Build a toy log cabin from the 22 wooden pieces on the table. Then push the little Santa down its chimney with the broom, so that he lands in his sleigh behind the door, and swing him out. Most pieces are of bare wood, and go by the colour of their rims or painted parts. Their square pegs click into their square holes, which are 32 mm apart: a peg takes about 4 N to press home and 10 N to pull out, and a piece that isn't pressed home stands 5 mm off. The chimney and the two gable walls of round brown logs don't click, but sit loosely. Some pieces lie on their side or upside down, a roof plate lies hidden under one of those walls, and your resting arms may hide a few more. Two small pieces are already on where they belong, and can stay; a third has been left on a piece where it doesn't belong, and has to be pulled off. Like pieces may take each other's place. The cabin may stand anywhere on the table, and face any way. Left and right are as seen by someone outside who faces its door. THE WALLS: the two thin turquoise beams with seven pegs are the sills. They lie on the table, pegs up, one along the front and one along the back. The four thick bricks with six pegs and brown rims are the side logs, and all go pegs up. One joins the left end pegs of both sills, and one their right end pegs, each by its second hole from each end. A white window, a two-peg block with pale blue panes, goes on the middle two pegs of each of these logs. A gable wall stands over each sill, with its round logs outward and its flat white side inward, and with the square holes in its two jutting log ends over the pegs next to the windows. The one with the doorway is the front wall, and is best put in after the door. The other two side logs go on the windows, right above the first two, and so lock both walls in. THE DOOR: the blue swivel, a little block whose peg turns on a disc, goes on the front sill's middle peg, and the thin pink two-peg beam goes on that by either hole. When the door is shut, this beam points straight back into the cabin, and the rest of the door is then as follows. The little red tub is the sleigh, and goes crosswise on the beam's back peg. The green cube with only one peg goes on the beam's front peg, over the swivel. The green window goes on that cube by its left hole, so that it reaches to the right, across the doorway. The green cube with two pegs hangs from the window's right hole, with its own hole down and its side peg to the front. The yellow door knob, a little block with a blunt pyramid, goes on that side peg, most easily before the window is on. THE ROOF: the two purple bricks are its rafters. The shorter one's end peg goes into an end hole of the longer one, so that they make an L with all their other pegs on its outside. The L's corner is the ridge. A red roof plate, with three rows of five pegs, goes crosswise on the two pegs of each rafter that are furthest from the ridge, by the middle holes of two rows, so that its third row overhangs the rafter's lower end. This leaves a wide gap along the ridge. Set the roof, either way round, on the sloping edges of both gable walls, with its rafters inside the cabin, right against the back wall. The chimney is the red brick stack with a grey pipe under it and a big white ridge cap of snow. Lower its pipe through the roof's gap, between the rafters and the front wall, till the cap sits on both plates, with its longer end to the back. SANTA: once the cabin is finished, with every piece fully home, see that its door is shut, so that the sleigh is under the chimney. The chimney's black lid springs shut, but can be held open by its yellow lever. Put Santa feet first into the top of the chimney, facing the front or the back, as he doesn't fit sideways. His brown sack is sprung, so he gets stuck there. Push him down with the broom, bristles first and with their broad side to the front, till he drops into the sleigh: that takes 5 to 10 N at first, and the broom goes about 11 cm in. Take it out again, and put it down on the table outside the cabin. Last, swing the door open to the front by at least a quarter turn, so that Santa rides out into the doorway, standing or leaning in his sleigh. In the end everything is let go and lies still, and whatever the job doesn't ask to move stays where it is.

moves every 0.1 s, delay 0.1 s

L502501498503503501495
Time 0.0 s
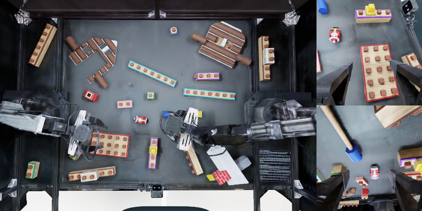C587 R509694240445582516471499404062 L452682226570566472480481404062

L504501497505506502495
L510501493509510503500
L515499490511513503500
L519499487513515504500
L521498484513517504500
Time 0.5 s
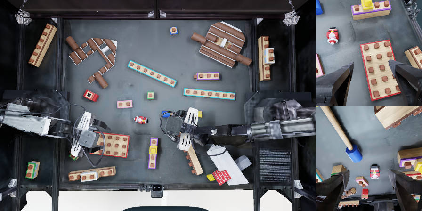C587 R509694240445582516471499404062 L454685224562573472470489405058

L522498482513518504500
L523498481512519504500
L524498480512519504500
L525498480512518504500
L525498479512519504500
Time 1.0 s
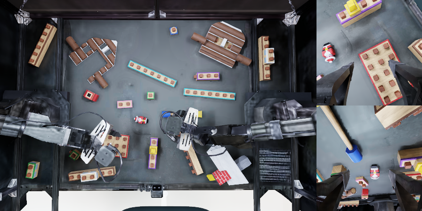C587 R509694240445582516471499404062 L461688218547584473446503416058

L525498479512519504500
L526497478511519504500
L526497478511519504500
L526497478511518504500
L526498479512518504500
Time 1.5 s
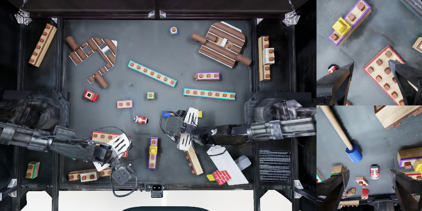C587 R509694240445582516471499404062 L470690210531592478425510435058

L525497479512519503500
L525497479512519504500
R499500498498504500495 L524498480512518504500
R497499496495507499495 L524497481512517504500
R494498492492513499500 L522497482512517504500
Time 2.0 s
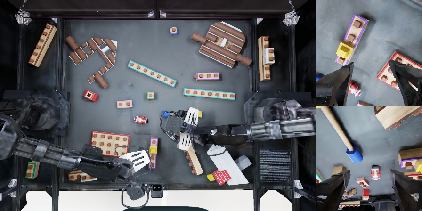C587 R509695240446582517469499405059 L479694204517598490409512460058

R490494487490516499500 L521497483512517505500
R487492483489518499500 L519498484513517505500
R486491480489519499500 L518497485513516505500
R485490479489519498500 L516497487513516505500
R484489477489519498500 L514497489513516505500
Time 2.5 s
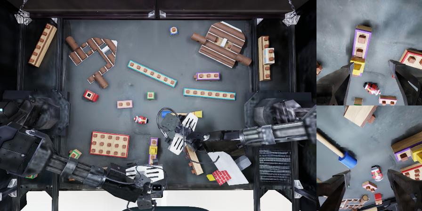C587 R506694236454587518445487418057 L485698200505600508401506485058

R483489477489520497500 L510497492511513505500
R483489476489520497500 L507496494510511504500
R484489476490520496500 L505498496507508502500
R484489477490520495500 L504500497504506501500
R485489478490519495500 L504496496501504499500
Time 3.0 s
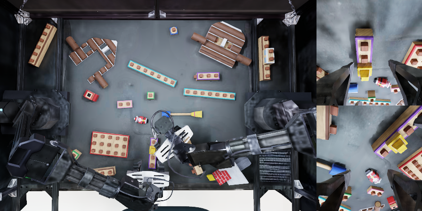C587 R500692228466592517421481442057 L487702200497597524400496502058

R485490478491519494500 L504491496499502498500
R486492479491519494500 L503489495499502498500
R487492479491519493500 L504488494499502498500
R489494481491519493500 L504488494499502497500
R490494483491520492500 L504488495498502497500
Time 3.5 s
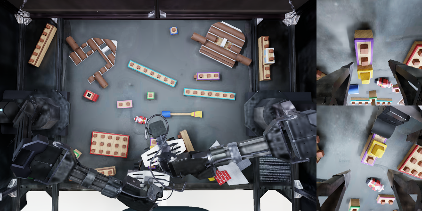C587 R495692221482598513405486471057 L488704200496597525400495503058

R490495487492519492500 L502489495498501498500
R492497489493519492500 L502490496
R493498494493517493500 L502491498
R494499498494516494500 L501493498
R495499500496512496500 L500496499
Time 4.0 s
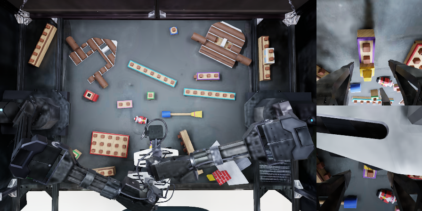C587 R494694215499600505400499499057 L488702199498597525400497504058

R495500501497507498500
R496500500498505500500
R495497501498504501500
R496495501499503501500
R496494502
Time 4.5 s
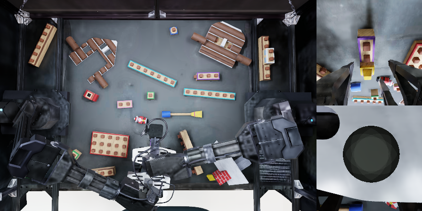C587 R494697215504600502400504507057 L488701199498597524400497504058

R496493502
R495492502
R496492502
R497493501
R498494501
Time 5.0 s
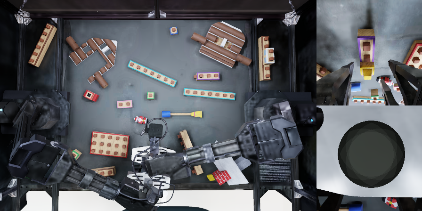C587 R493697215504600502400504508057 L488701199498597524400497504058

R498494500
R498495500
R499496500
R499497500
R499497500
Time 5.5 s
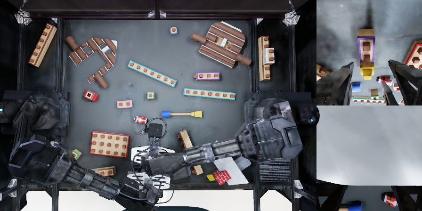C587 R493696215503600502400503509057 L488701199498597524400497504058

R500497500
hold
hold
hold
hold
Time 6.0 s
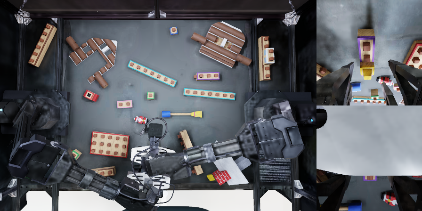C587 R492696215503600502400502509057 L488701199498597524400497504058

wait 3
R499505500 L503508500501501499500
R498510499 L506514500
R499515499 L505520502
R500518500 L502524504
R502521501 L499523505
R504523500501499497500 L497523507
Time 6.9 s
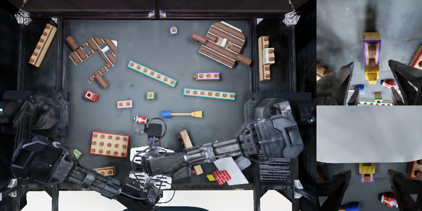C587 R491696215500600501400500509057 L491704198502597523400500506058

R505523501501499497500 L497522508
R504521501501499497500 L497520508
R505520501501500497500 L496519508
R505520502501500497500 L496518509
R505520500501499497500 L496518509502499502500
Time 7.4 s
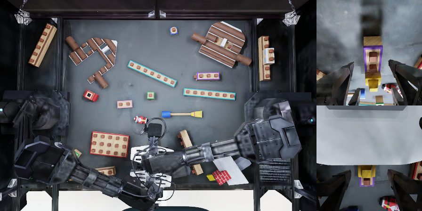C587 R491700215500600501400500509057 L491707199502597523400500507058

R505519500501499497500 L496518509502499502500
R505518501501499497500 L496515508502499503500
R505515501501499497500 L497513507502499503500
R505514501501500496500 L496513507502499503500
R505513500501499497500 L497512506
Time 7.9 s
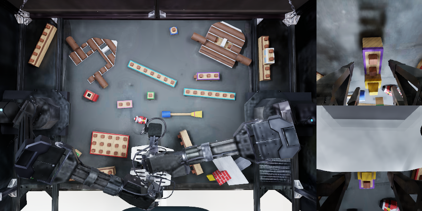C587 R491702215500600501400500509057 L491709199502597523400500507058

R504512500501499497500 L497511506
R503509501 L497509505
R502506500500500498460 L498506503501499501460
R501503499500500499460 L498503502500499500460
R501501500500500500460 L499501501500500500460
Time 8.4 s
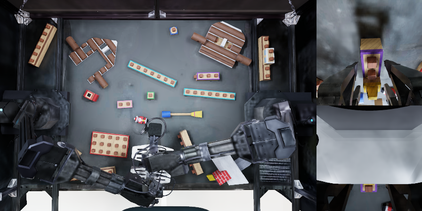C587 R492705215502600502400502509037 L490712201500597524400499506037

R500500499500500500469 L499500500500500500470
R501500500500500500469 L500500500500500500470
R501500500500500500469 L499500500500500500470
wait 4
L498505499499499501490
L495509497499499502490
L494512496498499503490
L492517495498498504490
L490521494497498504490
L488523493497498505490
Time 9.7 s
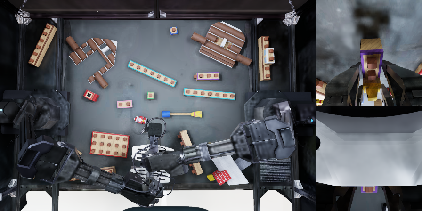C587 R492705215502600502400502509031 L490712201500597524400498505031

R499497500 L489523493497498505490
R498493500500500501490 L489522493498499504490
R497490499 L489522493499500504490
R496487499499500502490 L489522494499500504490
R494483498499500503490 L489522494499500504490
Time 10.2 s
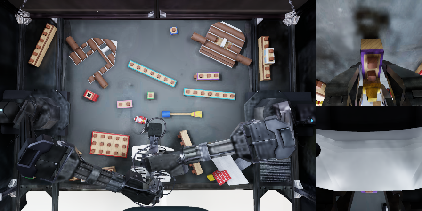C587 R492705215503600502400503509031 L490712201499598522400498504031

R493481498499500504490 L488522493499500505490
R493481498499500504490 L488521493499500505490
R492479498499500504490 L488522494500500505490
R492476498499500504490 L488522494499500505490
R493475498499500504490 L488522494499500505490
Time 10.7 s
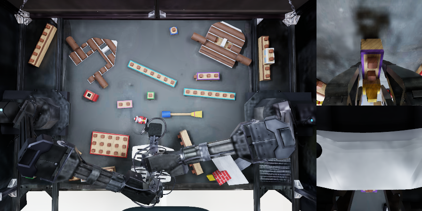C587 R492704215503600502400503509031 L490712201500598521400499504031

R493477498499500504490 L488522494500500505490
R493479498499500504490 L488522494500500505490
R494479499499500504490 L488522494500500505490
R494482499499500504490 L488522494500500505490
R495484499499500504490 L488522494500500505490
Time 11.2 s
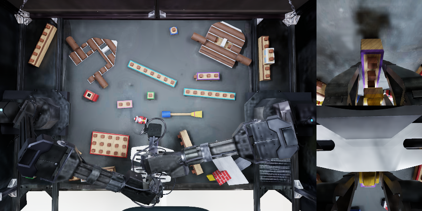C587 R492700215503600501400502509031 L490712200500598521400499504031

R495486499499500503490 L488522494500500505490
R495486499499500503490 L488522494499500505490
R495487499499500503490 L488522494499500505490
R495488499499500503490 L489521494500500505490
R495490499 L488522494500500505490
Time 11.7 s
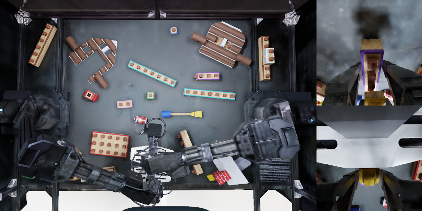C587 R491699215501600501400501509031 L490712200499598521400499504031

R498493500 L488522494500500505490
R499496500 L488522494500500505490
R499498500 L488522494500500505490
L488522494500500505490
L488522494500500505490
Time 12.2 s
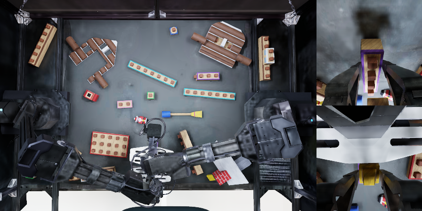C587 R490696215500600500400500509031 L490712200499598521400499504031

L488522494500500505490
L488522494500500505490
L488522494500500505490
R500499500 L488522494500500505490
R499499500 L487523494499500505490
R499497500 L487524494499500505490
R499498500500500501490 L487525493499499505490
R499498500 L486525493499500506490
R499498500 L486526492499500506490
R500498500 L486526493499500506490
R500498500 L486526493499499506490
L486526493499500506490
L486526492499500506490
L486526492499500506490
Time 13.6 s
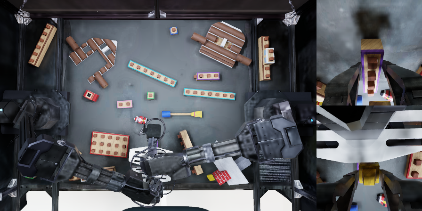C587 R490695214499600500400499509031 L490712200499598521400498503031

L486526493500500506490
L486526493500500506490
L486526493500500506490
L486526493500500506490
L486526493500500506490
R500499500 L485527493500500506490
R500498500 L485528492499500506490
R499497499 L485528492499500506490
R497496499499500501490 L484529492499500506490
R496496499 L484530491499500507490
R496495499 L483531491499500507490
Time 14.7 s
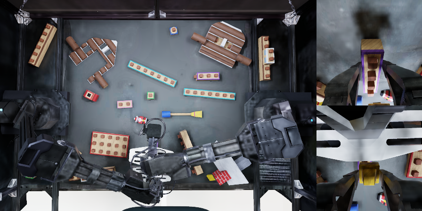C587 R490695215499600500400499509031 L490712200499598520400498503031

R497495499 L483530492499500507490
R497497499 L484531491499500507490
R497497499 L484530491499500506490
R497497499 L484530491500500506490
R497498500 L483530491500500506490
R498499500 L483530491500500506490
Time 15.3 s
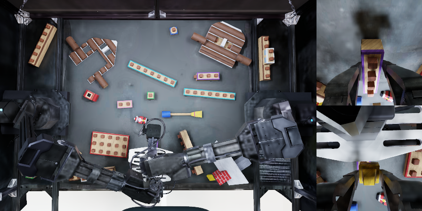C587 R489694214498600500400498509031 L490712200499598520400498503031

L483530492500500507490
L483530492500500507490
L483530491500500506490
L483531491500500506490
L484530491500500506490
L483530492500500507490
L484530491500500506490
L484530491500500506490
L483531492500500507490
L484530491500500506490
R502505500 L486526493500500505490
R503510500 L488521494501501504490
R504514501501500499490 L490517496502501504490
R505516501501500498490 L492513497502501503490
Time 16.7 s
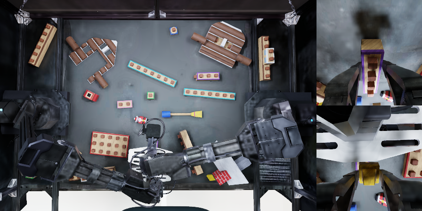C587 R489694214497600499400498509031 L490712200499598520400498503031

R506518502502500497490 L494509498503502502490
R507521501502500496490 L496505500503502501490
R506518502501500497490 L495505499503502501490
R506517501501500497490 L497503500502502501490
R506517501501500497490 L498500501502502500490
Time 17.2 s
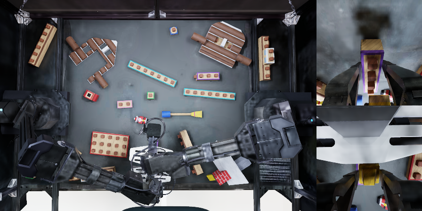C587 R490698215499600500400498509031 L490712201500598522400499504031

R507518501501500496490 L499498501
R506515501501500497490
R506515501501500497490
R506517501501500497490
R506517501501500497490
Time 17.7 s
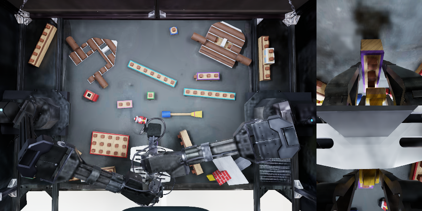C587 R490701215500600500400500509031 L490712201500597524400498505031

R506516501501500497490
R505513501501500497490
R505512501501500497490
R505512501501500497490
R505511501
R505511501
R505511501
R505511501
R505511501
R504506500
R504501500501500498490
R502496500
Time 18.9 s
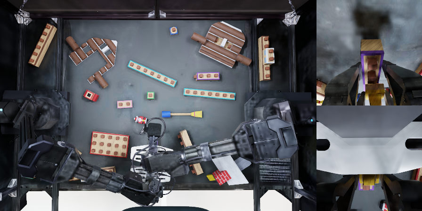C587 R491702215501600501400501509031 L490712201500597524400498505031

R500491500500500500490
R498487499
R497485499499500502490
R497486499
R497488499
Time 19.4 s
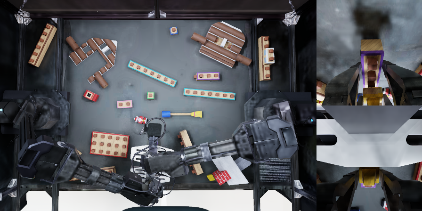C587 R491701215502600501400502509031 L490712201500597524400498505031

R497490500
R497490499
R497490500
R498493500
R499496500
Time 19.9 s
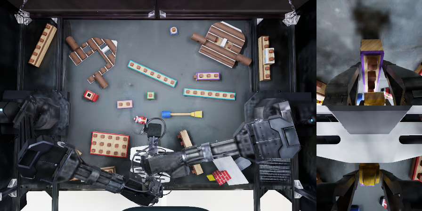C587 R491699215501600500400501509031 L490712201500597524400498505031

R499498500
hold
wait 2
R500491501 L500500501501500500527
R502483500 L500500500501500500527
R513477502501501500490 L502498499500500500522
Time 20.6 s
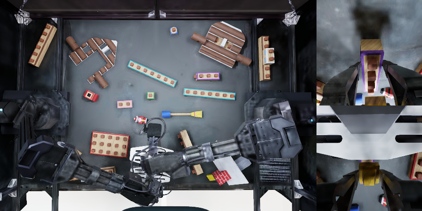C587 R491696215501600500400500509031 L490712201499597524400498505044

R525475504501502500490 L504497498500500500505
R525483503501502499490 L504496497
R530490502 L502492496
R537493503 L501488495
R540491502500501498490 L501484494
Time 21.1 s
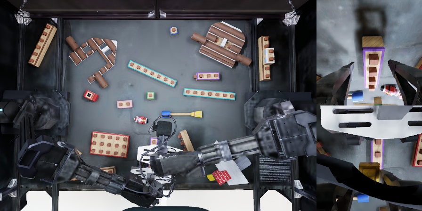C587 R499686218500600501401500511030 L490710201499597525400498505057

R542492501 L500478492499498499500
R544494501 L500473490499497498500
R543496500 L501469489498496497500
R543497501501499497490 L496474492497491496500
R544498501501499497490 L491479495496487495500
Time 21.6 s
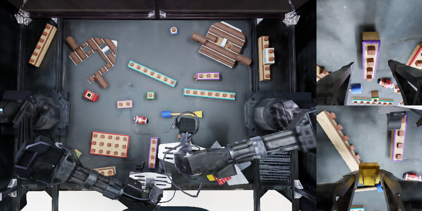C587 R516679220499600500401499512030 L490702198498597525400498501057

R543498502501499497490 L487484497496486495500
R543499502501499497490 L477489500496487496500
R544500502501499496490 L470490501496487497500
R543501502502499496490 L467490501496487497500
R541502502502498496490 L463493502496488497500
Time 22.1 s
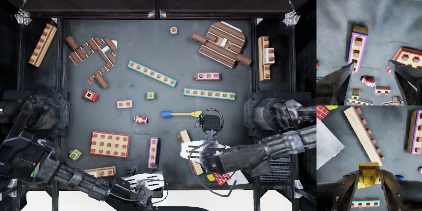C587 R533674222499600500401499511030 L482696197500598519402504479057

R539502502502498496490 L460494503496489497500
R536503503502499496490 L460496503496490498500
R530504502502499496490 L460497504497490498500
R525505502502499496490 L458499505497491499500
R522506501502499496490 L457499505497491499500
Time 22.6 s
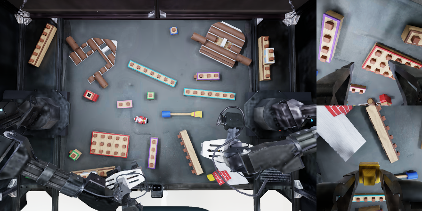C587 R547670224499600500401499510030 L466693198501599514407506463057

R517508501502499496490 L470501503498494499500
R510510500502499495490 L469503504498494500500
R506511499502499495490 L464503505498493500500
R505511499502499495490 L459502506498493500500
R504511499502500496490 L469504504499495500500
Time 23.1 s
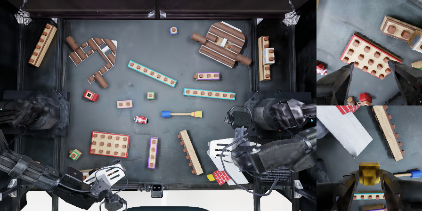C587 R551669224499600500400499509030 L451692200502600509412506452057

R504511498502500496490 L469505505499495500500
R502510499502500496490 L463506506498494500500
R502507500 L458506506498493500500
R501504500 L468506504499495501500
R501501500 L468508505499495501500
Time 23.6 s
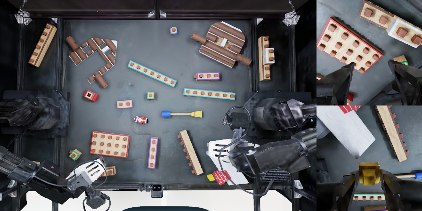C587 R552672224502600501400502509030 L436692201502600505417505444057

L464509507498493501500
L458510507498493501500
L469509506500495501500
L472511506500493502500
L474512506499491502500
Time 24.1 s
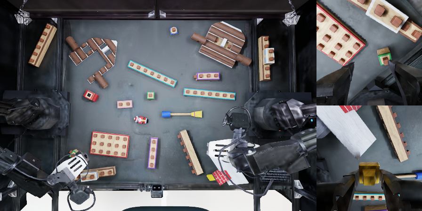C587 R552672224503600502400502509030 L422693202503600501423503436057

L474512505499491502500
L477512505500493502500
L482511505501494502500
L487511504501492502500
L489512504501490502500
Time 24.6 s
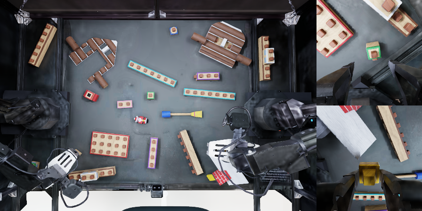C587 R552672224503600502400502509030 L414695203502600498432500427057

L491512504500490502500
L494513504501493502500
L496515503502496502500
L497516504502497501500
L497514504502497502500
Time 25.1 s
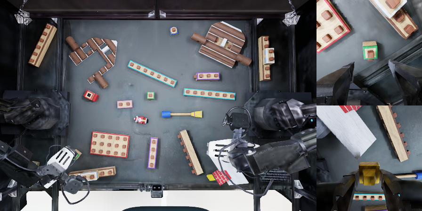C587 R552672224503600502400503509030 L412698203502600495440497420057

L497511504503498502500
L497510505504499502500
L497509505503499502500
L497509505503500502500
L497508504503500502500
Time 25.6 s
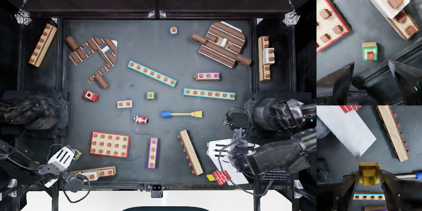C587 R552672224503600502400503509030 L412699203501600495442497419057

L499506503
L499504502
hold
hold
hold
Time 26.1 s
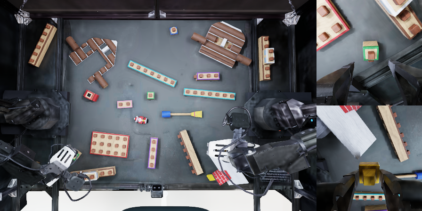C587 R552672224503600502400503509030 L411701204500600497442498419057

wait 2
L500507499500499500500
L499515498
L498520498
L499519499
L499516500
L499510500
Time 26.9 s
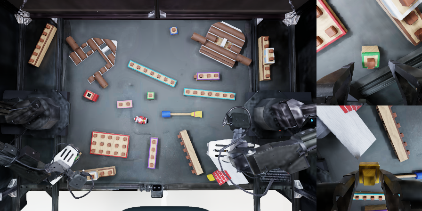C587 R552672224503600502400502509030 L411708204500600497443498418057

L499508500
L499508500
L499508500
L500507500
L499507500
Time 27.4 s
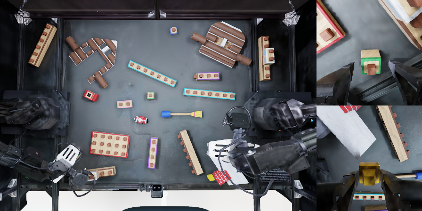C587 R552672224503600502400502509030 L411711204500600497443498418057

L499507501
L499506500
L500504500
hold
hold
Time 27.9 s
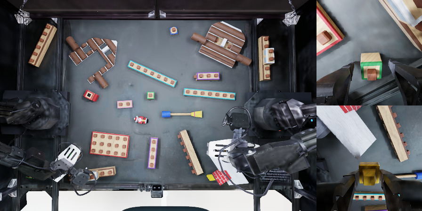C587 R552672224503600502400502509030 L411714203500600497443498418057

hold
L500500501499500500460
L499500501499499500460
L499499500500499500460
L500498499499500500470
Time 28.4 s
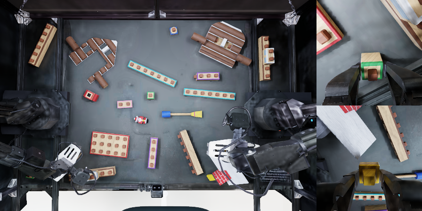C587 R552672224503600502400502509030 L411714204500600497443498418031

L501499499499500500470
L501499499499500499470
hold
hold
hold
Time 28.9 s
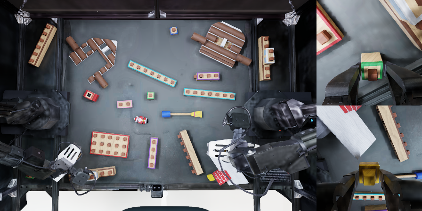C587 R552672224503600502400502509030 L411714204500600497443497418031

hold
R498501503500499504490 L500490500
R496501506500499508490 L501480498
R494500511501499514490 L503480498499492500490
R492499514502499517490 L505485497498485499490
R490499518502500520490 L507489498497480499490
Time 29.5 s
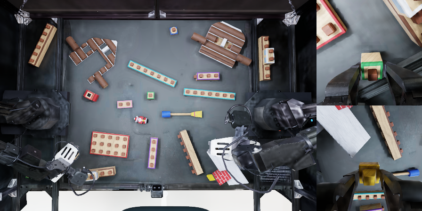C587 R550671226491600502401491508030 L411710205500600497447498415031

R489500521502500521490 L509489499497478499490
R487499524502501522490 L511490502497478499490
R486499528502502522490 L512491505497477500490
R484499532502504522490 L513491506497477500490
R484499533502504522490 L513492508497477500490
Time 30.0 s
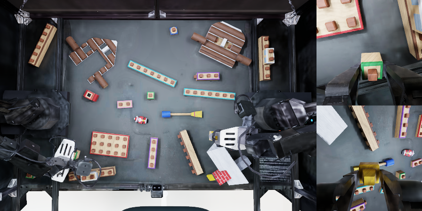C587 R545670235459591504409459508030 L415706207503600494479495402031

R483499535503504521490 L513492509498477500490
R482499537504505521490 L513493511498477500490
R481499539505506520490 L513494512498478500490
R481499540505505520490 L513494512498478500490
R487500529504503513490 L509496509499485500490
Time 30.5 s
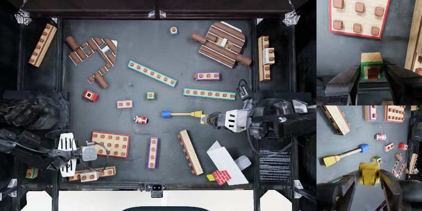C587 R537667249432573510428431512030 L421702212506599492514491401031

R487500530504503511490 L508497509499487501490
R484500532505502512490 L509497509499485501490
R484501535505503512490 L509497509499485501490
R484502536504503510490 L510496509499485500490
R482502535504501509490 L511496510499484500490
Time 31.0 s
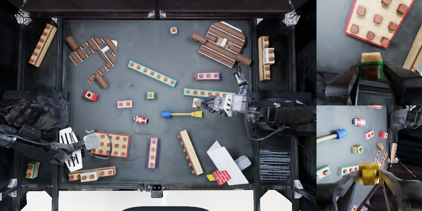C587 R530665263419556517445417511030 L425701217508599491536489407031

R483502534504501508490 L511495509499485500490
R483502535503499507490 L511496509499485500490
R482502535502497507490 L512495509499485500490
R480500535504496507490 L514494509498485500490
R478498535503493507490 L516493509498484500490
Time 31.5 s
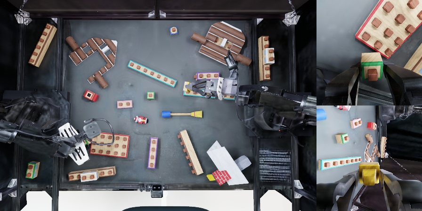C587 R522666277413546519455411509030 L429700222509599492557488418031

R476498534502490507490 L517492509498483499490
R479497532501490507490 L516493509498485499490
R482499525501489506490 L517493511498483499490
R483500517501487505490 L520491513498479499490
R482502513500491503490 L522491515498477499490
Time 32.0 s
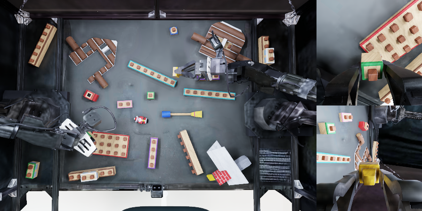C587 R512667289408538506462407502030 L434698228511599493576487436031

R481503511500496502490 L524490516497477499490
R487501507 L524491517497477499490
R494497504 L524492518498477499490
R498495501 L524492519498477499490
R498495500 L525491519498478499490
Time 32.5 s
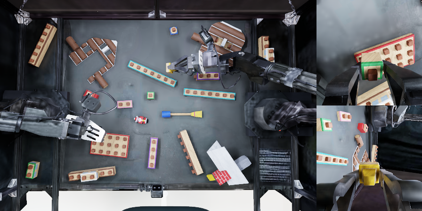C587 R507669292407537501463407501030 L441695237515599494593484468031

R498495500 L525491521497477499490
R499496501 L526492521497477499490
R499497500 L527491522497477499490
R499497500 L527491522497478499490
L528491523497477499490
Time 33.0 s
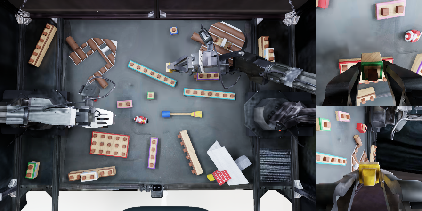C587 R507668292407536501464407500030 L450692247518598496598482503031

L528491524497477499490
L529490524497478499490
L529491525497478498490
L529491526497477498490
L530490527496477498490
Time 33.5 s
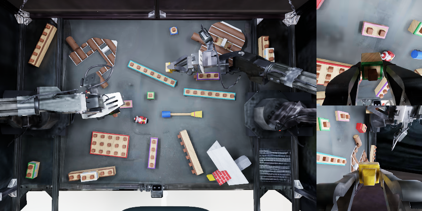C587 R507668292407536501464407500030 L459689258520598498591482538030

L531490528496478498490
L531490528496478498490
L531489528496477498490
L531489528496477498490
L531489529496478497490
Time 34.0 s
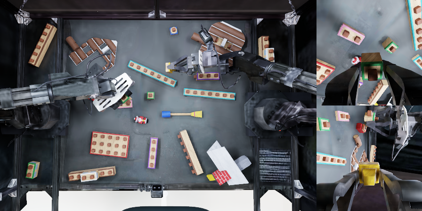C587 R507668292407536501464407500030 L469686270523597500571484569030

L530489529496478497490
L530489529496478497490
L530489528495478497490
L530489528495478497490
L528489527495479497490
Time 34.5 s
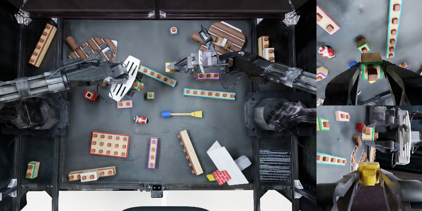C587 R507668292407536501464407500030 L480684281525597502542487590030

L519491518497486498490
L517491516497487497490
L517491515497487497490
L517491517497487497490
L512492512498492498490
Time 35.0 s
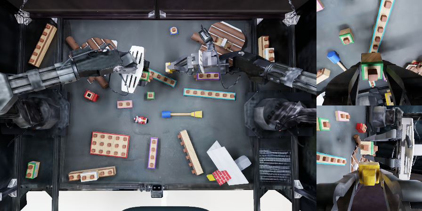C587 R507668292407536501464407500030 L486682288527596502519492598030

L511492510498492498490
L511492509498492498490
L510492510498492498490
L509492510498492498490
L508492508499494498490
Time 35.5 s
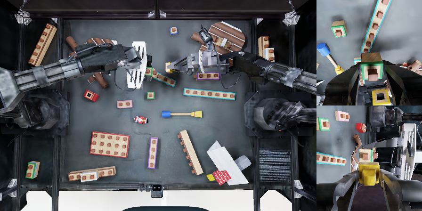C587 R507668292407536501464407500030 L489681291528596503507495600030

L508493507499494498490
L509493508498493497490
L508492508498494497490
L506493507499496498490
L505494505
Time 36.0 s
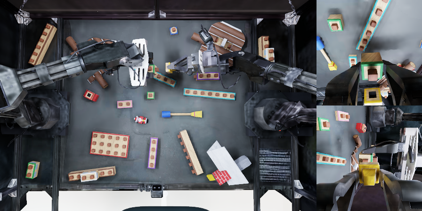C587 R507668292407536501464407500030 L491681293529596503499497600030

L504494503
L504493503
L504493503
L503495503
L501497502
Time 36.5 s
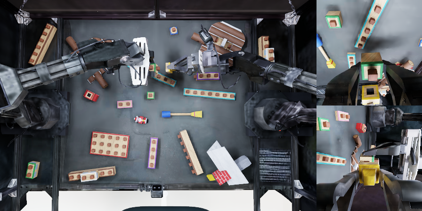C587 R507668292407536501464407500030 L492679294530595503498497600030

hold
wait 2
L505497499
L507497498
L509496497501501499490
L506498496
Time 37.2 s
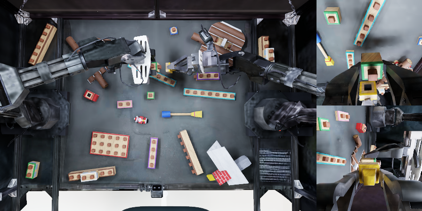C587 R507668292407536501464407500030 L494678295530595503496498600031

L506498495
L508498494
L509497494
L509496494
L505498495
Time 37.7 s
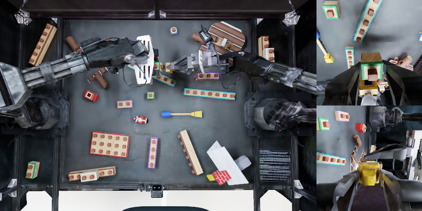C587 R507668292407536501464407500030 L496677294531595504496497600031

L503499496
L501500496
L502500497
L502500497
L501501497
hold
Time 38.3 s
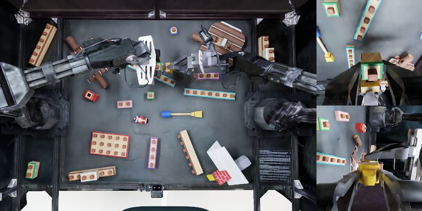C587 R507668292407536501464407500030 L497676293531595504497497600031

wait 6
L501499500
L502499500
L504499500
L505498499
L505498499
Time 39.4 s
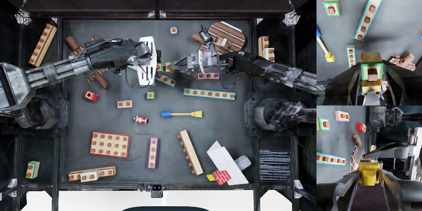C587 R507668292407536501464407500030 L498676293531595504497497600031

L504498499
L504498499
L503498499
L503497500
L503498500
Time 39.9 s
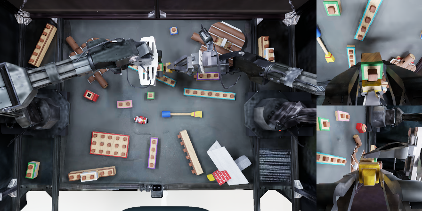C587 R507668293407536501464407500030 L499676293530595504497497600031

L504497499
L503497499
L503498499
L503498499
L503498499
L503497499
L501495497
L500493496
L498492494
L498492494
L497492497
L497491499
L497490502
L497489504
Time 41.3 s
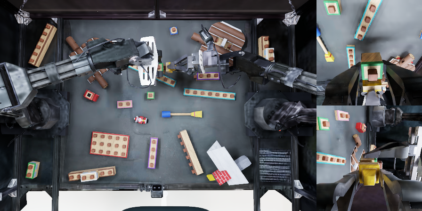C587 R507667293407536501464407500030 L499676293530595504497497600031

L497491502
L497493498
R501502501 L497493496
R501502501 L497494494
R501501501 L497494493
R501502501 L495493498
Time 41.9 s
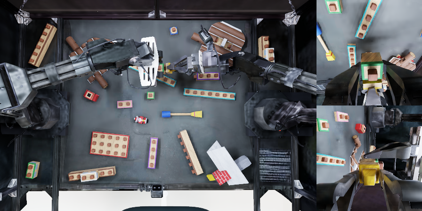C587 R507667292406535500465406500030 L499675292530595504497497600031

R501501502 L494492501
R501501502 L494491504
R501501502 L494489507
R501501502 L495489507
R501501502 L496489504
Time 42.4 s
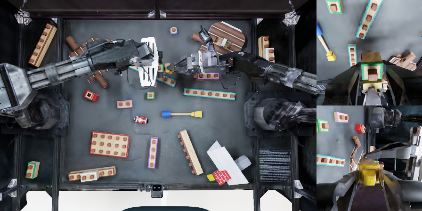C587 R506667292406535500465406500030 L499675292530595503498497600031

R501502502 L496491500
R501502501 L497491497
R501502501 L496492495
R501502502 L496492495
R501501501 L496493498
R501502501 L497494501
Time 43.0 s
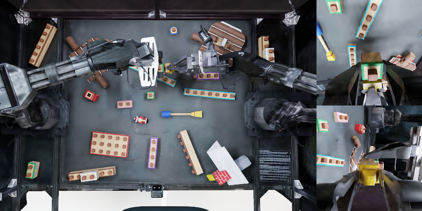C587 R506667292406535500465406500030 L499675292530595504497497600031

R501502502 L497495503
L497495503
L497495502
L500500500
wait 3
L498499499
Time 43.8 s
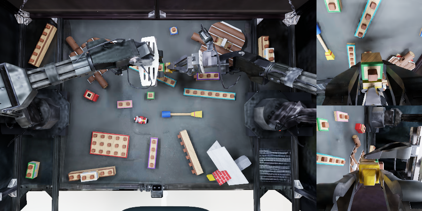C587 R507667292406535500465406500030 L500675293531595504497497600031

R499501500 L500499498
R498502499501499500490 L503497496
R497502500 L505497495499500499490
R496502500 L507495494
R495501500 L508493493499501497490
R495500498 L511490492499501496490
R495500497 L513490490498501496490
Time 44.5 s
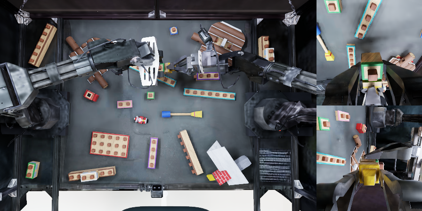C587 R506668292406535500465406499030 L499676293530595504496497600031

R494500496501498500490 L515489488498502495490
R494500494 L517487486499502495490
R493499494 L518486485499502494490
R494499493 L518485483499502494490
R493499492 L520484482499503493490
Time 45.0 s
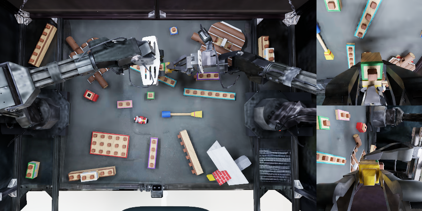C587 R506668293407535501465407499030 L500676293530595503496498600031

R500500500500500500490 L500500500500500500490
L500500500
L502499499
R499500498 L502499499
R500500501 L499500501
R502500502 L496501502500500501490
R502499503500501500490 L495502503
R502499503 L492503504501500502490
R502499503 L489504506501500503490
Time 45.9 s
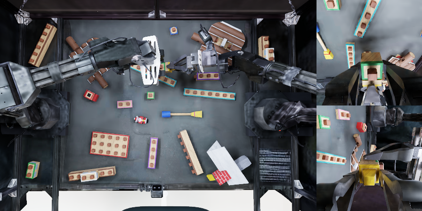C587 R506668293407536501464407499030 L501676293531595503495498600031

R501499502 L488505506501499504490
R501498502 L488504505501499503490
R501499502 L489503505501499503490
R501497502 L489504504500499504490
R501497502 L489503505500499503490
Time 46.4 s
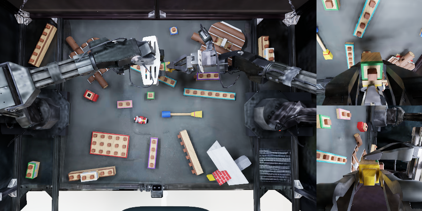C587 R506668293407536501464407498030 L501676293531595504496497600031

R501498502 L489503505500499504490
R501498502 L488503505500499504490
R501497502 L489503505500499504490
R501498502 L489503505500499503490
R501498502500501501517 L489503505500499503490
R501498502500501501517 L489503505500499504490
R502498502500501501514 L489504505500499504490
R500497499 L494500504
R499497497 L498500502
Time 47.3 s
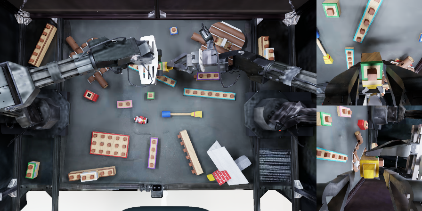C587 R507669295407536503464407499046 L498677294527596504496497600030

R498496497
R499497497
R501497498
R502497499
R511494499
R520491499
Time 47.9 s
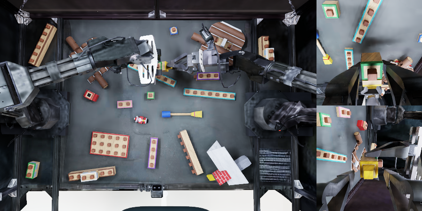C587 R508668294407536502464407498046 L497677294527596504495497600030

R529489501502501500500
R533487502505502500500
R528491502511504498500 L499501498501504500490
R521496503517506497500 L497502497502508501490
R519500504520507496500 L495503494504513501490
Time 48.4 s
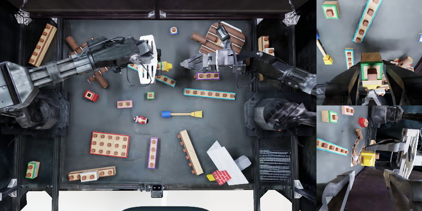C587 R519663294407536509464407490046 L497677294527596504498496600030

R519501504519508495500 L493504492505517502490
R521502504518508494500 L491506488505520503490
R523502506517508493500 L490507486505522503490
R526503507516509491500 L489508484505523503490
R527504508516509490500 L488508484505523503490
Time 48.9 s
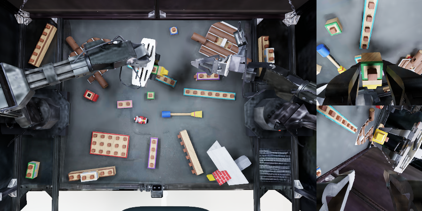C587 R529662297412536531454418466046 L494679292525597504525490596030

R529506507515509488500 L488508483505522502490
R530506508514510487500 L487509483505522503490
R533507509512510485500 L487509482505523502490
R534508509510510484500 L486510483505523503490
R536508511508510483500 L486510482505523503490
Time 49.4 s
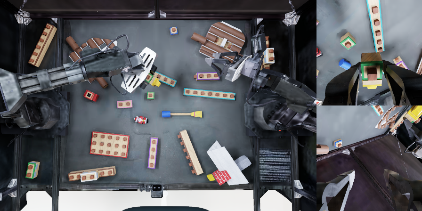C587 R543663301426541553435439455046 L490682286523597503557484581030

R536508511507510481500 L485510482505523502490
R536509511504509480500 L486510481505523502490
R536510511501509479500 L485510482505523503490
R535507511497511481500 L485511481504523503490
R535504514496511481500 L485511481504523503490
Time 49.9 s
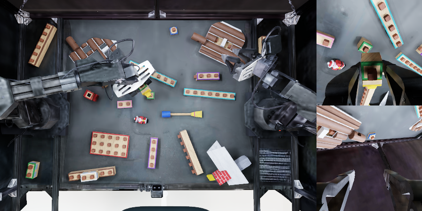C587 R559666305448553567414467460046 L484685279521598502581481555030

R534503514494510481500 L485511482504523502490
R534503514492510482500 L484511482504523502490
R532503513489510483500 L484512482504523503490
R531503513487510483500 L485512482504523503490
R530503512485509484500 L485512482504524503490
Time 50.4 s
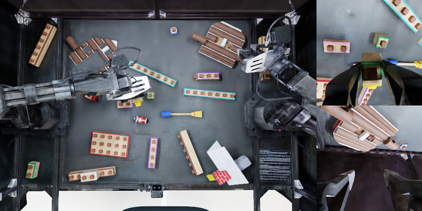C587 R574669310476571566404491474046 L479688271519598500595481523030

R530504511484509485500 L485512482504524503490
R529503511483508487500 L485512483503524502490
R528503511481508488500 L485512483503523502490
R527503511480507491500 L485512483503523503490
R526503510479506493500 L486512484503523503490
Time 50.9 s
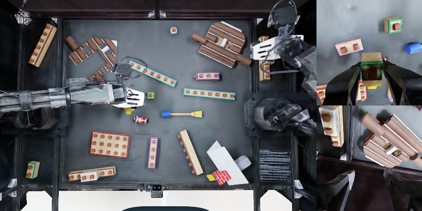C587 R587671314500588547402508483046 L474692263517599499598483488030

R525502509478505496500 L486512484503524503490
R523501509478504498500 L486512485503524502490
R520501508479503500500 L487512485503524502490
R517501507480502502500 L487512486503523503490
R513500506484502503500 L488513486503523503490
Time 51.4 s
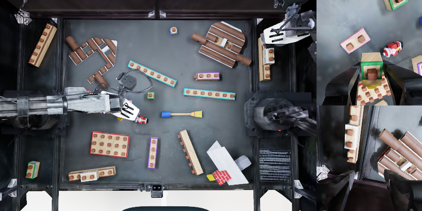C587 R598673317506599515402509483046 L469695256514599497588487454030

R511499506487501504500 L488513487503523503490
R506499505492501503500 L489512488503524502490
R502499504496502501500 L489512488503524502490
R500499503 L489512489502524502490
R500499503 L489512489502523503490
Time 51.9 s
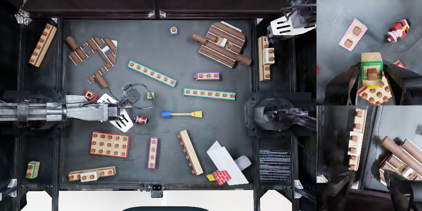C587 R601673318503600501402503482046 L465699250511599497566491425030

R500499504 L490512490502523503490
R500499503 L491512490502524503490
R500499502 L493513492502524503490
L492514493502523504490
L492515494502523504490
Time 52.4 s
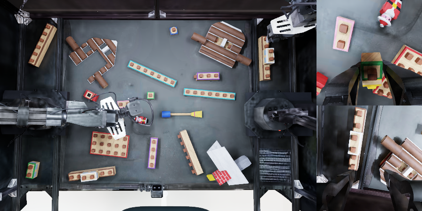C587 R601673318503600500402503482046 L461701245508600496536494407030

L494515495502523504490
L495514496502520504490
L495514497502518504490
L496514498501512503490
L496516498501506503490
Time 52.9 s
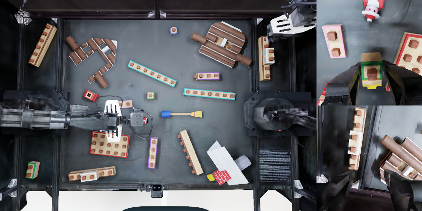C587 R601673319503600500402503483046 L460705242505600497507496400030

L497516499501503503490
L497516499501502503490
L497514499500502502490
L497511499500502502490
L496509499500502503490
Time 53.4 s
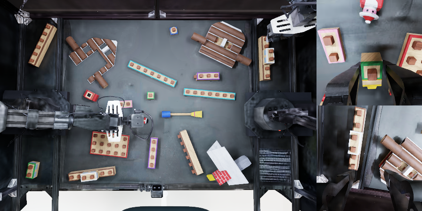C587 R601673319503600500402503483046 L460708242504600497504497400030

L496508499501501503490
L496508499501501503490
L497507499
L498505499
L499503499
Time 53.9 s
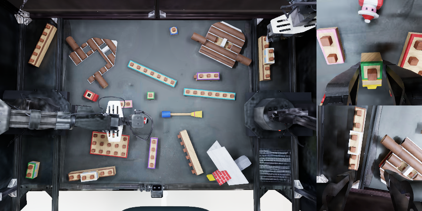C587 R601673319503600500402503483046 L459709242503600497503497400030

hold
hold
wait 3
L501502499500500499490
L500505498501501498490
L500507499
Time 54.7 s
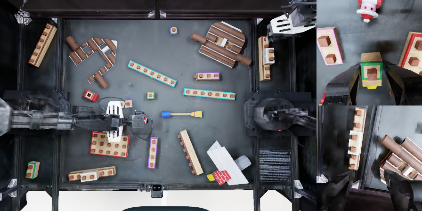C587 R601673319503600500402503483046 L459710242502600498503498400030

L499509499
L499507500
L499507500
L498508500
L498506500
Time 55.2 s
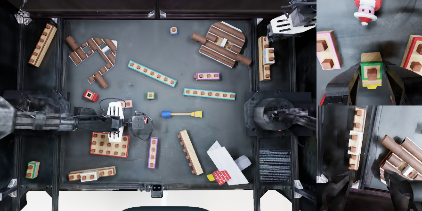C587 R601673319503600500402503483046 L459713241504600498502498400030

L498503500
L498502501
L498501501
L498501501
L498501501
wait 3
L499500500500500500518
L499500501500499500518
L499500501500499500515
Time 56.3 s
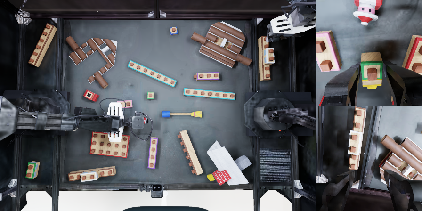C587 R601673319503600500402503483046 L459714241503600499502498400039

hold
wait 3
L502498499
L504496499
L504486499
L504477499
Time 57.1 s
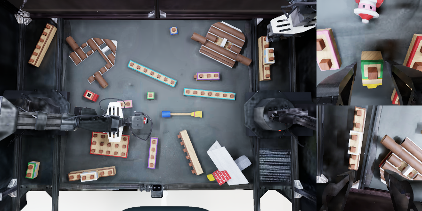C587 R601673319503600500402503483046 L458714242502600499503499400047

L508463499499501497500
L509454499498502496500
L523462504497501493500
L535473509497500491500
L542481512497499490500
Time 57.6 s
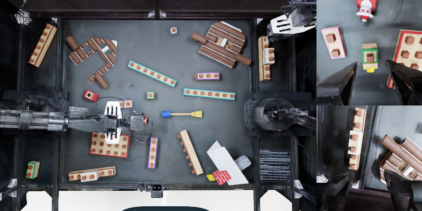C587 R601673319503600500402503483046 L461701242506600497501497400047

L544486513497499491500
L546490513498499492500
L546491514498499492500
L532494509499499495500
L533495509499499495500
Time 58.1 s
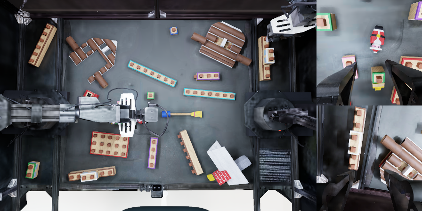C587 R601673319503600500402503483046 L478697247517598494502494400047

L538495510499500495500
L545494514499500494500
L532494511500499495500
L532495510500499495500
L538495511500500494500
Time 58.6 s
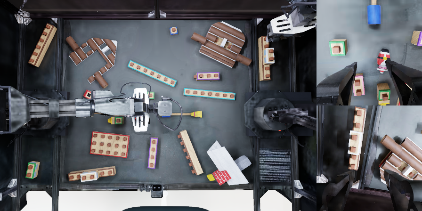C587 R601673319503600500402503483046 L491696251522597494503493400047

L544495514499500494500
L533494512499500495500
L533494511500501495500
L538494511500501494500
L544495514500501494500
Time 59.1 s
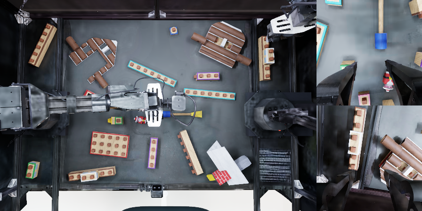C587 R601673319503600500402503483046 L504696256527596493502493400047

L531494511500500495500
L531494512500500495500
L538494512500501494500
L543495514500502493500
L545494515500502493500
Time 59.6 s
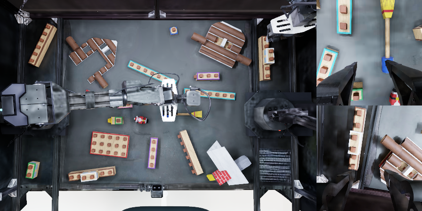C587 R601673319503600500402503483046 L519697260532594493501493400047

L546494516500502492500
L541494514500502493500
L541494514501502492500
L540494513501503492500
L536493511501503492500
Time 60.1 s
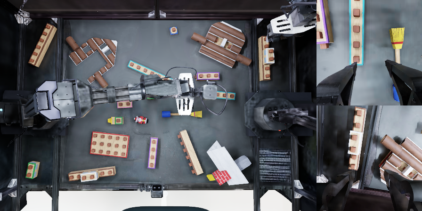C587 R601673319503600500402503483046 L535699265539592492497493400047

L530493510501503492500
L526493509501502492500
L523492508501502492500
L521490508501502492500
L518490506501502493500
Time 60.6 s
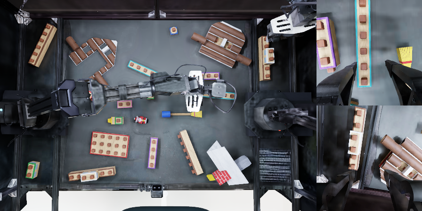C587 R601673319503600500402503483046 L545702268545589492493495400047

L513489506501501495500
L511489506500500495500
L510490504500501495500
L511492504501501495500
L512492504501501495500
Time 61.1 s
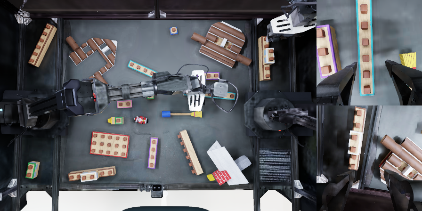C587 R601673319503600500402503483046 L548703268547588491491495401047

L511491504501501495500
L509488503501501495500
L508486503501500496500
L506486503500500496500
L506486502500500497500
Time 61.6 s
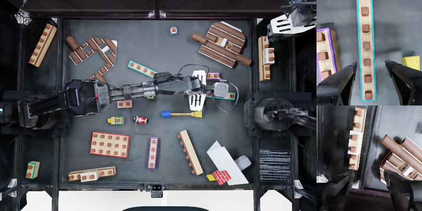C587 R601673319503600500402503483046 L549705269549587492491496401047

L506486503500500497500
L505487503501500497500
L502492503
L502494501
L501494501
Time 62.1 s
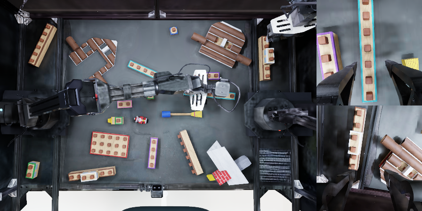C587 R601673319503600500402503483046 L551703269550586492491496401047

L501494501
L501494501
L500495500
L501494500
L500496500
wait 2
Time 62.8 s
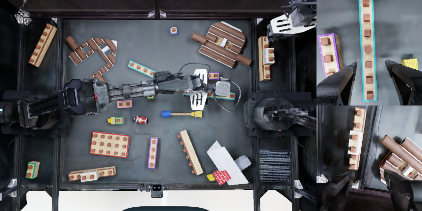C587 R601673319503600500402503483046 L551701269551586492491496400047

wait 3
L499503500
L499503500
L500502500
hold
L499503500
hold
L504508501
L508515502
L510522501
L510525501
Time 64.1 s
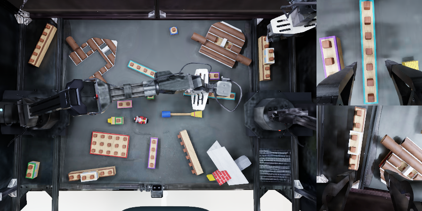C587 R601673319503600500402503483046 L552702270552585492491497401047

L509522500
L506516499
L505514499
L505514498
L505515498
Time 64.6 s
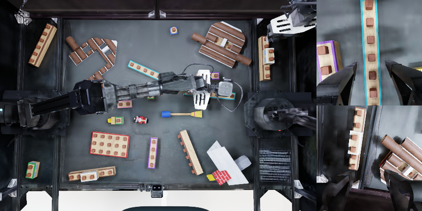C587 R601673319503600500402503483046 L555707270552585492490497401047

L504514497
L504514497
L504513497
L503513496
L503511496
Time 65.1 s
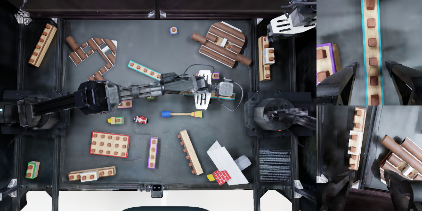C587 R601673319503600500402503483046 L557710270552585493490497401047

L502509496
L501508496
L501508496
L500508496
L500507496
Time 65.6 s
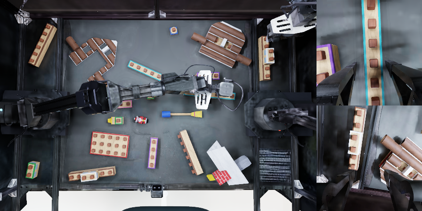C587 R601673319503600500402503483046 L557711271551585493490497401047

L500506497
L501504498
L501502498499501500460
L501500498499500500460
L500500499500500500467
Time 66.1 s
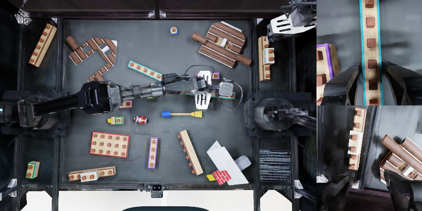C587 R601673319503600500402503483046 L557713270551586492491496400032

L499500499500500500470
L500499499500500500470
L499500499500500500470
hold
hold
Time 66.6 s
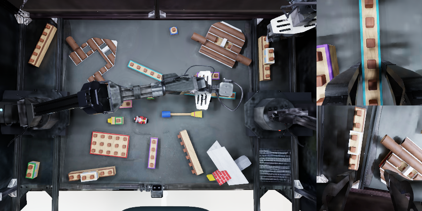C587 R601673319503600500402503483046 L558713270552585492491496400031

hold
hold
hold
L500491500
L501483500
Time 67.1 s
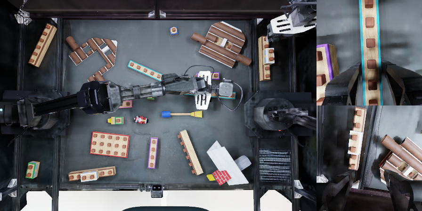C587 R601673319503600500402503483046 L557713270551585492491496400031

L498468504
L496457509500499498490
L488451519500500498490
L479454527501502498490
L473465536501506499490
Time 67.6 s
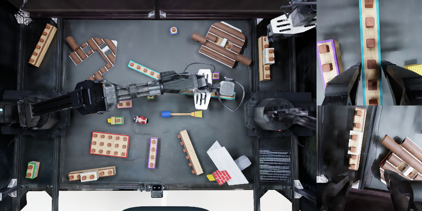C587 R601673319503600500402503483046 L553703270548587491489496401031

L472473538501509499490
L471478536501510499490
L471480532500510498490
L471483531500509498490
L470486531500508498490
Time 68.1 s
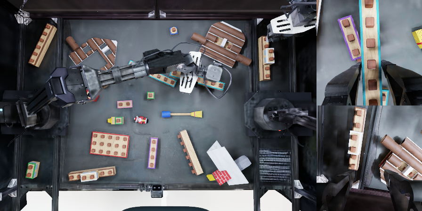C587 R601673319503600500402503483046 L539695283545588484473497404031

L481487523500504498490
L481489523499504497490
L476492525499506497490
L471493529499507497490
L480493526500503497490
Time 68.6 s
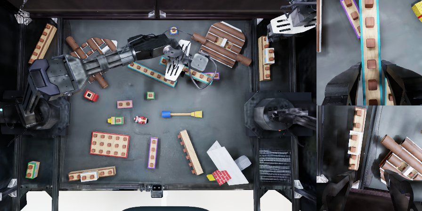C587 R601673319503600500402503483046 L527694291544587478461497408031

L479497525499503497490
L476499524499506496490
L472501527499507496490
L479498524499503496490
L480502524499499497490
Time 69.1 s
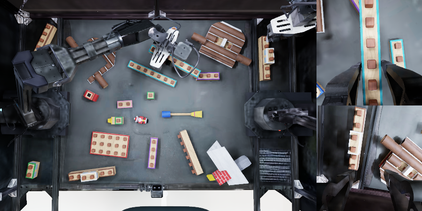C587 R601673319503600500402503483046 L516695301545585474453498412031

L478508522499498498490
L477511523499497499490
L483506521499497499490
L488509517500496500490
L493511511500496500490
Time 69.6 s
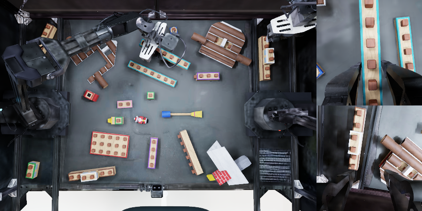C587 R601673319503600500402503483046 L507700309546585473454497411031

L494514509500496500490
L494513509500497500490
L494512509500497501490
L496512507
L497514506
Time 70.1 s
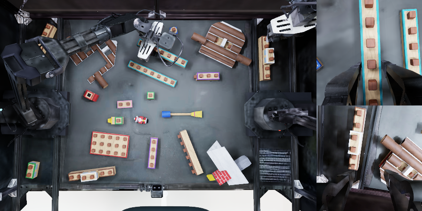C587 R601673319503600500402503483046 L505703311546585476458497409031

L498516504
L498516504
L498516503
L498514503
L498511503
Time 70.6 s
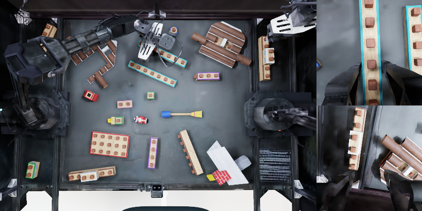C587 R601673319503600500402503483046 L505706311546586477458498409031

L498510503
L498509503
L498509503
L498508503
L498506504
L499503503
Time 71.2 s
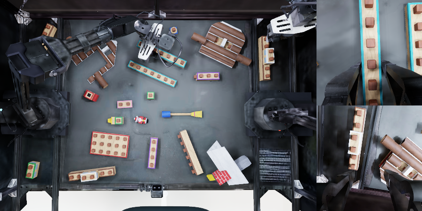C587 R601673319503600500402503483046 L504708311546586476458497409031

L500501502
hold
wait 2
L501502501
L501505503
L501506503
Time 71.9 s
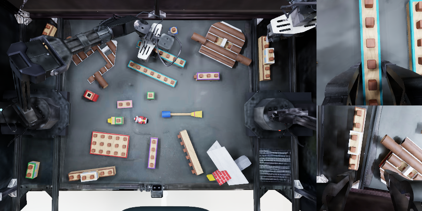C587 R601673319503600500402503483046 L504710312545586475459496409031

L501506504
L502503503
L502504502
L501505502
L501503502
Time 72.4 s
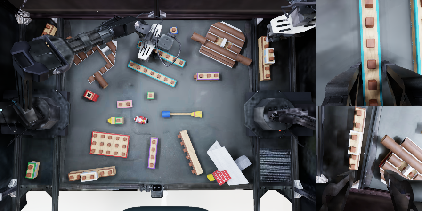C587 R601673319503600500402503483046 L504712312546586476459496409031

L501502501
hold
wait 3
L501501500501499500517
L500501500501499500517
L499501499500500501514
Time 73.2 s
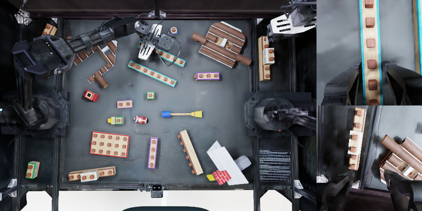C587 R601673319503600500402503483046 L504713313546585477459497409039

L499500498
L499501498
hold
hold
L500499500
L500497502
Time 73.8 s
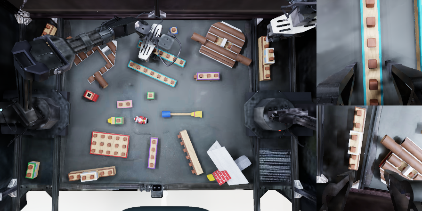C587 R601673319503600500402503483046 L504713313546586477459497409047

L496488504
L492479507
L487465510500498499500
L483453514500495499500
L482458505497489503500
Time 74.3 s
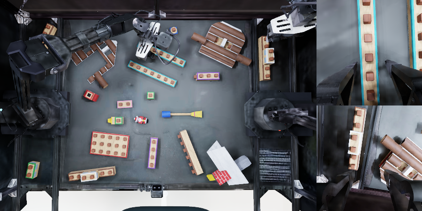C587 R601673319503600500402503483046 L501708314544586475460494409047

L483467495495484506500
L482475481494484508511
L482477472495485508511
L487482474497490505506
L487484472498492504500
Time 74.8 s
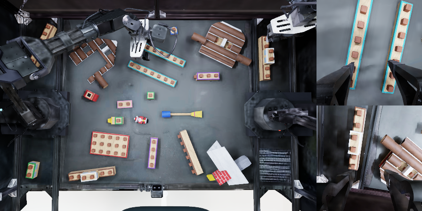C587 R601673319503600500402503483046 L493698310539589477484482403057

L483485470497491505500
L481484465497491505500
L487487474499495503500
L486489473500496503500
L484490470499495504500
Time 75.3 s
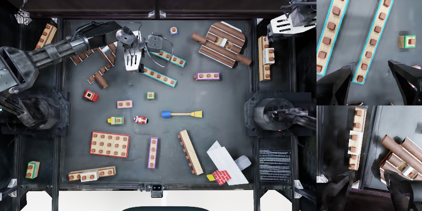C587 R601673319503600500402503483046 L487694297534591477499476403057

L482489465499494504500
L486491472499497503500
L485492472500498503500
L482493469499497503500
L481492464499497504500
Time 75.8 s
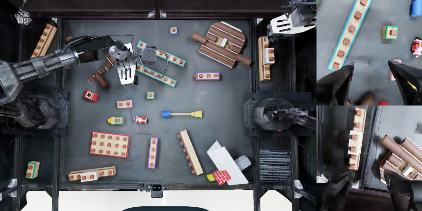C587 R601673319503600500402503483046 L480691284529593477509473404057

L486494472
L485495471500500503500
L482496469500499503500
L480495464500499504500
L485497471
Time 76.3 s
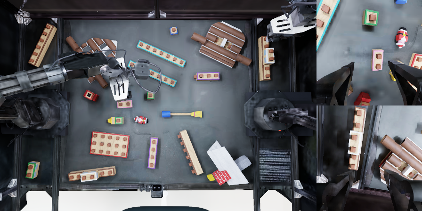C587 R601673319503600500402503483046 L473689271525594477514473405057

L485498472500501503500
L482497469500501503500
L480497464500502504500
L484498471501502503500
L484499472501503503500
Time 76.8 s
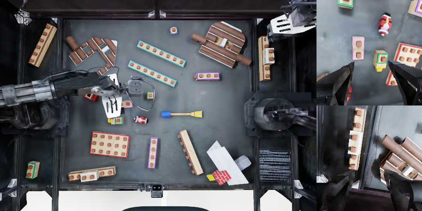C587 R601673319503600500402503483046 L466687256520595476516473405057

L482500469501503503500
L480499464501504503500
L484500472501504503500
L484500473501504503500
L482501470501505503500
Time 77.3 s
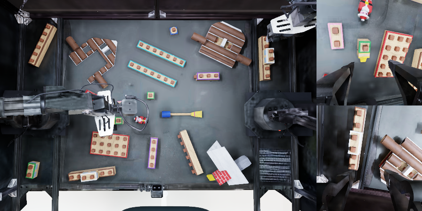C587 R601673319503600500402503483046 L460686243515596477513475404057

L480500464502506504500
L484500472502505503500
L484501473502505503500
L482502471502505503500
L480503465503507503500
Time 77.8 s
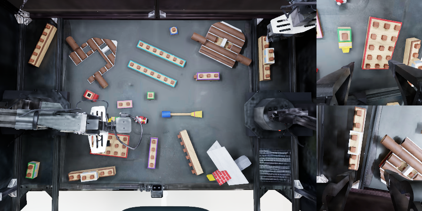C587 R601673319503600500402503483046 L453686229509597478509477403057

L484503473502506502500
L484503473503506502500
L483503471503505503500
L480503465504507503500
L486502473503506502500
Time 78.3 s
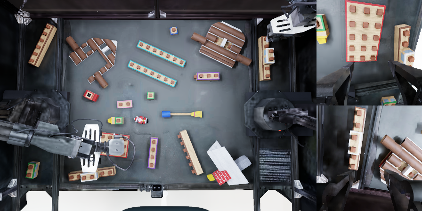C587 R601673319503600500402503483046 L445686215503598481503480402057

L488503473503504501500
L488503469504503501500
L485504463505504501500
L489503471504504501500
L490505472504501500500
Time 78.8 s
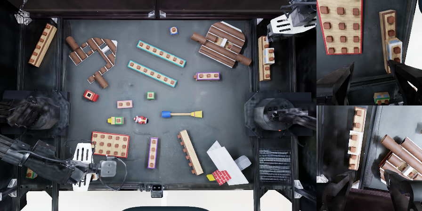C587 R601673319503600500402503483046 L437687201499599486498486401057

L491507473505497499500
L489507471505498499500
L492506475504499499500
L495504482503499499500
L497506486503496499500
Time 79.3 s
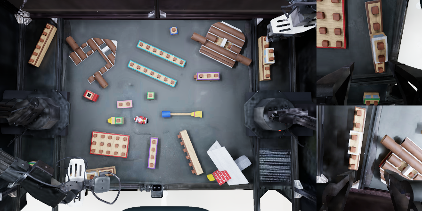C587 R601673319503600500402503483046 L432690191499600492503492400057

L499508489504494498500
L499508490504494498500
L500507491503495498500
L501507494502497498500
L502508496
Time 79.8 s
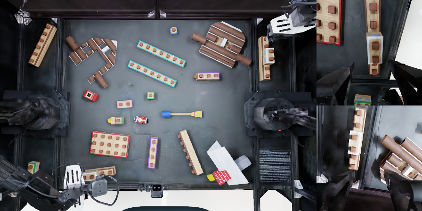C587 R601673319503600500402503483046 L431692188501600497513497401057

L502509497501499499500
L502509498
L501508499
L501505500
L500504500
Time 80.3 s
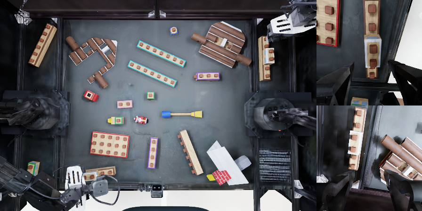C587 R601673319503600500402503483046 L431694187502600498515497401057

L500504501
L500504501
L500504501
L500503501
L499502501
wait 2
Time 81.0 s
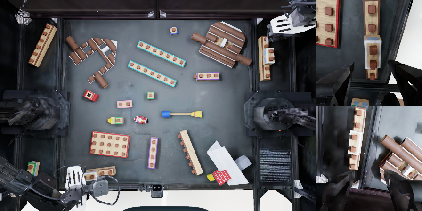C587 R601673319503600500402503483046 L431695187502600498514498401057

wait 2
L500510498499499500500
L501519494
L501527495
L500528497
L499521499
L499517500
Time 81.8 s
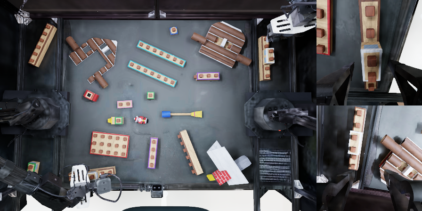C587 R601673319503600500402503483046 L432704186503600498514497401057

L499515499
L500514499
L499509499
L499507500
L499507500
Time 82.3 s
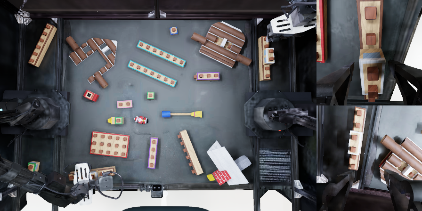C587 R601673319503600500402503483046 L432710185503600498514497401057

L499507500
L499507499
L499506500
L499506500
L499505500
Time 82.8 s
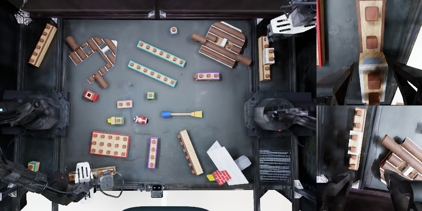C587 R601673319503600500402503483046 L432713186503600498514497401057

L499503499
hold
hold
hold
L500500500499500500460
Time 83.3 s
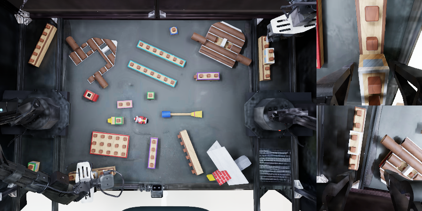C587 R601673319503600500402503483046 L432714185503600498514497401057

L500500500500500500460
L500499500500500500460
L500499500500500500470
L500499500500500500470
L500499500500500500470
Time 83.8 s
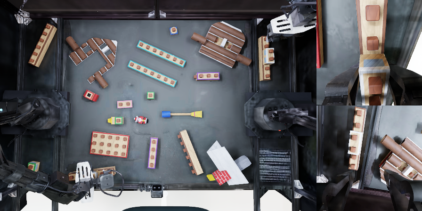C587 R601673319503600500402503483046 L432714186502600498515497401031

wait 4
L501490499
L502480498
L508467507
L514459515
L519464525498496498490
L522472530498492498490
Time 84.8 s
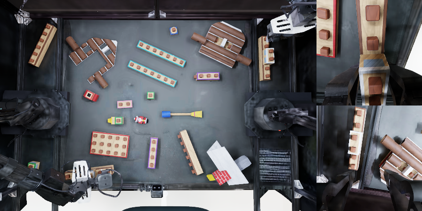C587 R601673319503600500402503483046 L432705190501600499515499401031

L520479533499491499490
L512488524500494499490
L512491526500493499490
L513491531500491500490
L517489538500488500490
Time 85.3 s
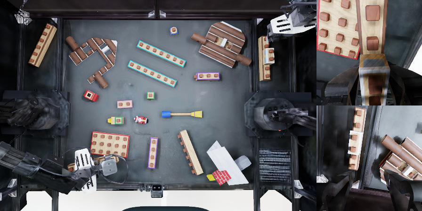C587 R601673319503600500402503483046 L439697202503600498526498403031

L512493527500491500490
L511494526500492500490
L513494531500491500490
L516493539500487499490
L512495528499490499490
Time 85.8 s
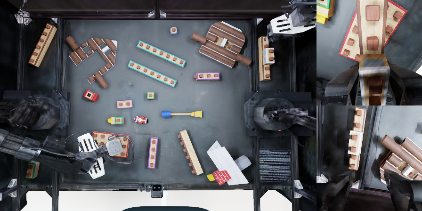C587 R601673319503600500402503483046 L444694216503600499541498409031

L511496527500491500490
L513495531500490500490
L516494538500486500490
L514495527500490499490
L515494526499491498490
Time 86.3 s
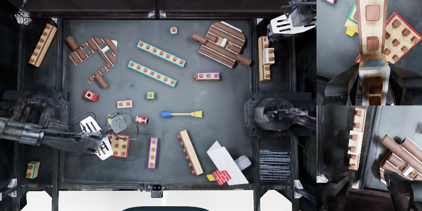C587 R601673319503600500402503483046 L449693231502600500556499417031

L518493529499490498490
L522492538499487498490
L517494527500490498490
L516496526500491499490
L518497530500491499490
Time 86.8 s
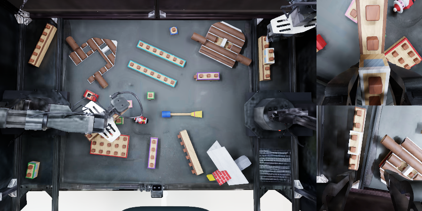C587 R601673319503600500402503483046 L454691244503600499568498427031

L521497539500488499490
L516497529500491499490
L516497528500492500490
L518498531500492499490
L521498539500490499490
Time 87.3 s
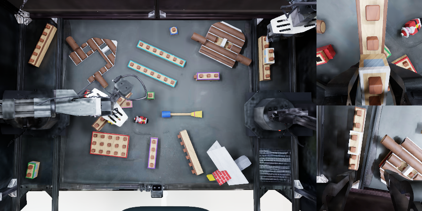C587 R601673319503600500402503483046 L459690257503600500577498437031

L516498530500492499490
L516498529500493499490
L518499532500493499490
L520498540500491499490
L515498531501494499490
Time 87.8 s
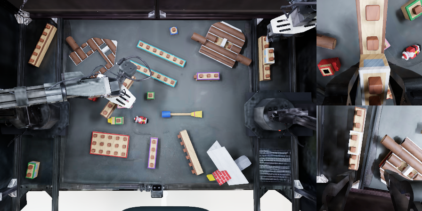C587 R601673319503600500402503483046 L464691271502600500585498447031

L515499530500495498490
L517500534500495499490
L519500541500493499490
L515499531501495498490
L515500530501496498490
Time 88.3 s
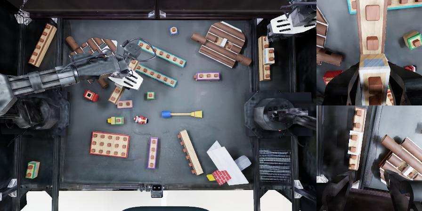C587 R601673319503600500402503483046 L469691285502600500589498455031

L517502534501496499490
L518503542501495499490
L513501533501496499490
L513502532501497498490
L515505535
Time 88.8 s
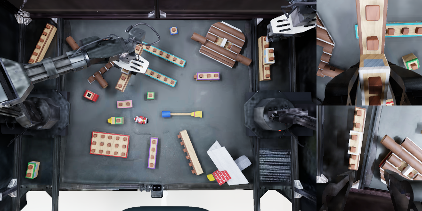C587 R601673319503600500402503483046 L474694298501600500592499461031

L516507538501498498490
L511504530501497499490
L509506523
L508507519501501498490
L507508519
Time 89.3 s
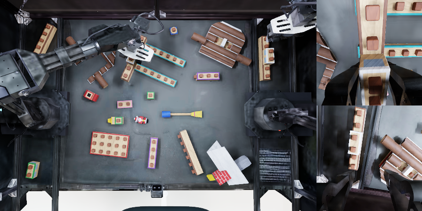C587 R601673319503600500402503483046 L477698308501600500593499462031

L507506518
L507503515501501498490
L506503511
L504503509
L503502509
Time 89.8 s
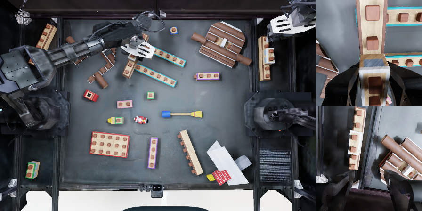C587 R601673319503600500402503483046 L478703312501600499592499461031

L502503509
L501504508
L501502507
L501501505
L500499504
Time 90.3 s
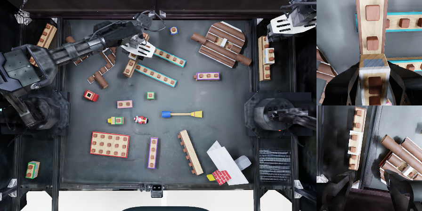C587 R601673319503600500402503483046 L479705314502600500592498461031

L500498504
L500498504
L500498504
L500498504
L501498502
L501498502
L501498501
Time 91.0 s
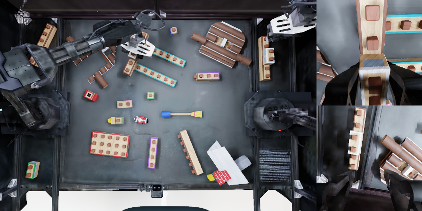C587 R601673319503600500402503483046 L478705315502600500592498461031

L501498501
L501498501
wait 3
L500500503
L500501506
L499501508501500499490
L500503506
L501505504
L500507500
L499508500
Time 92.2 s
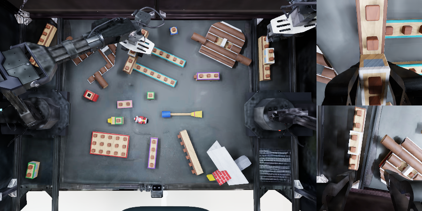C587 R601673319503600500402503483046 L478705317504600501592497461031

L498509499
L497509498
L496509497
L496508497
L497508498
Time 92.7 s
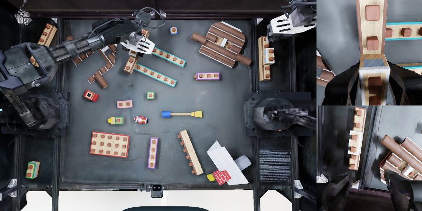C587 R601673319503600500402503483046 L479706317505600502592496461031

L497507498
L496507498
L497506498
L497506498
L498504498
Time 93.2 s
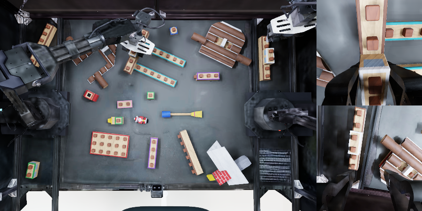C587 R601673319503600500402503483046 L479707317504600502592497461031

L497503498
L499502499
L499502499
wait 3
L500498498
L500495496500501499490
L501494496
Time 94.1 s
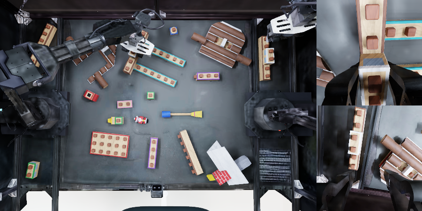C587 R601673319503600500402503483046 L478708317503600501592498461031

L503490497
L504486498
L504485498
L504485499
L505487501502500497490
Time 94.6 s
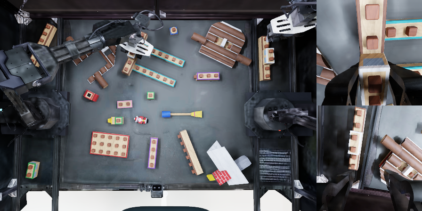C587 R601673319503600500402503483046 L477708316502600500592498461031

L504489503502500497490
L504491503502500497490
L504493502501500497490
L504494502501500497490
L504495502501500497490
L503495502
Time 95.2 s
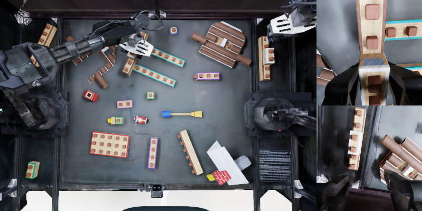C587 R601673319503600500402503483046 L477708316503600500592498460031

L502496501
L502496502
L502496502
L503495501
L502495502
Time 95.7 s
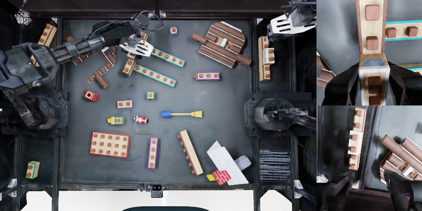C587 R601673319503600500402503483046 L477709316503600500592497460031

L502495501
L502495502
L502495501
L502496501
L501496501
L501496501
L501496500
L501497500
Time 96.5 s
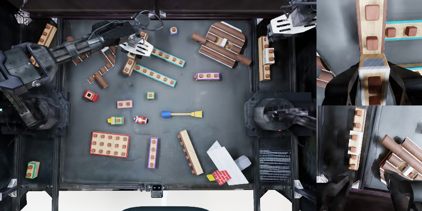C587 R601673319503600500402503483046 L477708316504600501592496460031

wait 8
L500501500
L501502498
L501503498
L500504499
L500504499
L499504499
L499504499
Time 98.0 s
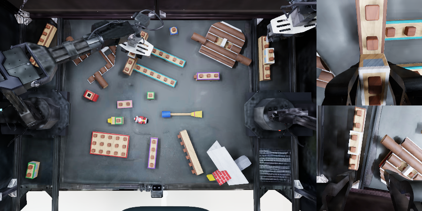C587 R601673319503600500402503483046 L478708316505600501592496460031

L499503499
L499503498
L499503499
L500502499
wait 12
L500503500
L500504500
L500506500
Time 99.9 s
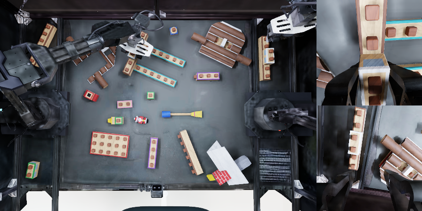C587 R601673319503600500402503483046 L478709316505600501592496460031

L500507500500500501490
L499509501
L498511500499500502490
L497512499
L496513499
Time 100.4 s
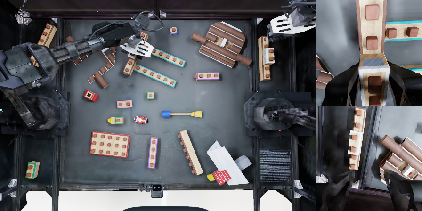C587 R601673319503600500402503483046 L478709316504600501592496461031

L495515498499500503490
L494515498499500503490
L494516498498500503490
L494518497498500503490
L493520497498500504490
L492523497498500504490
L500500500500500500490
L500500500
L499503500
L499504499
L498504500500500501517
L499503500500500501517
L499503500499500501514
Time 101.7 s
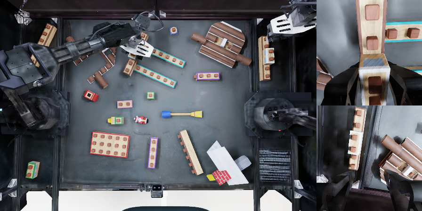C587 R601673319503600500402503483046 L478710316504600501592497461039

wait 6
L501499501
L501499502
L501499501
R506507496500502500510 L502497502
R512514493501504500510 L504495503
R521521488501507500506 L503487502
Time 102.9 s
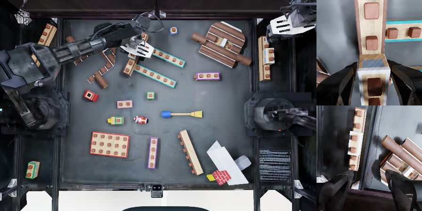C587 R602675318503600500401503484053 L478711316503600501592497460046

R526525485501510500500 L500482500
R522520487501509500500 L500481500
R517520490501507500500 L501469501
R514522491500506500500 L502458501
R514523491500505500500 L502453501502500498500
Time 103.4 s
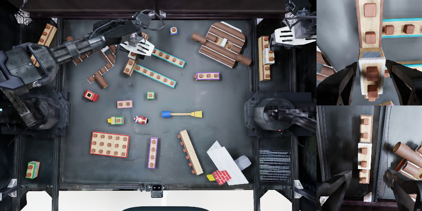C587 R610684313503600501400503495056 L478704315501600499592498460046

R510521494500504500500 L499452498502503498500
R506520496 L497452496501507498500
R502516498 L497459496501507498500
R502510498 L488469487501510498500
R502505498 L480475479501513498500
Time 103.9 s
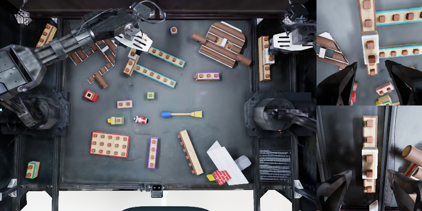C587 R613691312503600502400503499056 L476688314502600500589498454046

R502504497 L475479473500515499500
R502503498 L473485470500514500500
R501503498 L470489469500513501500
R501502499 L469491468500513500500
L476494476500510500500
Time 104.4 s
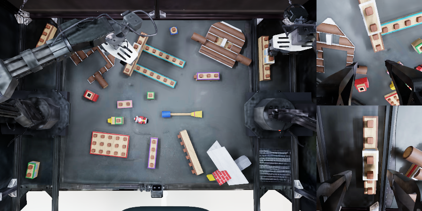C587 R613692312503600501400503499056 L466680303504600499577497436046

L476495476500510500500
L472496473500512501500
L469496469499514501500
L476498475499511501500
L478499479499509501500
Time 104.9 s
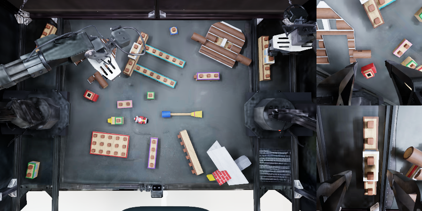C587 R614693312503600501400503500056 L455676291504600499564497423046

L479500481499509501500
L481501481499509501500
L484502483499508501500
L486502486499506502500
L490503490499504502500
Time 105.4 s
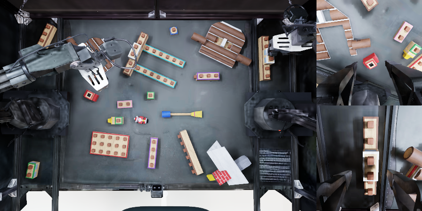C587 R614693312503600501400503500056 L449675284505600498554496416046

L491504491499504502500
L492504491500505502500
L491503491500505502500
L491503491499505502500
L490503492499505502500
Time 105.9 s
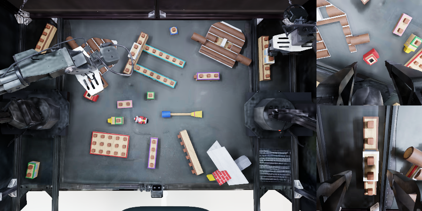C587 R614693312503600501400503500056 L446674281504600498549497413046

L492504493499504501500
L494504494
L496505496
L497505496
L497505496
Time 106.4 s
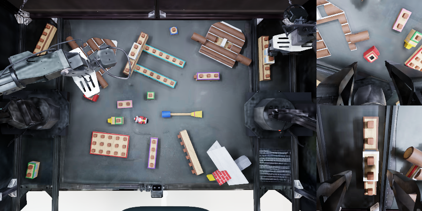C587 R614693312503600501400503500056 L444673280504600498546496411046

L498505497
L498504497
L499503499
hold
hold
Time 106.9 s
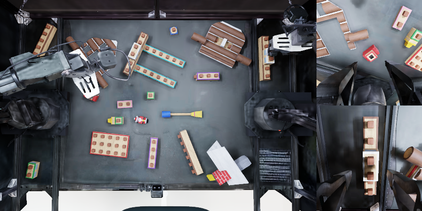C587 R614693312503600501400503500056 L444674279503600497545496411046

hold
R500507501
R500515503
R499520502
R500519501
R500516499
R499510499
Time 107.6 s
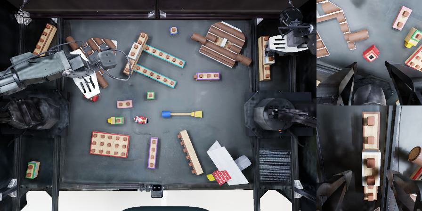C587 R614699313503600501400503500056 L444675279503600497545496411046

R499509499
R499509499
R499509499
R499507499
R499507499
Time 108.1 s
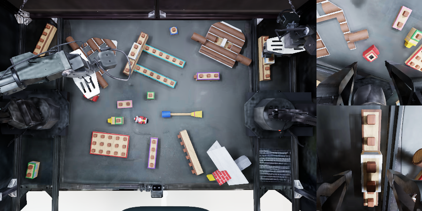C587 R614702313503600501400503500056 L444675279503600497545496411046

R499507499
R499507499
R499505498
R499503498
R499501499
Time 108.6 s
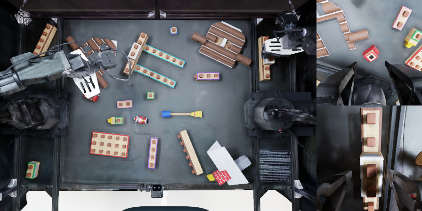C587 R614705313503600501400503500056 L444675279503600497545496411046

hold
R499501499500499500460
R499500499500499500460
R499500499500500500460
R499500500500500500469
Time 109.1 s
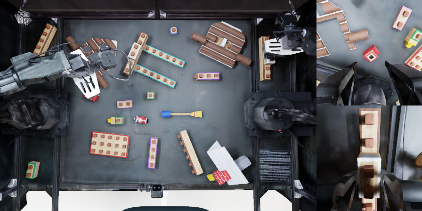C587 R614705312503600501400503500031 L444675279503600497545496411046

R500500500500500500469
R500500500500500500469
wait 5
R500490501 L504501502498502498514
R500481502 L507502504495503496514
R499469504501504500490 L515503510492505492507
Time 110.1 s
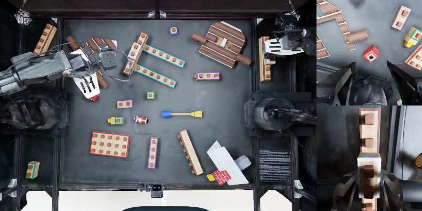C587 R614704312503600500400503500031 L444675279504600495543494410056

R498461508502507500490 L522503515490506489500
R487461506502509500490 L527502519491506486500
R476464504502510500490 L529501519493506486500
R471469503502508500490 L527499518495505487500
R468474502502504500490 L527499517495505487500
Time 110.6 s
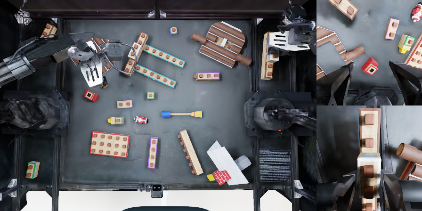C587 R609691312503600499401503512031 L452678284517597481529477407059

R464478502 L528499518496505486500
R461480501 L528500520497505486500
R473485502 L520498515498503490500
R472487502502498500490 L521497515499503490500
R468487502502498500490 L526497517499505488500
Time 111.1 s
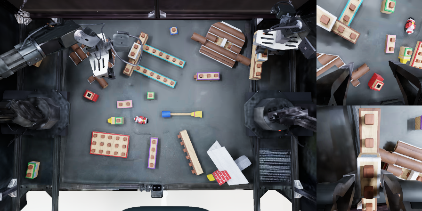C587 R595685310503600499401504514031 L461679290530592473516467407059

R459487500502496500490 L529498520499506486500
R471490501502497500490 L521497516499503490500
R471492501501498500490 L521496516500503489500
R467492501501498501490 L525497517500505487500
R459492500501497501490 L529497521500505486500
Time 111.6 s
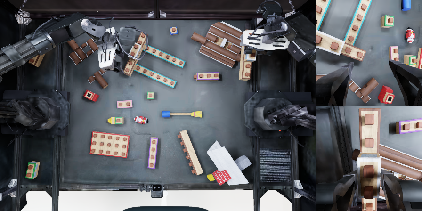C587 R582681309504600500401504511031 L470681295540586468501464407059

R470493501 L521495516500502490500
R469494501 L520495516501503489500
R465494501501500500490 L524496518502505487500
R457494498 L528497520501505486500
R469494499 L520495515501503490500
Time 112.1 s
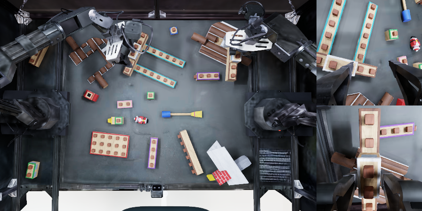C587 R567680308504600500400504509031 L479683301550579464487465407059

R470496500 L519494516502503489500
R466497501 L522493518502504487500
R458497499 L525495520502505485500
R469496499 L518493515502502489500
R469497499502502501490 L518491514502502489500
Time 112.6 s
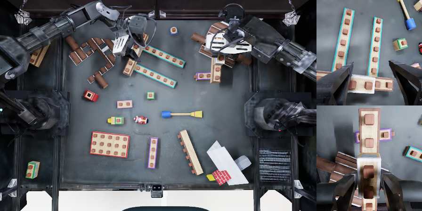C587 R553681306504600500400504508031 L487685306558571461475470408059

R465498500502504501490 L521491515503504487500
R458499498502504501490 L523493518503505485500
R468497498 L516491514502503489500
R469499499501504501490 L515490514502502489500
R465502499502507501490 L517490514503503487500
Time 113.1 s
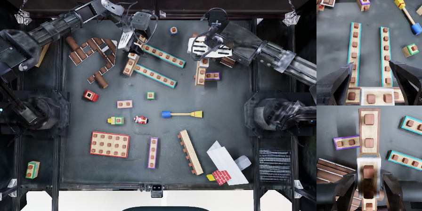C587 R539682304504600500401504513031 L493686311566563458465477409059

R459504497502508501490 L519491516504504485500
R470501496502504502490 L513490513503502489500
R473503498502506502490 L512489511502501489500
R474506500502510502490 L512488510503501489500
R473508499501511502490 L512488511503501489500
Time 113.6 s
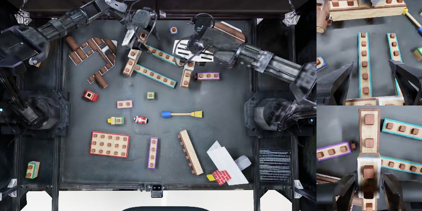C587 R527687302505600500403504525031 L498687314572555457457486411059

R478504498501508501490 L510487510502501491500
R484504499502508502490 L508488509502501492500
R488504500502508502490 L508487509502501492500
R490504501502508502490 L507487508502501492500
R493502501501505501490 L506486507502500493500
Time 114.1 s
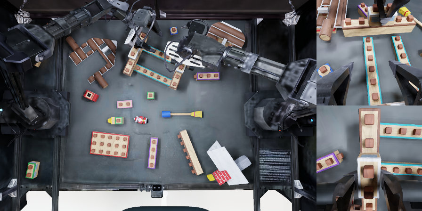C587 R521692301504600500408504538031 L501688316575549456453492412059

R494501500501503501490 L504486506502499495500
R496501500 L503486505501499496500
R495502499 L502487505501499497500
R496503498 L502486505501500497500
R497504497 L502487505
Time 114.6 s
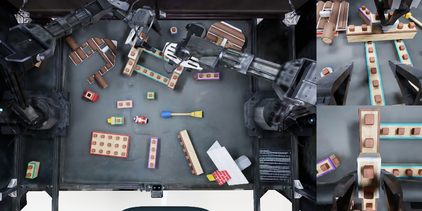C587 R520695301504600500409503541031 L501687317577547456453494412059

R498501498 L502489504
R499498499 L501491503
R499496500 L501493501
R499496500 L501494501
R499496500 L500495501
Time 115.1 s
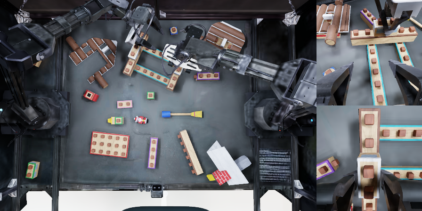C587 R519696300504600500409503541031 L502686318577545456453495412059

R498496500 L500496501
R499496501 L500496500
R499497500
R499497501
R499497501
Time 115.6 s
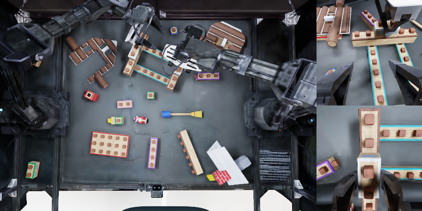C587 R519696300504600500409504542031 L502684318578545456453496412059

R499497501
R499497501
R499497501
R499498501
R499498501
R499498501
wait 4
R499501498
R497501494
R496502492
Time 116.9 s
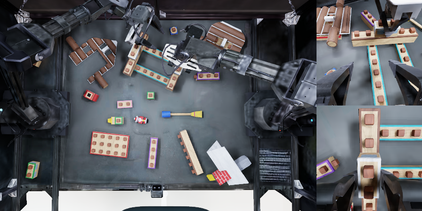C587 R519696300503600500409503542031 L502684318578545456453496412059

R496502490499499499490
R496501493
R498504496
R499508497
R500510497
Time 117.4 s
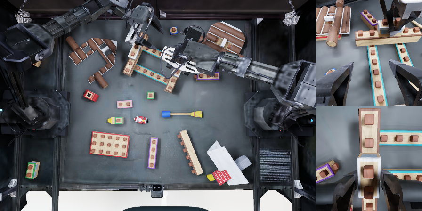C587 R517695298503600500409503541031 L502684318578545456453496412059

R501512497
R503513497
R505513496
R506514495498500497490
R506513495498500497490
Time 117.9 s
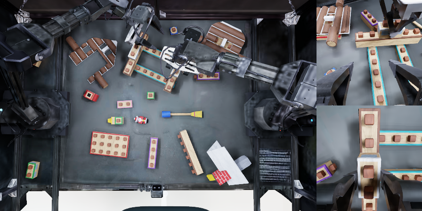C587 R517696298501600501409501541031 L502684318578545456453496412059

R506513496
R506512496
R504511497
R503511498
R502511498
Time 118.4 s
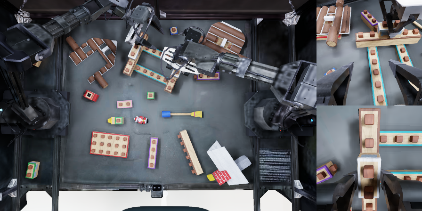C587 R517697297502600501409501542031 L502684318578545456453496412059

R502510498
R502509498
R502508498
R502509498
R502506498
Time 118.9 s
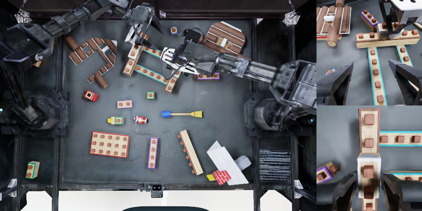C587 R518698297503600500409502542031 L502684318578545456453496412059

R501504498
R501504498
R502503501500500500490
R503501504
R504501505
R504501504
R505501504
R504501500
R503501497
R502501495
R502501496
R500501497
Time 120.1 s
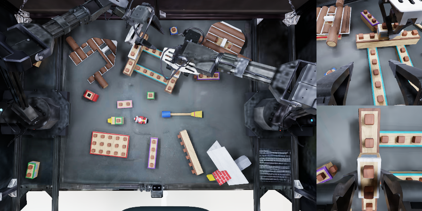C587 R518698297503600500409502542031 L502684318578545456453496412059

R497501498
R497501497
R500501495
R502500494
R502501494
R499501495
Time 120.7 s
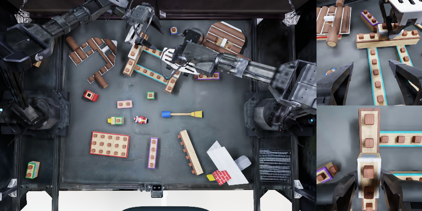C587 R518698297503600500409503542031 L502684318578545456453496412059

R496501495
R496501496
R499501495
R502501493
R502501493
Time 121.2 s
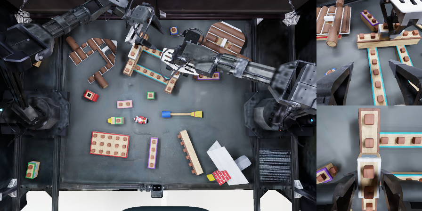C587 R517698297503600500409503542031 L502684318578545456453496412059

R499501495
R495501495
R496501495
R498501497
R501502499
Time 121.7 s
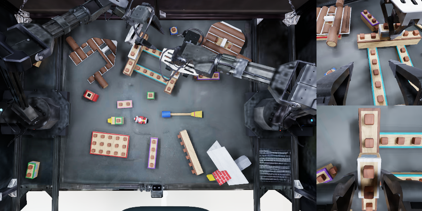C587 R517698297503600500409503542031 L502684318578545456453496412059

R502502500
R502502499
R502502499
R502502499
R502502500
R502502499
R502502499
R502502499
R502502499
R502500501
R502499504
R502497506
R502495506
R502493507
R502492506
R500492505
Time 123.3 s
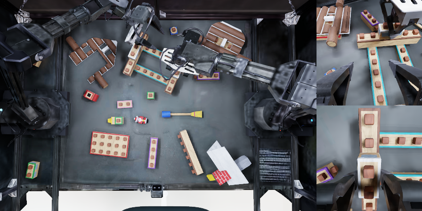C587 R517698297504600500409504541031 L502684318578545456453496412059

R500494503
R499496501
R500498502
R499499502
R501501501
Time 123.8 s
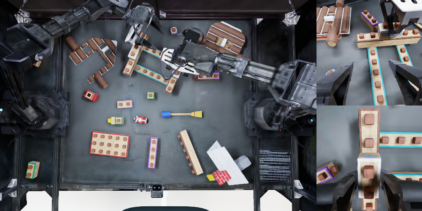C587 R517697297504600500409504541031 L502684318578545456453496412059

R502502501
R503503500
R503503500
R503503500
R504504500
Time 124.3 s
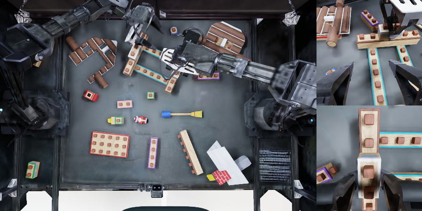C587 R517698297503600500409503541031 L502684318578545456453496412059

R506504500
R506504499
R504504500
R502504501
R502504501
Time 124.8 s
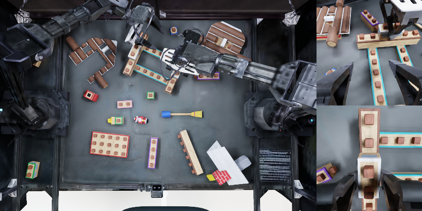C587 R517698297502600500409502541031 L502684318578545456453496412059

R503504501
R503504501
R503504501
R503504501
R503505501
R503504501
R503504501
R501503498
R500502496
R499501495500500500490
R500501495
R502502494
R503501497
R505501500
R506501502
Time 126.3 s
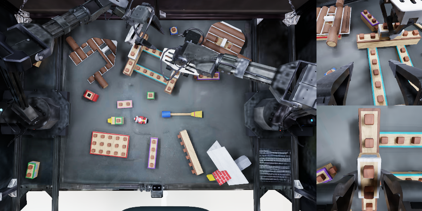C587 R517698297502600501409502542031 L502684318578545456453496412059

R505501502
R502501503
R500501505
R500502505
R503501504
R507501503
R507501503
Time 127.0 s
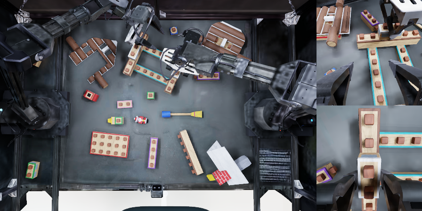C587 R517698297502600500409502541031 L502684318578545456453496412059

R504501505
R501501507
R501501507
R504501506
R508501505
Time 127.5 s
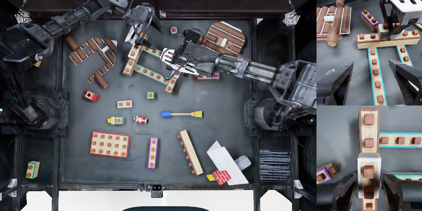C587 R517698297502600500409502541031 L502684318578545456453496412059

R507501505
R505501507
R502501509
R502501509
R503503506
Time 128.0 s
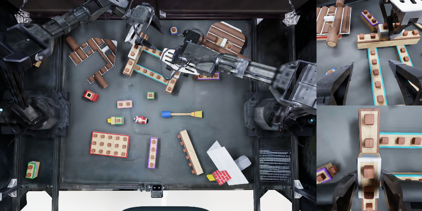C587 R517698297502600500409502541031 L502684318578545456453496412059

R503503503
R503503503
R503503504
R504503503
R503503503
R503503504
R503502503
R503503504
R503503503
R503503504
R503503504
R503503503
R502500504
R503497506
R503497506500501499490
R502495506
R502492508
R502492508
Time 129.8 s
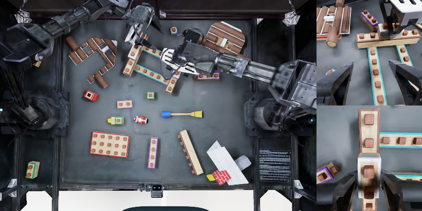C587 R518698297504600499409504541031 L502684318578545456453496412060

R501493506
R500495503
R499496502
R500499502
R500500502
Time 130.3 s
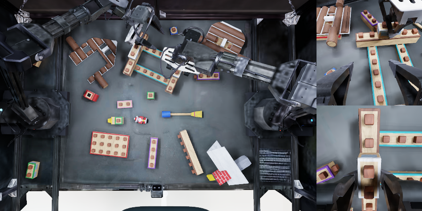C587 R518697297504600499409504541031 L502684318578545456453496412060

R501502502
R502503501
R503503501
R504504501
R505504501
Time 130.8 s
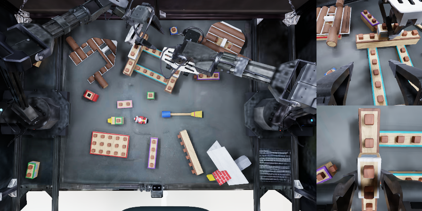C587 R517698298503600500409503541031 L502684318578545456453496412060

R505503501
R505503500
R505503500
R504504500
R502504501
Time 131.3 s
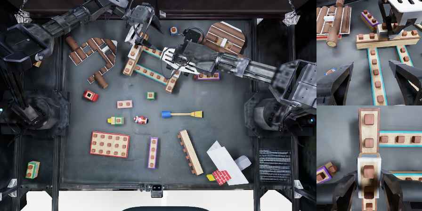C587 R517698297502600500409502541031 L502684318578545456453496412060

R503504502
R503504501
R503504501
R503504501
R503504501
R503504501
R503504501
R503504501
R503504501
R503504501
R503503499
R502501496500500500490
R503501496
R500501497
R497501497
R497501497
R499501495
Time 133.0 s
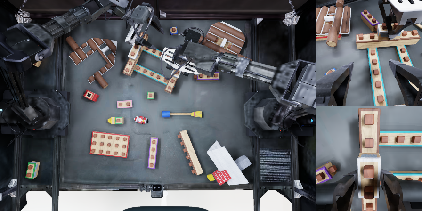C587 R517698297502600500409502541031 L502684318578545456453496412060

R502501493
R502501493
R499501495
R496502495
R496501495
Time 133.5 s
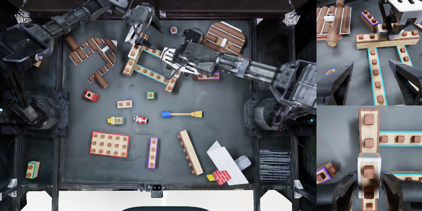C587 R517698297502600500409502542031 L502684318578545456453496412060

R498501493
R501501491
R501502492
R498501492
R495501493
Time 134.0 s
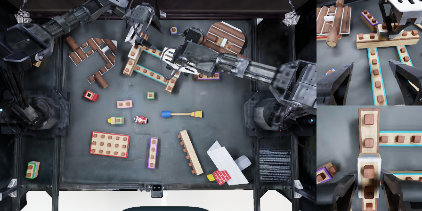C587 R517698297502600500409502542031 L502684318578545456453496412060

R495501493
R498502497
R501502499
R502503499
R501502499
R501502499
R501502499
R501502499
R501502499
R501502499
R501502499
R501502498
R501501501
R502499503
R502497505
R503495504
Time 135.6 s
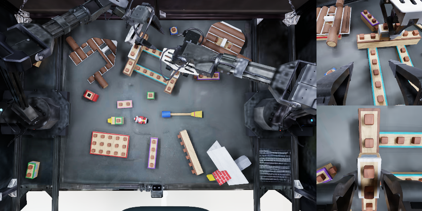C587 R517698297503600500409502541031 L502684318578545456453496412060

R502492506
R501491505
R501491505
R500494503
R499495502
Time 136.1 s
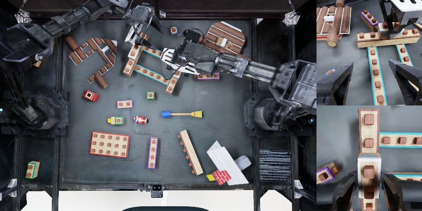C587 R518698297504600499409504541031 L502684318578545456453496412060

R499497502
R499499502
R500500501
R501501501
R503502501
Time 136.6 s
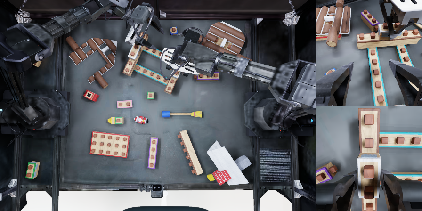C587 R517698297503600500409502541031 L502684318578545456453496412060

R503503501
R504503500
R505503500
R505503499
R505504499
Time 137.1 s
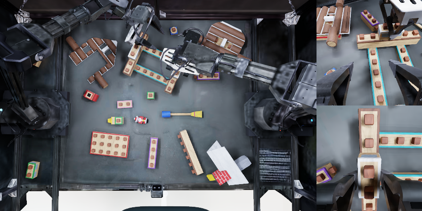C587 R517698297502600500409502541031 L502684318578545456453496412060

R504504500
R503504501
R502503501
R503504500
R503504500
R503504501
R503504501
R503504501
R503504501
R503504500
R502503499
R500502497
R499501495500500500490
R499501495
R500501495
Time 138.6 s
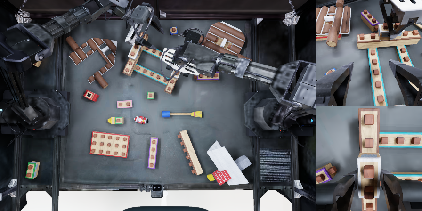C587 R517698297501600500409501541031 L502684318578545456453496412060

R501501494
R502501497
R504501499
R506501502
R505501502
R503501503
R500501505
R500501505
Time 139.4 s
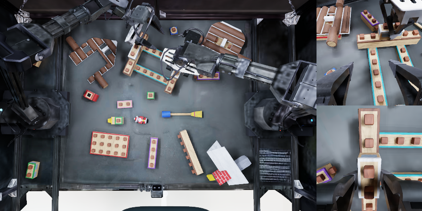C587 R517698297501600500409501541031 L502684318578545456453496412060

R503501504
R506501503
R506500503
R504501505
R501501507
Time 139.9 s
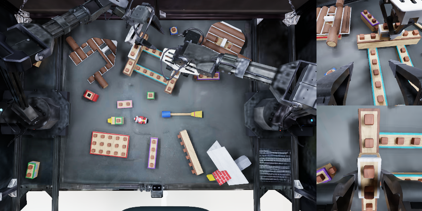C587 R517698297501600500409501541031 L502684318578545456453496412060

R501501507
R505501506
R508501506
R508501505
R505501507
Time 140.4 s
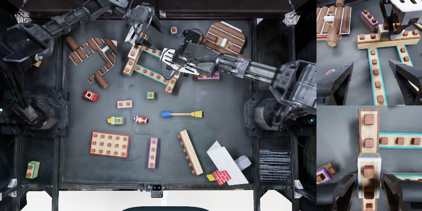C587 R517698297501600500408501540031 L502684318578545456453496412060

R502501509
R502501509
R503502506
R503502503
R503502503
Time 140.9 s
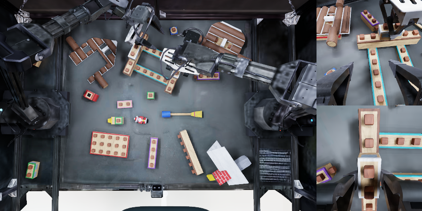C587 R517698297502600500408502540031 L502684318578545456453496412060

R503502503
R503502503
R503503503
R503503503
R503502503
R503503503
R503503503
R503502503
R503503503
R503502503
R503500505
R504498507500502500490
R504497508
R504495509
R504492510
R502492507
R501492505
R500493503
R499495502
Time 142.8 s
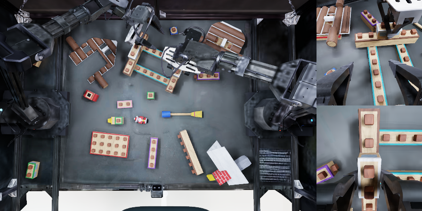C587 R518698298503600499409503541031 L502684318578545456453496412060

R499496502
R499498502
R500500502
R501501502
R503502501
R504503500
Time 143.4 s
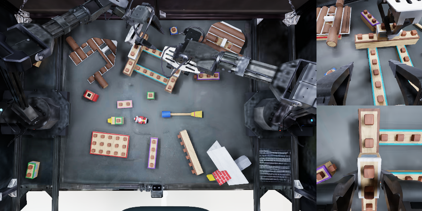C587 R518698298501600500409501541031 L502684318578545456453496412060

R504503500
R505503500
R505504500
R505503499
R504504500
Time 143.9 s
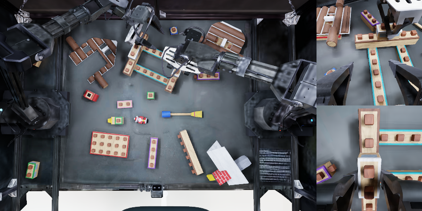C587 R518698298501600500409501541031 L502684318578545456453496412060

R502504501
R502504500
R503504500
R503504501
R503504501
R503504500
R503504500
R503504500
R503504501
R502503498
R502502495
R501501493500500501490
R501501493
R498501494
R495501495
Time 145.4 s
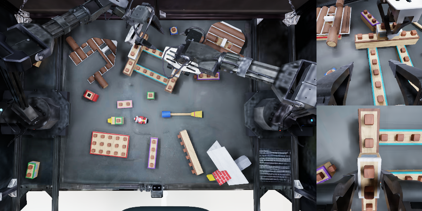C587 R518698298500600500409500542031 L502684318578545456453496412060

R495501495
R498501494
R501501491
R501501492
R498501493
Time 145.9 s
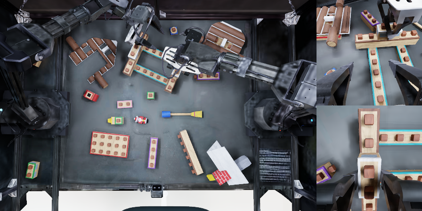C587 R518698298500600500409500542031 L502684318578545456453496412060

R495501493
R495501494
R498501492
R501501491
R501501491
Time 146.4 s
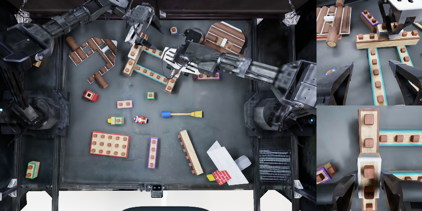C587 R517698298500600500409500542031 L502684318578545456453496412060

R498501492
R495501493
R495501493
R498502496
R501503498
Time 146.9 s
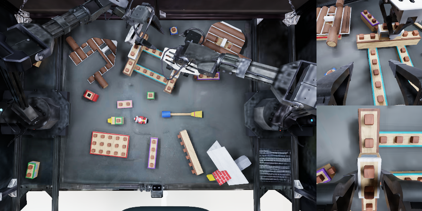C587 R517698297500600501409500542031 L502684318578545456453496412060

R502503498
R501503498
R502503498
R502503498
R502503498
R501502498
R501502498
R501503498
R501502498
R501503498
R501502498
R501503498
R501503498
R501502495
R500501493500500500490
R501501493
R502500493
R503501495
R504500498
R505500500
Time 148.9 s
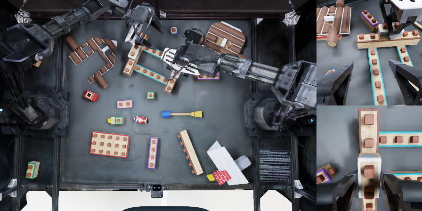C587 R517698297499600501410499543031 L502684318578545456453496412060

R505500501
R503500502
R500500503
R501501503
R503500503
R506501502
R506501502
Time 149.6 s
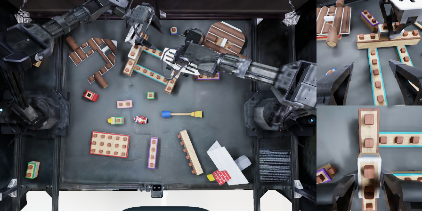C587 R517698297500600501409500542031 L502684318578545456453496412060

R504501503
R501500505
R501501505
R504500505
R507500504
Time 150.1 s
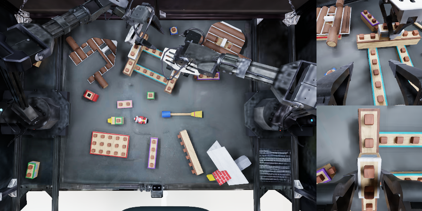C587 R517698297500600500409500542031 L502684318578545456453496412060

R508501504
R505501505
R502500508
R502500508
R502501505
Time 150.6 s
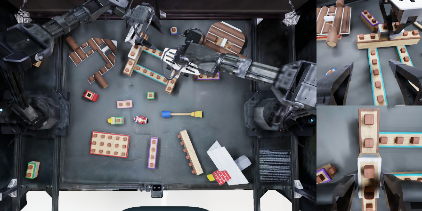C587 R517698297500600500409500541031 L502684318578545456453496412060

R503502501
R502502501
R503502501
R503501502
R503501502
R503503501
R503502502
R503501502
R503502502
R503502502
R503500504
R503498506500501499490
R503498506
R503495507
R502492508
R501491507
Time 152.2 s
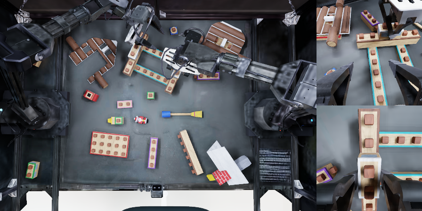C587 R518698297501600499409502542031 L502684318578545456453496412060

R501492506
R500495503
R500496502
R499498503
R500500502
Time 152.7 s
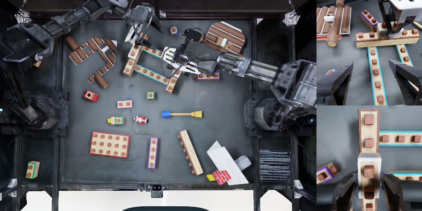C587 R518697297502600499409502542031 L502684318578545456453496412060

R502501502
R503503501
R503503501
R503504501
R504503501
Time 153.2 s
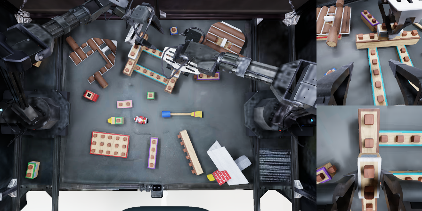C587 R517698298500600500409501542031 L502684318578545456453496412060

R505503500
R505503501
R505503500
R503503501
R502504501
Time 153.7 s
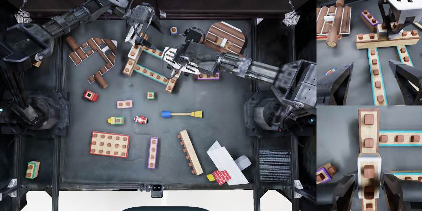C587 R517698298500600500409500542031 L502684318578545456453496412060

R503504501
R503504501
R503504501
R503504501
R503504501
R503504501
R503504501
R503504501
R503504501
R503504501
R503500501
R502496501
R501493501
R499490502
R498487503501500502490
R497485503
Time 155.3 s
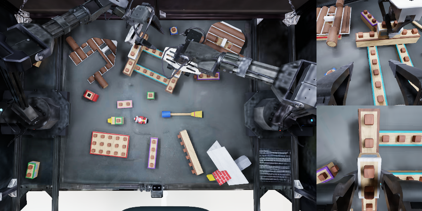C587 R518697297502600499409502542031 L502684318578545456453496412060

R498487502
R498488503
R498489502
R498489503
R498489503501500503490
R498489503501500503490
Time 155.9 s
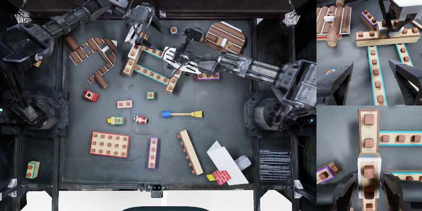C587 R518696297502600499409502542031 L502684318578545456453496412060

R498492502
R499495502
R499497502
hold
hold
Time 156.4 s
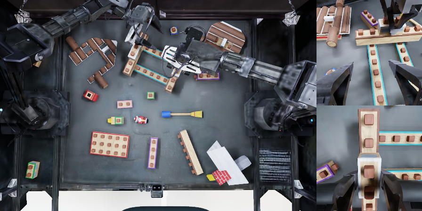C587 R517694297500600500409500542031 L502684318578545456453496412060

hold
R502502502500501499490 L500499501501499500500
R503504502 L499499501502498499500
R503504502
R503504502 L499498499
R503504501 L499498499
R503504500 L499498499
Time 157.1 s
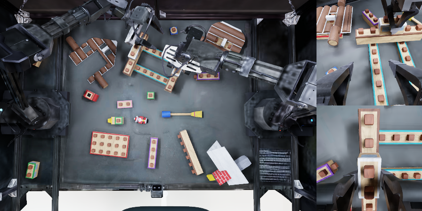C587 R517694298499600500409499542031 L502685318579546458454497411060

R503504500
R503504500
R503504500
R502504500
R502503500
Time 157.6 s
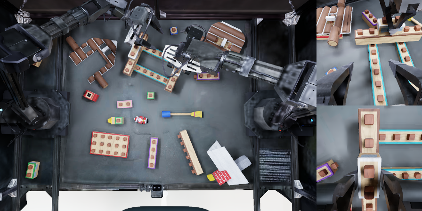C587 R518694298500600500409500542031 L501684318579545458454498411060

R501503500
R500502499
R500502499
R500502499
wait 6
R500502497500500498490
R499503494
R499502494
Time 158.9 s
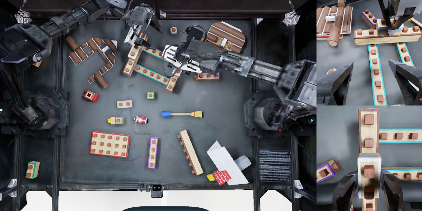C587 R519695298502600500410501543031 L501684318579545458454498411060

R498503496
R498506497
R500508498
R500507498
R500505498
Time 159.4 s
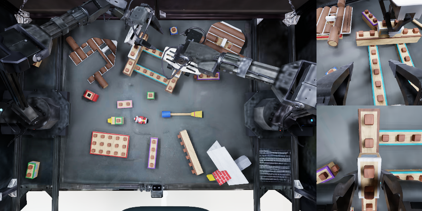C587 R518697297502600500410502543031 L501684318579545458454498411060

R500505498
R500505497
R501504497
R502504497
R503504496
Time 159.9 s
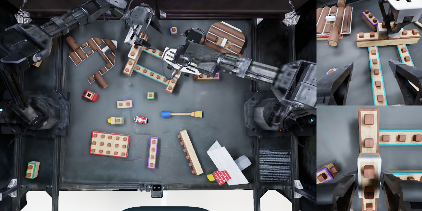C587 R518698297502600500410501543031 L501684318579545458454498411060

R502504497
R502505497
R500505498
R500504498
R501505497
R501505497
R501505497
R500504498
R500505498
R501505497
R501505497
R498504497
R495503497
R494503497
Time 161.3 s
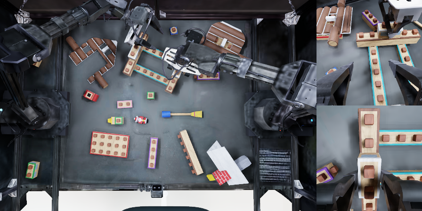C587 R518698297501600500410501543031 L501684318579545458454498411060

R498503495
R501502493
R502502494
R498500497
R495498498
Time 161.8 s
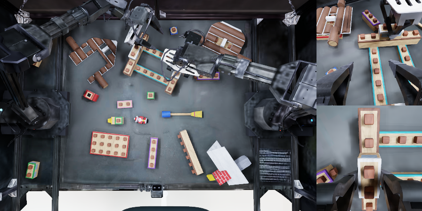C587 R518699296502600500410502543031 L501684318579545458454498411060

R495498498
R497498496
R500498494
R500498494
R497498495
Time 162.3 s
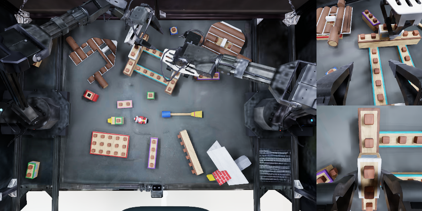C587 R518699296503600500410502543031 L501684318579545458454498411060

R494498496
R494497496
R497498494
R499498493
R500498493
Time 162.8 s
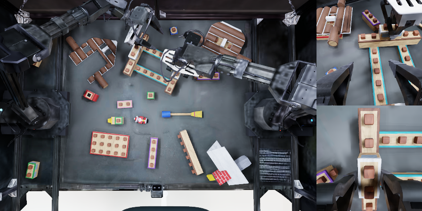C587 R518699296503600500410502543031 L501684318579545458454498411060

R499498496
R499499499
R499499500
R499499499
R499499499
R499499498
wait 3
R499502499
R499505500501500500490
R500507499
R501509498
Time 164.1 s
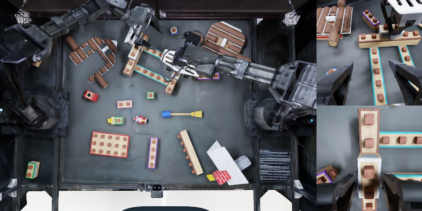C587 R518700296502600501410502543031 L501684318579545458454498411060

R502511498500500498490
R503512498
R504513497499500497490
R505514497499499497490
R506516497499500496490
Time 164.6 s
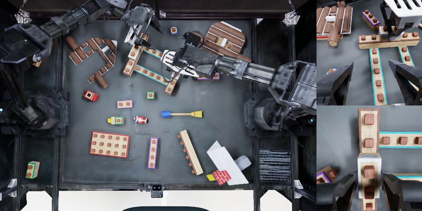C587 R518701296502600501410501543031 L501684318579545458454498411060

R507518496499500496490
R508520496499500495490
R500500500500500500490
R500500500
R501502500
R502503500
R501503499500500499517
R501503499500500499517
R502503499500500499514
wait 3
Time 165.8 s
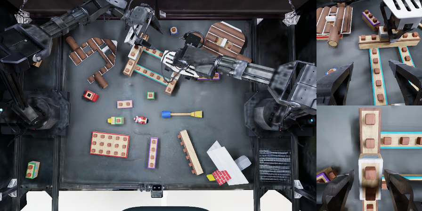C587 R518702296502600501410502543046 L501684318579545458454498411060

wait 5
R498498500 L497499496499499504500
R497496501 L494500492498499507500
R497488501 L490497485496498512500
R496478501 L486496479496497515500
R496466502500499501500 L482495471496497518500
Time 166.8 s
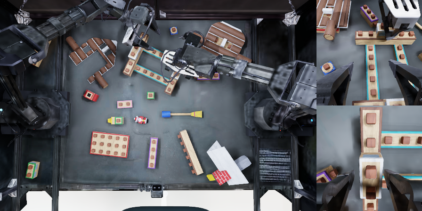C587 R518701296504600500410504543046 L498684316575552459458490410060

R496455502501498502500 L479496467496496519500
R496462502501498503500 L485497477498498513500
R496471512501492503500 L484498476499498512500
R496478522501486503500 L479498472498497515500
R497483523501489502500 L482497475499497513500
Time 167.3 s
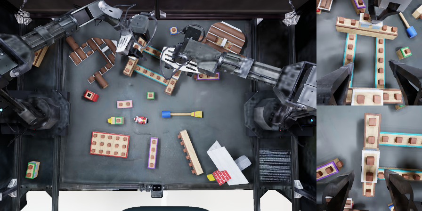C587 R518690297504600500406504535046 L491682305564566460468475408060

R499492532501492501510 L482497472499498512500
R499499539500492501510 L480499471499497513500
R499500545500493501506 L478498469500498514500
R499502547501495501500 L476498467501498514500
R499504545501494501500 L475498466501498515500
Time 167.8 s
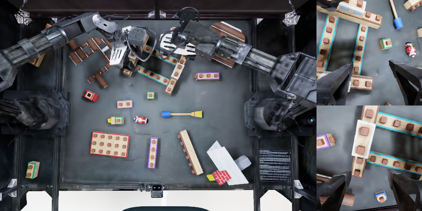C587 R517689310504600501402504520056 L483679293552576462480468408060

R498506544501494501500 L474498465501498515500
R499501531501497501500 L483501477501500510500
R500503531501496501500 L483501478502500510500
R498505535501494502500 L478501474503499512500
R499508541501493502500 L475499467503499513500
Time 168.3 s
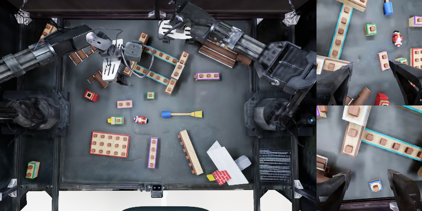C587 R516693324505600501401505511056 L474677281539585465490466406060

R500503532501497502500 L483501476502500510500
R500504530501495501500 L482502477504500510500
R498507531501491501500 L478501474505500512500
R499510535501490501500 L475500468506501514500
R501504527501494502500 L483502478504502510500
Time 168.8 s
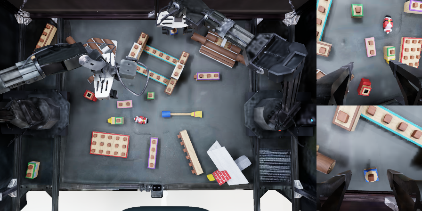C587 R515699336505600501400505498056 L465675269526592471498470405060

R501502520501495502500 L482502479507501510500
R499501515501493502500 L480502478509500511500
R499502513501492502500 L479500473509502511500
R500499511501496502500 L485503482506502508500
R500498510502498502500 L488503488507501507500
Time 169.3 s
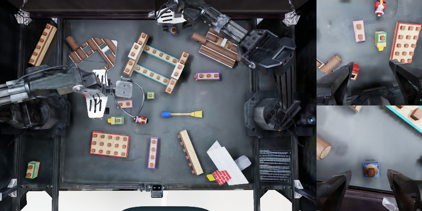C587 R515704341506600500401506486056 L457674258513597480501479402060

R499498509502499502500 L489504490508500507500
R499498508502499502500 L490503487508501506500
R499498507 L491504489507502506500
R500498507501499502500 L492505493506501505500
R501496506 L496506496504501504500
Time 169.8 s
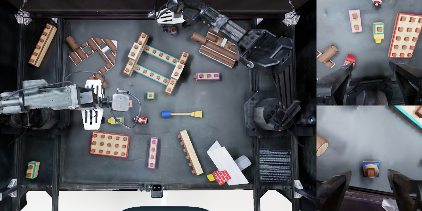C587 R515707342505600501401506484056 L452673253507599489502489401060

R501494506 L497505497504500503500
R501493506 L496505496505500503500
R501493506 L495504495505500503500
R501493506 L495504494506501504500
R500493506 L497505496505501504500
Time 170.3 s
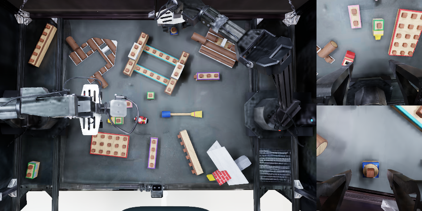C587 R515707342505600501402505483056 L450673251505600494503494400060

R501493506 L499506498503501503500
R500494504 L500506501
R498494502 L501506501
R498494502 L501506501
R498495502 L501506502
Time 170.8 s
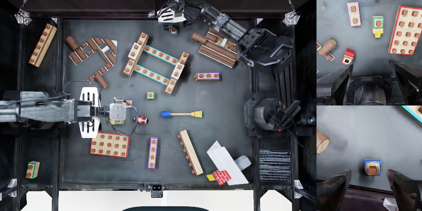C587 R516707344505600501401505484056 L449673250504600497503496400060

R498496500 L501505501
R499497501 L501504500
R500497500 L500502500
R499497499
hold
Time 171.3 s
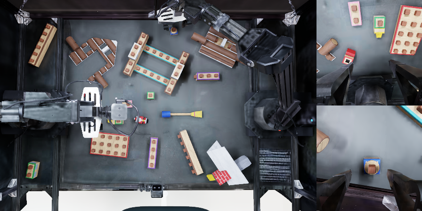C587 R515706344504600502401504484056 L449674250502600498503497400060

hold
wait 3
R499506501
R498510502500501501500
R498515502
R500519500
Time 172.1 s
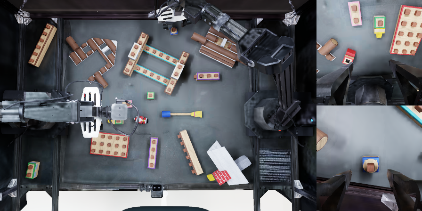C587 R514705345502600503401503484056 L449674250502600498503497400060

R503521499
R504523497497500498500
R504523497497500498500
R504522497497500497500
R505521497498500497500
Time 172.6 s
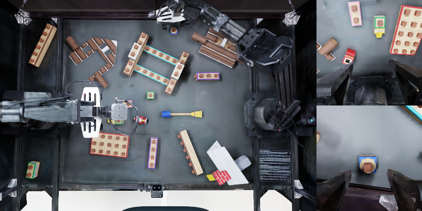C587 R513708345501600504401501484056 L449674250502600498503497400060

R505521497498500498500
R505520497
R505520497498500498500
R505517497497500497500
R504516497497500497500
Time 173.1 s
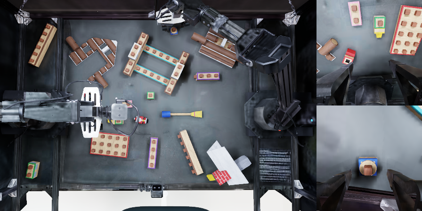C587 R513710345501600504401501484056 L449674250502600498503497400060

R504515497498500498500
R502513498
R504513498
R504512498
R503511497498500498460
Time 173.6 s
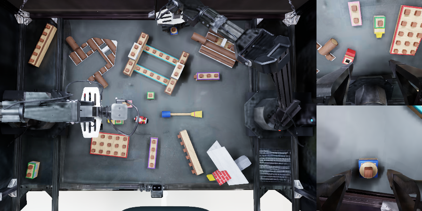C587 R514712345501600503401502484056 L449674250502600498503497400060

R503508498498500498460
R502504499499500499460
R501502500500500500470
R501503500500500499470
R501503500500500499470
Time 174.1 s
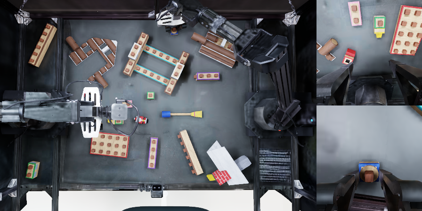C587 R514714345502600502401503484030 L449674250502600498503497400060

R501502499
R501502499
R501503499
R502502500
R501503499
R501502500
R502502500
R501502499
R501503499
R501502499
R500492500 L501501503497502500500
R501482501 L501503507494503500500
R506471495 L501505513490504500500
R510463490 L502506516488504499500
R513457488 L502506517488503499500
R512456483502499502490 L502506518488502497500
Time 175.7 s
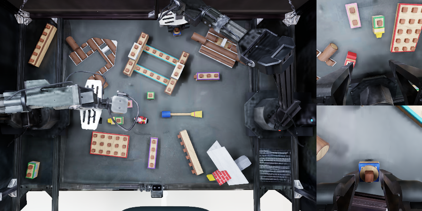C587 R517708342505600500401505484030 L450675254503599486495486401060

R511458478501497502490 L503507519487502495500
R509459474501495502490 L503508520487501494500
R505468479501495502490 L502506515491500496500
R500471475501490501490 L503507518490500493500
R497471469501485501490 L504509523488502489500
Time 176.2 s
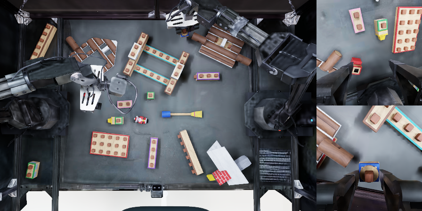C587 R523695334504600501402504479030 L450677262509595470490470405060

R495473471501485501490 L504508525490500490500
R493474468501483502490 L504508528490498487500
R492476465501480501490 L505510530489500484500
R493481474501486501490 L503508524492498488500
R489484473501485501490 L504508526493497487500
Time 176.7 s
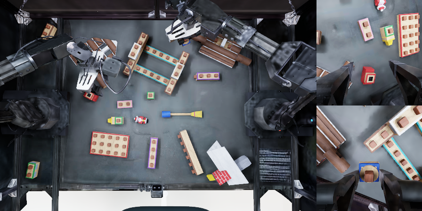C587 R522686321503600501410504456030 L452680274526586456480460410060

R486486469501481501490 L506509528493500482500
R483487466501478502490 L505510536493499479500
R478489462501476502490 L505510538493498478500
R476494465501476501490 L506509535495498477500
R474498468501477501490 L507507534496498477500
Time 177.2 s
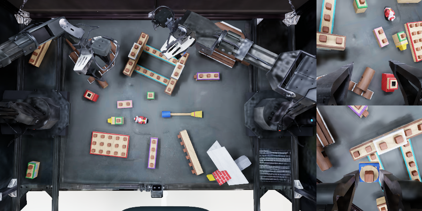C587 R516684308503600502428504431030 L453684288548572449468461414060

R470503473501477502490 L507505533498498476500
R466511475500478501490 L507504532499499476500
R475508484500486501490 L506500522499499484500
R475513489500492501490 L505498518500498487500
R471518493500495501490 L505497516501499486500
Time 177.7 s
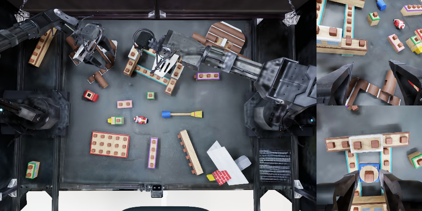C587 R506687297502600503451503413030 L454688299567553448458470414060

R467524493500495501490 L505498518501499484500
R474516492500495501490 L503497516501499488500
R477515495501497502490 L503497514501498488500
R478514499 L504496513502499487500
R479515500500499502490 L503497514501498487500
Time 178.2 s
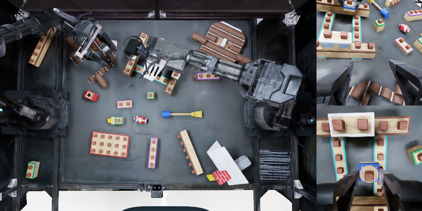C587 R496696296502600503455503411030 L454689304576541450454479414060

R482512500 L503496513501498489500
R486506498 L502495511501499492500
R489506496 L502495509502499491500
R491505494 L502495509502499491500
R491505493 L502495509501498491500
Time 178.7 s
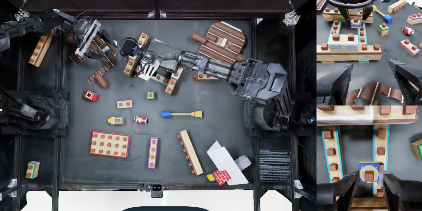C587 R492702297502600503456503410030 L454689307581532451453486413060

R491505492 L501495509501498492500
R493505493 L502495509502499492500
R494503494 L502496509502499491500
R495501494 L502496510502498489500
R496499495 L501495509502498492500
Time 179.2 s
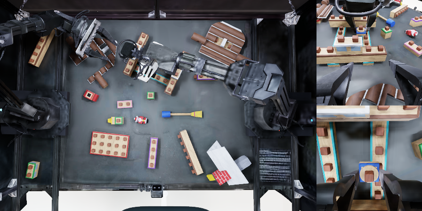C587 R491705297501600503456503410030 L455690309584524452453493412060

R496498495 L500494507501499495500
R496498495 L501494505501499497500
R496498495 L501494504
R497499495 L501494504
R498499497 L500494503
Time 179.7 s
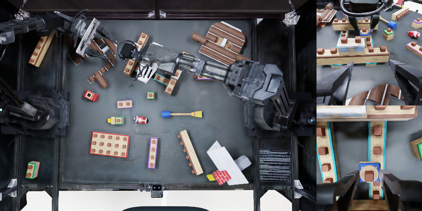C587 R491705296501600503456503410030 L455690310586521453453495412060

R498498500 L500495503
L500496502
L500497502
L500497501
hold
hold
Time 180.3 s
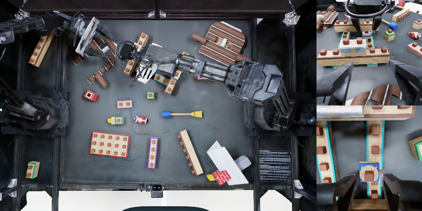C587 R490704295501600503456503410030 L455689311587520454454496411060

hold
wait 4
R500501497
R500502494501499500490
R499503492
R500503491
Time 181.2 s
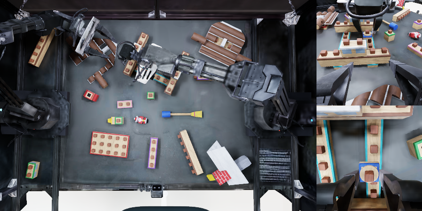C587 R489705294500600503456503410030 L455688311587520454454496411060

R501504493
R502506497
R503506499
R503506500
R503507500
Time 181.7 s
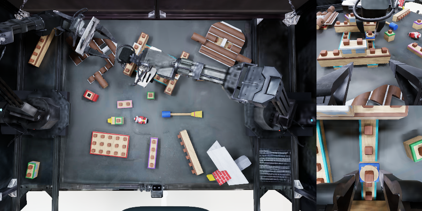C587 R489706293499600503457503410030 L455688311587520454454496411060

R505508499
R505508499
R505508499
R506507499
R507506498
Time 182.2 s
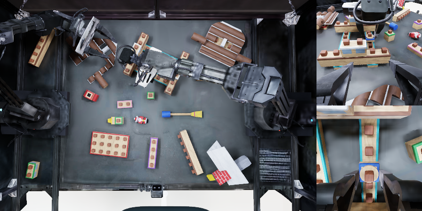C587 R489708293499600504457503410030 L455688311587520454454496411060

R507505498
R504503499
R502502499
R502502499
R503503499
R503503499
R502502499
R503503499
R502502499
R502502499
R502502500
R502502500
R502502500
R502502499
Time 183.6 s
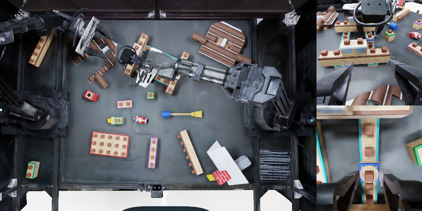C587 R490709292499600504457503410030 L455688311587520454454496411060

R501502499
R501502500
R501505499
R501506500
R501509500
R502510499499499499490
R503510499
R504513499
R505515499499499498490
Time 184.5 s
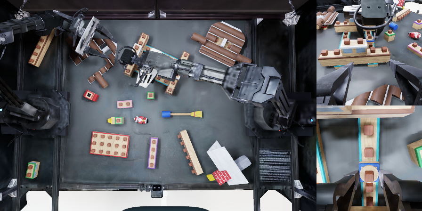C587 R490710292499600504457503410030 L455688311587520454454496411060

R500500500500500500490
R500500500
R501502501
R501502501
R501502500500500500518
R501502501500500500518
R501502501500500500514
R497497501
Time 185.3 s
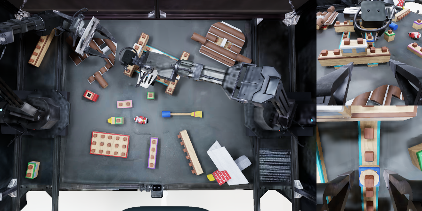C587 R491711292501600503457503410046 L455688311587520454454496411060

R497497501
R498497502
R497497501
R498497501
R498497501
R499498501
R499498501
R499498501
R499498500
R499498500
R499498500
R499498500
R499498500
R499498500
hold
hold
R500498501
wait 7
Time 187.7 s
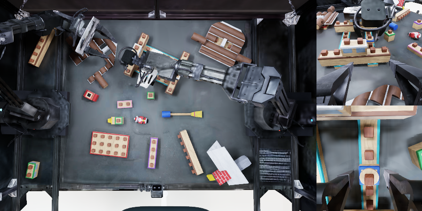C587 R490711292500600504457503410046 L455688311587520454454496411060

hold
R498499501
R497497501
R498488501
R500481500
R500474500503501500500
R499469500507503502500
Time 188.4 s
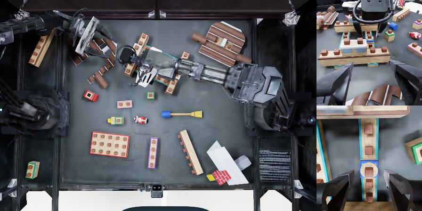C587 R489706293500600504457504410046 L455688311587520454454496411060

R495474497513504506500
R491481493517504508500
R486490489518502510500
R483494486518500511500
R478496484517499513500
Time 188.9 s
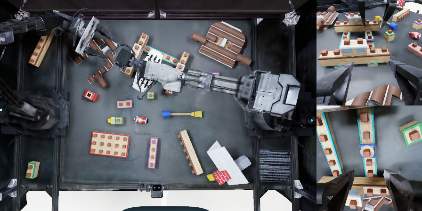C587 R485695291488596526450516415046 L455688311587520454454496411060

R473498483516498515500
R469501480514496515500
R466504478512495515500
R475505483509496510500
R475511484507496509500
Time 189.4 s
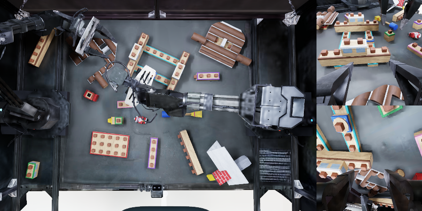C587 R471690283464582544447520418046 L455688311587520454454496411060

R472518483506496509500
R471521482505496509500
R467520479505494510500
R465520479504494511500
R463521479504494511500
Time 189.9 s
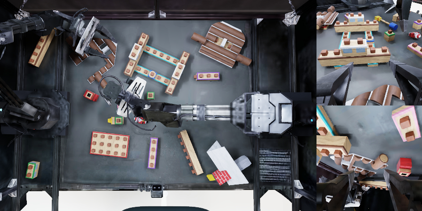C587 R458691276447570547447516417046 L455688311587520454454496411060

R475519485503496507500
R475521486502496507500
R471522486502496508500
R470524485501495509500
R476523487501496507500
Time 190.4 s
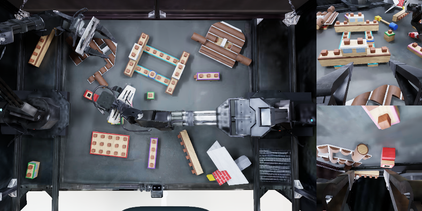C587 R445695269434559546449509414046 L455688311587520454454496411060

R481521491501496506500
R484521493501497505500
R487521496501497504500
R490520496501498502500
R492519497500498501500
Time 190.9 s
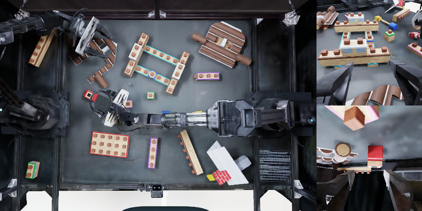C587 R437699266426551543452504412046 L455688311587520454454496411060

R495516498
R496517500500499500500
R496517502
R496518503
R496517503500500499500
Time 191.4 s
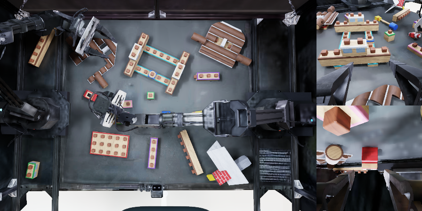C587 R434701265423549541454502411046 L455688311587520454454496411060

R498516504
R500514504
R501513505
R502513505
R502514505
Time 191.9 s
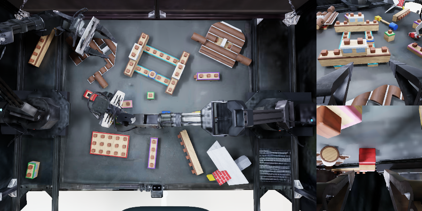C587 R432702265423549540454501411046 L455688311587520454454496411060

R502514505
R502509505
R501504504
R501502501
R501503500
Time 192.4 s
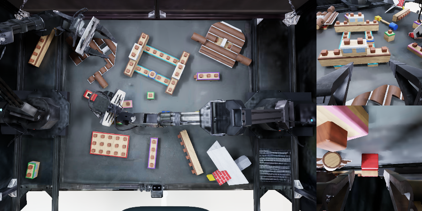C587 R433704266424550541454502411046 L455688311587520454454496411060

hold
R501502499
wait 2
R496506501
R492511503500500501500
R488511506
R487507508
R488505509
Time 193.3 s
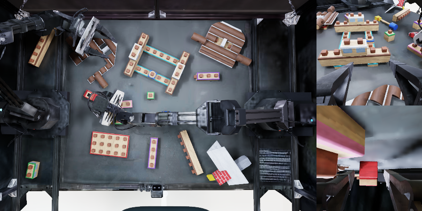C587 R430709267423550541454502411046 L455688311587520454454496411060

R492501506
R494499505
R493500504
R494501505
R494501505
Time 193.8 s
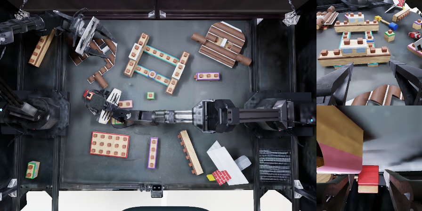C587 R427711268423549541454502411046 L455688311587520454454496411060

R494499507
R495500506
R495499505
R497498504
R498499503
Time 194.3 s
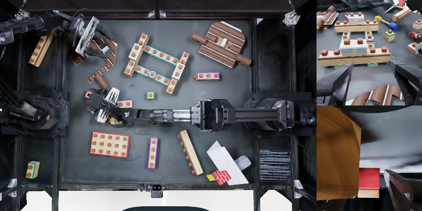C587 R425712269423549541454502411046 L455688311587520454454496411060

R499498503
R499497503
R499498503
R499498503
R500498503
R500499502
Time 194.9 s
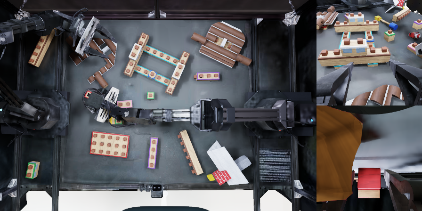C587 R425712270423549541454502411046 L455688311587520454454496411060

R499498500500500500460
R499499500500500500460
R499499498500500500467
R500499499500500500470
R500500498500499500470
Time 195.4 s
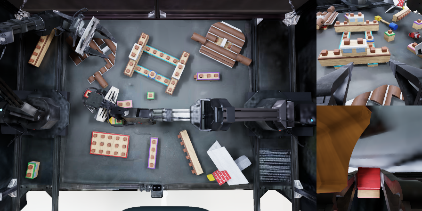C587 R425711270424549541453502412030 L455688311587520454454496411060

R500500498500499500470
hold
hold
hold
hold
R500490500
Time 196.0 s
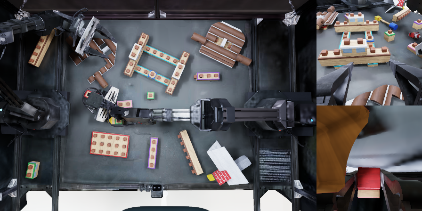C587 R425712270423549541454502411030 L455688311587520454454496411060

R498479501
R498470500494499504490
R498460500487498508490
R500453502483497511490
R502451504481497512490
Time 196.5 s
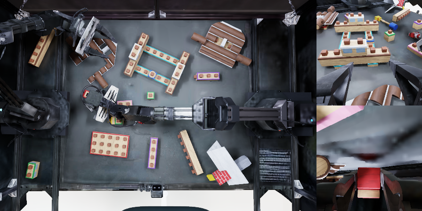C587 R425706269421551535456493410030 L455688311587520454454496411060

R505452505481497513490
R507454503481497513490
R509455502481497514490
R511456502481497515490
R513456504482498516490
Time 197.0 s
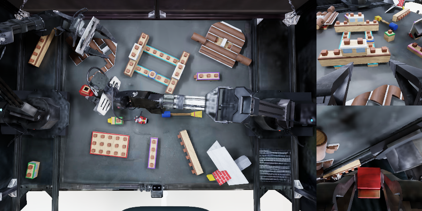C587 R428689271412544517464461415030 L455688311587520454454496411060

R515457505483499517490
R516459505484500518490
R518459507484501518490
R519461507485502519490
R521462507485502519490
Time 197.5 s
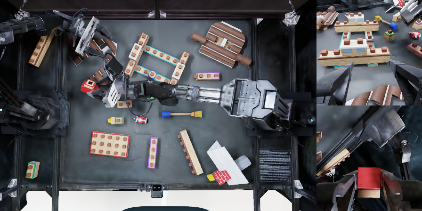C587 R436674273403525506478434428030 L455688311587520454454496411060

R522463508486503519490
R523463508487504520490
R525465509488505520490
R527466509489506520490
R528467510490507520490
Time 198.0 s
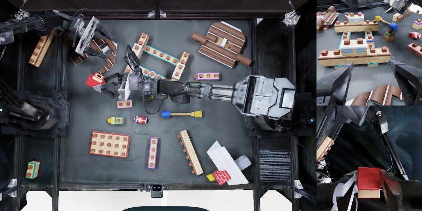C587 R446661276400499509496416446030 L455688311587520454454496411060

R529468511491508520490
R531469511492510519490
R533470509492510519490
R534471508492511518490 L503495498502500504500
R534473505493511517490 L505491496504499507500
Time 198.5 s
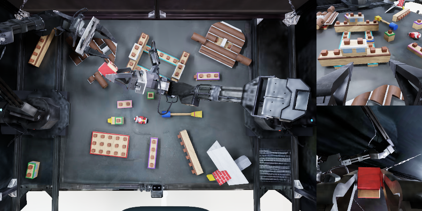C587 R460648283407473525515410458030 L455688311587520454454496411060

R523482501496508511490 L504491496503499506500
R523485502496509510490 L509483492506499508500
R528484504495511511490 L512474487508497511500
R523486503496509509490 L511477489508498509500
R521489502496508507490 L511476488508498506500
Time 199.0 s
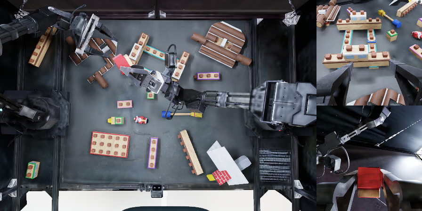C587 R472639287419459541527411463030 L458681309585535460458498409060

R522491503495509506490 L511473487508498506500
R524491502495509507490 L514466486510497506500
R516495499497506505490 L511477488507499504500
R516496500496507504490 L511477490507498502500
R518495502495508504490 L512474489507497502500
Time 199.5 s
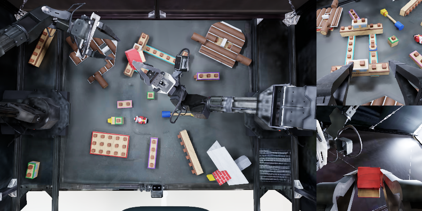C587 R481634290429454554532411467030 L463669304583546468461507408060

R522494502494509505490 L515467487508497501500
R516497500495507503490 L512474489506498501500
R515499500495507502490 L512474491506497499500
R516501501494508502490 L515469492506496498500
R518501502493509503490 L518464489506496498500
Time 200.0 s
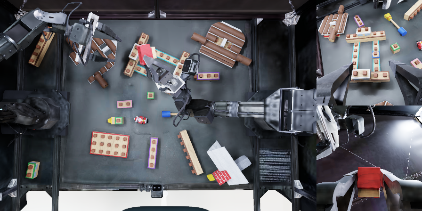C587 R490631292440455566535411471030 L467657299584549476465515408060

R513501500494507502490 L515471492505497498500
R511503499495506501490 L516470493505497497500
R510504499495505501490 L517466493504495496500
R510505499494506501490 L520461491504494495500
R507505499496504500490 L517470493503496496500
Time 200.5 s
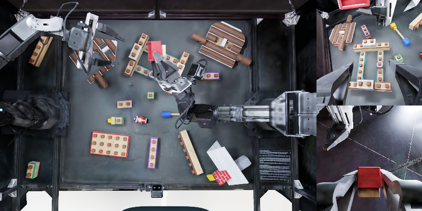C587 R496630294451459577537410476030 L473644294586548485471522407060

R504504498496503499490 L518471494502494495500
R503504498497503499490 L520470495500492495500
R502504497497503500490 L521470494500492494500
R500504496 L518473495500494495500
R499503496 L514481499500495496500
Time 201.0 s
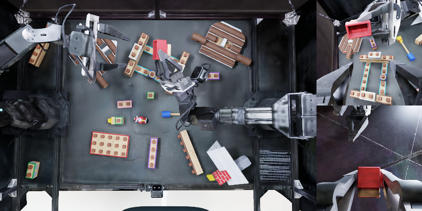C587 R500632295456464582537409480030 L480633290590542493482524405060

R498502496 L514485500498494496500
R498501496 L515488501497492496500
R498502496 L515488500497492496500
R497503496 L512490500498494497500
R497502496 L512494502499496498500
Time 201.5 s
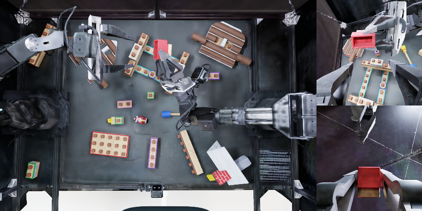C587 R500631295456464582538409480030 L484628289592538500492520402060

R497502496 L512496503500497498500
R498503497 L513498503
R498503499 L514500503499498499500
R498503499 L512500503
R499503500 L509499503
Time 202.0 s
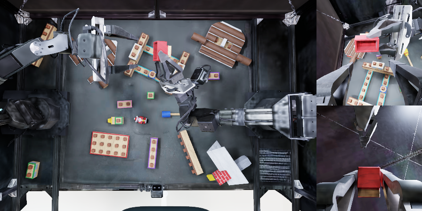C587 R500631294456464582537409480030 L487628289593537503496520402060

L507499503
L507498503
L507498503
L507498503
L505499502
L502499501
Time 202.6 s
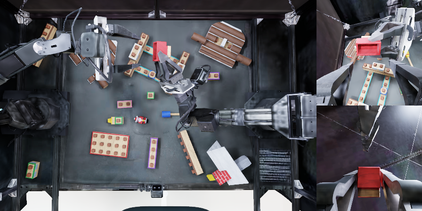C587 R499632294456464582537409480030 L489628290593537504496519402060

hold
hold
hold
hold
L508505501501501496500
L516509502502502492500
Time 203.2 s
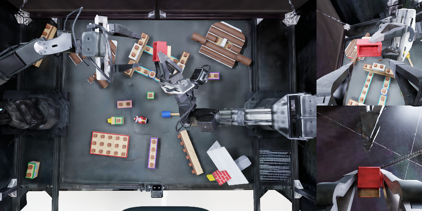C587 R499632294456464582537409480030 L490627290593536504496520402060

L520513502501501495500
L519514500
L516512499
L510505499
L508503500
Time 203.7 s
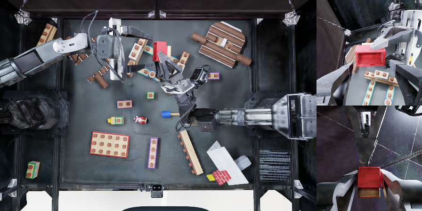C587 R499632294456464582537409480030 L497631291595531503496521402060

L508501501
L509501500
L508501500
L507501500
L507501500
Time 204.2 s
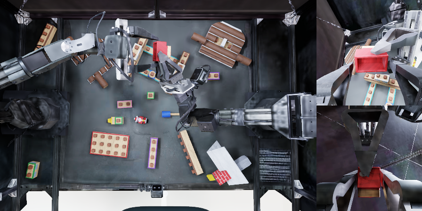C587 R499632294456464582537409480030 L501633291595531503497521402060

L507502500
L504501499
hold
L500498500
L500498500
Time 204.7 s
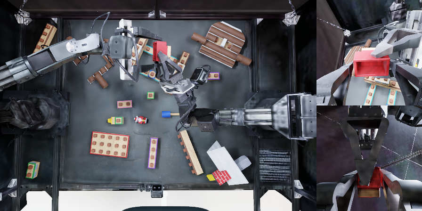C587 R499632294456464582537409480030 L503634291595531503497521402060

L499498500
L499498500
L499498500500500499460
L499498500500500499460
L499499500500500500460
L499500499500500500460
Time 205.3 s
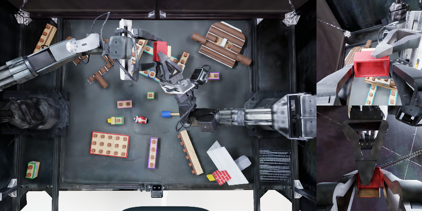C587 R499632294456464582537409480030 L503633291595530503496522403051

L499499499500500500460
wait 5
R500499500499500500517
R500500500499500500517
R500500500499501500514
L500502501
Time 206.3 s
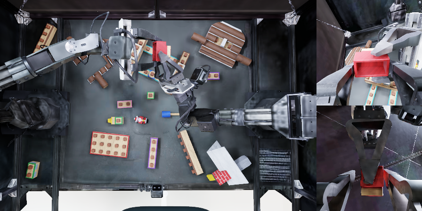C587 R499632294455465582536409481045 L503633291595530503496522403051

R501497500
L500502500
L500502500
R501499498
R502500496 L500502500
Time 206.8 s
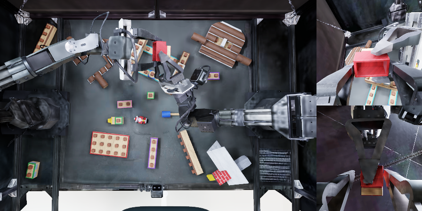C587 R499632294456465583536409481046 L503633291595530503496522403051

R506504489
R510508482
R515513474501498499500
R519516469501497498500
R516512477 L501502499
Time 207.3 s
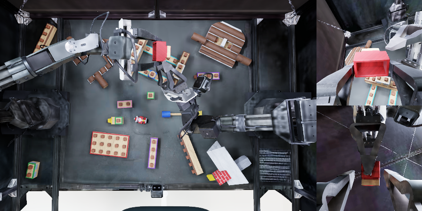C587 R502635287455464582536409480046 L503633291595530503496522403051

R513507488499493495500 L498506498497501502490
R511504496498487490500 L495512495495502505490
R512504500498484487500 L488522490492503510490
R514505503498483486500 L483529488490503513490
R516507506497485485500 L479532487490503515490
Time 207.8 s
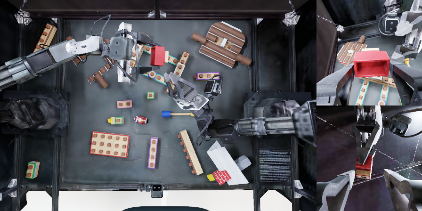C587 R507637281438472573528405487046 L501638288593537498492513401051

R518508507497486486500 L477532486491502516490
R514508505498490489500 L482523490495502512490
R516509506497490488500 L482524489495501512490
R519510506497489486500 L479527487494501514490
R518509508497492488500 L482523489495501512490
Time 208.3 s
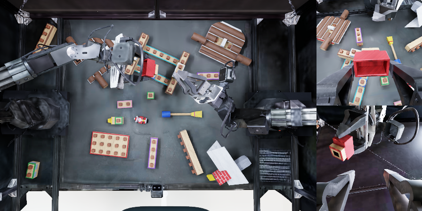C587 R513637282421487559513401496046 L493651282582556489489496401051

R520510509497493487500 L482525487496501513490
R521512508497492485500 L481528485496500515490
R519511508498494487500 L483524485497501513490
R520512510498495486500 L482525485498501513490
R521513509498495484500 L480529485497500516490
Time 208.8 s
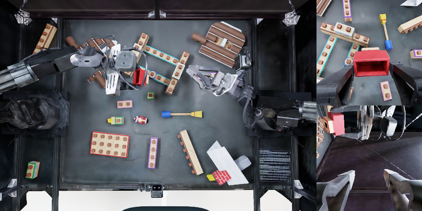C587 R521637285413503549497400500046 L486663277569570484492485401051

R519513509498497485500 L484525487498500514490
R519513510498497484500 L484528486499501515490
R521512510498497482500 L482532485499500517490
R518509511498499485500 L485528487499501514490
R518507511498500484500 L484528487501501516490
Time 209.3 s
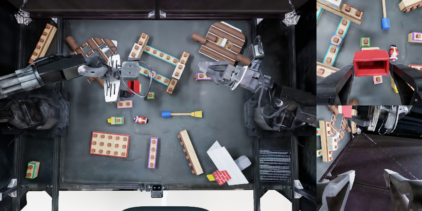C587 R529640288413523544475403501046 L479675271552583481498479402051

R520506510497499481500 L482532487502500519490
R516506511497501486500 L487525489502501514490
R517505512497501485500 L488523490504501514490
R519505511496501481500 L486526490506500517490
R523505514495501478500 L487527488508501520490
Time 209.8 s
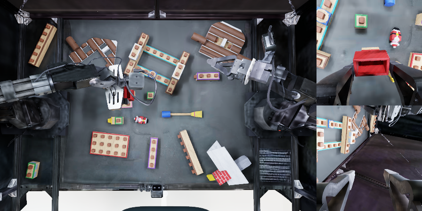C587 R537641291420544541453412502046 L472687266531594483506481402051

R524507514494502477500 L491524490510502520490
R524506514494502477500 L497516494510502516490
R523508513493502477500 L499512497510501513490
R523507514492502477500 L502512497507501507490
R524507514492502477500 L503515496504502503490
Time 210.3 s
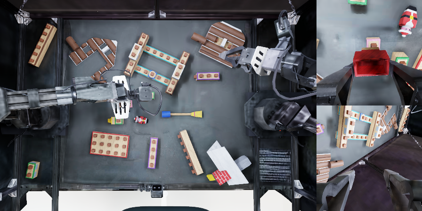C587 R547642295439570538427432507046 L468698262504600494511494401051

R524507514492503477500 L505509498
R523506513492503477500 L504503499
R528505515492506480500 L502501501
R533505517492510483500 L503500500
R538505520494514490500 L502500501
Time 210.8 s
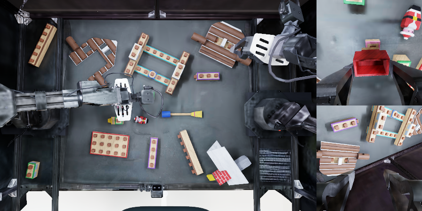C587 R558644300466589532410460516046 L468701261502600496510496401051

R539505521497517496500 L503500500
R535504519498517499500
R536506517498517499500
R538508516498518499500 L502498501
R533508514498516499500 L501499500
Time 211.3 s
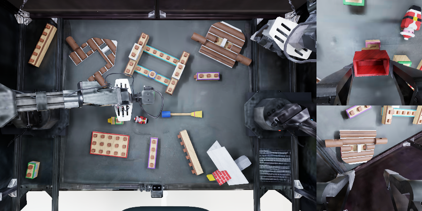C587 R574643308478590537414465536046 L468701261502600497509497400051

R534508515497517499500
R535509515497517500500
R533509514497516500500
R530508512497515500500
R524508511497512500500
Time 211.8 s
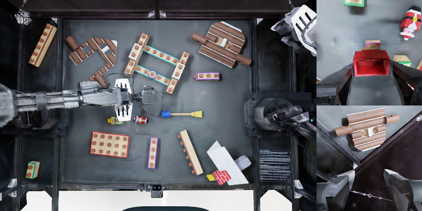C587 R589644314488590541424465555046 L468701261502600497509497400051

R521509510497511500500
R518509508497510500500
R513509506497507500500
R511509505497506500500
R510509506497506500500
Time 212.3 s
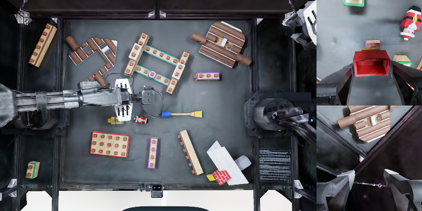C587 R597644317493590543431464563046 L468701261502600497509497400051

R510509506497506500500
R511509505497506501500
R511509505497506501500
R511509505496506500500
R506509504496504500500
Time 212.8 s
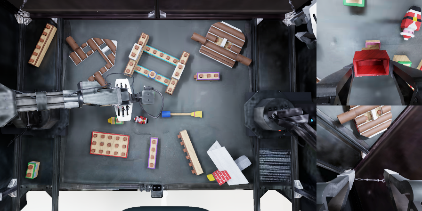C587 R601644318495590543435464567046 L468701261502600497509497400051

R504508503497503500500
R503507503497503501500
R503507502497503501500
R503507502497503501500
R502507502497502500500
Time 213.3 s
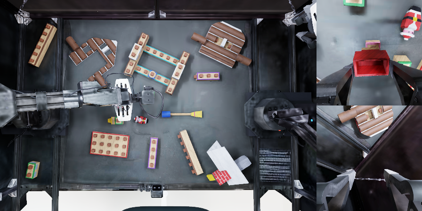C587 R602645318496590543436465568046 L468701261502600497509497400051

R501506501
R501504501
R501502500
hold
hold
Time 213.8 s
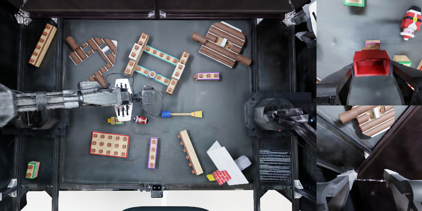C587 R602646319496591541437466570046 L468701261502600497509497400051

hold
L499500497
L499501495500499501490
L498501493
L498504494
L499506497
L499507499
L498509499
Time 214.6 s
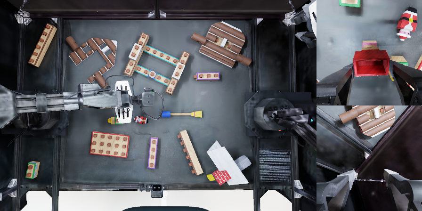C587 R602646319496591541437466570046 L469701259502600497510497401051

L496510499
L495511499
L493511499500500503490
L493511499500500503490
L493509499500500503490
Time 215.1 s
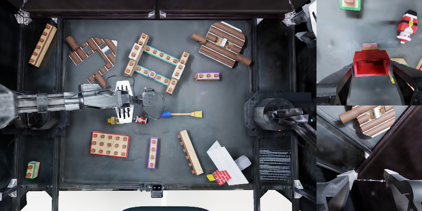C587 R602646319496591541437466570046 L470701259504600497510497401051

L493509498500500503490
L493509498500500503490
L493509499499500503490
L496506499
L497503500
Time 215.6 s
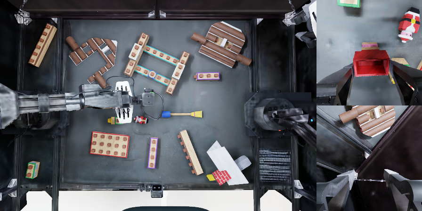C587 R602646319496591541437466570046 L469703259502600497510497401051

L498502500
hold
hold
hold
hold
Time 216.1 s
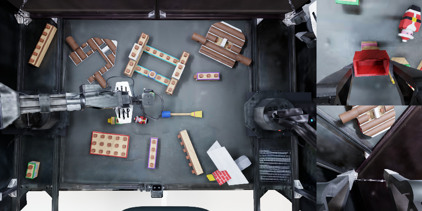C587 R602646319496591541437467570046 L468704259501600497510497401051

L500502500500501501490
L500504500
L500505500
L500507501500501502490
L499509500
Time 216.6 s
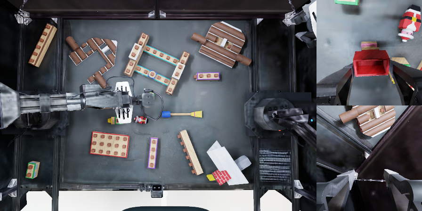C587 R602646319496591541437467570046 L468704259501600497509497400051

L500500500500500500490
L500500500500500500490
hold
hold
L500501500500500500514
L500501500500500500511
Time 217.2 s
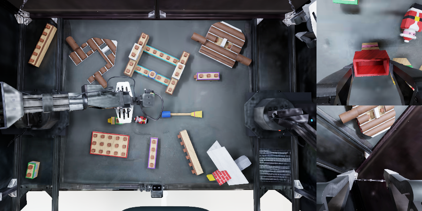C587 R602646319496591540437467570046 L468706259500600497509497400051

L500500500500500500509
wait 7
L501500501501501499500
L504499502501501497500
L503500502
L502499501
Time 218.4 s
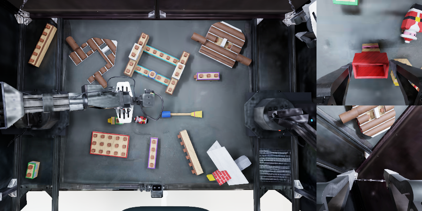C587 R602646319496591540437467570046 L468706259501600497508497400060

L501498501
L501498501
L501498501501500499460
L502498501500500499460
L501498500500500499460
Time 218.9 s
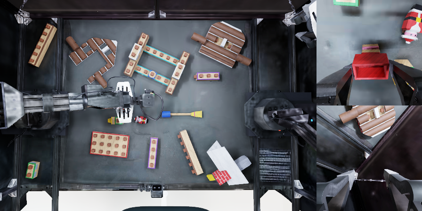C587 R602646319496591540437467570046 L468706259501600498508498400051

L501498500500500499460
L501498500500500500460
hold
hold
L502499500
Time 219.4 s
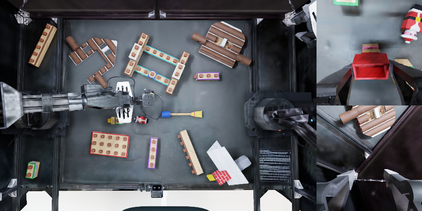C587 R602646319496591540437467570046 L468706259501600498508498400051

hold
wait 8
L499503500500498499490
L499505500501497498490
L497507500501498500490
L493509499
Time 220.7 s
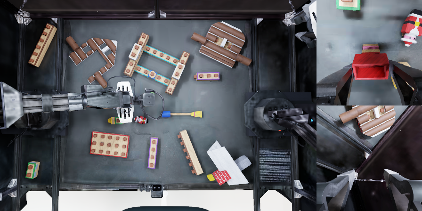C587 R602646319496591540437467570046 L470706260504600498509498400051

L490511499500499503490
L490512499499499504490
L489514498499499504490
L488516498499499505490
L487518497499500505490
L486519497499500505490
L486519497499500506490
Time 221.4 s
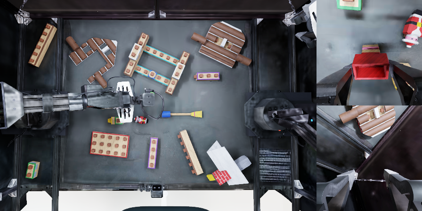C587 R602646319496591540437467570046 L470707260504600499510498400051

L500500500500500500490
hold
L498503500
L498503500
L498503499500500501514
L498503499500500501511
L498503499500500501509
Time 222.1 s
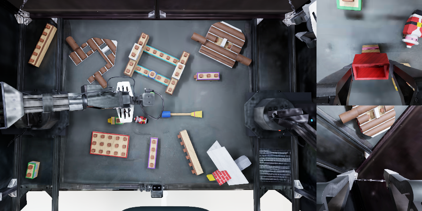C587 R602646319496591540437467570046 L470707260504600499510498400056

L498502499
L498502499
L498502500
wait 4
L500499499501499501500
L501498498503498502500
L502497497504499503500
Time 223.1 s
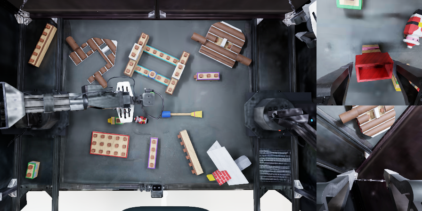C587 R602646319496591540437467570046 L469708260503600499511499401061

L506495497505499503500
L506495498504500501500
L505496499
L505497500
L505497501
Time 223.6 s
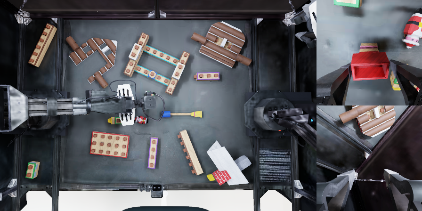C587 R602646319496591540437467570046 L469708259499600504512504401061

L505497500500500499460
L505497500500500499460
L503497500500500499460
L501498500500500500460
L502499500500500500460
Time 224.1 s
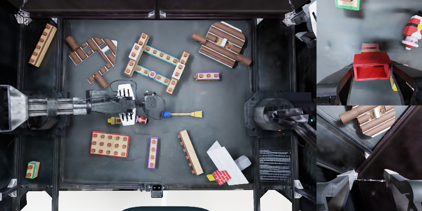C587 R602646319496591540437467570046 L470707259499600504512504401050

hold
hold
hold
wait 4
L500502499494504495490
L500505499488508491490
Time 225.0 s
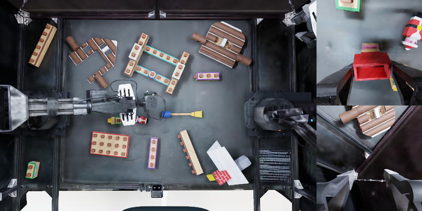C587 R602646319496591540437467570046 L470707259500600503511503401050

L496507501491505494490
L494507504496500498490
L491509502
L490511502499500502490
L489513502500500503490
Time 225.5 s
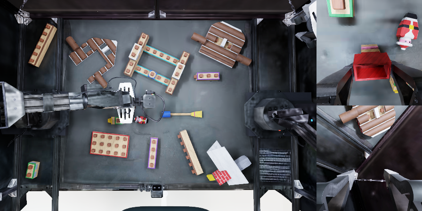C587 R602646319496591540437467570046 L471707258508600494505494400050

L487515502500500504490
L486517502500500505490
L485518502500500506490
L483520502500500507490
L483517502500500506460
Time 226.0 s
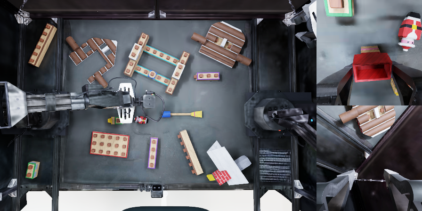C587 R602646319496591540437467570046 L471710258507600494505494400049

L484515502500500505460
L484514502500500505460
L484514502500500506460
L483514502500500506490
L484514502500500506490
L483514502500500506490
L484514502500500506490
L483514502500500506490
L484514502500500506490
L483514502500500506490
L484514502500500506490
L484514502500500506490
L487511501500500505490
L491508500500500503490
L495506500
L497504499500500501490
L498504500
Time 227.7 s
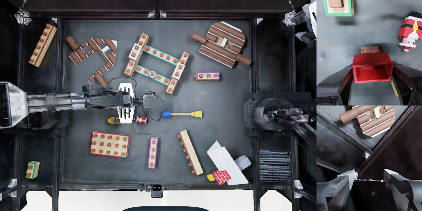C587 R602646319496591540437467570046 L471710258507600494504494400047

L496505500
L497505500
L497505500
L496505500
L496505500
L497505500
L496505500
L496505500
L496505500
L496505500500500502514
L496505500500500502514
L497505500500500501512
L498502500
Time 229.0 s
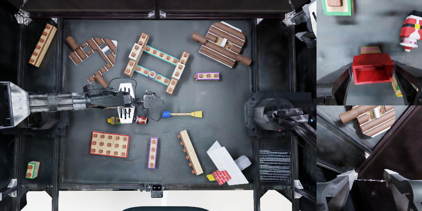C587 R602646319496591540437467570046 L470711258506600494504494400059

L498501500
L497501500
L497501499
L498501499
hold
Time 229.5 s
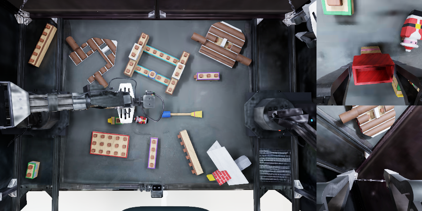C587 R602646319496591540437467570046 L470711258506600494505494400060

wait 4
L502498501
L503496501
L503485501
L504475501
L505457502500500497500
L503444503500500495500
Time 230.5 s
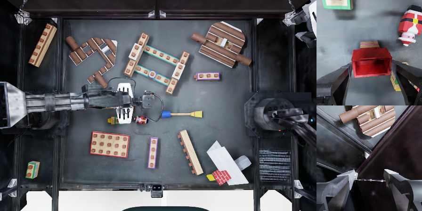C587 R602646319496591540437467570046 L469707258504600494504494400060

L491458502501500489500
L482476501502500485500
L483492501501499489500
L487505501501500492487
L490513501501500494487
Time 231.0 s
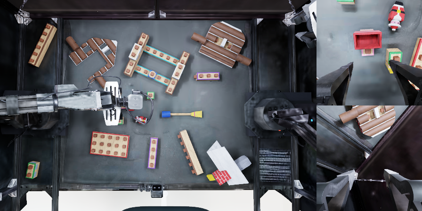C587 R602646319496591540437467570046 L464695257518598496504495400058

L492514501501500494493
L494513501501500495500
L496508501501500496500
L499507501
L501507501
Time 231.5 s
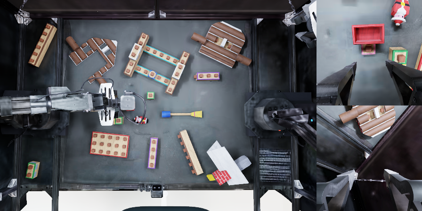C587 R602646319496591540437467570046 L461700257525597497504496400048

L502508501
L501511501500500499500
L500512501
L500509501
L499507500
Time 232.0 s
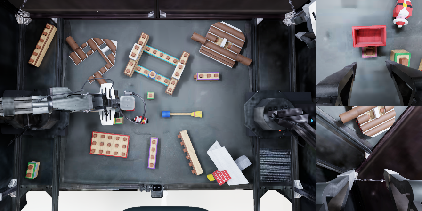C587 R602646319496591540437467570046 L461702258527596498504497400048

L500505500
L499504501
L499504501
L499504501
L499503500
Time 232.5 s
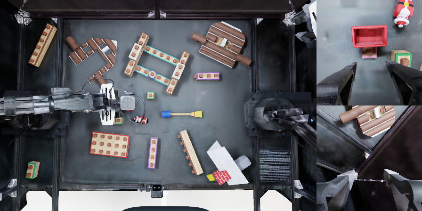C587 R602646319496591540437467570046 L461703258527596498504497400048

hold
hold
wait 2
L503506501
L506511502500498499500
L506514501
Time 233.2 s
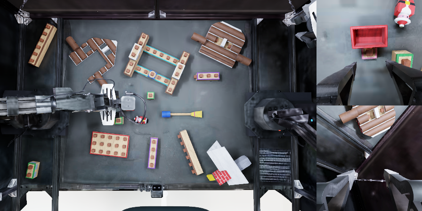C587 R602646319496591540437467570046 L462705258527596498503497400048

L505513501
L504512500
L502508500
L501507500
L502506500
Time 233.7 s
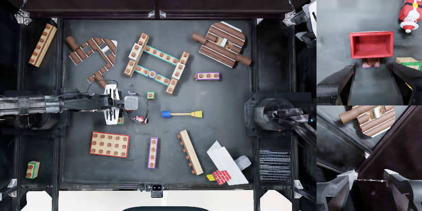C587 R602646319496591540437467570046 L463710258527596498504497400048

L502505500
L502505500
L502506500
L502505500
L502503500
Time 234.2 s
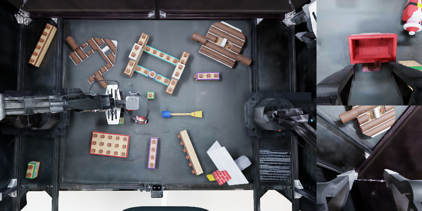C587 R602646319496591540437467570046 L464713258527596498505497400048

hold
hold
hold
hold
L501499500500500500460
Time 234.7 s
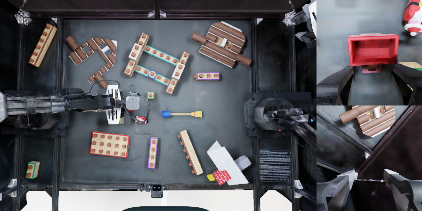C587 R602646319496591540437467570046 L464714258527596498505497400048

L501499500500500500460
L500500500500500500466
L501500500500500500470
L501499500500500500470
L501499500500500500470
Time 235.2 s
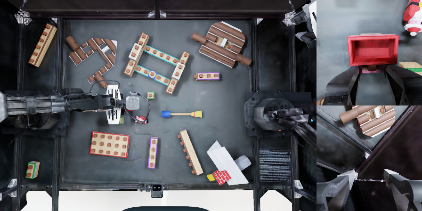C587 R602646319496591540437467570046 L464714258527596498505497400031

L501500500
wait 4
L502489500
L503479500
L507470503500493499490
L511466506499486499490
L517467512499481500490
L523468517500479500490
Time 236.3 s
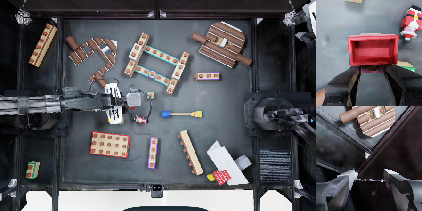C587 R602646319496591540437467570046 L466705259525597500517495402030

L527471523500478500490
L529476526500478500490
L520485519501486500490
L521487520501486500490
L526487523501483500490
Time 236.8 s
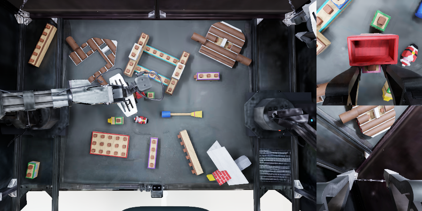C587 R602646319496591540437467570046 L477696268523597506546495411030

L520489520501487499490
L521491522501486499490
L526491524502482499490
L520492520502486499490
L519494521502486499490
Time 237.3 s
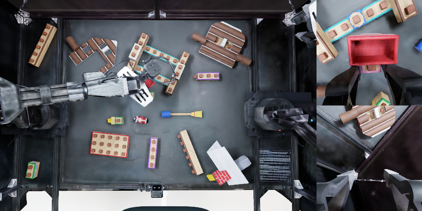C587 R602646319496591540437467570046 L486693278520597513566496425030

L523496523502483499490
L517497519502487499490
L515500519502486498490
L515502518502485498490
L512501517502487498490
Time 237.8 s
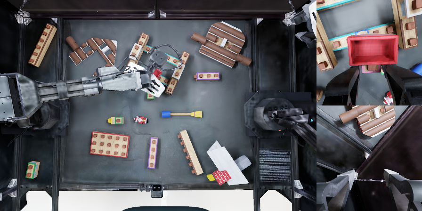C587 R602646319496591540437467570046 L494694285517597518582496443030

L508504514502489498490
L505506512502489498490
L505505511502490498490
L504501508502494499490
L502500508
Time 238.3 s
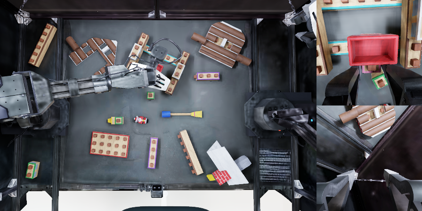C587 R602646319496591540437467570046 L496698290514596522591496458030

L501500507
L501502508
L500503508
L499504508
L498502506
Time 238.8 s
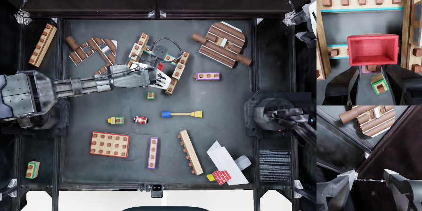C587 R602646319496591540437467570046 L497700291515596523591496459030

L497501504
L497499504
L496500504
L496500504
L496499504
L497498503
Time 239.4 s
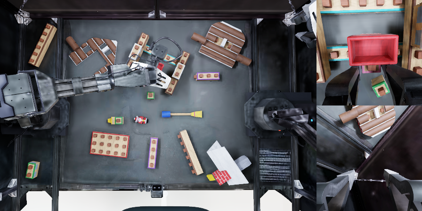C587 R602646319496591540437467570046 L496701292515596523591496459030

L499497501
L500497500
L500497500
L500497500
L501496500
L501497500
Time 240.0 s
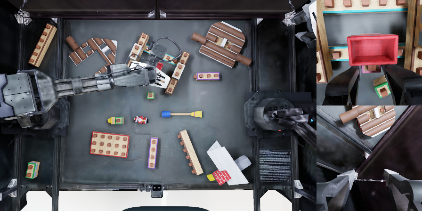C587 R602646319496591540437467570046 L496701293514596524591497459030

L501498500
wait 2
L500500502500499499490
L500501504
L500502506
L499503507501499500490
L498505504
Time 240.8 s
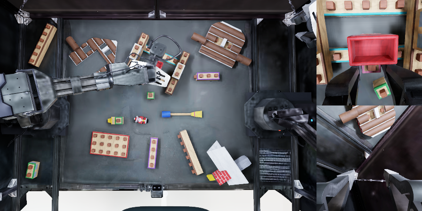C587 R602646319496591540437467570046 L496700294515596524592495460030

L499507502
L498508500
L498509500
L497509499
L497508499
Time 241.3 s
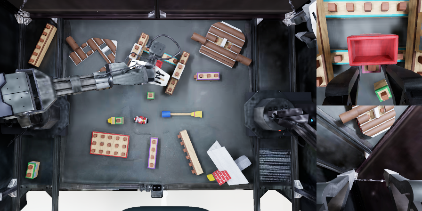C587 R602646319496591540437467570046 L496701295516595525592495460030

L497507499
L496507498
L499506499
L501506500
L502505500
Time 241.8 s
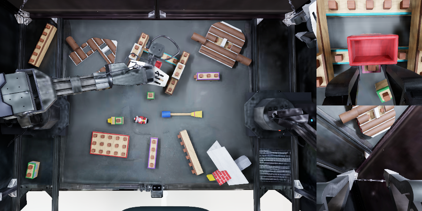C587 R602646319496591540437467570046 L495703294515596525592495461030

L502505500
L502505500
L501505500
L501505500
L501504500
L502502500
L500503500
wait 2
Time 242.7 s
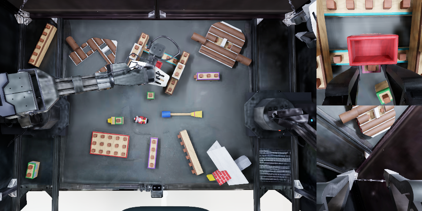C587 R602646319496591540437467570046 L495704294515596525592496461030

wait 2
L500503500
L500505500500500501490
L499507499
L498508497499500502490
L497509496
L496510496498499502490
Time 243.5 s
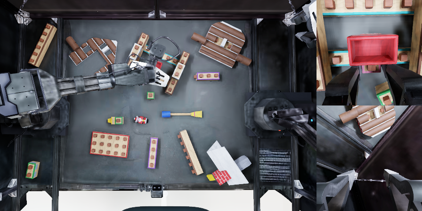C587 R602646319496591540437467570046 L495705294514596525592497460030

L496511495498499502490
L495512494497499502490
L494513493497499503490
L493516493497499503490
L492518492496499503490
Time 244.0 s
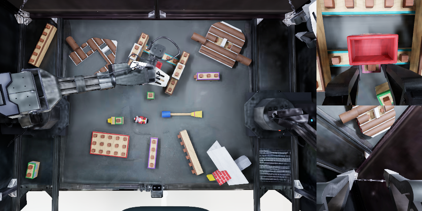C587 R602646319496591540437467570046 L495706294514596524592496461030

L500500500500500500490
L500500500
L498504499
L498504498
L499502498499500500518
L499503498499500501518
L499503498500500501515
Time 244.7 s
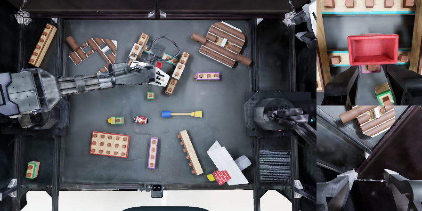C587 R602646319496591540437467570046 L495706294514596524592496461039

L499502498
hold
hold
hold
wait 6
L501498500
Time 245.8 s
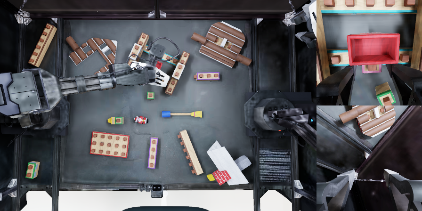C587 R602646319496591540437467570046 L495706294513596524592497462047

L503496500
L502487498
L502477496
L501467491498497498500
L502458489497494497500
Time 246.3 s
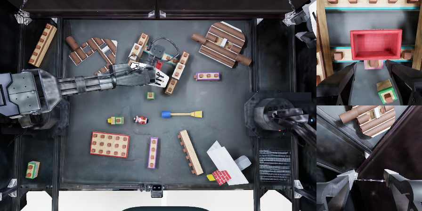C587 R602646319496591540437467570046 L493704293510597523593499462047

L503463478493488497500
L502473467490484498500
L501485463489485499510
L502492465490488499510
L503495472492490499506
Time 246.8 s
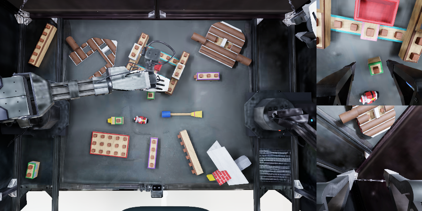C587 R602646319496591540437467570046 L492697282506599513598497482054

L503495479494493499500
L503499485495493499500
L504502488495492499500
L503503491495493500500
L503504493496495500500
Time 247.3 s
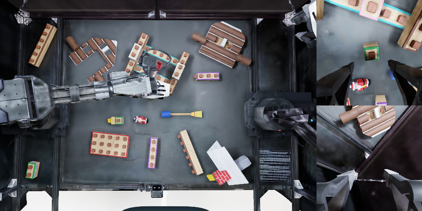C587 R602646319496591540437467570046 L492698274504600505600496495057

L503504495498496500500
L503505498498497500500
L503506498498497500500
L503507499498497500500
L503504500
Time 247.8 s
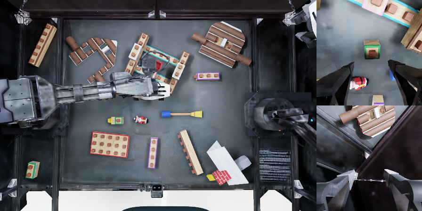C587 R602646319496591540437467570046 L492701272502600502600498500057

L503501500
L503498501
L502499501
L503498500
L502498502
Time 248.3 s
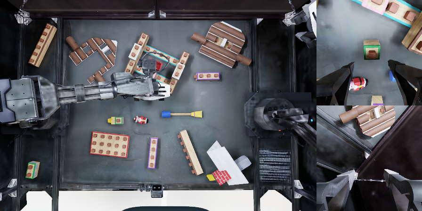C587 R602646319496591540437467570046 L492702272502600501600498501057

hold
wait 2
L501505503501501499500
L502511505
L501516504
L497518502
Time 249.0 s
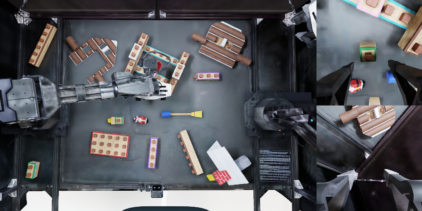C587 R602646319496591540437467570046 L494703273505600502600495501057

L495516501
L494512500
L494511500
L494512500
L493512500
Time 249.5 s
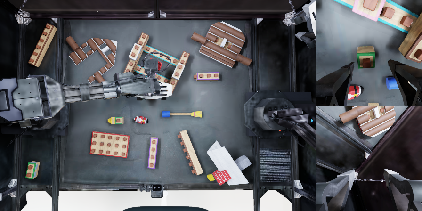C587 R602646319496591540437467570046 L495707273505600502600495501057

L493512500
L493512500
L493511500
L493508500
L493506500
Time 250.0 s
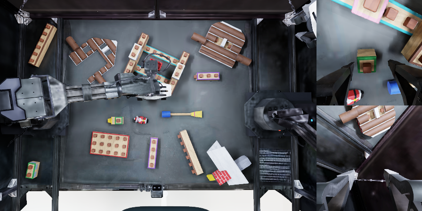C587 R602646319496591540437467570046 L494710273505600502600495501057

L493506500
L495504500
L497502500
hold
L499501500500500500460
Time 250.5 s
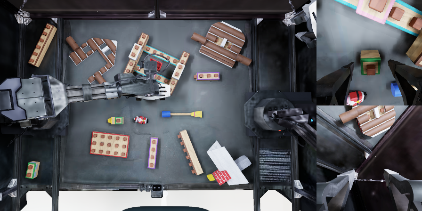C587 R602646319496591540437467570046 L493711273504600502600496501057

L500500500500500499460
L500500500500500500460
L500499500500500500470
L501499500500500499470
L501499500500500499470
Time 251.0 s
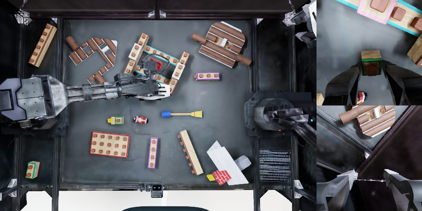C587 R602646319496591540437467570046 L493712273503600502600497500031

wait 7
L501490500
L502480500
L504467505500506499490
L507456510500513498490
L507446523501516497490
L505441533501516497490
L505450538501514496490
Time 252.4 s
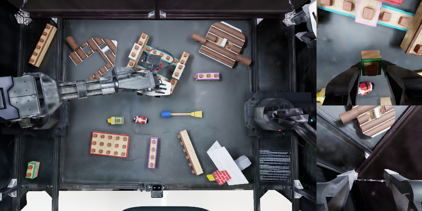C587 R602646319496591540437467570046 L492700277501600501599499483031

L504462535501512496490
L504472528501510497490
L506477518501507497490
L507489513501507497490
L507499510501507498490
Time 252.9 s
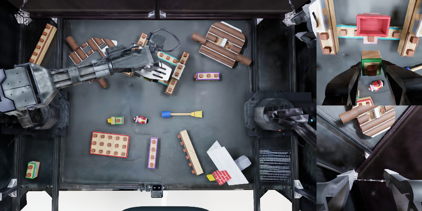C587 R602646319496591540437467570046 L492689289503600501594498466031

L507503510500506498490
L507502507500504498490
L507502506
L507503504
L507503503
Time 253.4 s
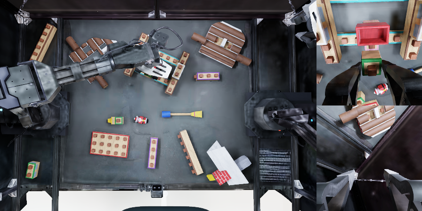C587 R602646319496591540437467570046 L493691292503600500592497460031

L507504503
L506505503
L506502502
L505500501
L504497501
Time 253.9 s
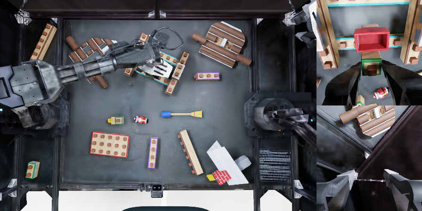C587 R602646319496591540437467570046 L494694293504600501591497460031

L504497501
L504497501
L504497500
L503498500
L502498500
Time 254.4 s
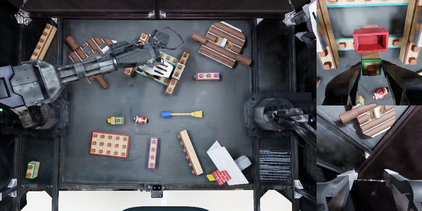C587 R602646319496591540437467570046 L495693293505600501591496460031

hold
hold
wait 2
L501502502501498501490
L501504503501496502490
L500506503500496502490
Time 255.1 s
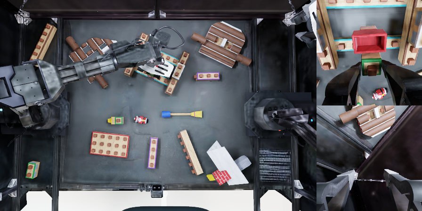C587 R602646319496591540437467570046 L495693294505600501592496461031

L500507502
L499505501
L500503501
L499504501
L499505501
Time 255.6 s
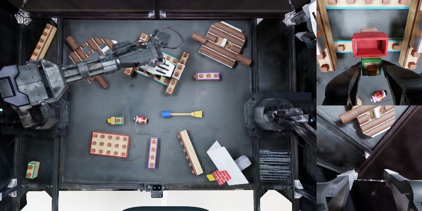C587 R602646319496591540437467570046 L496695294504600501593497462031

L498506500
L496507500
L495508500
L495507500
L494507500
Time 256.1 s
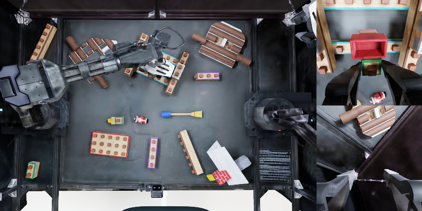C587 R602646319496591540437467570046 L496696294505600501593496463031

L493506500
L493505499
L494506500
L496506500
L495506500
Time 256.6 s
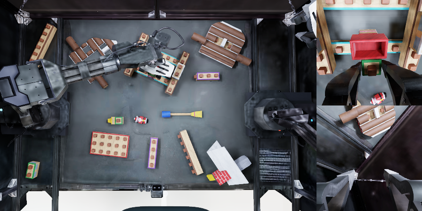C587 R602646319496591540437467570046 L496697294505600501593496463031

L495506500
L495506500
L495506500
L495506500
L495506500
L496505501
L496505500
L494503501500500501490
L494501502
L496500504
L499501505
L499501505
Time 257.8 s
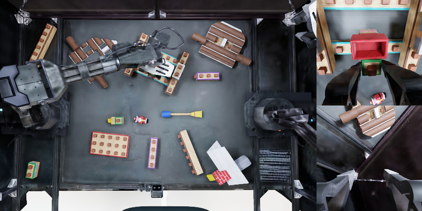C587 R602646319496591540437467570046 L496697294505600501593496463031

L496501504
L493501504
L493501504
L496500506
L499501507
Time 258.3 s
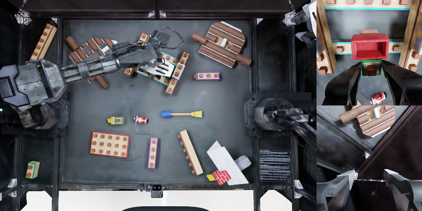C587 R602646319496591540437467570046 L496697295505600501593496463031

L499501507
L498500505
L495496505
L495496505
L498496506
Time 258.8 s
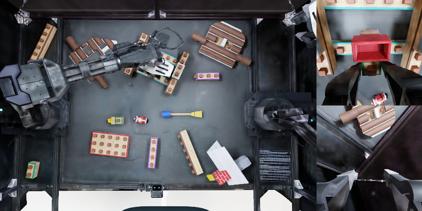C587 R602646319496591540437467570046 L495698295504600501593497463031

L500495508
L501495508
L500496505
L499498502
L499497502
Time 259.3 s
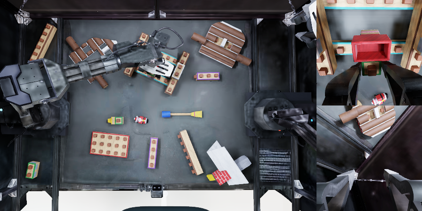C587 R602646319496591540437467570046 L495698295503600501593497463031

L499497502
L499498502
L499498502
L499498502
L499497502
L500496502
L499497502
L500497502
L499498502
L500497502
L500498501
L500498501
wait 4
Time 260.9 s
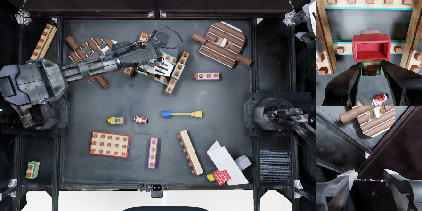C587 R602646319496591540437467570046 L495698295504600501593497463031

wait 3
L500501500
L500503499
L500505500500500499490
L500506500
L499507500
L498509500
L497512499499500502490
L497513500
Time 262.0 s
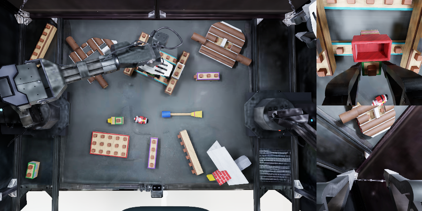C587 R602646319496591540437467570046 L495698295505600502593496463031

L496515500
L495518499499500503490
L495519499499500504490
L494521499499500505490
L493522499499500505490
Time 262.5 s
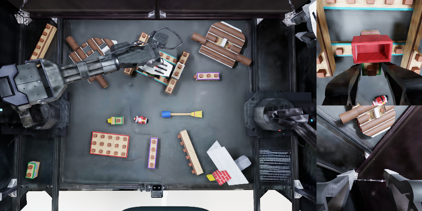C587 R602646319496591540437467570046 L495699295506600502593495463031

L493523498499500505490
L492525498499500506490
L500500500500500500490
L500500500
L498503500
L498503500
L498503500500500501518
L498503500500500501518
L499503499500500501514
L501503497
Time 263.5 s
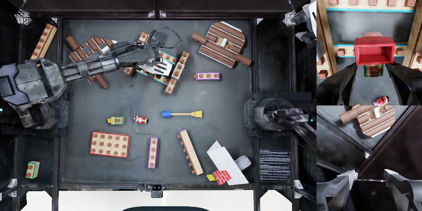C587 R602646319496591540437467570046 L494700296505600502593496464046

L501503496
L501503496
L501503496
L501503496
L500503497
L500503498
L499502499
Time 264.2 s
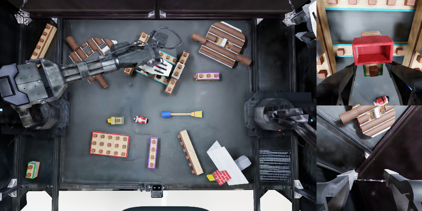C587 R602646319496591540437467570046 L494700296505600502593496463047

L499502500
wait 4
L502498501
L504496501
L503486501
L504475501
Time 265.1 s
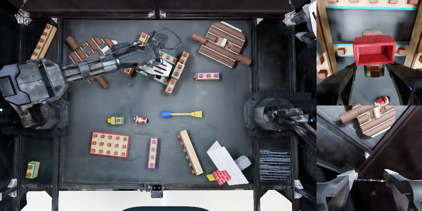C587 R602646319496591540437467570046 L494700296503600501593497463047

L506466498500504498500
L509459494501507497500
L500463483501512497500
L491471473501516497500
L486480471501515497500
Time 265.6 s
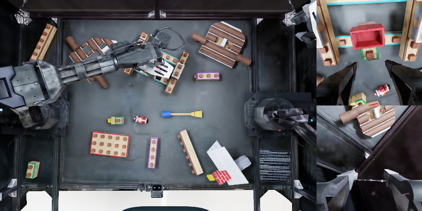C587 R602646319496591540437467570046 L494691291502600500589498455047

L480488471500514498500
L475491472500512498500
L472491472500512498500
L481492479500509498500
L480494479500509498500
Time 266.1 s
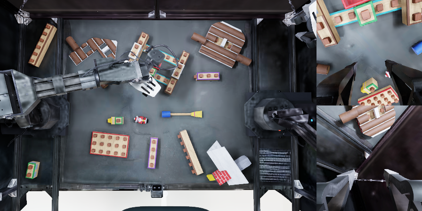C587 R602646319496591540437467570046 L484688278503600500579497439047

L476496477500510499500
L472495472501512498500
L480497479500509499500
L479497480500509499500
L474499479500510499500
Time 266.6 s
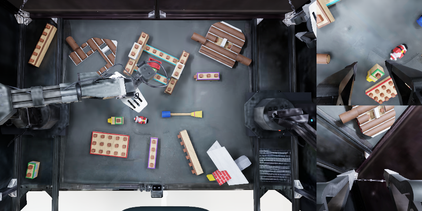C587 R602646319496591540437467570046 L474687267504600499570497429047

L470498474500512499500
L479498480500510499500
L479499480500510499500
L474501478500511500500
L470501474500514500500
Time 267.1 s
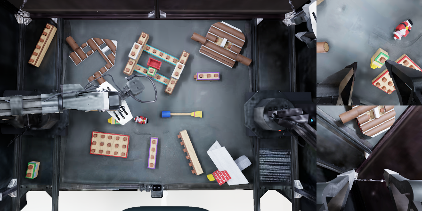C587 R602646319496591540437467570046 L464687257504600499559497419047

L478501481500510500500
L477502482500511500500
L473503479500513500500
L470503475500515500500
L469503474500517500500
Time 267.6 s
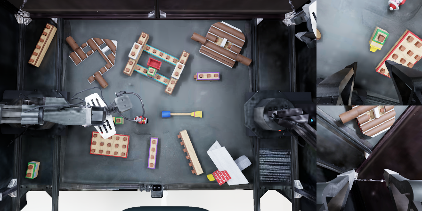C587 R602646319496591540437467570046 L452687246504600498544497410047

L468504474500518500500
L473503479500516500500
L473504479501517501500
L470505477501519501500
L476504482500515501500
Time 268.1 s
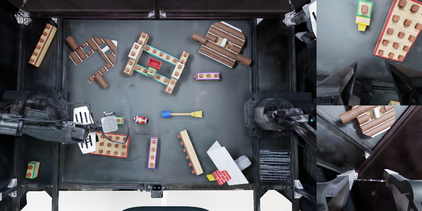C587 R602646319496591540437467570046 L439688235504600497520497402047

L476504483500516501500
L473505481500518501500
L468505476501523501500
L468505477501524501500
L469506479501524502500
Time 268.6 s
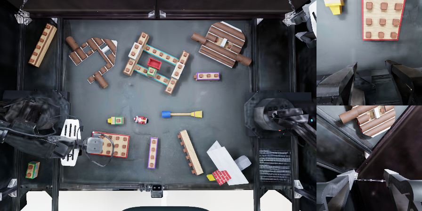C587 R602646319496591540437467570046 L427689224504600496492497400047

L471506480501523502500
L472506481501523501500
L472505481501523501500
L472505481501523501500
L473506482501523501500
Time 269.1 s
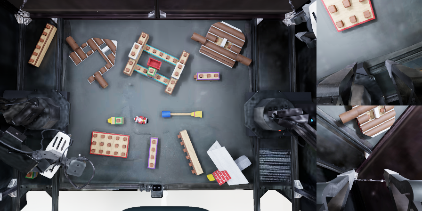C587 R602646319496591540437467570046 L414690214502600496458497409047

L474506482501523501500
L473506483502523501500
L473507482502523501500
L473508482502524501500
L472507482502524501500
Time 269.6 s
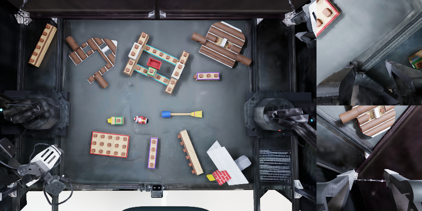C587 R602646319496591540437467570046 L401692205500600496429497429047

L472506480501523501500
L472505478501523500500
L472504476500523500500
L470505476500524500500
L469505476500523501500
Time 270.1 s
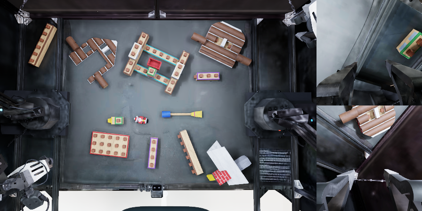C587 R602646319496591540437467570046 L387694198499600498409498458047

L467506475500523501500
L466506475500523500500
L477504483500515500500
L480504486500513500500
L481505486500513500500
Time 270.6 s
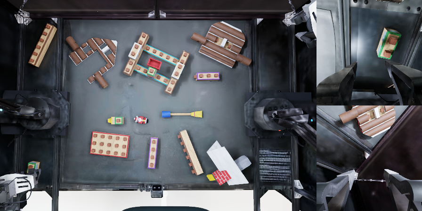C587 R602646319496591540437467570046 L373697190498600499401497488047

L478505485500514501500
L485503489500510501500
L488503491500508500500
L488504492500508500500
L487504493500509500500
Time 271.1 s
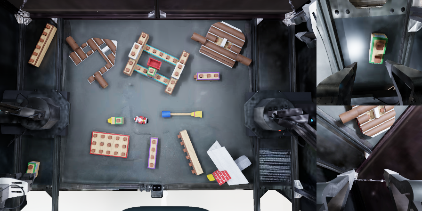C587 R602646319496591540437467570046 L366699188497600500400497503047

L489503493499508501500
L492502494499505501500
L495504494499503500500
L495506495500503500500
L495508496500503500500
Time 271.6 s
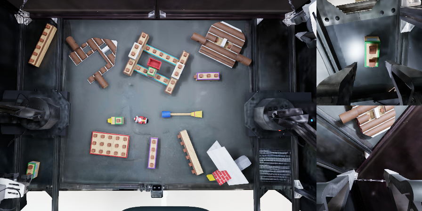C587 R602646319496591540437467570046 L363700187497600499401497511047

L496507496500503500500
L498505497
L499504499
L499503499
L499502500
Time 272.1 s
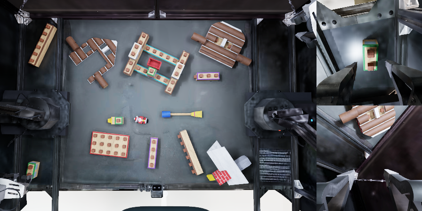C587 R602646319496591540437467570046 L362701186497600499401497513047

L499502500
L500502499
L500502499
hold
hold
hold
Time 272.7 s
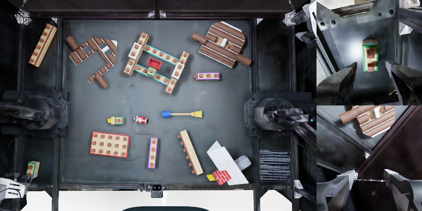C587 R602646319496591540437467570046 L362702186497600500401497514047

hold
L499505497
L497511495
L498515496
L499515498
L500513500
L501509503
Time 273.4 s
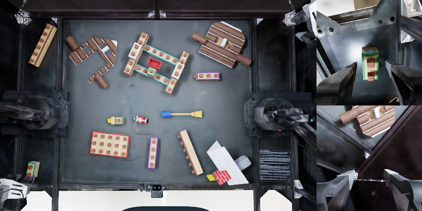C587 R602646319496591540437467570046 L361707184497600498401497514047

L501509506
L501510506
L501509506
L501508505
L501509506
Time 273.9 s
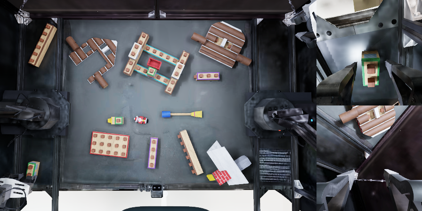C587 R602646319496591540437467570046 L361710183497600498401497514047

L501508506
L501507506
L501505506
L501504506
L501503506
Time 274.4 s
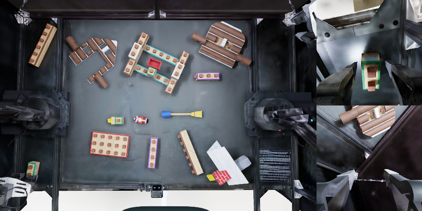C587 R602646319496591540437467570046 L361711183497600498401497514047

L501502506
L501502506501500500460
L501501504501500500460
L500500502500500500468
L501500502500500500470
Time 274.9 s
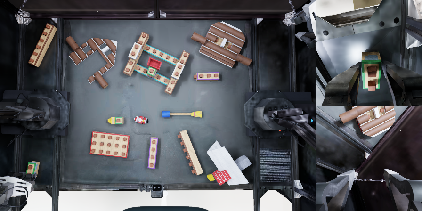C587 R602646319496591540437467570046 L361712184497600499401497514031

L501501502500500500470
L500500501500500500470
hold
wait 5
L500491500
L500481498
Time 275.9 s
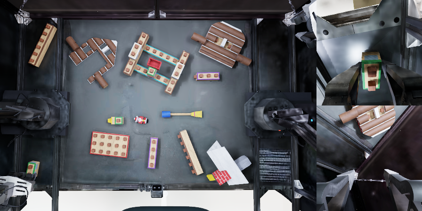C587 R602646319496591540437467570046 L361712185497600499401497514031

L513472492499504501490
L526468483498508501490
L536471485497505501490
L539475491497501501490
L539478495497500501490
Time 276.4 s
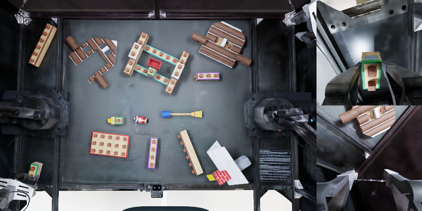C587 R602646319496591540437467570046 L370703185497600502403496523031

L527484495497499500490
L527486498497497500490
L531486501497497500490
L539486505497495500490
L528490503498495500490
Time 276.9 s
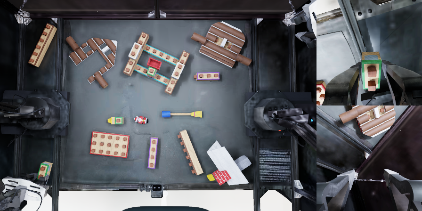C587 R602646319496591540437467570046 L383697187496600501402496521031

L528492506499495500490
L531492510499494500490
L539490512499492500490
L528492509499494500490
L527493509499494499490
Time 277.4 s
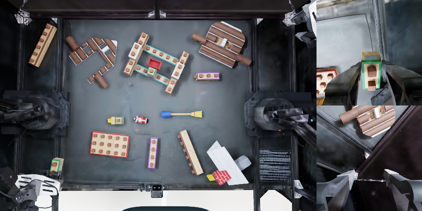C587 R602646319496591540437467570046 L397694192496600500401496513031

L531492510498494499490
L539492514498491500490
L529493510499493500490
L528493509499493499490
L532492510498494499490
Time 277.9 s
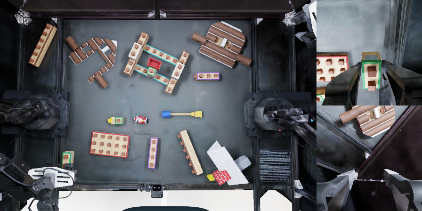C587 R602646319496591540437467570046 L408693199495600501400495504031

L541490513497492498490
L531491508497493498490
L530492508498494499490
L534492510498495499490
L541492516498492499490
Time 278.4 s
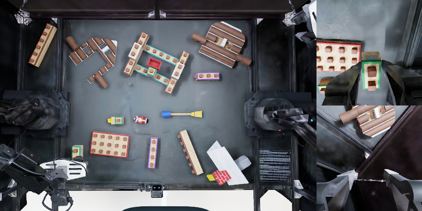C587 R602646319496591540437467570046 L420691205495600500400495497031

L530494510498494498490
L530495511499495499490
L534495513499496499490
L541495520499494499490
L531494513498495498490
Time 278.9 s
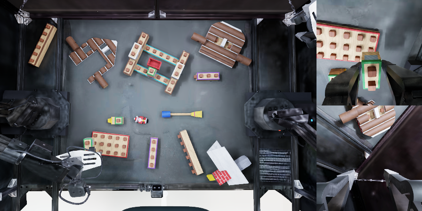C587 R602646319496591540437467570046 L432690213495600499401495489031

L530495514498497498490
L532497517
L539497523499497498490
L529497516499497498490
L528499518499500498490
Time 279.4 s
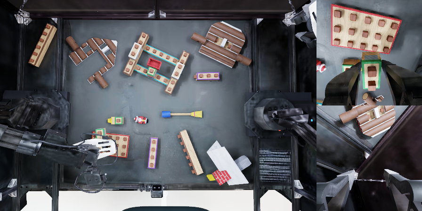C587 R602646319496591540437467570046 L443690222495600498401495486031

L529501522499502498490
L531502526499501498490
L525500520
L517502517499503497490
L512504515499505497490
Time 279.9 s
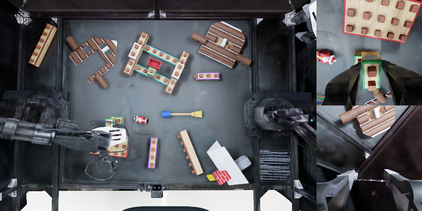C587 R602646319496591540437467570046 L451692231494600498401494489031

L509505516499505498490
L506506515499503499490
L505505512500502500490
L504506509
L503507506
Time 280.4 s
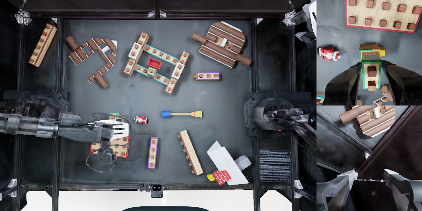C587 R602646319496591540437467570046 L453694236496600498400496496031

L503508506
L503508506
L503508506
L503505504
L503502503
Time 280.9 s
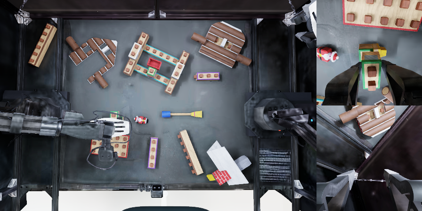C587 R602646319496591540437467570046 L453697238496600498400496496031

L503501502
L503501502
L503500502
L503500502
L503499501
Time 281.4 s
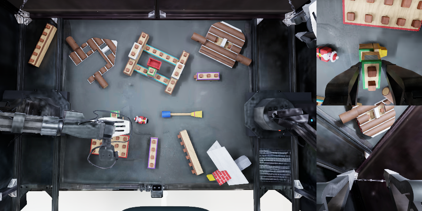C587 R602646319496591540437467570046 L453698238496600498400496496031

L502499500
L502499500
L502499500
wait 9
L503500502499501499490
L504501504499502498490
L504502505499502498490
L502504503
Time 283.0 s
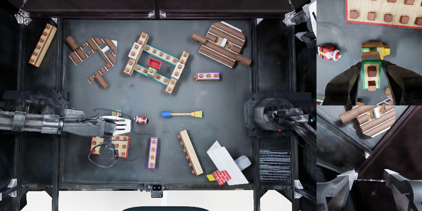C587 R602646319496591540437467570046 L454698239498600497400498498031

L499506501
L497507500
L495508501
L494508501
L493508501
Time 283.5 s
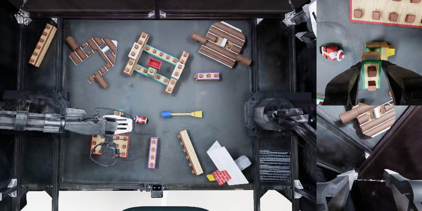C587 R602646319496591540437467570046 L456699240500600497400500498031

L492507501
L493506501
L493505501
L493505501
L493505501
L494504501
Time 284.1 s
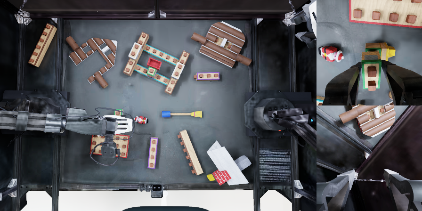C587 R602646319496591540437467570046 L456700240500600497400500498031

L496503501
L496503501
L496502501
L496502501
L495500500501499502490
L494498499502498503490
L494496497502499503490
L498494496
L501493496
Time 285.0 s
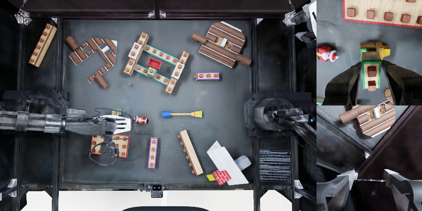C587 R602646319496591540437467570046 L453701240496600498400496497031

L503492498
L505494500
L506495501
L506497501
L506498500
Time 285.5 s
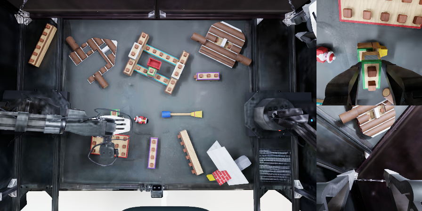C587 R602646319496591540437467570046 L452700240494600498400494497031

L505500500
L504501500
L502503501
L501503501
L500504500
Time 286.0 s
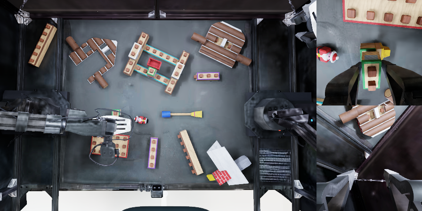C587 R602646319496591540437467570046 L454701240496600498400496497031

L500504500
L499504501
L499504501
L499504500
L499504500
L498504500
L498504500
L499504500
L499504500
L498504500
L498504500
L499504500
L500501499
L501499498500501502490
L502497498500501503490
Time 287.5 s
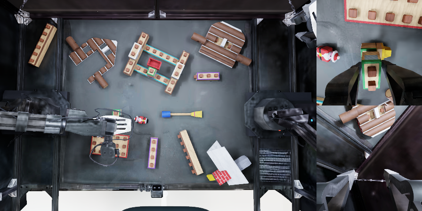C587 R602646319496591540437467570046 L454701240497600498400497497031

L504496497
L504493496
L505491495
L505491497
L505491497
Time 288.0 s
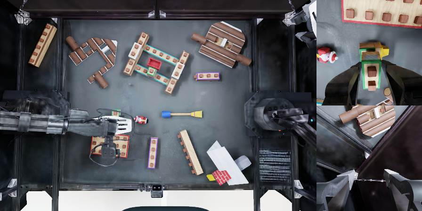C587 R602646319496591540437467570046 L453700240493600498400493498031

L506493499
L506495501
L506497500
L506498500
L505500499
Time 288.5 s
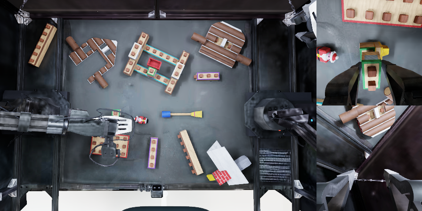C587 R602646319496591540437467570046 L454700240493600498400493498031

L503502500
L502503500
L500503500
L500503500
L499503500
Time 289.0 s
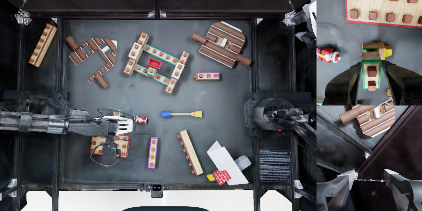C587 R602646319496591540437467570046 L455700239495600498400495498031

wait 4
L499499500
L499498500501499500490
L500495499
L500493497
L500492498
L502492499
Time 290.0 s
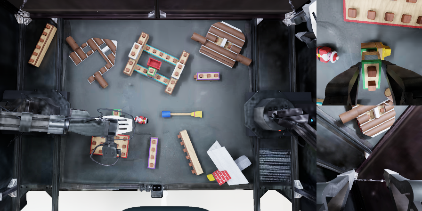C587 R602646319496591540437467570046 L454701240494600499400493497031

L504493500
L505495501
L505497501
L505499500
L504500501
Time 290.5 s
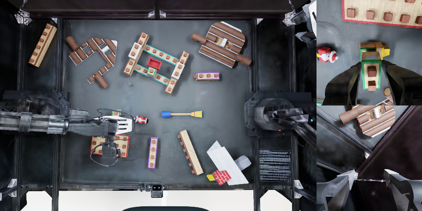C587 R602646319496591540437467570046 L454700240494600499400493497031

L502502501
L500503501
L499504501
L500503501
hold
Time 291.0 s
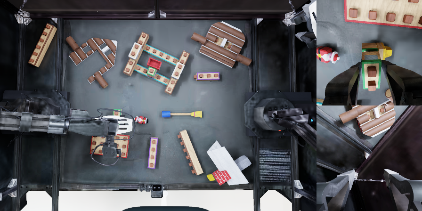C587 R602646319496591540437467570046 L454701240495600499400495497031

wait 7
L500502500
L499505500
L500506500500499501490
L499507500
L498508500
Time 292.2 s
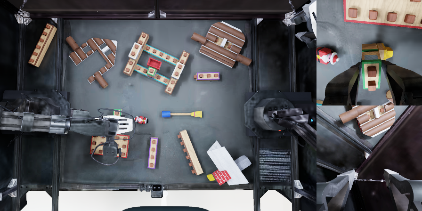C587 R602646319496591540437467570046 L455703240495600499400495497031

L496509500500499502490
L495510500
L500500500500500500490
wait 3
L499501500500500500518
L499502500500500501518
L499501500500500501514
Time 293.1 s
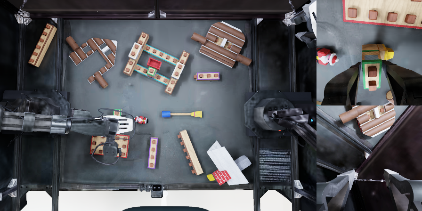C587 R602646319496591540437467570046 L454704240495600499400495497039

hold
hold
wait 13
L502498500
L503497500
L503489500
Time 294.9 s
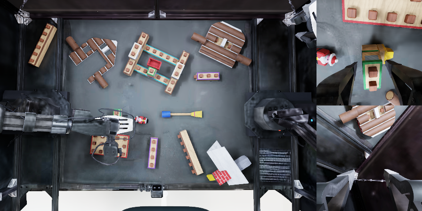C587 R602646319496591540437467570046 L454703240494600499400494497047

L502482500
L501470503
L502461506500502498500
L501469512
L500482516501500498500
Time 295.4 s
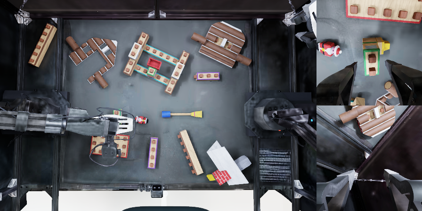C587 R602646319496591540437467570046 L455694241493600499400493498047

L499491517
L499494515
L499495512
L498496507
L498500504500500499511
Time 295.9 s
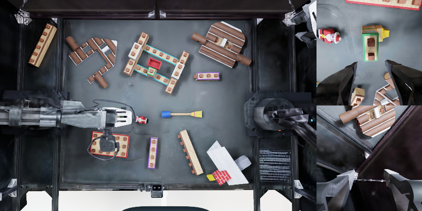C587 R602646319496591540437467570046 L455691247494600500400494498047

L498503503501501499511
L498506503501501499506
L496508503
L495508503
L496506502
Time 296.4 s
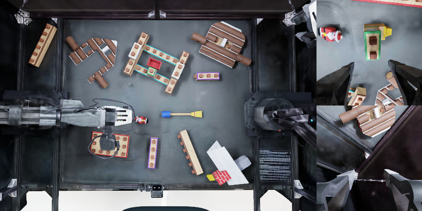C587 R602646319496591540437467570046 L456692248496600500400496498057

L495505502
L495504501
L495504501
L495504501
L495504501
L496502501
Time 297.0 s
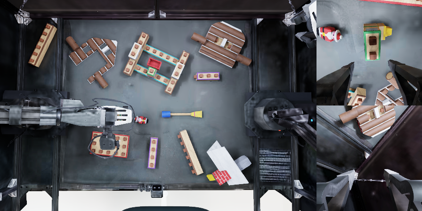C587 R602646319496591540437467570046 L455693249496600500400496499057

L497502501
hold
hold
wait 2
L500505500
L499511502499498500500
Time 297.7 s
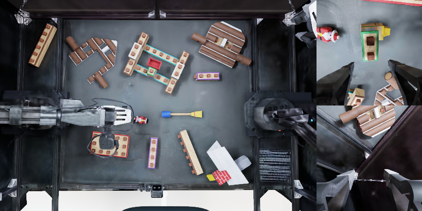C587 R602646319496591540437467570046 L454694249495600501400495499057

L499515501
L499516501
L499514500
L500508499
L500507500
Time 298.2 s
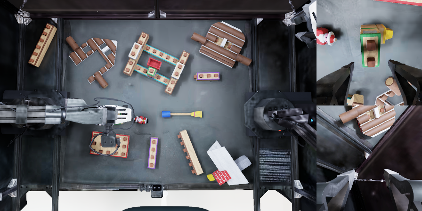C587 R602646319496591540437467570046 L454699249495600500400495497057

L499508499
L499507500
L500506500
L499507499
L499506499
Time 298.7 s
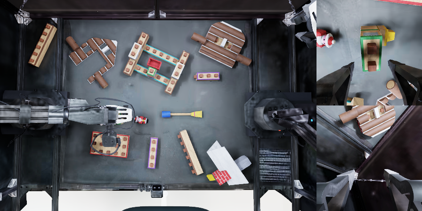C587 R602646319496591540437467570046 L454702249495600500400495497057

L499505499
L500503499
L500502499
hold
hold
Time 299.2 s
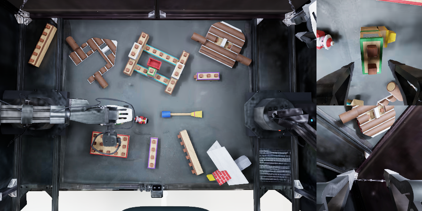C587 R602646319496591540437467570046 L454703249495600500400495497057

L500500499500500500460
L500500499500500500460
L500500499500500500460
L500500500500500500470
L500500499500500500470
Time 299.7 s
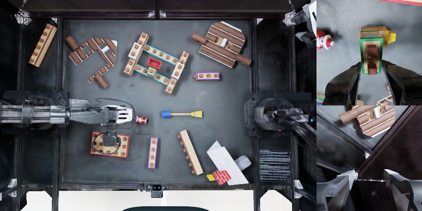C587 R602646319496591540437467570046 L454703249495600500400495497031

L500500499500500500470
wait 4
L501491500
L502482500
L506476502500494499490
L512472504500488497490
L518472509500483497490
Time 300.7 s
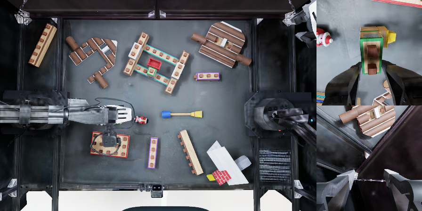C587 R602646319496591540437467570046 L453700249493600500401493493031

L524471515500480497490
L528471521500479497490
L530473523500479498490
L531475525500479498490
L532476526500480498490
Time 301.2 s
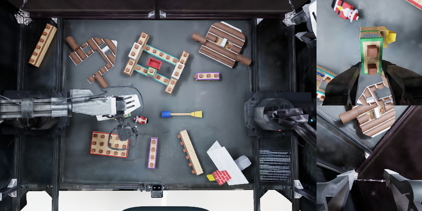C587 R602646319496591540437467570046 L463690256494600498408494462031

L525481520500486498490
L525481520500487498490
L529480522500485498490
L525482520500487498490
L525482523500486498490
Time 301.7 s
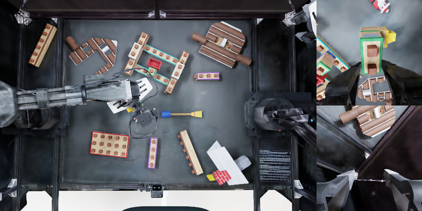C587 R602646319496591540437467570046 L475683264495600497419494441031

L529480525500484498490
L525482522501486498490
L525482524501485497490
L529481526501484497490
L523484522501487497490
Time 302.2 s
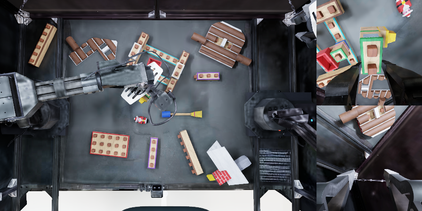C587 R602646319496591540437467570046 L485679273495600496435494424031

L521486523501486497490
L523487524501483498490
L520491524501480498490
L516494522501479497490
L508501517501487497490
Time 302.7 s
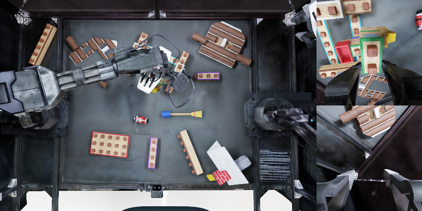C587 R602646319496591540437467570046 L494678283495600495458494410031

L503505513501494497490
L501506509501498497490
L498507507
L498504506
L498502506
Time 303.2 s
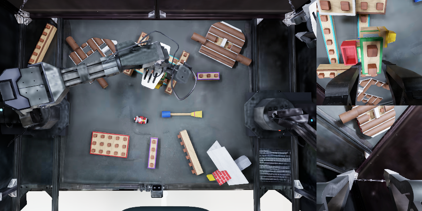C587 R602646319496591540437467570046 L495683286497600495465494406031

L498501506
L499500506
L499500506
L499501506
L499499505
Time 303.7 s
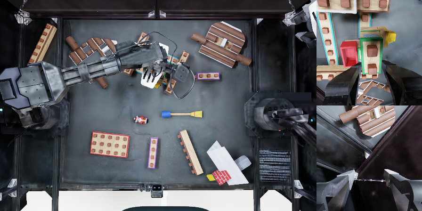C587 R602646319496591540437467570046 L494686287497600495466494406031

L500496504
L500494504
L501494504
L501494504
L501494504
L501493503
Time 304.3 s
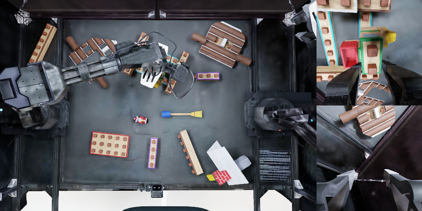C587 R602646319496591540437467570046 L494687288497600495466494406031

L501494502
L501494501
L501494501
L501494500
L501495500
L501497500
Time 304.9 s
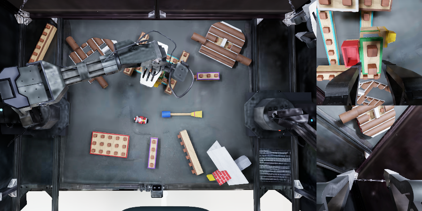C587 R602646319496591540437467570046 L494686288498600495466495406031

L500498500
hold
hold
hold
hold
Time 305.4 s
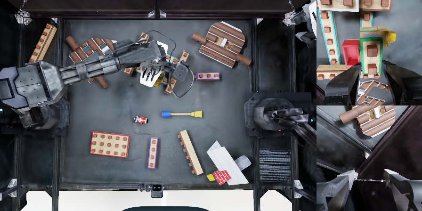C587 R602646319496591540437467570046 L494686289498600496466495406031

L499501503
L497502505499500499490
L496503507
L496502505
L497506501
L497509499
L497510500
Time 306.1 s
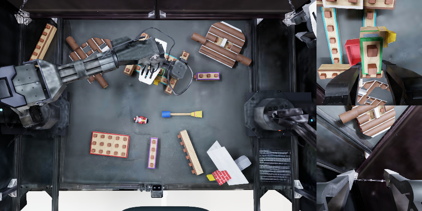C587 R602646319496591540437467570046 L494686291500600496466496406031

L497510500
L496509499
L496509499
L496508499
L495507499
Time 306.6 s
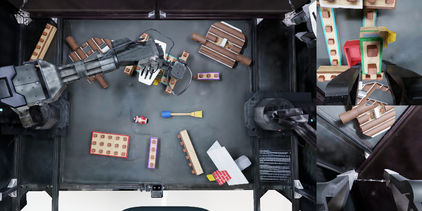C587 R602646319496591540437467570046 L493688291500600496465496406031

L495505499
L495505499
L498505499
L499505500
L499505500
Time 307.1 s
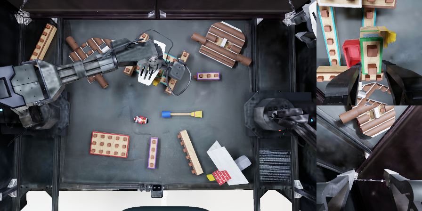C587 R602646319496591540437467570046 L493689290500600496466496406031

L499505500
L499505500
L499505500
L499505500
L500504500
L499504500
L500503500
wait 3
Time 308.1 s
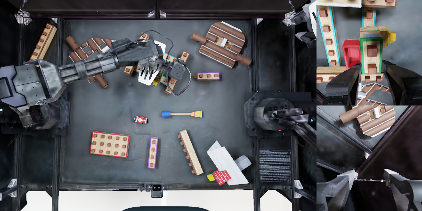C587 R602646319496591540437467570046 L493690290499600495466495406031

hold
L500502500
L500503500501500499490
L500505500
L499506499
L498508499
L497509498500499501490
L497510498
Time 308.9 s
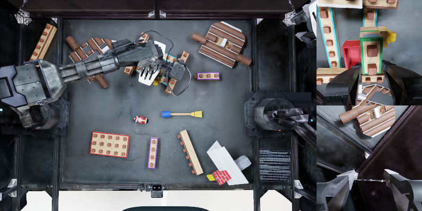C587 R602646319496591540437467570046 L493691291500600496466496406031

L496510498500500502490
L496512497
L495515497
L495516497499500503490
L500500500500500500490
hold
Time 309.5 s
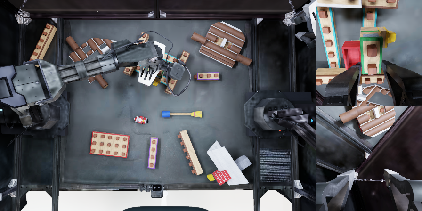C587 R602646319496591540437467570046 L493691290501600496466496406031

hold
hold
L500502500500503500490
L500502500500506500490
L499502500500505500490
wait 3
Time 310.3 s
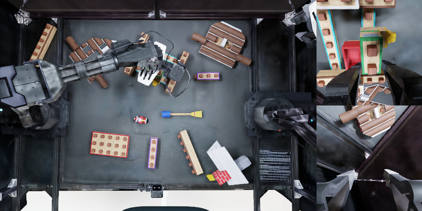C587 R602646319496591540437467570046 L493691290501600496461496408031

hold
L499502500
L499502500
L499502500
L499502500500500501518
L499502500500500500518
L499501500500500500514
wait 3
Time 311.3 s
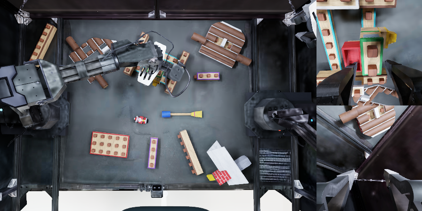C587 R602646319496591540437467570046 L493692290500600496461496408047

hold
hold
hold
L500498499
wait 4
R496505500499500498484 L502496500
R492509499498501497484 L504494502
R483519498497498493491 L504485502
R477526497497496491500 L505478502
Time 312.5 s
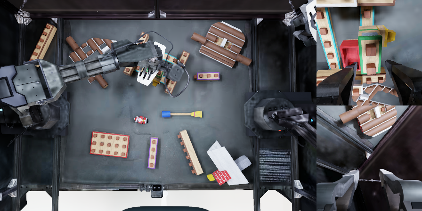C587 R601648319499592539437469571031 L492691290499600495461495408047

R473530497498494490500 L505469502501499499500
R473531497500493489500 L505463502501497498500
R478528497500493491500 L504464501501497498500
R477527497502492491500 L498472499501493498500
R477529497502492491500 L493479498501488498500
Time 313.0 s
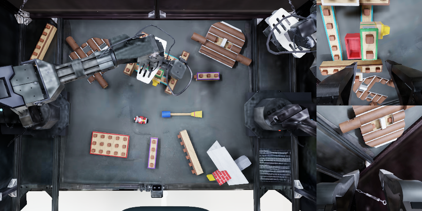C587 R590660318509592538429479567031 L492681290498600495463495407047

R474530496503491491500 L490482498501486498500
R474530496503491491500 L481487496501486498500
R474531497503491491500 L474491495501486499500
R474531497504490491500 L472492494501486499500
R475532497504491490500 L468495494501486499500
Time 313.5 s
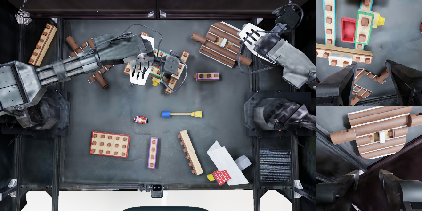C587 R578673317515589544419485557031 L485675288500600496483496402047

R476533498505492489500 L466497493500486499500
R476532498505492489500 L465499492500486500500
R480529500506493489500 L463500492500485500500
R484527501507495488500 L462502491500485500500
R487525502508496488500 L462502492501486500500
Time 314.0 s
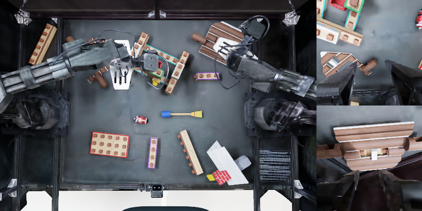C587 R567687317523582552413494549031 L470673285502600497505497400047

R491518503508497489500 L462503491500485500500
R495511504508498491500 L464504492500485500500
R498506505507499493500 L468505494500486500500
R497502503505499496500 L479505496500491501500
R499501504504500498500 L484505497500492501500
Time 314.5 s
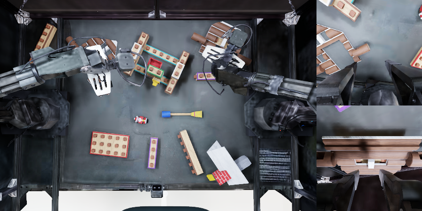C587 R564695318533573560411502546031 L454673281503600498526497403047

R500500504503500499500 L484505497500492501500
R501500504 L485504497500492501500
R501500504502500499500 L487504498500493501500
R501500503 L490505499500494501500
R502499503 L495505500500496501500
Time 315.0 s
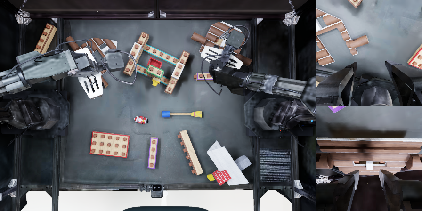C587 R564697319534571562411503546031 L448673280504600499535497407047

R501497502 L495504500500496501500
R501496502 L494504500499494501500
R501496502 L493504500499494502500
R501496502 L493505500500494502500
R501497502 L495505500500495502500
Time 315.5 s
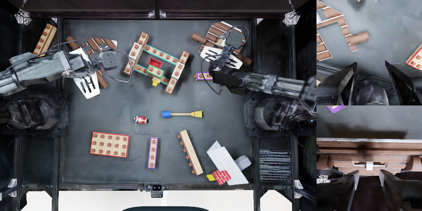C587 R564697319534571562411503545031 L445673279504600499542497409047

R501497502 L498505500500497502500
R500497501 L499505501
R500497500 L500505501
L500505501
L500505501
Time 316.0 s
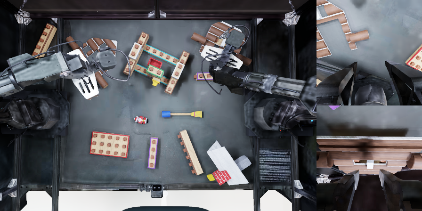C587 R564696320534570562411503546031 L444673279504600499544498410047

L501505501
L501504500
L501502500
hold
hold
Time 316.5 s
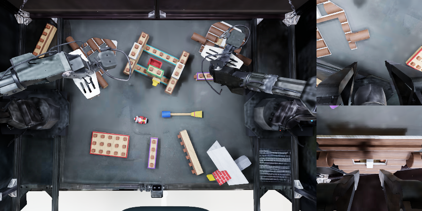C587 R564696320534570562411502546031 L444674279503600499545498411047

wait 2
R502504503
R504507506501500500500
R507511509
R510515509
R511517509
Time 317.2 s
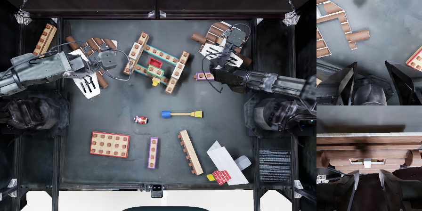C587 R564697322533570564411499546031 L444674279502600499545498411047

R510518509
R510518508
R510516506
R509514505
R508513503
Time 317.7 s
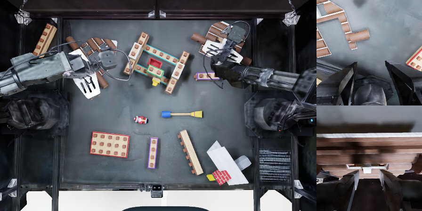C587 R566702327533570564411499546031 L444674279502600499545498411047

R508512503
R507510501
R508509501
R507509500
R507510500
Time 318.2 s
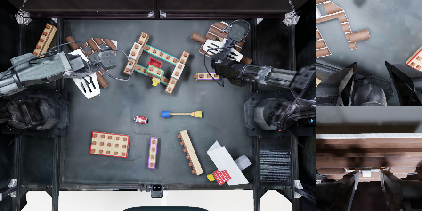C587 R567704329533570564411500546031 L444674279502600499545498411047

R507509500
R507508499
R506507498
R506507497
R506506497
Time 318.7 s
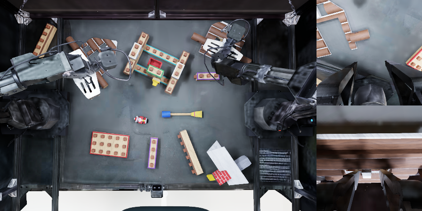C587 R567705330533570564411500546031 L444674279502600499545498411047

R506506497498500498468
R504505498499500499468
R503503499499500499483
R501502499499500500487
R501502499499500500487
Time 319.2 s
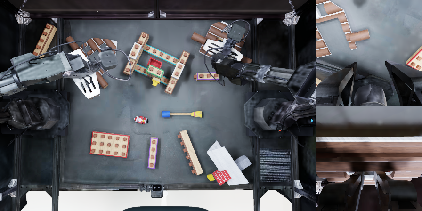C587 R568706329533570563411501546013 L444674279502600499545498411047

R502502499499500499487
R502502499
R502502499
R502502499
R502502499
R502502499
R502502499
R502502499
R502502499
R502492500 L502498501498503498488
R501483500 L504496502496506497488
R499475501500496505490 L509492505495511494493
R494469502501491512490 L512489508494513492500
R490467500501487515490 L515485510494515490500
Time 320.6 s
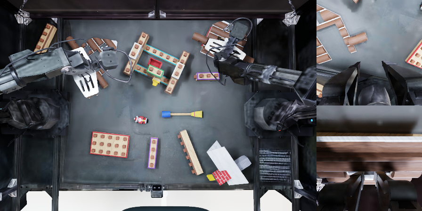C587 R569702329530572563410500543014 L446672280507600494535492407036

R489466498502484515490 L518483510494516489500
R484468496503482515490 L519481511495517489500
R482469495504482515490 L520480511496517488500
R480470493505481513490 L521479511497517487500
R478470492506481512490 L521479511498517487500
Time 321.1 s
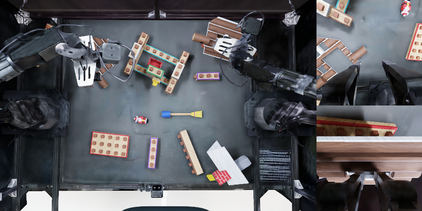C587 R564689327499574567404479520014 L454664283521596484506482402036

R475472491506480512490 L521478511499517486500
R474473490506479511490 L521479512499517486500
R473474489507479510490 L521479511500517486500
R472474489507480510490 L520479511501516486500
R471476487507479509490 L520479510502516485500
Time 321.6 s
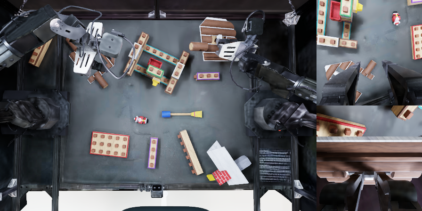C587 R554679321467566568407464490014 L462654287534591476474484405036

R470476486508479509490 L520480510503516485500
R469476486508479509490 L520481510504516485500
R469477485508479509490 L519481509504516485500
R468478484508479509490 L519482509505515485500
R468478484508479510490 L518483509505514484500
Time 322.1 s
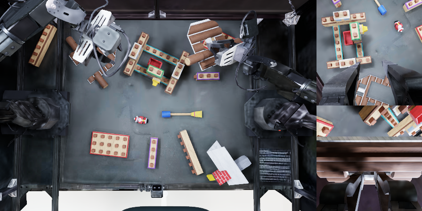C587 R542670315440554558420457458014 L470647291546584471448499415036

R467479483506480511490 L518484507506514484500
R467482484506480510490 L518484507506513483500
R466482484507480510490 L518486506507513483500
R466480485507480511490 L517488506507513483500
R466479486506480512490 L516490505508512483500
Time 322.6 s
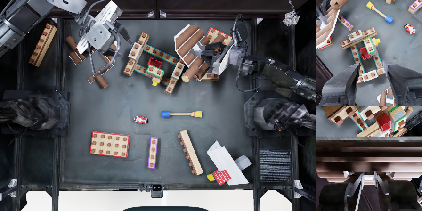C587 R529665306418541540443453432014 L477641294558575468432523430036

R467479487506480512490 L514492504508511484500
R467480486507480513490 L512496501507509485500
R468481486507480513490 L509502499505507487500
R469482487506481514490 L508507497503504492500
R470483488505481515490 L509509495501502495500
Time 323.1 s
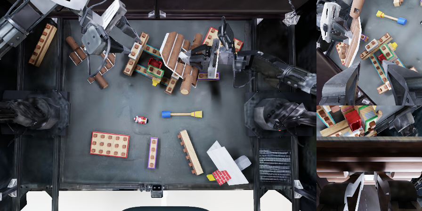C587 R517661298404525515474452416014 L482640295568565467429547447036

R472483489505482517490 L505507495
R475484490504483517490 L503505495
R483486494503489513490 L500503495
R486488495503490512490 L500503496
R486488496503490512490 L500502496
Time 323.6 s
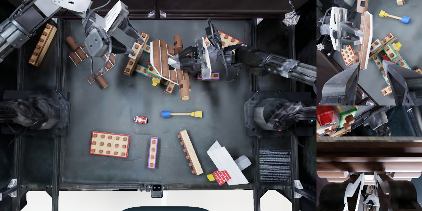C587 R508659292401508492503453412014 L484641295570564468431551449036

R486488495503491512490 L500502496
R490489497502494510490 L500502496
R491490496502494509490 L500501498
R490489496502493511490
R489490495502492511490
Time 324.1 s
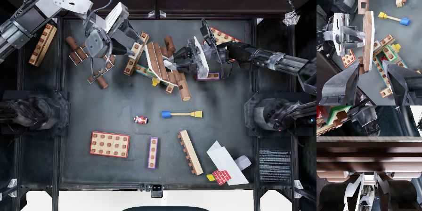C587 R505659291402497481518455412014 L484642294570563467431550448036

R492490496502495509490
R492490496503495509490
R492490494502494510490
R493490495502496508490
R495490496502498506490
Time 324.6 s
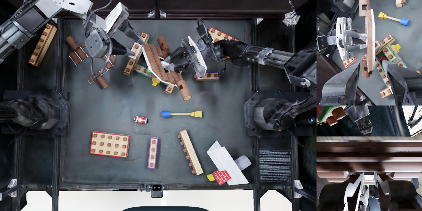C587 R503659290404488474529458414014 L484642294570563467430550448036

R496489497502499504490
R496489498502499504490
R496489498501499504490
R496490498501499504490
R497493497
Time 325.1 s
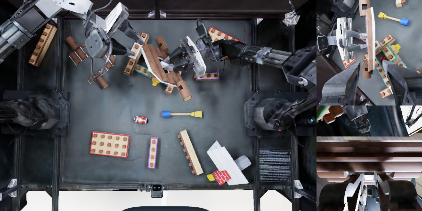C587 R503658290405486473531459414014 L484642294570563467430550448036

R499496499
R499497500
R500498501
hold
hold
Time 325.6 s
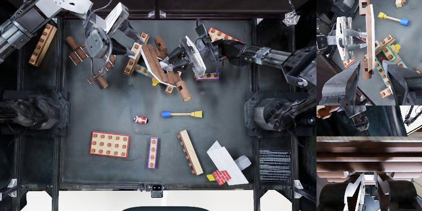C587 R502656289405484472532461414014 L484642294570563467430550448036

hold
L505505497
L510511495
L513514493
L514514492
L513513493
L508509495
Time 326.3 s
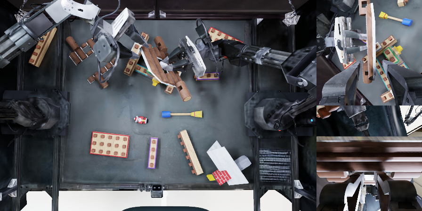C587 R502656289405484472532461414014 L488645293570563467431550448036

L507508496
L506508496
L507508496
L506507495
L506506496
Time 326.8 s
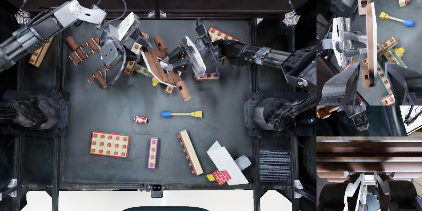C587 R502656289405484472532461414014 L491648292570563467431550448036

L506506496
L506506496
L504503497
L502502498
L501502498
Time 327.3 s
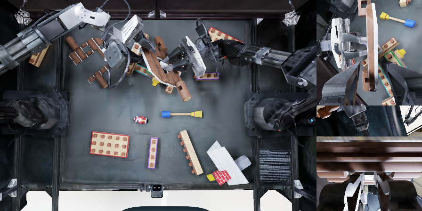C587 R502656289405484472532461414014 L493650291570563467431550448036

L501502498
L501502498
L501501498
L500501499500501500465
L500500500500501500465
L500500500500500500479
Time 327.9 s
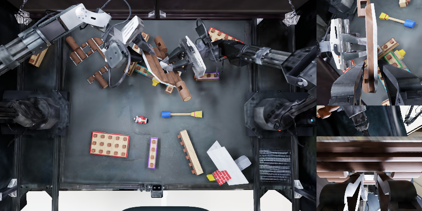C587 R502656289405484472532461414014 L493650290570563467430550448016

L500500500500500500490
L500500501500500500490
L500500501500500500490
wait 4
R500500500500500500518
R500499500500500500518
R500500500500500500513
L500496500
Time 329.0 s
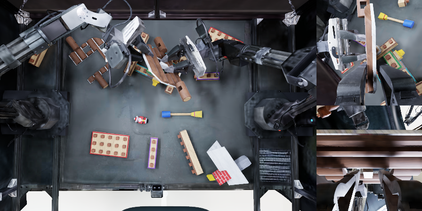C587 R502656289405483472532461414029 L493651290569563466430549448011

L500497500
L500496500
L500496499
R502501500 L500497500
R504501500 L500497500
R513503503 L500497500
R521505506 L500497500
R533506511 L500497500
R540506512500502499500 L500497500
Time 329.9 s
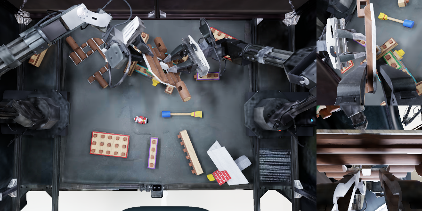C587 R506656290406483471533461414030 L493651290569563466430549448011

R536505510 L500498500
R535502499499507498500
R536499487498511497500
R525499487498508498500
R518503492502512496500
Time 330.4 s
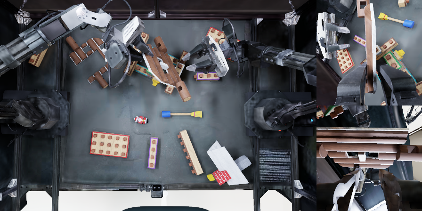C587 R521656290404484479526461412030 L493651290570563466430549449011

R514506493505516495500
R515506491508519493500
R514508488508518492500
R514508486509517491500
R515510486510516490500
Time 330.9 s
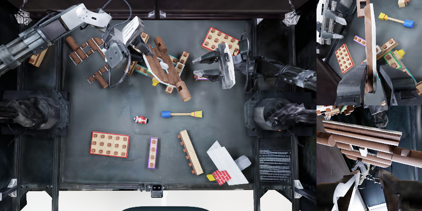C587 R527655287400491502501473404030 L493651290570563466430549449011

R516511486511514488500 L501501502499499503490
R516512485510513487500 L502502505498497506490
R516514484510512485500 L503505512496495510490
R516514483509511484500 L505510517495493514490
R517516484506509482500 L507513522495491517490
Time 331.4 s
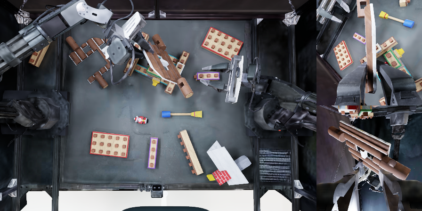C587 R533655280403503523477497403030 L493649293567567467429543444011

R517517484504507482500 L508513527496490519490
R516518485501505480500 L509514528496490519490
R515518485498504479500 L510513528497490519490
R514516486497503478500 L509514527498489519490
R513513486496502477500 L508515526499488518490
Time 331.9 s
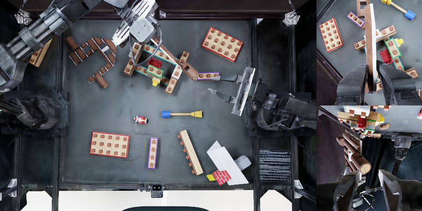C587 R540658273409525532470512405030 L497651304552580472432520430011

R512512486494500477500 L507514522500488518490
R511511486492499476500 L505515520500487518490
R511511487489500477500 L504515515501487517490
R510511486490499476500 L502515512502487516490
R509511486491498476500 L501516507502486515490
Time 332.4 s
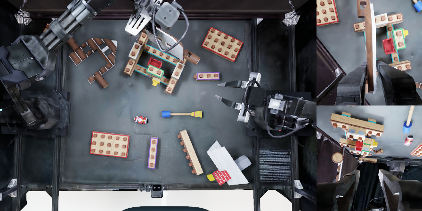C587 R546661268422555530474514405030 L501655313535591479445502416011

R508511487491498476500 L499516504503485515490
R508511488490498477500 L498518500503491510490
R509511488490498476500 L498521497502496505490
R509510489489498477500 L497521497
R509510490489498477500 L495513498
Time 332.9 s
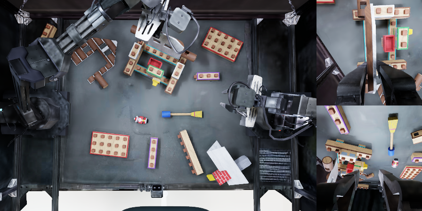C587 R551664262443580518482508402030 L501663314524596484458496409011

R512513487492496484500 L495503499
R515514484496494491500 L496498500
R514513483498494495500 L497497500
R514514484499494496500 L497497500
R510513489499496496500 L497497500
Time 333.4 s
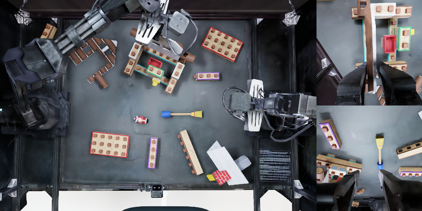C587 R556666256454588508490503401030 L501666313524596485459495409011

R509514492499497496500 L497497500
R508514493500497496500 L498497500
R507514493500497495500 L499498500
R507513494500497495500
R506513495499498496500
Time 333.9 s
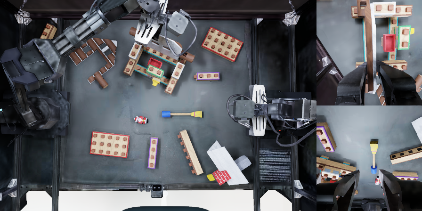C587 R559668252454588505496503400030 L500666313524596486459497409011

R507513495500498496500
R506512495500498496500
R504510496500498496500
R502509499500500496500
R502509500500500496500
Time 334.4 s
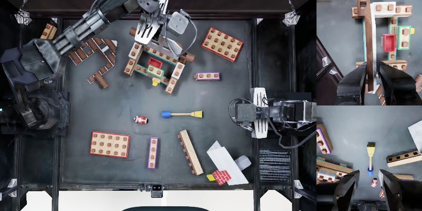C587 R561670250454589503499503400030 L500666313524596486459497409011

R502509500500500496500
R501508500500500496500
R501508500500500496500
R501507500500500496500
R501505501
R500502500
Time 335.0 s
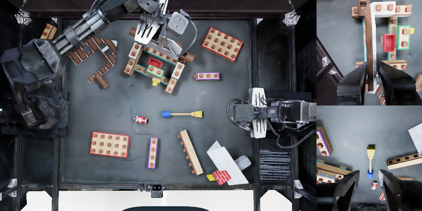C587 R561672250456590503499503400030 L500666313523596486459497409011

hold
hold
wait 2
L500501498
L500502496500500498490
L499503497
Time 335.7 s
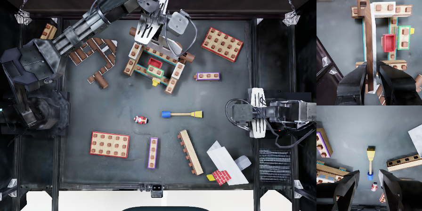C587 R562672250457590503499503400030 L500666313524596486459497409011

L499505497
L498505498
L499504499
L499501499
L499501499
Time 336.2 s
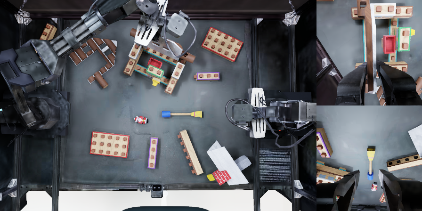C587 R562672250457590503499503400030 L501666313525596486459498409011

L499501499
L499501499
L498502499
L498502499
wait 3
L499502499
L498504498499500501490
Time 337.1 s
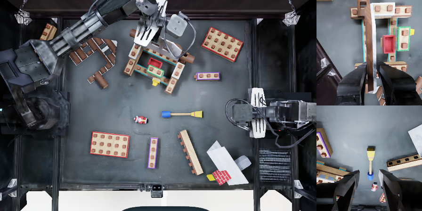C587 R562672250457590503499503400030 L500667312525596486459497409011

L499507499
L500506499
L500509500
L500510500
L500508500
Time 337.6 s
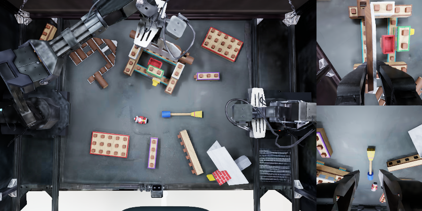C587 R562672250457590503499503400030 L500669312525596485459497409011

L500508500
L500509500
L500507500
L499506499
L499506499
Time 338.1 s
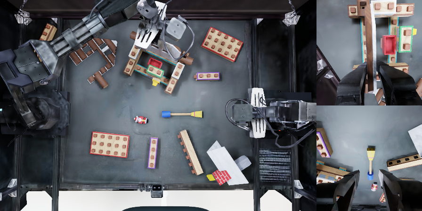C587 R561672250457590503499503400030 L500672312525596485459496409011

L500505499
L499505498
L499504498
L500504498
L500506499
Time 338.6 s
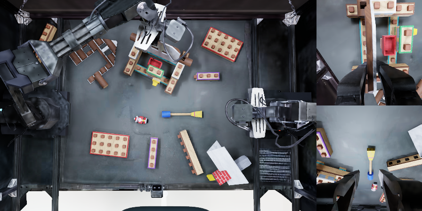C587 R561672250457590503499503400030 L499673311524596485459496409011

L500507499
L500508499
L500508499
L500508500
L500508500
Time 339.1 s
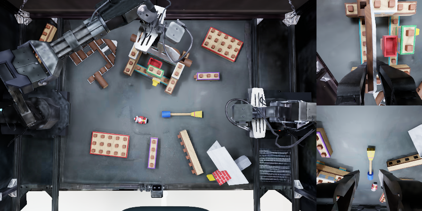C587 R561672250457590503499503400030 L499676311525596485459496409011

L500505500
L500504500
L500503500
L499503499
L499503499
hold
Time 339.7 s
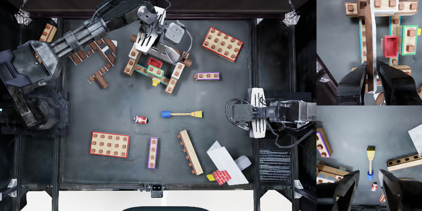C587 R561672250457590503499503400030 L499677311525596485459496409011

L500502500
hold
L500501500500500500519
L500502500500500500519
L500502500500500500514
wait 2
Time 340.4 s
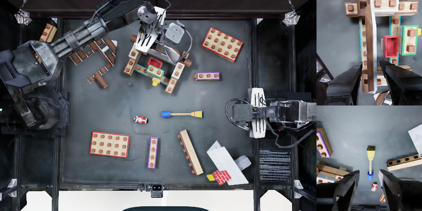C587 R561672250457590503499503400030 L499678311525596485459497409028

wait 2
L501498501
L502496501
L500486503
L498478504
L493465507500498500500
L490454508500497501500
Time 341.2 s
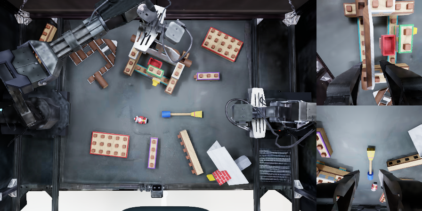C587 R561672250457590503499503400030 L499674310523596484458495409028

L481458510500489503500
L474469511500482505500
L466485512501478506500
L460496511500478506500
L457507511500479506500
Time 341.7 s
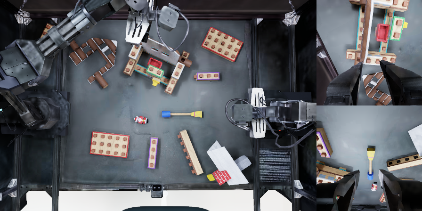C587 R561672250457590503499503400030 L490662313520597488477492403028

L458513510500479505500
L467512508500484504500
L468515508500485504500
L466519507500484504500
L467518508500485504500
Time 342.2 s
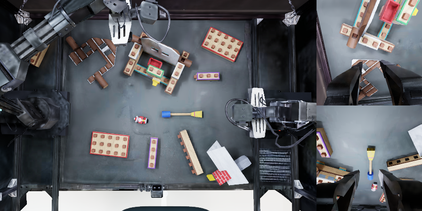C587 R561672250457590503499503400030 L475667315516598492504491400028

L466520509500484504500
L465524508500484504500
L467524508500484504500
L468526507500484504500
L467529507500484504500
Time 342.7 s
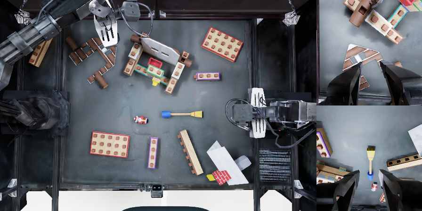C587 R561672250457590503499503400030 L462675318513599495527491404028

L468529507500485504500
L470532506500485505500
L471535505500484505500
L473535505500485505500
L481524505500490503500
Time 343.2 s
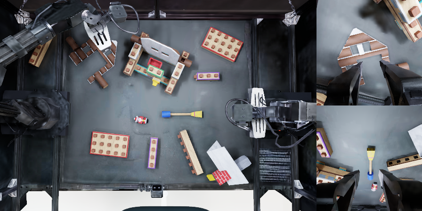C587 R561672250457590503499503400030 L450688319509600497548493413028

L485523504500492503500
L488525503500492504500
L488526503500492504500
L489525503499493504500
L490522502499494504500
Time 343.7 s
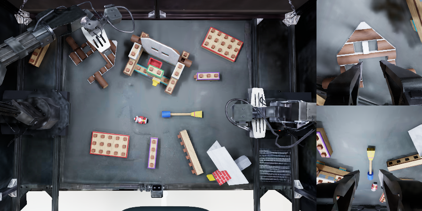C587 R561672250457590503499503400030 L446695321507600500558496419028

L492520502498496503500
L493519501498497503500
L494519501498497503500
L494518501499497503500
L494518501499498503500
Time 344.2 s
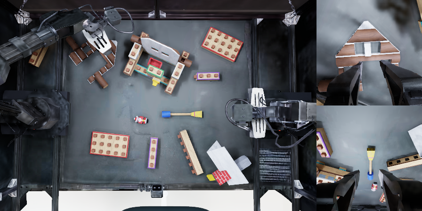C587 R561672250457590503499503400030 L445700321506600500561496421028

L494517500498498503500
L495514500498498503500
L495511500498498503500
L495510500498499503500
L495509500
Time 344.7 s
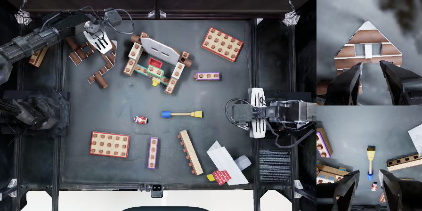C587 R561672250457590503499503400030 L444702321505600500562497422028

L495509501
L496507500
L497503501
hold
hold
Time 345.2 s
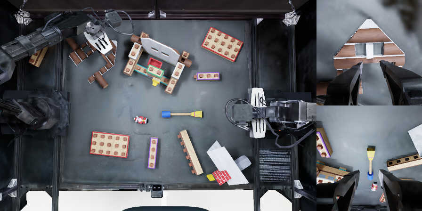C587 R561672250457590503499503400030 L443705321503600498563497422028

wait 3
L501506500
L502512499501500499500
L502516500
L500517498
L499515497
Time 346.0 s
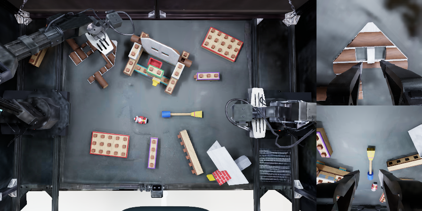C587 R561672250457590503499503400030 L444708322504600500563497423028

L498510497
L499509497
L499509497
L499508497
L499508497
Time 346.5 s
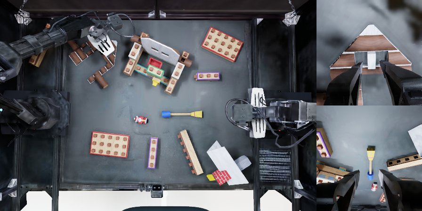C587 R561672250457590503499503400030 L444712322504600500563497423028

L499508496
L499507496
L498506496
L499504497
L499503497
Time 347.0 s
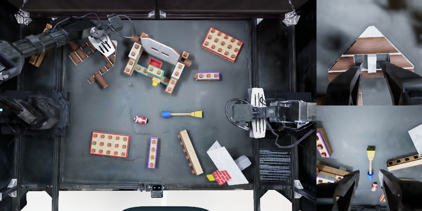C587 R561672250457590503499503400030 L444715322504600500563497423028

L498502497
L499502496
L498502497500500501472
L500501498500500500472
L500500498500501500486
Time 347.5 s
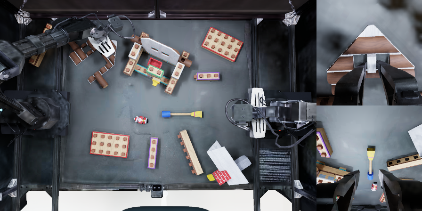C587 R561672250457590503499503400030 L443715322504600499563497423014

L500500499500501500487
L500500499500501500487
L500500499500501500487
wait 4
L501490499
L501480500
L503471501504499494490
L507464505508497486490
L508462503511497481490
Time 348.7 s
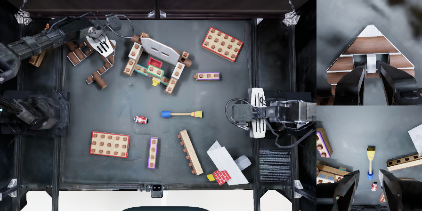C587 R561672250457590503499503400030 L443710321506600500564496423014

L506462502512496480490
L508461501514496480490
L510461500514497480490
L511461498515498480490
L512461497515498481490
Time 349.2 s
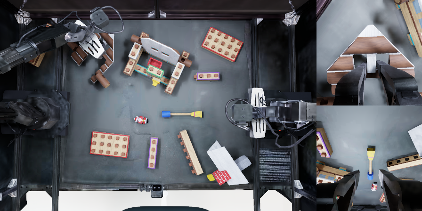C587 R561672250457590503499503400030 L447694321533592520566492425014

L515460496515499481490
L517460494515500481490
L519460492515500481490
L520460491516500481490
L521460489516501482490
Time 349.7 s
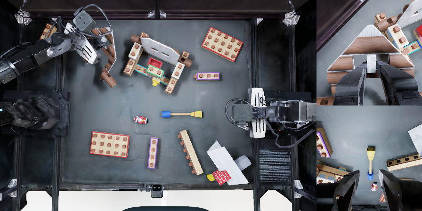C587 R561672250457590503499503400030 L453677318556573540565491425014

L522459488516501482490
L524459487515502482490
L526459486515501481490
L528458484515501481490
L529457482515500481490
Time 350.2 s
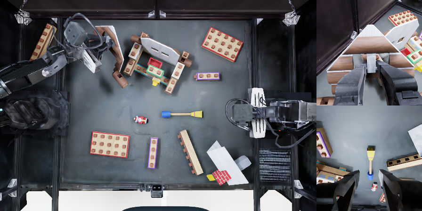C587 R561672250457590503499503400030 L462659312573544552562491422014

L532457480514498482490
L534456478513496481490
L538458476512492482490
L542456475513490483490
L537465477511486487490
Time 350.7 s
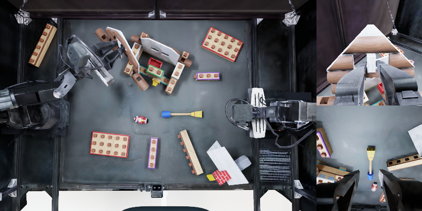C587 R561672250457590503499503400030 L476641302577512562563492423014

L530474481508484491490
L522482487506486494490
L518489489505484497490
L515494491505482499490
L512496491503487499490
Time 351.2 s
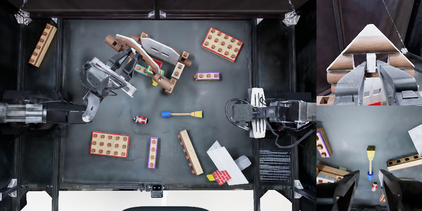C587 R561672250457590503499503400030 L486634296561498579579493439014

L508498492503489500490
L506500496503487501490
L506501496502491501490
L506501494502496500490
L505501495
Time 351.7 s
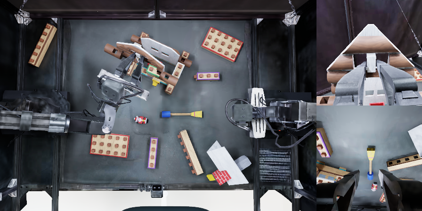C587 R561672250457590503499503400030 L488636295546497589589497454014

L505501494
L506501494
L505499495
L505497497
L504496498
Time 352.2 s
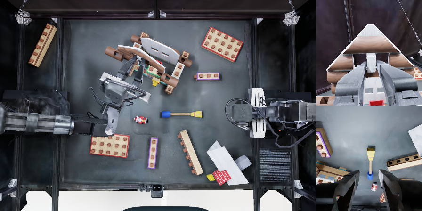C587 R561672250457590503499503400030 L488639294545496589589498455014

L504496498
L504495498
L504495498
L504495498
L503496498
L502498498
hold
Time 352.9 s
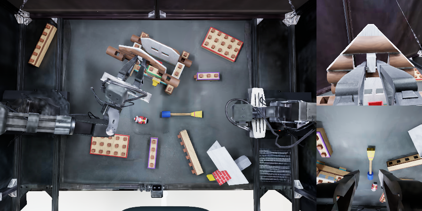C587 R561672250457590503499503400030 L489638293546495589589497454014

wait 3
L505504503499499500490
L511509506498499501490
L515512509497498501490
L515514511496497501490
L509520510497497501490
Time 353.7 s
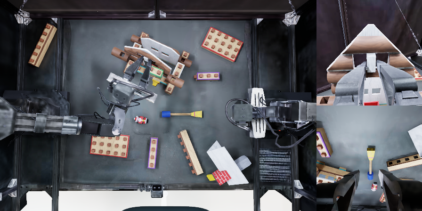C587 R561672250457590503499503400030 L494640294545497589589497454014

L503527507
L500528504
L497526504
L495524505
L495526505
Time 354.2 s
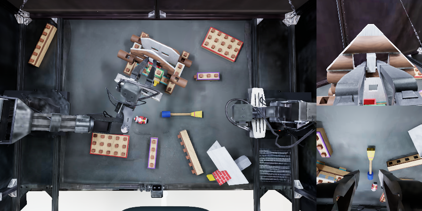C587 R561672250457590503499503400030 L497647295544496589589495455014

L494528504498499503490
L493530504497499503490
L493530505496499505490
L492532505496498506490
L492535505496498506490
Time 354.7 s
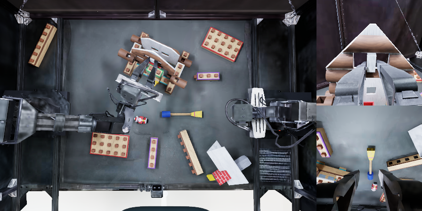C587 R561672250457590503499503400030 L497648294545492589589493454014

L492538505495498506490
L491540505495498507490
L490540505495498507490
L489540506495497508490
L489539506494497508490
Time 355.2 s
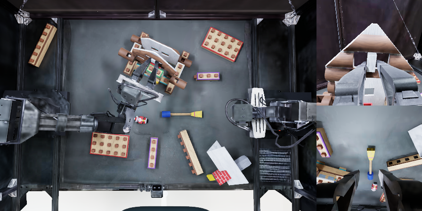C587 R561672250457590503499503400030 L498648294546489588588492453014

L489540507494497509490
L489540507494497509490
L489539507494497508490
L489539507494497509490
L489539507494497509490
L489539507494497509490
L486539508493496508490
L484540510492494507490
L483539511492494507490
L481539512491493506490
L480540513490492506490
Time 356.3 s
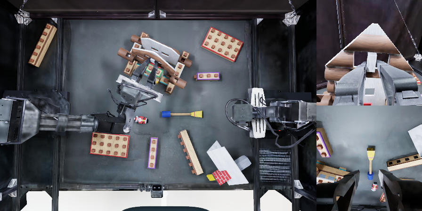C587 R561672250457590503499503400030 L497648294545489589588491454014

L480540514491492506490
L500500500500500500490
L500500500
L499503501
L497504503
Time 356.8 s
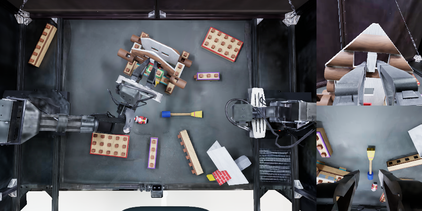C587 R561672250457590503499503400030 L497648294544489589589489455014

L497503503
L497503503
L495502505499498500490
L493501508499497500490
L493501509499496500490
L493499510499496499490
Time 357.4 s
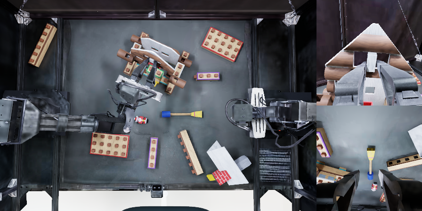C587 R561672250457590503499503400030 L496649295543491590589488456014

L494496507499497499490
L495493505498497498490
L496492504
L497490504
L497491505
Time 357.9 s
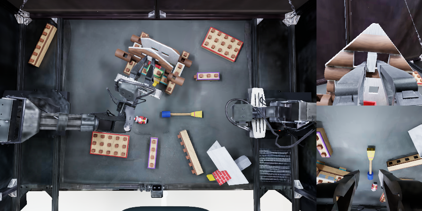C587 R561672250457590503499503400030 L495649297540492591591488459014

L497493506
L497495505
L498499503
L498500503
L498503503
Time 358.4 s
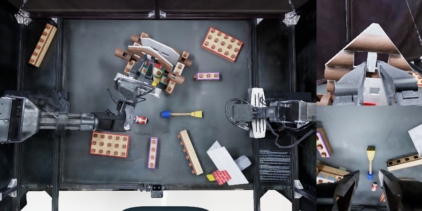C587 R561672250457590503499503400030 L494649298539492592591487460014

L498506502
L497508502
L497509502
L497510502
L497509502
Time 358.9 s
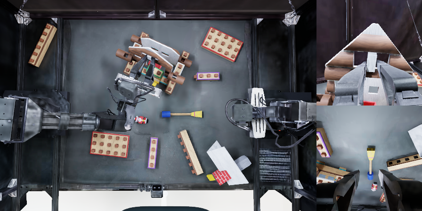C587 R561672250457590503499503400030 L494651298539492592590485460014

L497509502
L497509502
L497509502
L497509502
L497510502
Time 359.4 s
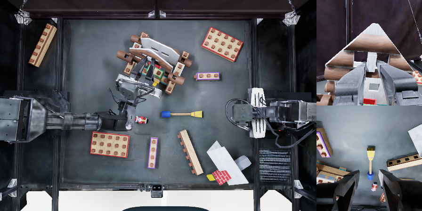C587 R561672250457590503499503400030 L494654298539492592590485460014

L497509502
L497509502
L497509502
L496509502
L497509502
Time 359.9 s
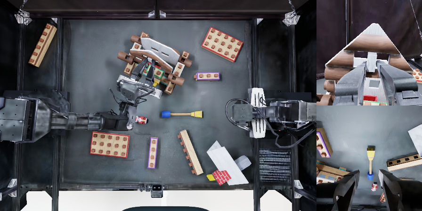C587 R561672250457590503499503400030 L495657298539492592590485460014

L497509502
L497508502
L496508502
L496509502
L496509502
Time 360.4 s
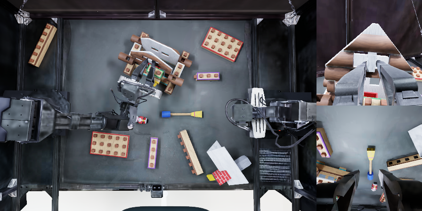C587 R561672250457590503499503400030 L495661298539492592590485460014

L497508502
L496509502
L496509502
L496508502
L496509502
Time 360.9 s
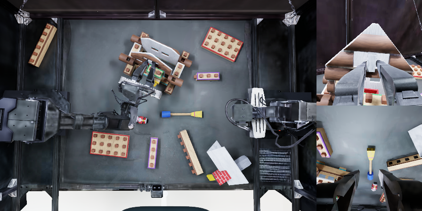C587 R561672250457590503499503400030 L495664298539492592590485460014

L496509502
L496509502
L496509502
L496508502
L496508502
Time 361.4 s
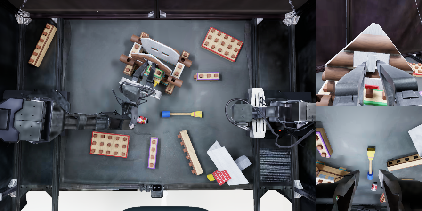C587 R561672250457590503499503400030 L495667298539492592590485460014

L496509502
L496509502
L496509502
L496509502
L496509503
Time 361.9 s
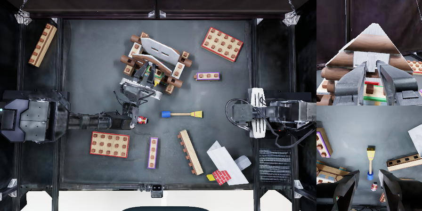C587 R561672250457590503499503400030 L495670298539492592590485460014

L495508503
L495509503
L495510503
L500500500500500500490
L500500500
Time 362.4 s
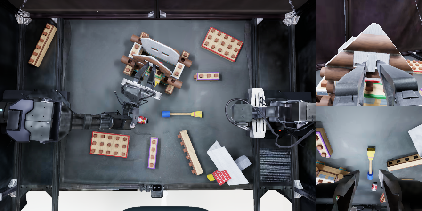C587 R561672250457590503499503400030 L495671297540490591590486459014

hold
L499501501
L499501501499500500514
L499501501499500500511
L498501501499499500509
L498500501
hold
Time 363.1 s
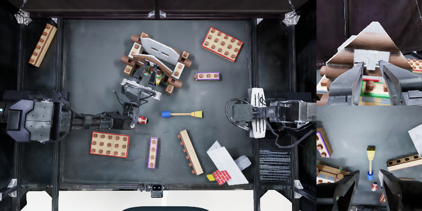C587 R561672250457590503499503400030 L495672297540491591590486459024

hold
L499499498
L498499497
L494500487
L491501478
L488501472499504498500
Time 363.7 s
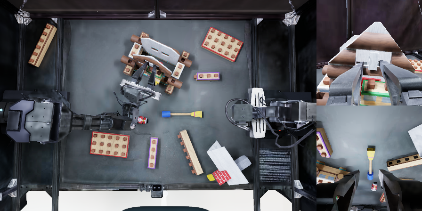C587 R561672250457590503499503400030 L494672296539491592591486460024

L486501472497507496500
L487500483492510492500
L489501492489513489500
L490501498487513489533
L489502500486513489533
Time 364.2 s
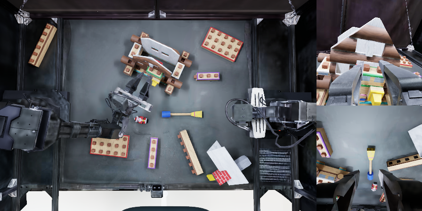C587 R561672250457590503499503400030 L489672287550495586582470451031

L488502502485511490519
L487503503484510490500
L486504503483509491500
L484504503483508491500
L483505504482507491500
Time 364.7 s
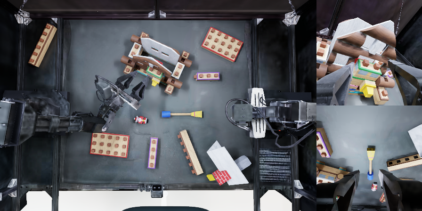C587 R561672250457590503499503400030 L484672288563504577565442450056

L483506504482506492500
L482506504482505493500
L481507504481504493500
L480507505480503493500
L480508505480502494500
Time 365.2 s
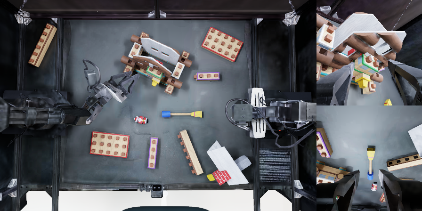C587 R561672250457590503499503400030 L477673291571515569549419468056

L479509506480501495500
L479509505480501495500
L479509505480499496500
L478510505480499496500
L478510506480498497500
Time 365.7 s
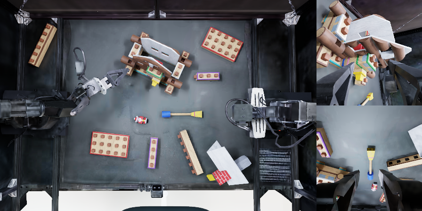C587 R561672250457590503499503400030 L469675294574527562536407497056

L477510506480497497500
L477511506479496498500
L477512506479495499500
L477512506479494499500
L477512505479493499500
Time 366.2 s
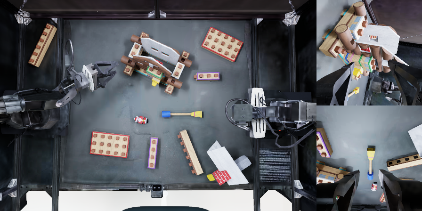C587 R561672250457590503499503400030 L459677298573539557526408530056

L477512506479493500500
L476513506479492502500
L475513507480491503500
L477512506480490503500
L478510507480490503500
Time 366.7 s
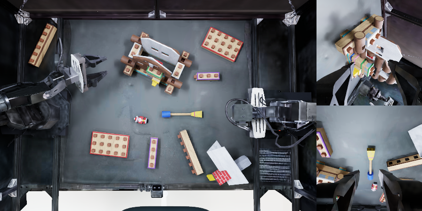C587 R561672250457590503499503400030 L449681300567554551516422561056

L480507508480489503500
L480506509480488503500
L480506509480487504500
L480506509481487506500
L480506509482487507500
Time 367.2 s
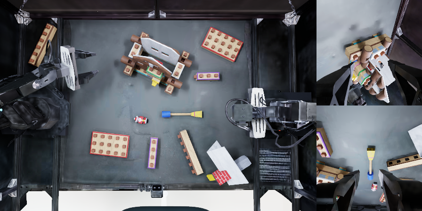C587 R561672250457590503499503400030 L438684303556570544504445583056

L481506508483487508500
L481506509483487508500
L481507508483487509500
L480507509483486509500
L480507508483485510500
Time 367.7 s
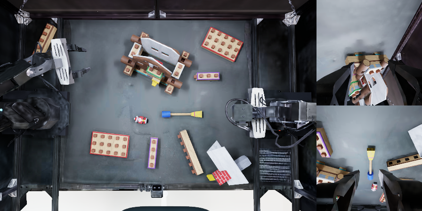C587 R561672250457590503499503400030 L428685305540585535488467594056

L480507509483485510500
L481507508484485511500
L480507509485485511500
L481506508485485512500
L480506508485485512500
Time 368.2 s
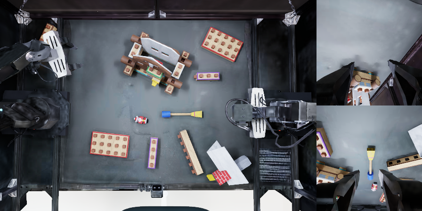C587 R561672250457590503499503400030 L419687307521595521469486594056

L481506507486485513500
L480506508486484513500
L476507510488483512500
L471508512490482510500
L466508514493481506500
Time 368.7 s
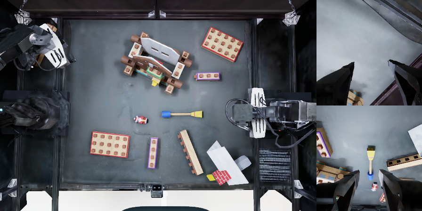C587 R561672250457590503499503400030 L409688310501600506448496585056

L463509515496481503500
L467508514497484501500
L467509514498484501500
L466511514498484501500
L468510513498485500500
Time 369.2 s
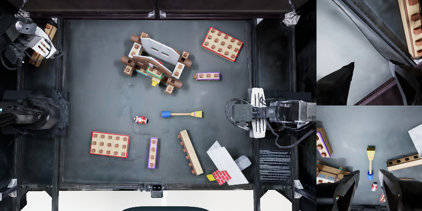C587 R561672250457590503499503400030 L394690315497600502427496569056

L467511513497485500500
L465512514497484500500
L466512515498484500500
L471512513498487500500
L476511511498490500500
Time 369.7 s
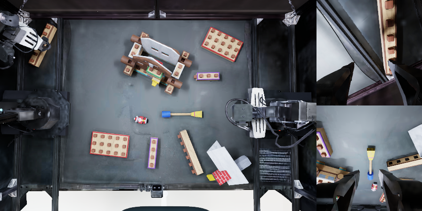C587 R561672250457590503499503400030 L379694320497600501414497550056

L481510509498492500500
L485509507498493500500
L488508506498494499500
L492507504499496499500
L495508503
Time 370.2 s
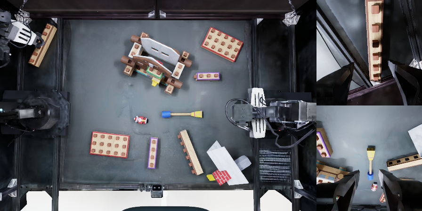C587 R561672250457590503499503400030 L371697323497600500409497540056

L497509502
L498511500
L498512499497499500500
L498513499497498500500
L498512497497499499500
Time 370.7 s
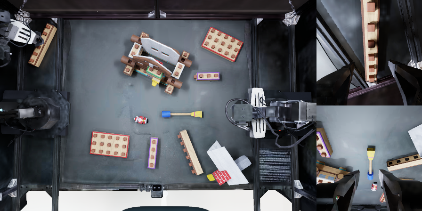C587 R561672250457590503499503400030 L370699325497600501408497539056

L498509496497499499500
L499507496497499500500
L501506496
L501506496
L502506496
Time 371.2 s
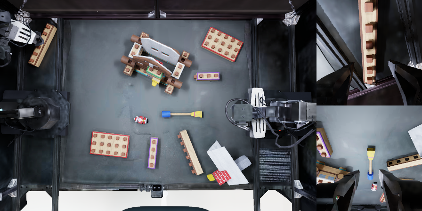C587 R561672250457590503499503400030 L369700325497600501408496538056

L501504497
L501503497
L501502498
L501502498
hold
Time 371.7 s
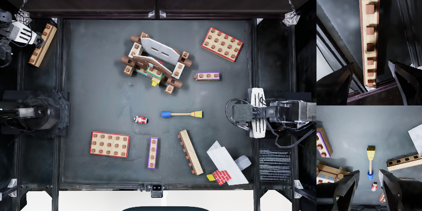C587 R561672250457590503499503400030 L369701324497600499407497538056

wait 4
L500507501500501499500
L498515502
L498520502
L498519501
L497516500
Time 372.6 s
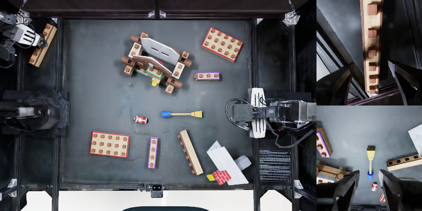C587 R561672250457590503499503400030 L370707324498600498408498539056

L497509500
L497507501
L498508500
L497508500
L498507500
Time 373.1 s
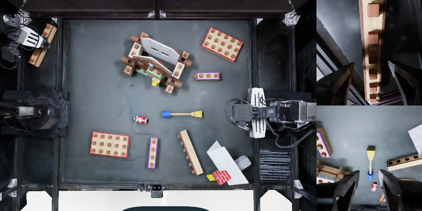C587 R561672250457590503499503400030 L370711324498600498408498539056

L497507500
L497506500
L497506500
L498503500
L497501500
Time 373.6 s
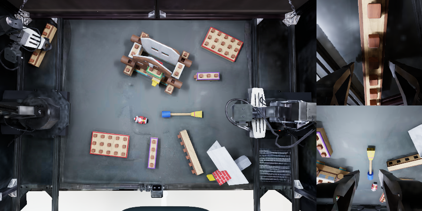C587 R561672250457590503499503400030 L370714324498600498408498539056

L498500500
L498500500
L498500500501500500460
L498500500501500500460
L498500500501500500460
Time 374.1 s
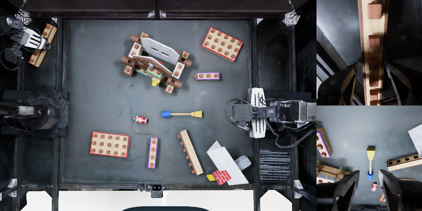C587 R561672250457590503499503400030 L370715324498600499408498539037

L498499500501500500470
L498499500501500500470
L498499501500500500470
hold
hold
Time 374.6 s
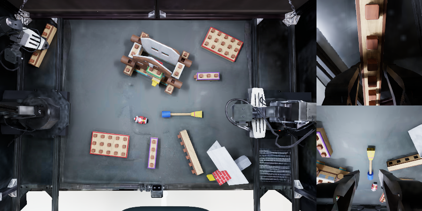C587 R561672250457590503499503400030 L369715324498600499408498539031

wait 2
L497489502
L494480503
L497462506502502500490
L500450508502503500490
L521448506502510500490
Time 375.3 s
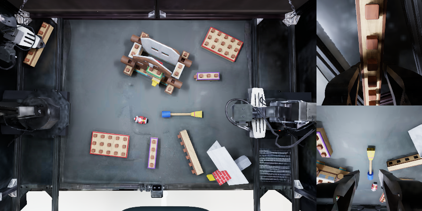C587 R561672250457590503499503400030 L368707323498600498408499540031

L541451503502516500490
L549462502502518500490
L546471502502517500490
L541477502502515500490
L529483502502510500490
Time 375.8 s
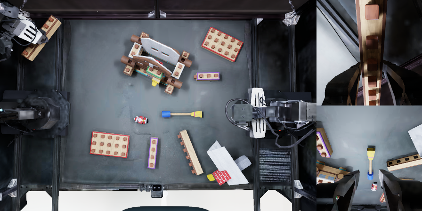C587 R561672250457590503499503400030 L382691324498600498419499558031

L530484502502511500490
L534483502502512500490
L541481501502515499490
L531485502502511499490
L526487502502513499490
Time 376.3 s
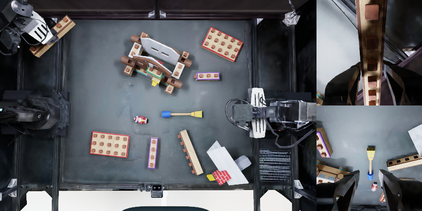C587 R561672250457590503499503400030 L396686324497600499431499572031

L526487503502518499490
L529488502502522499490
L529490501501523500490
L527492501500523500490
L527492501501523500490
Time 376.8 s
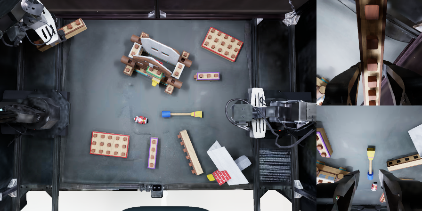C587 R561672250457590503499503400030 L406682325497600501455498589031

L527492502501523499490
L528491501501523499490
L528491501501523499490
L529492500501523500490
L529492501501523500490
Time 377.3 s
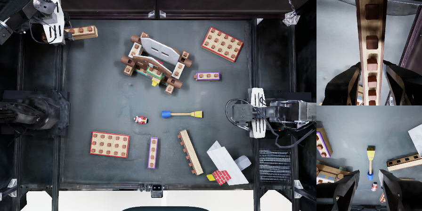C587 R561672250457590503499503400030 L416679325498600501489499599031

L529492501501523499490
L528492501501523499490
L529492500501523499490
L530492500501523500490
L530492500501523499490
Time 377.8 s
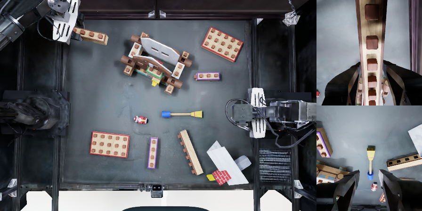C587 R561672250457590503499503400030 L428677326498600501525499597031

L529493500501523499490
L528493500501523499490
L529493500501522499490
L529493500502522499490
L529493499502523499490
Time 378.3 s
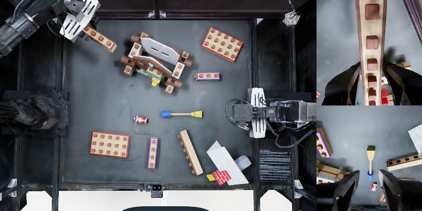C587 R561672250457590503499503400030 L439675326499600501557500582031

L529493499502523499490
L528493499501523499490
L527494500501523499490
L527494499501523499490
L527494499502523499490
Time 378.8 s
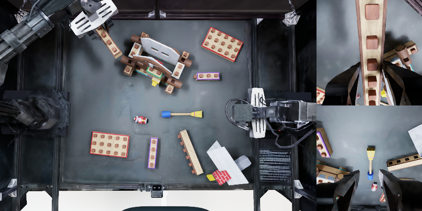C587 R561672250457590503499503400030 L450674325499600501582500557031

L527495498502523498490
L526494499502523498490
L525494499501523498490
L524495498501522499490
L523495498501522498490
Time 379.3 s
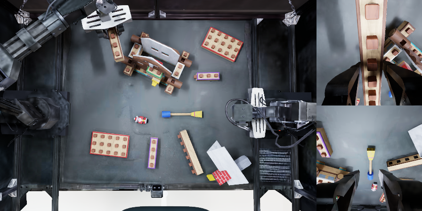C587 R561672250457590503499503400030 L460674324500600500597500524031

L523497498502523498490
L521497499502523498490
L521497498502523498490
L519497498501523498490
L517498499501523498490
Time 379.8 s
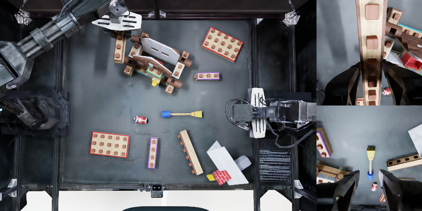C587 R561672250457590503499503400030 L468676322500600499599500488031

L516501498502521498490
L516505497502520497490
L516511495502513497490
L513515493502506498490
L510517492
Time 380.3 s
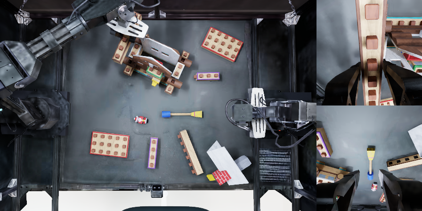C587 R561672250457590503499503400030 L473680321501600499593499462031

L508514493
L507511494
L505505495
L505504496
L505504496
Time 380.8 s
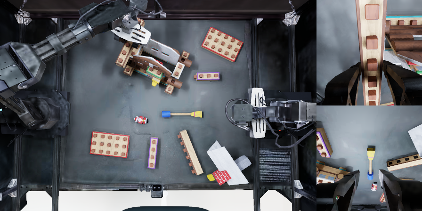C587 R561672250457590503499503400030 L475685319501600500592499461031

L506506496
L506506496
L506506495
L505504496
L505500497
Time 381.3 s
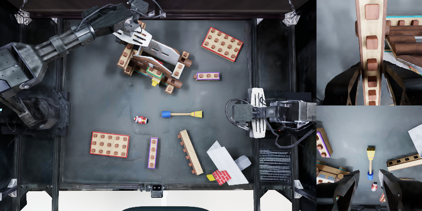C587 R561672250457590503499503400030 L476689318501600500592499461031

L505499497
L504498498
L504498498
L504498498
L504498498
L502498499
hold
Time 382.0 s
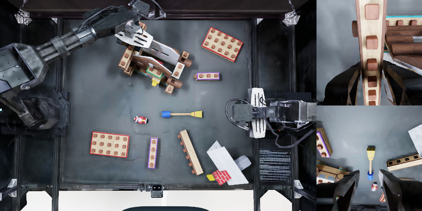C587 R561672250457590503499503400030 L477689317501600500592499460031

hold
L500498501
hold
L500498501
L500498501
hold
L500498500
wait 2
L502499498
L505500496500500498490
L505500496
L503502496
L502504497
L501504498
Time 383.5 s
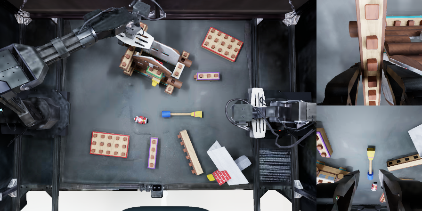C587 R561672250457590503499503400030 L478690316503600501592498461031

L500505498
L500506498
L500505498
L499505497
L499504497
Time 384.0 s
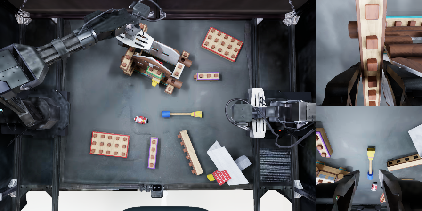C587 R561672250457590503499503400030 L478691316503600501592497461031

L498504497
L498504497
L499504497
L501504498
L501504499
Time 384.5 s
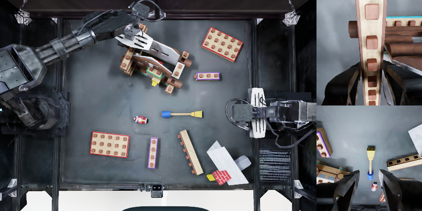C587 R561672250457590503499503400030 L477691316504600502592497461031

L501504498
L501504499
L501504499
L501504499
L501504499
L501504499
L501504499
L501504499
L500502502
L500501504
L499500506500499500490
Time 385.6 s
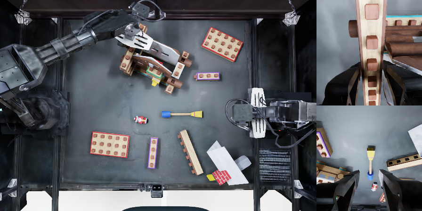C587 R561672250457590503499503400030 L477691316503600501592497461031

L500500506
L500501505
L502501503
L503501500
L504501498
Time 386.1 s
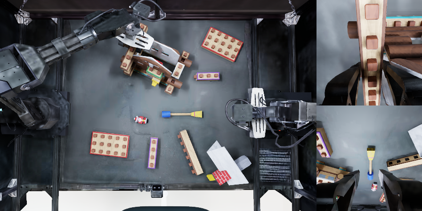C587 R561672250457590503499503400030 L478691316503600501592497461031

L503501499
L500501496
L498500494
L498501494
L501501495
L504501497
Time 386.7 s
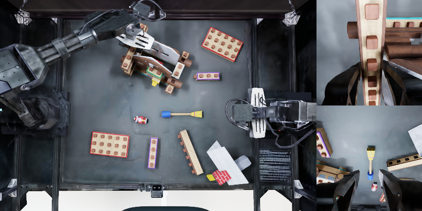C587 R561672250457590503499503400030 L478691316504600501592497462031

L503501497
L501501495
L499500493
L499500493
L502501494
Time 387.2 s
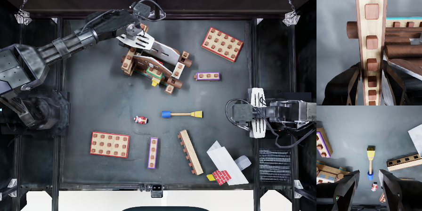C587 R561672250457590503499503400030 L478691316504600501592497462031

L504501496
L504500496
L502501493
L499501492
L500500492
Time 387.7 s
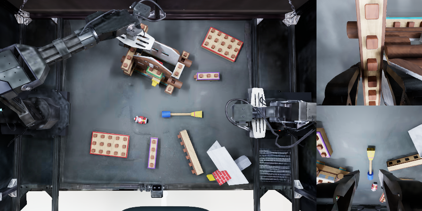C587 R561672250457590503499503400030 L478691316503600501592497462031

L500502495
L500502498
L499502498
L500502498
L499502498
L499502498
L500502497
L500502497
L499502498
L499502498
L500502498
L499499500
L498497501500502501490
L497496501
L498494502
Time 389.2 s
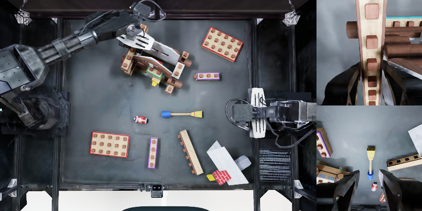C587 R561672250457590503499503400030 L478691316503600501592497461031

L498491504
L499491504
L500490503
L502491503
L502493502
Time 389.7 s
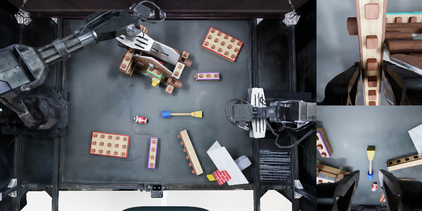C587 R561672250457590503499503400030 L477691315501600499592498460031

L503494503
L502496504
L501498504
L500500503
L499501502
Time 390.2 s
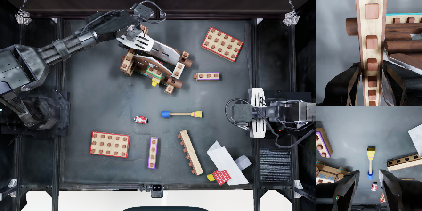C587 R561672250457590503499503400030 L478691315502600500591498460031

L498501502
L497502501
L497503501
L496503500
L495503500
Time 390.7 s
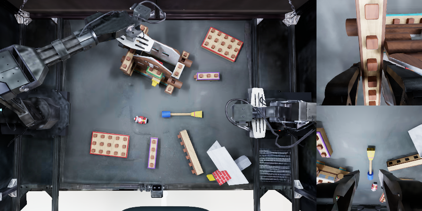C587 R561672250457590503499503400030 L478691315504600501591497460031

L497502501
L499503502
L498503502
L498503502
L498503502
L498503501
L498503502
L498503502
L498503502
L498503502
L498503502
L499502504
L501500506500499500490
L501500506
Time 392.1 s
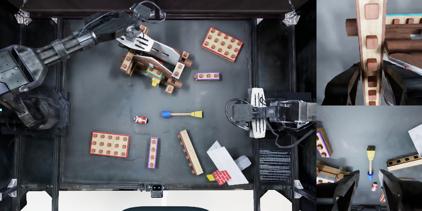C587 R561672250457590503499503400030 L478691315504600501591497460031

L498500505
L495500504
L495501503
L498500505
L500500507
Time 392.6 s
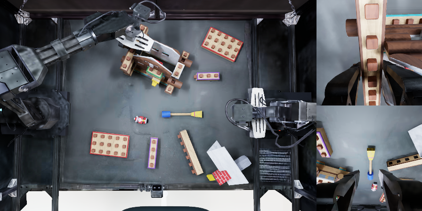C587 R561672250457590503499503400030 L478691315504600501591496460031

L500501506
L497500506
L494501504
L494500505
L497500506
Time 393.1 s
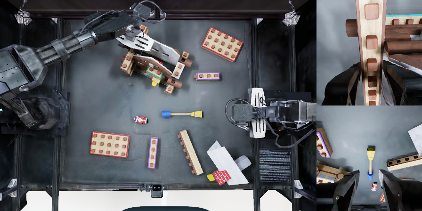C587 R561672250457590503499503400030 L478691315504600501591496460031

L498501509
L499501509
L495500507
L492500505
L492500505
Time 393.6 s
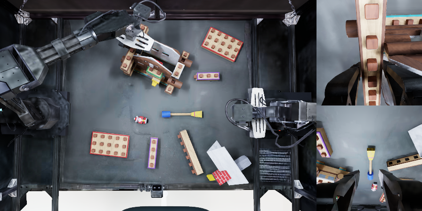C587 R561672250457590503499503400030 L478691315505600501591496460031

L496501504
L498502503
L498502502
L498501503
L498502503
L498501504
L498501504
L497502503
L498501504
L498501504
L497502503
L498502503
L497501502
L495501501501499502490
L497501504
L499500506
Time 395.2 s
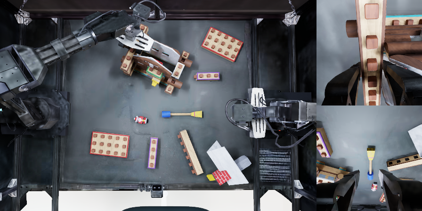C587 R561672250457590503499503400030 L478691316504600501591496460031

L500501506
L498497505
L495496503
L495496503
L498495505
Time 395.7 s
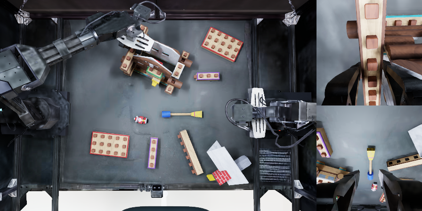C587 R561672250457590503499503400030 L478693316503600501591498460031

L500495507
L500496507
L497496505
L494496504
L494495505
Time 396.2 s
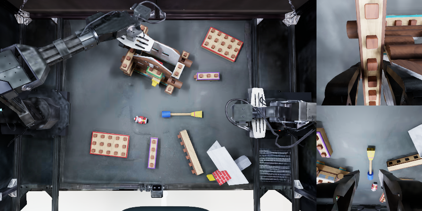C587 R561672250457590503499503400030 L478693316503600501591498460031

L496495507
L498496508
L499495509
L499496506
L499497503
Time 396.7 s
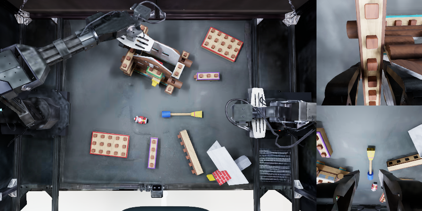C587 R561672250457590503499503400030 L478693316503600501591498460031

L499497502
L499497503
L498497503
L499497503
L499496503
L499497503
L499497503
L499497503
L499497503
L499497502
L499497502
L499499502
L499498501
L499498502
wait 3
L499502501
L499504501
L499506501
L499507501
L499509500
L498511500
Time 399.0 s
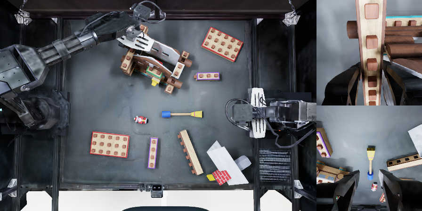C587 R561672250457590503499503400030 L478693316503600502591498460031

L497513499499499502490
L497515499
L496517498498500503490
L496520498498500503490
L495522498498500504490
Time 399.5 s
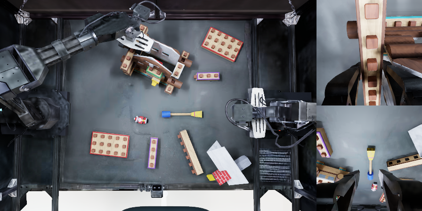C587 R561672250457590503499503400030 L478693316504600503592497460031

L494523497497500504490
L494525497497500505490
L493526496497499505490
L493526496497499505490
L492529495496500505490
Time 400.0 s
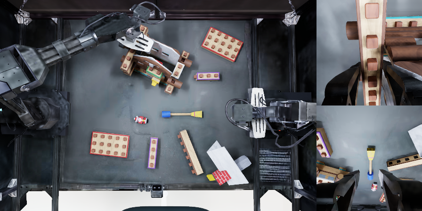C587 R561672250457590503499503400030 L478694316504600503591497460031

L492530495496500506490
L500500500500500500490
hold
L499504499
L499504499
L499504499499500501517
L499504499499500501517
L499503499500500501514
L501504496
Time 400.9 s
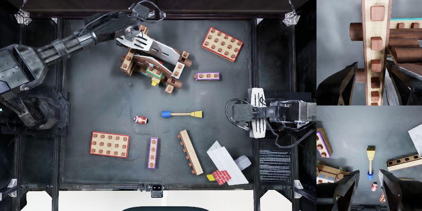C587 R561672250457590503499503400030 L477694317504600503592498461046

L503503494
L503502495
L503502495
L502502496
L501502498
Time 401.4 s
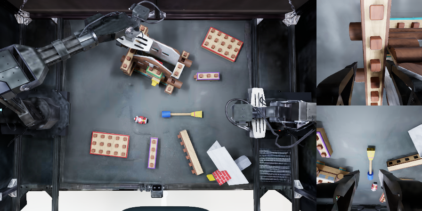C587 R561672250457590503499503400030 L477694317504600503592498460046

hold
hold
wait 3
L501498501
L503496502
L502486502
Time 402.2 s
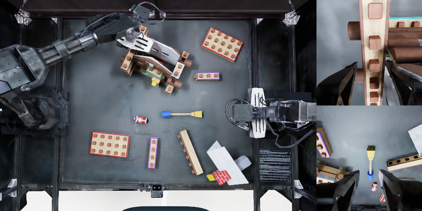C587 R561672250457590503499503400030 L477695316503600503592498460046

L504475502
L504457502
L504443501
L506429498501495496500
L507423495500489494500
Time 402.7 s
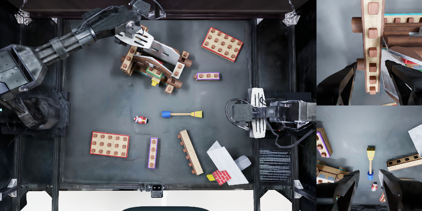C587 R561672250457590503499503400030 L477684316501600501592500461046

L512427483499485494515
L517432473499484493515
L521448465499489494508
L521462464499494494500
L520472464498495495500
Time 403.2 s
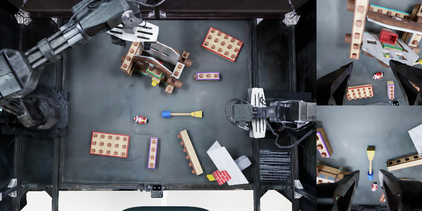C587 R561672250457590503499503400030 L483660307505600499598495482061

L513478476499497496500
L514484476499498496500
L517488472499497497500
L520489466499497496500
L516493473499499497500
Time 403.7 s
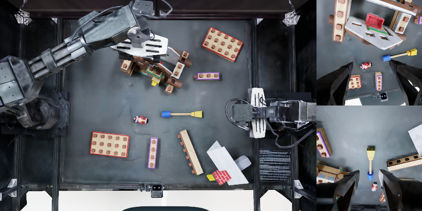C587 R561672250457590503499503400030 L490655294509600496599491489061

L516498474499499498500
L518501472498498498500
L521503467498498498500
L517501473
L516502474499499498500
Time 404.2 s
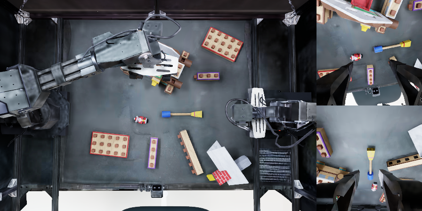C587 R561672250457590503499503400030 L497657281510599494599490492061

L518505473498498498500
L521508468497498498500
L516504475
L516505475498499498500
L518508474498497498500
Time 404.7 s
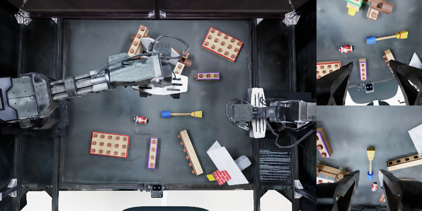C587 R561672250457590503499503400030 L504661268510599490599489494061

L520511469498497499500
L516507474
L515508475498499498500
L517511474498497498500
L519513471498496498500
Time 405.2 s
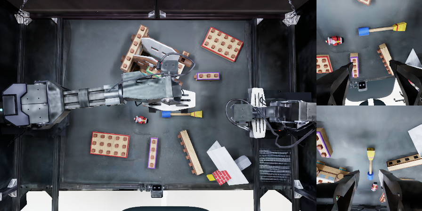C587 R561672250457590503499503400030 L510667257510599488599490499061

L515508476498498499500
L515509476498497499500
L516512476497495499500
L518517472497495499500
L514510477498497498500
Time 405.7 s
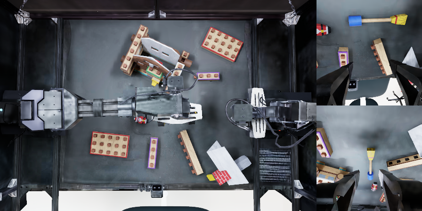C587 R561672250457590503499503400030 L516676246510598485599491507061

L514511477498497498500
L516515477497494499500
L517520475497493500500
L513513480498495499500
L512515481497494499500
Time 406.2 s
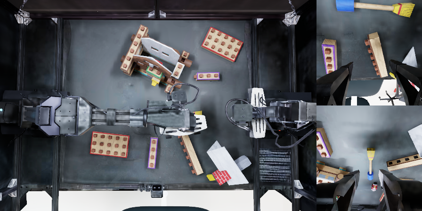C587 R561672250457590503499503400030 L522686236510598483599493515061

L513519481496491500500
L513522482496490500500
L510515485497493499500
L508512488498493499500
L506512492498493500500
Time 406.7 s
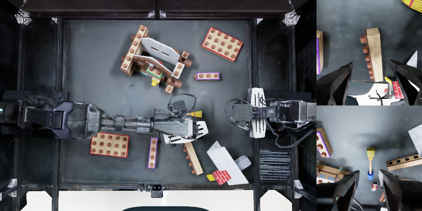C587 R561672250457590503499503400030 L526696229511597480596495528061

L504513494498493501500
L503511496498494501500
L501507497499496500500
L501505497499498500500
L501505498
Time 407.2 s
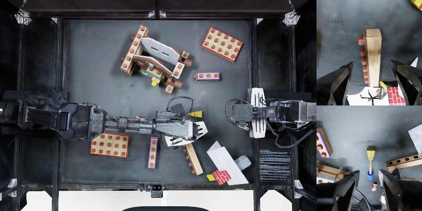C587 R561672250457590503499503400030 L527702227512597479593497537061

L500506498499498500500
L500505498
L501505497499498500500
L500502497
hold
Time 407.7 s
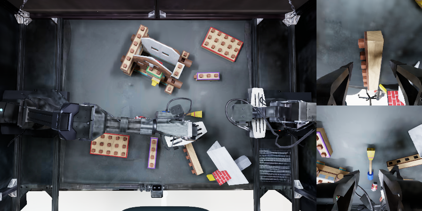C587 R561672250457590503499503400030 L527705226512597478592498539061

L500497499
L500497500
L500497500
L500497500
L500497500
L500497500
L500497500
L500497500
L501497500
L501498500
L501497500
L501498500
L501498500
L501498500
L501497500
L501497500
L501498500
L501498500
L501498500
L501498500
L501498500
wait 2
L503504497
L507510493
L505516492
L501524492
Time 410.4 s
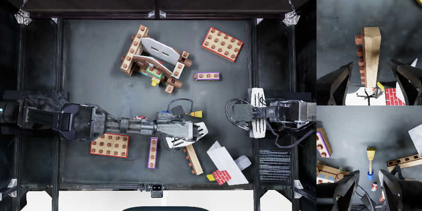C587 R561672250457590503499503400030 L529704225514597478592496540061

L499526494
L499521497
L499520498
L498520497
L498520498
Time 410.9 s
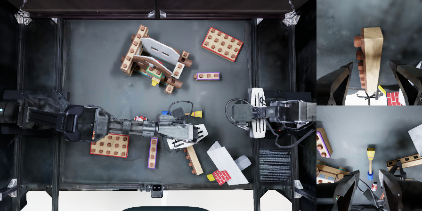C587 R561672250457590503499503400030 L530708224514597478592496540061

L498520497
L497520496
L497520497
L497518497
L497516498
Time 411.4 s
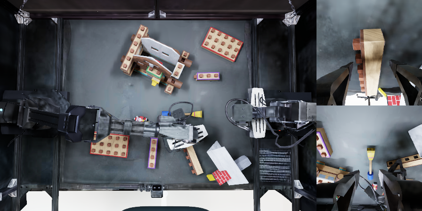C587 R561672250457590503499503400030 L530711223514597478592496540061

L497516498
L497514499
L497514499
L498509499
L499505499
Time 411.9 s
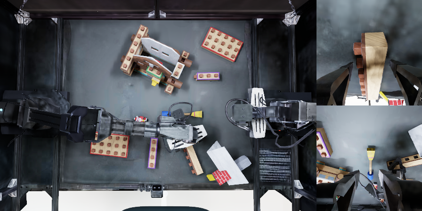C587 R561672250457590503499503400030 L530713223513597478592497540061

L500503500
hold
L500500500499500500460
L499500500499500500460
L499501501500500500460
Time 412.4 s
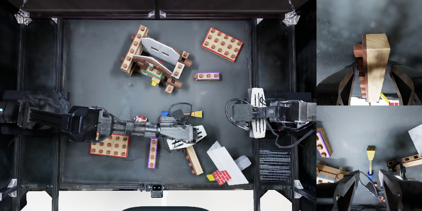C587 R561672250457590503499503400030 L529715222512597478592498540044

L499501502500500501460
L499500501500500501460
L499500500500500500460
hold
hold
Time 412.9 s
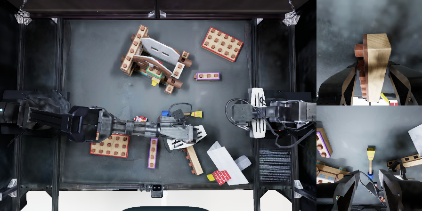C587 R561672250457590503499503400030 L529715222512597477592498540041

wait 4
L501490500
L502479500
L498471501502505498490
L496467502503510494490
L492463502505516491490
L489464502506518489490
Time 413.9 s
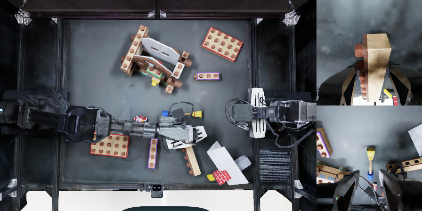C587 R561672250457590503499503400030 L528709223511597479595496532041

L486468502507520489490
L486469502506520490490
L486470504507520490490
L486471505507520490490
L486471505507520491490
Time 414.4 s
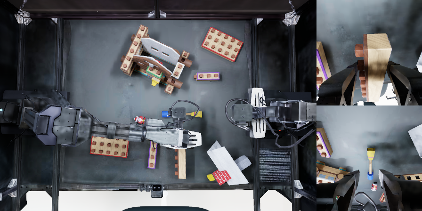C587 R561672250457590503499503400030 L523698224519597484598481500041

L486472504508520491490
L486473505508520491490
L487473505508521491490
L487474506508521491490
L486476507508520492490
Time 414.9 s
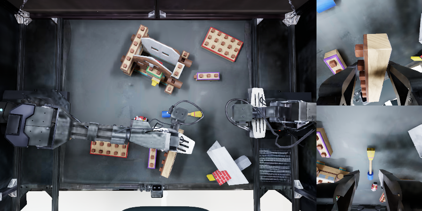C587 R561672250457590503499503400030 L517689226525596488590472467041

L487476506509520492490
L487477506509520492490
L488477506509520492490
L488478507509520492490
L488479507510521493490
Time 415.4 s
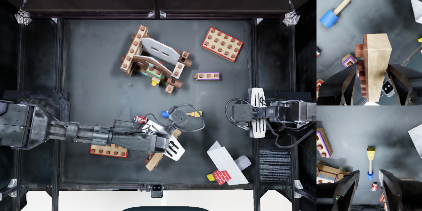C587 R561672250457590503499503400030 L511680227532594492572470437041

L488479507510520493490
L488480507511520493490
L489480507511520493490
L490482507511520494490
L490483508511520494490
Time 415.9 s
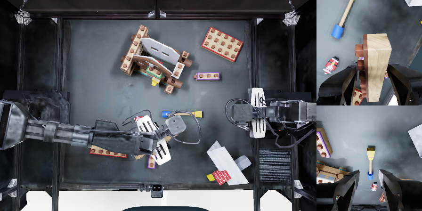C587 R561672250457590503499503400030 L506673229538592495545477414041

L490483508511520494490
L490483507511519494490
R497499500498504501523 L491484506511519494490
R494497501497508502523 L492485507512519495490
R488494501495513503512 L493485507512520495490
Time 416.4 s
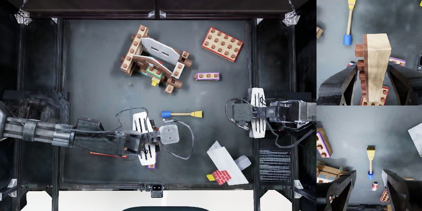C587 R561672250457590503496502400046 L501666232543590498516490402041

R483490501494516504500 L494487507513519495490
R478486501493518505500 L494487507513519495490
R475484501493518505500 L494488507513519495490
R471481502492518506500 L495488506513519496490
R470480502492519506500 L496489506513518496490
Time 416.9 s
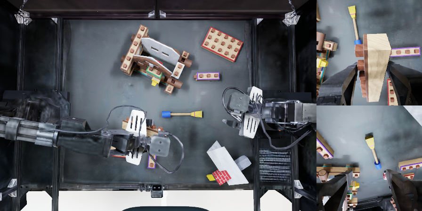C587 R553667251453588506469490406052 L497661234549587501485510402041

R468479502492519506500 L497490506513518496490
R467478502492518507500 L497491506513518496490
R467477502492518507500 L499491506514518496490
R466477503491518507500 L499492506514518496490
R466477501491518507500 L500493505514518497490
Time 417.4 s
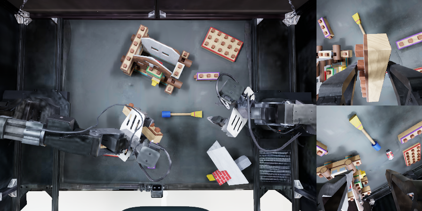C587 R539659253448585509442473423052 L494657237554584505459531414041

R467477502491518507500 L501494504514518497490
R467477501491517508500 L502495504514518497490
R467477502490517508500 L502495504515517497490
R468478502490517508500 L503495504515517497490
R469479502490517508500 L504497504515517498490
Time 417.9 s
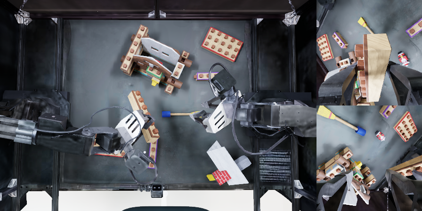C587 R525651254443582511426456449052 L493655239558581508439549438041

R471481502490516508500 L505497503515517498490
R472482502490516509500 L506498503515517498490
R475484502490516509500 L507499503515517498490
R477485502490515509500 L507499502515516498490
R485489501494509506500 L505500502510510499490
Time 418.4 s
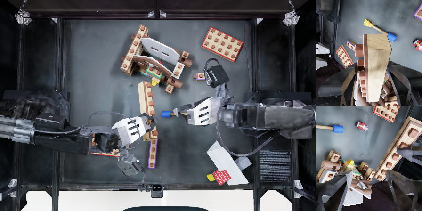C587 R513646256438577514422441482052 L494655241562578510427562470041

R486491500493509506500 L506500501509510499490
R487492501492511507500 L508501502511512499490
R489492500494508506500 L507502502509509499490
R491493500494507506500 L507504502509509499490
R492495500493508506500 L508505502510510500490
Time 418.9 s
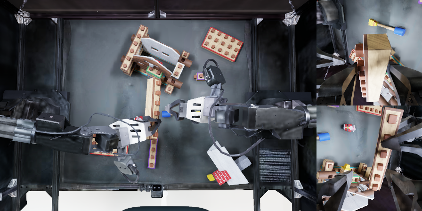C587 R508645257435575514425434503052 L496654241565575511425566493041

R495495501496506505500 L507505502507507500490
R496499501499503503500 L506506502505504500490
R496501500 L505509502504503501490
R496503500500500501500 L505508502504503501490
R496504500 L505508502504503501490
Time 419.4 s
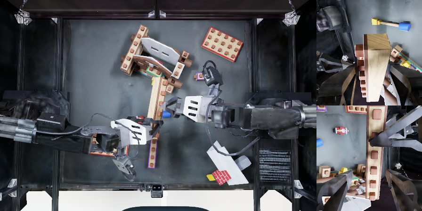C587 R505645257432572515429431513052 L497654242568573511426567507041

R499502501 L505507502503501501490
L503508502
R501499501 L503507502
L503507502
R502499501 L502507501
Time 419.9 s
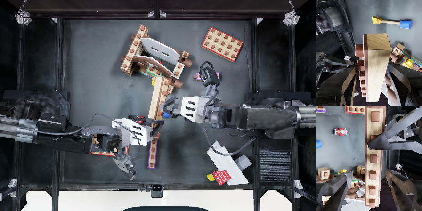C587 R503646257432572514429431514052 L498655242568573512426567511041

R502499501 L502505501
R501498501 L502502501
R501497500 L501502501
R501497500
R501498500
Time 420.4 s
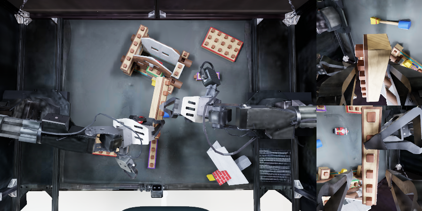C587 R504646257432572514429431513052 L498656242567573512426566510041

hold
hold
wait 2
R496506499500501500500
R492512499500502500500
R488515500
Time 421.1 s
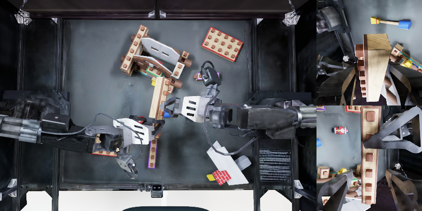C587 R503646258432571515430430513052 L498656242567573512426566510041

R488516500
R489514500
R493510501
R494509501
R493508501
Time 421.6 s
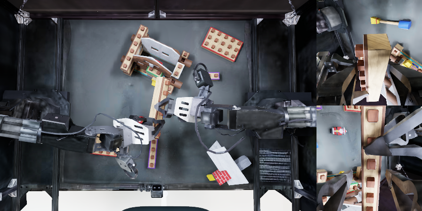C587 R500651258432571516430430513052 L498656242567573512426566510041

R494508501
R494507502
R494506502
R494506503
R494505503
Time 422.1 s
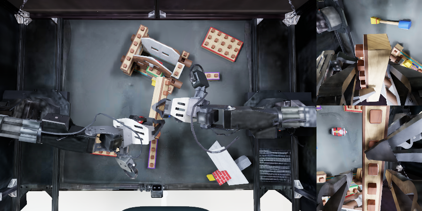C587 R498653257432572515429430513052 L498656242567573512426566510041

R496503503
R497501504
R497500504
R498500504
R498500503
R497500503
R498500502500501501460
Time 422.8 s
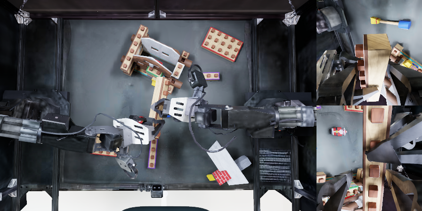C587 R497654258432572515429431513052 L498656242567573512426566510041

R498498501500501501460
R499500501500500500461
R500500499500500500468
R500501499500500500468
R501501499501500499468
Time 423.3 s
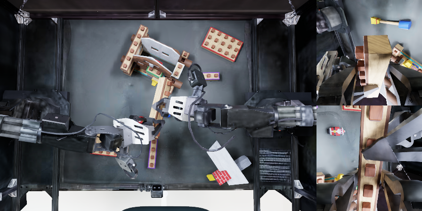C587 R496654258432571516430430514032 L498656242567573512426566510041

hold
hold
hold
hold
L500500499499500500518
L500500500500501500518
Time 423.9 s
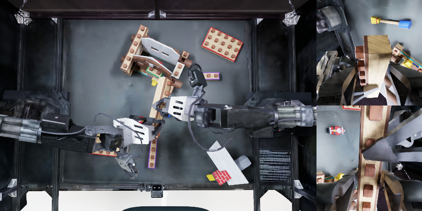C587 R496654259432571517430430514032 L498656243567573513426566510042

L500500500500500500516
R499498499
R499498499
R499498499
R499498499
L500498500
L500496500
L494489498
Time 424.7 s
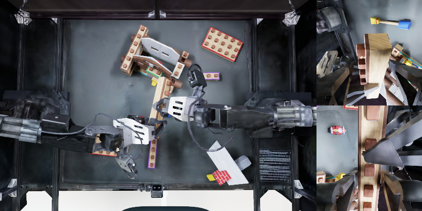C587 R497654259433572517429431514031 L498656242567573512426566510058

L487482497
L480472494498500500500
L475468493497501500500
L481472493
R504501505500501497490 L488475497491498501500
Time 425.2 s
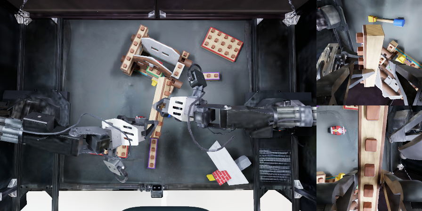C587 R497654258433572517429431514031 L490649242565575512424565508058

R508504510500502493490 L492478501485495503500
R516507519499505488490 L494479509481493503500
R521510529499507484490 L495480516479492503500
R525513535499509483490 L497483518480492501500
R527514536498510483490 L497486519482493500500
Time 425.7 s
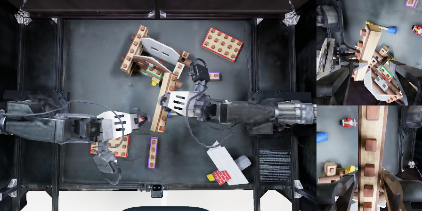C587 R502657264445581519420442517031 L486642244561579499422560485058

R523512530498508486490 L498489515486495499500
R523512530496508487490 L499490516487494498500
R525513531495509486490 L499492518486493496500
R524512529496509487490 L500493518487493496500
R524513530495509487490 L499498521487492496500
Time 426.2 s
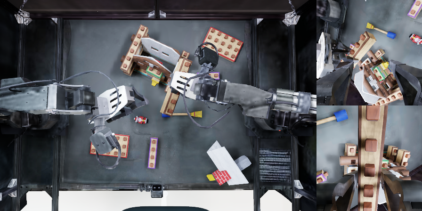C587 R512662277466592521412461528031 L485637252564576489426556463058

R525515530493508486490 L499502523487492496500
R522514528493508488490 L499502521489493496500
R520515527491508487490 L499504524488491496500
R520518527489507484490 L499506526485489495500
R516523524487505483490 L499509531484486493500
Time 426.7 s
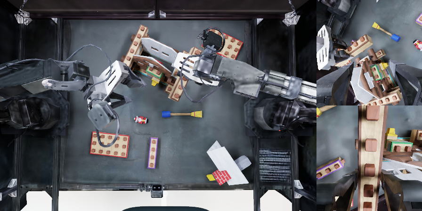C587 R521669289487598514410482539031 L485637262570569484436552444058

R510525519486504484490 L500511533484485493500
R500530513491503491490 L500514532484486494500
R493535510496502496490 L500516531484486495500
R494525506 L501513521489491497500
R496520504 L501517521488491497500
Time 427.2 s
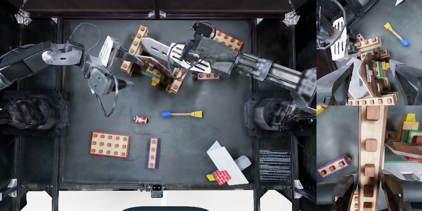C587 R522681295502600501409501542031 L485640277580558486456542421058

R498520503 L501522524486489497500
R501515502 L500528531483486497500
R503508500 L500530530481486498500
R505504500 L500531526481488498500
R505503500 L500530521483490499500
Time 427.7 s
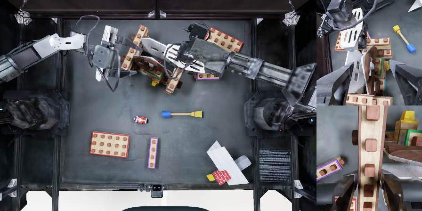C587 R519686297502600502409501542031 L486648289585551489474525407058

R505503500 L500525515487493499500
R505503500 L500521510489495499500
R505502500 L500519507490496499500
R504501500 L500517506491497500500
R503501500 L500515504493498500500
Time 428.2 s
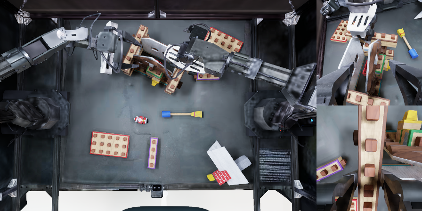C587 R520687296503600501409502542031 L486656296588547490485508401058

L500511503495499500500
L499511502495499500500
L500511501495499500500
L500512501495499500500
L500511501495500500500
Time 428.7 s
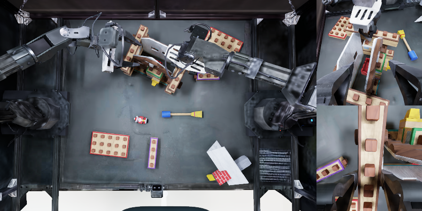C587 R521688296503600501410503543031 L486660298588546490488500401058

L499509500497500500500
L499506500
L500504498
L500503499
L500503498
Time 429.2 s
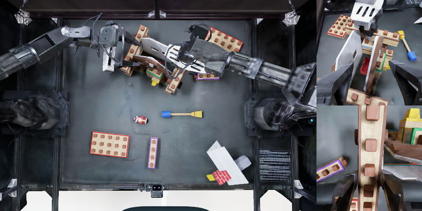C587 R521688296503600501410503543031 L486661298588545489489497401058

L500503498
L500504499
hold
hold
hold
hold
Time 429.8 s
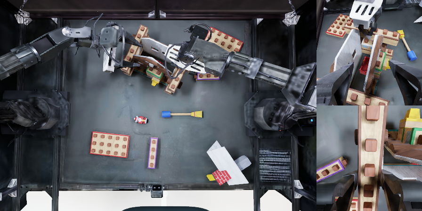C587 R521687296503600501410503543031 L486662298588546488489497401058

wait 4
R496500501500499500490
R494501502500498500490
R491502503501496499490
R490503503501495499490
R492504502500496499490
R494507500
R496509499
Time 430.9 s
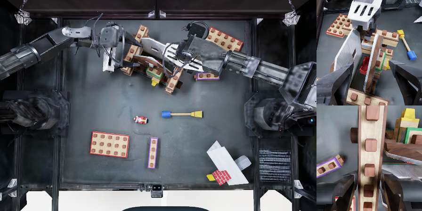C587 R519687298503600502409502540031 L486662298588546488489497401058

R497510498
R498511498
R499512498
R500512497
R501510497
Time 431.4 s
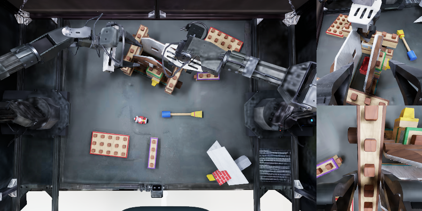C587 R518688298502600502408501540031 L486662298588546488489497401058

R502510497
R502509496
R502508496
R499506497
R497505499
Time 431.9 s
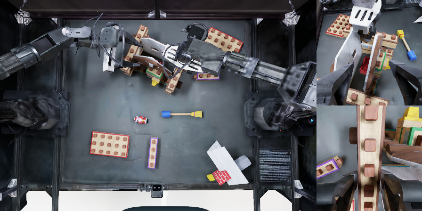C587 R519690298503600502408502540031 L486662298588546488489497401058

R497505499
R497505499
R498505498
R497505498
R498505498
R499505498
R500505498
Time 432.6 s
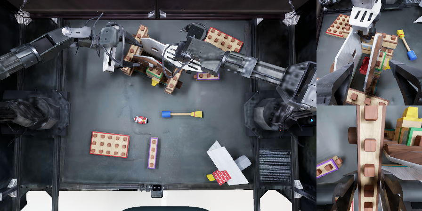C587 R519690298503600502408502540031 L486662298588546488489497401058

R499505498
R500504498
R500504498
R500504498
R497503498
R495502497500500500490
R495502497
R498501495
R500501494
R501502494
R498501494
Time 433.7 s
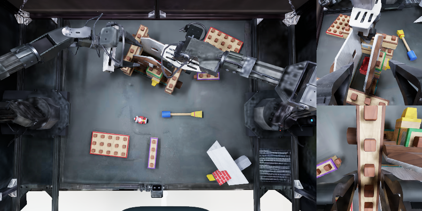C587 R518690298503600502408502539031 L486662298588546488489497401058

R495502495
R495502495
R497501493
R500501491
R500502491
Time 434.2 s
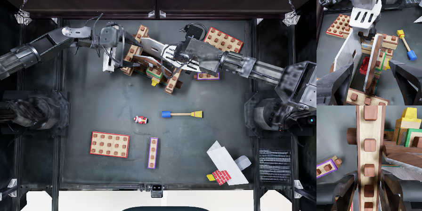C587 R518690298503600502408502540031 L486662298588546488489497401058

R497502492
R495502494
R494501494
R497501493
R500501491
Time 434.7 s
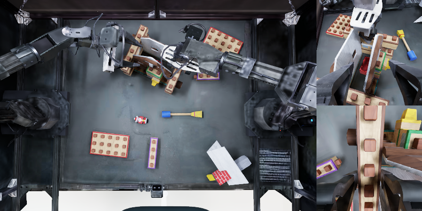C587 R518690298503600502408502540031 L486662298588546488489497401058

R499501491
R499502495
R499503498
R499503498
R499502498
R499502498
R499502498
R499502498
R499502498
R499502498
R499502498
R499502498
R499502496
R498501494
R499501494
R500501494
R501502496
R503501499
R505501501
R504502501
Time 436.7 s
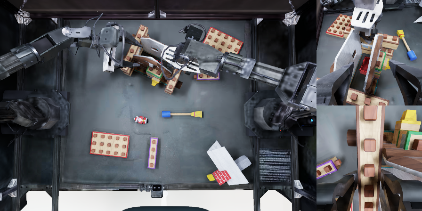C587 R518690297503600503408501539031 L486662298588546488489497401059

R501502502
R499501504
R499502504
R502501503
R505501502
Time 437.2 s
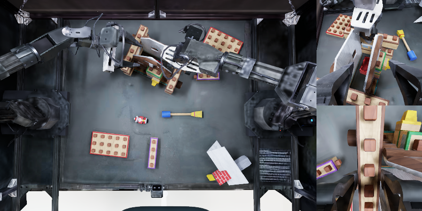C587 R518690297503600502408502539031 L486662298588546488489497401059

R505501502
R502501504
R500502506
R500501506
R503501505
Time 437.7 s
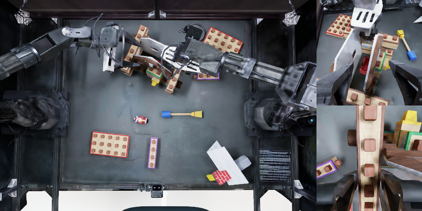C587 R518690297503600502408502539031 L486662298588546488489497401059

R506501504
R506502505
R503502506
R501502508
R501501508
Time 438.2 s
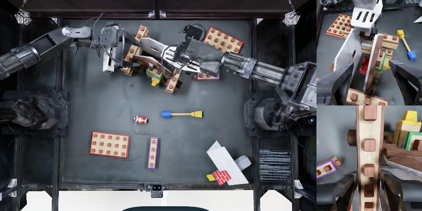C587 R518690297502600502408502538031 L486662298588546488489497401059

R501502505
R501503502
R502503502
R501503502
R501503502
R501503502
R501503502
R501503502
R501503502
R501503502
R501503502
R501500503500502500490
R500498504500504500490
R501496505500504500490
R501493506
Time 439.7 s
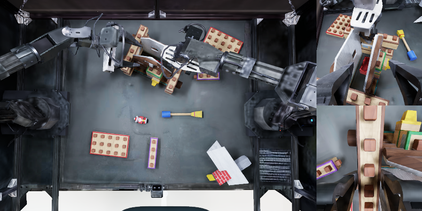C587 R518690297503600501408502539031 L486662298588546488489497401059

R501492505
R501492505
R501496503
R500497502
R500499502
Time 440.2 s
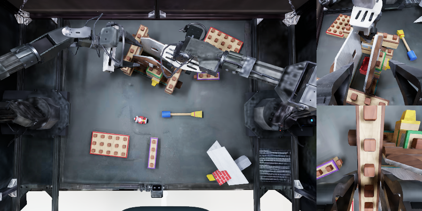C587 R518689297504600501408503540031 L486662298588546488489497401059

R500501501
R501502501
R502503501
R502504501
R502503501
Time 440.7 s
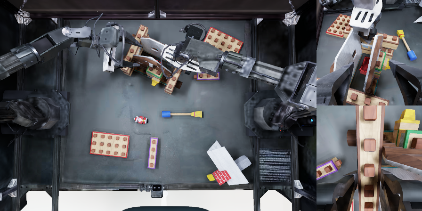C587 R518690297503600501409502541031 L486662298588546488489497401059

R503503500
R504504500
R505504500
R505504499
R503504500
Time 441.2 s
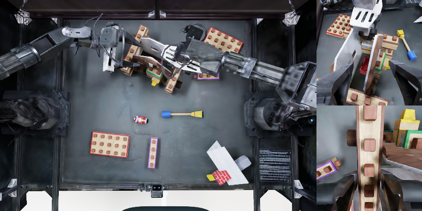C587 R518690297502600502409501541031 L486662298588546488489497401059

R501504501
R502504501
R503505500
R503505500
R502504501
R502504501
R503505500
R503505500
R502504501
R503505500
R501504498
R499502496500500499490
R498501495
R499501495
R500502494
R502501498
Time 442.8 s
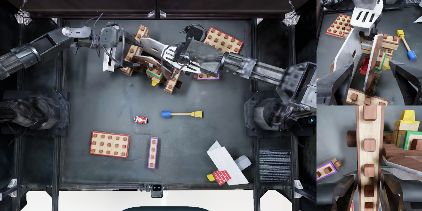C587 R517690297502600502409501541031 L486662298588546488489497401059

R503501501
R505501503
R505501503
R502502504
R500502506
R499501506
R503501505
R506501504
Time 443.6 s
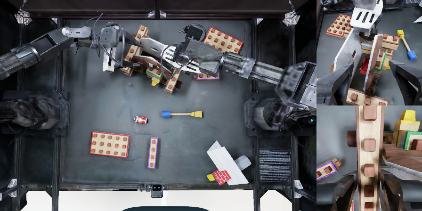C587 R518690297503600502409502541031 L486662298588546488489497401059

R505501504
R503501506
R500501508
R500501508
R504501507
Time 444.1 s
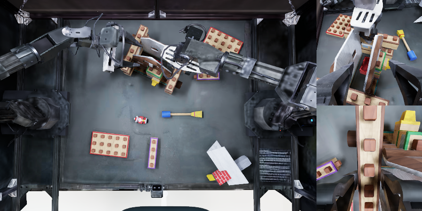C587 R518690297503600501409502540031 L486662298588546488489497401059

R506501506
R506501506
R504501508
R501501510
R501501510
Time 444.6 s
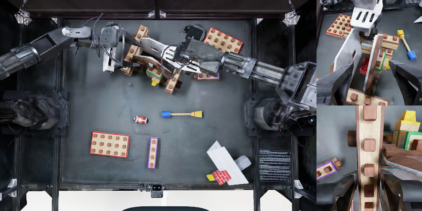C587 R518690297502600501408501540031 L486662298588546488489497401059

R502502507
R502502504
R502503504
R502503504
R502502504
R502503504
R502502504
R502502504
R502502504
R502502504
R502502504
R502502504
R502500505
R503498505500502500490
R503495507
R503493507
R502492506
R501492504
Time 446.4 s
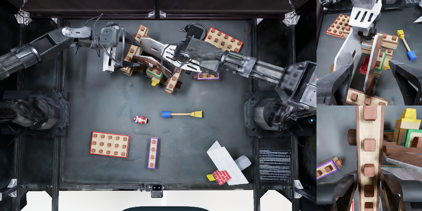C587 R518690298503600501409503541031 L486662298588546488489497401059

R500494502
R500497501
R500498501
R500500501
R501502500
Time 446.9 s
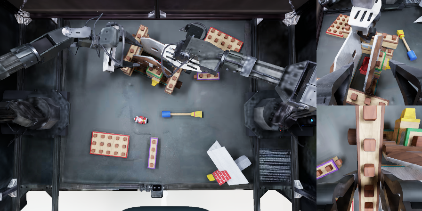C587 R518689298503600501409502541031 L486662298588546488489497401059

R502502500
R503503500
R503503500
R504503500
R505504499
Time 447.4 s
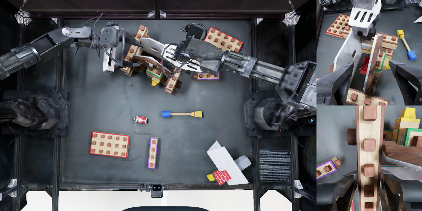C587 R518690298502600501409501541031 L486662298588546488489497401059

R505504499
R505504499
R504505499
R502504500
R502505500
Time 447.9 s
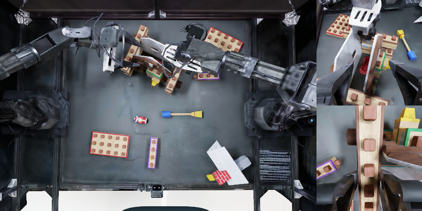C587 R518690298501600502409500541031 L486662298588546488489497401059

R503504501
R503505500
R503505500
R503505500
R503504501
R503505500
R503504500
R503505500
R502503498
R501501496500500500490
R499501497
R496502497
R496502497
R499502496
R501502494
R501502494
R498501494
R495502495
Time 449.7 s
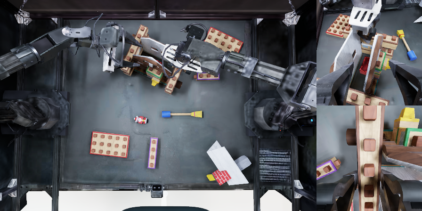C587 R518690298501600502409500541031 L486662298588546488489497401059

R495501495
R498501494
R500501492
R500501492
R497501493
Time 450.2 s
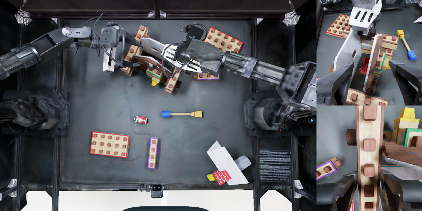C587 R518690298501600502409500542031 L486662298588546488489497401059

R495502494
R495502495
R498502496
R500502498
R500503498
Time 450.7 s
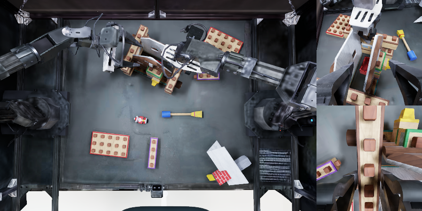C587 R518690298502600502409501542031 L486662298588546488489497401059

R500503498
R500503498
R500503498
R500503498
R500503498
R500503498
R500503498
R500503498
R501501500
R503498501500500499490
R503498501
R503495502
R501493503
R501492502
R500492502
R499493501
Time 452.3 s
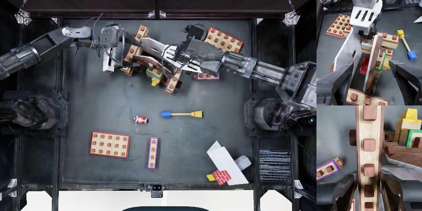C587 R519690297503600501409503541031 L486662298588546488489497401059

R499496499
R499498499
R500499500
R501500500
R502502499
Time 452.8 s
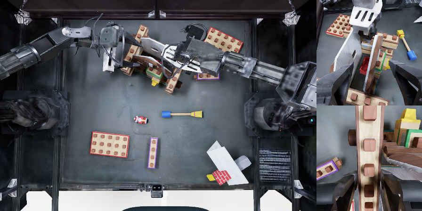C587 R518690297502600501409502541031 L486662298588546488489497401059

R502502499
R503503499
R503502499
R504502498
R504501498
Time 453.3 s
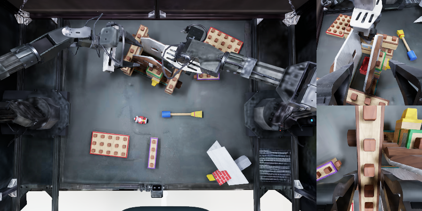C587 R518691297502600502409501541031 L486662298588546488489497401059

R505500498
R504499498
R502499499
R502499499
R502499499
R502499499
R502499499
R502499499
R502499499
R502499499
R502499499
R502500499
hold
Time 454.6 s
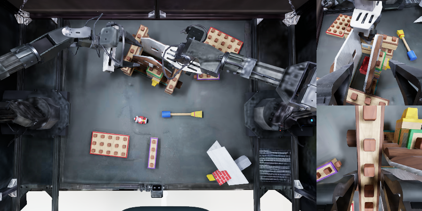C587 R518691297502600502409501542031 L486662298588546488489497401059

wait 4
R501502500499501500490
R501505500
R501508499499501499490
R502510500
R503512499499501498490
R504514498499501497490
R504516498498501497490
R505518498498500496490
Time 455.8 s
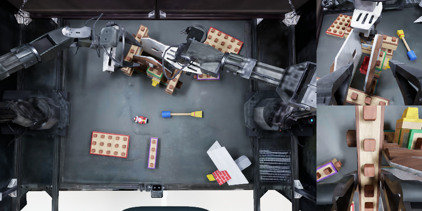C587 R518692297502600502409501542031 L486662298588546488489497401059

R506519498498501496490
R507521497498500495490
R507522497497500495490
R508523497497500495490
R509526497497500495490
R510528496497500494490
R500500500500500500490
R500500500
R500503500
R501503500
R501503500500500499517
R501503500500500499517
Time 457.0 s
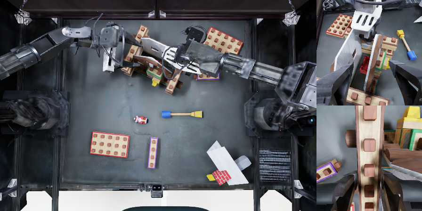C587 R519693297502600502409501542032 L486662298588546488489497401059

R501504499500500499514
R498503501
R498502501
R498501501
hold
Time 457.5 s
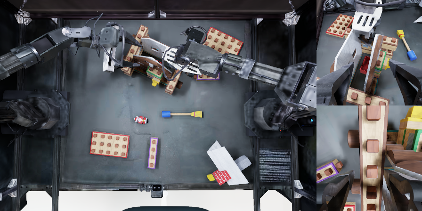C587 R519694297504600502409503541046 L486662298588546488489497401059

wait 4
R498498501
R496496502
R496485501
R497475501
R498460500
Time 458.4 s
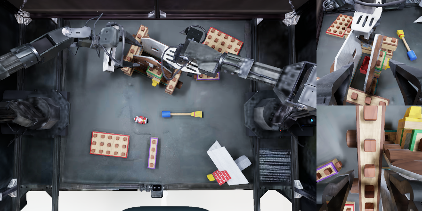C587 R519692297505600501409504541046 L486662298588546488489497401059

R498444500
R510448495
R523460489
R529470487500500502500
R535483485
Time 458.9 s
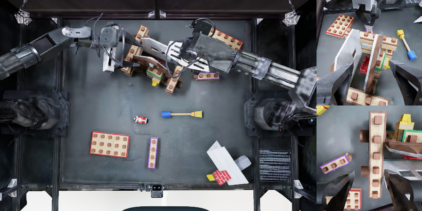C587 R523676295504600501409503542046 L486662298588546488489497401059

R538493484
R540497484
R529498489
R527500491
R528502491
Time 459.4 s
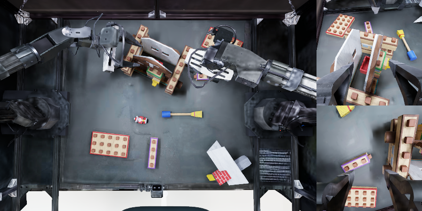C587 R537673288504600501409503541046 L486662298588546488489497401059

R528502491
R524502493499501500500
R517502496
R514501497
R513501498
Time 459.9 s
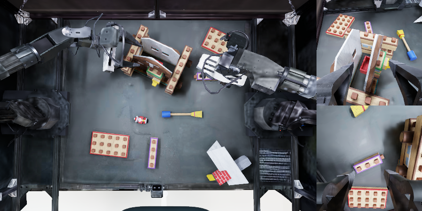C587 R546674284504600501409503542046 L486662298588546488489497401059

R512501498
R511502498
R510501498
R510501498
R510501499
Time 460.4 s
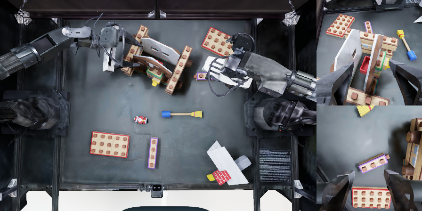C587 R550674282503600501409503542046 L486662298588546488489497401059

R507501500
R504501500
R503501501
R503502501
R503501501
R503501501
R502501501
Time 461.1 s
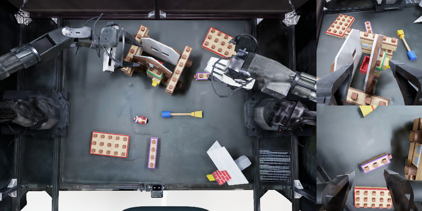C587 R552674282503600501409503542046 L486662298588546488489497401059

hold
hold
hold
R501502502500497500514
R502503505500493500514
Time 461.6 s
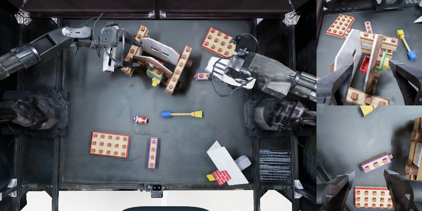C587 R552674282504600500409503541049 L486662298588546488489497401059

R503505510500488500507
R504507514500485500500
R506510520500482500500
R507512525500481500500
R509514529500481500500
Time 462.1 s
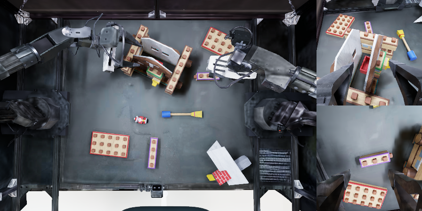C587 R554676287503600501402503519060 L486662298588546488489497401059

R510515531499480499500
R511516534500480499500
R510516535500480500500
R509515536500481501500
R508513537501480501500
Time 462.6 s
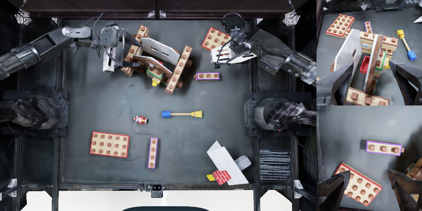C587 R559683300504600501401504484060 L486662298588546488489497401059

R507512536501480501500
R506513534501480501500
R505512531501480501500
R505512529501480501500
R503511527501480502500
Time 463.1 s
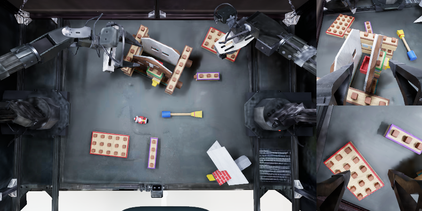C587 R564690313504600501412504452060 L486662298588546488489497401059

R503511525501480502500
R501510521501480502500
R500509518502480502500
R498505512502488501500
R498505510501488501500
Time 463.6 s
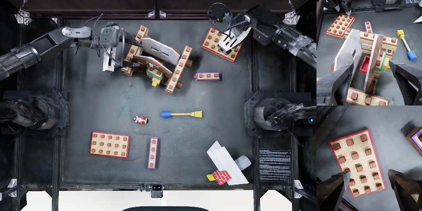C587 R566695320503600502432503427060 L486662298588546488489497401059

R498505510501485501500
R498504509501489501500
R497503508501490501500
R497504506501488501500
R497505506501490501500
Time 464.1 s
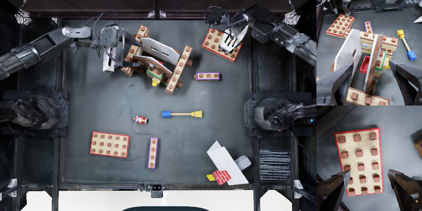C587 R567698322503600502448503415060 L486662298588546488489497401059

R497506505501495501500
R498508504501497501500
R498505503
R498503501
R499502500
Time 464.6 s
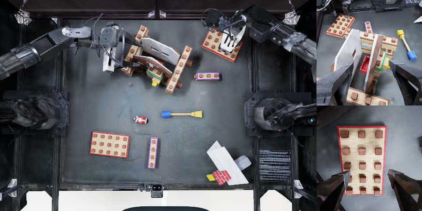C587 R566700323502600503455503411060 L486662298588546488489497401059

hold
R499501500
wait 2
R499505502
R499510503
R499514502
R500515500
R500511500
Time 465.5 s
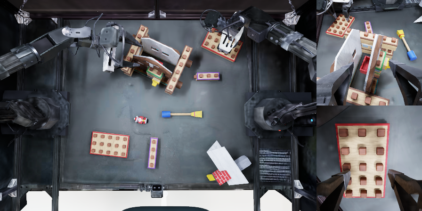C587 R566704324501600503455503411060 L486662298588546488489497401059

R500509499
R500509499
R500509499
R500508499
R500508500
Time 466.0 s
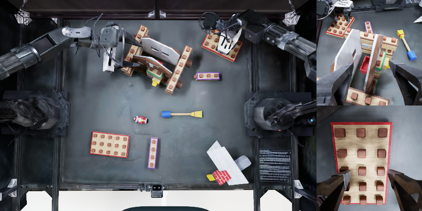C587 R566708324501600503455503411060 L486662298588546488489497401059

R500508499
R501508499
R501505499
R501502499
hold
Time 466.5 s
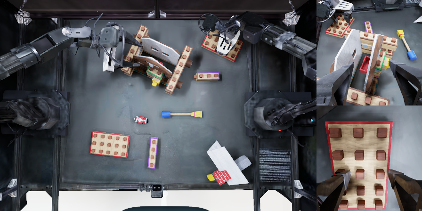C587 R566711324501600503455503411059 L486662298588546488489497401059

hold
R501501499500500500460
R500501500500500500460
R501502500500500500460
R501500499500500500460
R501500499500500500460
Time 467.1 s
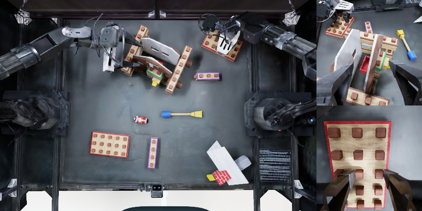C587 R566710323501600503455503411045 L486662298588546488489497401059

R501500499500500500460
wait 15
R500490501 L504490496502502498500
R500480501 L509481493503504496500
R499477501501506500490 L517472488505504494500
R497477503502511501490 L523465483506504493500
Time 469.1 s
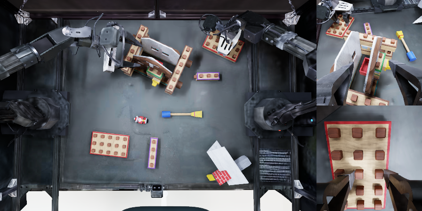C587 R567709322502600501454501411045 L487660297589544487487498401059

R496481504503512501490 L522468484505503494500
R494479500503515501490 L523473484502493495500
R493476496503519501490 L525477485500484496500
R490474488502521501490 L529482481499480497500
R487473482502521501490 L528489479498479498500
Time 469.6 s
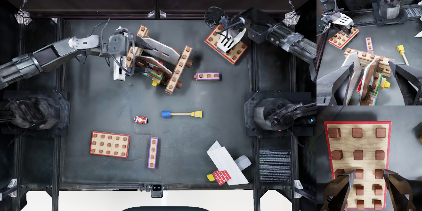C587 R566702321503600501433502426045 L498651290592540497496502400059

R486475474502520501490 L527496480497478498500
R486476469502520501490 L527499481497478498500
R486479464502521501490 L528504483497478498500
R486481462501521501490 L528508484497477499500
R486486463501520500490 L526512484497477498500
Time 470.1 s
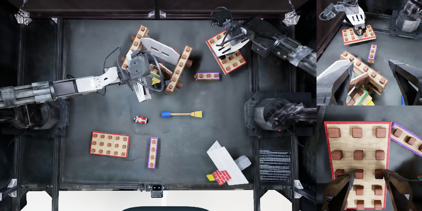C587 R562694310503600502411503455045 L510652283589539525530495405059

R487489464501520500490 L525515484498477498500
R489495471501519500490 L525519485501484499500
R491499477501517500490 L524522484502489500500
R494500485501513500490 L519517488502493500500
R495501490501509501490 L516515491502497501500
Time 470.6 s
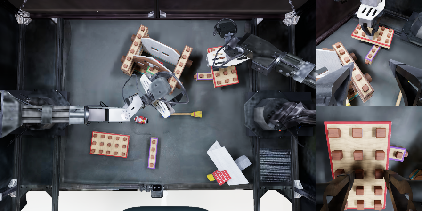C587 R558692298504600501401504485045 L521663277578541547554493416059

R496502493501507501490 L514513492501500502500
R497502495501507500490 L512512493501501502500
R496501495501506500490 L511509493
R497500496501503500490 L509504494502502500500
R497502497 L508502495
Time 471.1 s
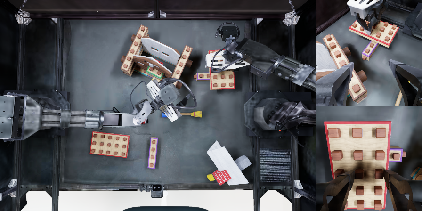C587 R557693296503600501400503498045 L525672274576544548555495417059

R497504497 L507500496501502500500
R497505496 L507500496
R497506496 L507500496
R497507496500500499490 L506500496502501500500
R498507496 L506500496
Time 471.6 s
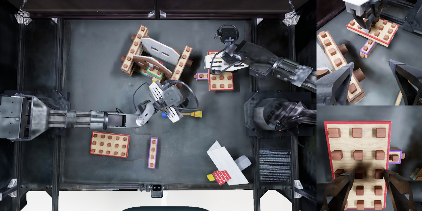C587 R556695295502600501400502499045 L526675273575546547555496416059

R498505497 L506497496
R499503498 L505494498
R499502498 L504492499
R499501498 L504492499
R499501498 L504492499
R499501498 L504492499
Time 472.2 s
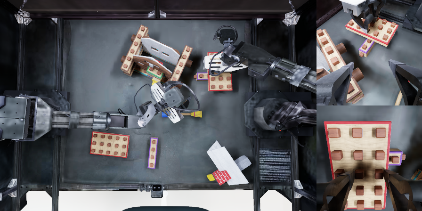C587 R556696295503600501400503499045 L527677273575546548555497416059

L502493498
L501495498
L501497500
L501497500
L500497500
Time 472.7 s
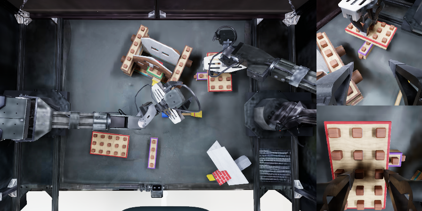C587 R555696295503600501400503498045 L528676272576545548554498416059

hold
L500498500
hold
hold
hold
L500498500
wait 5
R499501497500501501490
R498502495
R497503492499501502490
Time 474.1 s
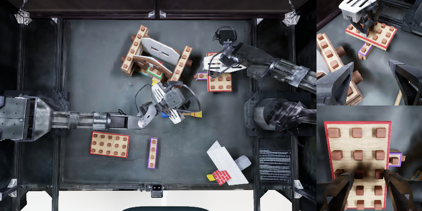C587 R555696294503600501400503499045 L528675272576544548554498416059

R498503492
R499504495
R500506497
R501507498
R501507498
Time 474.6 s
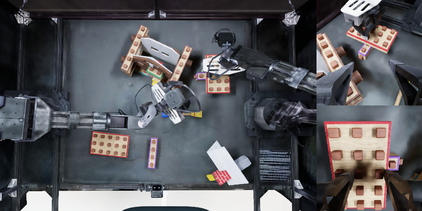C587 R554698293501600501400501499045 L528675272576544548554498416059

R502507498
R502506497
R502506497
R502506497
R502505498
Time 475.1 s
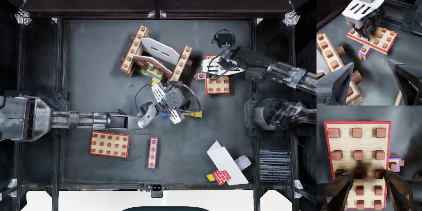C587 R554699293501600501400501500045 L528675272576544548554498416059

R501503498
R502503498
R501503498
R501503498
R502503498
R502503498
R502503498
R502503498
R502501498
R503498499
R502497499
R502495500
R502493502
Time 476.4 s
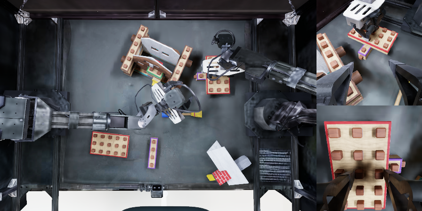C587 R555700292502600500400502500045 L528675272576545548554498416059

R500492503
R499492502
R497494502
R496496500
R496498501
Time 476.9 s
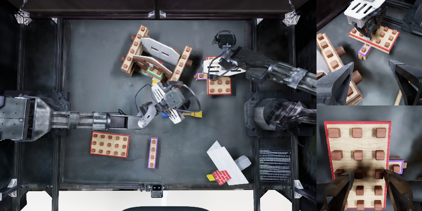C587 R556699292503600499400503499045 L528675272576545548554498416059

R497500502
R497501501
R498503500
R500504499
R501505499
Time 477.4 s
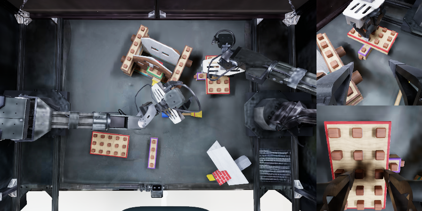C587 R554699292501600501400501500045 L528675272576545548554498416059

R501504499
R501503499
R502502498
R502502498
R501502499
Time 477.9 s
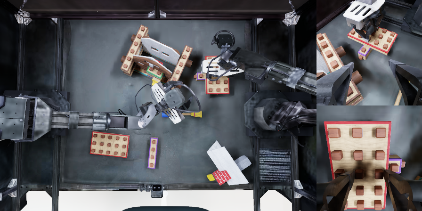C587 R555700292501600501400501500045 L528675272576545548554498416059

R501501499
hold
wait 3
R500501500
R500502500
R500504500
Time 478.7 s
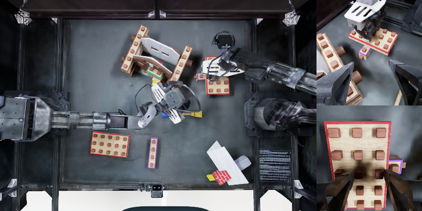C587 R555701292502600500400502500045 L528675272576545548554498416059

R500505500
R502507499499499498490
R503508499
R504509498499499497490
R505510497499499497490
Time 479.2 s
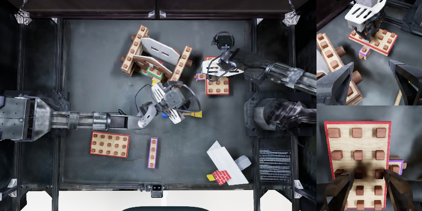C587 R555702292502600500400502500045 L528675272576544548554498416059

R506511497498499497490
R506511497498499497490
R508513497498500496490
R509514496498499496490
R500500500500500500490
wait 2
R502502500
R502497500
R501491499
R501491499500500499516
R499493502501500501516
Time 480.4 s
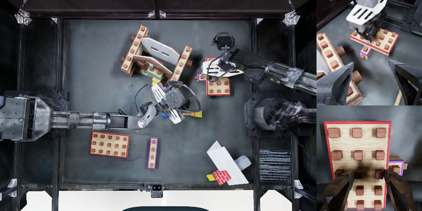C587 R556702291504600499400504499045 L528675272576544548554498416059

R497494503501500501514
R497496503
R496496503
R496496503
R498497502
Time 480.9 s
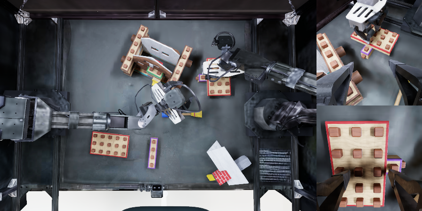C587 R556701291504600499400504499060 L528675272576544548554498416059

R499496502
R499495501
R499496501
R499497501
R500499500
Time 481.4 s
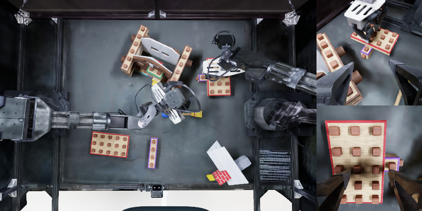C587 R555700292503600499400503499060 L528675272576544548554498416059

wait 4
R499498501 L495498492500502501500
R497496502 L490496483500504501500
R498488502 L484497471497507500500
R499479502 L481500464495509500500
R499483501 L486502475496506500500
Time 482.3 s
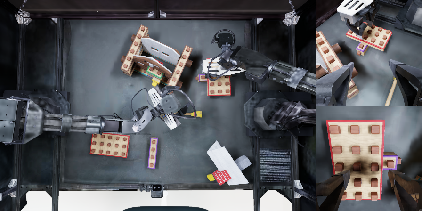C587 R555697292504600500400504499060 L525673265578545543550495413059

R498477498 L490503484492504498500
R498468496 L492504488487502496500
R498469496 L493505492488502497500
R496470488501497501500 L492505493487502497500
R494469480501495500500 L491506492485502497500
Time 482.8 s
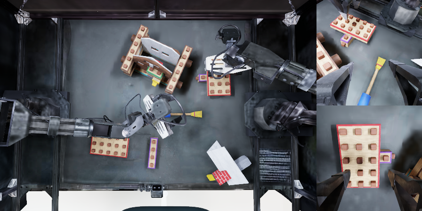C587 R555686291503600500400503499060 L521673256584546530544478413059

R494474480501495500500 L493505494488501498500
R494477481501495500500 L492506492486501500500
R494478483500495499500 L490507490482501500500
R495485488500496500500 L489508487478501501500
R498493494 L488509487478502502500
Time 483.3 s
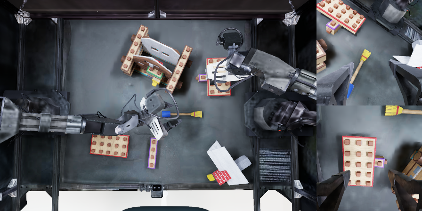C587 R553675283503600501400503492060 L518673251586548516540453421059

R499498499 L488510487479501504500
L488510486480501506500
L488510486479500507500
L488511485478499509500
L489511487480499509500
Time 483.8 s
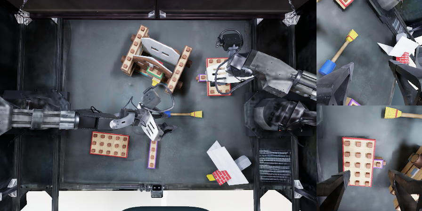C587 R552674282503600501400503491060 L514674244584554497542431441059

L491509493488500509500
L490510492490501511500
L490509491489500512500
L492507488486500513500
L493506488486499515500
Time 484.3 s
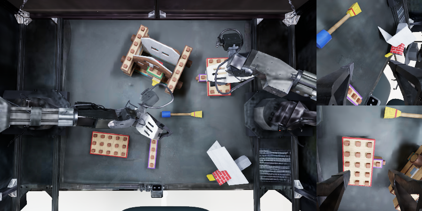C587 R552673282503600501400503491060 L509679238575563483554425462059

L494506488486498517500
L493509488488498519500
L493512488489498520500
L493513489491498521500
L494514490492497522500
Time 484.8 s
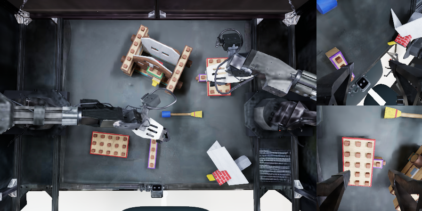C587 R552674282503600501400503491060 L505681231558576470574435480059

L494513490495496523500
L494513490496496523500
L494512490499497523500
L493512488500497523500
L493512488503496523500
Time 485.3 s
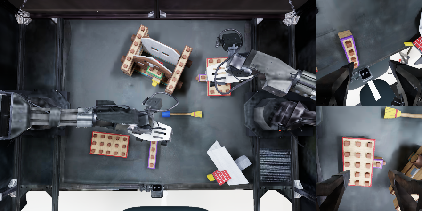C587 R552674282503600501400503491060 L502685227532589467592463490059

L494512489505495523500
L493513488507496522500
L492514487508496521500
L491519484505499514500
L492521484503502507500
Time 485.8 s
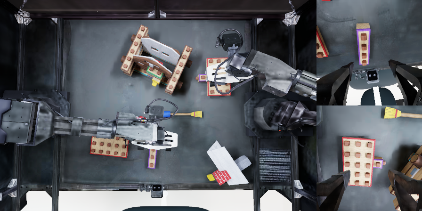C587 R552674282503600501400503491060 L498689222505597475600494496059

L493521486501502503500
L494519488
L493519491500501503500
L494519494500501503500
L495518496500500503500
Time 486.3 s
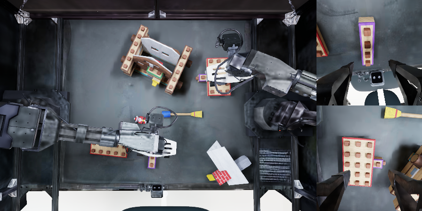C587 R552674282503600501400503491060 L496694216503597477600496493059

L495518497501500503500
L495518497501500503500
L495518497500500503500
L495517497500500503500
L495514498500499503500
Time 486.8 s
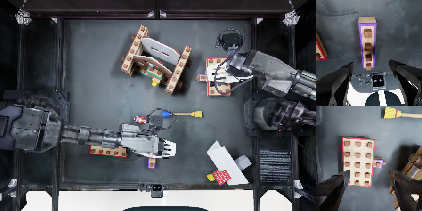C587 R552674282503600501400503491060 L496697215502597477600496493059

L495511499500500503500
L495510499500500503500
L496510500500500503500
L495510500500500503500
L495510500500500503500
L497507500
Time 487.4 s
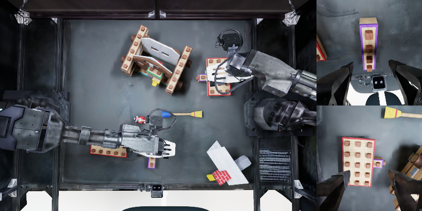C587 R552674282503600501400503491060 L496699215501597477600497493059

L498504500
L499502500
hold
hold
hold
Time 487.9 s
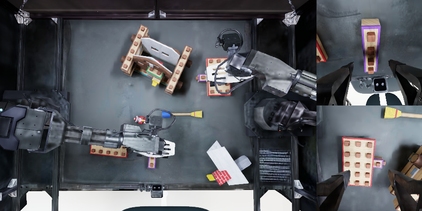C587 R552674282503600501400503491060 L495701215500597477600498493059

hold
L500508497499500499500
L501516494
L501520493
L500520493
L499517494
L500510496
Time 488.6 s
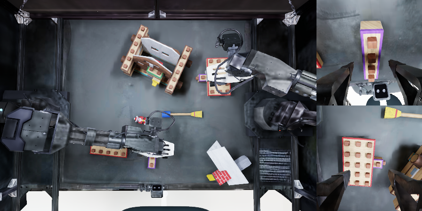C587 R552674282503600501400503491060 L495708213500597476600498493059

L500508497
L500508497
L499508496
L500507496
L500507497
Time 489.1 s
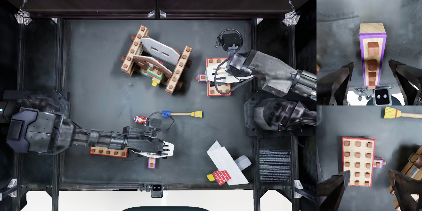C587 R552674282503600501400503491060 L495712212500597476600498493059

L500507497
L499507497
L500504498
L500502498
hold
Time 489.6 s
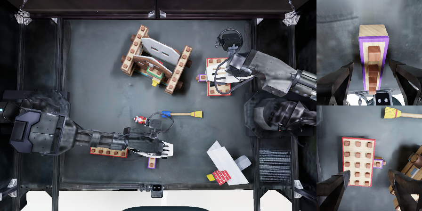C587 R552674282503600501400503491060 L495714211500597476600498493059

hold
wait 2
L500499499499500499460
L501499500499500499460
L501499500499500500460
L500498501500500500470
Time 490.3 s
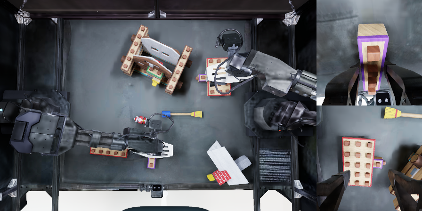C587 R552674282503600501400503491060 L495715211501597476600498493031

L500499501500500500470
L501499501500500500470
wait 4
L501499500
hold
L501489499
L504479499
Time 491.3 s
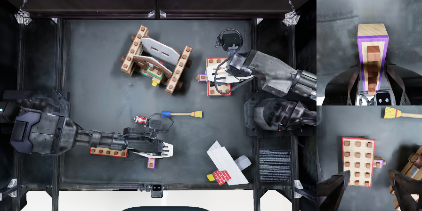C587 R552674282503600501400503491060 L494715211500597476600498492031

L503476500500506498490
L503475501500512496490
L498477506501518495490
L494477508502520495490
L489477514502521496490
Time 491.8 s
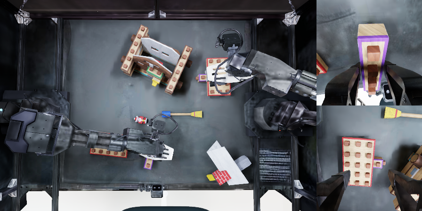C587 R552674282503600501400503491060 L493708211497597477597497475031

L484479518502521497490
L476484525503520498490
L472486529503519498490
L479490523502512499490
L477493523502510499490
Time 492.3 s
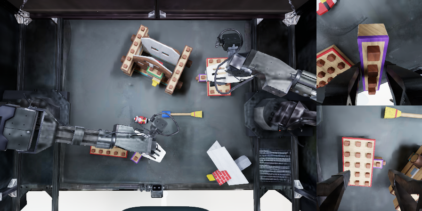C587 R552674282503600501400503491060 L485701218494598482583495445031

L473494526502513499490
L473493527502513499490
L472495529502512500490
L469498530502512501490
L467499531502512501490
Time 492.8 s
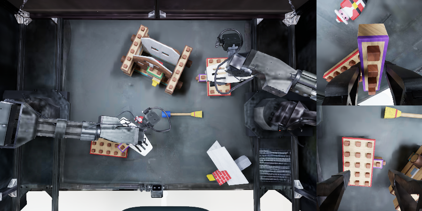C587 R552674282503600501400503491060 L474698227491599486570496429031

L477499522501508500490
L477501522501508501490
L473502525501510501490
L469503529501512501490
L477503522501508501490
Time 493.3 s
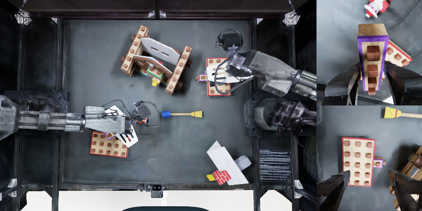C587 R552674282503600501400503491060 L463698237488599489556497417031

L477505522501508502490
L472508524500512502490
L470509527500513502490
L470511527500514503490
L473513524500515504490
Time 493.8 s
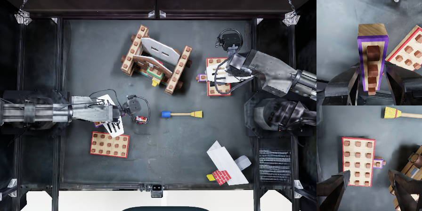C587 R552674282503600501400503491060 L451700246485598491539498408031

L479511518500512503490
L482513514500513504490
L485514511499514504490
L488513508499511503490
L490514506499511504490
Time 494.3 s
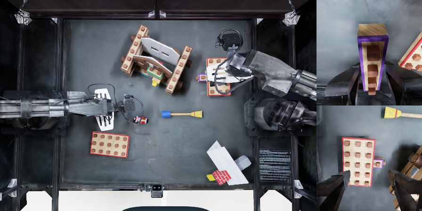C587 R552674282503600501400503491060 L444703252480598494517498401031

L491515505499512504490
L493512503500508504490
L494512501500503503490
L494513500500501503490
L494514500
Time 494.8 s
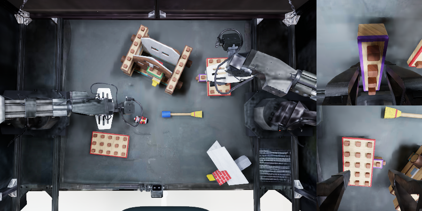C587 R552674282503600501400503491060 L443707253478597496505497400031

L494514501
L494513500
L493510500
L494508500
L494506500
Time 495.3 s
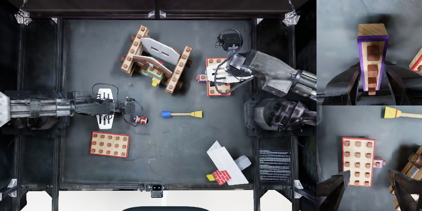C587 R552674282503600501400503491060 L443709253478597496505497400031

L494506500
L494506500
L494506500
L496504500
L498503500
hold
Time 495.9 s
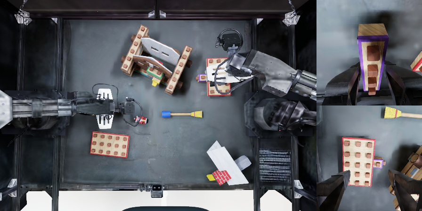C587 R552674282503600501400503491060 L442711253476597496505497400031

hold
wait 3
L499502500500502500490
L499505501
L499507501
L500508500
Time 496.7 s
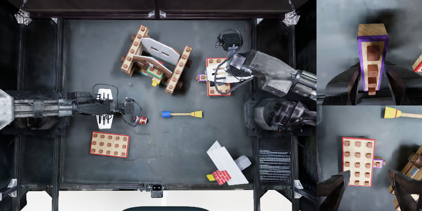C587 R552674282503600501400503491060 L441712253476597497504497400031

L500505500
L500505500
L500507500
L500505500
L500502500
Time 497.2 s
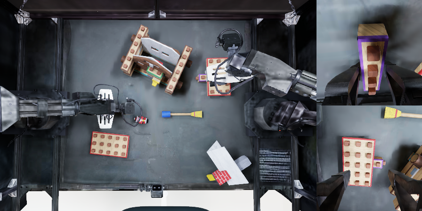C587 R552674282503600501400503491060 L441715254476597497503497400031

L500502500
L500502500
L500502500
hold
L500502500
L500502500
L500502500
L500502500
L500502500500501500517
L500502500500501500517
L500502500500501500514
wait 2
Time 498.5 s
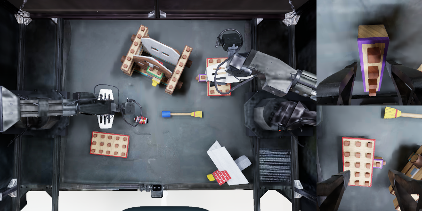C587 R552674282503600501400503491060 L441715254476597497503497400046

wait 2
L502498500
L504496500
L506488500
L510480499
L514466499
L518455500500500497500
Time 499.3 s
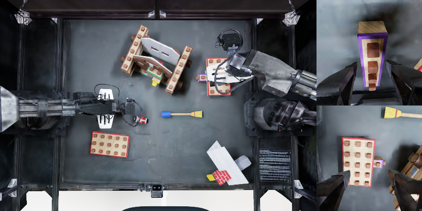C587 R552674282503600501400503491060 L441712254473596497503497400046

L518454484501500492500
L517458469502500488500
L514470458501504487515
L511480456500507489515
L509486460500507491508
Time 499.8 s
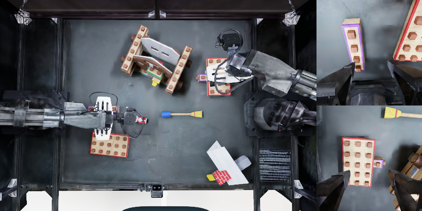C587 R552674282503600501400503491060 L446697244483598500499499400056

L508491460499507491500
L508494460498506491500
L508496463498505492500
L507496474498503494500
L507499480498501494500
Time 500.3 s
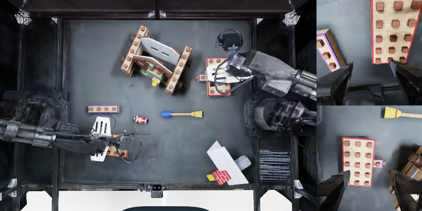C587 R552674282503600501400503491060 L447696227492600501488500401061

L507502482497499494500
L505504483497499494500
L502505485498499496500
L501505489499499497500
L501506493499499498500
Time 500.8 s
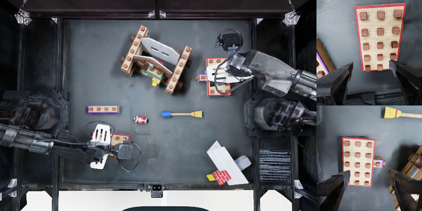C587 R552674282503600501400503491060 L449697221499600498487498401061

L501507496499498498500
L501508497
L501508497
L501507497499498499500
L500504498
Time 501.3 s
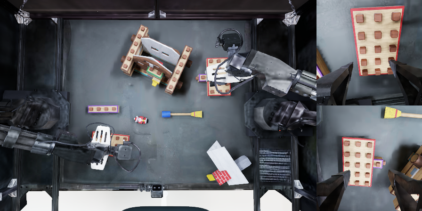C587 R552674282503600501400503491060 L449700219501600497488497401061

L500502499
hold
hold
hold
hold
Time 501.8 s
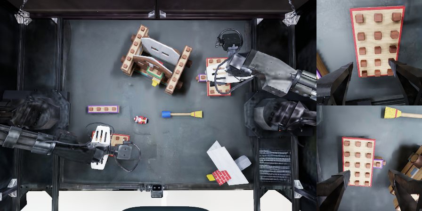C587 R552674282503600501400503491060 L449701219501600497489497401061

hold
hold
L502504499
L502510499501499500500
L501514499
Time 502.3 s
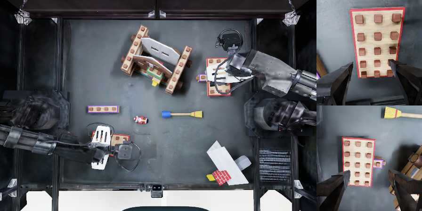C587 R552674282503600501400503491060 L449702219502600497490497401061

L501515500
L500510501
L499509501
L500509501
L500509501
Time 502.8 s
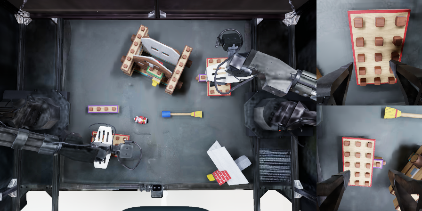C587 R552674282503600501400503491060 L449707219502600497491497400061

L500508500
L500507501
L500507501
L500507501
L500504500
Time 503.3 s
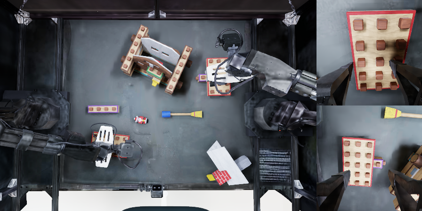C587 R552674282503600501400503491060 L449711219502600497491497400061

hold
hold
hold
L499500500500500500460
L499500500500500500460
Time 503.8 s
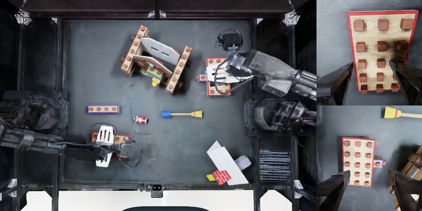C587 R552674282503600501400503491060 L449711219502600497490498400054

L500501500500500500460
L500501501500500500460
L500501501500500500460
L500501501500500500460
hold
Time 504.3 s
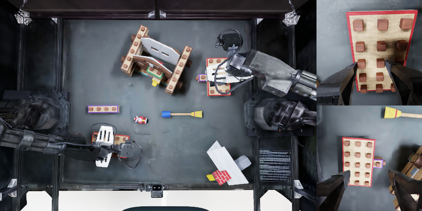C587 R552674282503600501400503491060 L449711219502600497490498400045

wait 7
L500491500
L501481500
L503477501499492500490
L507476500499485498490
L509477504499480498490
L509477508499478497490
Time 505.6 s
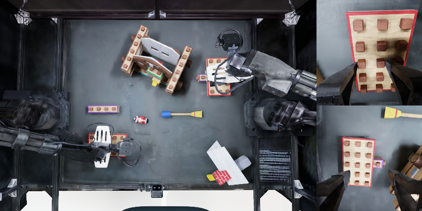C587 R552674282503600501400503491060 L448707220499600499502499400045

L510478512499477497490
L509478514499477497490
L509479516499477497490
L509480517499477497490
L508481518500477498490
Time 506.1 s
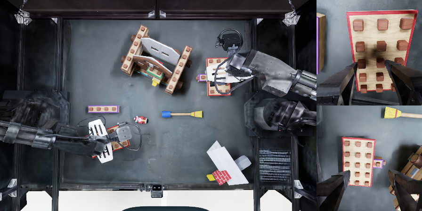C587 R552674282503600501400503491060 L449700227500600499536499407045

L508482519500477498490
L508483520500477497490
L508484521500476497490
L507485521500477497490
L506486521500477498490
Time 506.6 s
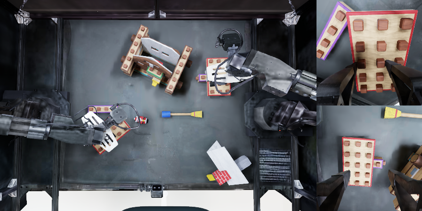C587 R552674282503600501400503491060 L450696236501600500568500426045

L506488522500477498490
L506489522500477498490
L506490521500477498490
L505491520500477498490
L505493520500477498490
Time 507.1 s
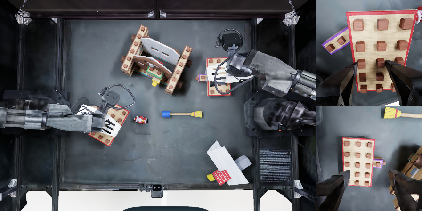C587 R552674282503600501400503491060 L450694246501600501589500455045

L504494519500477498490
L504497518500477498490
L504499516501477499490
L502503513501480499490
L501505510501483500490
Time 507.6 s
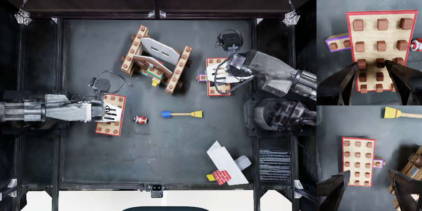C587 R552674282503600501400503491060 L450693254502600502599499489045

L500507509500489500490
L500507508500495500490
L499508507
L499508505
L499508505
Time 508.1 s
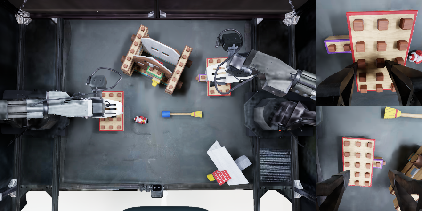C587 R552674282503600501400503491060 L450696256502600502600498502045

L499505504
L500502504
L500500503
L500500503
L500500503
L500500503
L500500502
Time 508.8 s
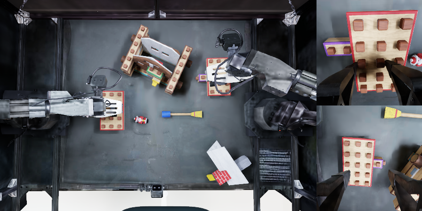C587 R552674282503600501400503491060 L450698257502600502600498502045

hold
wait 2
L501500503
L501502506500499500490
L502501505
L501504503
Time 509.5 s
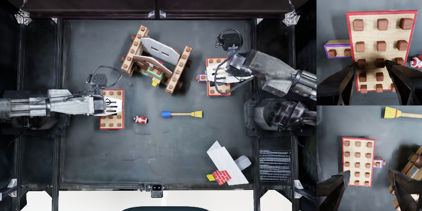C587 R552674282503600501400503491060 L450698259501600502600499503045

L501506501
L501505500
L499505500
L498505500
L498506500
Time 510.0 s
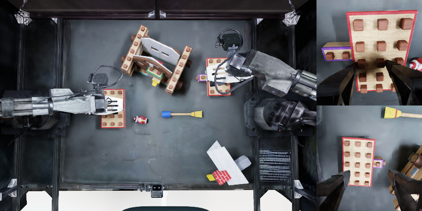C587 R552674282503600501400503491060 L450700259502600502600498503045

L498505500
L498504500
L498503500
L498503500
L497504500
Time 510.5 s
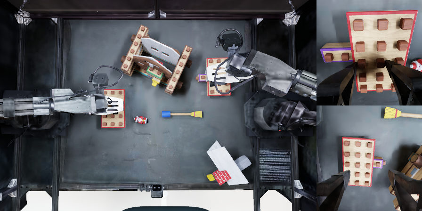C587 R552674282503600501400503491060 L450701259502600502600498503045

L497503500
L497503500
L497504500
L497504500
L497503500
L498503500
L497503500
L498500499
L498498497500500502490
L498497497
L499495497
L501493496
L503492497
L505492498
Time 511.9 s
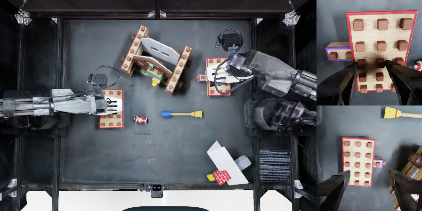C587 R552674282503600501400503491060 L448700259498600502600501503045

L505494500
L505496502
L505498502
L505500501
L504501501
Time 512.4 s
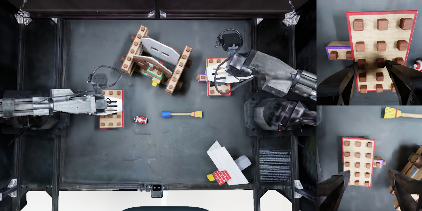C587 R552674282503600501400503491060 L449700259499600502600501503045

L502503500
L500504500
L499505500
L498504500
L498504500
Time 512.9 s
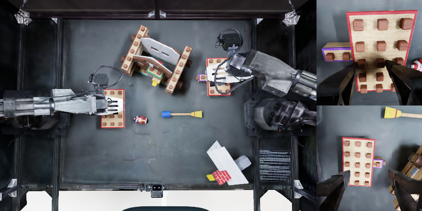C587 R552674282503600501400503491060 L450701259501600502600499503045

L498503500
L498502500
L498502500
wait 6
L500502500
L500504500
L500505500
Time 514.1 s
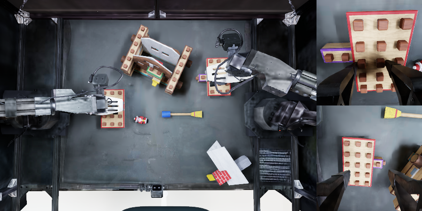C587 R552674282503600501400503491060 L450702259500600502600500503045

L500505500499500499490
L498507500
L497508500500500501490
L496508500
L495508501500500503490
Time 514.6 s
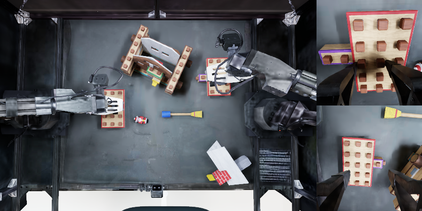C587 R552674282503600501400503491060 L449703259501600502600499503045

L494509500
L500500500500500500490
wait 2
L499502500
L499497500
L499492499
L499493500500500500517
L502494500500500499517
L504494500500500498514
L504495500
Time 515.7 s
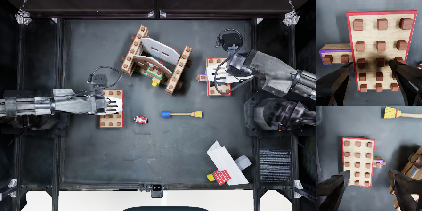C587 R552674282503600501400503491060 L448703259499600501600501503060

L504495500
L505495500
L505496500
L504495500
L502494500
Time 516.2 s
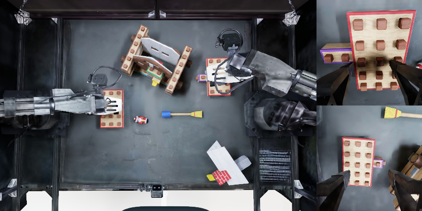C587 R552674282503600501400503491060 L448702259500600502600500503060

L502495500
L501498500
hold
hold
R499499500500504499500 L503497500
R499498501500508498500 L504495500
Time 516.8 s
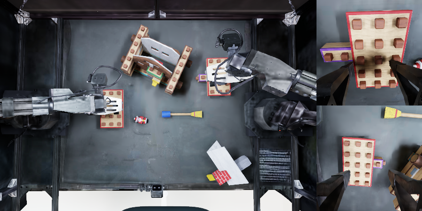C587 R552674282503600501400503492060 L449701259501600502600499503060

R497497502500513498500 L503487500
R496496503501515497500 L502479500
R495496504501518497500 L502473500500504499500
R494497504501519497500 L503472500500508499500
R493500505502520497500 L502478500500514498500
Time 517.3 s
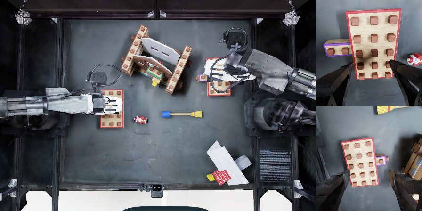C587 R552673283508600500402507516060 L450693259501600502600499500060

R493501505502520497500 L501486500500518497500
R493503506502520497500 L498492500500520496500
R493504506502520497500 L496494501500521496500
R492506506502520496500 L491497500500521496500
R492506506503520496500 L485501500501520497500
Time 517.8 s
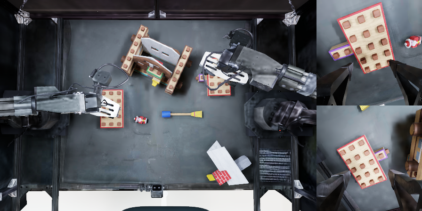C587 R550675286512599499413511547060 L451686258507600500595493470060

R493508506503520496500 L482504500501520497500
R493509506503520497500 L481506500501521497500
R493510506503520497500 L479508500502521498500
R493512507504520497500 L477509500502520498500
R493513506504520497500 L476511499502520497500
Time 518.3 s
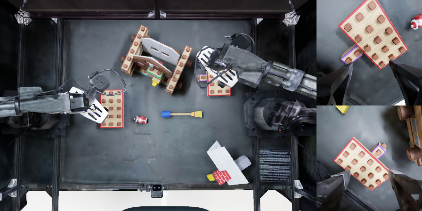C587 R548679289518598498434513574060 L445686257514599499579488440060

R493514506504520497500 L476512500503521497500
R493515505505520497500 L475514499503520497500
R494516505505520497500 L475515499503520498500
R495518504505519497500 L476515500503520498500
R496518504505519496500 L477516500503520498500
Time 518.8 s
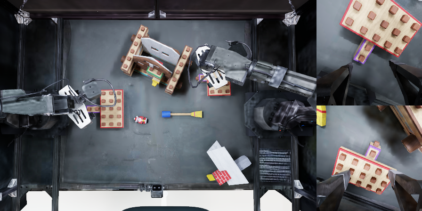C587 R546687291522598498463510592060 L436689255520598498553488416060

R498519503505519496500 L478517499504520498500
R499519502505519497500 L480518499504520498500
R500518501505517497500 L482518498504520498500
R502517500504514497500 L484517499504520498500
R503512499502508498500 L488514499503512500500
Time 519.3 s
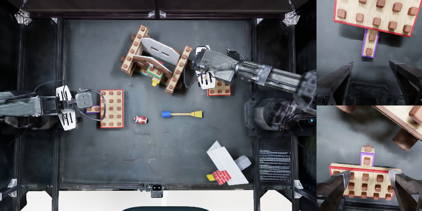C587 R546695292525597498492504600060 L428694254526597498522492403060

R504510498501504498500 L492512499502508500500
R505509498501503498500 L494511499502508500500
R505510498501503498500 L493511498502509501500
R505507497 L494509498501507502500
R504504497 L495511498501505502500
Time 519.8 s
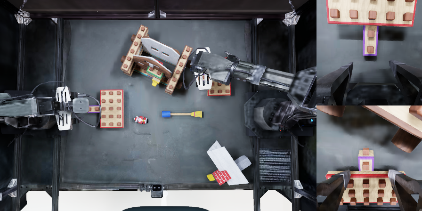C587 R546699292527596498499502600060 L426697254529596498508495400060

R503502497 L496513498500503502500
R503501498 L497515498500503502500
R503501498 L497513498500503502500
R503501498 L496510498500502503500
R503500498 L495508498500501503500
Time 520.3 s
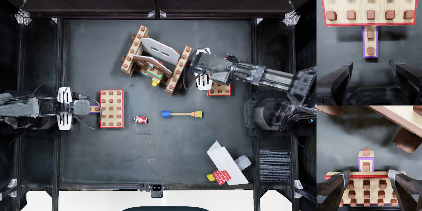C587 R546700292527596498500502600060 L426699254530595498504497400060

R502500499 L495507498499501503500
L495507498499500503500
L495507498
L497506498
L498503499
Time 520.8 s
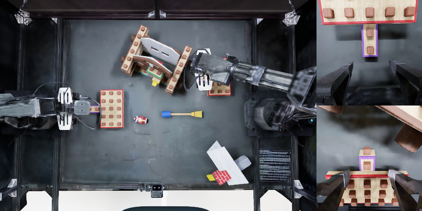C587 R547700292528596498500502600060 L425700253528596498503497400060

hold
hold
hold
R500504500 L505507500
R501508499 L510514500500501500500
R502513499 L511520500
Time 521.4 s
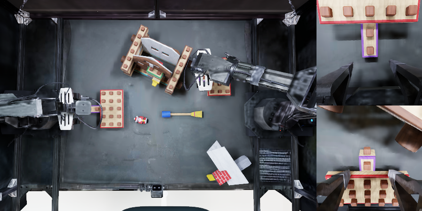C587 R547700292528596498500502600060 L426702253527596497503496400060

R503516499 L509521500
R503513500 L506515500
R503513500 L504512499
R504514501 L503509500
R504514501 L503507500
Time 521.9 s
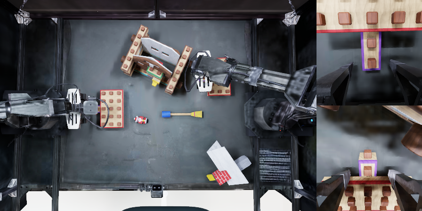C587 R548705291527596499499501600060 L428709254527596497503496400060

R503512501 L501506500
R503511501 L502506500
R503509501 L501504500
R503509501 L501504500
R503508501 L502504499
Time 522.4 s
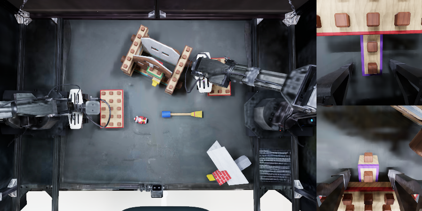C587 R549709291527596499499501600060 L429712254527596497503496400060

R503508501 L501503499
R503508501 L501501499
R503506501
R502504501
R502503502
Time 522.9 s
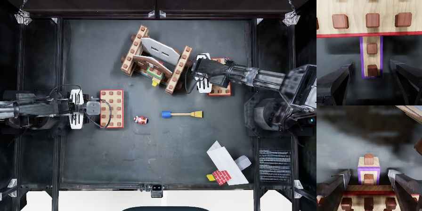C587 R549710291527596499498501600060 L430713253527596497503496400060

R502503501
R502503501499501500460 L500500500500500499460
R502502502499500500460 L500500500500500500460
R501501501499500500460 L501500500500500500460
R501501501500500500470 L500500500500500500470
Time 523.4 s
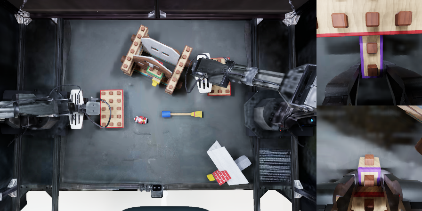C587 R549711291527596499499502600031 L429713253527596497503496400031

R501501501500500500469 L501499500500500499470
R501501501500500500469 L501499500500500500470
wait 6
L500496500500500505490
L500492500500501510490
L502486500500501515490
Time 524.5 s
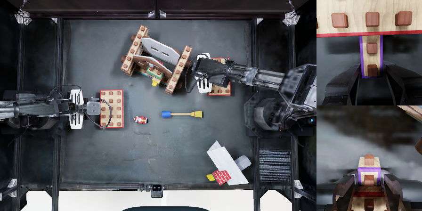C587 R549711291527596498499502600031 L429713253524597497503496400031

L503482500501500519490
L506480500501500521490
L507480500501501522490
L509480501500500522490
L510480500500500521490
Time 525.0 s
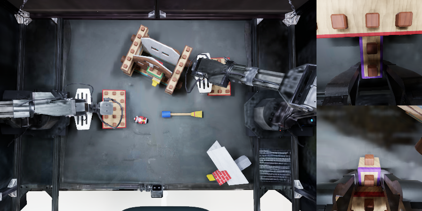C587 R549711291527596498499502600031 L430706253493600496504497400031

L512480500501500521490
L513481500501500521490
L515482500501500521490
L516482500500500521490
L517481500500500521490
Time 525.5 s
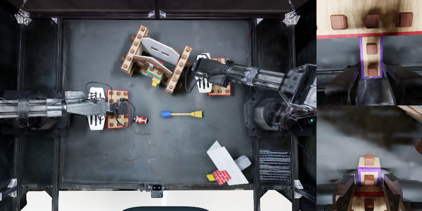C587 R549711291527596498499502600031 L434699253460592496504498400031

L519479500501500520490
L520478500501500520490
L521477500501500520490
L521479501501500520490
L523479500501500520490
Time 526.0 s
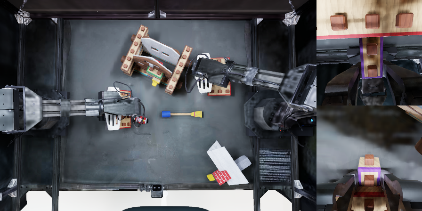C587 R549711291527596498499502600031 L441691253432573496505499400031

L519484501501500516490
L514489501501499510490
L511492501501500507490
L510492501501500505490
L509493501501500505490
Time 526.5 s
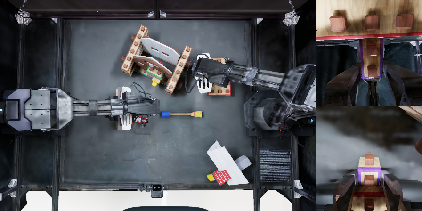C587 R549711291527596498499502600031 L446687253417556496505499400031

L509493501501500504490
L507494501501500503490
L505495501
L503496501
L502497501
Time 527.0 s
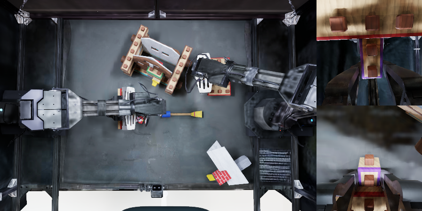C587 R549711291527596498499502600031 L449685253414550496505500400031

L502497501
L502497501
L502497501
L501497501
L501497500
L500497500
L500497500
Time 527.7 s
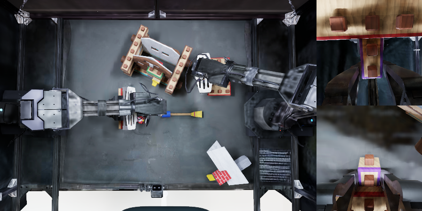C587 R549711291527596498499502600031 L449685253414551496505500400031

L500497500
L500498500
L500498500
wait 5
L498492500
L497484500
L494478500500500497490
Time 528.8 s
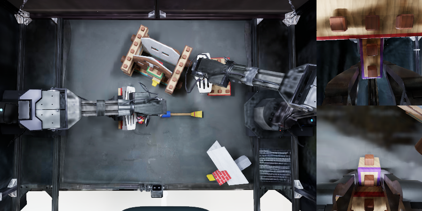C587 R549711291527596498499502600031 L449683253414552496505501400031

L494476500500500493490
L479480498500501498490
L467488495500501504490
L466494493499502506490
L470499494499502504490
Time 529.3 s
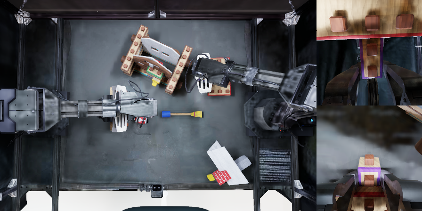C587 R549711291527596498499502600031 L442674253416555497504501400031

L473502495499502503490
L477504495500502502490
L481504496
L487504497
L489504498499501502490
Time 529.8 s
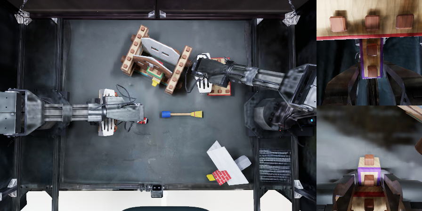C587 R549711291527596498499502600031 L433674250416554499501501400031

L490504498
L489504497
L489504497500501502490
L489504497
L489504498500501503490
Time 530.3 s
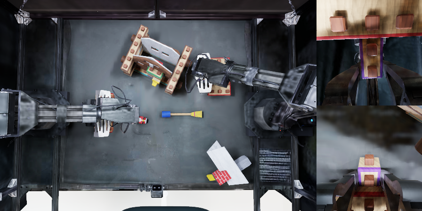C587 R549711291527596498499502600031 L429674250416554500500501400031

L492503499
L495504499
L496504499
L496504499
L497503499
L497503499
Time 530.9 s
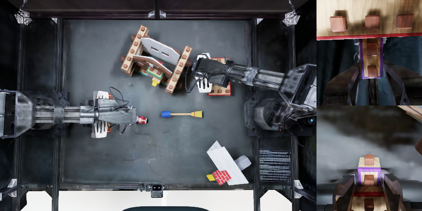C587 R549711291527596498499502600031 L428674249415553501500501400031

L498503500
L499503500
L499502500
L499502500
hold
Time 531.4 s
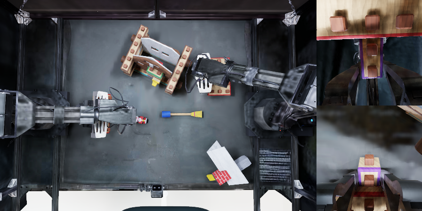C587 R549711291527596498499502600031 L427674249415552501500501400031

hold
hold
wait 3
R500490502 L502499499500504500490
R500480502 L505497497501507500490
R497471503502495502490 L508495495502513499490
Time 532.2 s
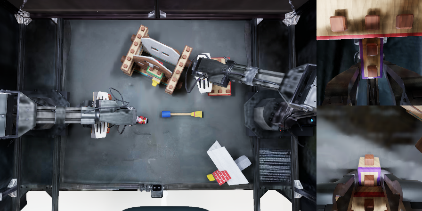C587 R550710291528596498499503600031 L427675249414551503497501400031

R492465503504491505490 L513492493502517498490
R491471502507485507490 L516491492503520498490
R491477501508481508490 L518490491503522498490
R493482497509477507490 L519490491504522498490
R494484497509477507490 L520490491504522497490
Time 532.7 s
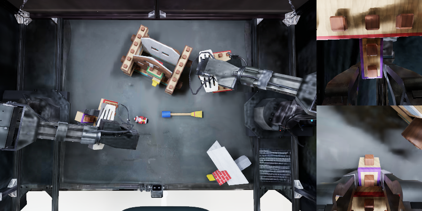C587 R550701293522597508482496598031 L431672246419551528470504405031

R494484496509477507490 L521490490504522497490
R493484496509477507490 L522490490503522496490
R493484496509477506490 L522490489503523496490
R492485495509476506490 L523490489503522496490
R493485494509476506490 L523490488503522496490
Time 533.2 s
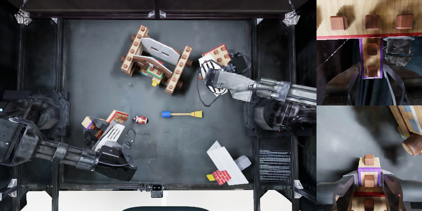C587 R548696292509596525452483586031 L438669242435551556439509421031

R493486493509476505490 L523490488503522495490
R492485493510476505490 L524490488502523495490
R492486493510476505490 L524491487502523494490
R491486492510476505490 L525491487502522494490
R491486492510476504490 L526491487501522494490
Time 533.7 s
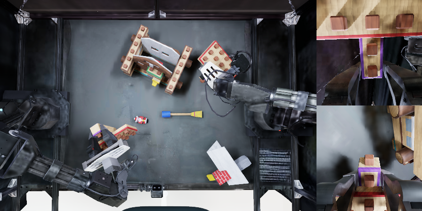C587 R546691290493593537428470563031 L446666238460550577416514447031

R491486491510476504490 L526491486501522493490
R491486490510476504490 L526491486501522493490
R490486490510476504490 L526490485500523493490
R490486490510476504490 L525489485500523493490
R491487489511477503490 L524488486499523493490
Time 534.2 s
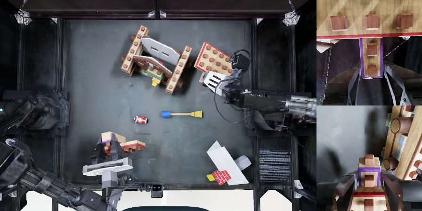C587 R544686287476586544414460531031 L456665232490549587404519478031

R491487488511477503490 L523487487499523493490
R490486486511476503490 L523487487499523493490
R490487487512476503490 L524487487499523493490
R489486486512476503490 L523488486498523493490
R489487486512476503490 L523488486497523493490
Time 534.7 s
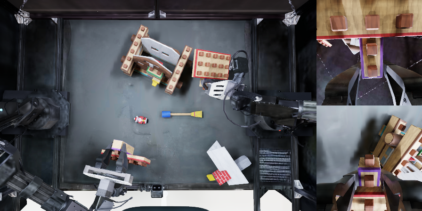C587 R542682283458578546411455496031 L466664226523549584404525512031

R489487485512477503490 L523489487497523494490
R489487484512477503490 L523489486497523494490
R489487483513477503490 L522488486497523493490
R490488483513478502490 L522489485497523493490
R489488482513478502490 L521489485497524494490
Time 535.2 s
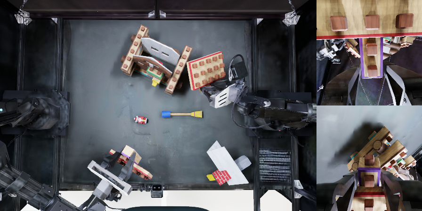C587 R539678277442569543419457460031 L475664221552549569415530543031

R489488481514477502490 L521489485496524494490
R489487481514477502490 L520490486496523494490
R489487481514478502490 L520490486496523495490
R489489480514478502490 L521491489496522495490
R490489480514478502490 L521490490496522495490
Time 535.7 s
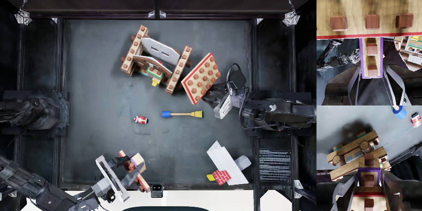C587 R536674271429560537436468430031 L484664214575549544437536568031

R490489479514478502490 L519491489496522495490
R490488479514479502490 L518491489495522496490
R489489478514479502490 L516491491495520496490
R489490478515479502490 L514492492496518497490
R490490477515479502490 L510492495497514497490
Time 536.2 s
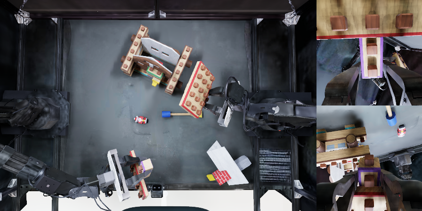C587 R533670263419552527461485409031 L491664209586548515463541583031

R491490477515480501490 L508491495497511497490
R490490477515480501490 L505491497497506497490
R490490477514480502490 L503491500497502498490
R489489477514480502490 L502490501497500498490
R489488478515480502490 L502490502497500498490
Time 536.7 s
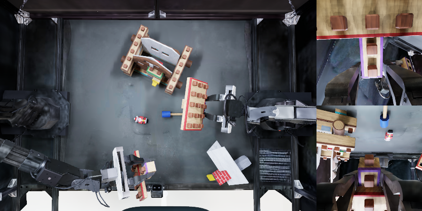C587 R531668255413547514488507401031 L493665207588547503474543586031

R488488478515480503490 L502491503498499498490
R488487479515481503490 L502490502498499498490
R488487479514481503490 L502492502
R488487479514481503490 L502494501
R488487478513482503490 L502496500
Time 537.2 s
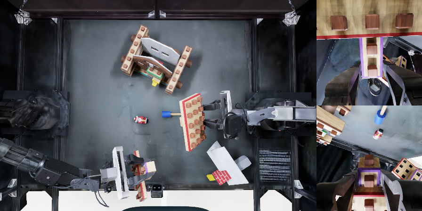C587 R529667247411545499517532407031 L494663208589546503474544586031

R488488480513482503490 L501497499
R488488479513482503490 L501497499
R488488479513481503490 L501497499
R488488480513482503490 L501497499
R488489480513482503490
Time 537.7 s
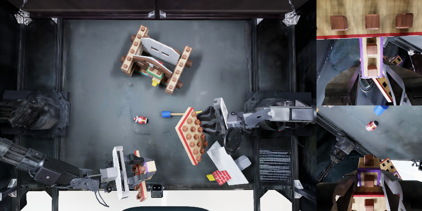C587 R527665239412545485540553425031 L494663208589546503474545586031

R488489481513482504490
R489489480513481503490
R489489480512482503490
R489489481512481503490
R489489482512481504490
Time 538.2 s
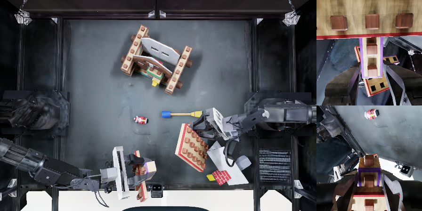C587 R525664233417547471555568453031 L494662208589546503474545585031

R490490482512481503490
R490491483512482503490
R490491483511482503490
R490491483511481504490
R491491482511481503490
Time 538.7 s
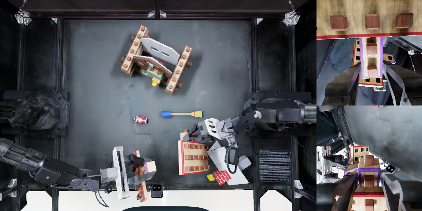C587 R523664227425552459562577486031 L494662208589546503474545585031

R491491483510481503490
R491492483511480503490
R492492483510480503490
R492492483510480503490
R492493483510479503490
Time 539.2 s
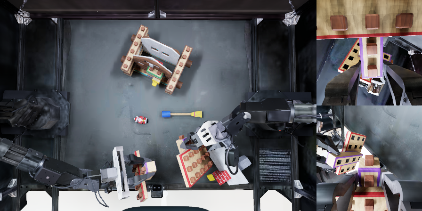C587 R520664223437559449559579520031 L494662208589546503474545585031

R492493482510479503490
R493493483509479502490
R494493483508479502490
R495493487505486502490
R496493486505486501490
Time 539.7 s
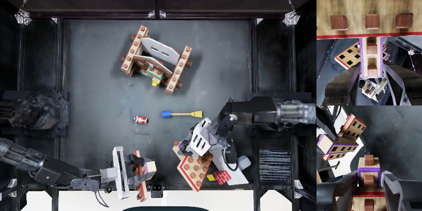C587 R519665220452567443547574548031 L494662208589546503474545585031

R495493486506483502490
R496492487504486502490
R496494487505485501490
R495494486506482501490
R496493487504486501490
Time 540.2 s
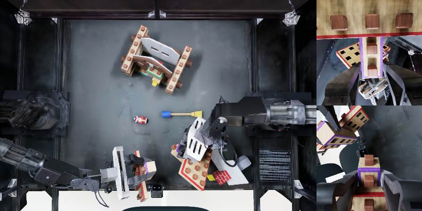C587 R517665218465573441534568565031 L494662208589546503474545585031

R498493490501493501490
R498491491499498502490
R498492491
R498492491
R498492492
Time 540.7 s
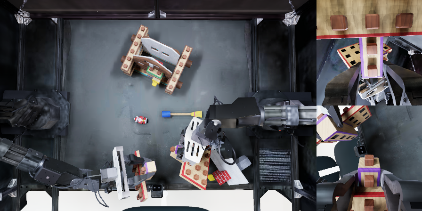C587 R517665218469575441529566569031 L494662208589546503474545585031

R499493493
R499495496
R500497498
R500498499
hold
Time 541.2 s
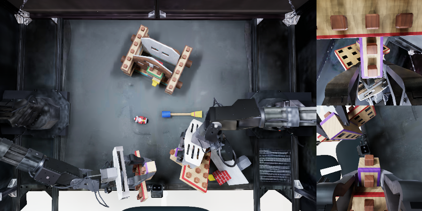C587 R517664216469574440527567569031 L494662208589546503474545585031

hold
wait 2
R499500498504492500490
R498501496507484500490
R498505495509479499490
R498507496510478499490
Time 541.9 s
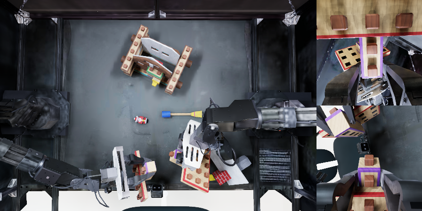C587 R516663215475576440519564574031 L494662208589546503474545585031

R498508497510478498490
R498508498510478498490
R498508499509478498490
R497507499509478498490
R498508499509480497490
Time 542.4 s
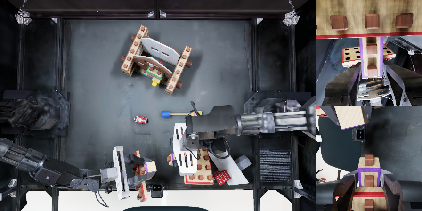C587 R515664214496584446493553584031 L494662208589546503474545585031

R497507499508482497490
R496504499505489498490
R494502500503495499490
R493501499
R493501499
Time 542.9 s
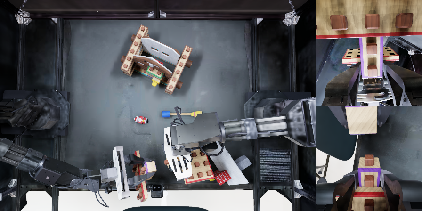C587 R512665213507588453480547586031 L494662208589546503474545585031

R495501499
R497502501
R499502501
R500503502
R500504502
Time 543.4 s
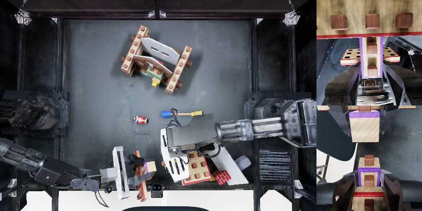C587 R510664212507588453479547586031 L494662208589546503474545585031

R500503502
R500503502
R500502502
hold
hold
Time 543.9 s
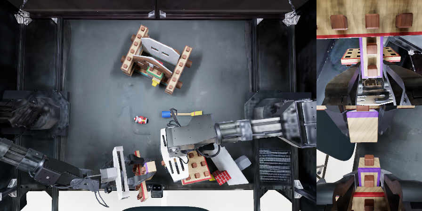C587 R510665212508588454479547586031 L494662208589546503474545585031

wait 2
R497499498
R494499497500498500490
R492498496
R492498496
R493498496500498499490
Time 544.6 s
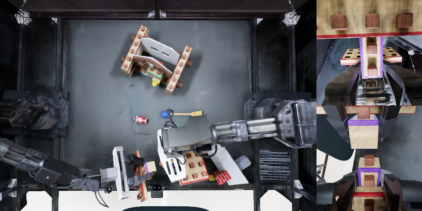C587 R508664212508588454478547586031 L494662208589546503474545585031

R493498495
R495498496
R497499497
R499499498
R500498499
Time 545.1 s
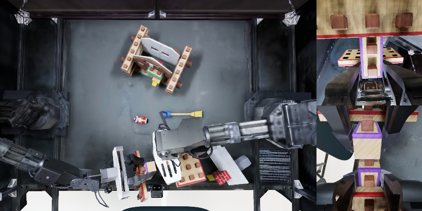C587 R506664211510588454477547585031 L494662208589546503474545585031

R500498498
hold
hold
hold
hold
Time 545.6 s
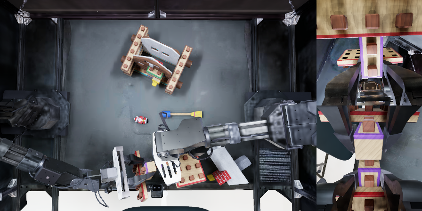C587 R506664210510588454477547585031 L494662208589546503474545585031

hold
R499499500
R497498500
R496499499
R496499499
R496499500
R496499500
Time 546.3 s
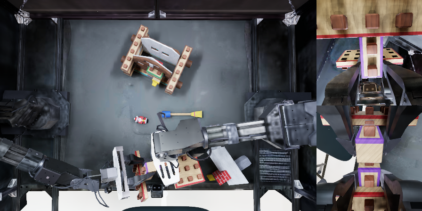C587 R504663210510588454477547585031 L494662208589546503474545585031

R497499500
hold
hold
hold
R498499500501499500490
R497499500
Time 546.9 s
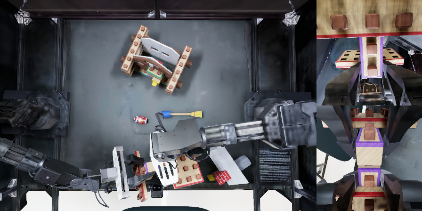C587 R503663210510588454477547585031 L494662208589546503474545585031

R496499500 L502500503
R495498500 L503501504
R493497501 L505501507500498500490
R490497502500502502490 L507501511500497500490
R489497503499503503490 L508501514501496500490
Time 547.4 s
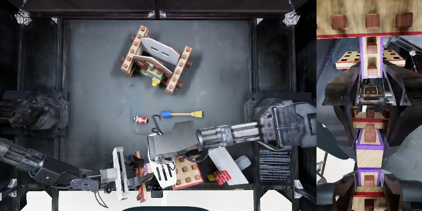C587 R503663209512589456476546585031 L494662207589546502475545586031

R488496504499503504490 L510500515501496499490
R487495504499502504490 L511500517501495499490
R485495504498502505490 L513501519501495499490
R500500500500500500490 L500500500500500500490
L500500500
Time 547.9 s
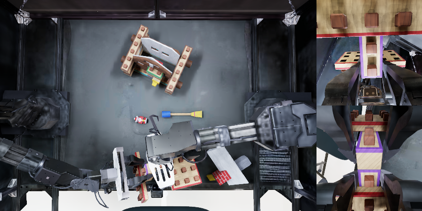C587 R502663209513589455477546586031 L494663207589546502475546585031

R499500502 L501501502
L501500502
R501500502500500500490 L499500500
R504501500500499499490 L497500497500501500490
R506501500 L496500495
R509502499501498498490 L495499494500502500490
R508502500 L496499495
R507501501 L496499495
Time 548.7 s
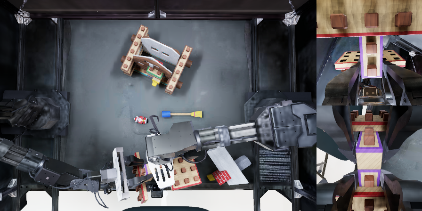C587 R502663209512589455477546586031 L494663207589546502475546585031

R508501501 L496499495
R508502501 L496499495
R508501501 L496499495
R508501501 L496499495
R508501501 L496499495
R508501501 L496499495
R508501500501499498517 L496499495
R508501500501499498517 L496499495
R507501500501499498514 L496499495
R504499502 L496498495
R504500503 L496498495
R504500503 L496498495
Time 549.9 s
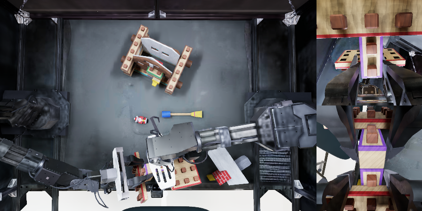C587 R503663208513589455477546585046 L494663207589546502475545585031

R504500503 L496498495
R502498503 L496498495
R501496503 L496498495
R500491506 L496498495
R499487509 L497500495
R498486509 L497501495
R497486512 L497502497
R496486512 L498501498
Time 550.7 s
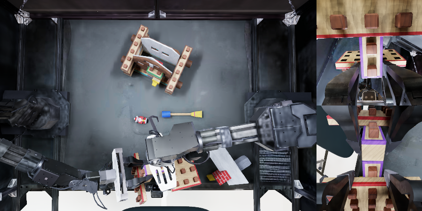C587 R503658209514589456476546586046 L493662206589546501476546586031

R496487512
R495486511 L501499502
R494486511 L502499505
R495492509 L502499505
R496497506 L502499504
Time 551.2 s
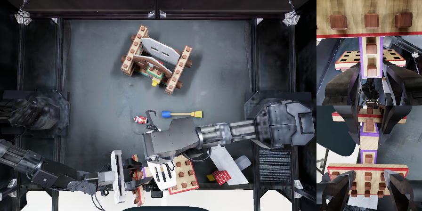C587 R502651213514589457476546586046 L492663204589546499477546586031

R497500504 L502499504
R497501503 L502499503
R497501503 L501500502
R497502503
R497502503
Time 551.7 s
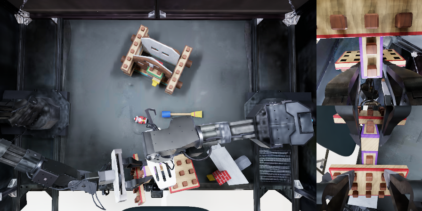C587 R502651213514589456476546586046 L492663205589546500477545586031

R498501502
R498500502
hold
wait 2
R500496498497502502500
R500493496494505504500
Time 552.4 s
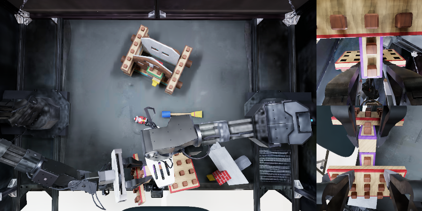C587 R501651214514589456477546586046 L492662205589546500477545586031

R501488495490508506500
R503481493487511508500
R504479492486513509500
R505478491485514509500
R507480490484515509500
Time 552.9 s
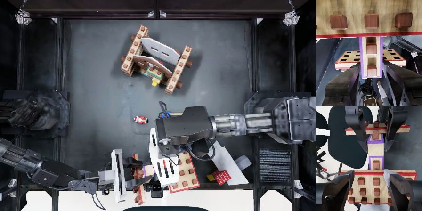C587 R501647211498581441484558580046 L492662205589546500477545586031

R508481490484516508500
R508481491484516508500
R509482490484516507500
R511483490484516506500
R511483491484516505500
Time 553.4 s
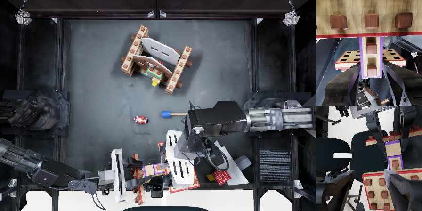C587 R504640206474563427494575566046 L492662205589546500477545586031

R513485490483516504500
R515486490483516504500
R518486488483516503500
R520487487482515502500
R522488486481514501500
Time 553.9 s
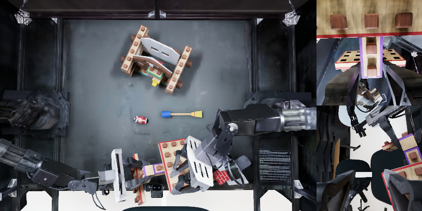C587 R510632203450541424503589546046 L492662205589546500477545586031

R524489487481513500500
R527491487481512499500
R528492488481512497500
R531495489480511496500
R533496489479511494500
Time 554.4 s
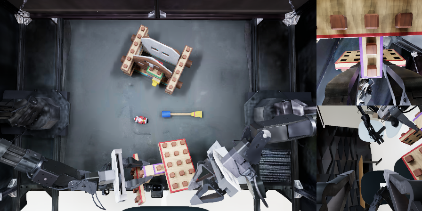C587 R521625198435519427508598518046 L492662205589546500477545586031

R536498490479509493500
R538499491479508491500
R539502492480506489500
R540504492480505488500
R525508494487502490500
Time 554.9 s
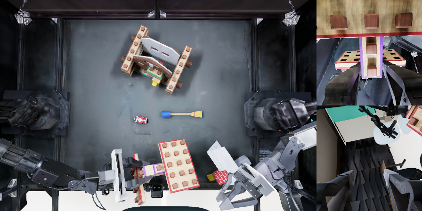C587 R537620194426502433516597484046 L492662205589546500477545586031

R526510494489501488500
R529509497487501485500
R525509493491499489500
R526511493492498487500
R529512496491499483500
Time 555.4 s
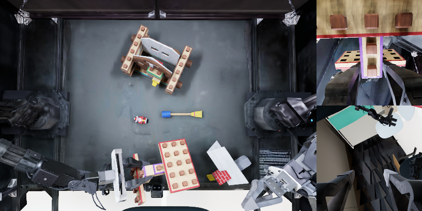C587 R550618193424499434529589465046 L492662205589546500477545586031

R537512494491497478500
R538513493492495476500
R535511495495495475500
R533508495498495476500
R532507496501495477500
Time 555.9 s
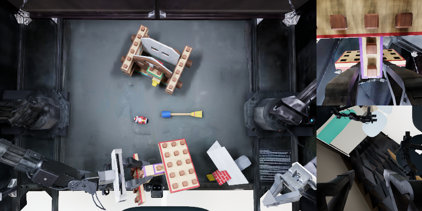C587 R565620193428513432555570455046 L492662205589546500477545586031

R532508496503495477500
R531508497505496477500
R530507496507495478500
R529508497510496479500
R528509497512496479500
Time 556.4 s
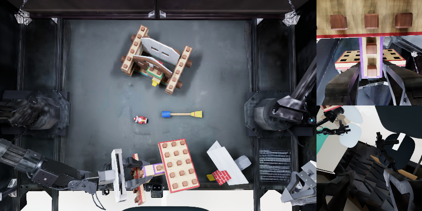C587 R579621195441538429578548460046 L492662205589546500477545586031

R530510496514495480500
R529510497515496480500
R529509498516496481500
R528509498516496481500
R528509499517497482500
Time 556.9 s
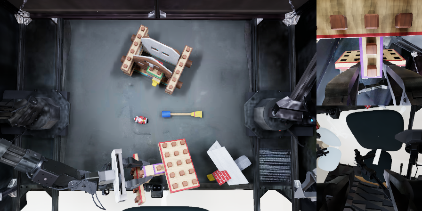C587 R591623196460566436592527470046 L492662205589546500477545586031

R525509499516497484500
R519508498512497489500
R516507498510497491500
R514506498510497492500
R513506497509497493500
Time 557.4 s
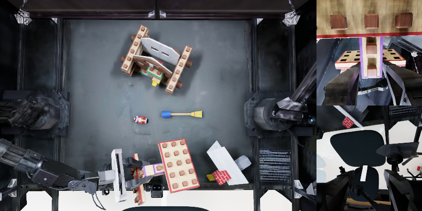C587 R600624198477582448596512476046 L492662205589546500477545586031

R510506497508498494500
R507505496506498496500
R506505496506498496500
R507505497506498496500
R507505497506498495500
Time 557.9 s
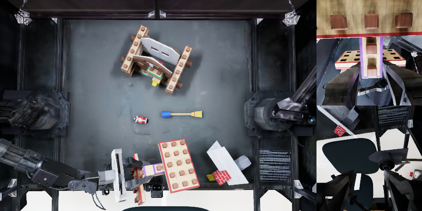C587 R604625199485587453598506479046 L492662205589546500477545586031

R506505497506499496500
R502504496504499498500
R500505496503499499500
R500504495
R499504496
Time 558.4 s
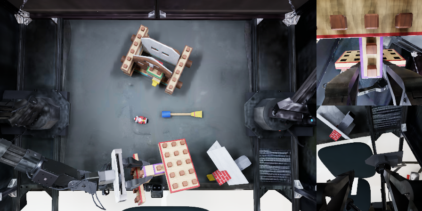C587 R606626200489589456598502480046 L492662205589546500477545586031

R499504496503499501500
R499504496503499501500
R499503496
R501501497
R501500499
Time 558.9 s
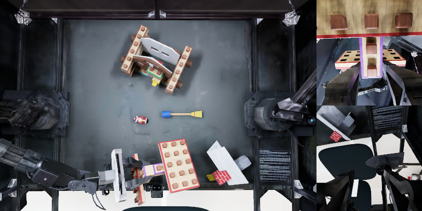C587 R606627199489590458598503480046 L492662205589546500477545586031

hold
hold
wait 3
L501497503500504499490
L501494505501509499490
L502490511503514498490
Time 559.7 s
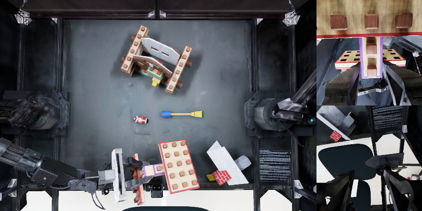C587 R606627199489590458598503480046 L492662205589545497479546587031

L502489516505518498490
L502489520507520499490
L502489522508521500490
L502490523509521502490
L501489523509521504490
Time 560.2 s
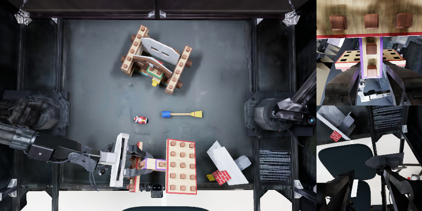C587 R606627199489590458598503480046 L494656213586545476506538592031

L502489522510520507490
L503487522511520507490
L504487521511519508490
L505490520510518509490
L506493518510518510490
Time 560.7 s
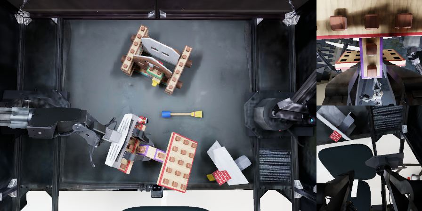C587 R606627199489590458598503480046 L493652223570559459531526591031

L505495517510517511490
L505496515510517512490
L505495515510517512490
L505495515509517512490
L505496514509517513490
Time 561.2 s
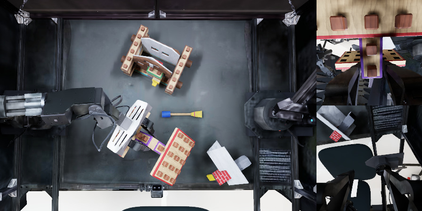C587 R606627199489590458598503480046 L493649231546577455551518584031

L506493523507511509490
L507490531505505505490
L507491528503502502490
L507492530501499500490
L508492532500497498490
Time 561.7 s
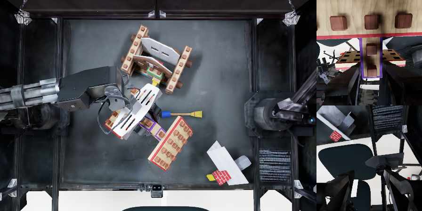C587 R606627199489590458598503480046 L495645243533585460558515580031

L509490538500496497490
L508493529499497498490
L507494529499497498490
L508494531500497498490
L509492537500497497490
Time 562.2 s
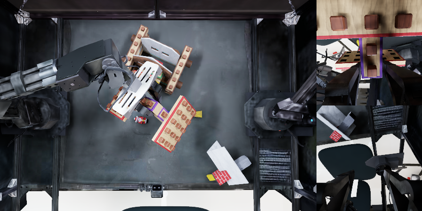C587 R606627199489590458598503480046 L496642258537585464553512584031

L507494530500497498490
L506495530500497498490
L508496532500498497490
L509496537500498497490
L507496531500497497490
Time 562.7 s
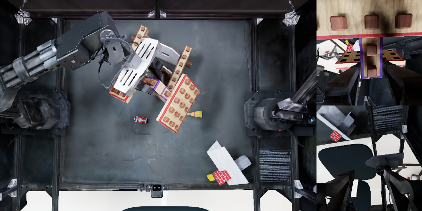C587 R606627199489590458598503480046 L498640273542585468548509587031

L506498531500498497490
L508499533501498497490
L508499538501498497490
L506499531
L506504531501499498490
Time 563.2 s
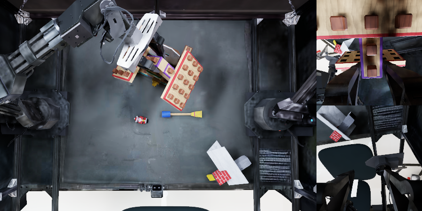C587 R606627199489590458598503480046 L500639289546585473544505590031

L507507532501499497490
L507509535501499497490
L505506529
L504510521500499498490
L504514513
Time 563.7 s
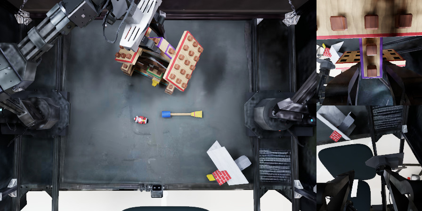C587 R606627199489590458598503480046 L500643303547585477540502591031

L503517510
L501517508499500499490
L501516506
L501513504
L500510502
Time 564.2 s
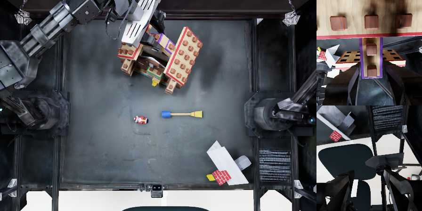C587 R606627199489590458598503480046 L501648307549585479540500592031

L500510501
L500511502
L500509502
L500508501
L500505499
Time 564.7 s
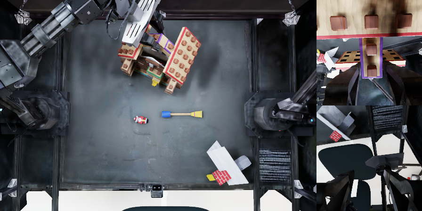C587 R606627199489590458598503480046 L500652309549585479540500592031

L501503499
L501502498
L501501498
L502501498
L501502498
hold
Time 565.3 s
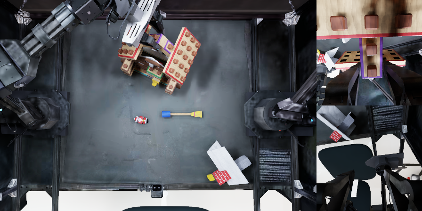C587 R606627199489590458598503480046 L500652309549584478540501592031

hold
hold
hold
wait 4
L498501499501500500490
L495503500502500500490
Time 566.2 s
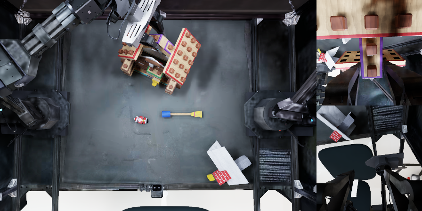C587 R606627199489590458598503480046 L500653308549584477540502591031

L494502500503500500490
L496497500503500499490
L497494500503500498490
L498495500
L498496499
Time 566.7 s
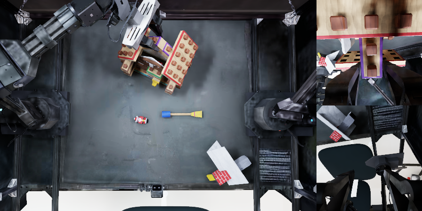C587 R606627199489590458598503480046 L499658309548585478540501591031

L498495499
L499495499
L499496499
L499496499
L499496498
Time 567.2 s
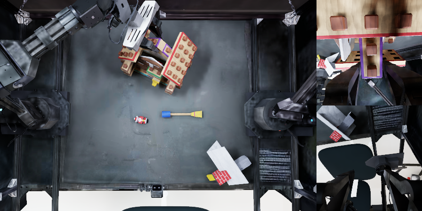C587 R606627199489590458598503480046 L499661309548585478540501591031

L499496498
L499495498
L499495498
L499496499
L499495499
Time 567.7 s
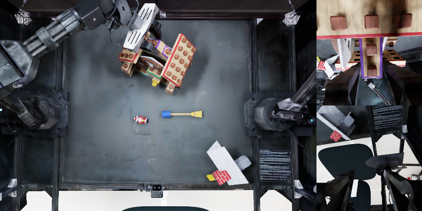C587 R606627199489590458598503480046 L499664309547585478540501591031

L500495499
L500496499
L500496499
L500494500
L500494501
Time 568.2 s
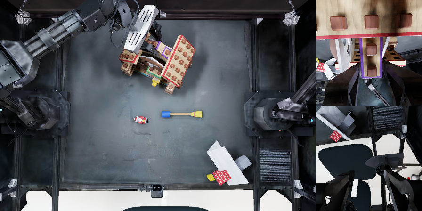C587 R606627199489590458598503480046 L499667309548585478540500592031

L501494502
L501495502
L501496503
L502498504
L502501504
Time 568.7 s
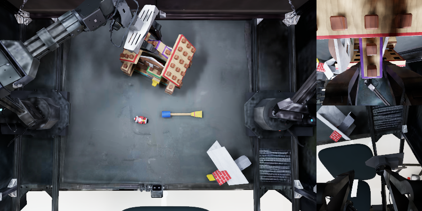C587 R606627199489590458598503480046 L499667309548585479541500591031

L502502503
L502503502
L501503501
L500503500
hold
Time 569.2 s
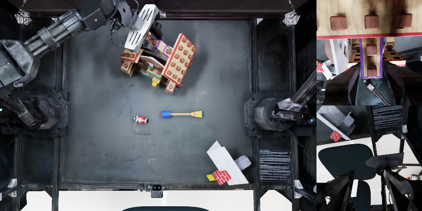C587 R606627199489590458598503480046 L500668310549584479540499592031

L500502499
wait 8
R495505498502503499514 L500501500500500501517
R491512497504507498514 L500501499499500501517
R482522494506512497507 L501499500499500500514
R476529493507516496500 L501495502
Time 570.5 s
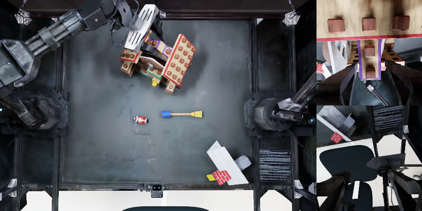C587 R604629198488591461597503477059 L499668310549585479540499591045

R480523495506513497500 L501495502
R480524496505512497500 L498489503
R477527494505513497500 L494483506
R474530494506515496500 L493478507
R473531493506515496500 L489471510
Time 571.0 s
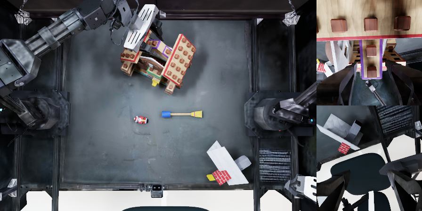C587 R595639194486595472591501459060 L498668310548585478541501591046

R474532493505514496500 L486463511
R473533493505514496500 L483459511501498498500
R480524496504510497500 L487466509502498498500
R480523497504510497500 L492476507500494495500
R478526496504511496500 L496482504498491493500
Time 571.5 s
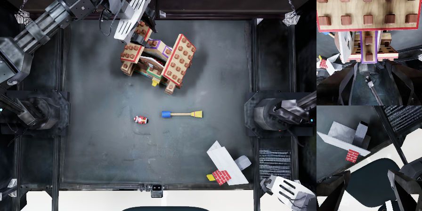C587 R584652191487597482583501444060 L493658313548585478540501592046

R474531494504512496500 L496487502496488492500
R480523497503509497500 L497490502497490494500
R481524497503509497500 L497491501497490494500
R479527496504510496500 L497491501496489494500
R474531495504511495500 L496491502495488493500
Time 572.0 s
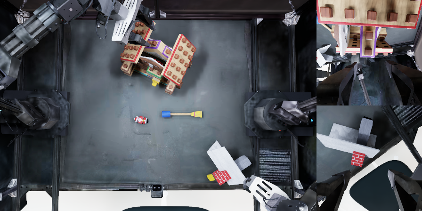C587 R574664188490599489574501433060 L492656314558579482527502596046

R480522497503509497500 L496492502496490495500
R480521496503509497500 L497492501495490494500
R478523494503509497500 L497491501495489494500
R474527493504510496500 L496492502494487493500
R480519496503508497500 L496492502496490495500
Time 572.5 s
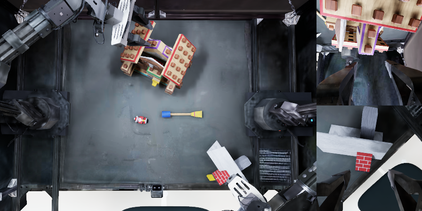C587 R566677185496600498565501424060 L492656313567573487513507599046

R482520496504508496500 L496492501494488494500
R482524496505509495500 L495493501492485492500
R486517497503508496500 L496492502493488493500
R491512499502505498500 L496492502492487493500
R495511500501504499500 L495492502490484492500
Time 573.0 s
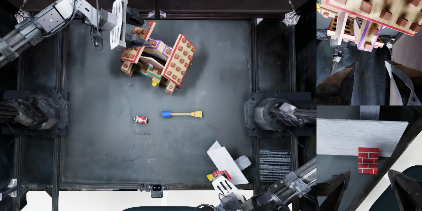C587 R559689184504600507558503418060 L490655313575566493496514599046

R496506500500503500500 L494492502489481491500
R497500501 L492492502488480491500
R497497502 L492492502487481491500
R497495502 L492492501486482491500
R498495502 L492493501486482491500
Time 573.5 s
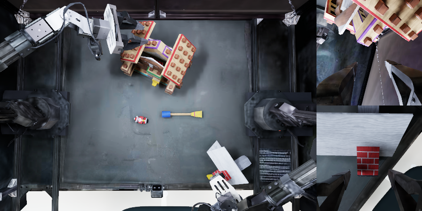C587 R559692183505600508556504418060 L488653313583556505473532591046

R498495502 L492494500485482491500
R499495501 L491494499485483491500
R499496501 L492494498484484491500
R499496500 L492495498484484491500
R500497500 L492495498484484490500
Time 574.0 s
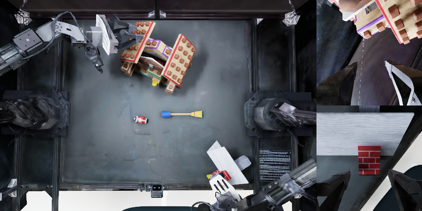C587 R558691183505600507555504417060 L484651313586547517457553573046

L491495498483484490500
L490496498482485490500
L489496498482485491500
L489496499483485491500
L489496498483486490500
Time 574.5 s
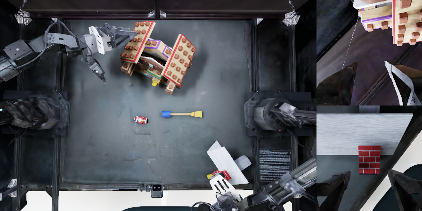C587 R558691183505600507555503417060 L479649312587540528451573547046

L489496498482486490500
L489497498481486490500
L489497498482486490500
L488497498482486489500
L488497498482486489500
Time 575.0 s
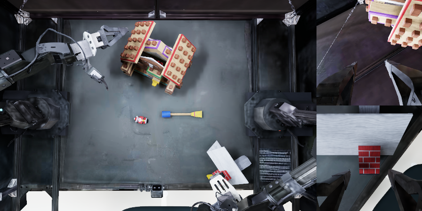C587 R558691183505600507555503417060 L474647311585535539456588518046

L488497498481486489500
L487498498481486490500
L487499498481487490500
L487499498482487490500
L487499498482487490500
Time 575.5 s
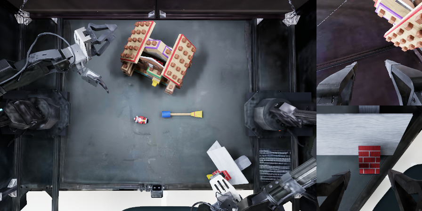C587 R558691183505600507555503417060 L468644310581533548470594486046

L487498498482486491500
L487499498482486491500
L487500498481486491500
L488500498481487492500
L488500498481487492500
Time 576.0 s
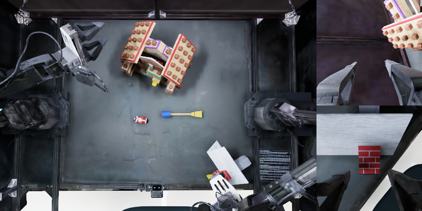C587 R558691183505600507555503417060 L462642309574535557489590459046

L489498498481486493500
L490494499481486493500
L491492499482486493500
L491491499482486493500
L491492498482486494500
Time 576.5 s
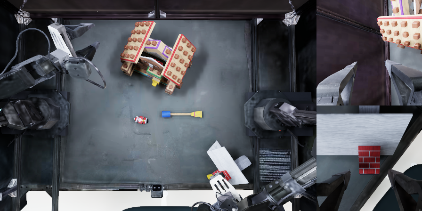C587 R558691183505600507555503417060 L455643308564546561507576435046

L492492499482486494500
L492491499482486495500
L493492499482486496500
L492492499482485496500
L493493500482485497500
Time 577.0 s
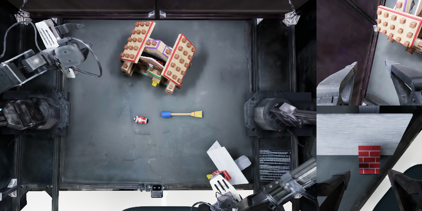C587 R558691183505600507555503417060 L450640307554560559527554421046

L492494501482485498500
L492494503482485498500
L492494503482485498500
L492493503482485497500
L493494502483485498500
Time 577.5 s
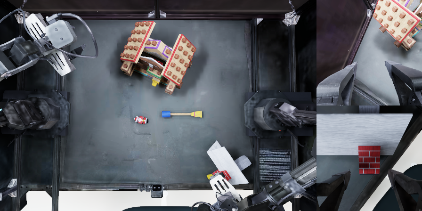C587 R558691183505600507555503417060 L444639306543575551546530417046

L493494502483484498500
L492494502483485498500
L492494503483485498500
L489493503483484498500
L487494503483484498500
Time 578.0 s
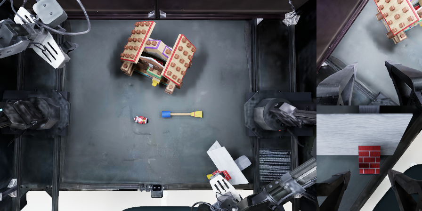C587 R558691183505600507555503417060 L439638306534587537565507424046

L478491502489485498500
L470490502495486498500
L464488500499487498500
L475490501501491498500
L474494501500490500500
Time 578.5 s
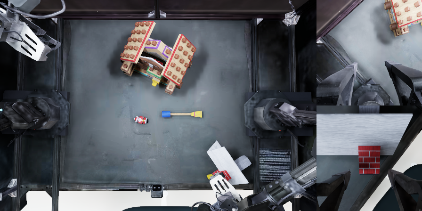C587 R558691183505600507555503417060 L426634305529590532578497438046

L469495500500488500500
L461495500500485500500
L472496502500489500500
L472497502499488500500
L469496501499486500500
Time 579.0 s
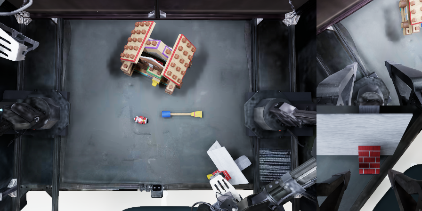C587 R558691183505600507555503417060 L413631304524590537587497452046

L466496501499484500500
L471496502500486500500
L477497503499488500500
L482498503499490501500
L485498504500491501500
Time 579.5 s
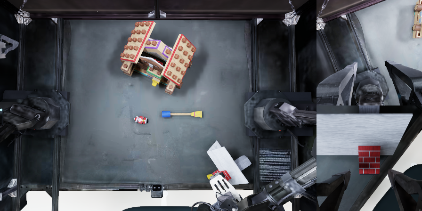C587 R558691183505600507555503417060 L399629302516590540595496470046

L489497505500493500500
L491497506500494500500
L492497506500494500500
L492495505501495500500
L492495506501494500500
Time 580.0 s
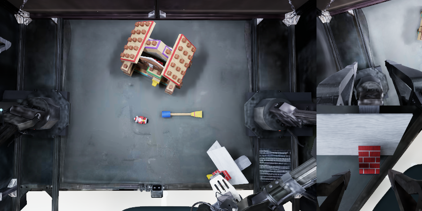C587 R558691184505600507555503417060 L394629302512590541597497478046

L491495506501494500500
L494495506501496500500
L497496507501497499500
L500496507
L500496507
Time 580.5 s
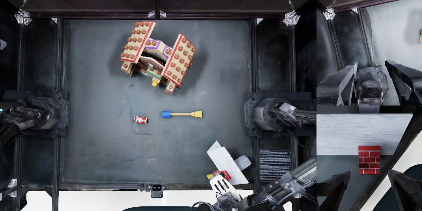C587 R558691184505600507555503417060 L392629302511590541598496483046

L500496507
L500497507
L501498506
L501499504
L500500503
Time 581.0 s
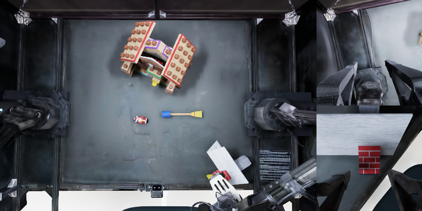C587 R558691184505600507555503417060 L392628303511590542599496483046

hold
hold
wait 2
R502505501
R504510502
R504514502
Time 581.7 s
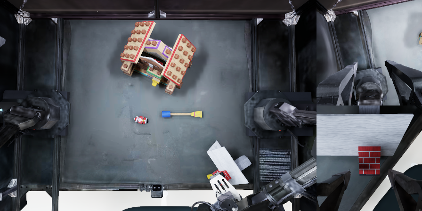C587 R558692184505600507555503417060 L392628303511590542599496483046

R503516501
R502512500
R502512500
R502513501
R503514501
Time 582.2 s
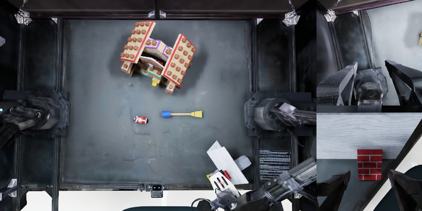C587 R559696184504600506555503416060 L392628303511590542599496484046

R502511501
R502510500
R502510500
R502511501
R502512501
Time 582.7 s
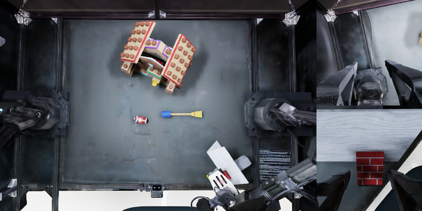C587 R559699184504600506555503416060 L392628303511590542599496484046

R502509500
R502506500
R502505500
R502505501
R502504500501500498460
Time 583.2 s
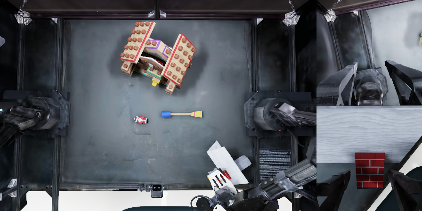C587 R559701184504600506555503416060 L392628303511590542599496484046

R502503501501500498460
R501501500501500499460
R500501500500500500463
R500500499500499500463
R500500499500499500463
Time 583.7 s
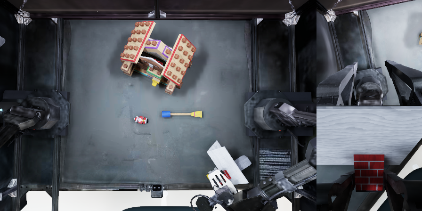C587 R559701185505600507555503416037 L392628303511590542599496484046

hold
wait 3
R499490499 L507500500500504499514
R499481498 L514500499500507498514
R497468499495500503490 L523500500500512497507
R494457500489500507490 L530501500500516497500
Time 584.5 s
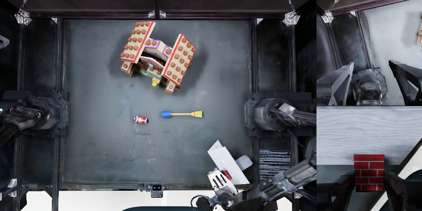C587 R560699185507599508555503416037 L394627303514590542598495479059

R492460501489500508490 L526501500500513497500
R490463509489503508490 L527500499500513497500
R488463515489505509490 L528500499500514497500
R487459518488505510490 L532500499500515496500
R490471513492504507490 L522499500500510497500
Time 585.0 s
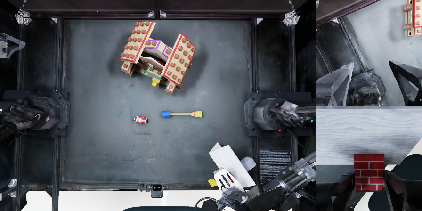C587 R557683187496600493554496416037 L406628303526589538591491460059

R489474515492505507490 L523498500500510497500
R488472519492506507490 L528498499501512497500
R483466524490508509490 L535497498501515496500
R488475518493506507490 L526497499501511497500
R488477520494507507490 L527497499500510496500
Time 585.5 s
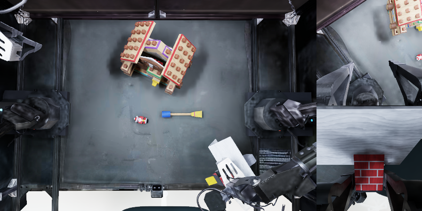C587 R552671194485597482548491412037 L418628302535588532582487445059

R485475523494508508490 L532496499500512495500
R482470528492510510490 L539497498500515495500
R486478521495507508490 L528497498501510497500
R487480521495507508490 L530496498501510496500
R486478523495508508490 L536495498501511495500
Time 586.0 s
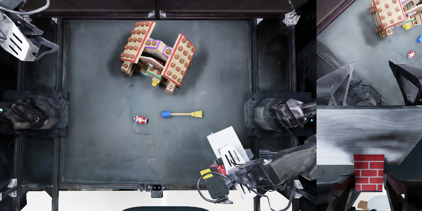C587 R547661203473593477539489409037 L430629302544586525572483432059

R481474530495511510490 L543496498500513494500
R485481522496509507490 L531495497500510495500
R485480522497508508490 L531495497500509495500
R483478524496508509490 L536494498500510495500
R480473530496511511490 L543495496500512494500
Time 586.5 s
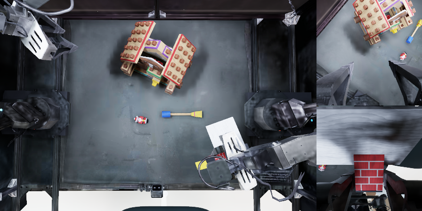C587 R541654212462589476530487405037 L445629301551584516560478423059

R484478523497509509490 L531495496500508495500
R483477523497508509490 L532494496500508495500
R481475526498509511490 L537494497500509494500
R478472533498512512490 L543493495500510493500
R483478524498508509490 L530493496500507494500
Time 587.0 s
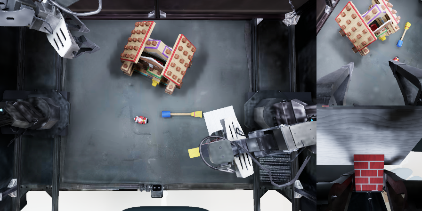C587 R535647223449583479519487403037 L460629301558581507548473416059

R483478524499508510490 L526492496500506495500
R481476528499509511490 L528491496500506494500
R478472534499511513490 L531492495500507493500
R483478526499508510490 L522492495500505495500
R484478526500508510490 L517491496500504495500
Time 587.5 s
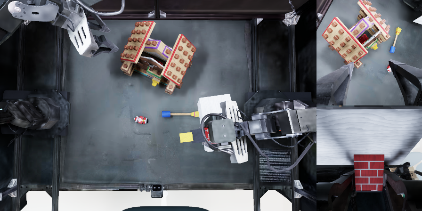C587 R528640235437576485508487401037 L473630300563578501539469413059

R482477529500509511490 L515491496500504495500
R479473535501511513490 L517491496500504495500
R484479527501508509490 L513491496501503496500
R483480527501507509490 L507491495501502497500
R481479531501508510490 L503490496501501497500
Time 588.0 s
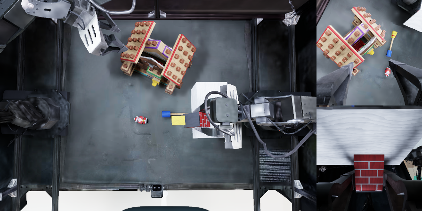C587 R521633245427568493498488401037 L478630300565576497535467412059

R478476538502511512490 L502490496501501497500
R484482528502508509490 L501490496501501497500
R483482528502507510490 L501490497501501497500
R481480533503508511490 L501492497
R479478540503510512490 L500493497
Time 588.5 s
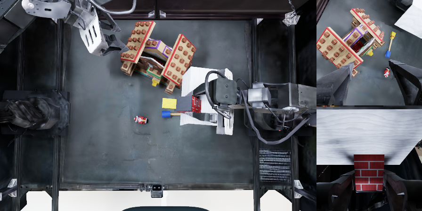C587 R514627257419559502489489401037 L479629300566575497534466412059

R485482529502507509490 L499494498
R485482530503507510490 L499496499
R482481533504508512490
R479478540505510514490
R486482530504507510490
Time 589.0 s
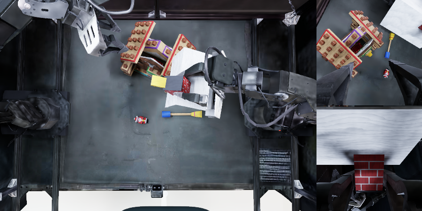C587 R507622269413547514480491402037 L479627299567574497533467412059

R486482531504507510490
R484482534505508512490
R482481538506509513490
R483481541508510515490
R484482540508510515490
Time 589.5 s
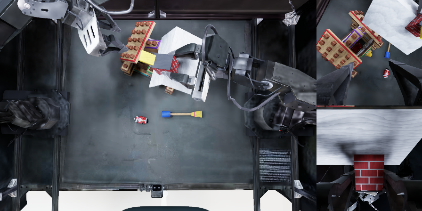C587 R500618282409533525472494404037 L479627299567574497533467412059

R487486534507509513490
R491491529507509512490
R493495526507509512490
R495498524508508511490
R497501519508507510490
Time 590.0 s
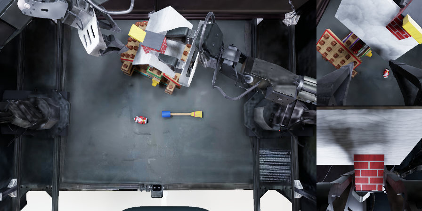C587 R494615293408513538462498408037 L479627299567574497533467412059

R500502514507506509490
R501502510506505508490
R502502507503503505490
R502503505502502503490
R502504505
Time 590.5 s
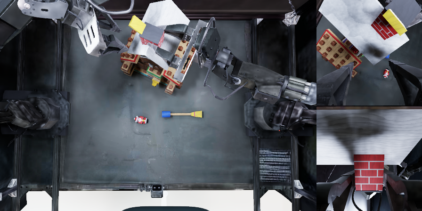C587 R493617298410501544456501410037 L479627299567574497533467412059

R503504505
R503501504
R503499504
R502498505
R502496505
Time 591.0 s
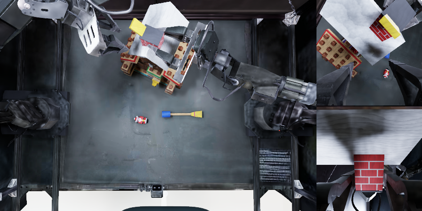C587 R493620298410500544456501410037 L479627299567574497533467412059

R503496505
R503496505
R503496505
R502497503
R501498501
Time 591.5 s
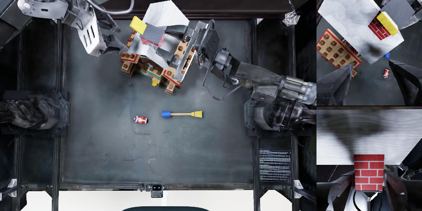C587 R494619299411500545455501411037 L479627299567574497533467412059

R501498500
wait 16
R500502500
R501505501499501501490
R501507501
R500507501
R499509499
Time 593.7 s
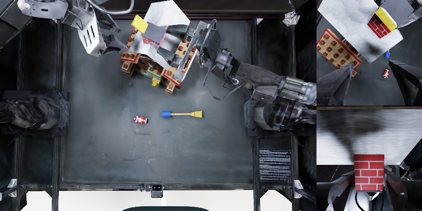C587 R494620299411498546454500411037 L479627299567574497533467412059

R498512499
R498513500
R498514500
R497515500
R497515500
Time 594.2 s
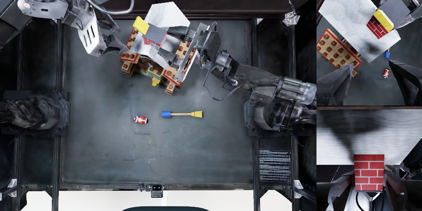C587 R495622299411497546454500411037 L479627299567574497533467412059

R497515499
R497515499
R497514500
R497515500
R497515499
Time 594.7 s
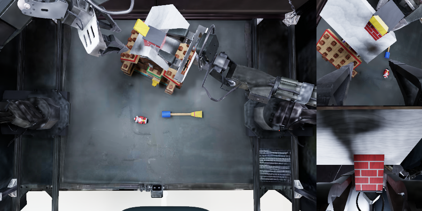C587 R495625299411497546454500411037 L479627299567574497533467412059

R498515500
R498515500
R497515499
R497515499
R498515500
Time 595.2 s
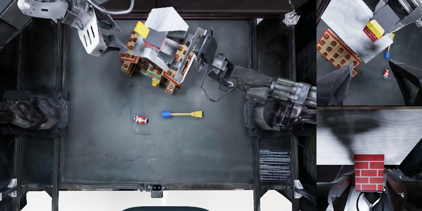C587 R495628299411497546454500411037 L479627299567574497533467412059

R498516499
R497515499
R498515500
R498516500
R498515500
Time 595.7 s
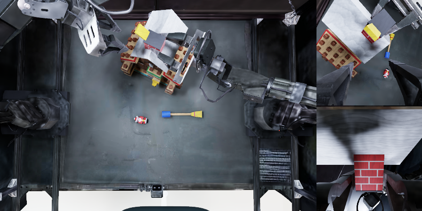C587 R495632299411497546454500411037 L479627299567574497533467412059

R498515500
R498514499
R498515499
R498516499
R498515500
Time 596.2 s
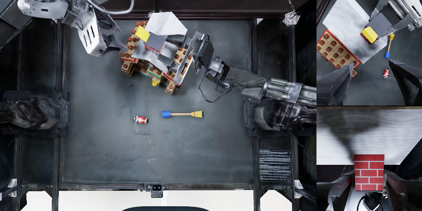C587 R495635299411497546454500411037 L479627299567574497533467412059

R498514499
R498515500
R498516500
R498515500
R498515499
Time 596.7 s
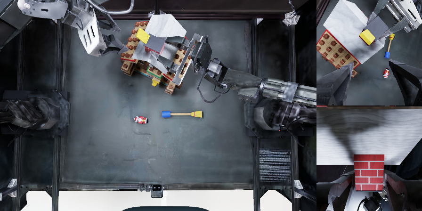C587 R494638299411497546454500411037 L479627299567574497533467412059

R499515500
R499515499
R498515499
R498514499
R499514499
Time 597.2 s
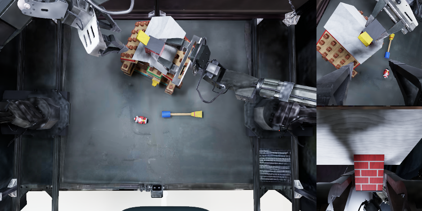C587 R494641300411497546454500411037 L479627299567574497533467412059

R499515499
R499515499
R499515499
R499512499
R499509499
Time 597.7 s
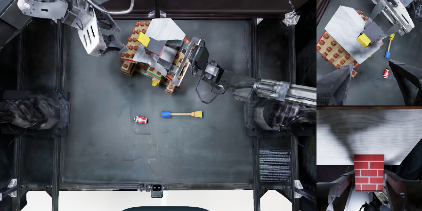C587 R494645300411497546454500411037 L479627299567574497533467412059

R499508499
R498508499
R499509499
R499508499
R499506499
R500505499
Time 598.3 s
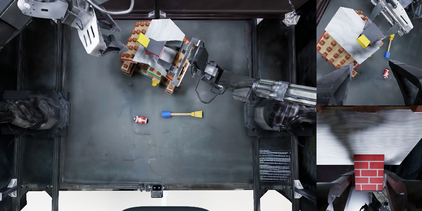C587 R494646299411498546454500411037 L479627299567574497533467412059

R499504499
R500504500
R500503500
R500503500
R500503500
R500500500
R500500500
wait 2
R500499500500500501517
R500499500500500500517
R500500500500500500514
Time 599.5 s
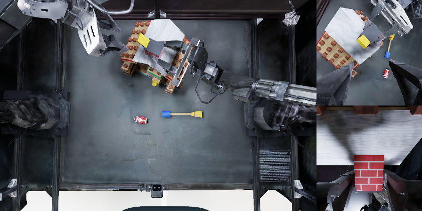C587 R494646299411499546454500411045 L479627299567574497533467412059

R500496499
R500496500
R500495500
R500496500
R502497499
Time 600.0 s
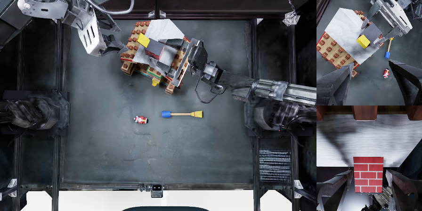C587 R494647299411499546454499411053 L479627299567574497533467412059

R504497498
R512497494
R520496489
R529495484500500499500
R534495481498499498500
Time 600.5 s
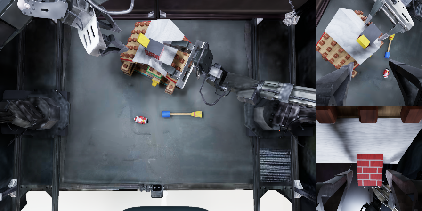C587 R499647298411499546454499411053 L479627299567574497533467412059

R524497485498499498500
R513497486494497492500
R505496485490495487500
R499495480487493484500
R494495478488493483500
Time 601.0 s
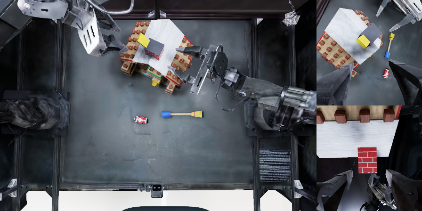C587 R508646292411514543456496410053 L479627299567574497533467412059

R490500474489492482500
R486502470489491482500
R482506467490490482500
R480510466491490481500
R478515465492491481500
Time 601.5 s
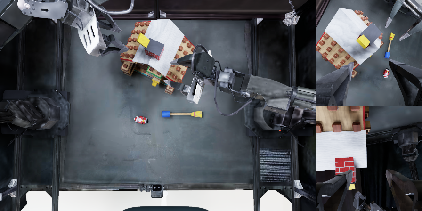C587 R503648281415545527466492406053 L479627299567574497533467412059

R478517465493491482500
R483513475496493487500
R483513477496494488500
R481516475496494486500
R482514476496495487500
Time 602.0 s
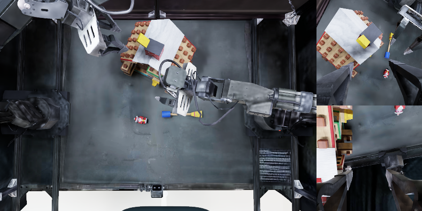C587 R496656269427567514473491404053 L479627299567574497533467412059

R482516475497495487500
R481520475497495486500
R482520475498495487500
R482521476498495487500
R482523477498496486500
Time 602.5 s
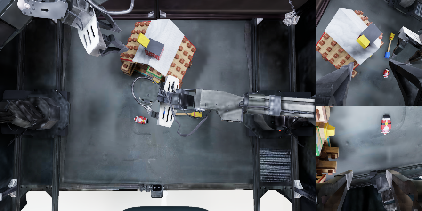C587 R489667258443582506478492403053 L479627299567574497533467412059

R483522478499496486500
R484524478499497486500
R484526479500497485500
R486525481500498486500
R488527483500498486500
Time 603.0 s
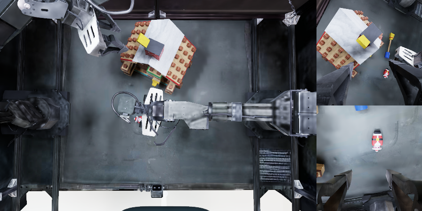C587 R482680250464593502481495402053 L479627299567574497533467412059

R488528485501499486500
R490526487501500487500
R492523490501500489500
R494517493501500491500
R496512495501500493500
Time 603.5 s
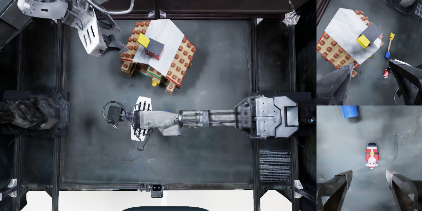C587 R479695245485599503480500402053 L479627299567574497533467412059

R496509496501500495500
R496503496500500497500
R496501496500500498500
R497500497
R497500497
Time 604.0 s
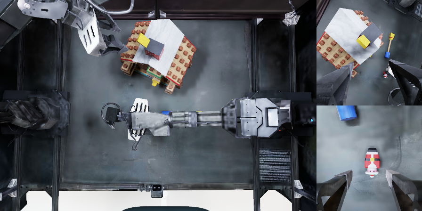C587 R479702245494600504480502402053 L479627299567574497533467412059

R497500497501500500500
R496501497
R497499496
R497495496
R496494497
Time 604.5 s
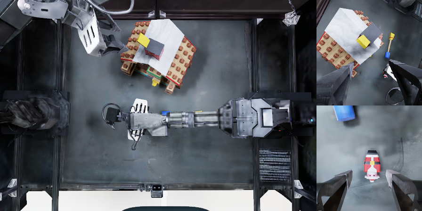C587 R479705244495600504480503402053 L479627299567574497533467412059

R497494497
R497493497
R496492497
R497492497
R497493498
R498494498
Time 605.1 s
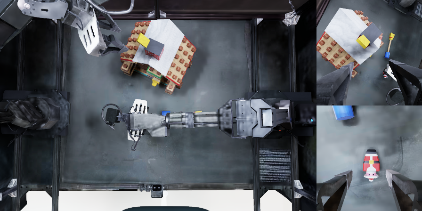C587 R478705244495600504480503402053 L479627299567574497533467412059

R499495499
R499496500
R500496500
R499496501
R499496500
R499496500
R500497500
R500498501
hold
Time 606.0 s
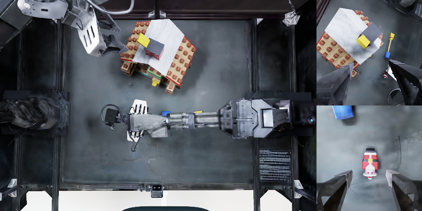C587 R478704244494600504480503402053 L479627299567574497533467412059

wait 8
R499507500500500498500
R497512500
R497518500
R500525500
R500524500
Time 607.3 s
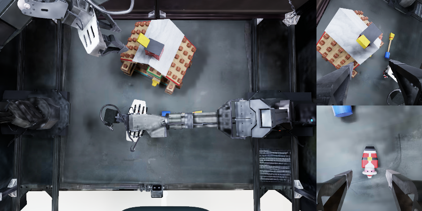C587 R477704244494600504480503402053 L479627299567574497533467412059

R502520500
R503520500499499497500
R504521500500499496500
R504521501500500496500
R504519500500500497500
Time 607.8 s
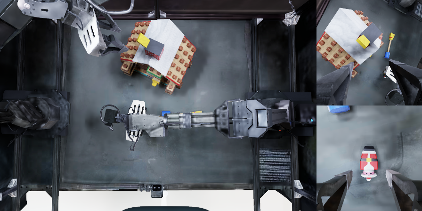C587 R476708243494600504480503402053 L479627299567574497533467412059

R503519501
R503518501
R505519501500500497500
R505517500500500497500
R506516500500500496500
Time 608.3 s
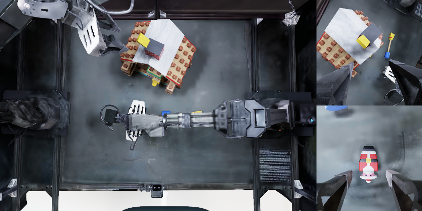C587 R475709243493600504480503402053 L479627299567574497533467412059

R506516501500500496500
R505515501500500497500
R503509500
R502506500
R502504500500500499460
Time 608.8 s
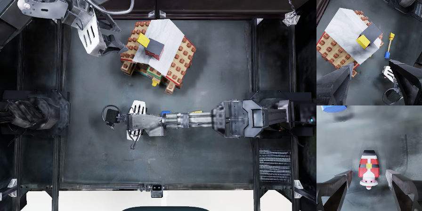C587 R476713243495600504480503402053 L479627299567574497533467412059

R501502500500500499460
R500501500500500500460
R500500500500500500470
R500501500500500500470
R500501500500500500470
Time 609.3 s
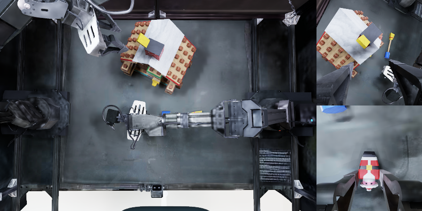C587 R477713243496600504480503402030 L479627299567574497533467412059

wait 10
R499490500 L502500500502502498460
R498479500 L503500501504505496460
R504467500 L504500502506507493460
R508456499 L505499502506507492474
R509449499 L504499504506506492488
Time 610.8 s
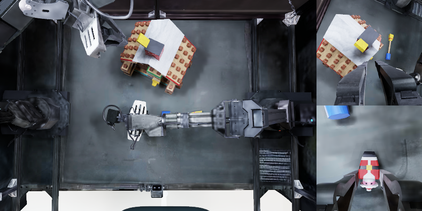C587 R479710243499600504480504402030 L481627299571570496524470408006

R512448501 L505499504507506492500
R514449503 L506500504507506492500
R514447504 L507499504507506491500
R510458504 L505499503505504493500
R511459507500502502490 L504500503506503494500
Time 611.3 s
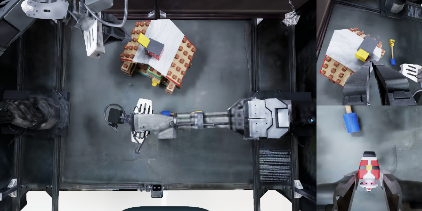C587 R484693244498600504481504402030 L484626300579562495511479403000

R513457510 L505500503507504493500
R515451512499503502490 L506501504508505492500
R511460510499502502490 L504500503505503494500
R511460511494498501490 L504501503505503495500
R513458512489494501490 L504502502507503494500
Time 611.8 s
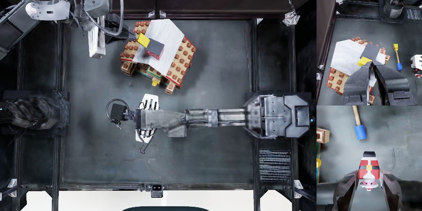C587 R490680246499600503480502402030 L486626300584554496502489401000

R510457514489495502490 L504503502506503495500
R510455516487495504490 L504505501504501496500
R511453514485492505490 L504508500503501497500
R508459512488494505490 L504506499
R509459513488493507490 L502504498
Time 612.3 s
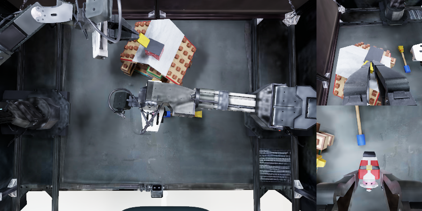C587 R495667251500599483491483402030 L488628301587549498498498400000

R510456514486490509490 L501503498
R508462512489493508490 L501503498
R508462515489493510490 L501503498
R509459514487490513490 L501503498
R510454518487490516490 L500503498
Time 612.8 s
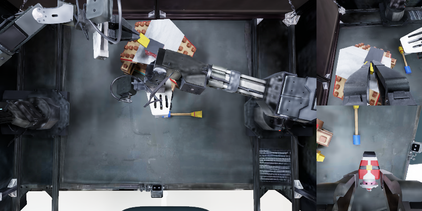C587 R499655256496593465506465407030 L488628301587549498498498400000

R511454521487491517490 L500503499
R510457520488490519490
R510458519488490521490
R509459519489492522490
R508460519490493522490
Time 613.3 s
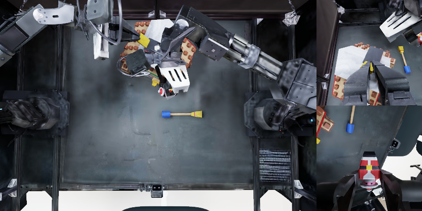C587 R503640265482582445530451418030 L488628301587549497498498400000

R508464518492493522490
R508466517492493523490
R507467517493494524490
R507469517493496523490
R505471517493497523490
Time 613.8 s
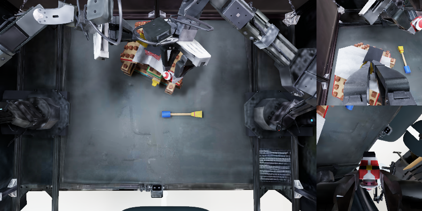C587 R505629273464565433554455428030 L488628301587549497498498400000

R504473517493497524490
R503475517494497524490
R503476517494498524490
R502478516494498524490
R501480516494498523490
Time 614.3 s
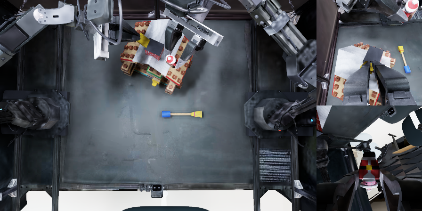C587 R506620281449543426570471435030 L488629301587549497498498400000

R497483521496498522490
R494485526498499520490
R488491528502498515490
R486494525505498511490
R487497518505498507490
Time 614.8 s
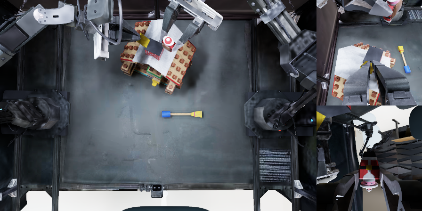C587 R503616291441526424577491437030 L488629301587549497498498400000

R489499512504497506490
R490501507503497505490
R491502504503497504490
R493500502502497503490
R494500499502497502490
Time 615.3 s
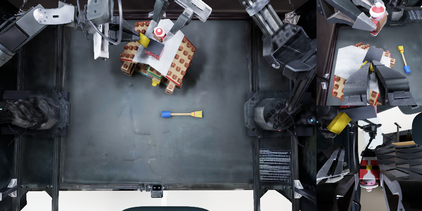C587 R498618297441527424579498438030 L488629301587549497498498400000

R496500498501497502490
R498501497501497502490
R499503497
R499501497
R499500496
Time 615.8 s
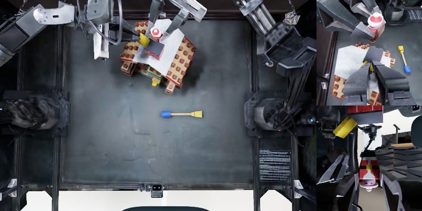C587 R497621297442527423580501440030 L488629301587549497498498400000

R500500497
R500499496
R501497497
R501497497
R501497497
R501497497
R500497497
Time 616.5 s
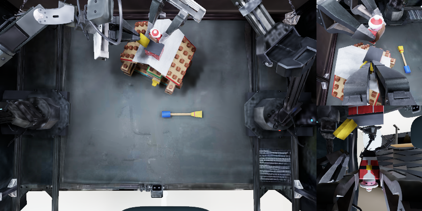C587 R496621297443527423580501440030 L488629301587549497498498400000

R500497498
hold
hold
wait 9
L503503500
L505506501
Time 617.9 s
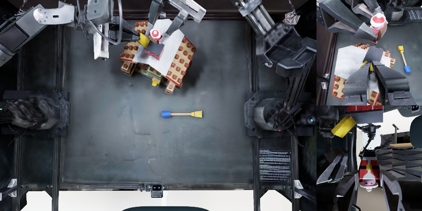C587 R496621297443527422581501441030 L488629301587549497498498400000

L507509500
L507511500500499501500
L508512499
L508511499
L499513502
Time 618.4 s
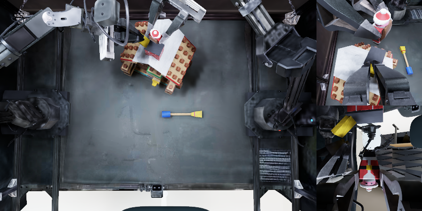C587 R496621297443527422581501441030 L491632301587549498499498400000

L490514505
L488513506
L488511507
L491509505
L492508503
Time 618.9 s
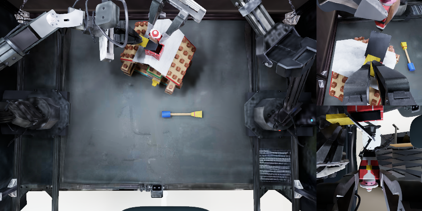C587 R496621297443527422581501441030 L489639303587550497498497400000

L494507503
L495507503
L497507501
L499507501
L499506501
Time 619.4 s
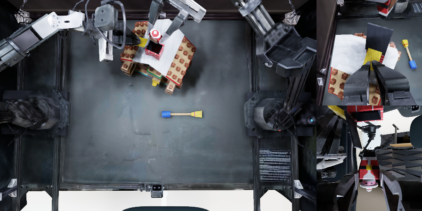C587 R496621297443527422581501441030 L487643303587550497498497400000

L501507500
L502508499
L503509498
L502506498
L501504497
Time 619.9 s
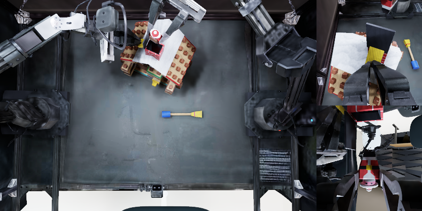C587 R496621297443527422581501441030 L488645304587549499500498400000

L501502497
L501502497
L501502497
L501502497
L500502498
L500501499
L500501499
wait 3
R500507502
R500513504
R500519503
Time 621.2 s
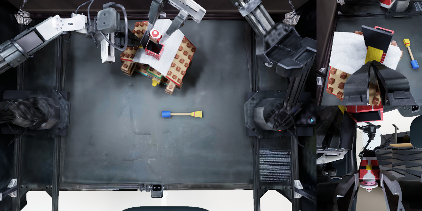C587 R496621297443527422581501441030 L488646303587549498499498400000

R500520503
R501516502
R501509501
R502505500
R502505500
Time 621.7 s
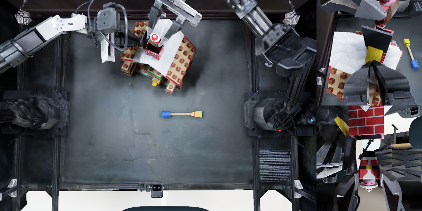C587 R496629297444526422581500442030 L488646303587549498499498400000

R502505500
R502506500
R502506500
R502503500
hold
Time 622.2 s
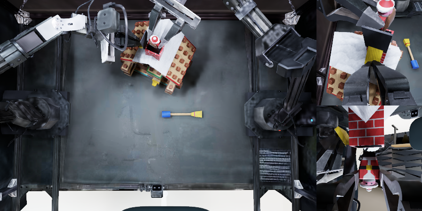C587 R496632297444526422581500441030 L488646303587549498499498400000

R502498499
R502498500
R502497500
R502498500
hold
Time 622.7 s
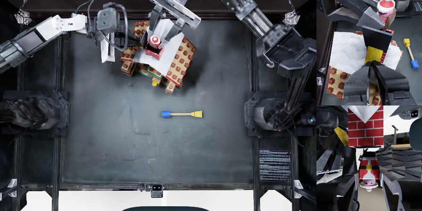C587 R496632297443527422581501441030 L488646303587549498499498400000

hold
hold
hold
R500502502499500501490
R499505502497501502490
R499506502497501502490
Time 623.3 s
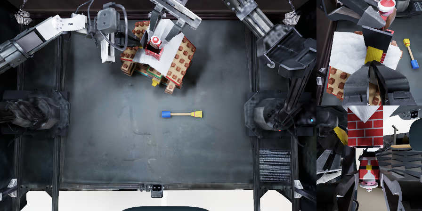C587 R496632297443526422581501442030 L488646303587549498499498400000

R499506502
R500507501
R500507500
R500507500
R500507500
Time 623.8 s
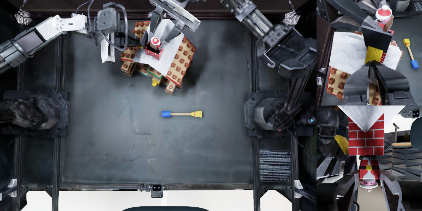C587 R496635297443524422581501441030 L488646303587549498499498400000

R500507501
R500508501
R500509501
R500507501
R500506501
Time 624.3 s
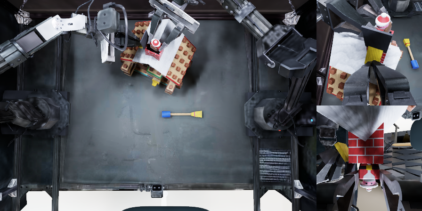C587 R496638297442524422581502441030 L488646303587549498499498400000

R500505501
R500504501
R500503501
R500503501
R500502501
R500503501
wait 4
R500501500500500499514
R500501500500500499507
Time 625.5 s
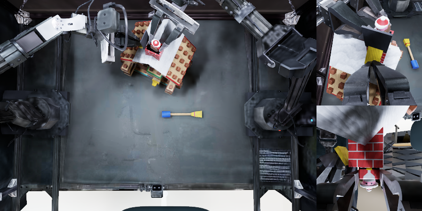C587 R496639297442524422581502441030 L488646303587549498499498400000

R499501500500500500505
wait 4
R500500501
R501499503
R506494510
R510488516
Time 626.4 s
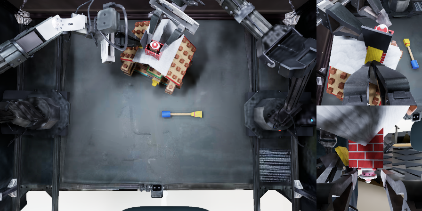C587 R497639298442524422581502441037 L488646303587549498499498400000

R515484521501501497500
R517482522502502493500
R516487512503504487500
R515494502504505482500
R517496492503506481500
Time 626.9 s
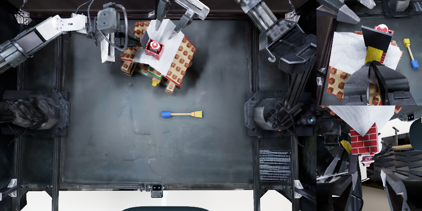C587 R502635305443532424578492438037 L488646303587549498499498400000

R520492484503507481500
R523493479501508480500 L498493501
R525496476500509480500 L495485502
R527498472500509481500 L498478501
R529499468500509481500 L501472501
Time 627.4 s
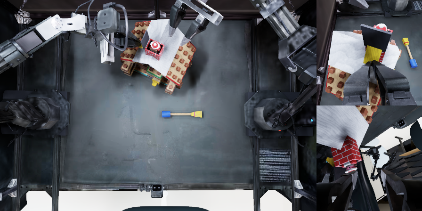C587 R512634299447550431563470429037 L487645303586551497498497400000

R519500476501505487500 L502477502
R519501476501504489500 L507477498
R523504473501505487500 L513476494
R523502472501505487500 L516476493
R524503470502504488500 L506477498
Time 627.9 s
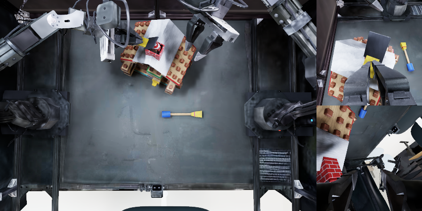C587 R522634289452561437547458423037 L490637301586550497499496400000

R525504469502504488500 L496479503
R528505467502504487500 L489477505
R519504476502503491500 L490479505
R519505476502501492500 L490478506501498498500
R522506474502502491500 L490477505
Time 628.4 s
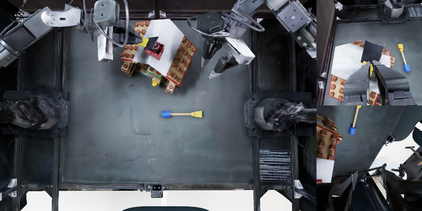C587 R532635278458571443534453418037 L490632300586551496498496400000

R526506469503502489500 L488475505
R519505476502500492500 L491478505502498498500
R519506476503499493500 L494477501501500501500
R524508473503499491500 L497475498500502504500
R527508469504499490500 L498474495499503505500
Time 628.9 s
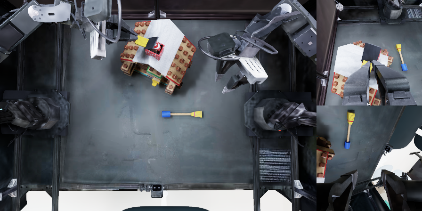C587 R542636267466578447526454415037 L487625300585552496498496400000

R519507477503499493500 L500482498500502504500
R519507477503497493500 L508491490499504506500
R523509474503497492500 L515498483498505509500
R527508469504495491500 L520501477497507511500
R519507477503496493500 L515500484498505508500
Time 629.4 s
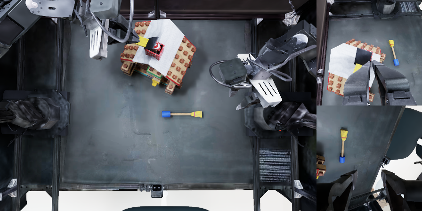C587 R552638255475584452522457413037 L490622295578561488492491401000

R520507478504494493500 L516504484499504507540
R523509475504493492500 L520509482499503508540
R526509470505490491500 L524513475499505509539
R519508478504492493500 L518508481500504506520
R517508481504491494500 L518509483500503506507
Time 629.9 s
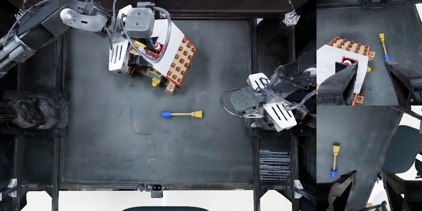C587 R563640244486589457527461412037 L499628285567571480486486402046

R518508481505490494500 L520512483500502507500
R521508477505488493500 L523517479500503508500
R515507482504490494500 L517511483501502505500
R513507485504490495500 L517511485501501505500
R513507485504489495500 L519514485501501505500
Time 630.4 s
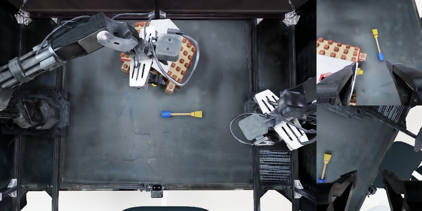C587 R571641235497593462537466414037 L507636276558578476483483403050

R516507483505486495500 L522518481501501506500
R512507487504490496500 L516511484502501504500
R510507488504490497500 L516512486502501504500
R510507488505489496500 L519514486502500504500
R512507485505486496500 L521520484502499505500
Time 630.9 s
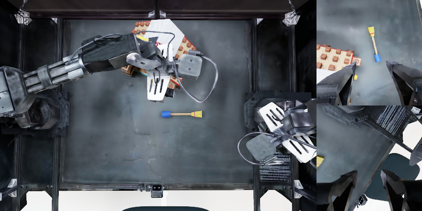C587 R578642229504595468549470418037 L515646268549584476483482403050

R509506489504489497500 L516512487502500503500
R508506490504490497500 L516512487503500502500
R509506489505489498500 L517516488503499503500
R511506486505486498500 L520521486503499504500
R508506489504489498500 L515513488502499502500
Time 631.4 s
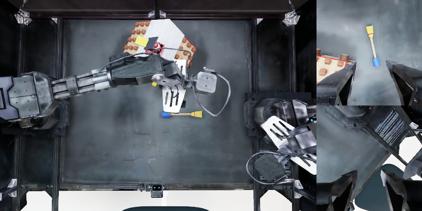C587 R583643223510596475563474427037 L523658261541588478485482403050

R507506490505490498500 L514514489503499502500
R507507489505489499500 L517516490503498502500
R509506486506486499500 L519522489504497503500
R506506489505490499500 L514513492503498501500
R506506489505490499500 L513514491503498501500
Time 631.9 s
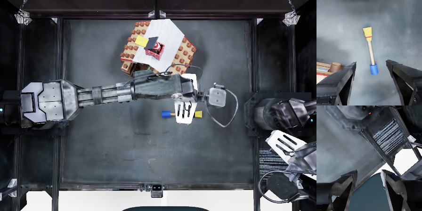C587 R589644218513597481575478438037 L530670254534592481488484402050

R506505488505489500500 L514518493504497502500
R508505485505487501500 L516524492505496502500
R505504488504490501500 L513513494504498501500
R505504488504490502500 L512515494504497500500
R505504486505489502500 L512519497504496501500
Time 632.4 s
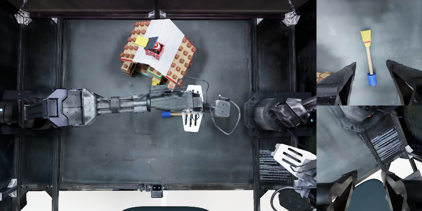C587 R594645214513598488584482449037 L535684249528595486491488401050

R508504483505487503500 L513525497505495501500
R505504487504490502500 L510514498504496500500
R506503485504490504500 L508513498504496500500
R507504483505490505500 L508512501504496499500
R510504482504488505500 L508514502504496499500
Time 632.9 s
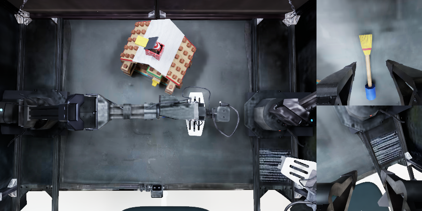C587 R598646209510599494592489462037 L538697247524597492497493400050

R505503486503492503500 L508504503503497498500
R504502487503493504500 L507500503502497498500
R504503486503494505500 L507499504502498497500
R507503485503492505500 L506499505502498497500
R506503487502494504500 L506496504501498497500
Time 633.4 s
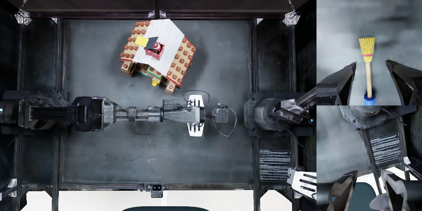C587 R602647205504600498596495474037 L539705247522597496501496400050

R502503490502496503500 L504496504
R501502490502497503500 L504492503
R502502490501497504500 L505489503
R503502489501496504500 L504488503
R504503489501496504500 L505487503501499497500
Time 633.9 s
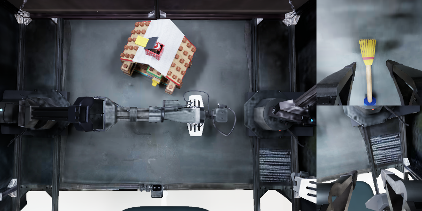C587 R605647202500600499598499479037 L539708247522598496501496400050

R502502491501497503500 L505486503501499497500
R500502493502498503500 L504486503
R498502494 L503490502
R498501495 L502490502
R498502495 L502491501
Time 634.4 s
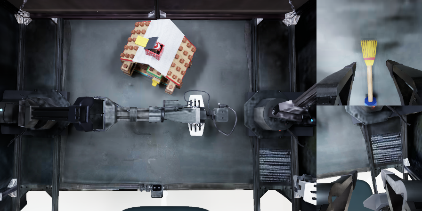C587 R606648201498600499598502482037 L540707248523597497502497400050

R498501495 L501493501
R499501496 L501494501
R500501498 L501497501
hold
hold
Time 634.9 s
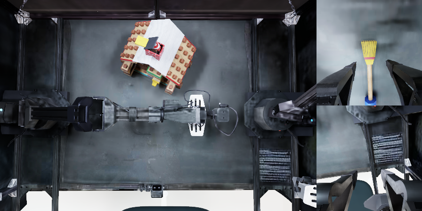C587 R606648199497600500598503483037 L540705248524597497502497400050

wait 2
L502505500500501502500
L505511501500501503500
L503524501500500505500
L500530501500500504500
L499528502500500503500
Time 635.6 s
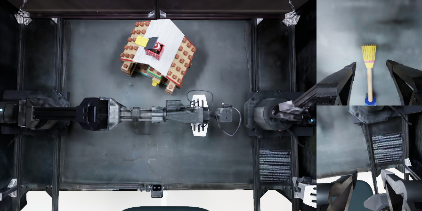C587 R606648199497600500598503483037 L543705248524597498502497400050

L499522501
L497525502500500504500
L498523501
L497522502
L498521502
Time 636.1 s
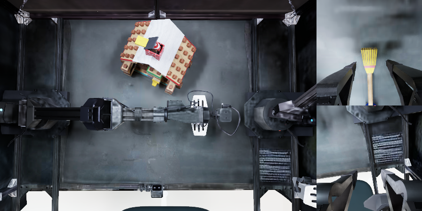C587 R606648199497600500598503483037 L544708247523597497502497400050

L498522501
L497521502
L497520502
L497518501
L497517502
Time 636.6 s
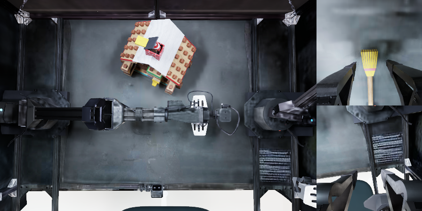C587 R606648199497600500598503483037 L544710247523597497502497400050

L497516502
L497516502
L497515502
L497515502
L497512501
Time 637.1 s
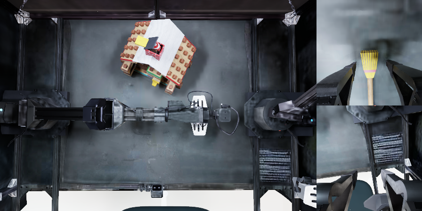C587 R606648199497600500598503483037 L544712247522597497502497400050

L498506501
L499503501500500500460
L499503501500500500460
L499501500500500501464
L498501497500501501477
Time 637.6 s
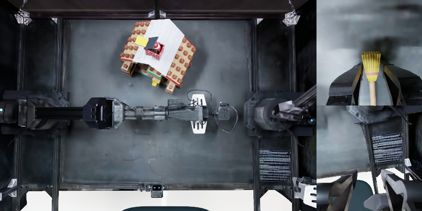C587 R606648199497600500598503483037 L544714249522598498503497400024

L498501497500501501477
L499501497500501500477
L499501497
L499501497
L499501497
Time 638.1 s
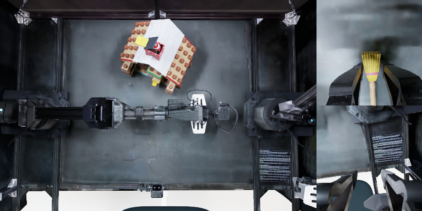C587 R606648199497600500598503483037 L543714249522598498502497400024

L499501497
L499502497
L499501497
L499501498
L499501498
L499501498
L500500498
L500500498
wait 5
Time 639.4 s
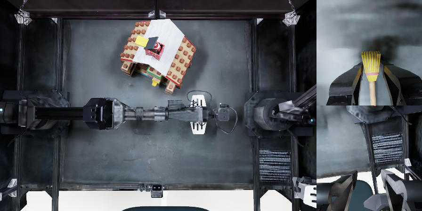C587 R606648199497600500598503483037 L543714248521598498502497400024

hold
hold
R495500502496500499513 L499496501
R490501504492500498513 L497492501
R480503508487503500507 L494483502499496500490
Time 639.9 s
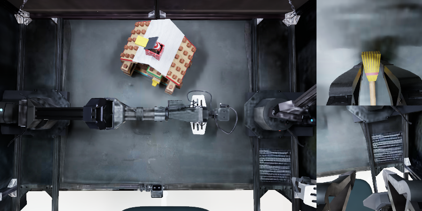C587 R605648199497600497599502484045 L543714248521598498502497400024

R474504511484505501500 L492474502498493499490
R469505513483507503500 L493467503496487497490
R466506515483509505500 L495460506494482495490
R464506516484511508500 L494458509493480495490
R463506516485512510500 L492457514493479495490
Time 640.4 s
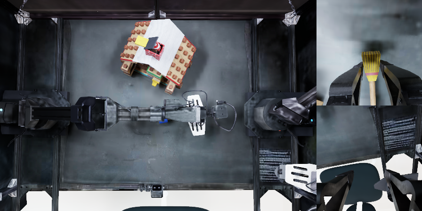C587 R592648204491596473597502476049 L540708247522597496517492402024

R462506516486513512500 L491456519493479495490
R461507517488513513500 L490455519494479495490
R475506511493509508500 L493466515496486496490
R475506511494508509500 L493466514496486496490
R471506512494508512500 L491465515495484496490
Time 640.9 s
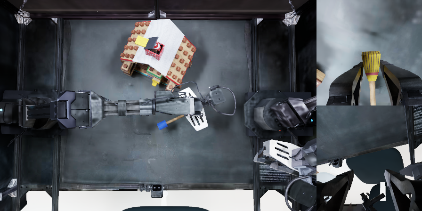C587 R577649211469586460590514459049 L537695252528596494542482411024

R474506512495508509500 L493469514496487497490
R472506513496508510500 L493466517496486496490
R468507513497508513500 L490466517494484497490
R473506512497507511500 L492469514495486497490
R471505513499507512500 L491469516495486497490
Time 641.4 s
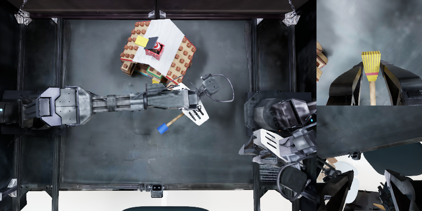C587 R565650216449575459582528450049 L534684257532594493559474423024

R467506515499507514500 L489468515495484497490
R472506513500506512500 L490471514496487497490
R470507515501506512500 L491471514495487497490
R466508515502505514500 L491471514494485497490
R471508514502505511500 L491474514495487498490
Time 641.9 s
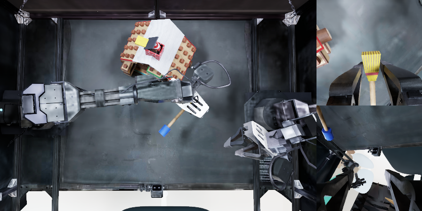C587 R552651221431562463570546446049 L531675261536593492572467439024

R469508515503506511500 L491477514496488498490
R466509516505505513500 L492479512495487498490
R472509514504505510500 L493482509496490498490
R471509516505506511500 L494484510497491498490
R467509516508505513500 L494486509497491498490
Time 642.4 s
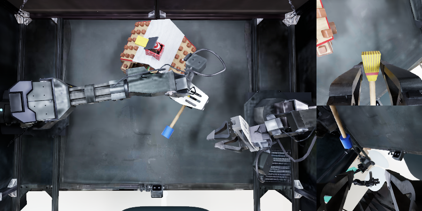C587 R539652227418549471556563447049 L528668264539592492580462454024

R464509517512506514500 L495488508498493498490
R468509517511507513500 L496491507499496499490
R479508510509504509500 L497493506
R484507506509502507500 L497494506
R485508506510502507500 L497494506
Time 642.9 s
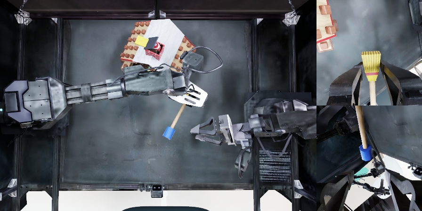C587 R525654232408534483538581456049 L528666265540591492582461459024

R486508505510502507500 L497494507
R489507503511502506500 L498495505
R491507502511502505500 L499496504
R495507501507502503500
R495507502503501502500
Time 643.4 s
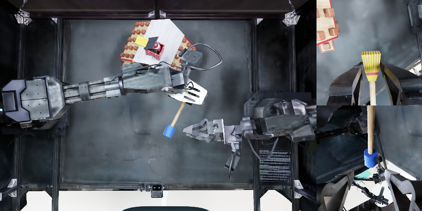C587 R519655234404526490528591470049 L527665267541591493582460460024

R495507501
R494506502
R494505502501501500500
R495504504
R497501504
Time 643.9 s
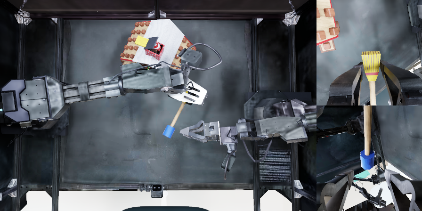C587 R517657233404526490527592473049 L527664267541591493583460460024

R498499503
R499498503
R499498503
R499498503
R499498502
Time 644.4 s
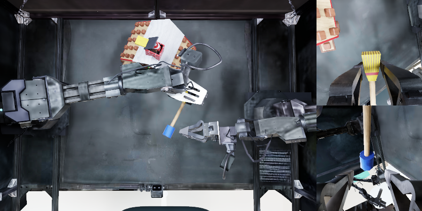C587 R517658233404525491527592473049 L527664267541591493583460460024

R499499502
R499499502
hold
hold
hold
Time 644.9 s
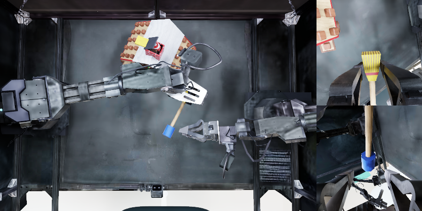C587 R516657234404525491526592473049 L527664267541591493583460460024

hold
R494503501
R488505502
R485506501
R485505500
R487504498
R492501499
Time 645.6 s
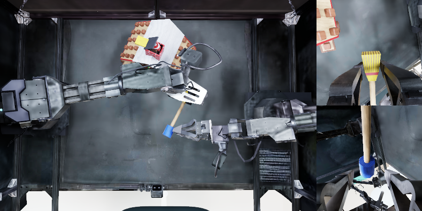C587 R511659234404525491527592472049 L527664267541591493583460460024

R494501499
R494502499
R494502500
R494501499
R494501500
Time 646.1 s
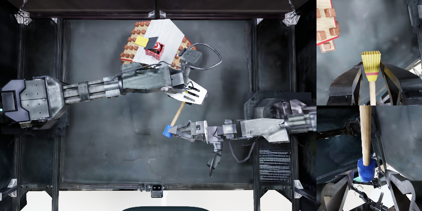C587 R508660234404525491527592472049 L527664267541591493583460460024

R495501500
R496500500
R498500500
hold
hold
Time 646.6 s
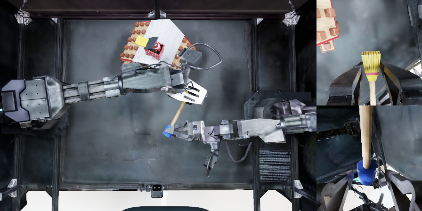C587 R506661233404525491527592473049 L527664267541591493583460460024

hold
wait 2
R500500500500500501460
R500500500500500501460
R500500500500500500465
R500501500500500500474
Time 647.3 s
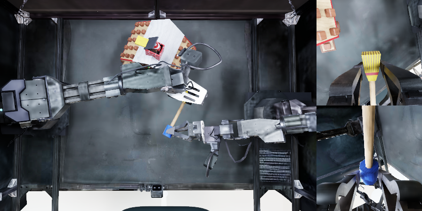C587 R506660233403524491526593472026 L527664267541591493583460460024

R501502500500500499474
R501502500500500499474
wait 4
L500500499500500500517
L500501500500500500517
L500500500500500500514
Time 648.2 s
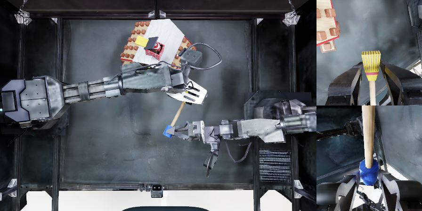C587 R506661234404525491527592472026 L527664267541591493583460460032

hold
hold
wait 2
L501498499
L502497499
L498488501
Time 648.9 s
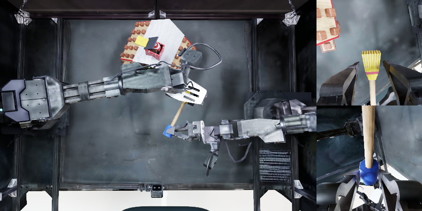C587 R506661234404525491527592472026 L527664267540591493583460460040

L495481502
L492468503501503498500
L490458505501505496500
L493466505501505497500
R500495504497502502490 L494466506501509494500
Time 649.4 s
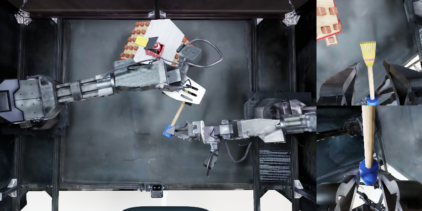C587 R506661233404525491526592472026 L524655267541591492581460457040

R499492507494504504490 L494464506502515492500
R499483514490506507490 L490459510503518490460
R500478521488508508490 L488459514504519489460
R500472527486510509490 L484460518505518488475
R500469530485510510490 L482463520505517487495
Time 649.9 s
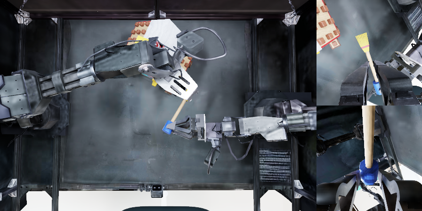C587 R505654238401516496516589458026 L519639269548586484562454437003

R499467530486509510490 L480470521505514487500
R498465530487509510490 L480477521505512488500
R497468524490507509490 L484485518504509491500
R497468523491506509490 L484489518505508491500
R497465525491506510490 L482491520506508490500
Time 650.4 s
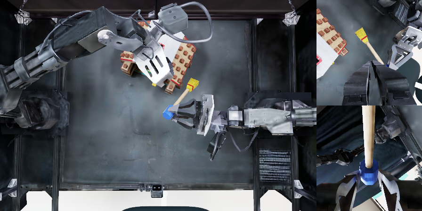C587 R505641250400504507499579439026 L510626277560578481539451422000

R498466526491507509490 L482491520506507490500
R498465527491507509490 L482493522506506490500
R498464527490506510490 L483496522507505490500
R498464528491506510490 L483497523507505491500
R498465528492506510490 L484500523508504491500
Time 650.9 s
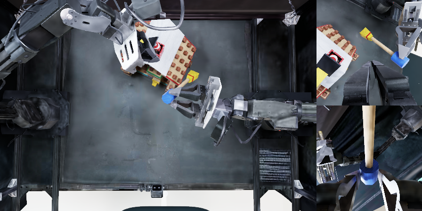C587 R504627261402492517482567428026 L501620285570569483522456413000

R498463528492506511490 L484503523508504491500
R498462528491505511490 L485504522508503491500
R498474519495504507490 L491506515504501495500
R498476520495503507490 L493508514505501495500
R497472522494503509490 L492511515508503494500
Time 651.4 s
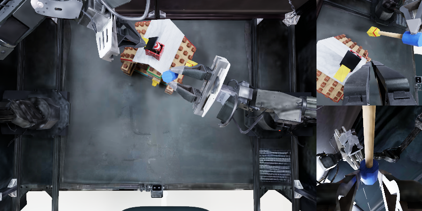C587 R503614272405482526468553422026 L493618293578562488512467407000

R497468529493505510490 L490510519509503492500
R497468530492504511490 L491513520510502493500
R497467529491503513490 L493516518511502493500
R497472527493503511490 L496517514509503494500
R497473526493503512490 L500518511508503495500
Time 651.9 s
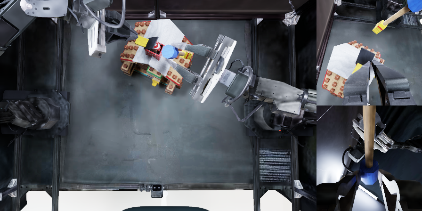C587 R503600283410471534457536417026 L487620299584554495504484401000

R497475524493501512490 L502519508507503497500
R498478522493501512490 L504519506506503498500
R498486514497501507490 L504514504
R498489512497500508490 L505515504
R498490512495498510490 L506516503500500500500
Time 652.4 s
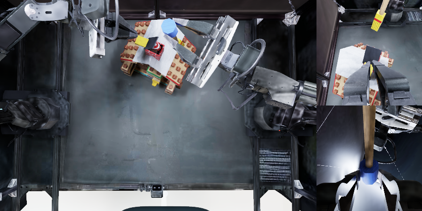C587 R502592291416461538452519414026 L487624301587550497499496400000

R499491514495499510490 L507517502
R499492510498500507490 L507515501
R498496508497498508490 L506512500
R498498507496496510490 L506511499
R499502506497498508490 L506511499
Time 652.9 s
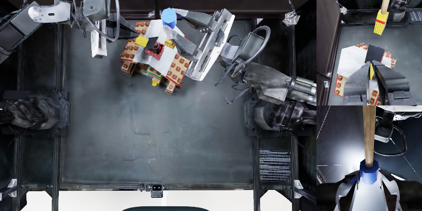C587 R502589295421453539454505411026 L487626302587549499500498400000

R499504503499499504490 L506511500
R498510502 L505511500
R498512501500500500490 L504510500
R498509502 L503507500
R498507502 L502503500
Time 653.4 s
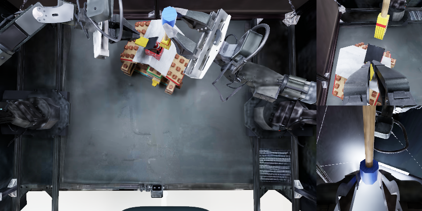C587 R503590296423448538456500410026 L488628302587549498499497400000

R499505502
R498506501
R498505502
R498504501
R498504501
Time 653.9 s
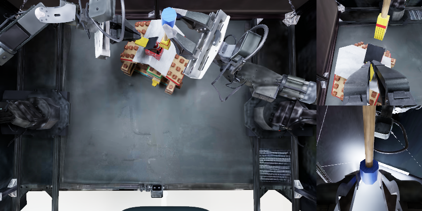C587 R503591296424448538456499410026 L489629302587550497499496400000

R499502501
R499502501
hold
hold
hold
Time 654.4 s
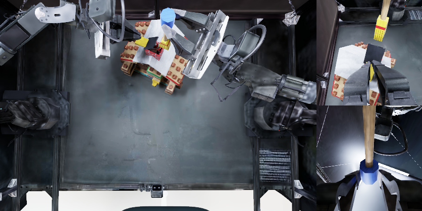C587 R502591296423449538456500410026 L489629302587550497499496400000

L503505500
L506509500501500500500
L508513498
L509515498
L500516501
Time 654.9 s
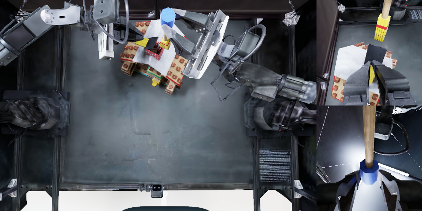C587 R502591296423449538456500410026 L491631302587550498499497400000

L490516505
L487514506
L487512507
L490509505
L492507502
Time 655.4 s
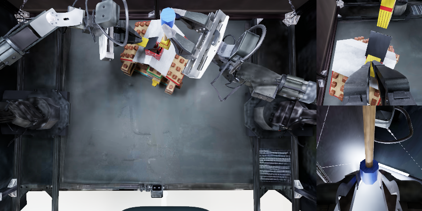C587 R502591296423449538456500410026 L489639303586550497498496400000

L494507502
L495507502
L496507502
L497508502
L498507502
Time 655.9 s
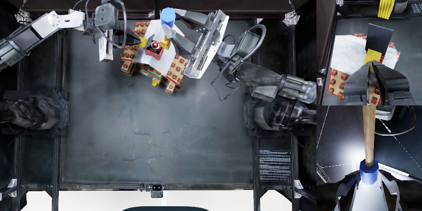C587 R502591296423449538456500410026 L488642303587550497498497400000

L499508501
L500509500
L501510499
L501508499
L500505498
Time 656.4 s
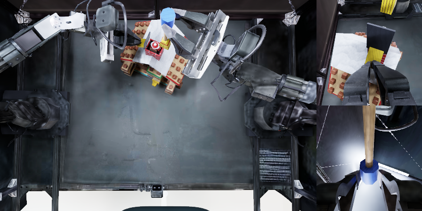C587 R502591296423449538456500410026 L488644304587549498499497400000

L500503498
L499503498
L499503498
L499503498
L500502498
L500501499
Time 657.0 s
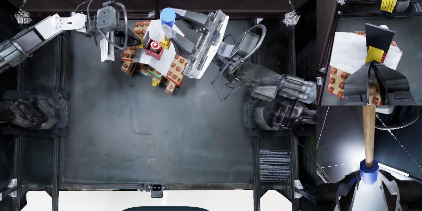C587 R502591296423449538456500410026 L488645304587550498499497400000

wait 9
L501501499
L501502499
L502504499
L502504499
L501503499
hold
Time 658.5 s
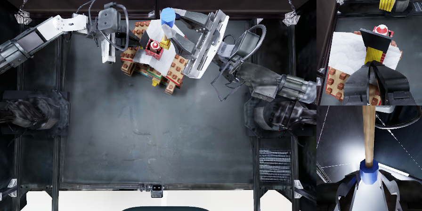C587 R502591296423449538456500410026 L488646303587550498499497400000

hold
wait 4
R495501503
R490502505499499501490
R488500506
R491498505
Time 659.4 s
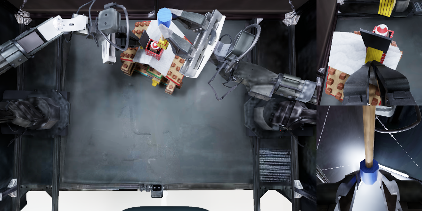C587 R500593297423449538456500410026 L488646303587549498499497400000

R493497505
R494496505
R493497506
R494496506
R493497506499500502490
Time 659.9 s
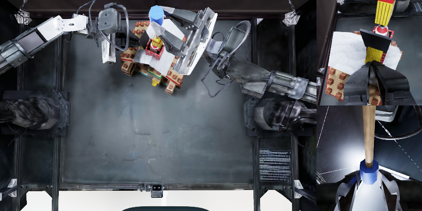C587 R496594299423449538456499410026 L488646303587550498499497400000

R496496504
R499496502
R500495501
R500495501
R500495501
R501496502
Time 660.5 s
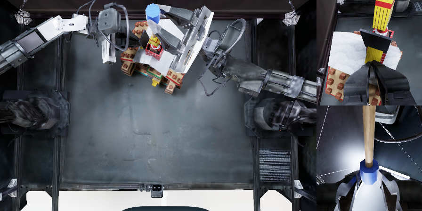C587 R495594300423449538456499410026 L488646303587550498499497400000

R501497501
R501497500
R500499501
R500499501
hold
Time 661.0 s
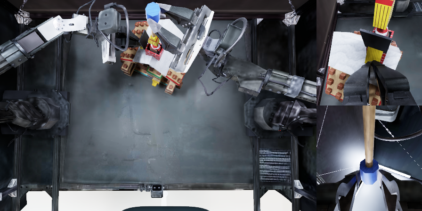C587 R495593300423448538456498410026 L488646303587550498499497400000

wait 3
R500503499
R502504499
R502506498
R501509498
R500511498
R499513499
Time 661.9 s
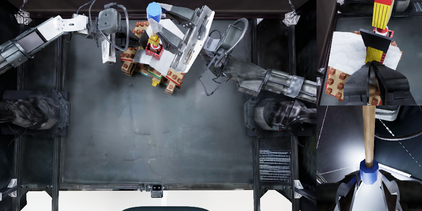C587 R496593300424447538456498410026 L488646303587550498499497400000

R498514499500500497490
R498513499
R498514499
R499514500499500497490
R498515500499500497490
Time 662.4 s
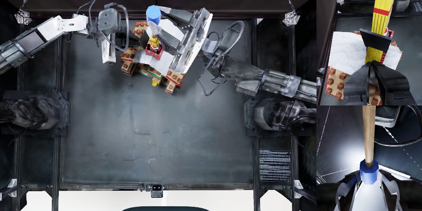C587 R495596300424448538456498410026 L488646303587550498499497400000

R498516500499500497490
R498516500499500497490
R498517500499500497490
R498517499
R499517499
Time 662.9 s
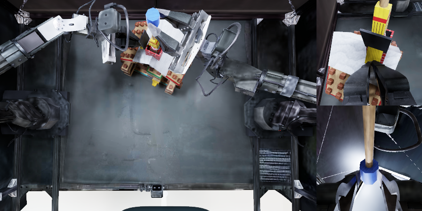C587 R495599300423449539456498410026 L488646303587550498499497400000

R500515499
R500514498
R500516498500500499490
R500515498
R499516497
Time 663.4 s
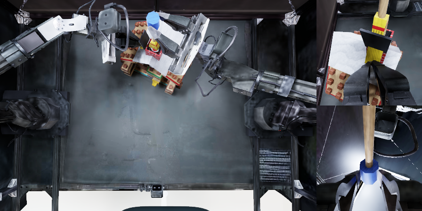C587 R495603300423449539456498410026 L488646303587550498499497400000

R500515498
R500514498
R500517498499499499490
R499519498
R499519499
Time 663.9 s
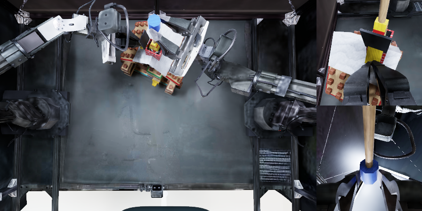C587 R495605300424448538456498410026 L488646303587550498499497400000

R499519498
R500517499
R500516499
R500515499
R500515498
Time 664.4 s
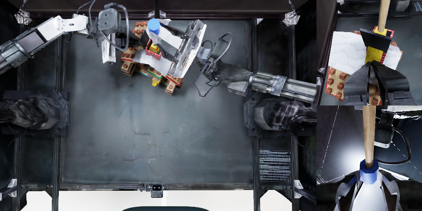C587 R495609300424448538457498410026 L488646303587550498499497400000

R500516498
R500515498
R500516498
R500516498
R500515498
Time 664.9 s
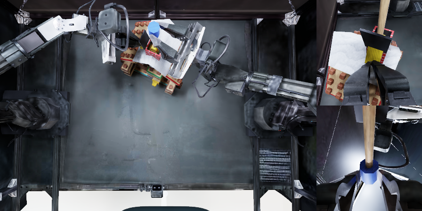C587 R495613300424448538457498410026 L488646303587550498499497400000

R500515498
R500515498
R500516498
R500515497501500499490
R501515497
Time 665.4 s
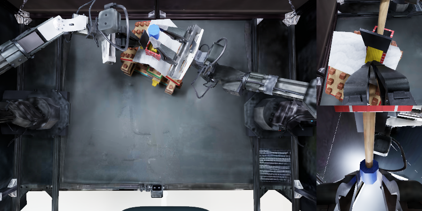C587 R495617300424448538457498410026 L488646303587550498499497400000

R501515497
R501516498
R500515498
R500516498
R501515498
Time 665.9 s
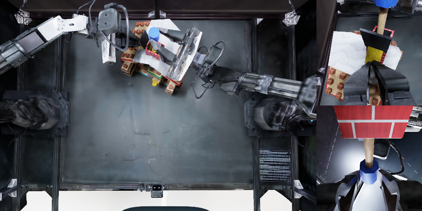C587 R495620300424447538457498410026 L488646303587550498499497400000

R501516498
R501515498
R501515497
R501515498
R501515497
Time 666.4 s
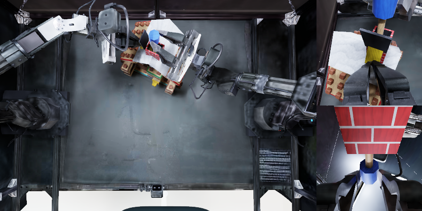C587 R495624300424447538457498410026 L488646303587550498499497400000

R501515498
R501514497
R501515497
R501514497
R501514497
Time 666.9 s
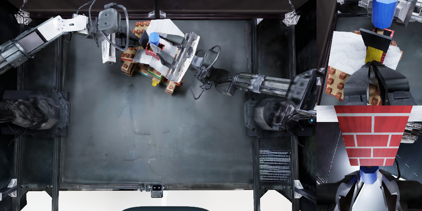C587 R495628300424447538457498410026 L488646303587550498499497400000

R502510497
R501507497
R501505497
R501506497
R501505497
R501505497
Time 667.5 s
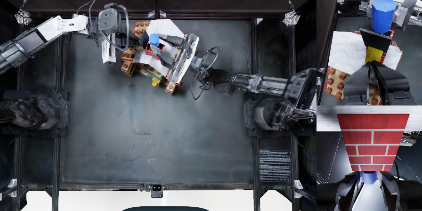C587 R495630300424448538457498410026 L488646303587550498499497400000

R501504497
R501502498
hold
hold
hold
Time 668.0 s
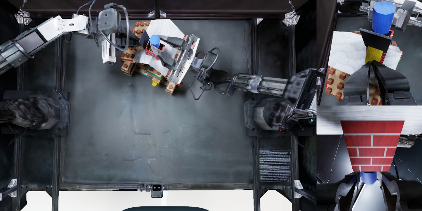C587 R495631300423448538457498410026 L488646303587550498499497400000

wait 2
R500492500
R500484500
R500473500
R501462499
R501455498501500503490
R501455499501500503490
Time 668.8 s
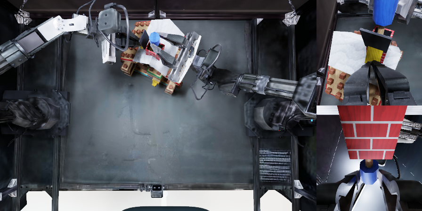C587 R495625300422451538457499410026 L488646303587550498499497400000

R501454500501500503490
R500455500
R500455499
R500455499
R501455499
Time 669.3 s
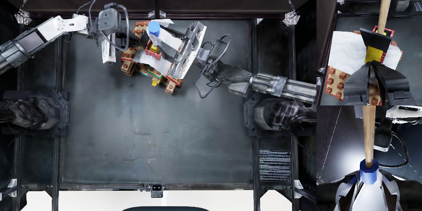C587 R495610300422451539456499410026 L488646303587550498499497400000

R501456499
R501467499
R501479499
R501487499
R501488499
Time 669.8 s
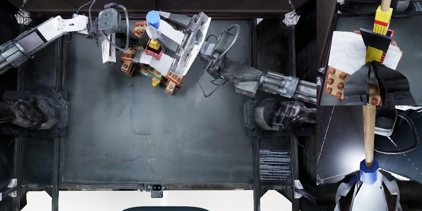C587 R495600300422451539456499410026 L488646303587550498499497400000

R501489499
R501488499
R501491499
R500495499
R500497499
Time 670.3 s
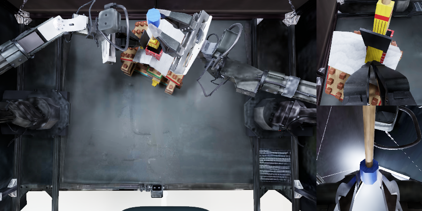C587 R495598299423449538456498410026 L488646303587550498499497400000

hold
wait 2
R503491499
R507481497
R509480496496498497490
R507486496491495494490
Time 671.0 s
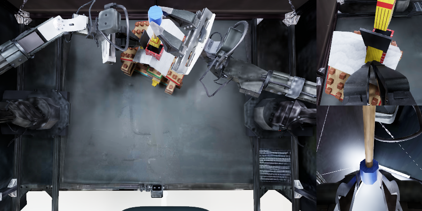C587 R497593299423449538457498410026 L488646303587550498499497400000

R508498498487494490490
R509506500485494488490
R512516501483496486490
R514522500482497486490
R517531500481498486490
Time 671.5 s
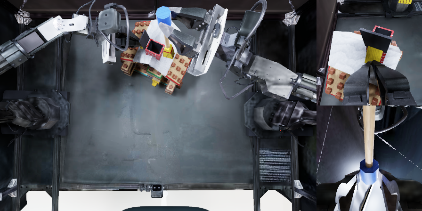C587 R501592297413469539464484408026 L488646303587550498499497400000

R519539500481500485490
R521544500482501485490 L498493501
R521546499483502486490 L496486502
R515538501488502489490 L496485503
R515537500489503490490 L498478504
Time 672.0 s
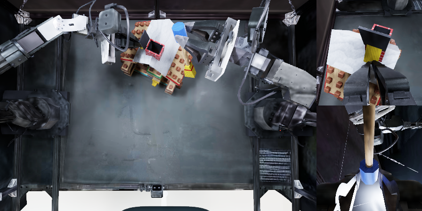C587 R509604295410497543460466415026 L488647302586551496498496400000

R518542500487504489490 L501474504502498497500
R517542500487503490490 L502472505503498497500
R517543499487504490490 L508470501503498497500
R518546499487504490490 L513468499502499497500
R518548498486505490490 L515468498502499497500
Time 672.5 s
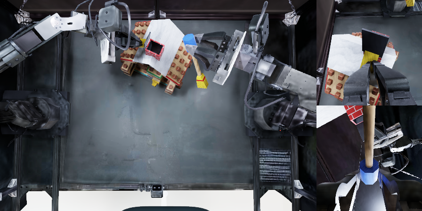C587 R517617295413515546452458423026 L489642301585552496499495400000

R519548499487505490490 L505471501502499497500
R520548498489505489490 L495474505502499498500
R520549497488506489490 L488473509502498498500
R514536499492504492490 L489474511502497497500
R513537498493503492490 L490474511502496497500
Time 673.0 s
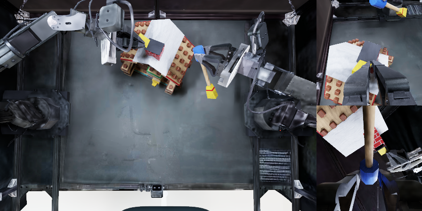C587 R526633294419534549441450436026 L491635298585552494496496400000

R515543497491504491490 L490473511502496497500
R518549496489506489490 L489471510502497496500
R514539497492504491490 L490474511502497496500
R514539495493503491490 L488474510501496499500
R516542495492505490490 L485473508500496502500
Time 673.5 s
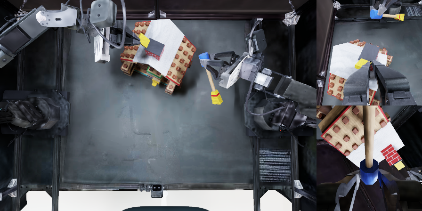C587 R532646293426546549432449447026 L488630298585552495497495400000

R519548495491506489490 L482471506500496504500
R514538495493503491490 L485474507501496502500
R515539496493504491490 L482479504501495503500
R517543496492506490490 L477482501499493506500
R520548495491507488490 L473482498499493508500
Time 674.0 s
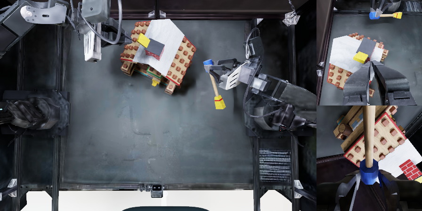C587 R539659292435558549424450459026 L482626297580560495501491400000

R515539495494504489490 L480483500500495505500
R515540495494504488490 L478486497501494505500
R518544495493505487490 L474488493500493507500
R521549494492506486490 L470489489499492508500
R522550494492507485490 L467493488499491509500
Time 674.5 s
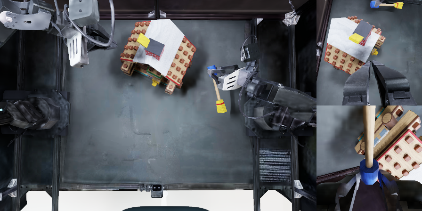C587 R545673291448570548415456472026 L473625293570571498510488401000

R522551493492508484490 L465495487500491510500
R520546494494506484490 L468498488500491509500
R521544494495506483490 L466501488500490510500
R521544494495507482490 L464502487500489511500
R520539495496506483490 L469502489501490509500
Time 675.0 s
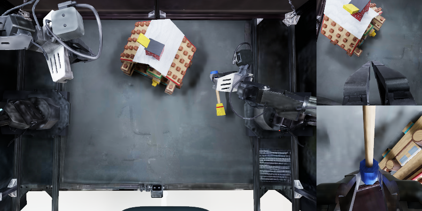C587 R552689290468583546405470488026 L459626286558582504524488404000

R518535496499506483490 L473502491502491508500
R516531497500506483490 L475502493502491508500
R514527496501505484490 L478502494502491507500
R510518498501503489490 L486500498502494504500
R507514499502503490490 L488499500502494503500
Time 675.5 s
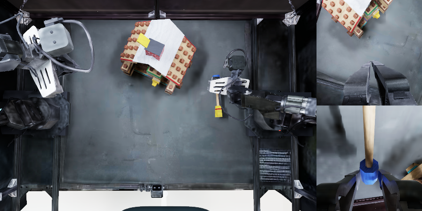C587 R557701289489588547401489499026 L449628280546588510536492407000

R507513500503503489490 L488499501502493503500
R507513499504503489490 L489499500502493503500
R506513499503501492490 L493499502502495502500
R506513500502500494490 L496499504501497501500
R506513500501500495490 L498499505
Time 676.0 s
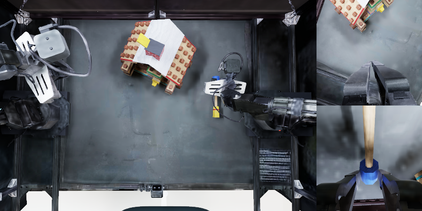C587 R558705289500586551400498503026 L446628278541590514541496409000

R506513500500500496490 L499499505
R505512499500499496490 L499498506501497499500
R505509499500499497490 L499498506501497499500
R507507500501500497490 L499498504
R507506500501500497490 L500498504
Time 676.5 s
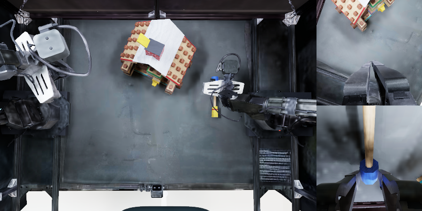C587 R558707289501586551400499504026 L445628279540590515542496409000

R507506499500499496490 L500499502
R508507499500499496490 L500499502
R508507499500499496490
R507505499500499497490
R505503499
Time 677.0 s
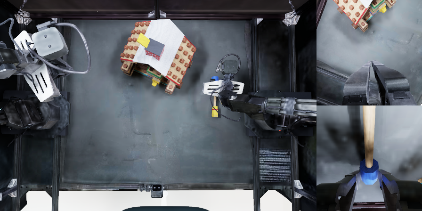C587 R558708289502586551400500503026 L445628279541590516543496410000

R503502499
R502501499
hold
hold
hold
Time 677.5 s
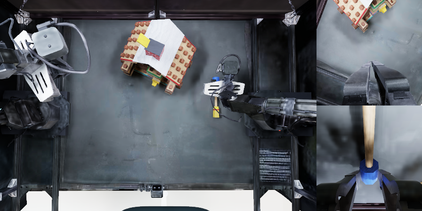C587 R559709289503586551400501503026 L445628279541590516543496410000

hold
R497502502
R495504503499500499490
R494503503
R494503503
R495504503
R497505504
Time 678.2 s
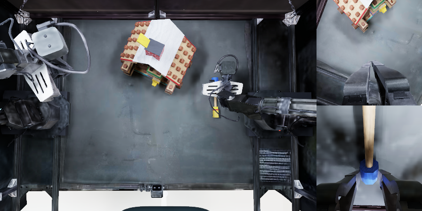C587 R559711289504586550400504501026 L445628279541590516543496410000

R497506503
R498505503
R499505502
R499505501
R499505501
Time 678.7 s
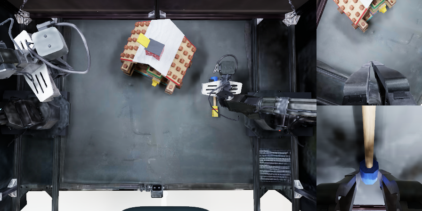C587 R558711289503586552400503501026 L445628279541590516543496410000

R499505501
R499505501
R499505501
R499505501
R500502500499500500490 L503502499500501496500
R500500500500500500490 L505506499500501492500
R500500500500500500518 L508511498499501487500
R500500500500500500518 L510516498499500484500
R499499501500500500514 L513519497499500481500
R498497500 L515522496499500479500
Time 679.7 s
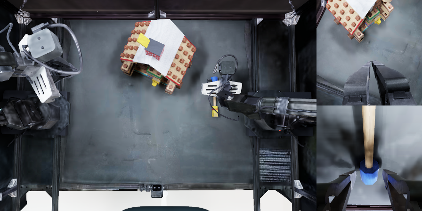C587 R558711289503586552400503501042 L448630279556581516542489410000

R498489496 L517525495500500479500
R497481491 L519526495500499478500
R492470485499502503500 L521529494500498479500
R491465482498505505500 L523531493499498479500
R488466482495510508500 L524534491499499480500
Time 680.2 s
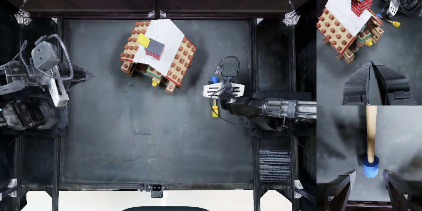C587 R558705286505586551400504503043 L456638278580557519538476411000

R486470483492514511500 L525536491499498482500
R488480489494510509500 L516525494499498489500
R491478484493510508500 L516527493500498493500
R492472478491511509500 L518533494501497494500
R493476481493509508500 L516528492501498495500
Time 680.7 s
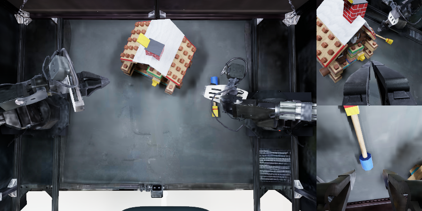C587 R556695279503591542402495519043 L465647276590537522535467412000

R495476479492509507500 L515528493503497498500
R497473474490509506500 L517531494504496499500
R499472474489509506500 L517533493503495500500
R501472472488509505500 L517535493503494502500
R504471470487509503500 L517535495506494503500
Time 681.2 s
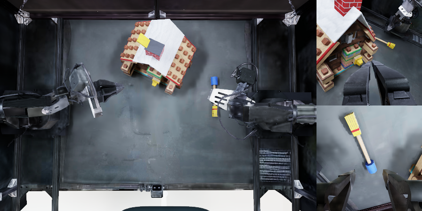C587 R557685269502596529406492533043 L473658273591530528537468413000

R505474472488507503500 L515532495507495503500
R506476474487507502500 L517531494508495504500
R507476475486508502500 L521531494509494504500
R505481482490507501500 L518524494508495504500
R504485487492506501500 L518524495508494504500
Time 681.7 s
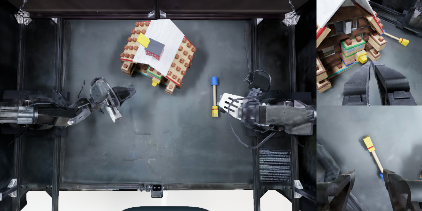C587 R562677257504599510410499544043 L482672271586532539547479414000

R503487489492506502500 L521526496509493504500
R502489492493506502500 L518522495508494504500
R499492497496505502500 L519523495507492504500
R497494500498503502500 L522527496506490504500
R495495501 L520524496505491503500
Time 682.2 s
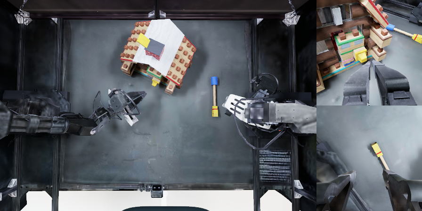C587 R565674253504600501413503548043 L491683271578532553558491419000

R495496501 L518520498504489503500
R495496502 L515517501503488502500
R495496502 L513515500502489501500
R496497501 L510511499501492501500
R497498500 L509507501501491501500
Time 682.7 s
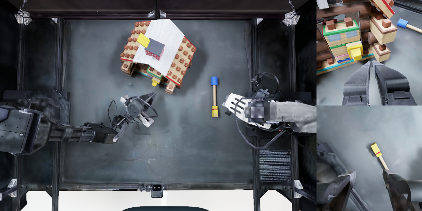C587 R565673253503600500413503550043 L498693271567533567571496430000

L507504503500490500500
L506502502500491500500
L505500503500494499500
L505499503
L504498505
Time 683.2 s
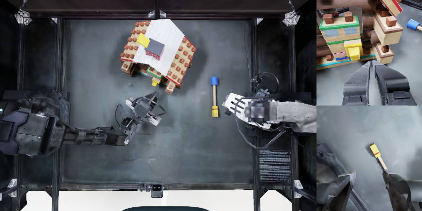C587 R564672253502600500413502550043 L501696273558533575580496440000

L504498506501499500500
L503497506
L502497503
L501496502
L500496501
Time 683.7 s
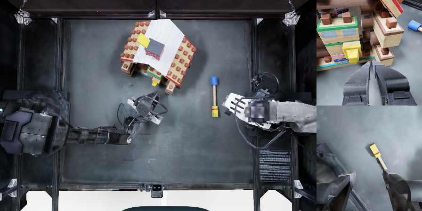C587 R564672253502600500413502550043 L502696275557533575581496441000

L500496501
L499496501
L500496501
L500496501
L500496501
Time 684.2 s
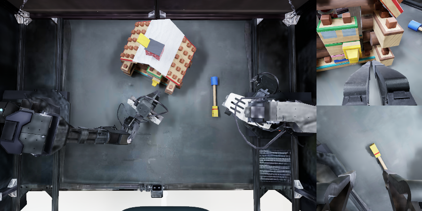C587 R564672253502600500413502550043 L502696275557533576581497441000

L500497500
L500497500
L500498499
hold
hold
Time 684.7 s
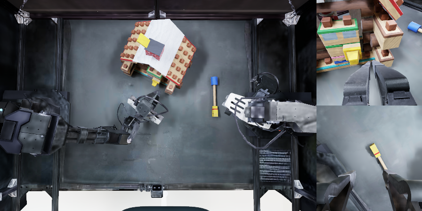C587 R564672253502600500413502550043 L502695275557532576581497441000

hold
L502501504
L505501509
L508501512
L510501514
L511502513
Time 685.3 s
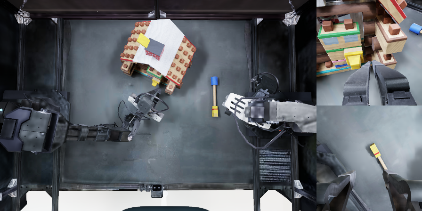C587 R564673253502600500413502550043 L504695278557532576581497441000

L511504512
L501506507
L491505500
L485506496
L483503495
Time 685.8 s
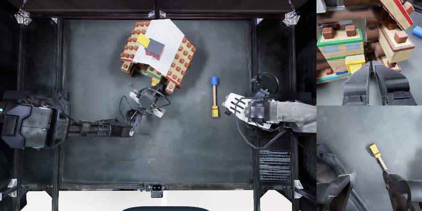C587 R564673253502600500413502550043 L504695281557532576580497441000

L484501496
L483501498
L483501500
L484501501
L484501501
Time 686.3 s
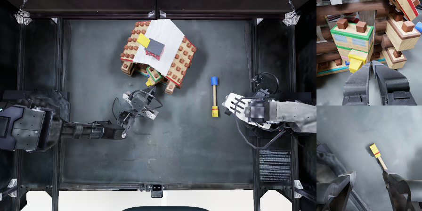C587 R564673253502600500413502550043 L497695279557532575580497440000

L484502502
L485502503
L485502503
L485502504
L485502505
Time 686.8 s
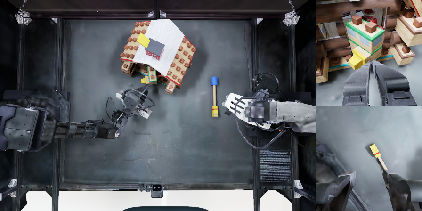C587 R564673253502600500413502550043 L491695280557532575580497441000

L486503507
L487502509
L487502512
L488502512
L491504509
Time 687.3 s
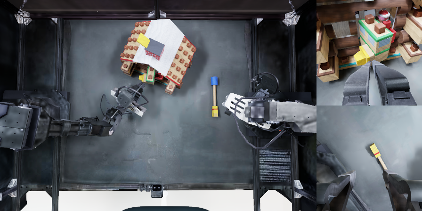C587 R564672253502600500413502550043 L486695283558532575580497440000

L493503508
L493504508
L493504509
L493505510
L493505510
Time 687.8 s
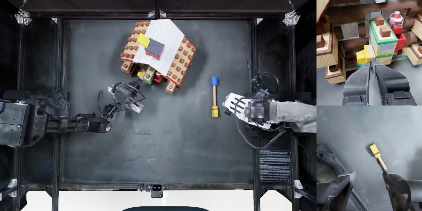C587 R564672253502600500413502550043 L484695286558532575580497440000

L493504509
L495504507
L496504505
L497504502
L497503502
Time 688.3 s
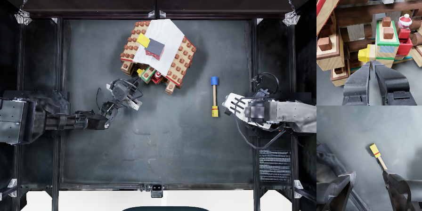C587 R564672253502600500413502550043 L482695289558532575580497440000

L497504502
L497505501
L498504501
L499503501
L499503500
L499503500
L499503500
L499502500
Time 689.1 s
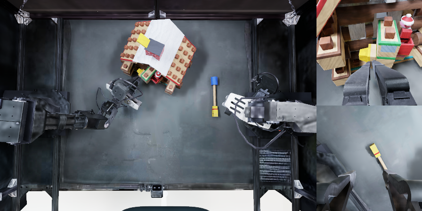C587 R564672253502600500413502550043 L482695289557532575580497441000

hold
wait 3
L500498490
L500496481
L497489469
L496482462501502500500
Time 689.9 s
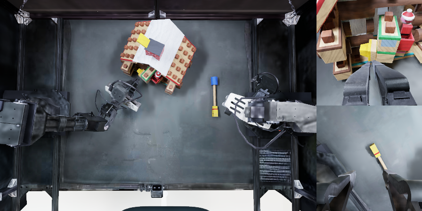C587 R564672253502600500413502550043 L480696286555533576581497442000

L496480467
L489473472
L481467475
L480467479500500498540
L483472482500500498540
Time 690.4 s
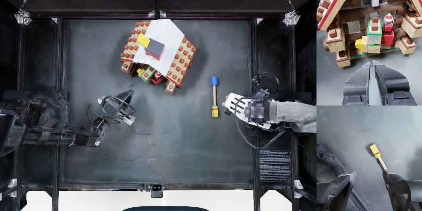C587 R564672253502600500413502550043 L475686273556533576581498441005

L490483490500500499540
L496491495500500499529
L499496497500500500516
L501497497500501500506
L502497496
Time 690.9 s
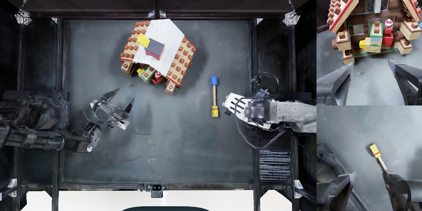C587 R564672253502600500413502550043 L472682271555532577582497442059

L502496497
L502497497
L502498498
L501499499
hold
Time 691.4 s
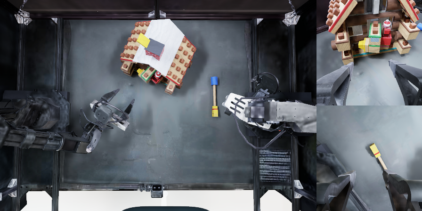C587 R564672253502600500413502550043 L472681270556532576581497441059

hold
hold
hold
hold
hold
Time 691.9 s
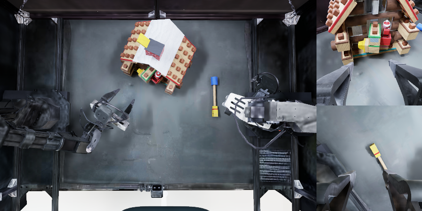C587 R564672253502600500413502550043 L472681270556532576581497441059

hold
hold
hold
hold
hold
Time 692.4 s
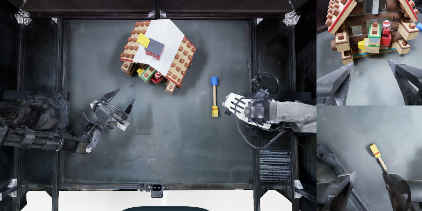C587 R564672253502600500413502550043 L472681270556532576581497441059

done
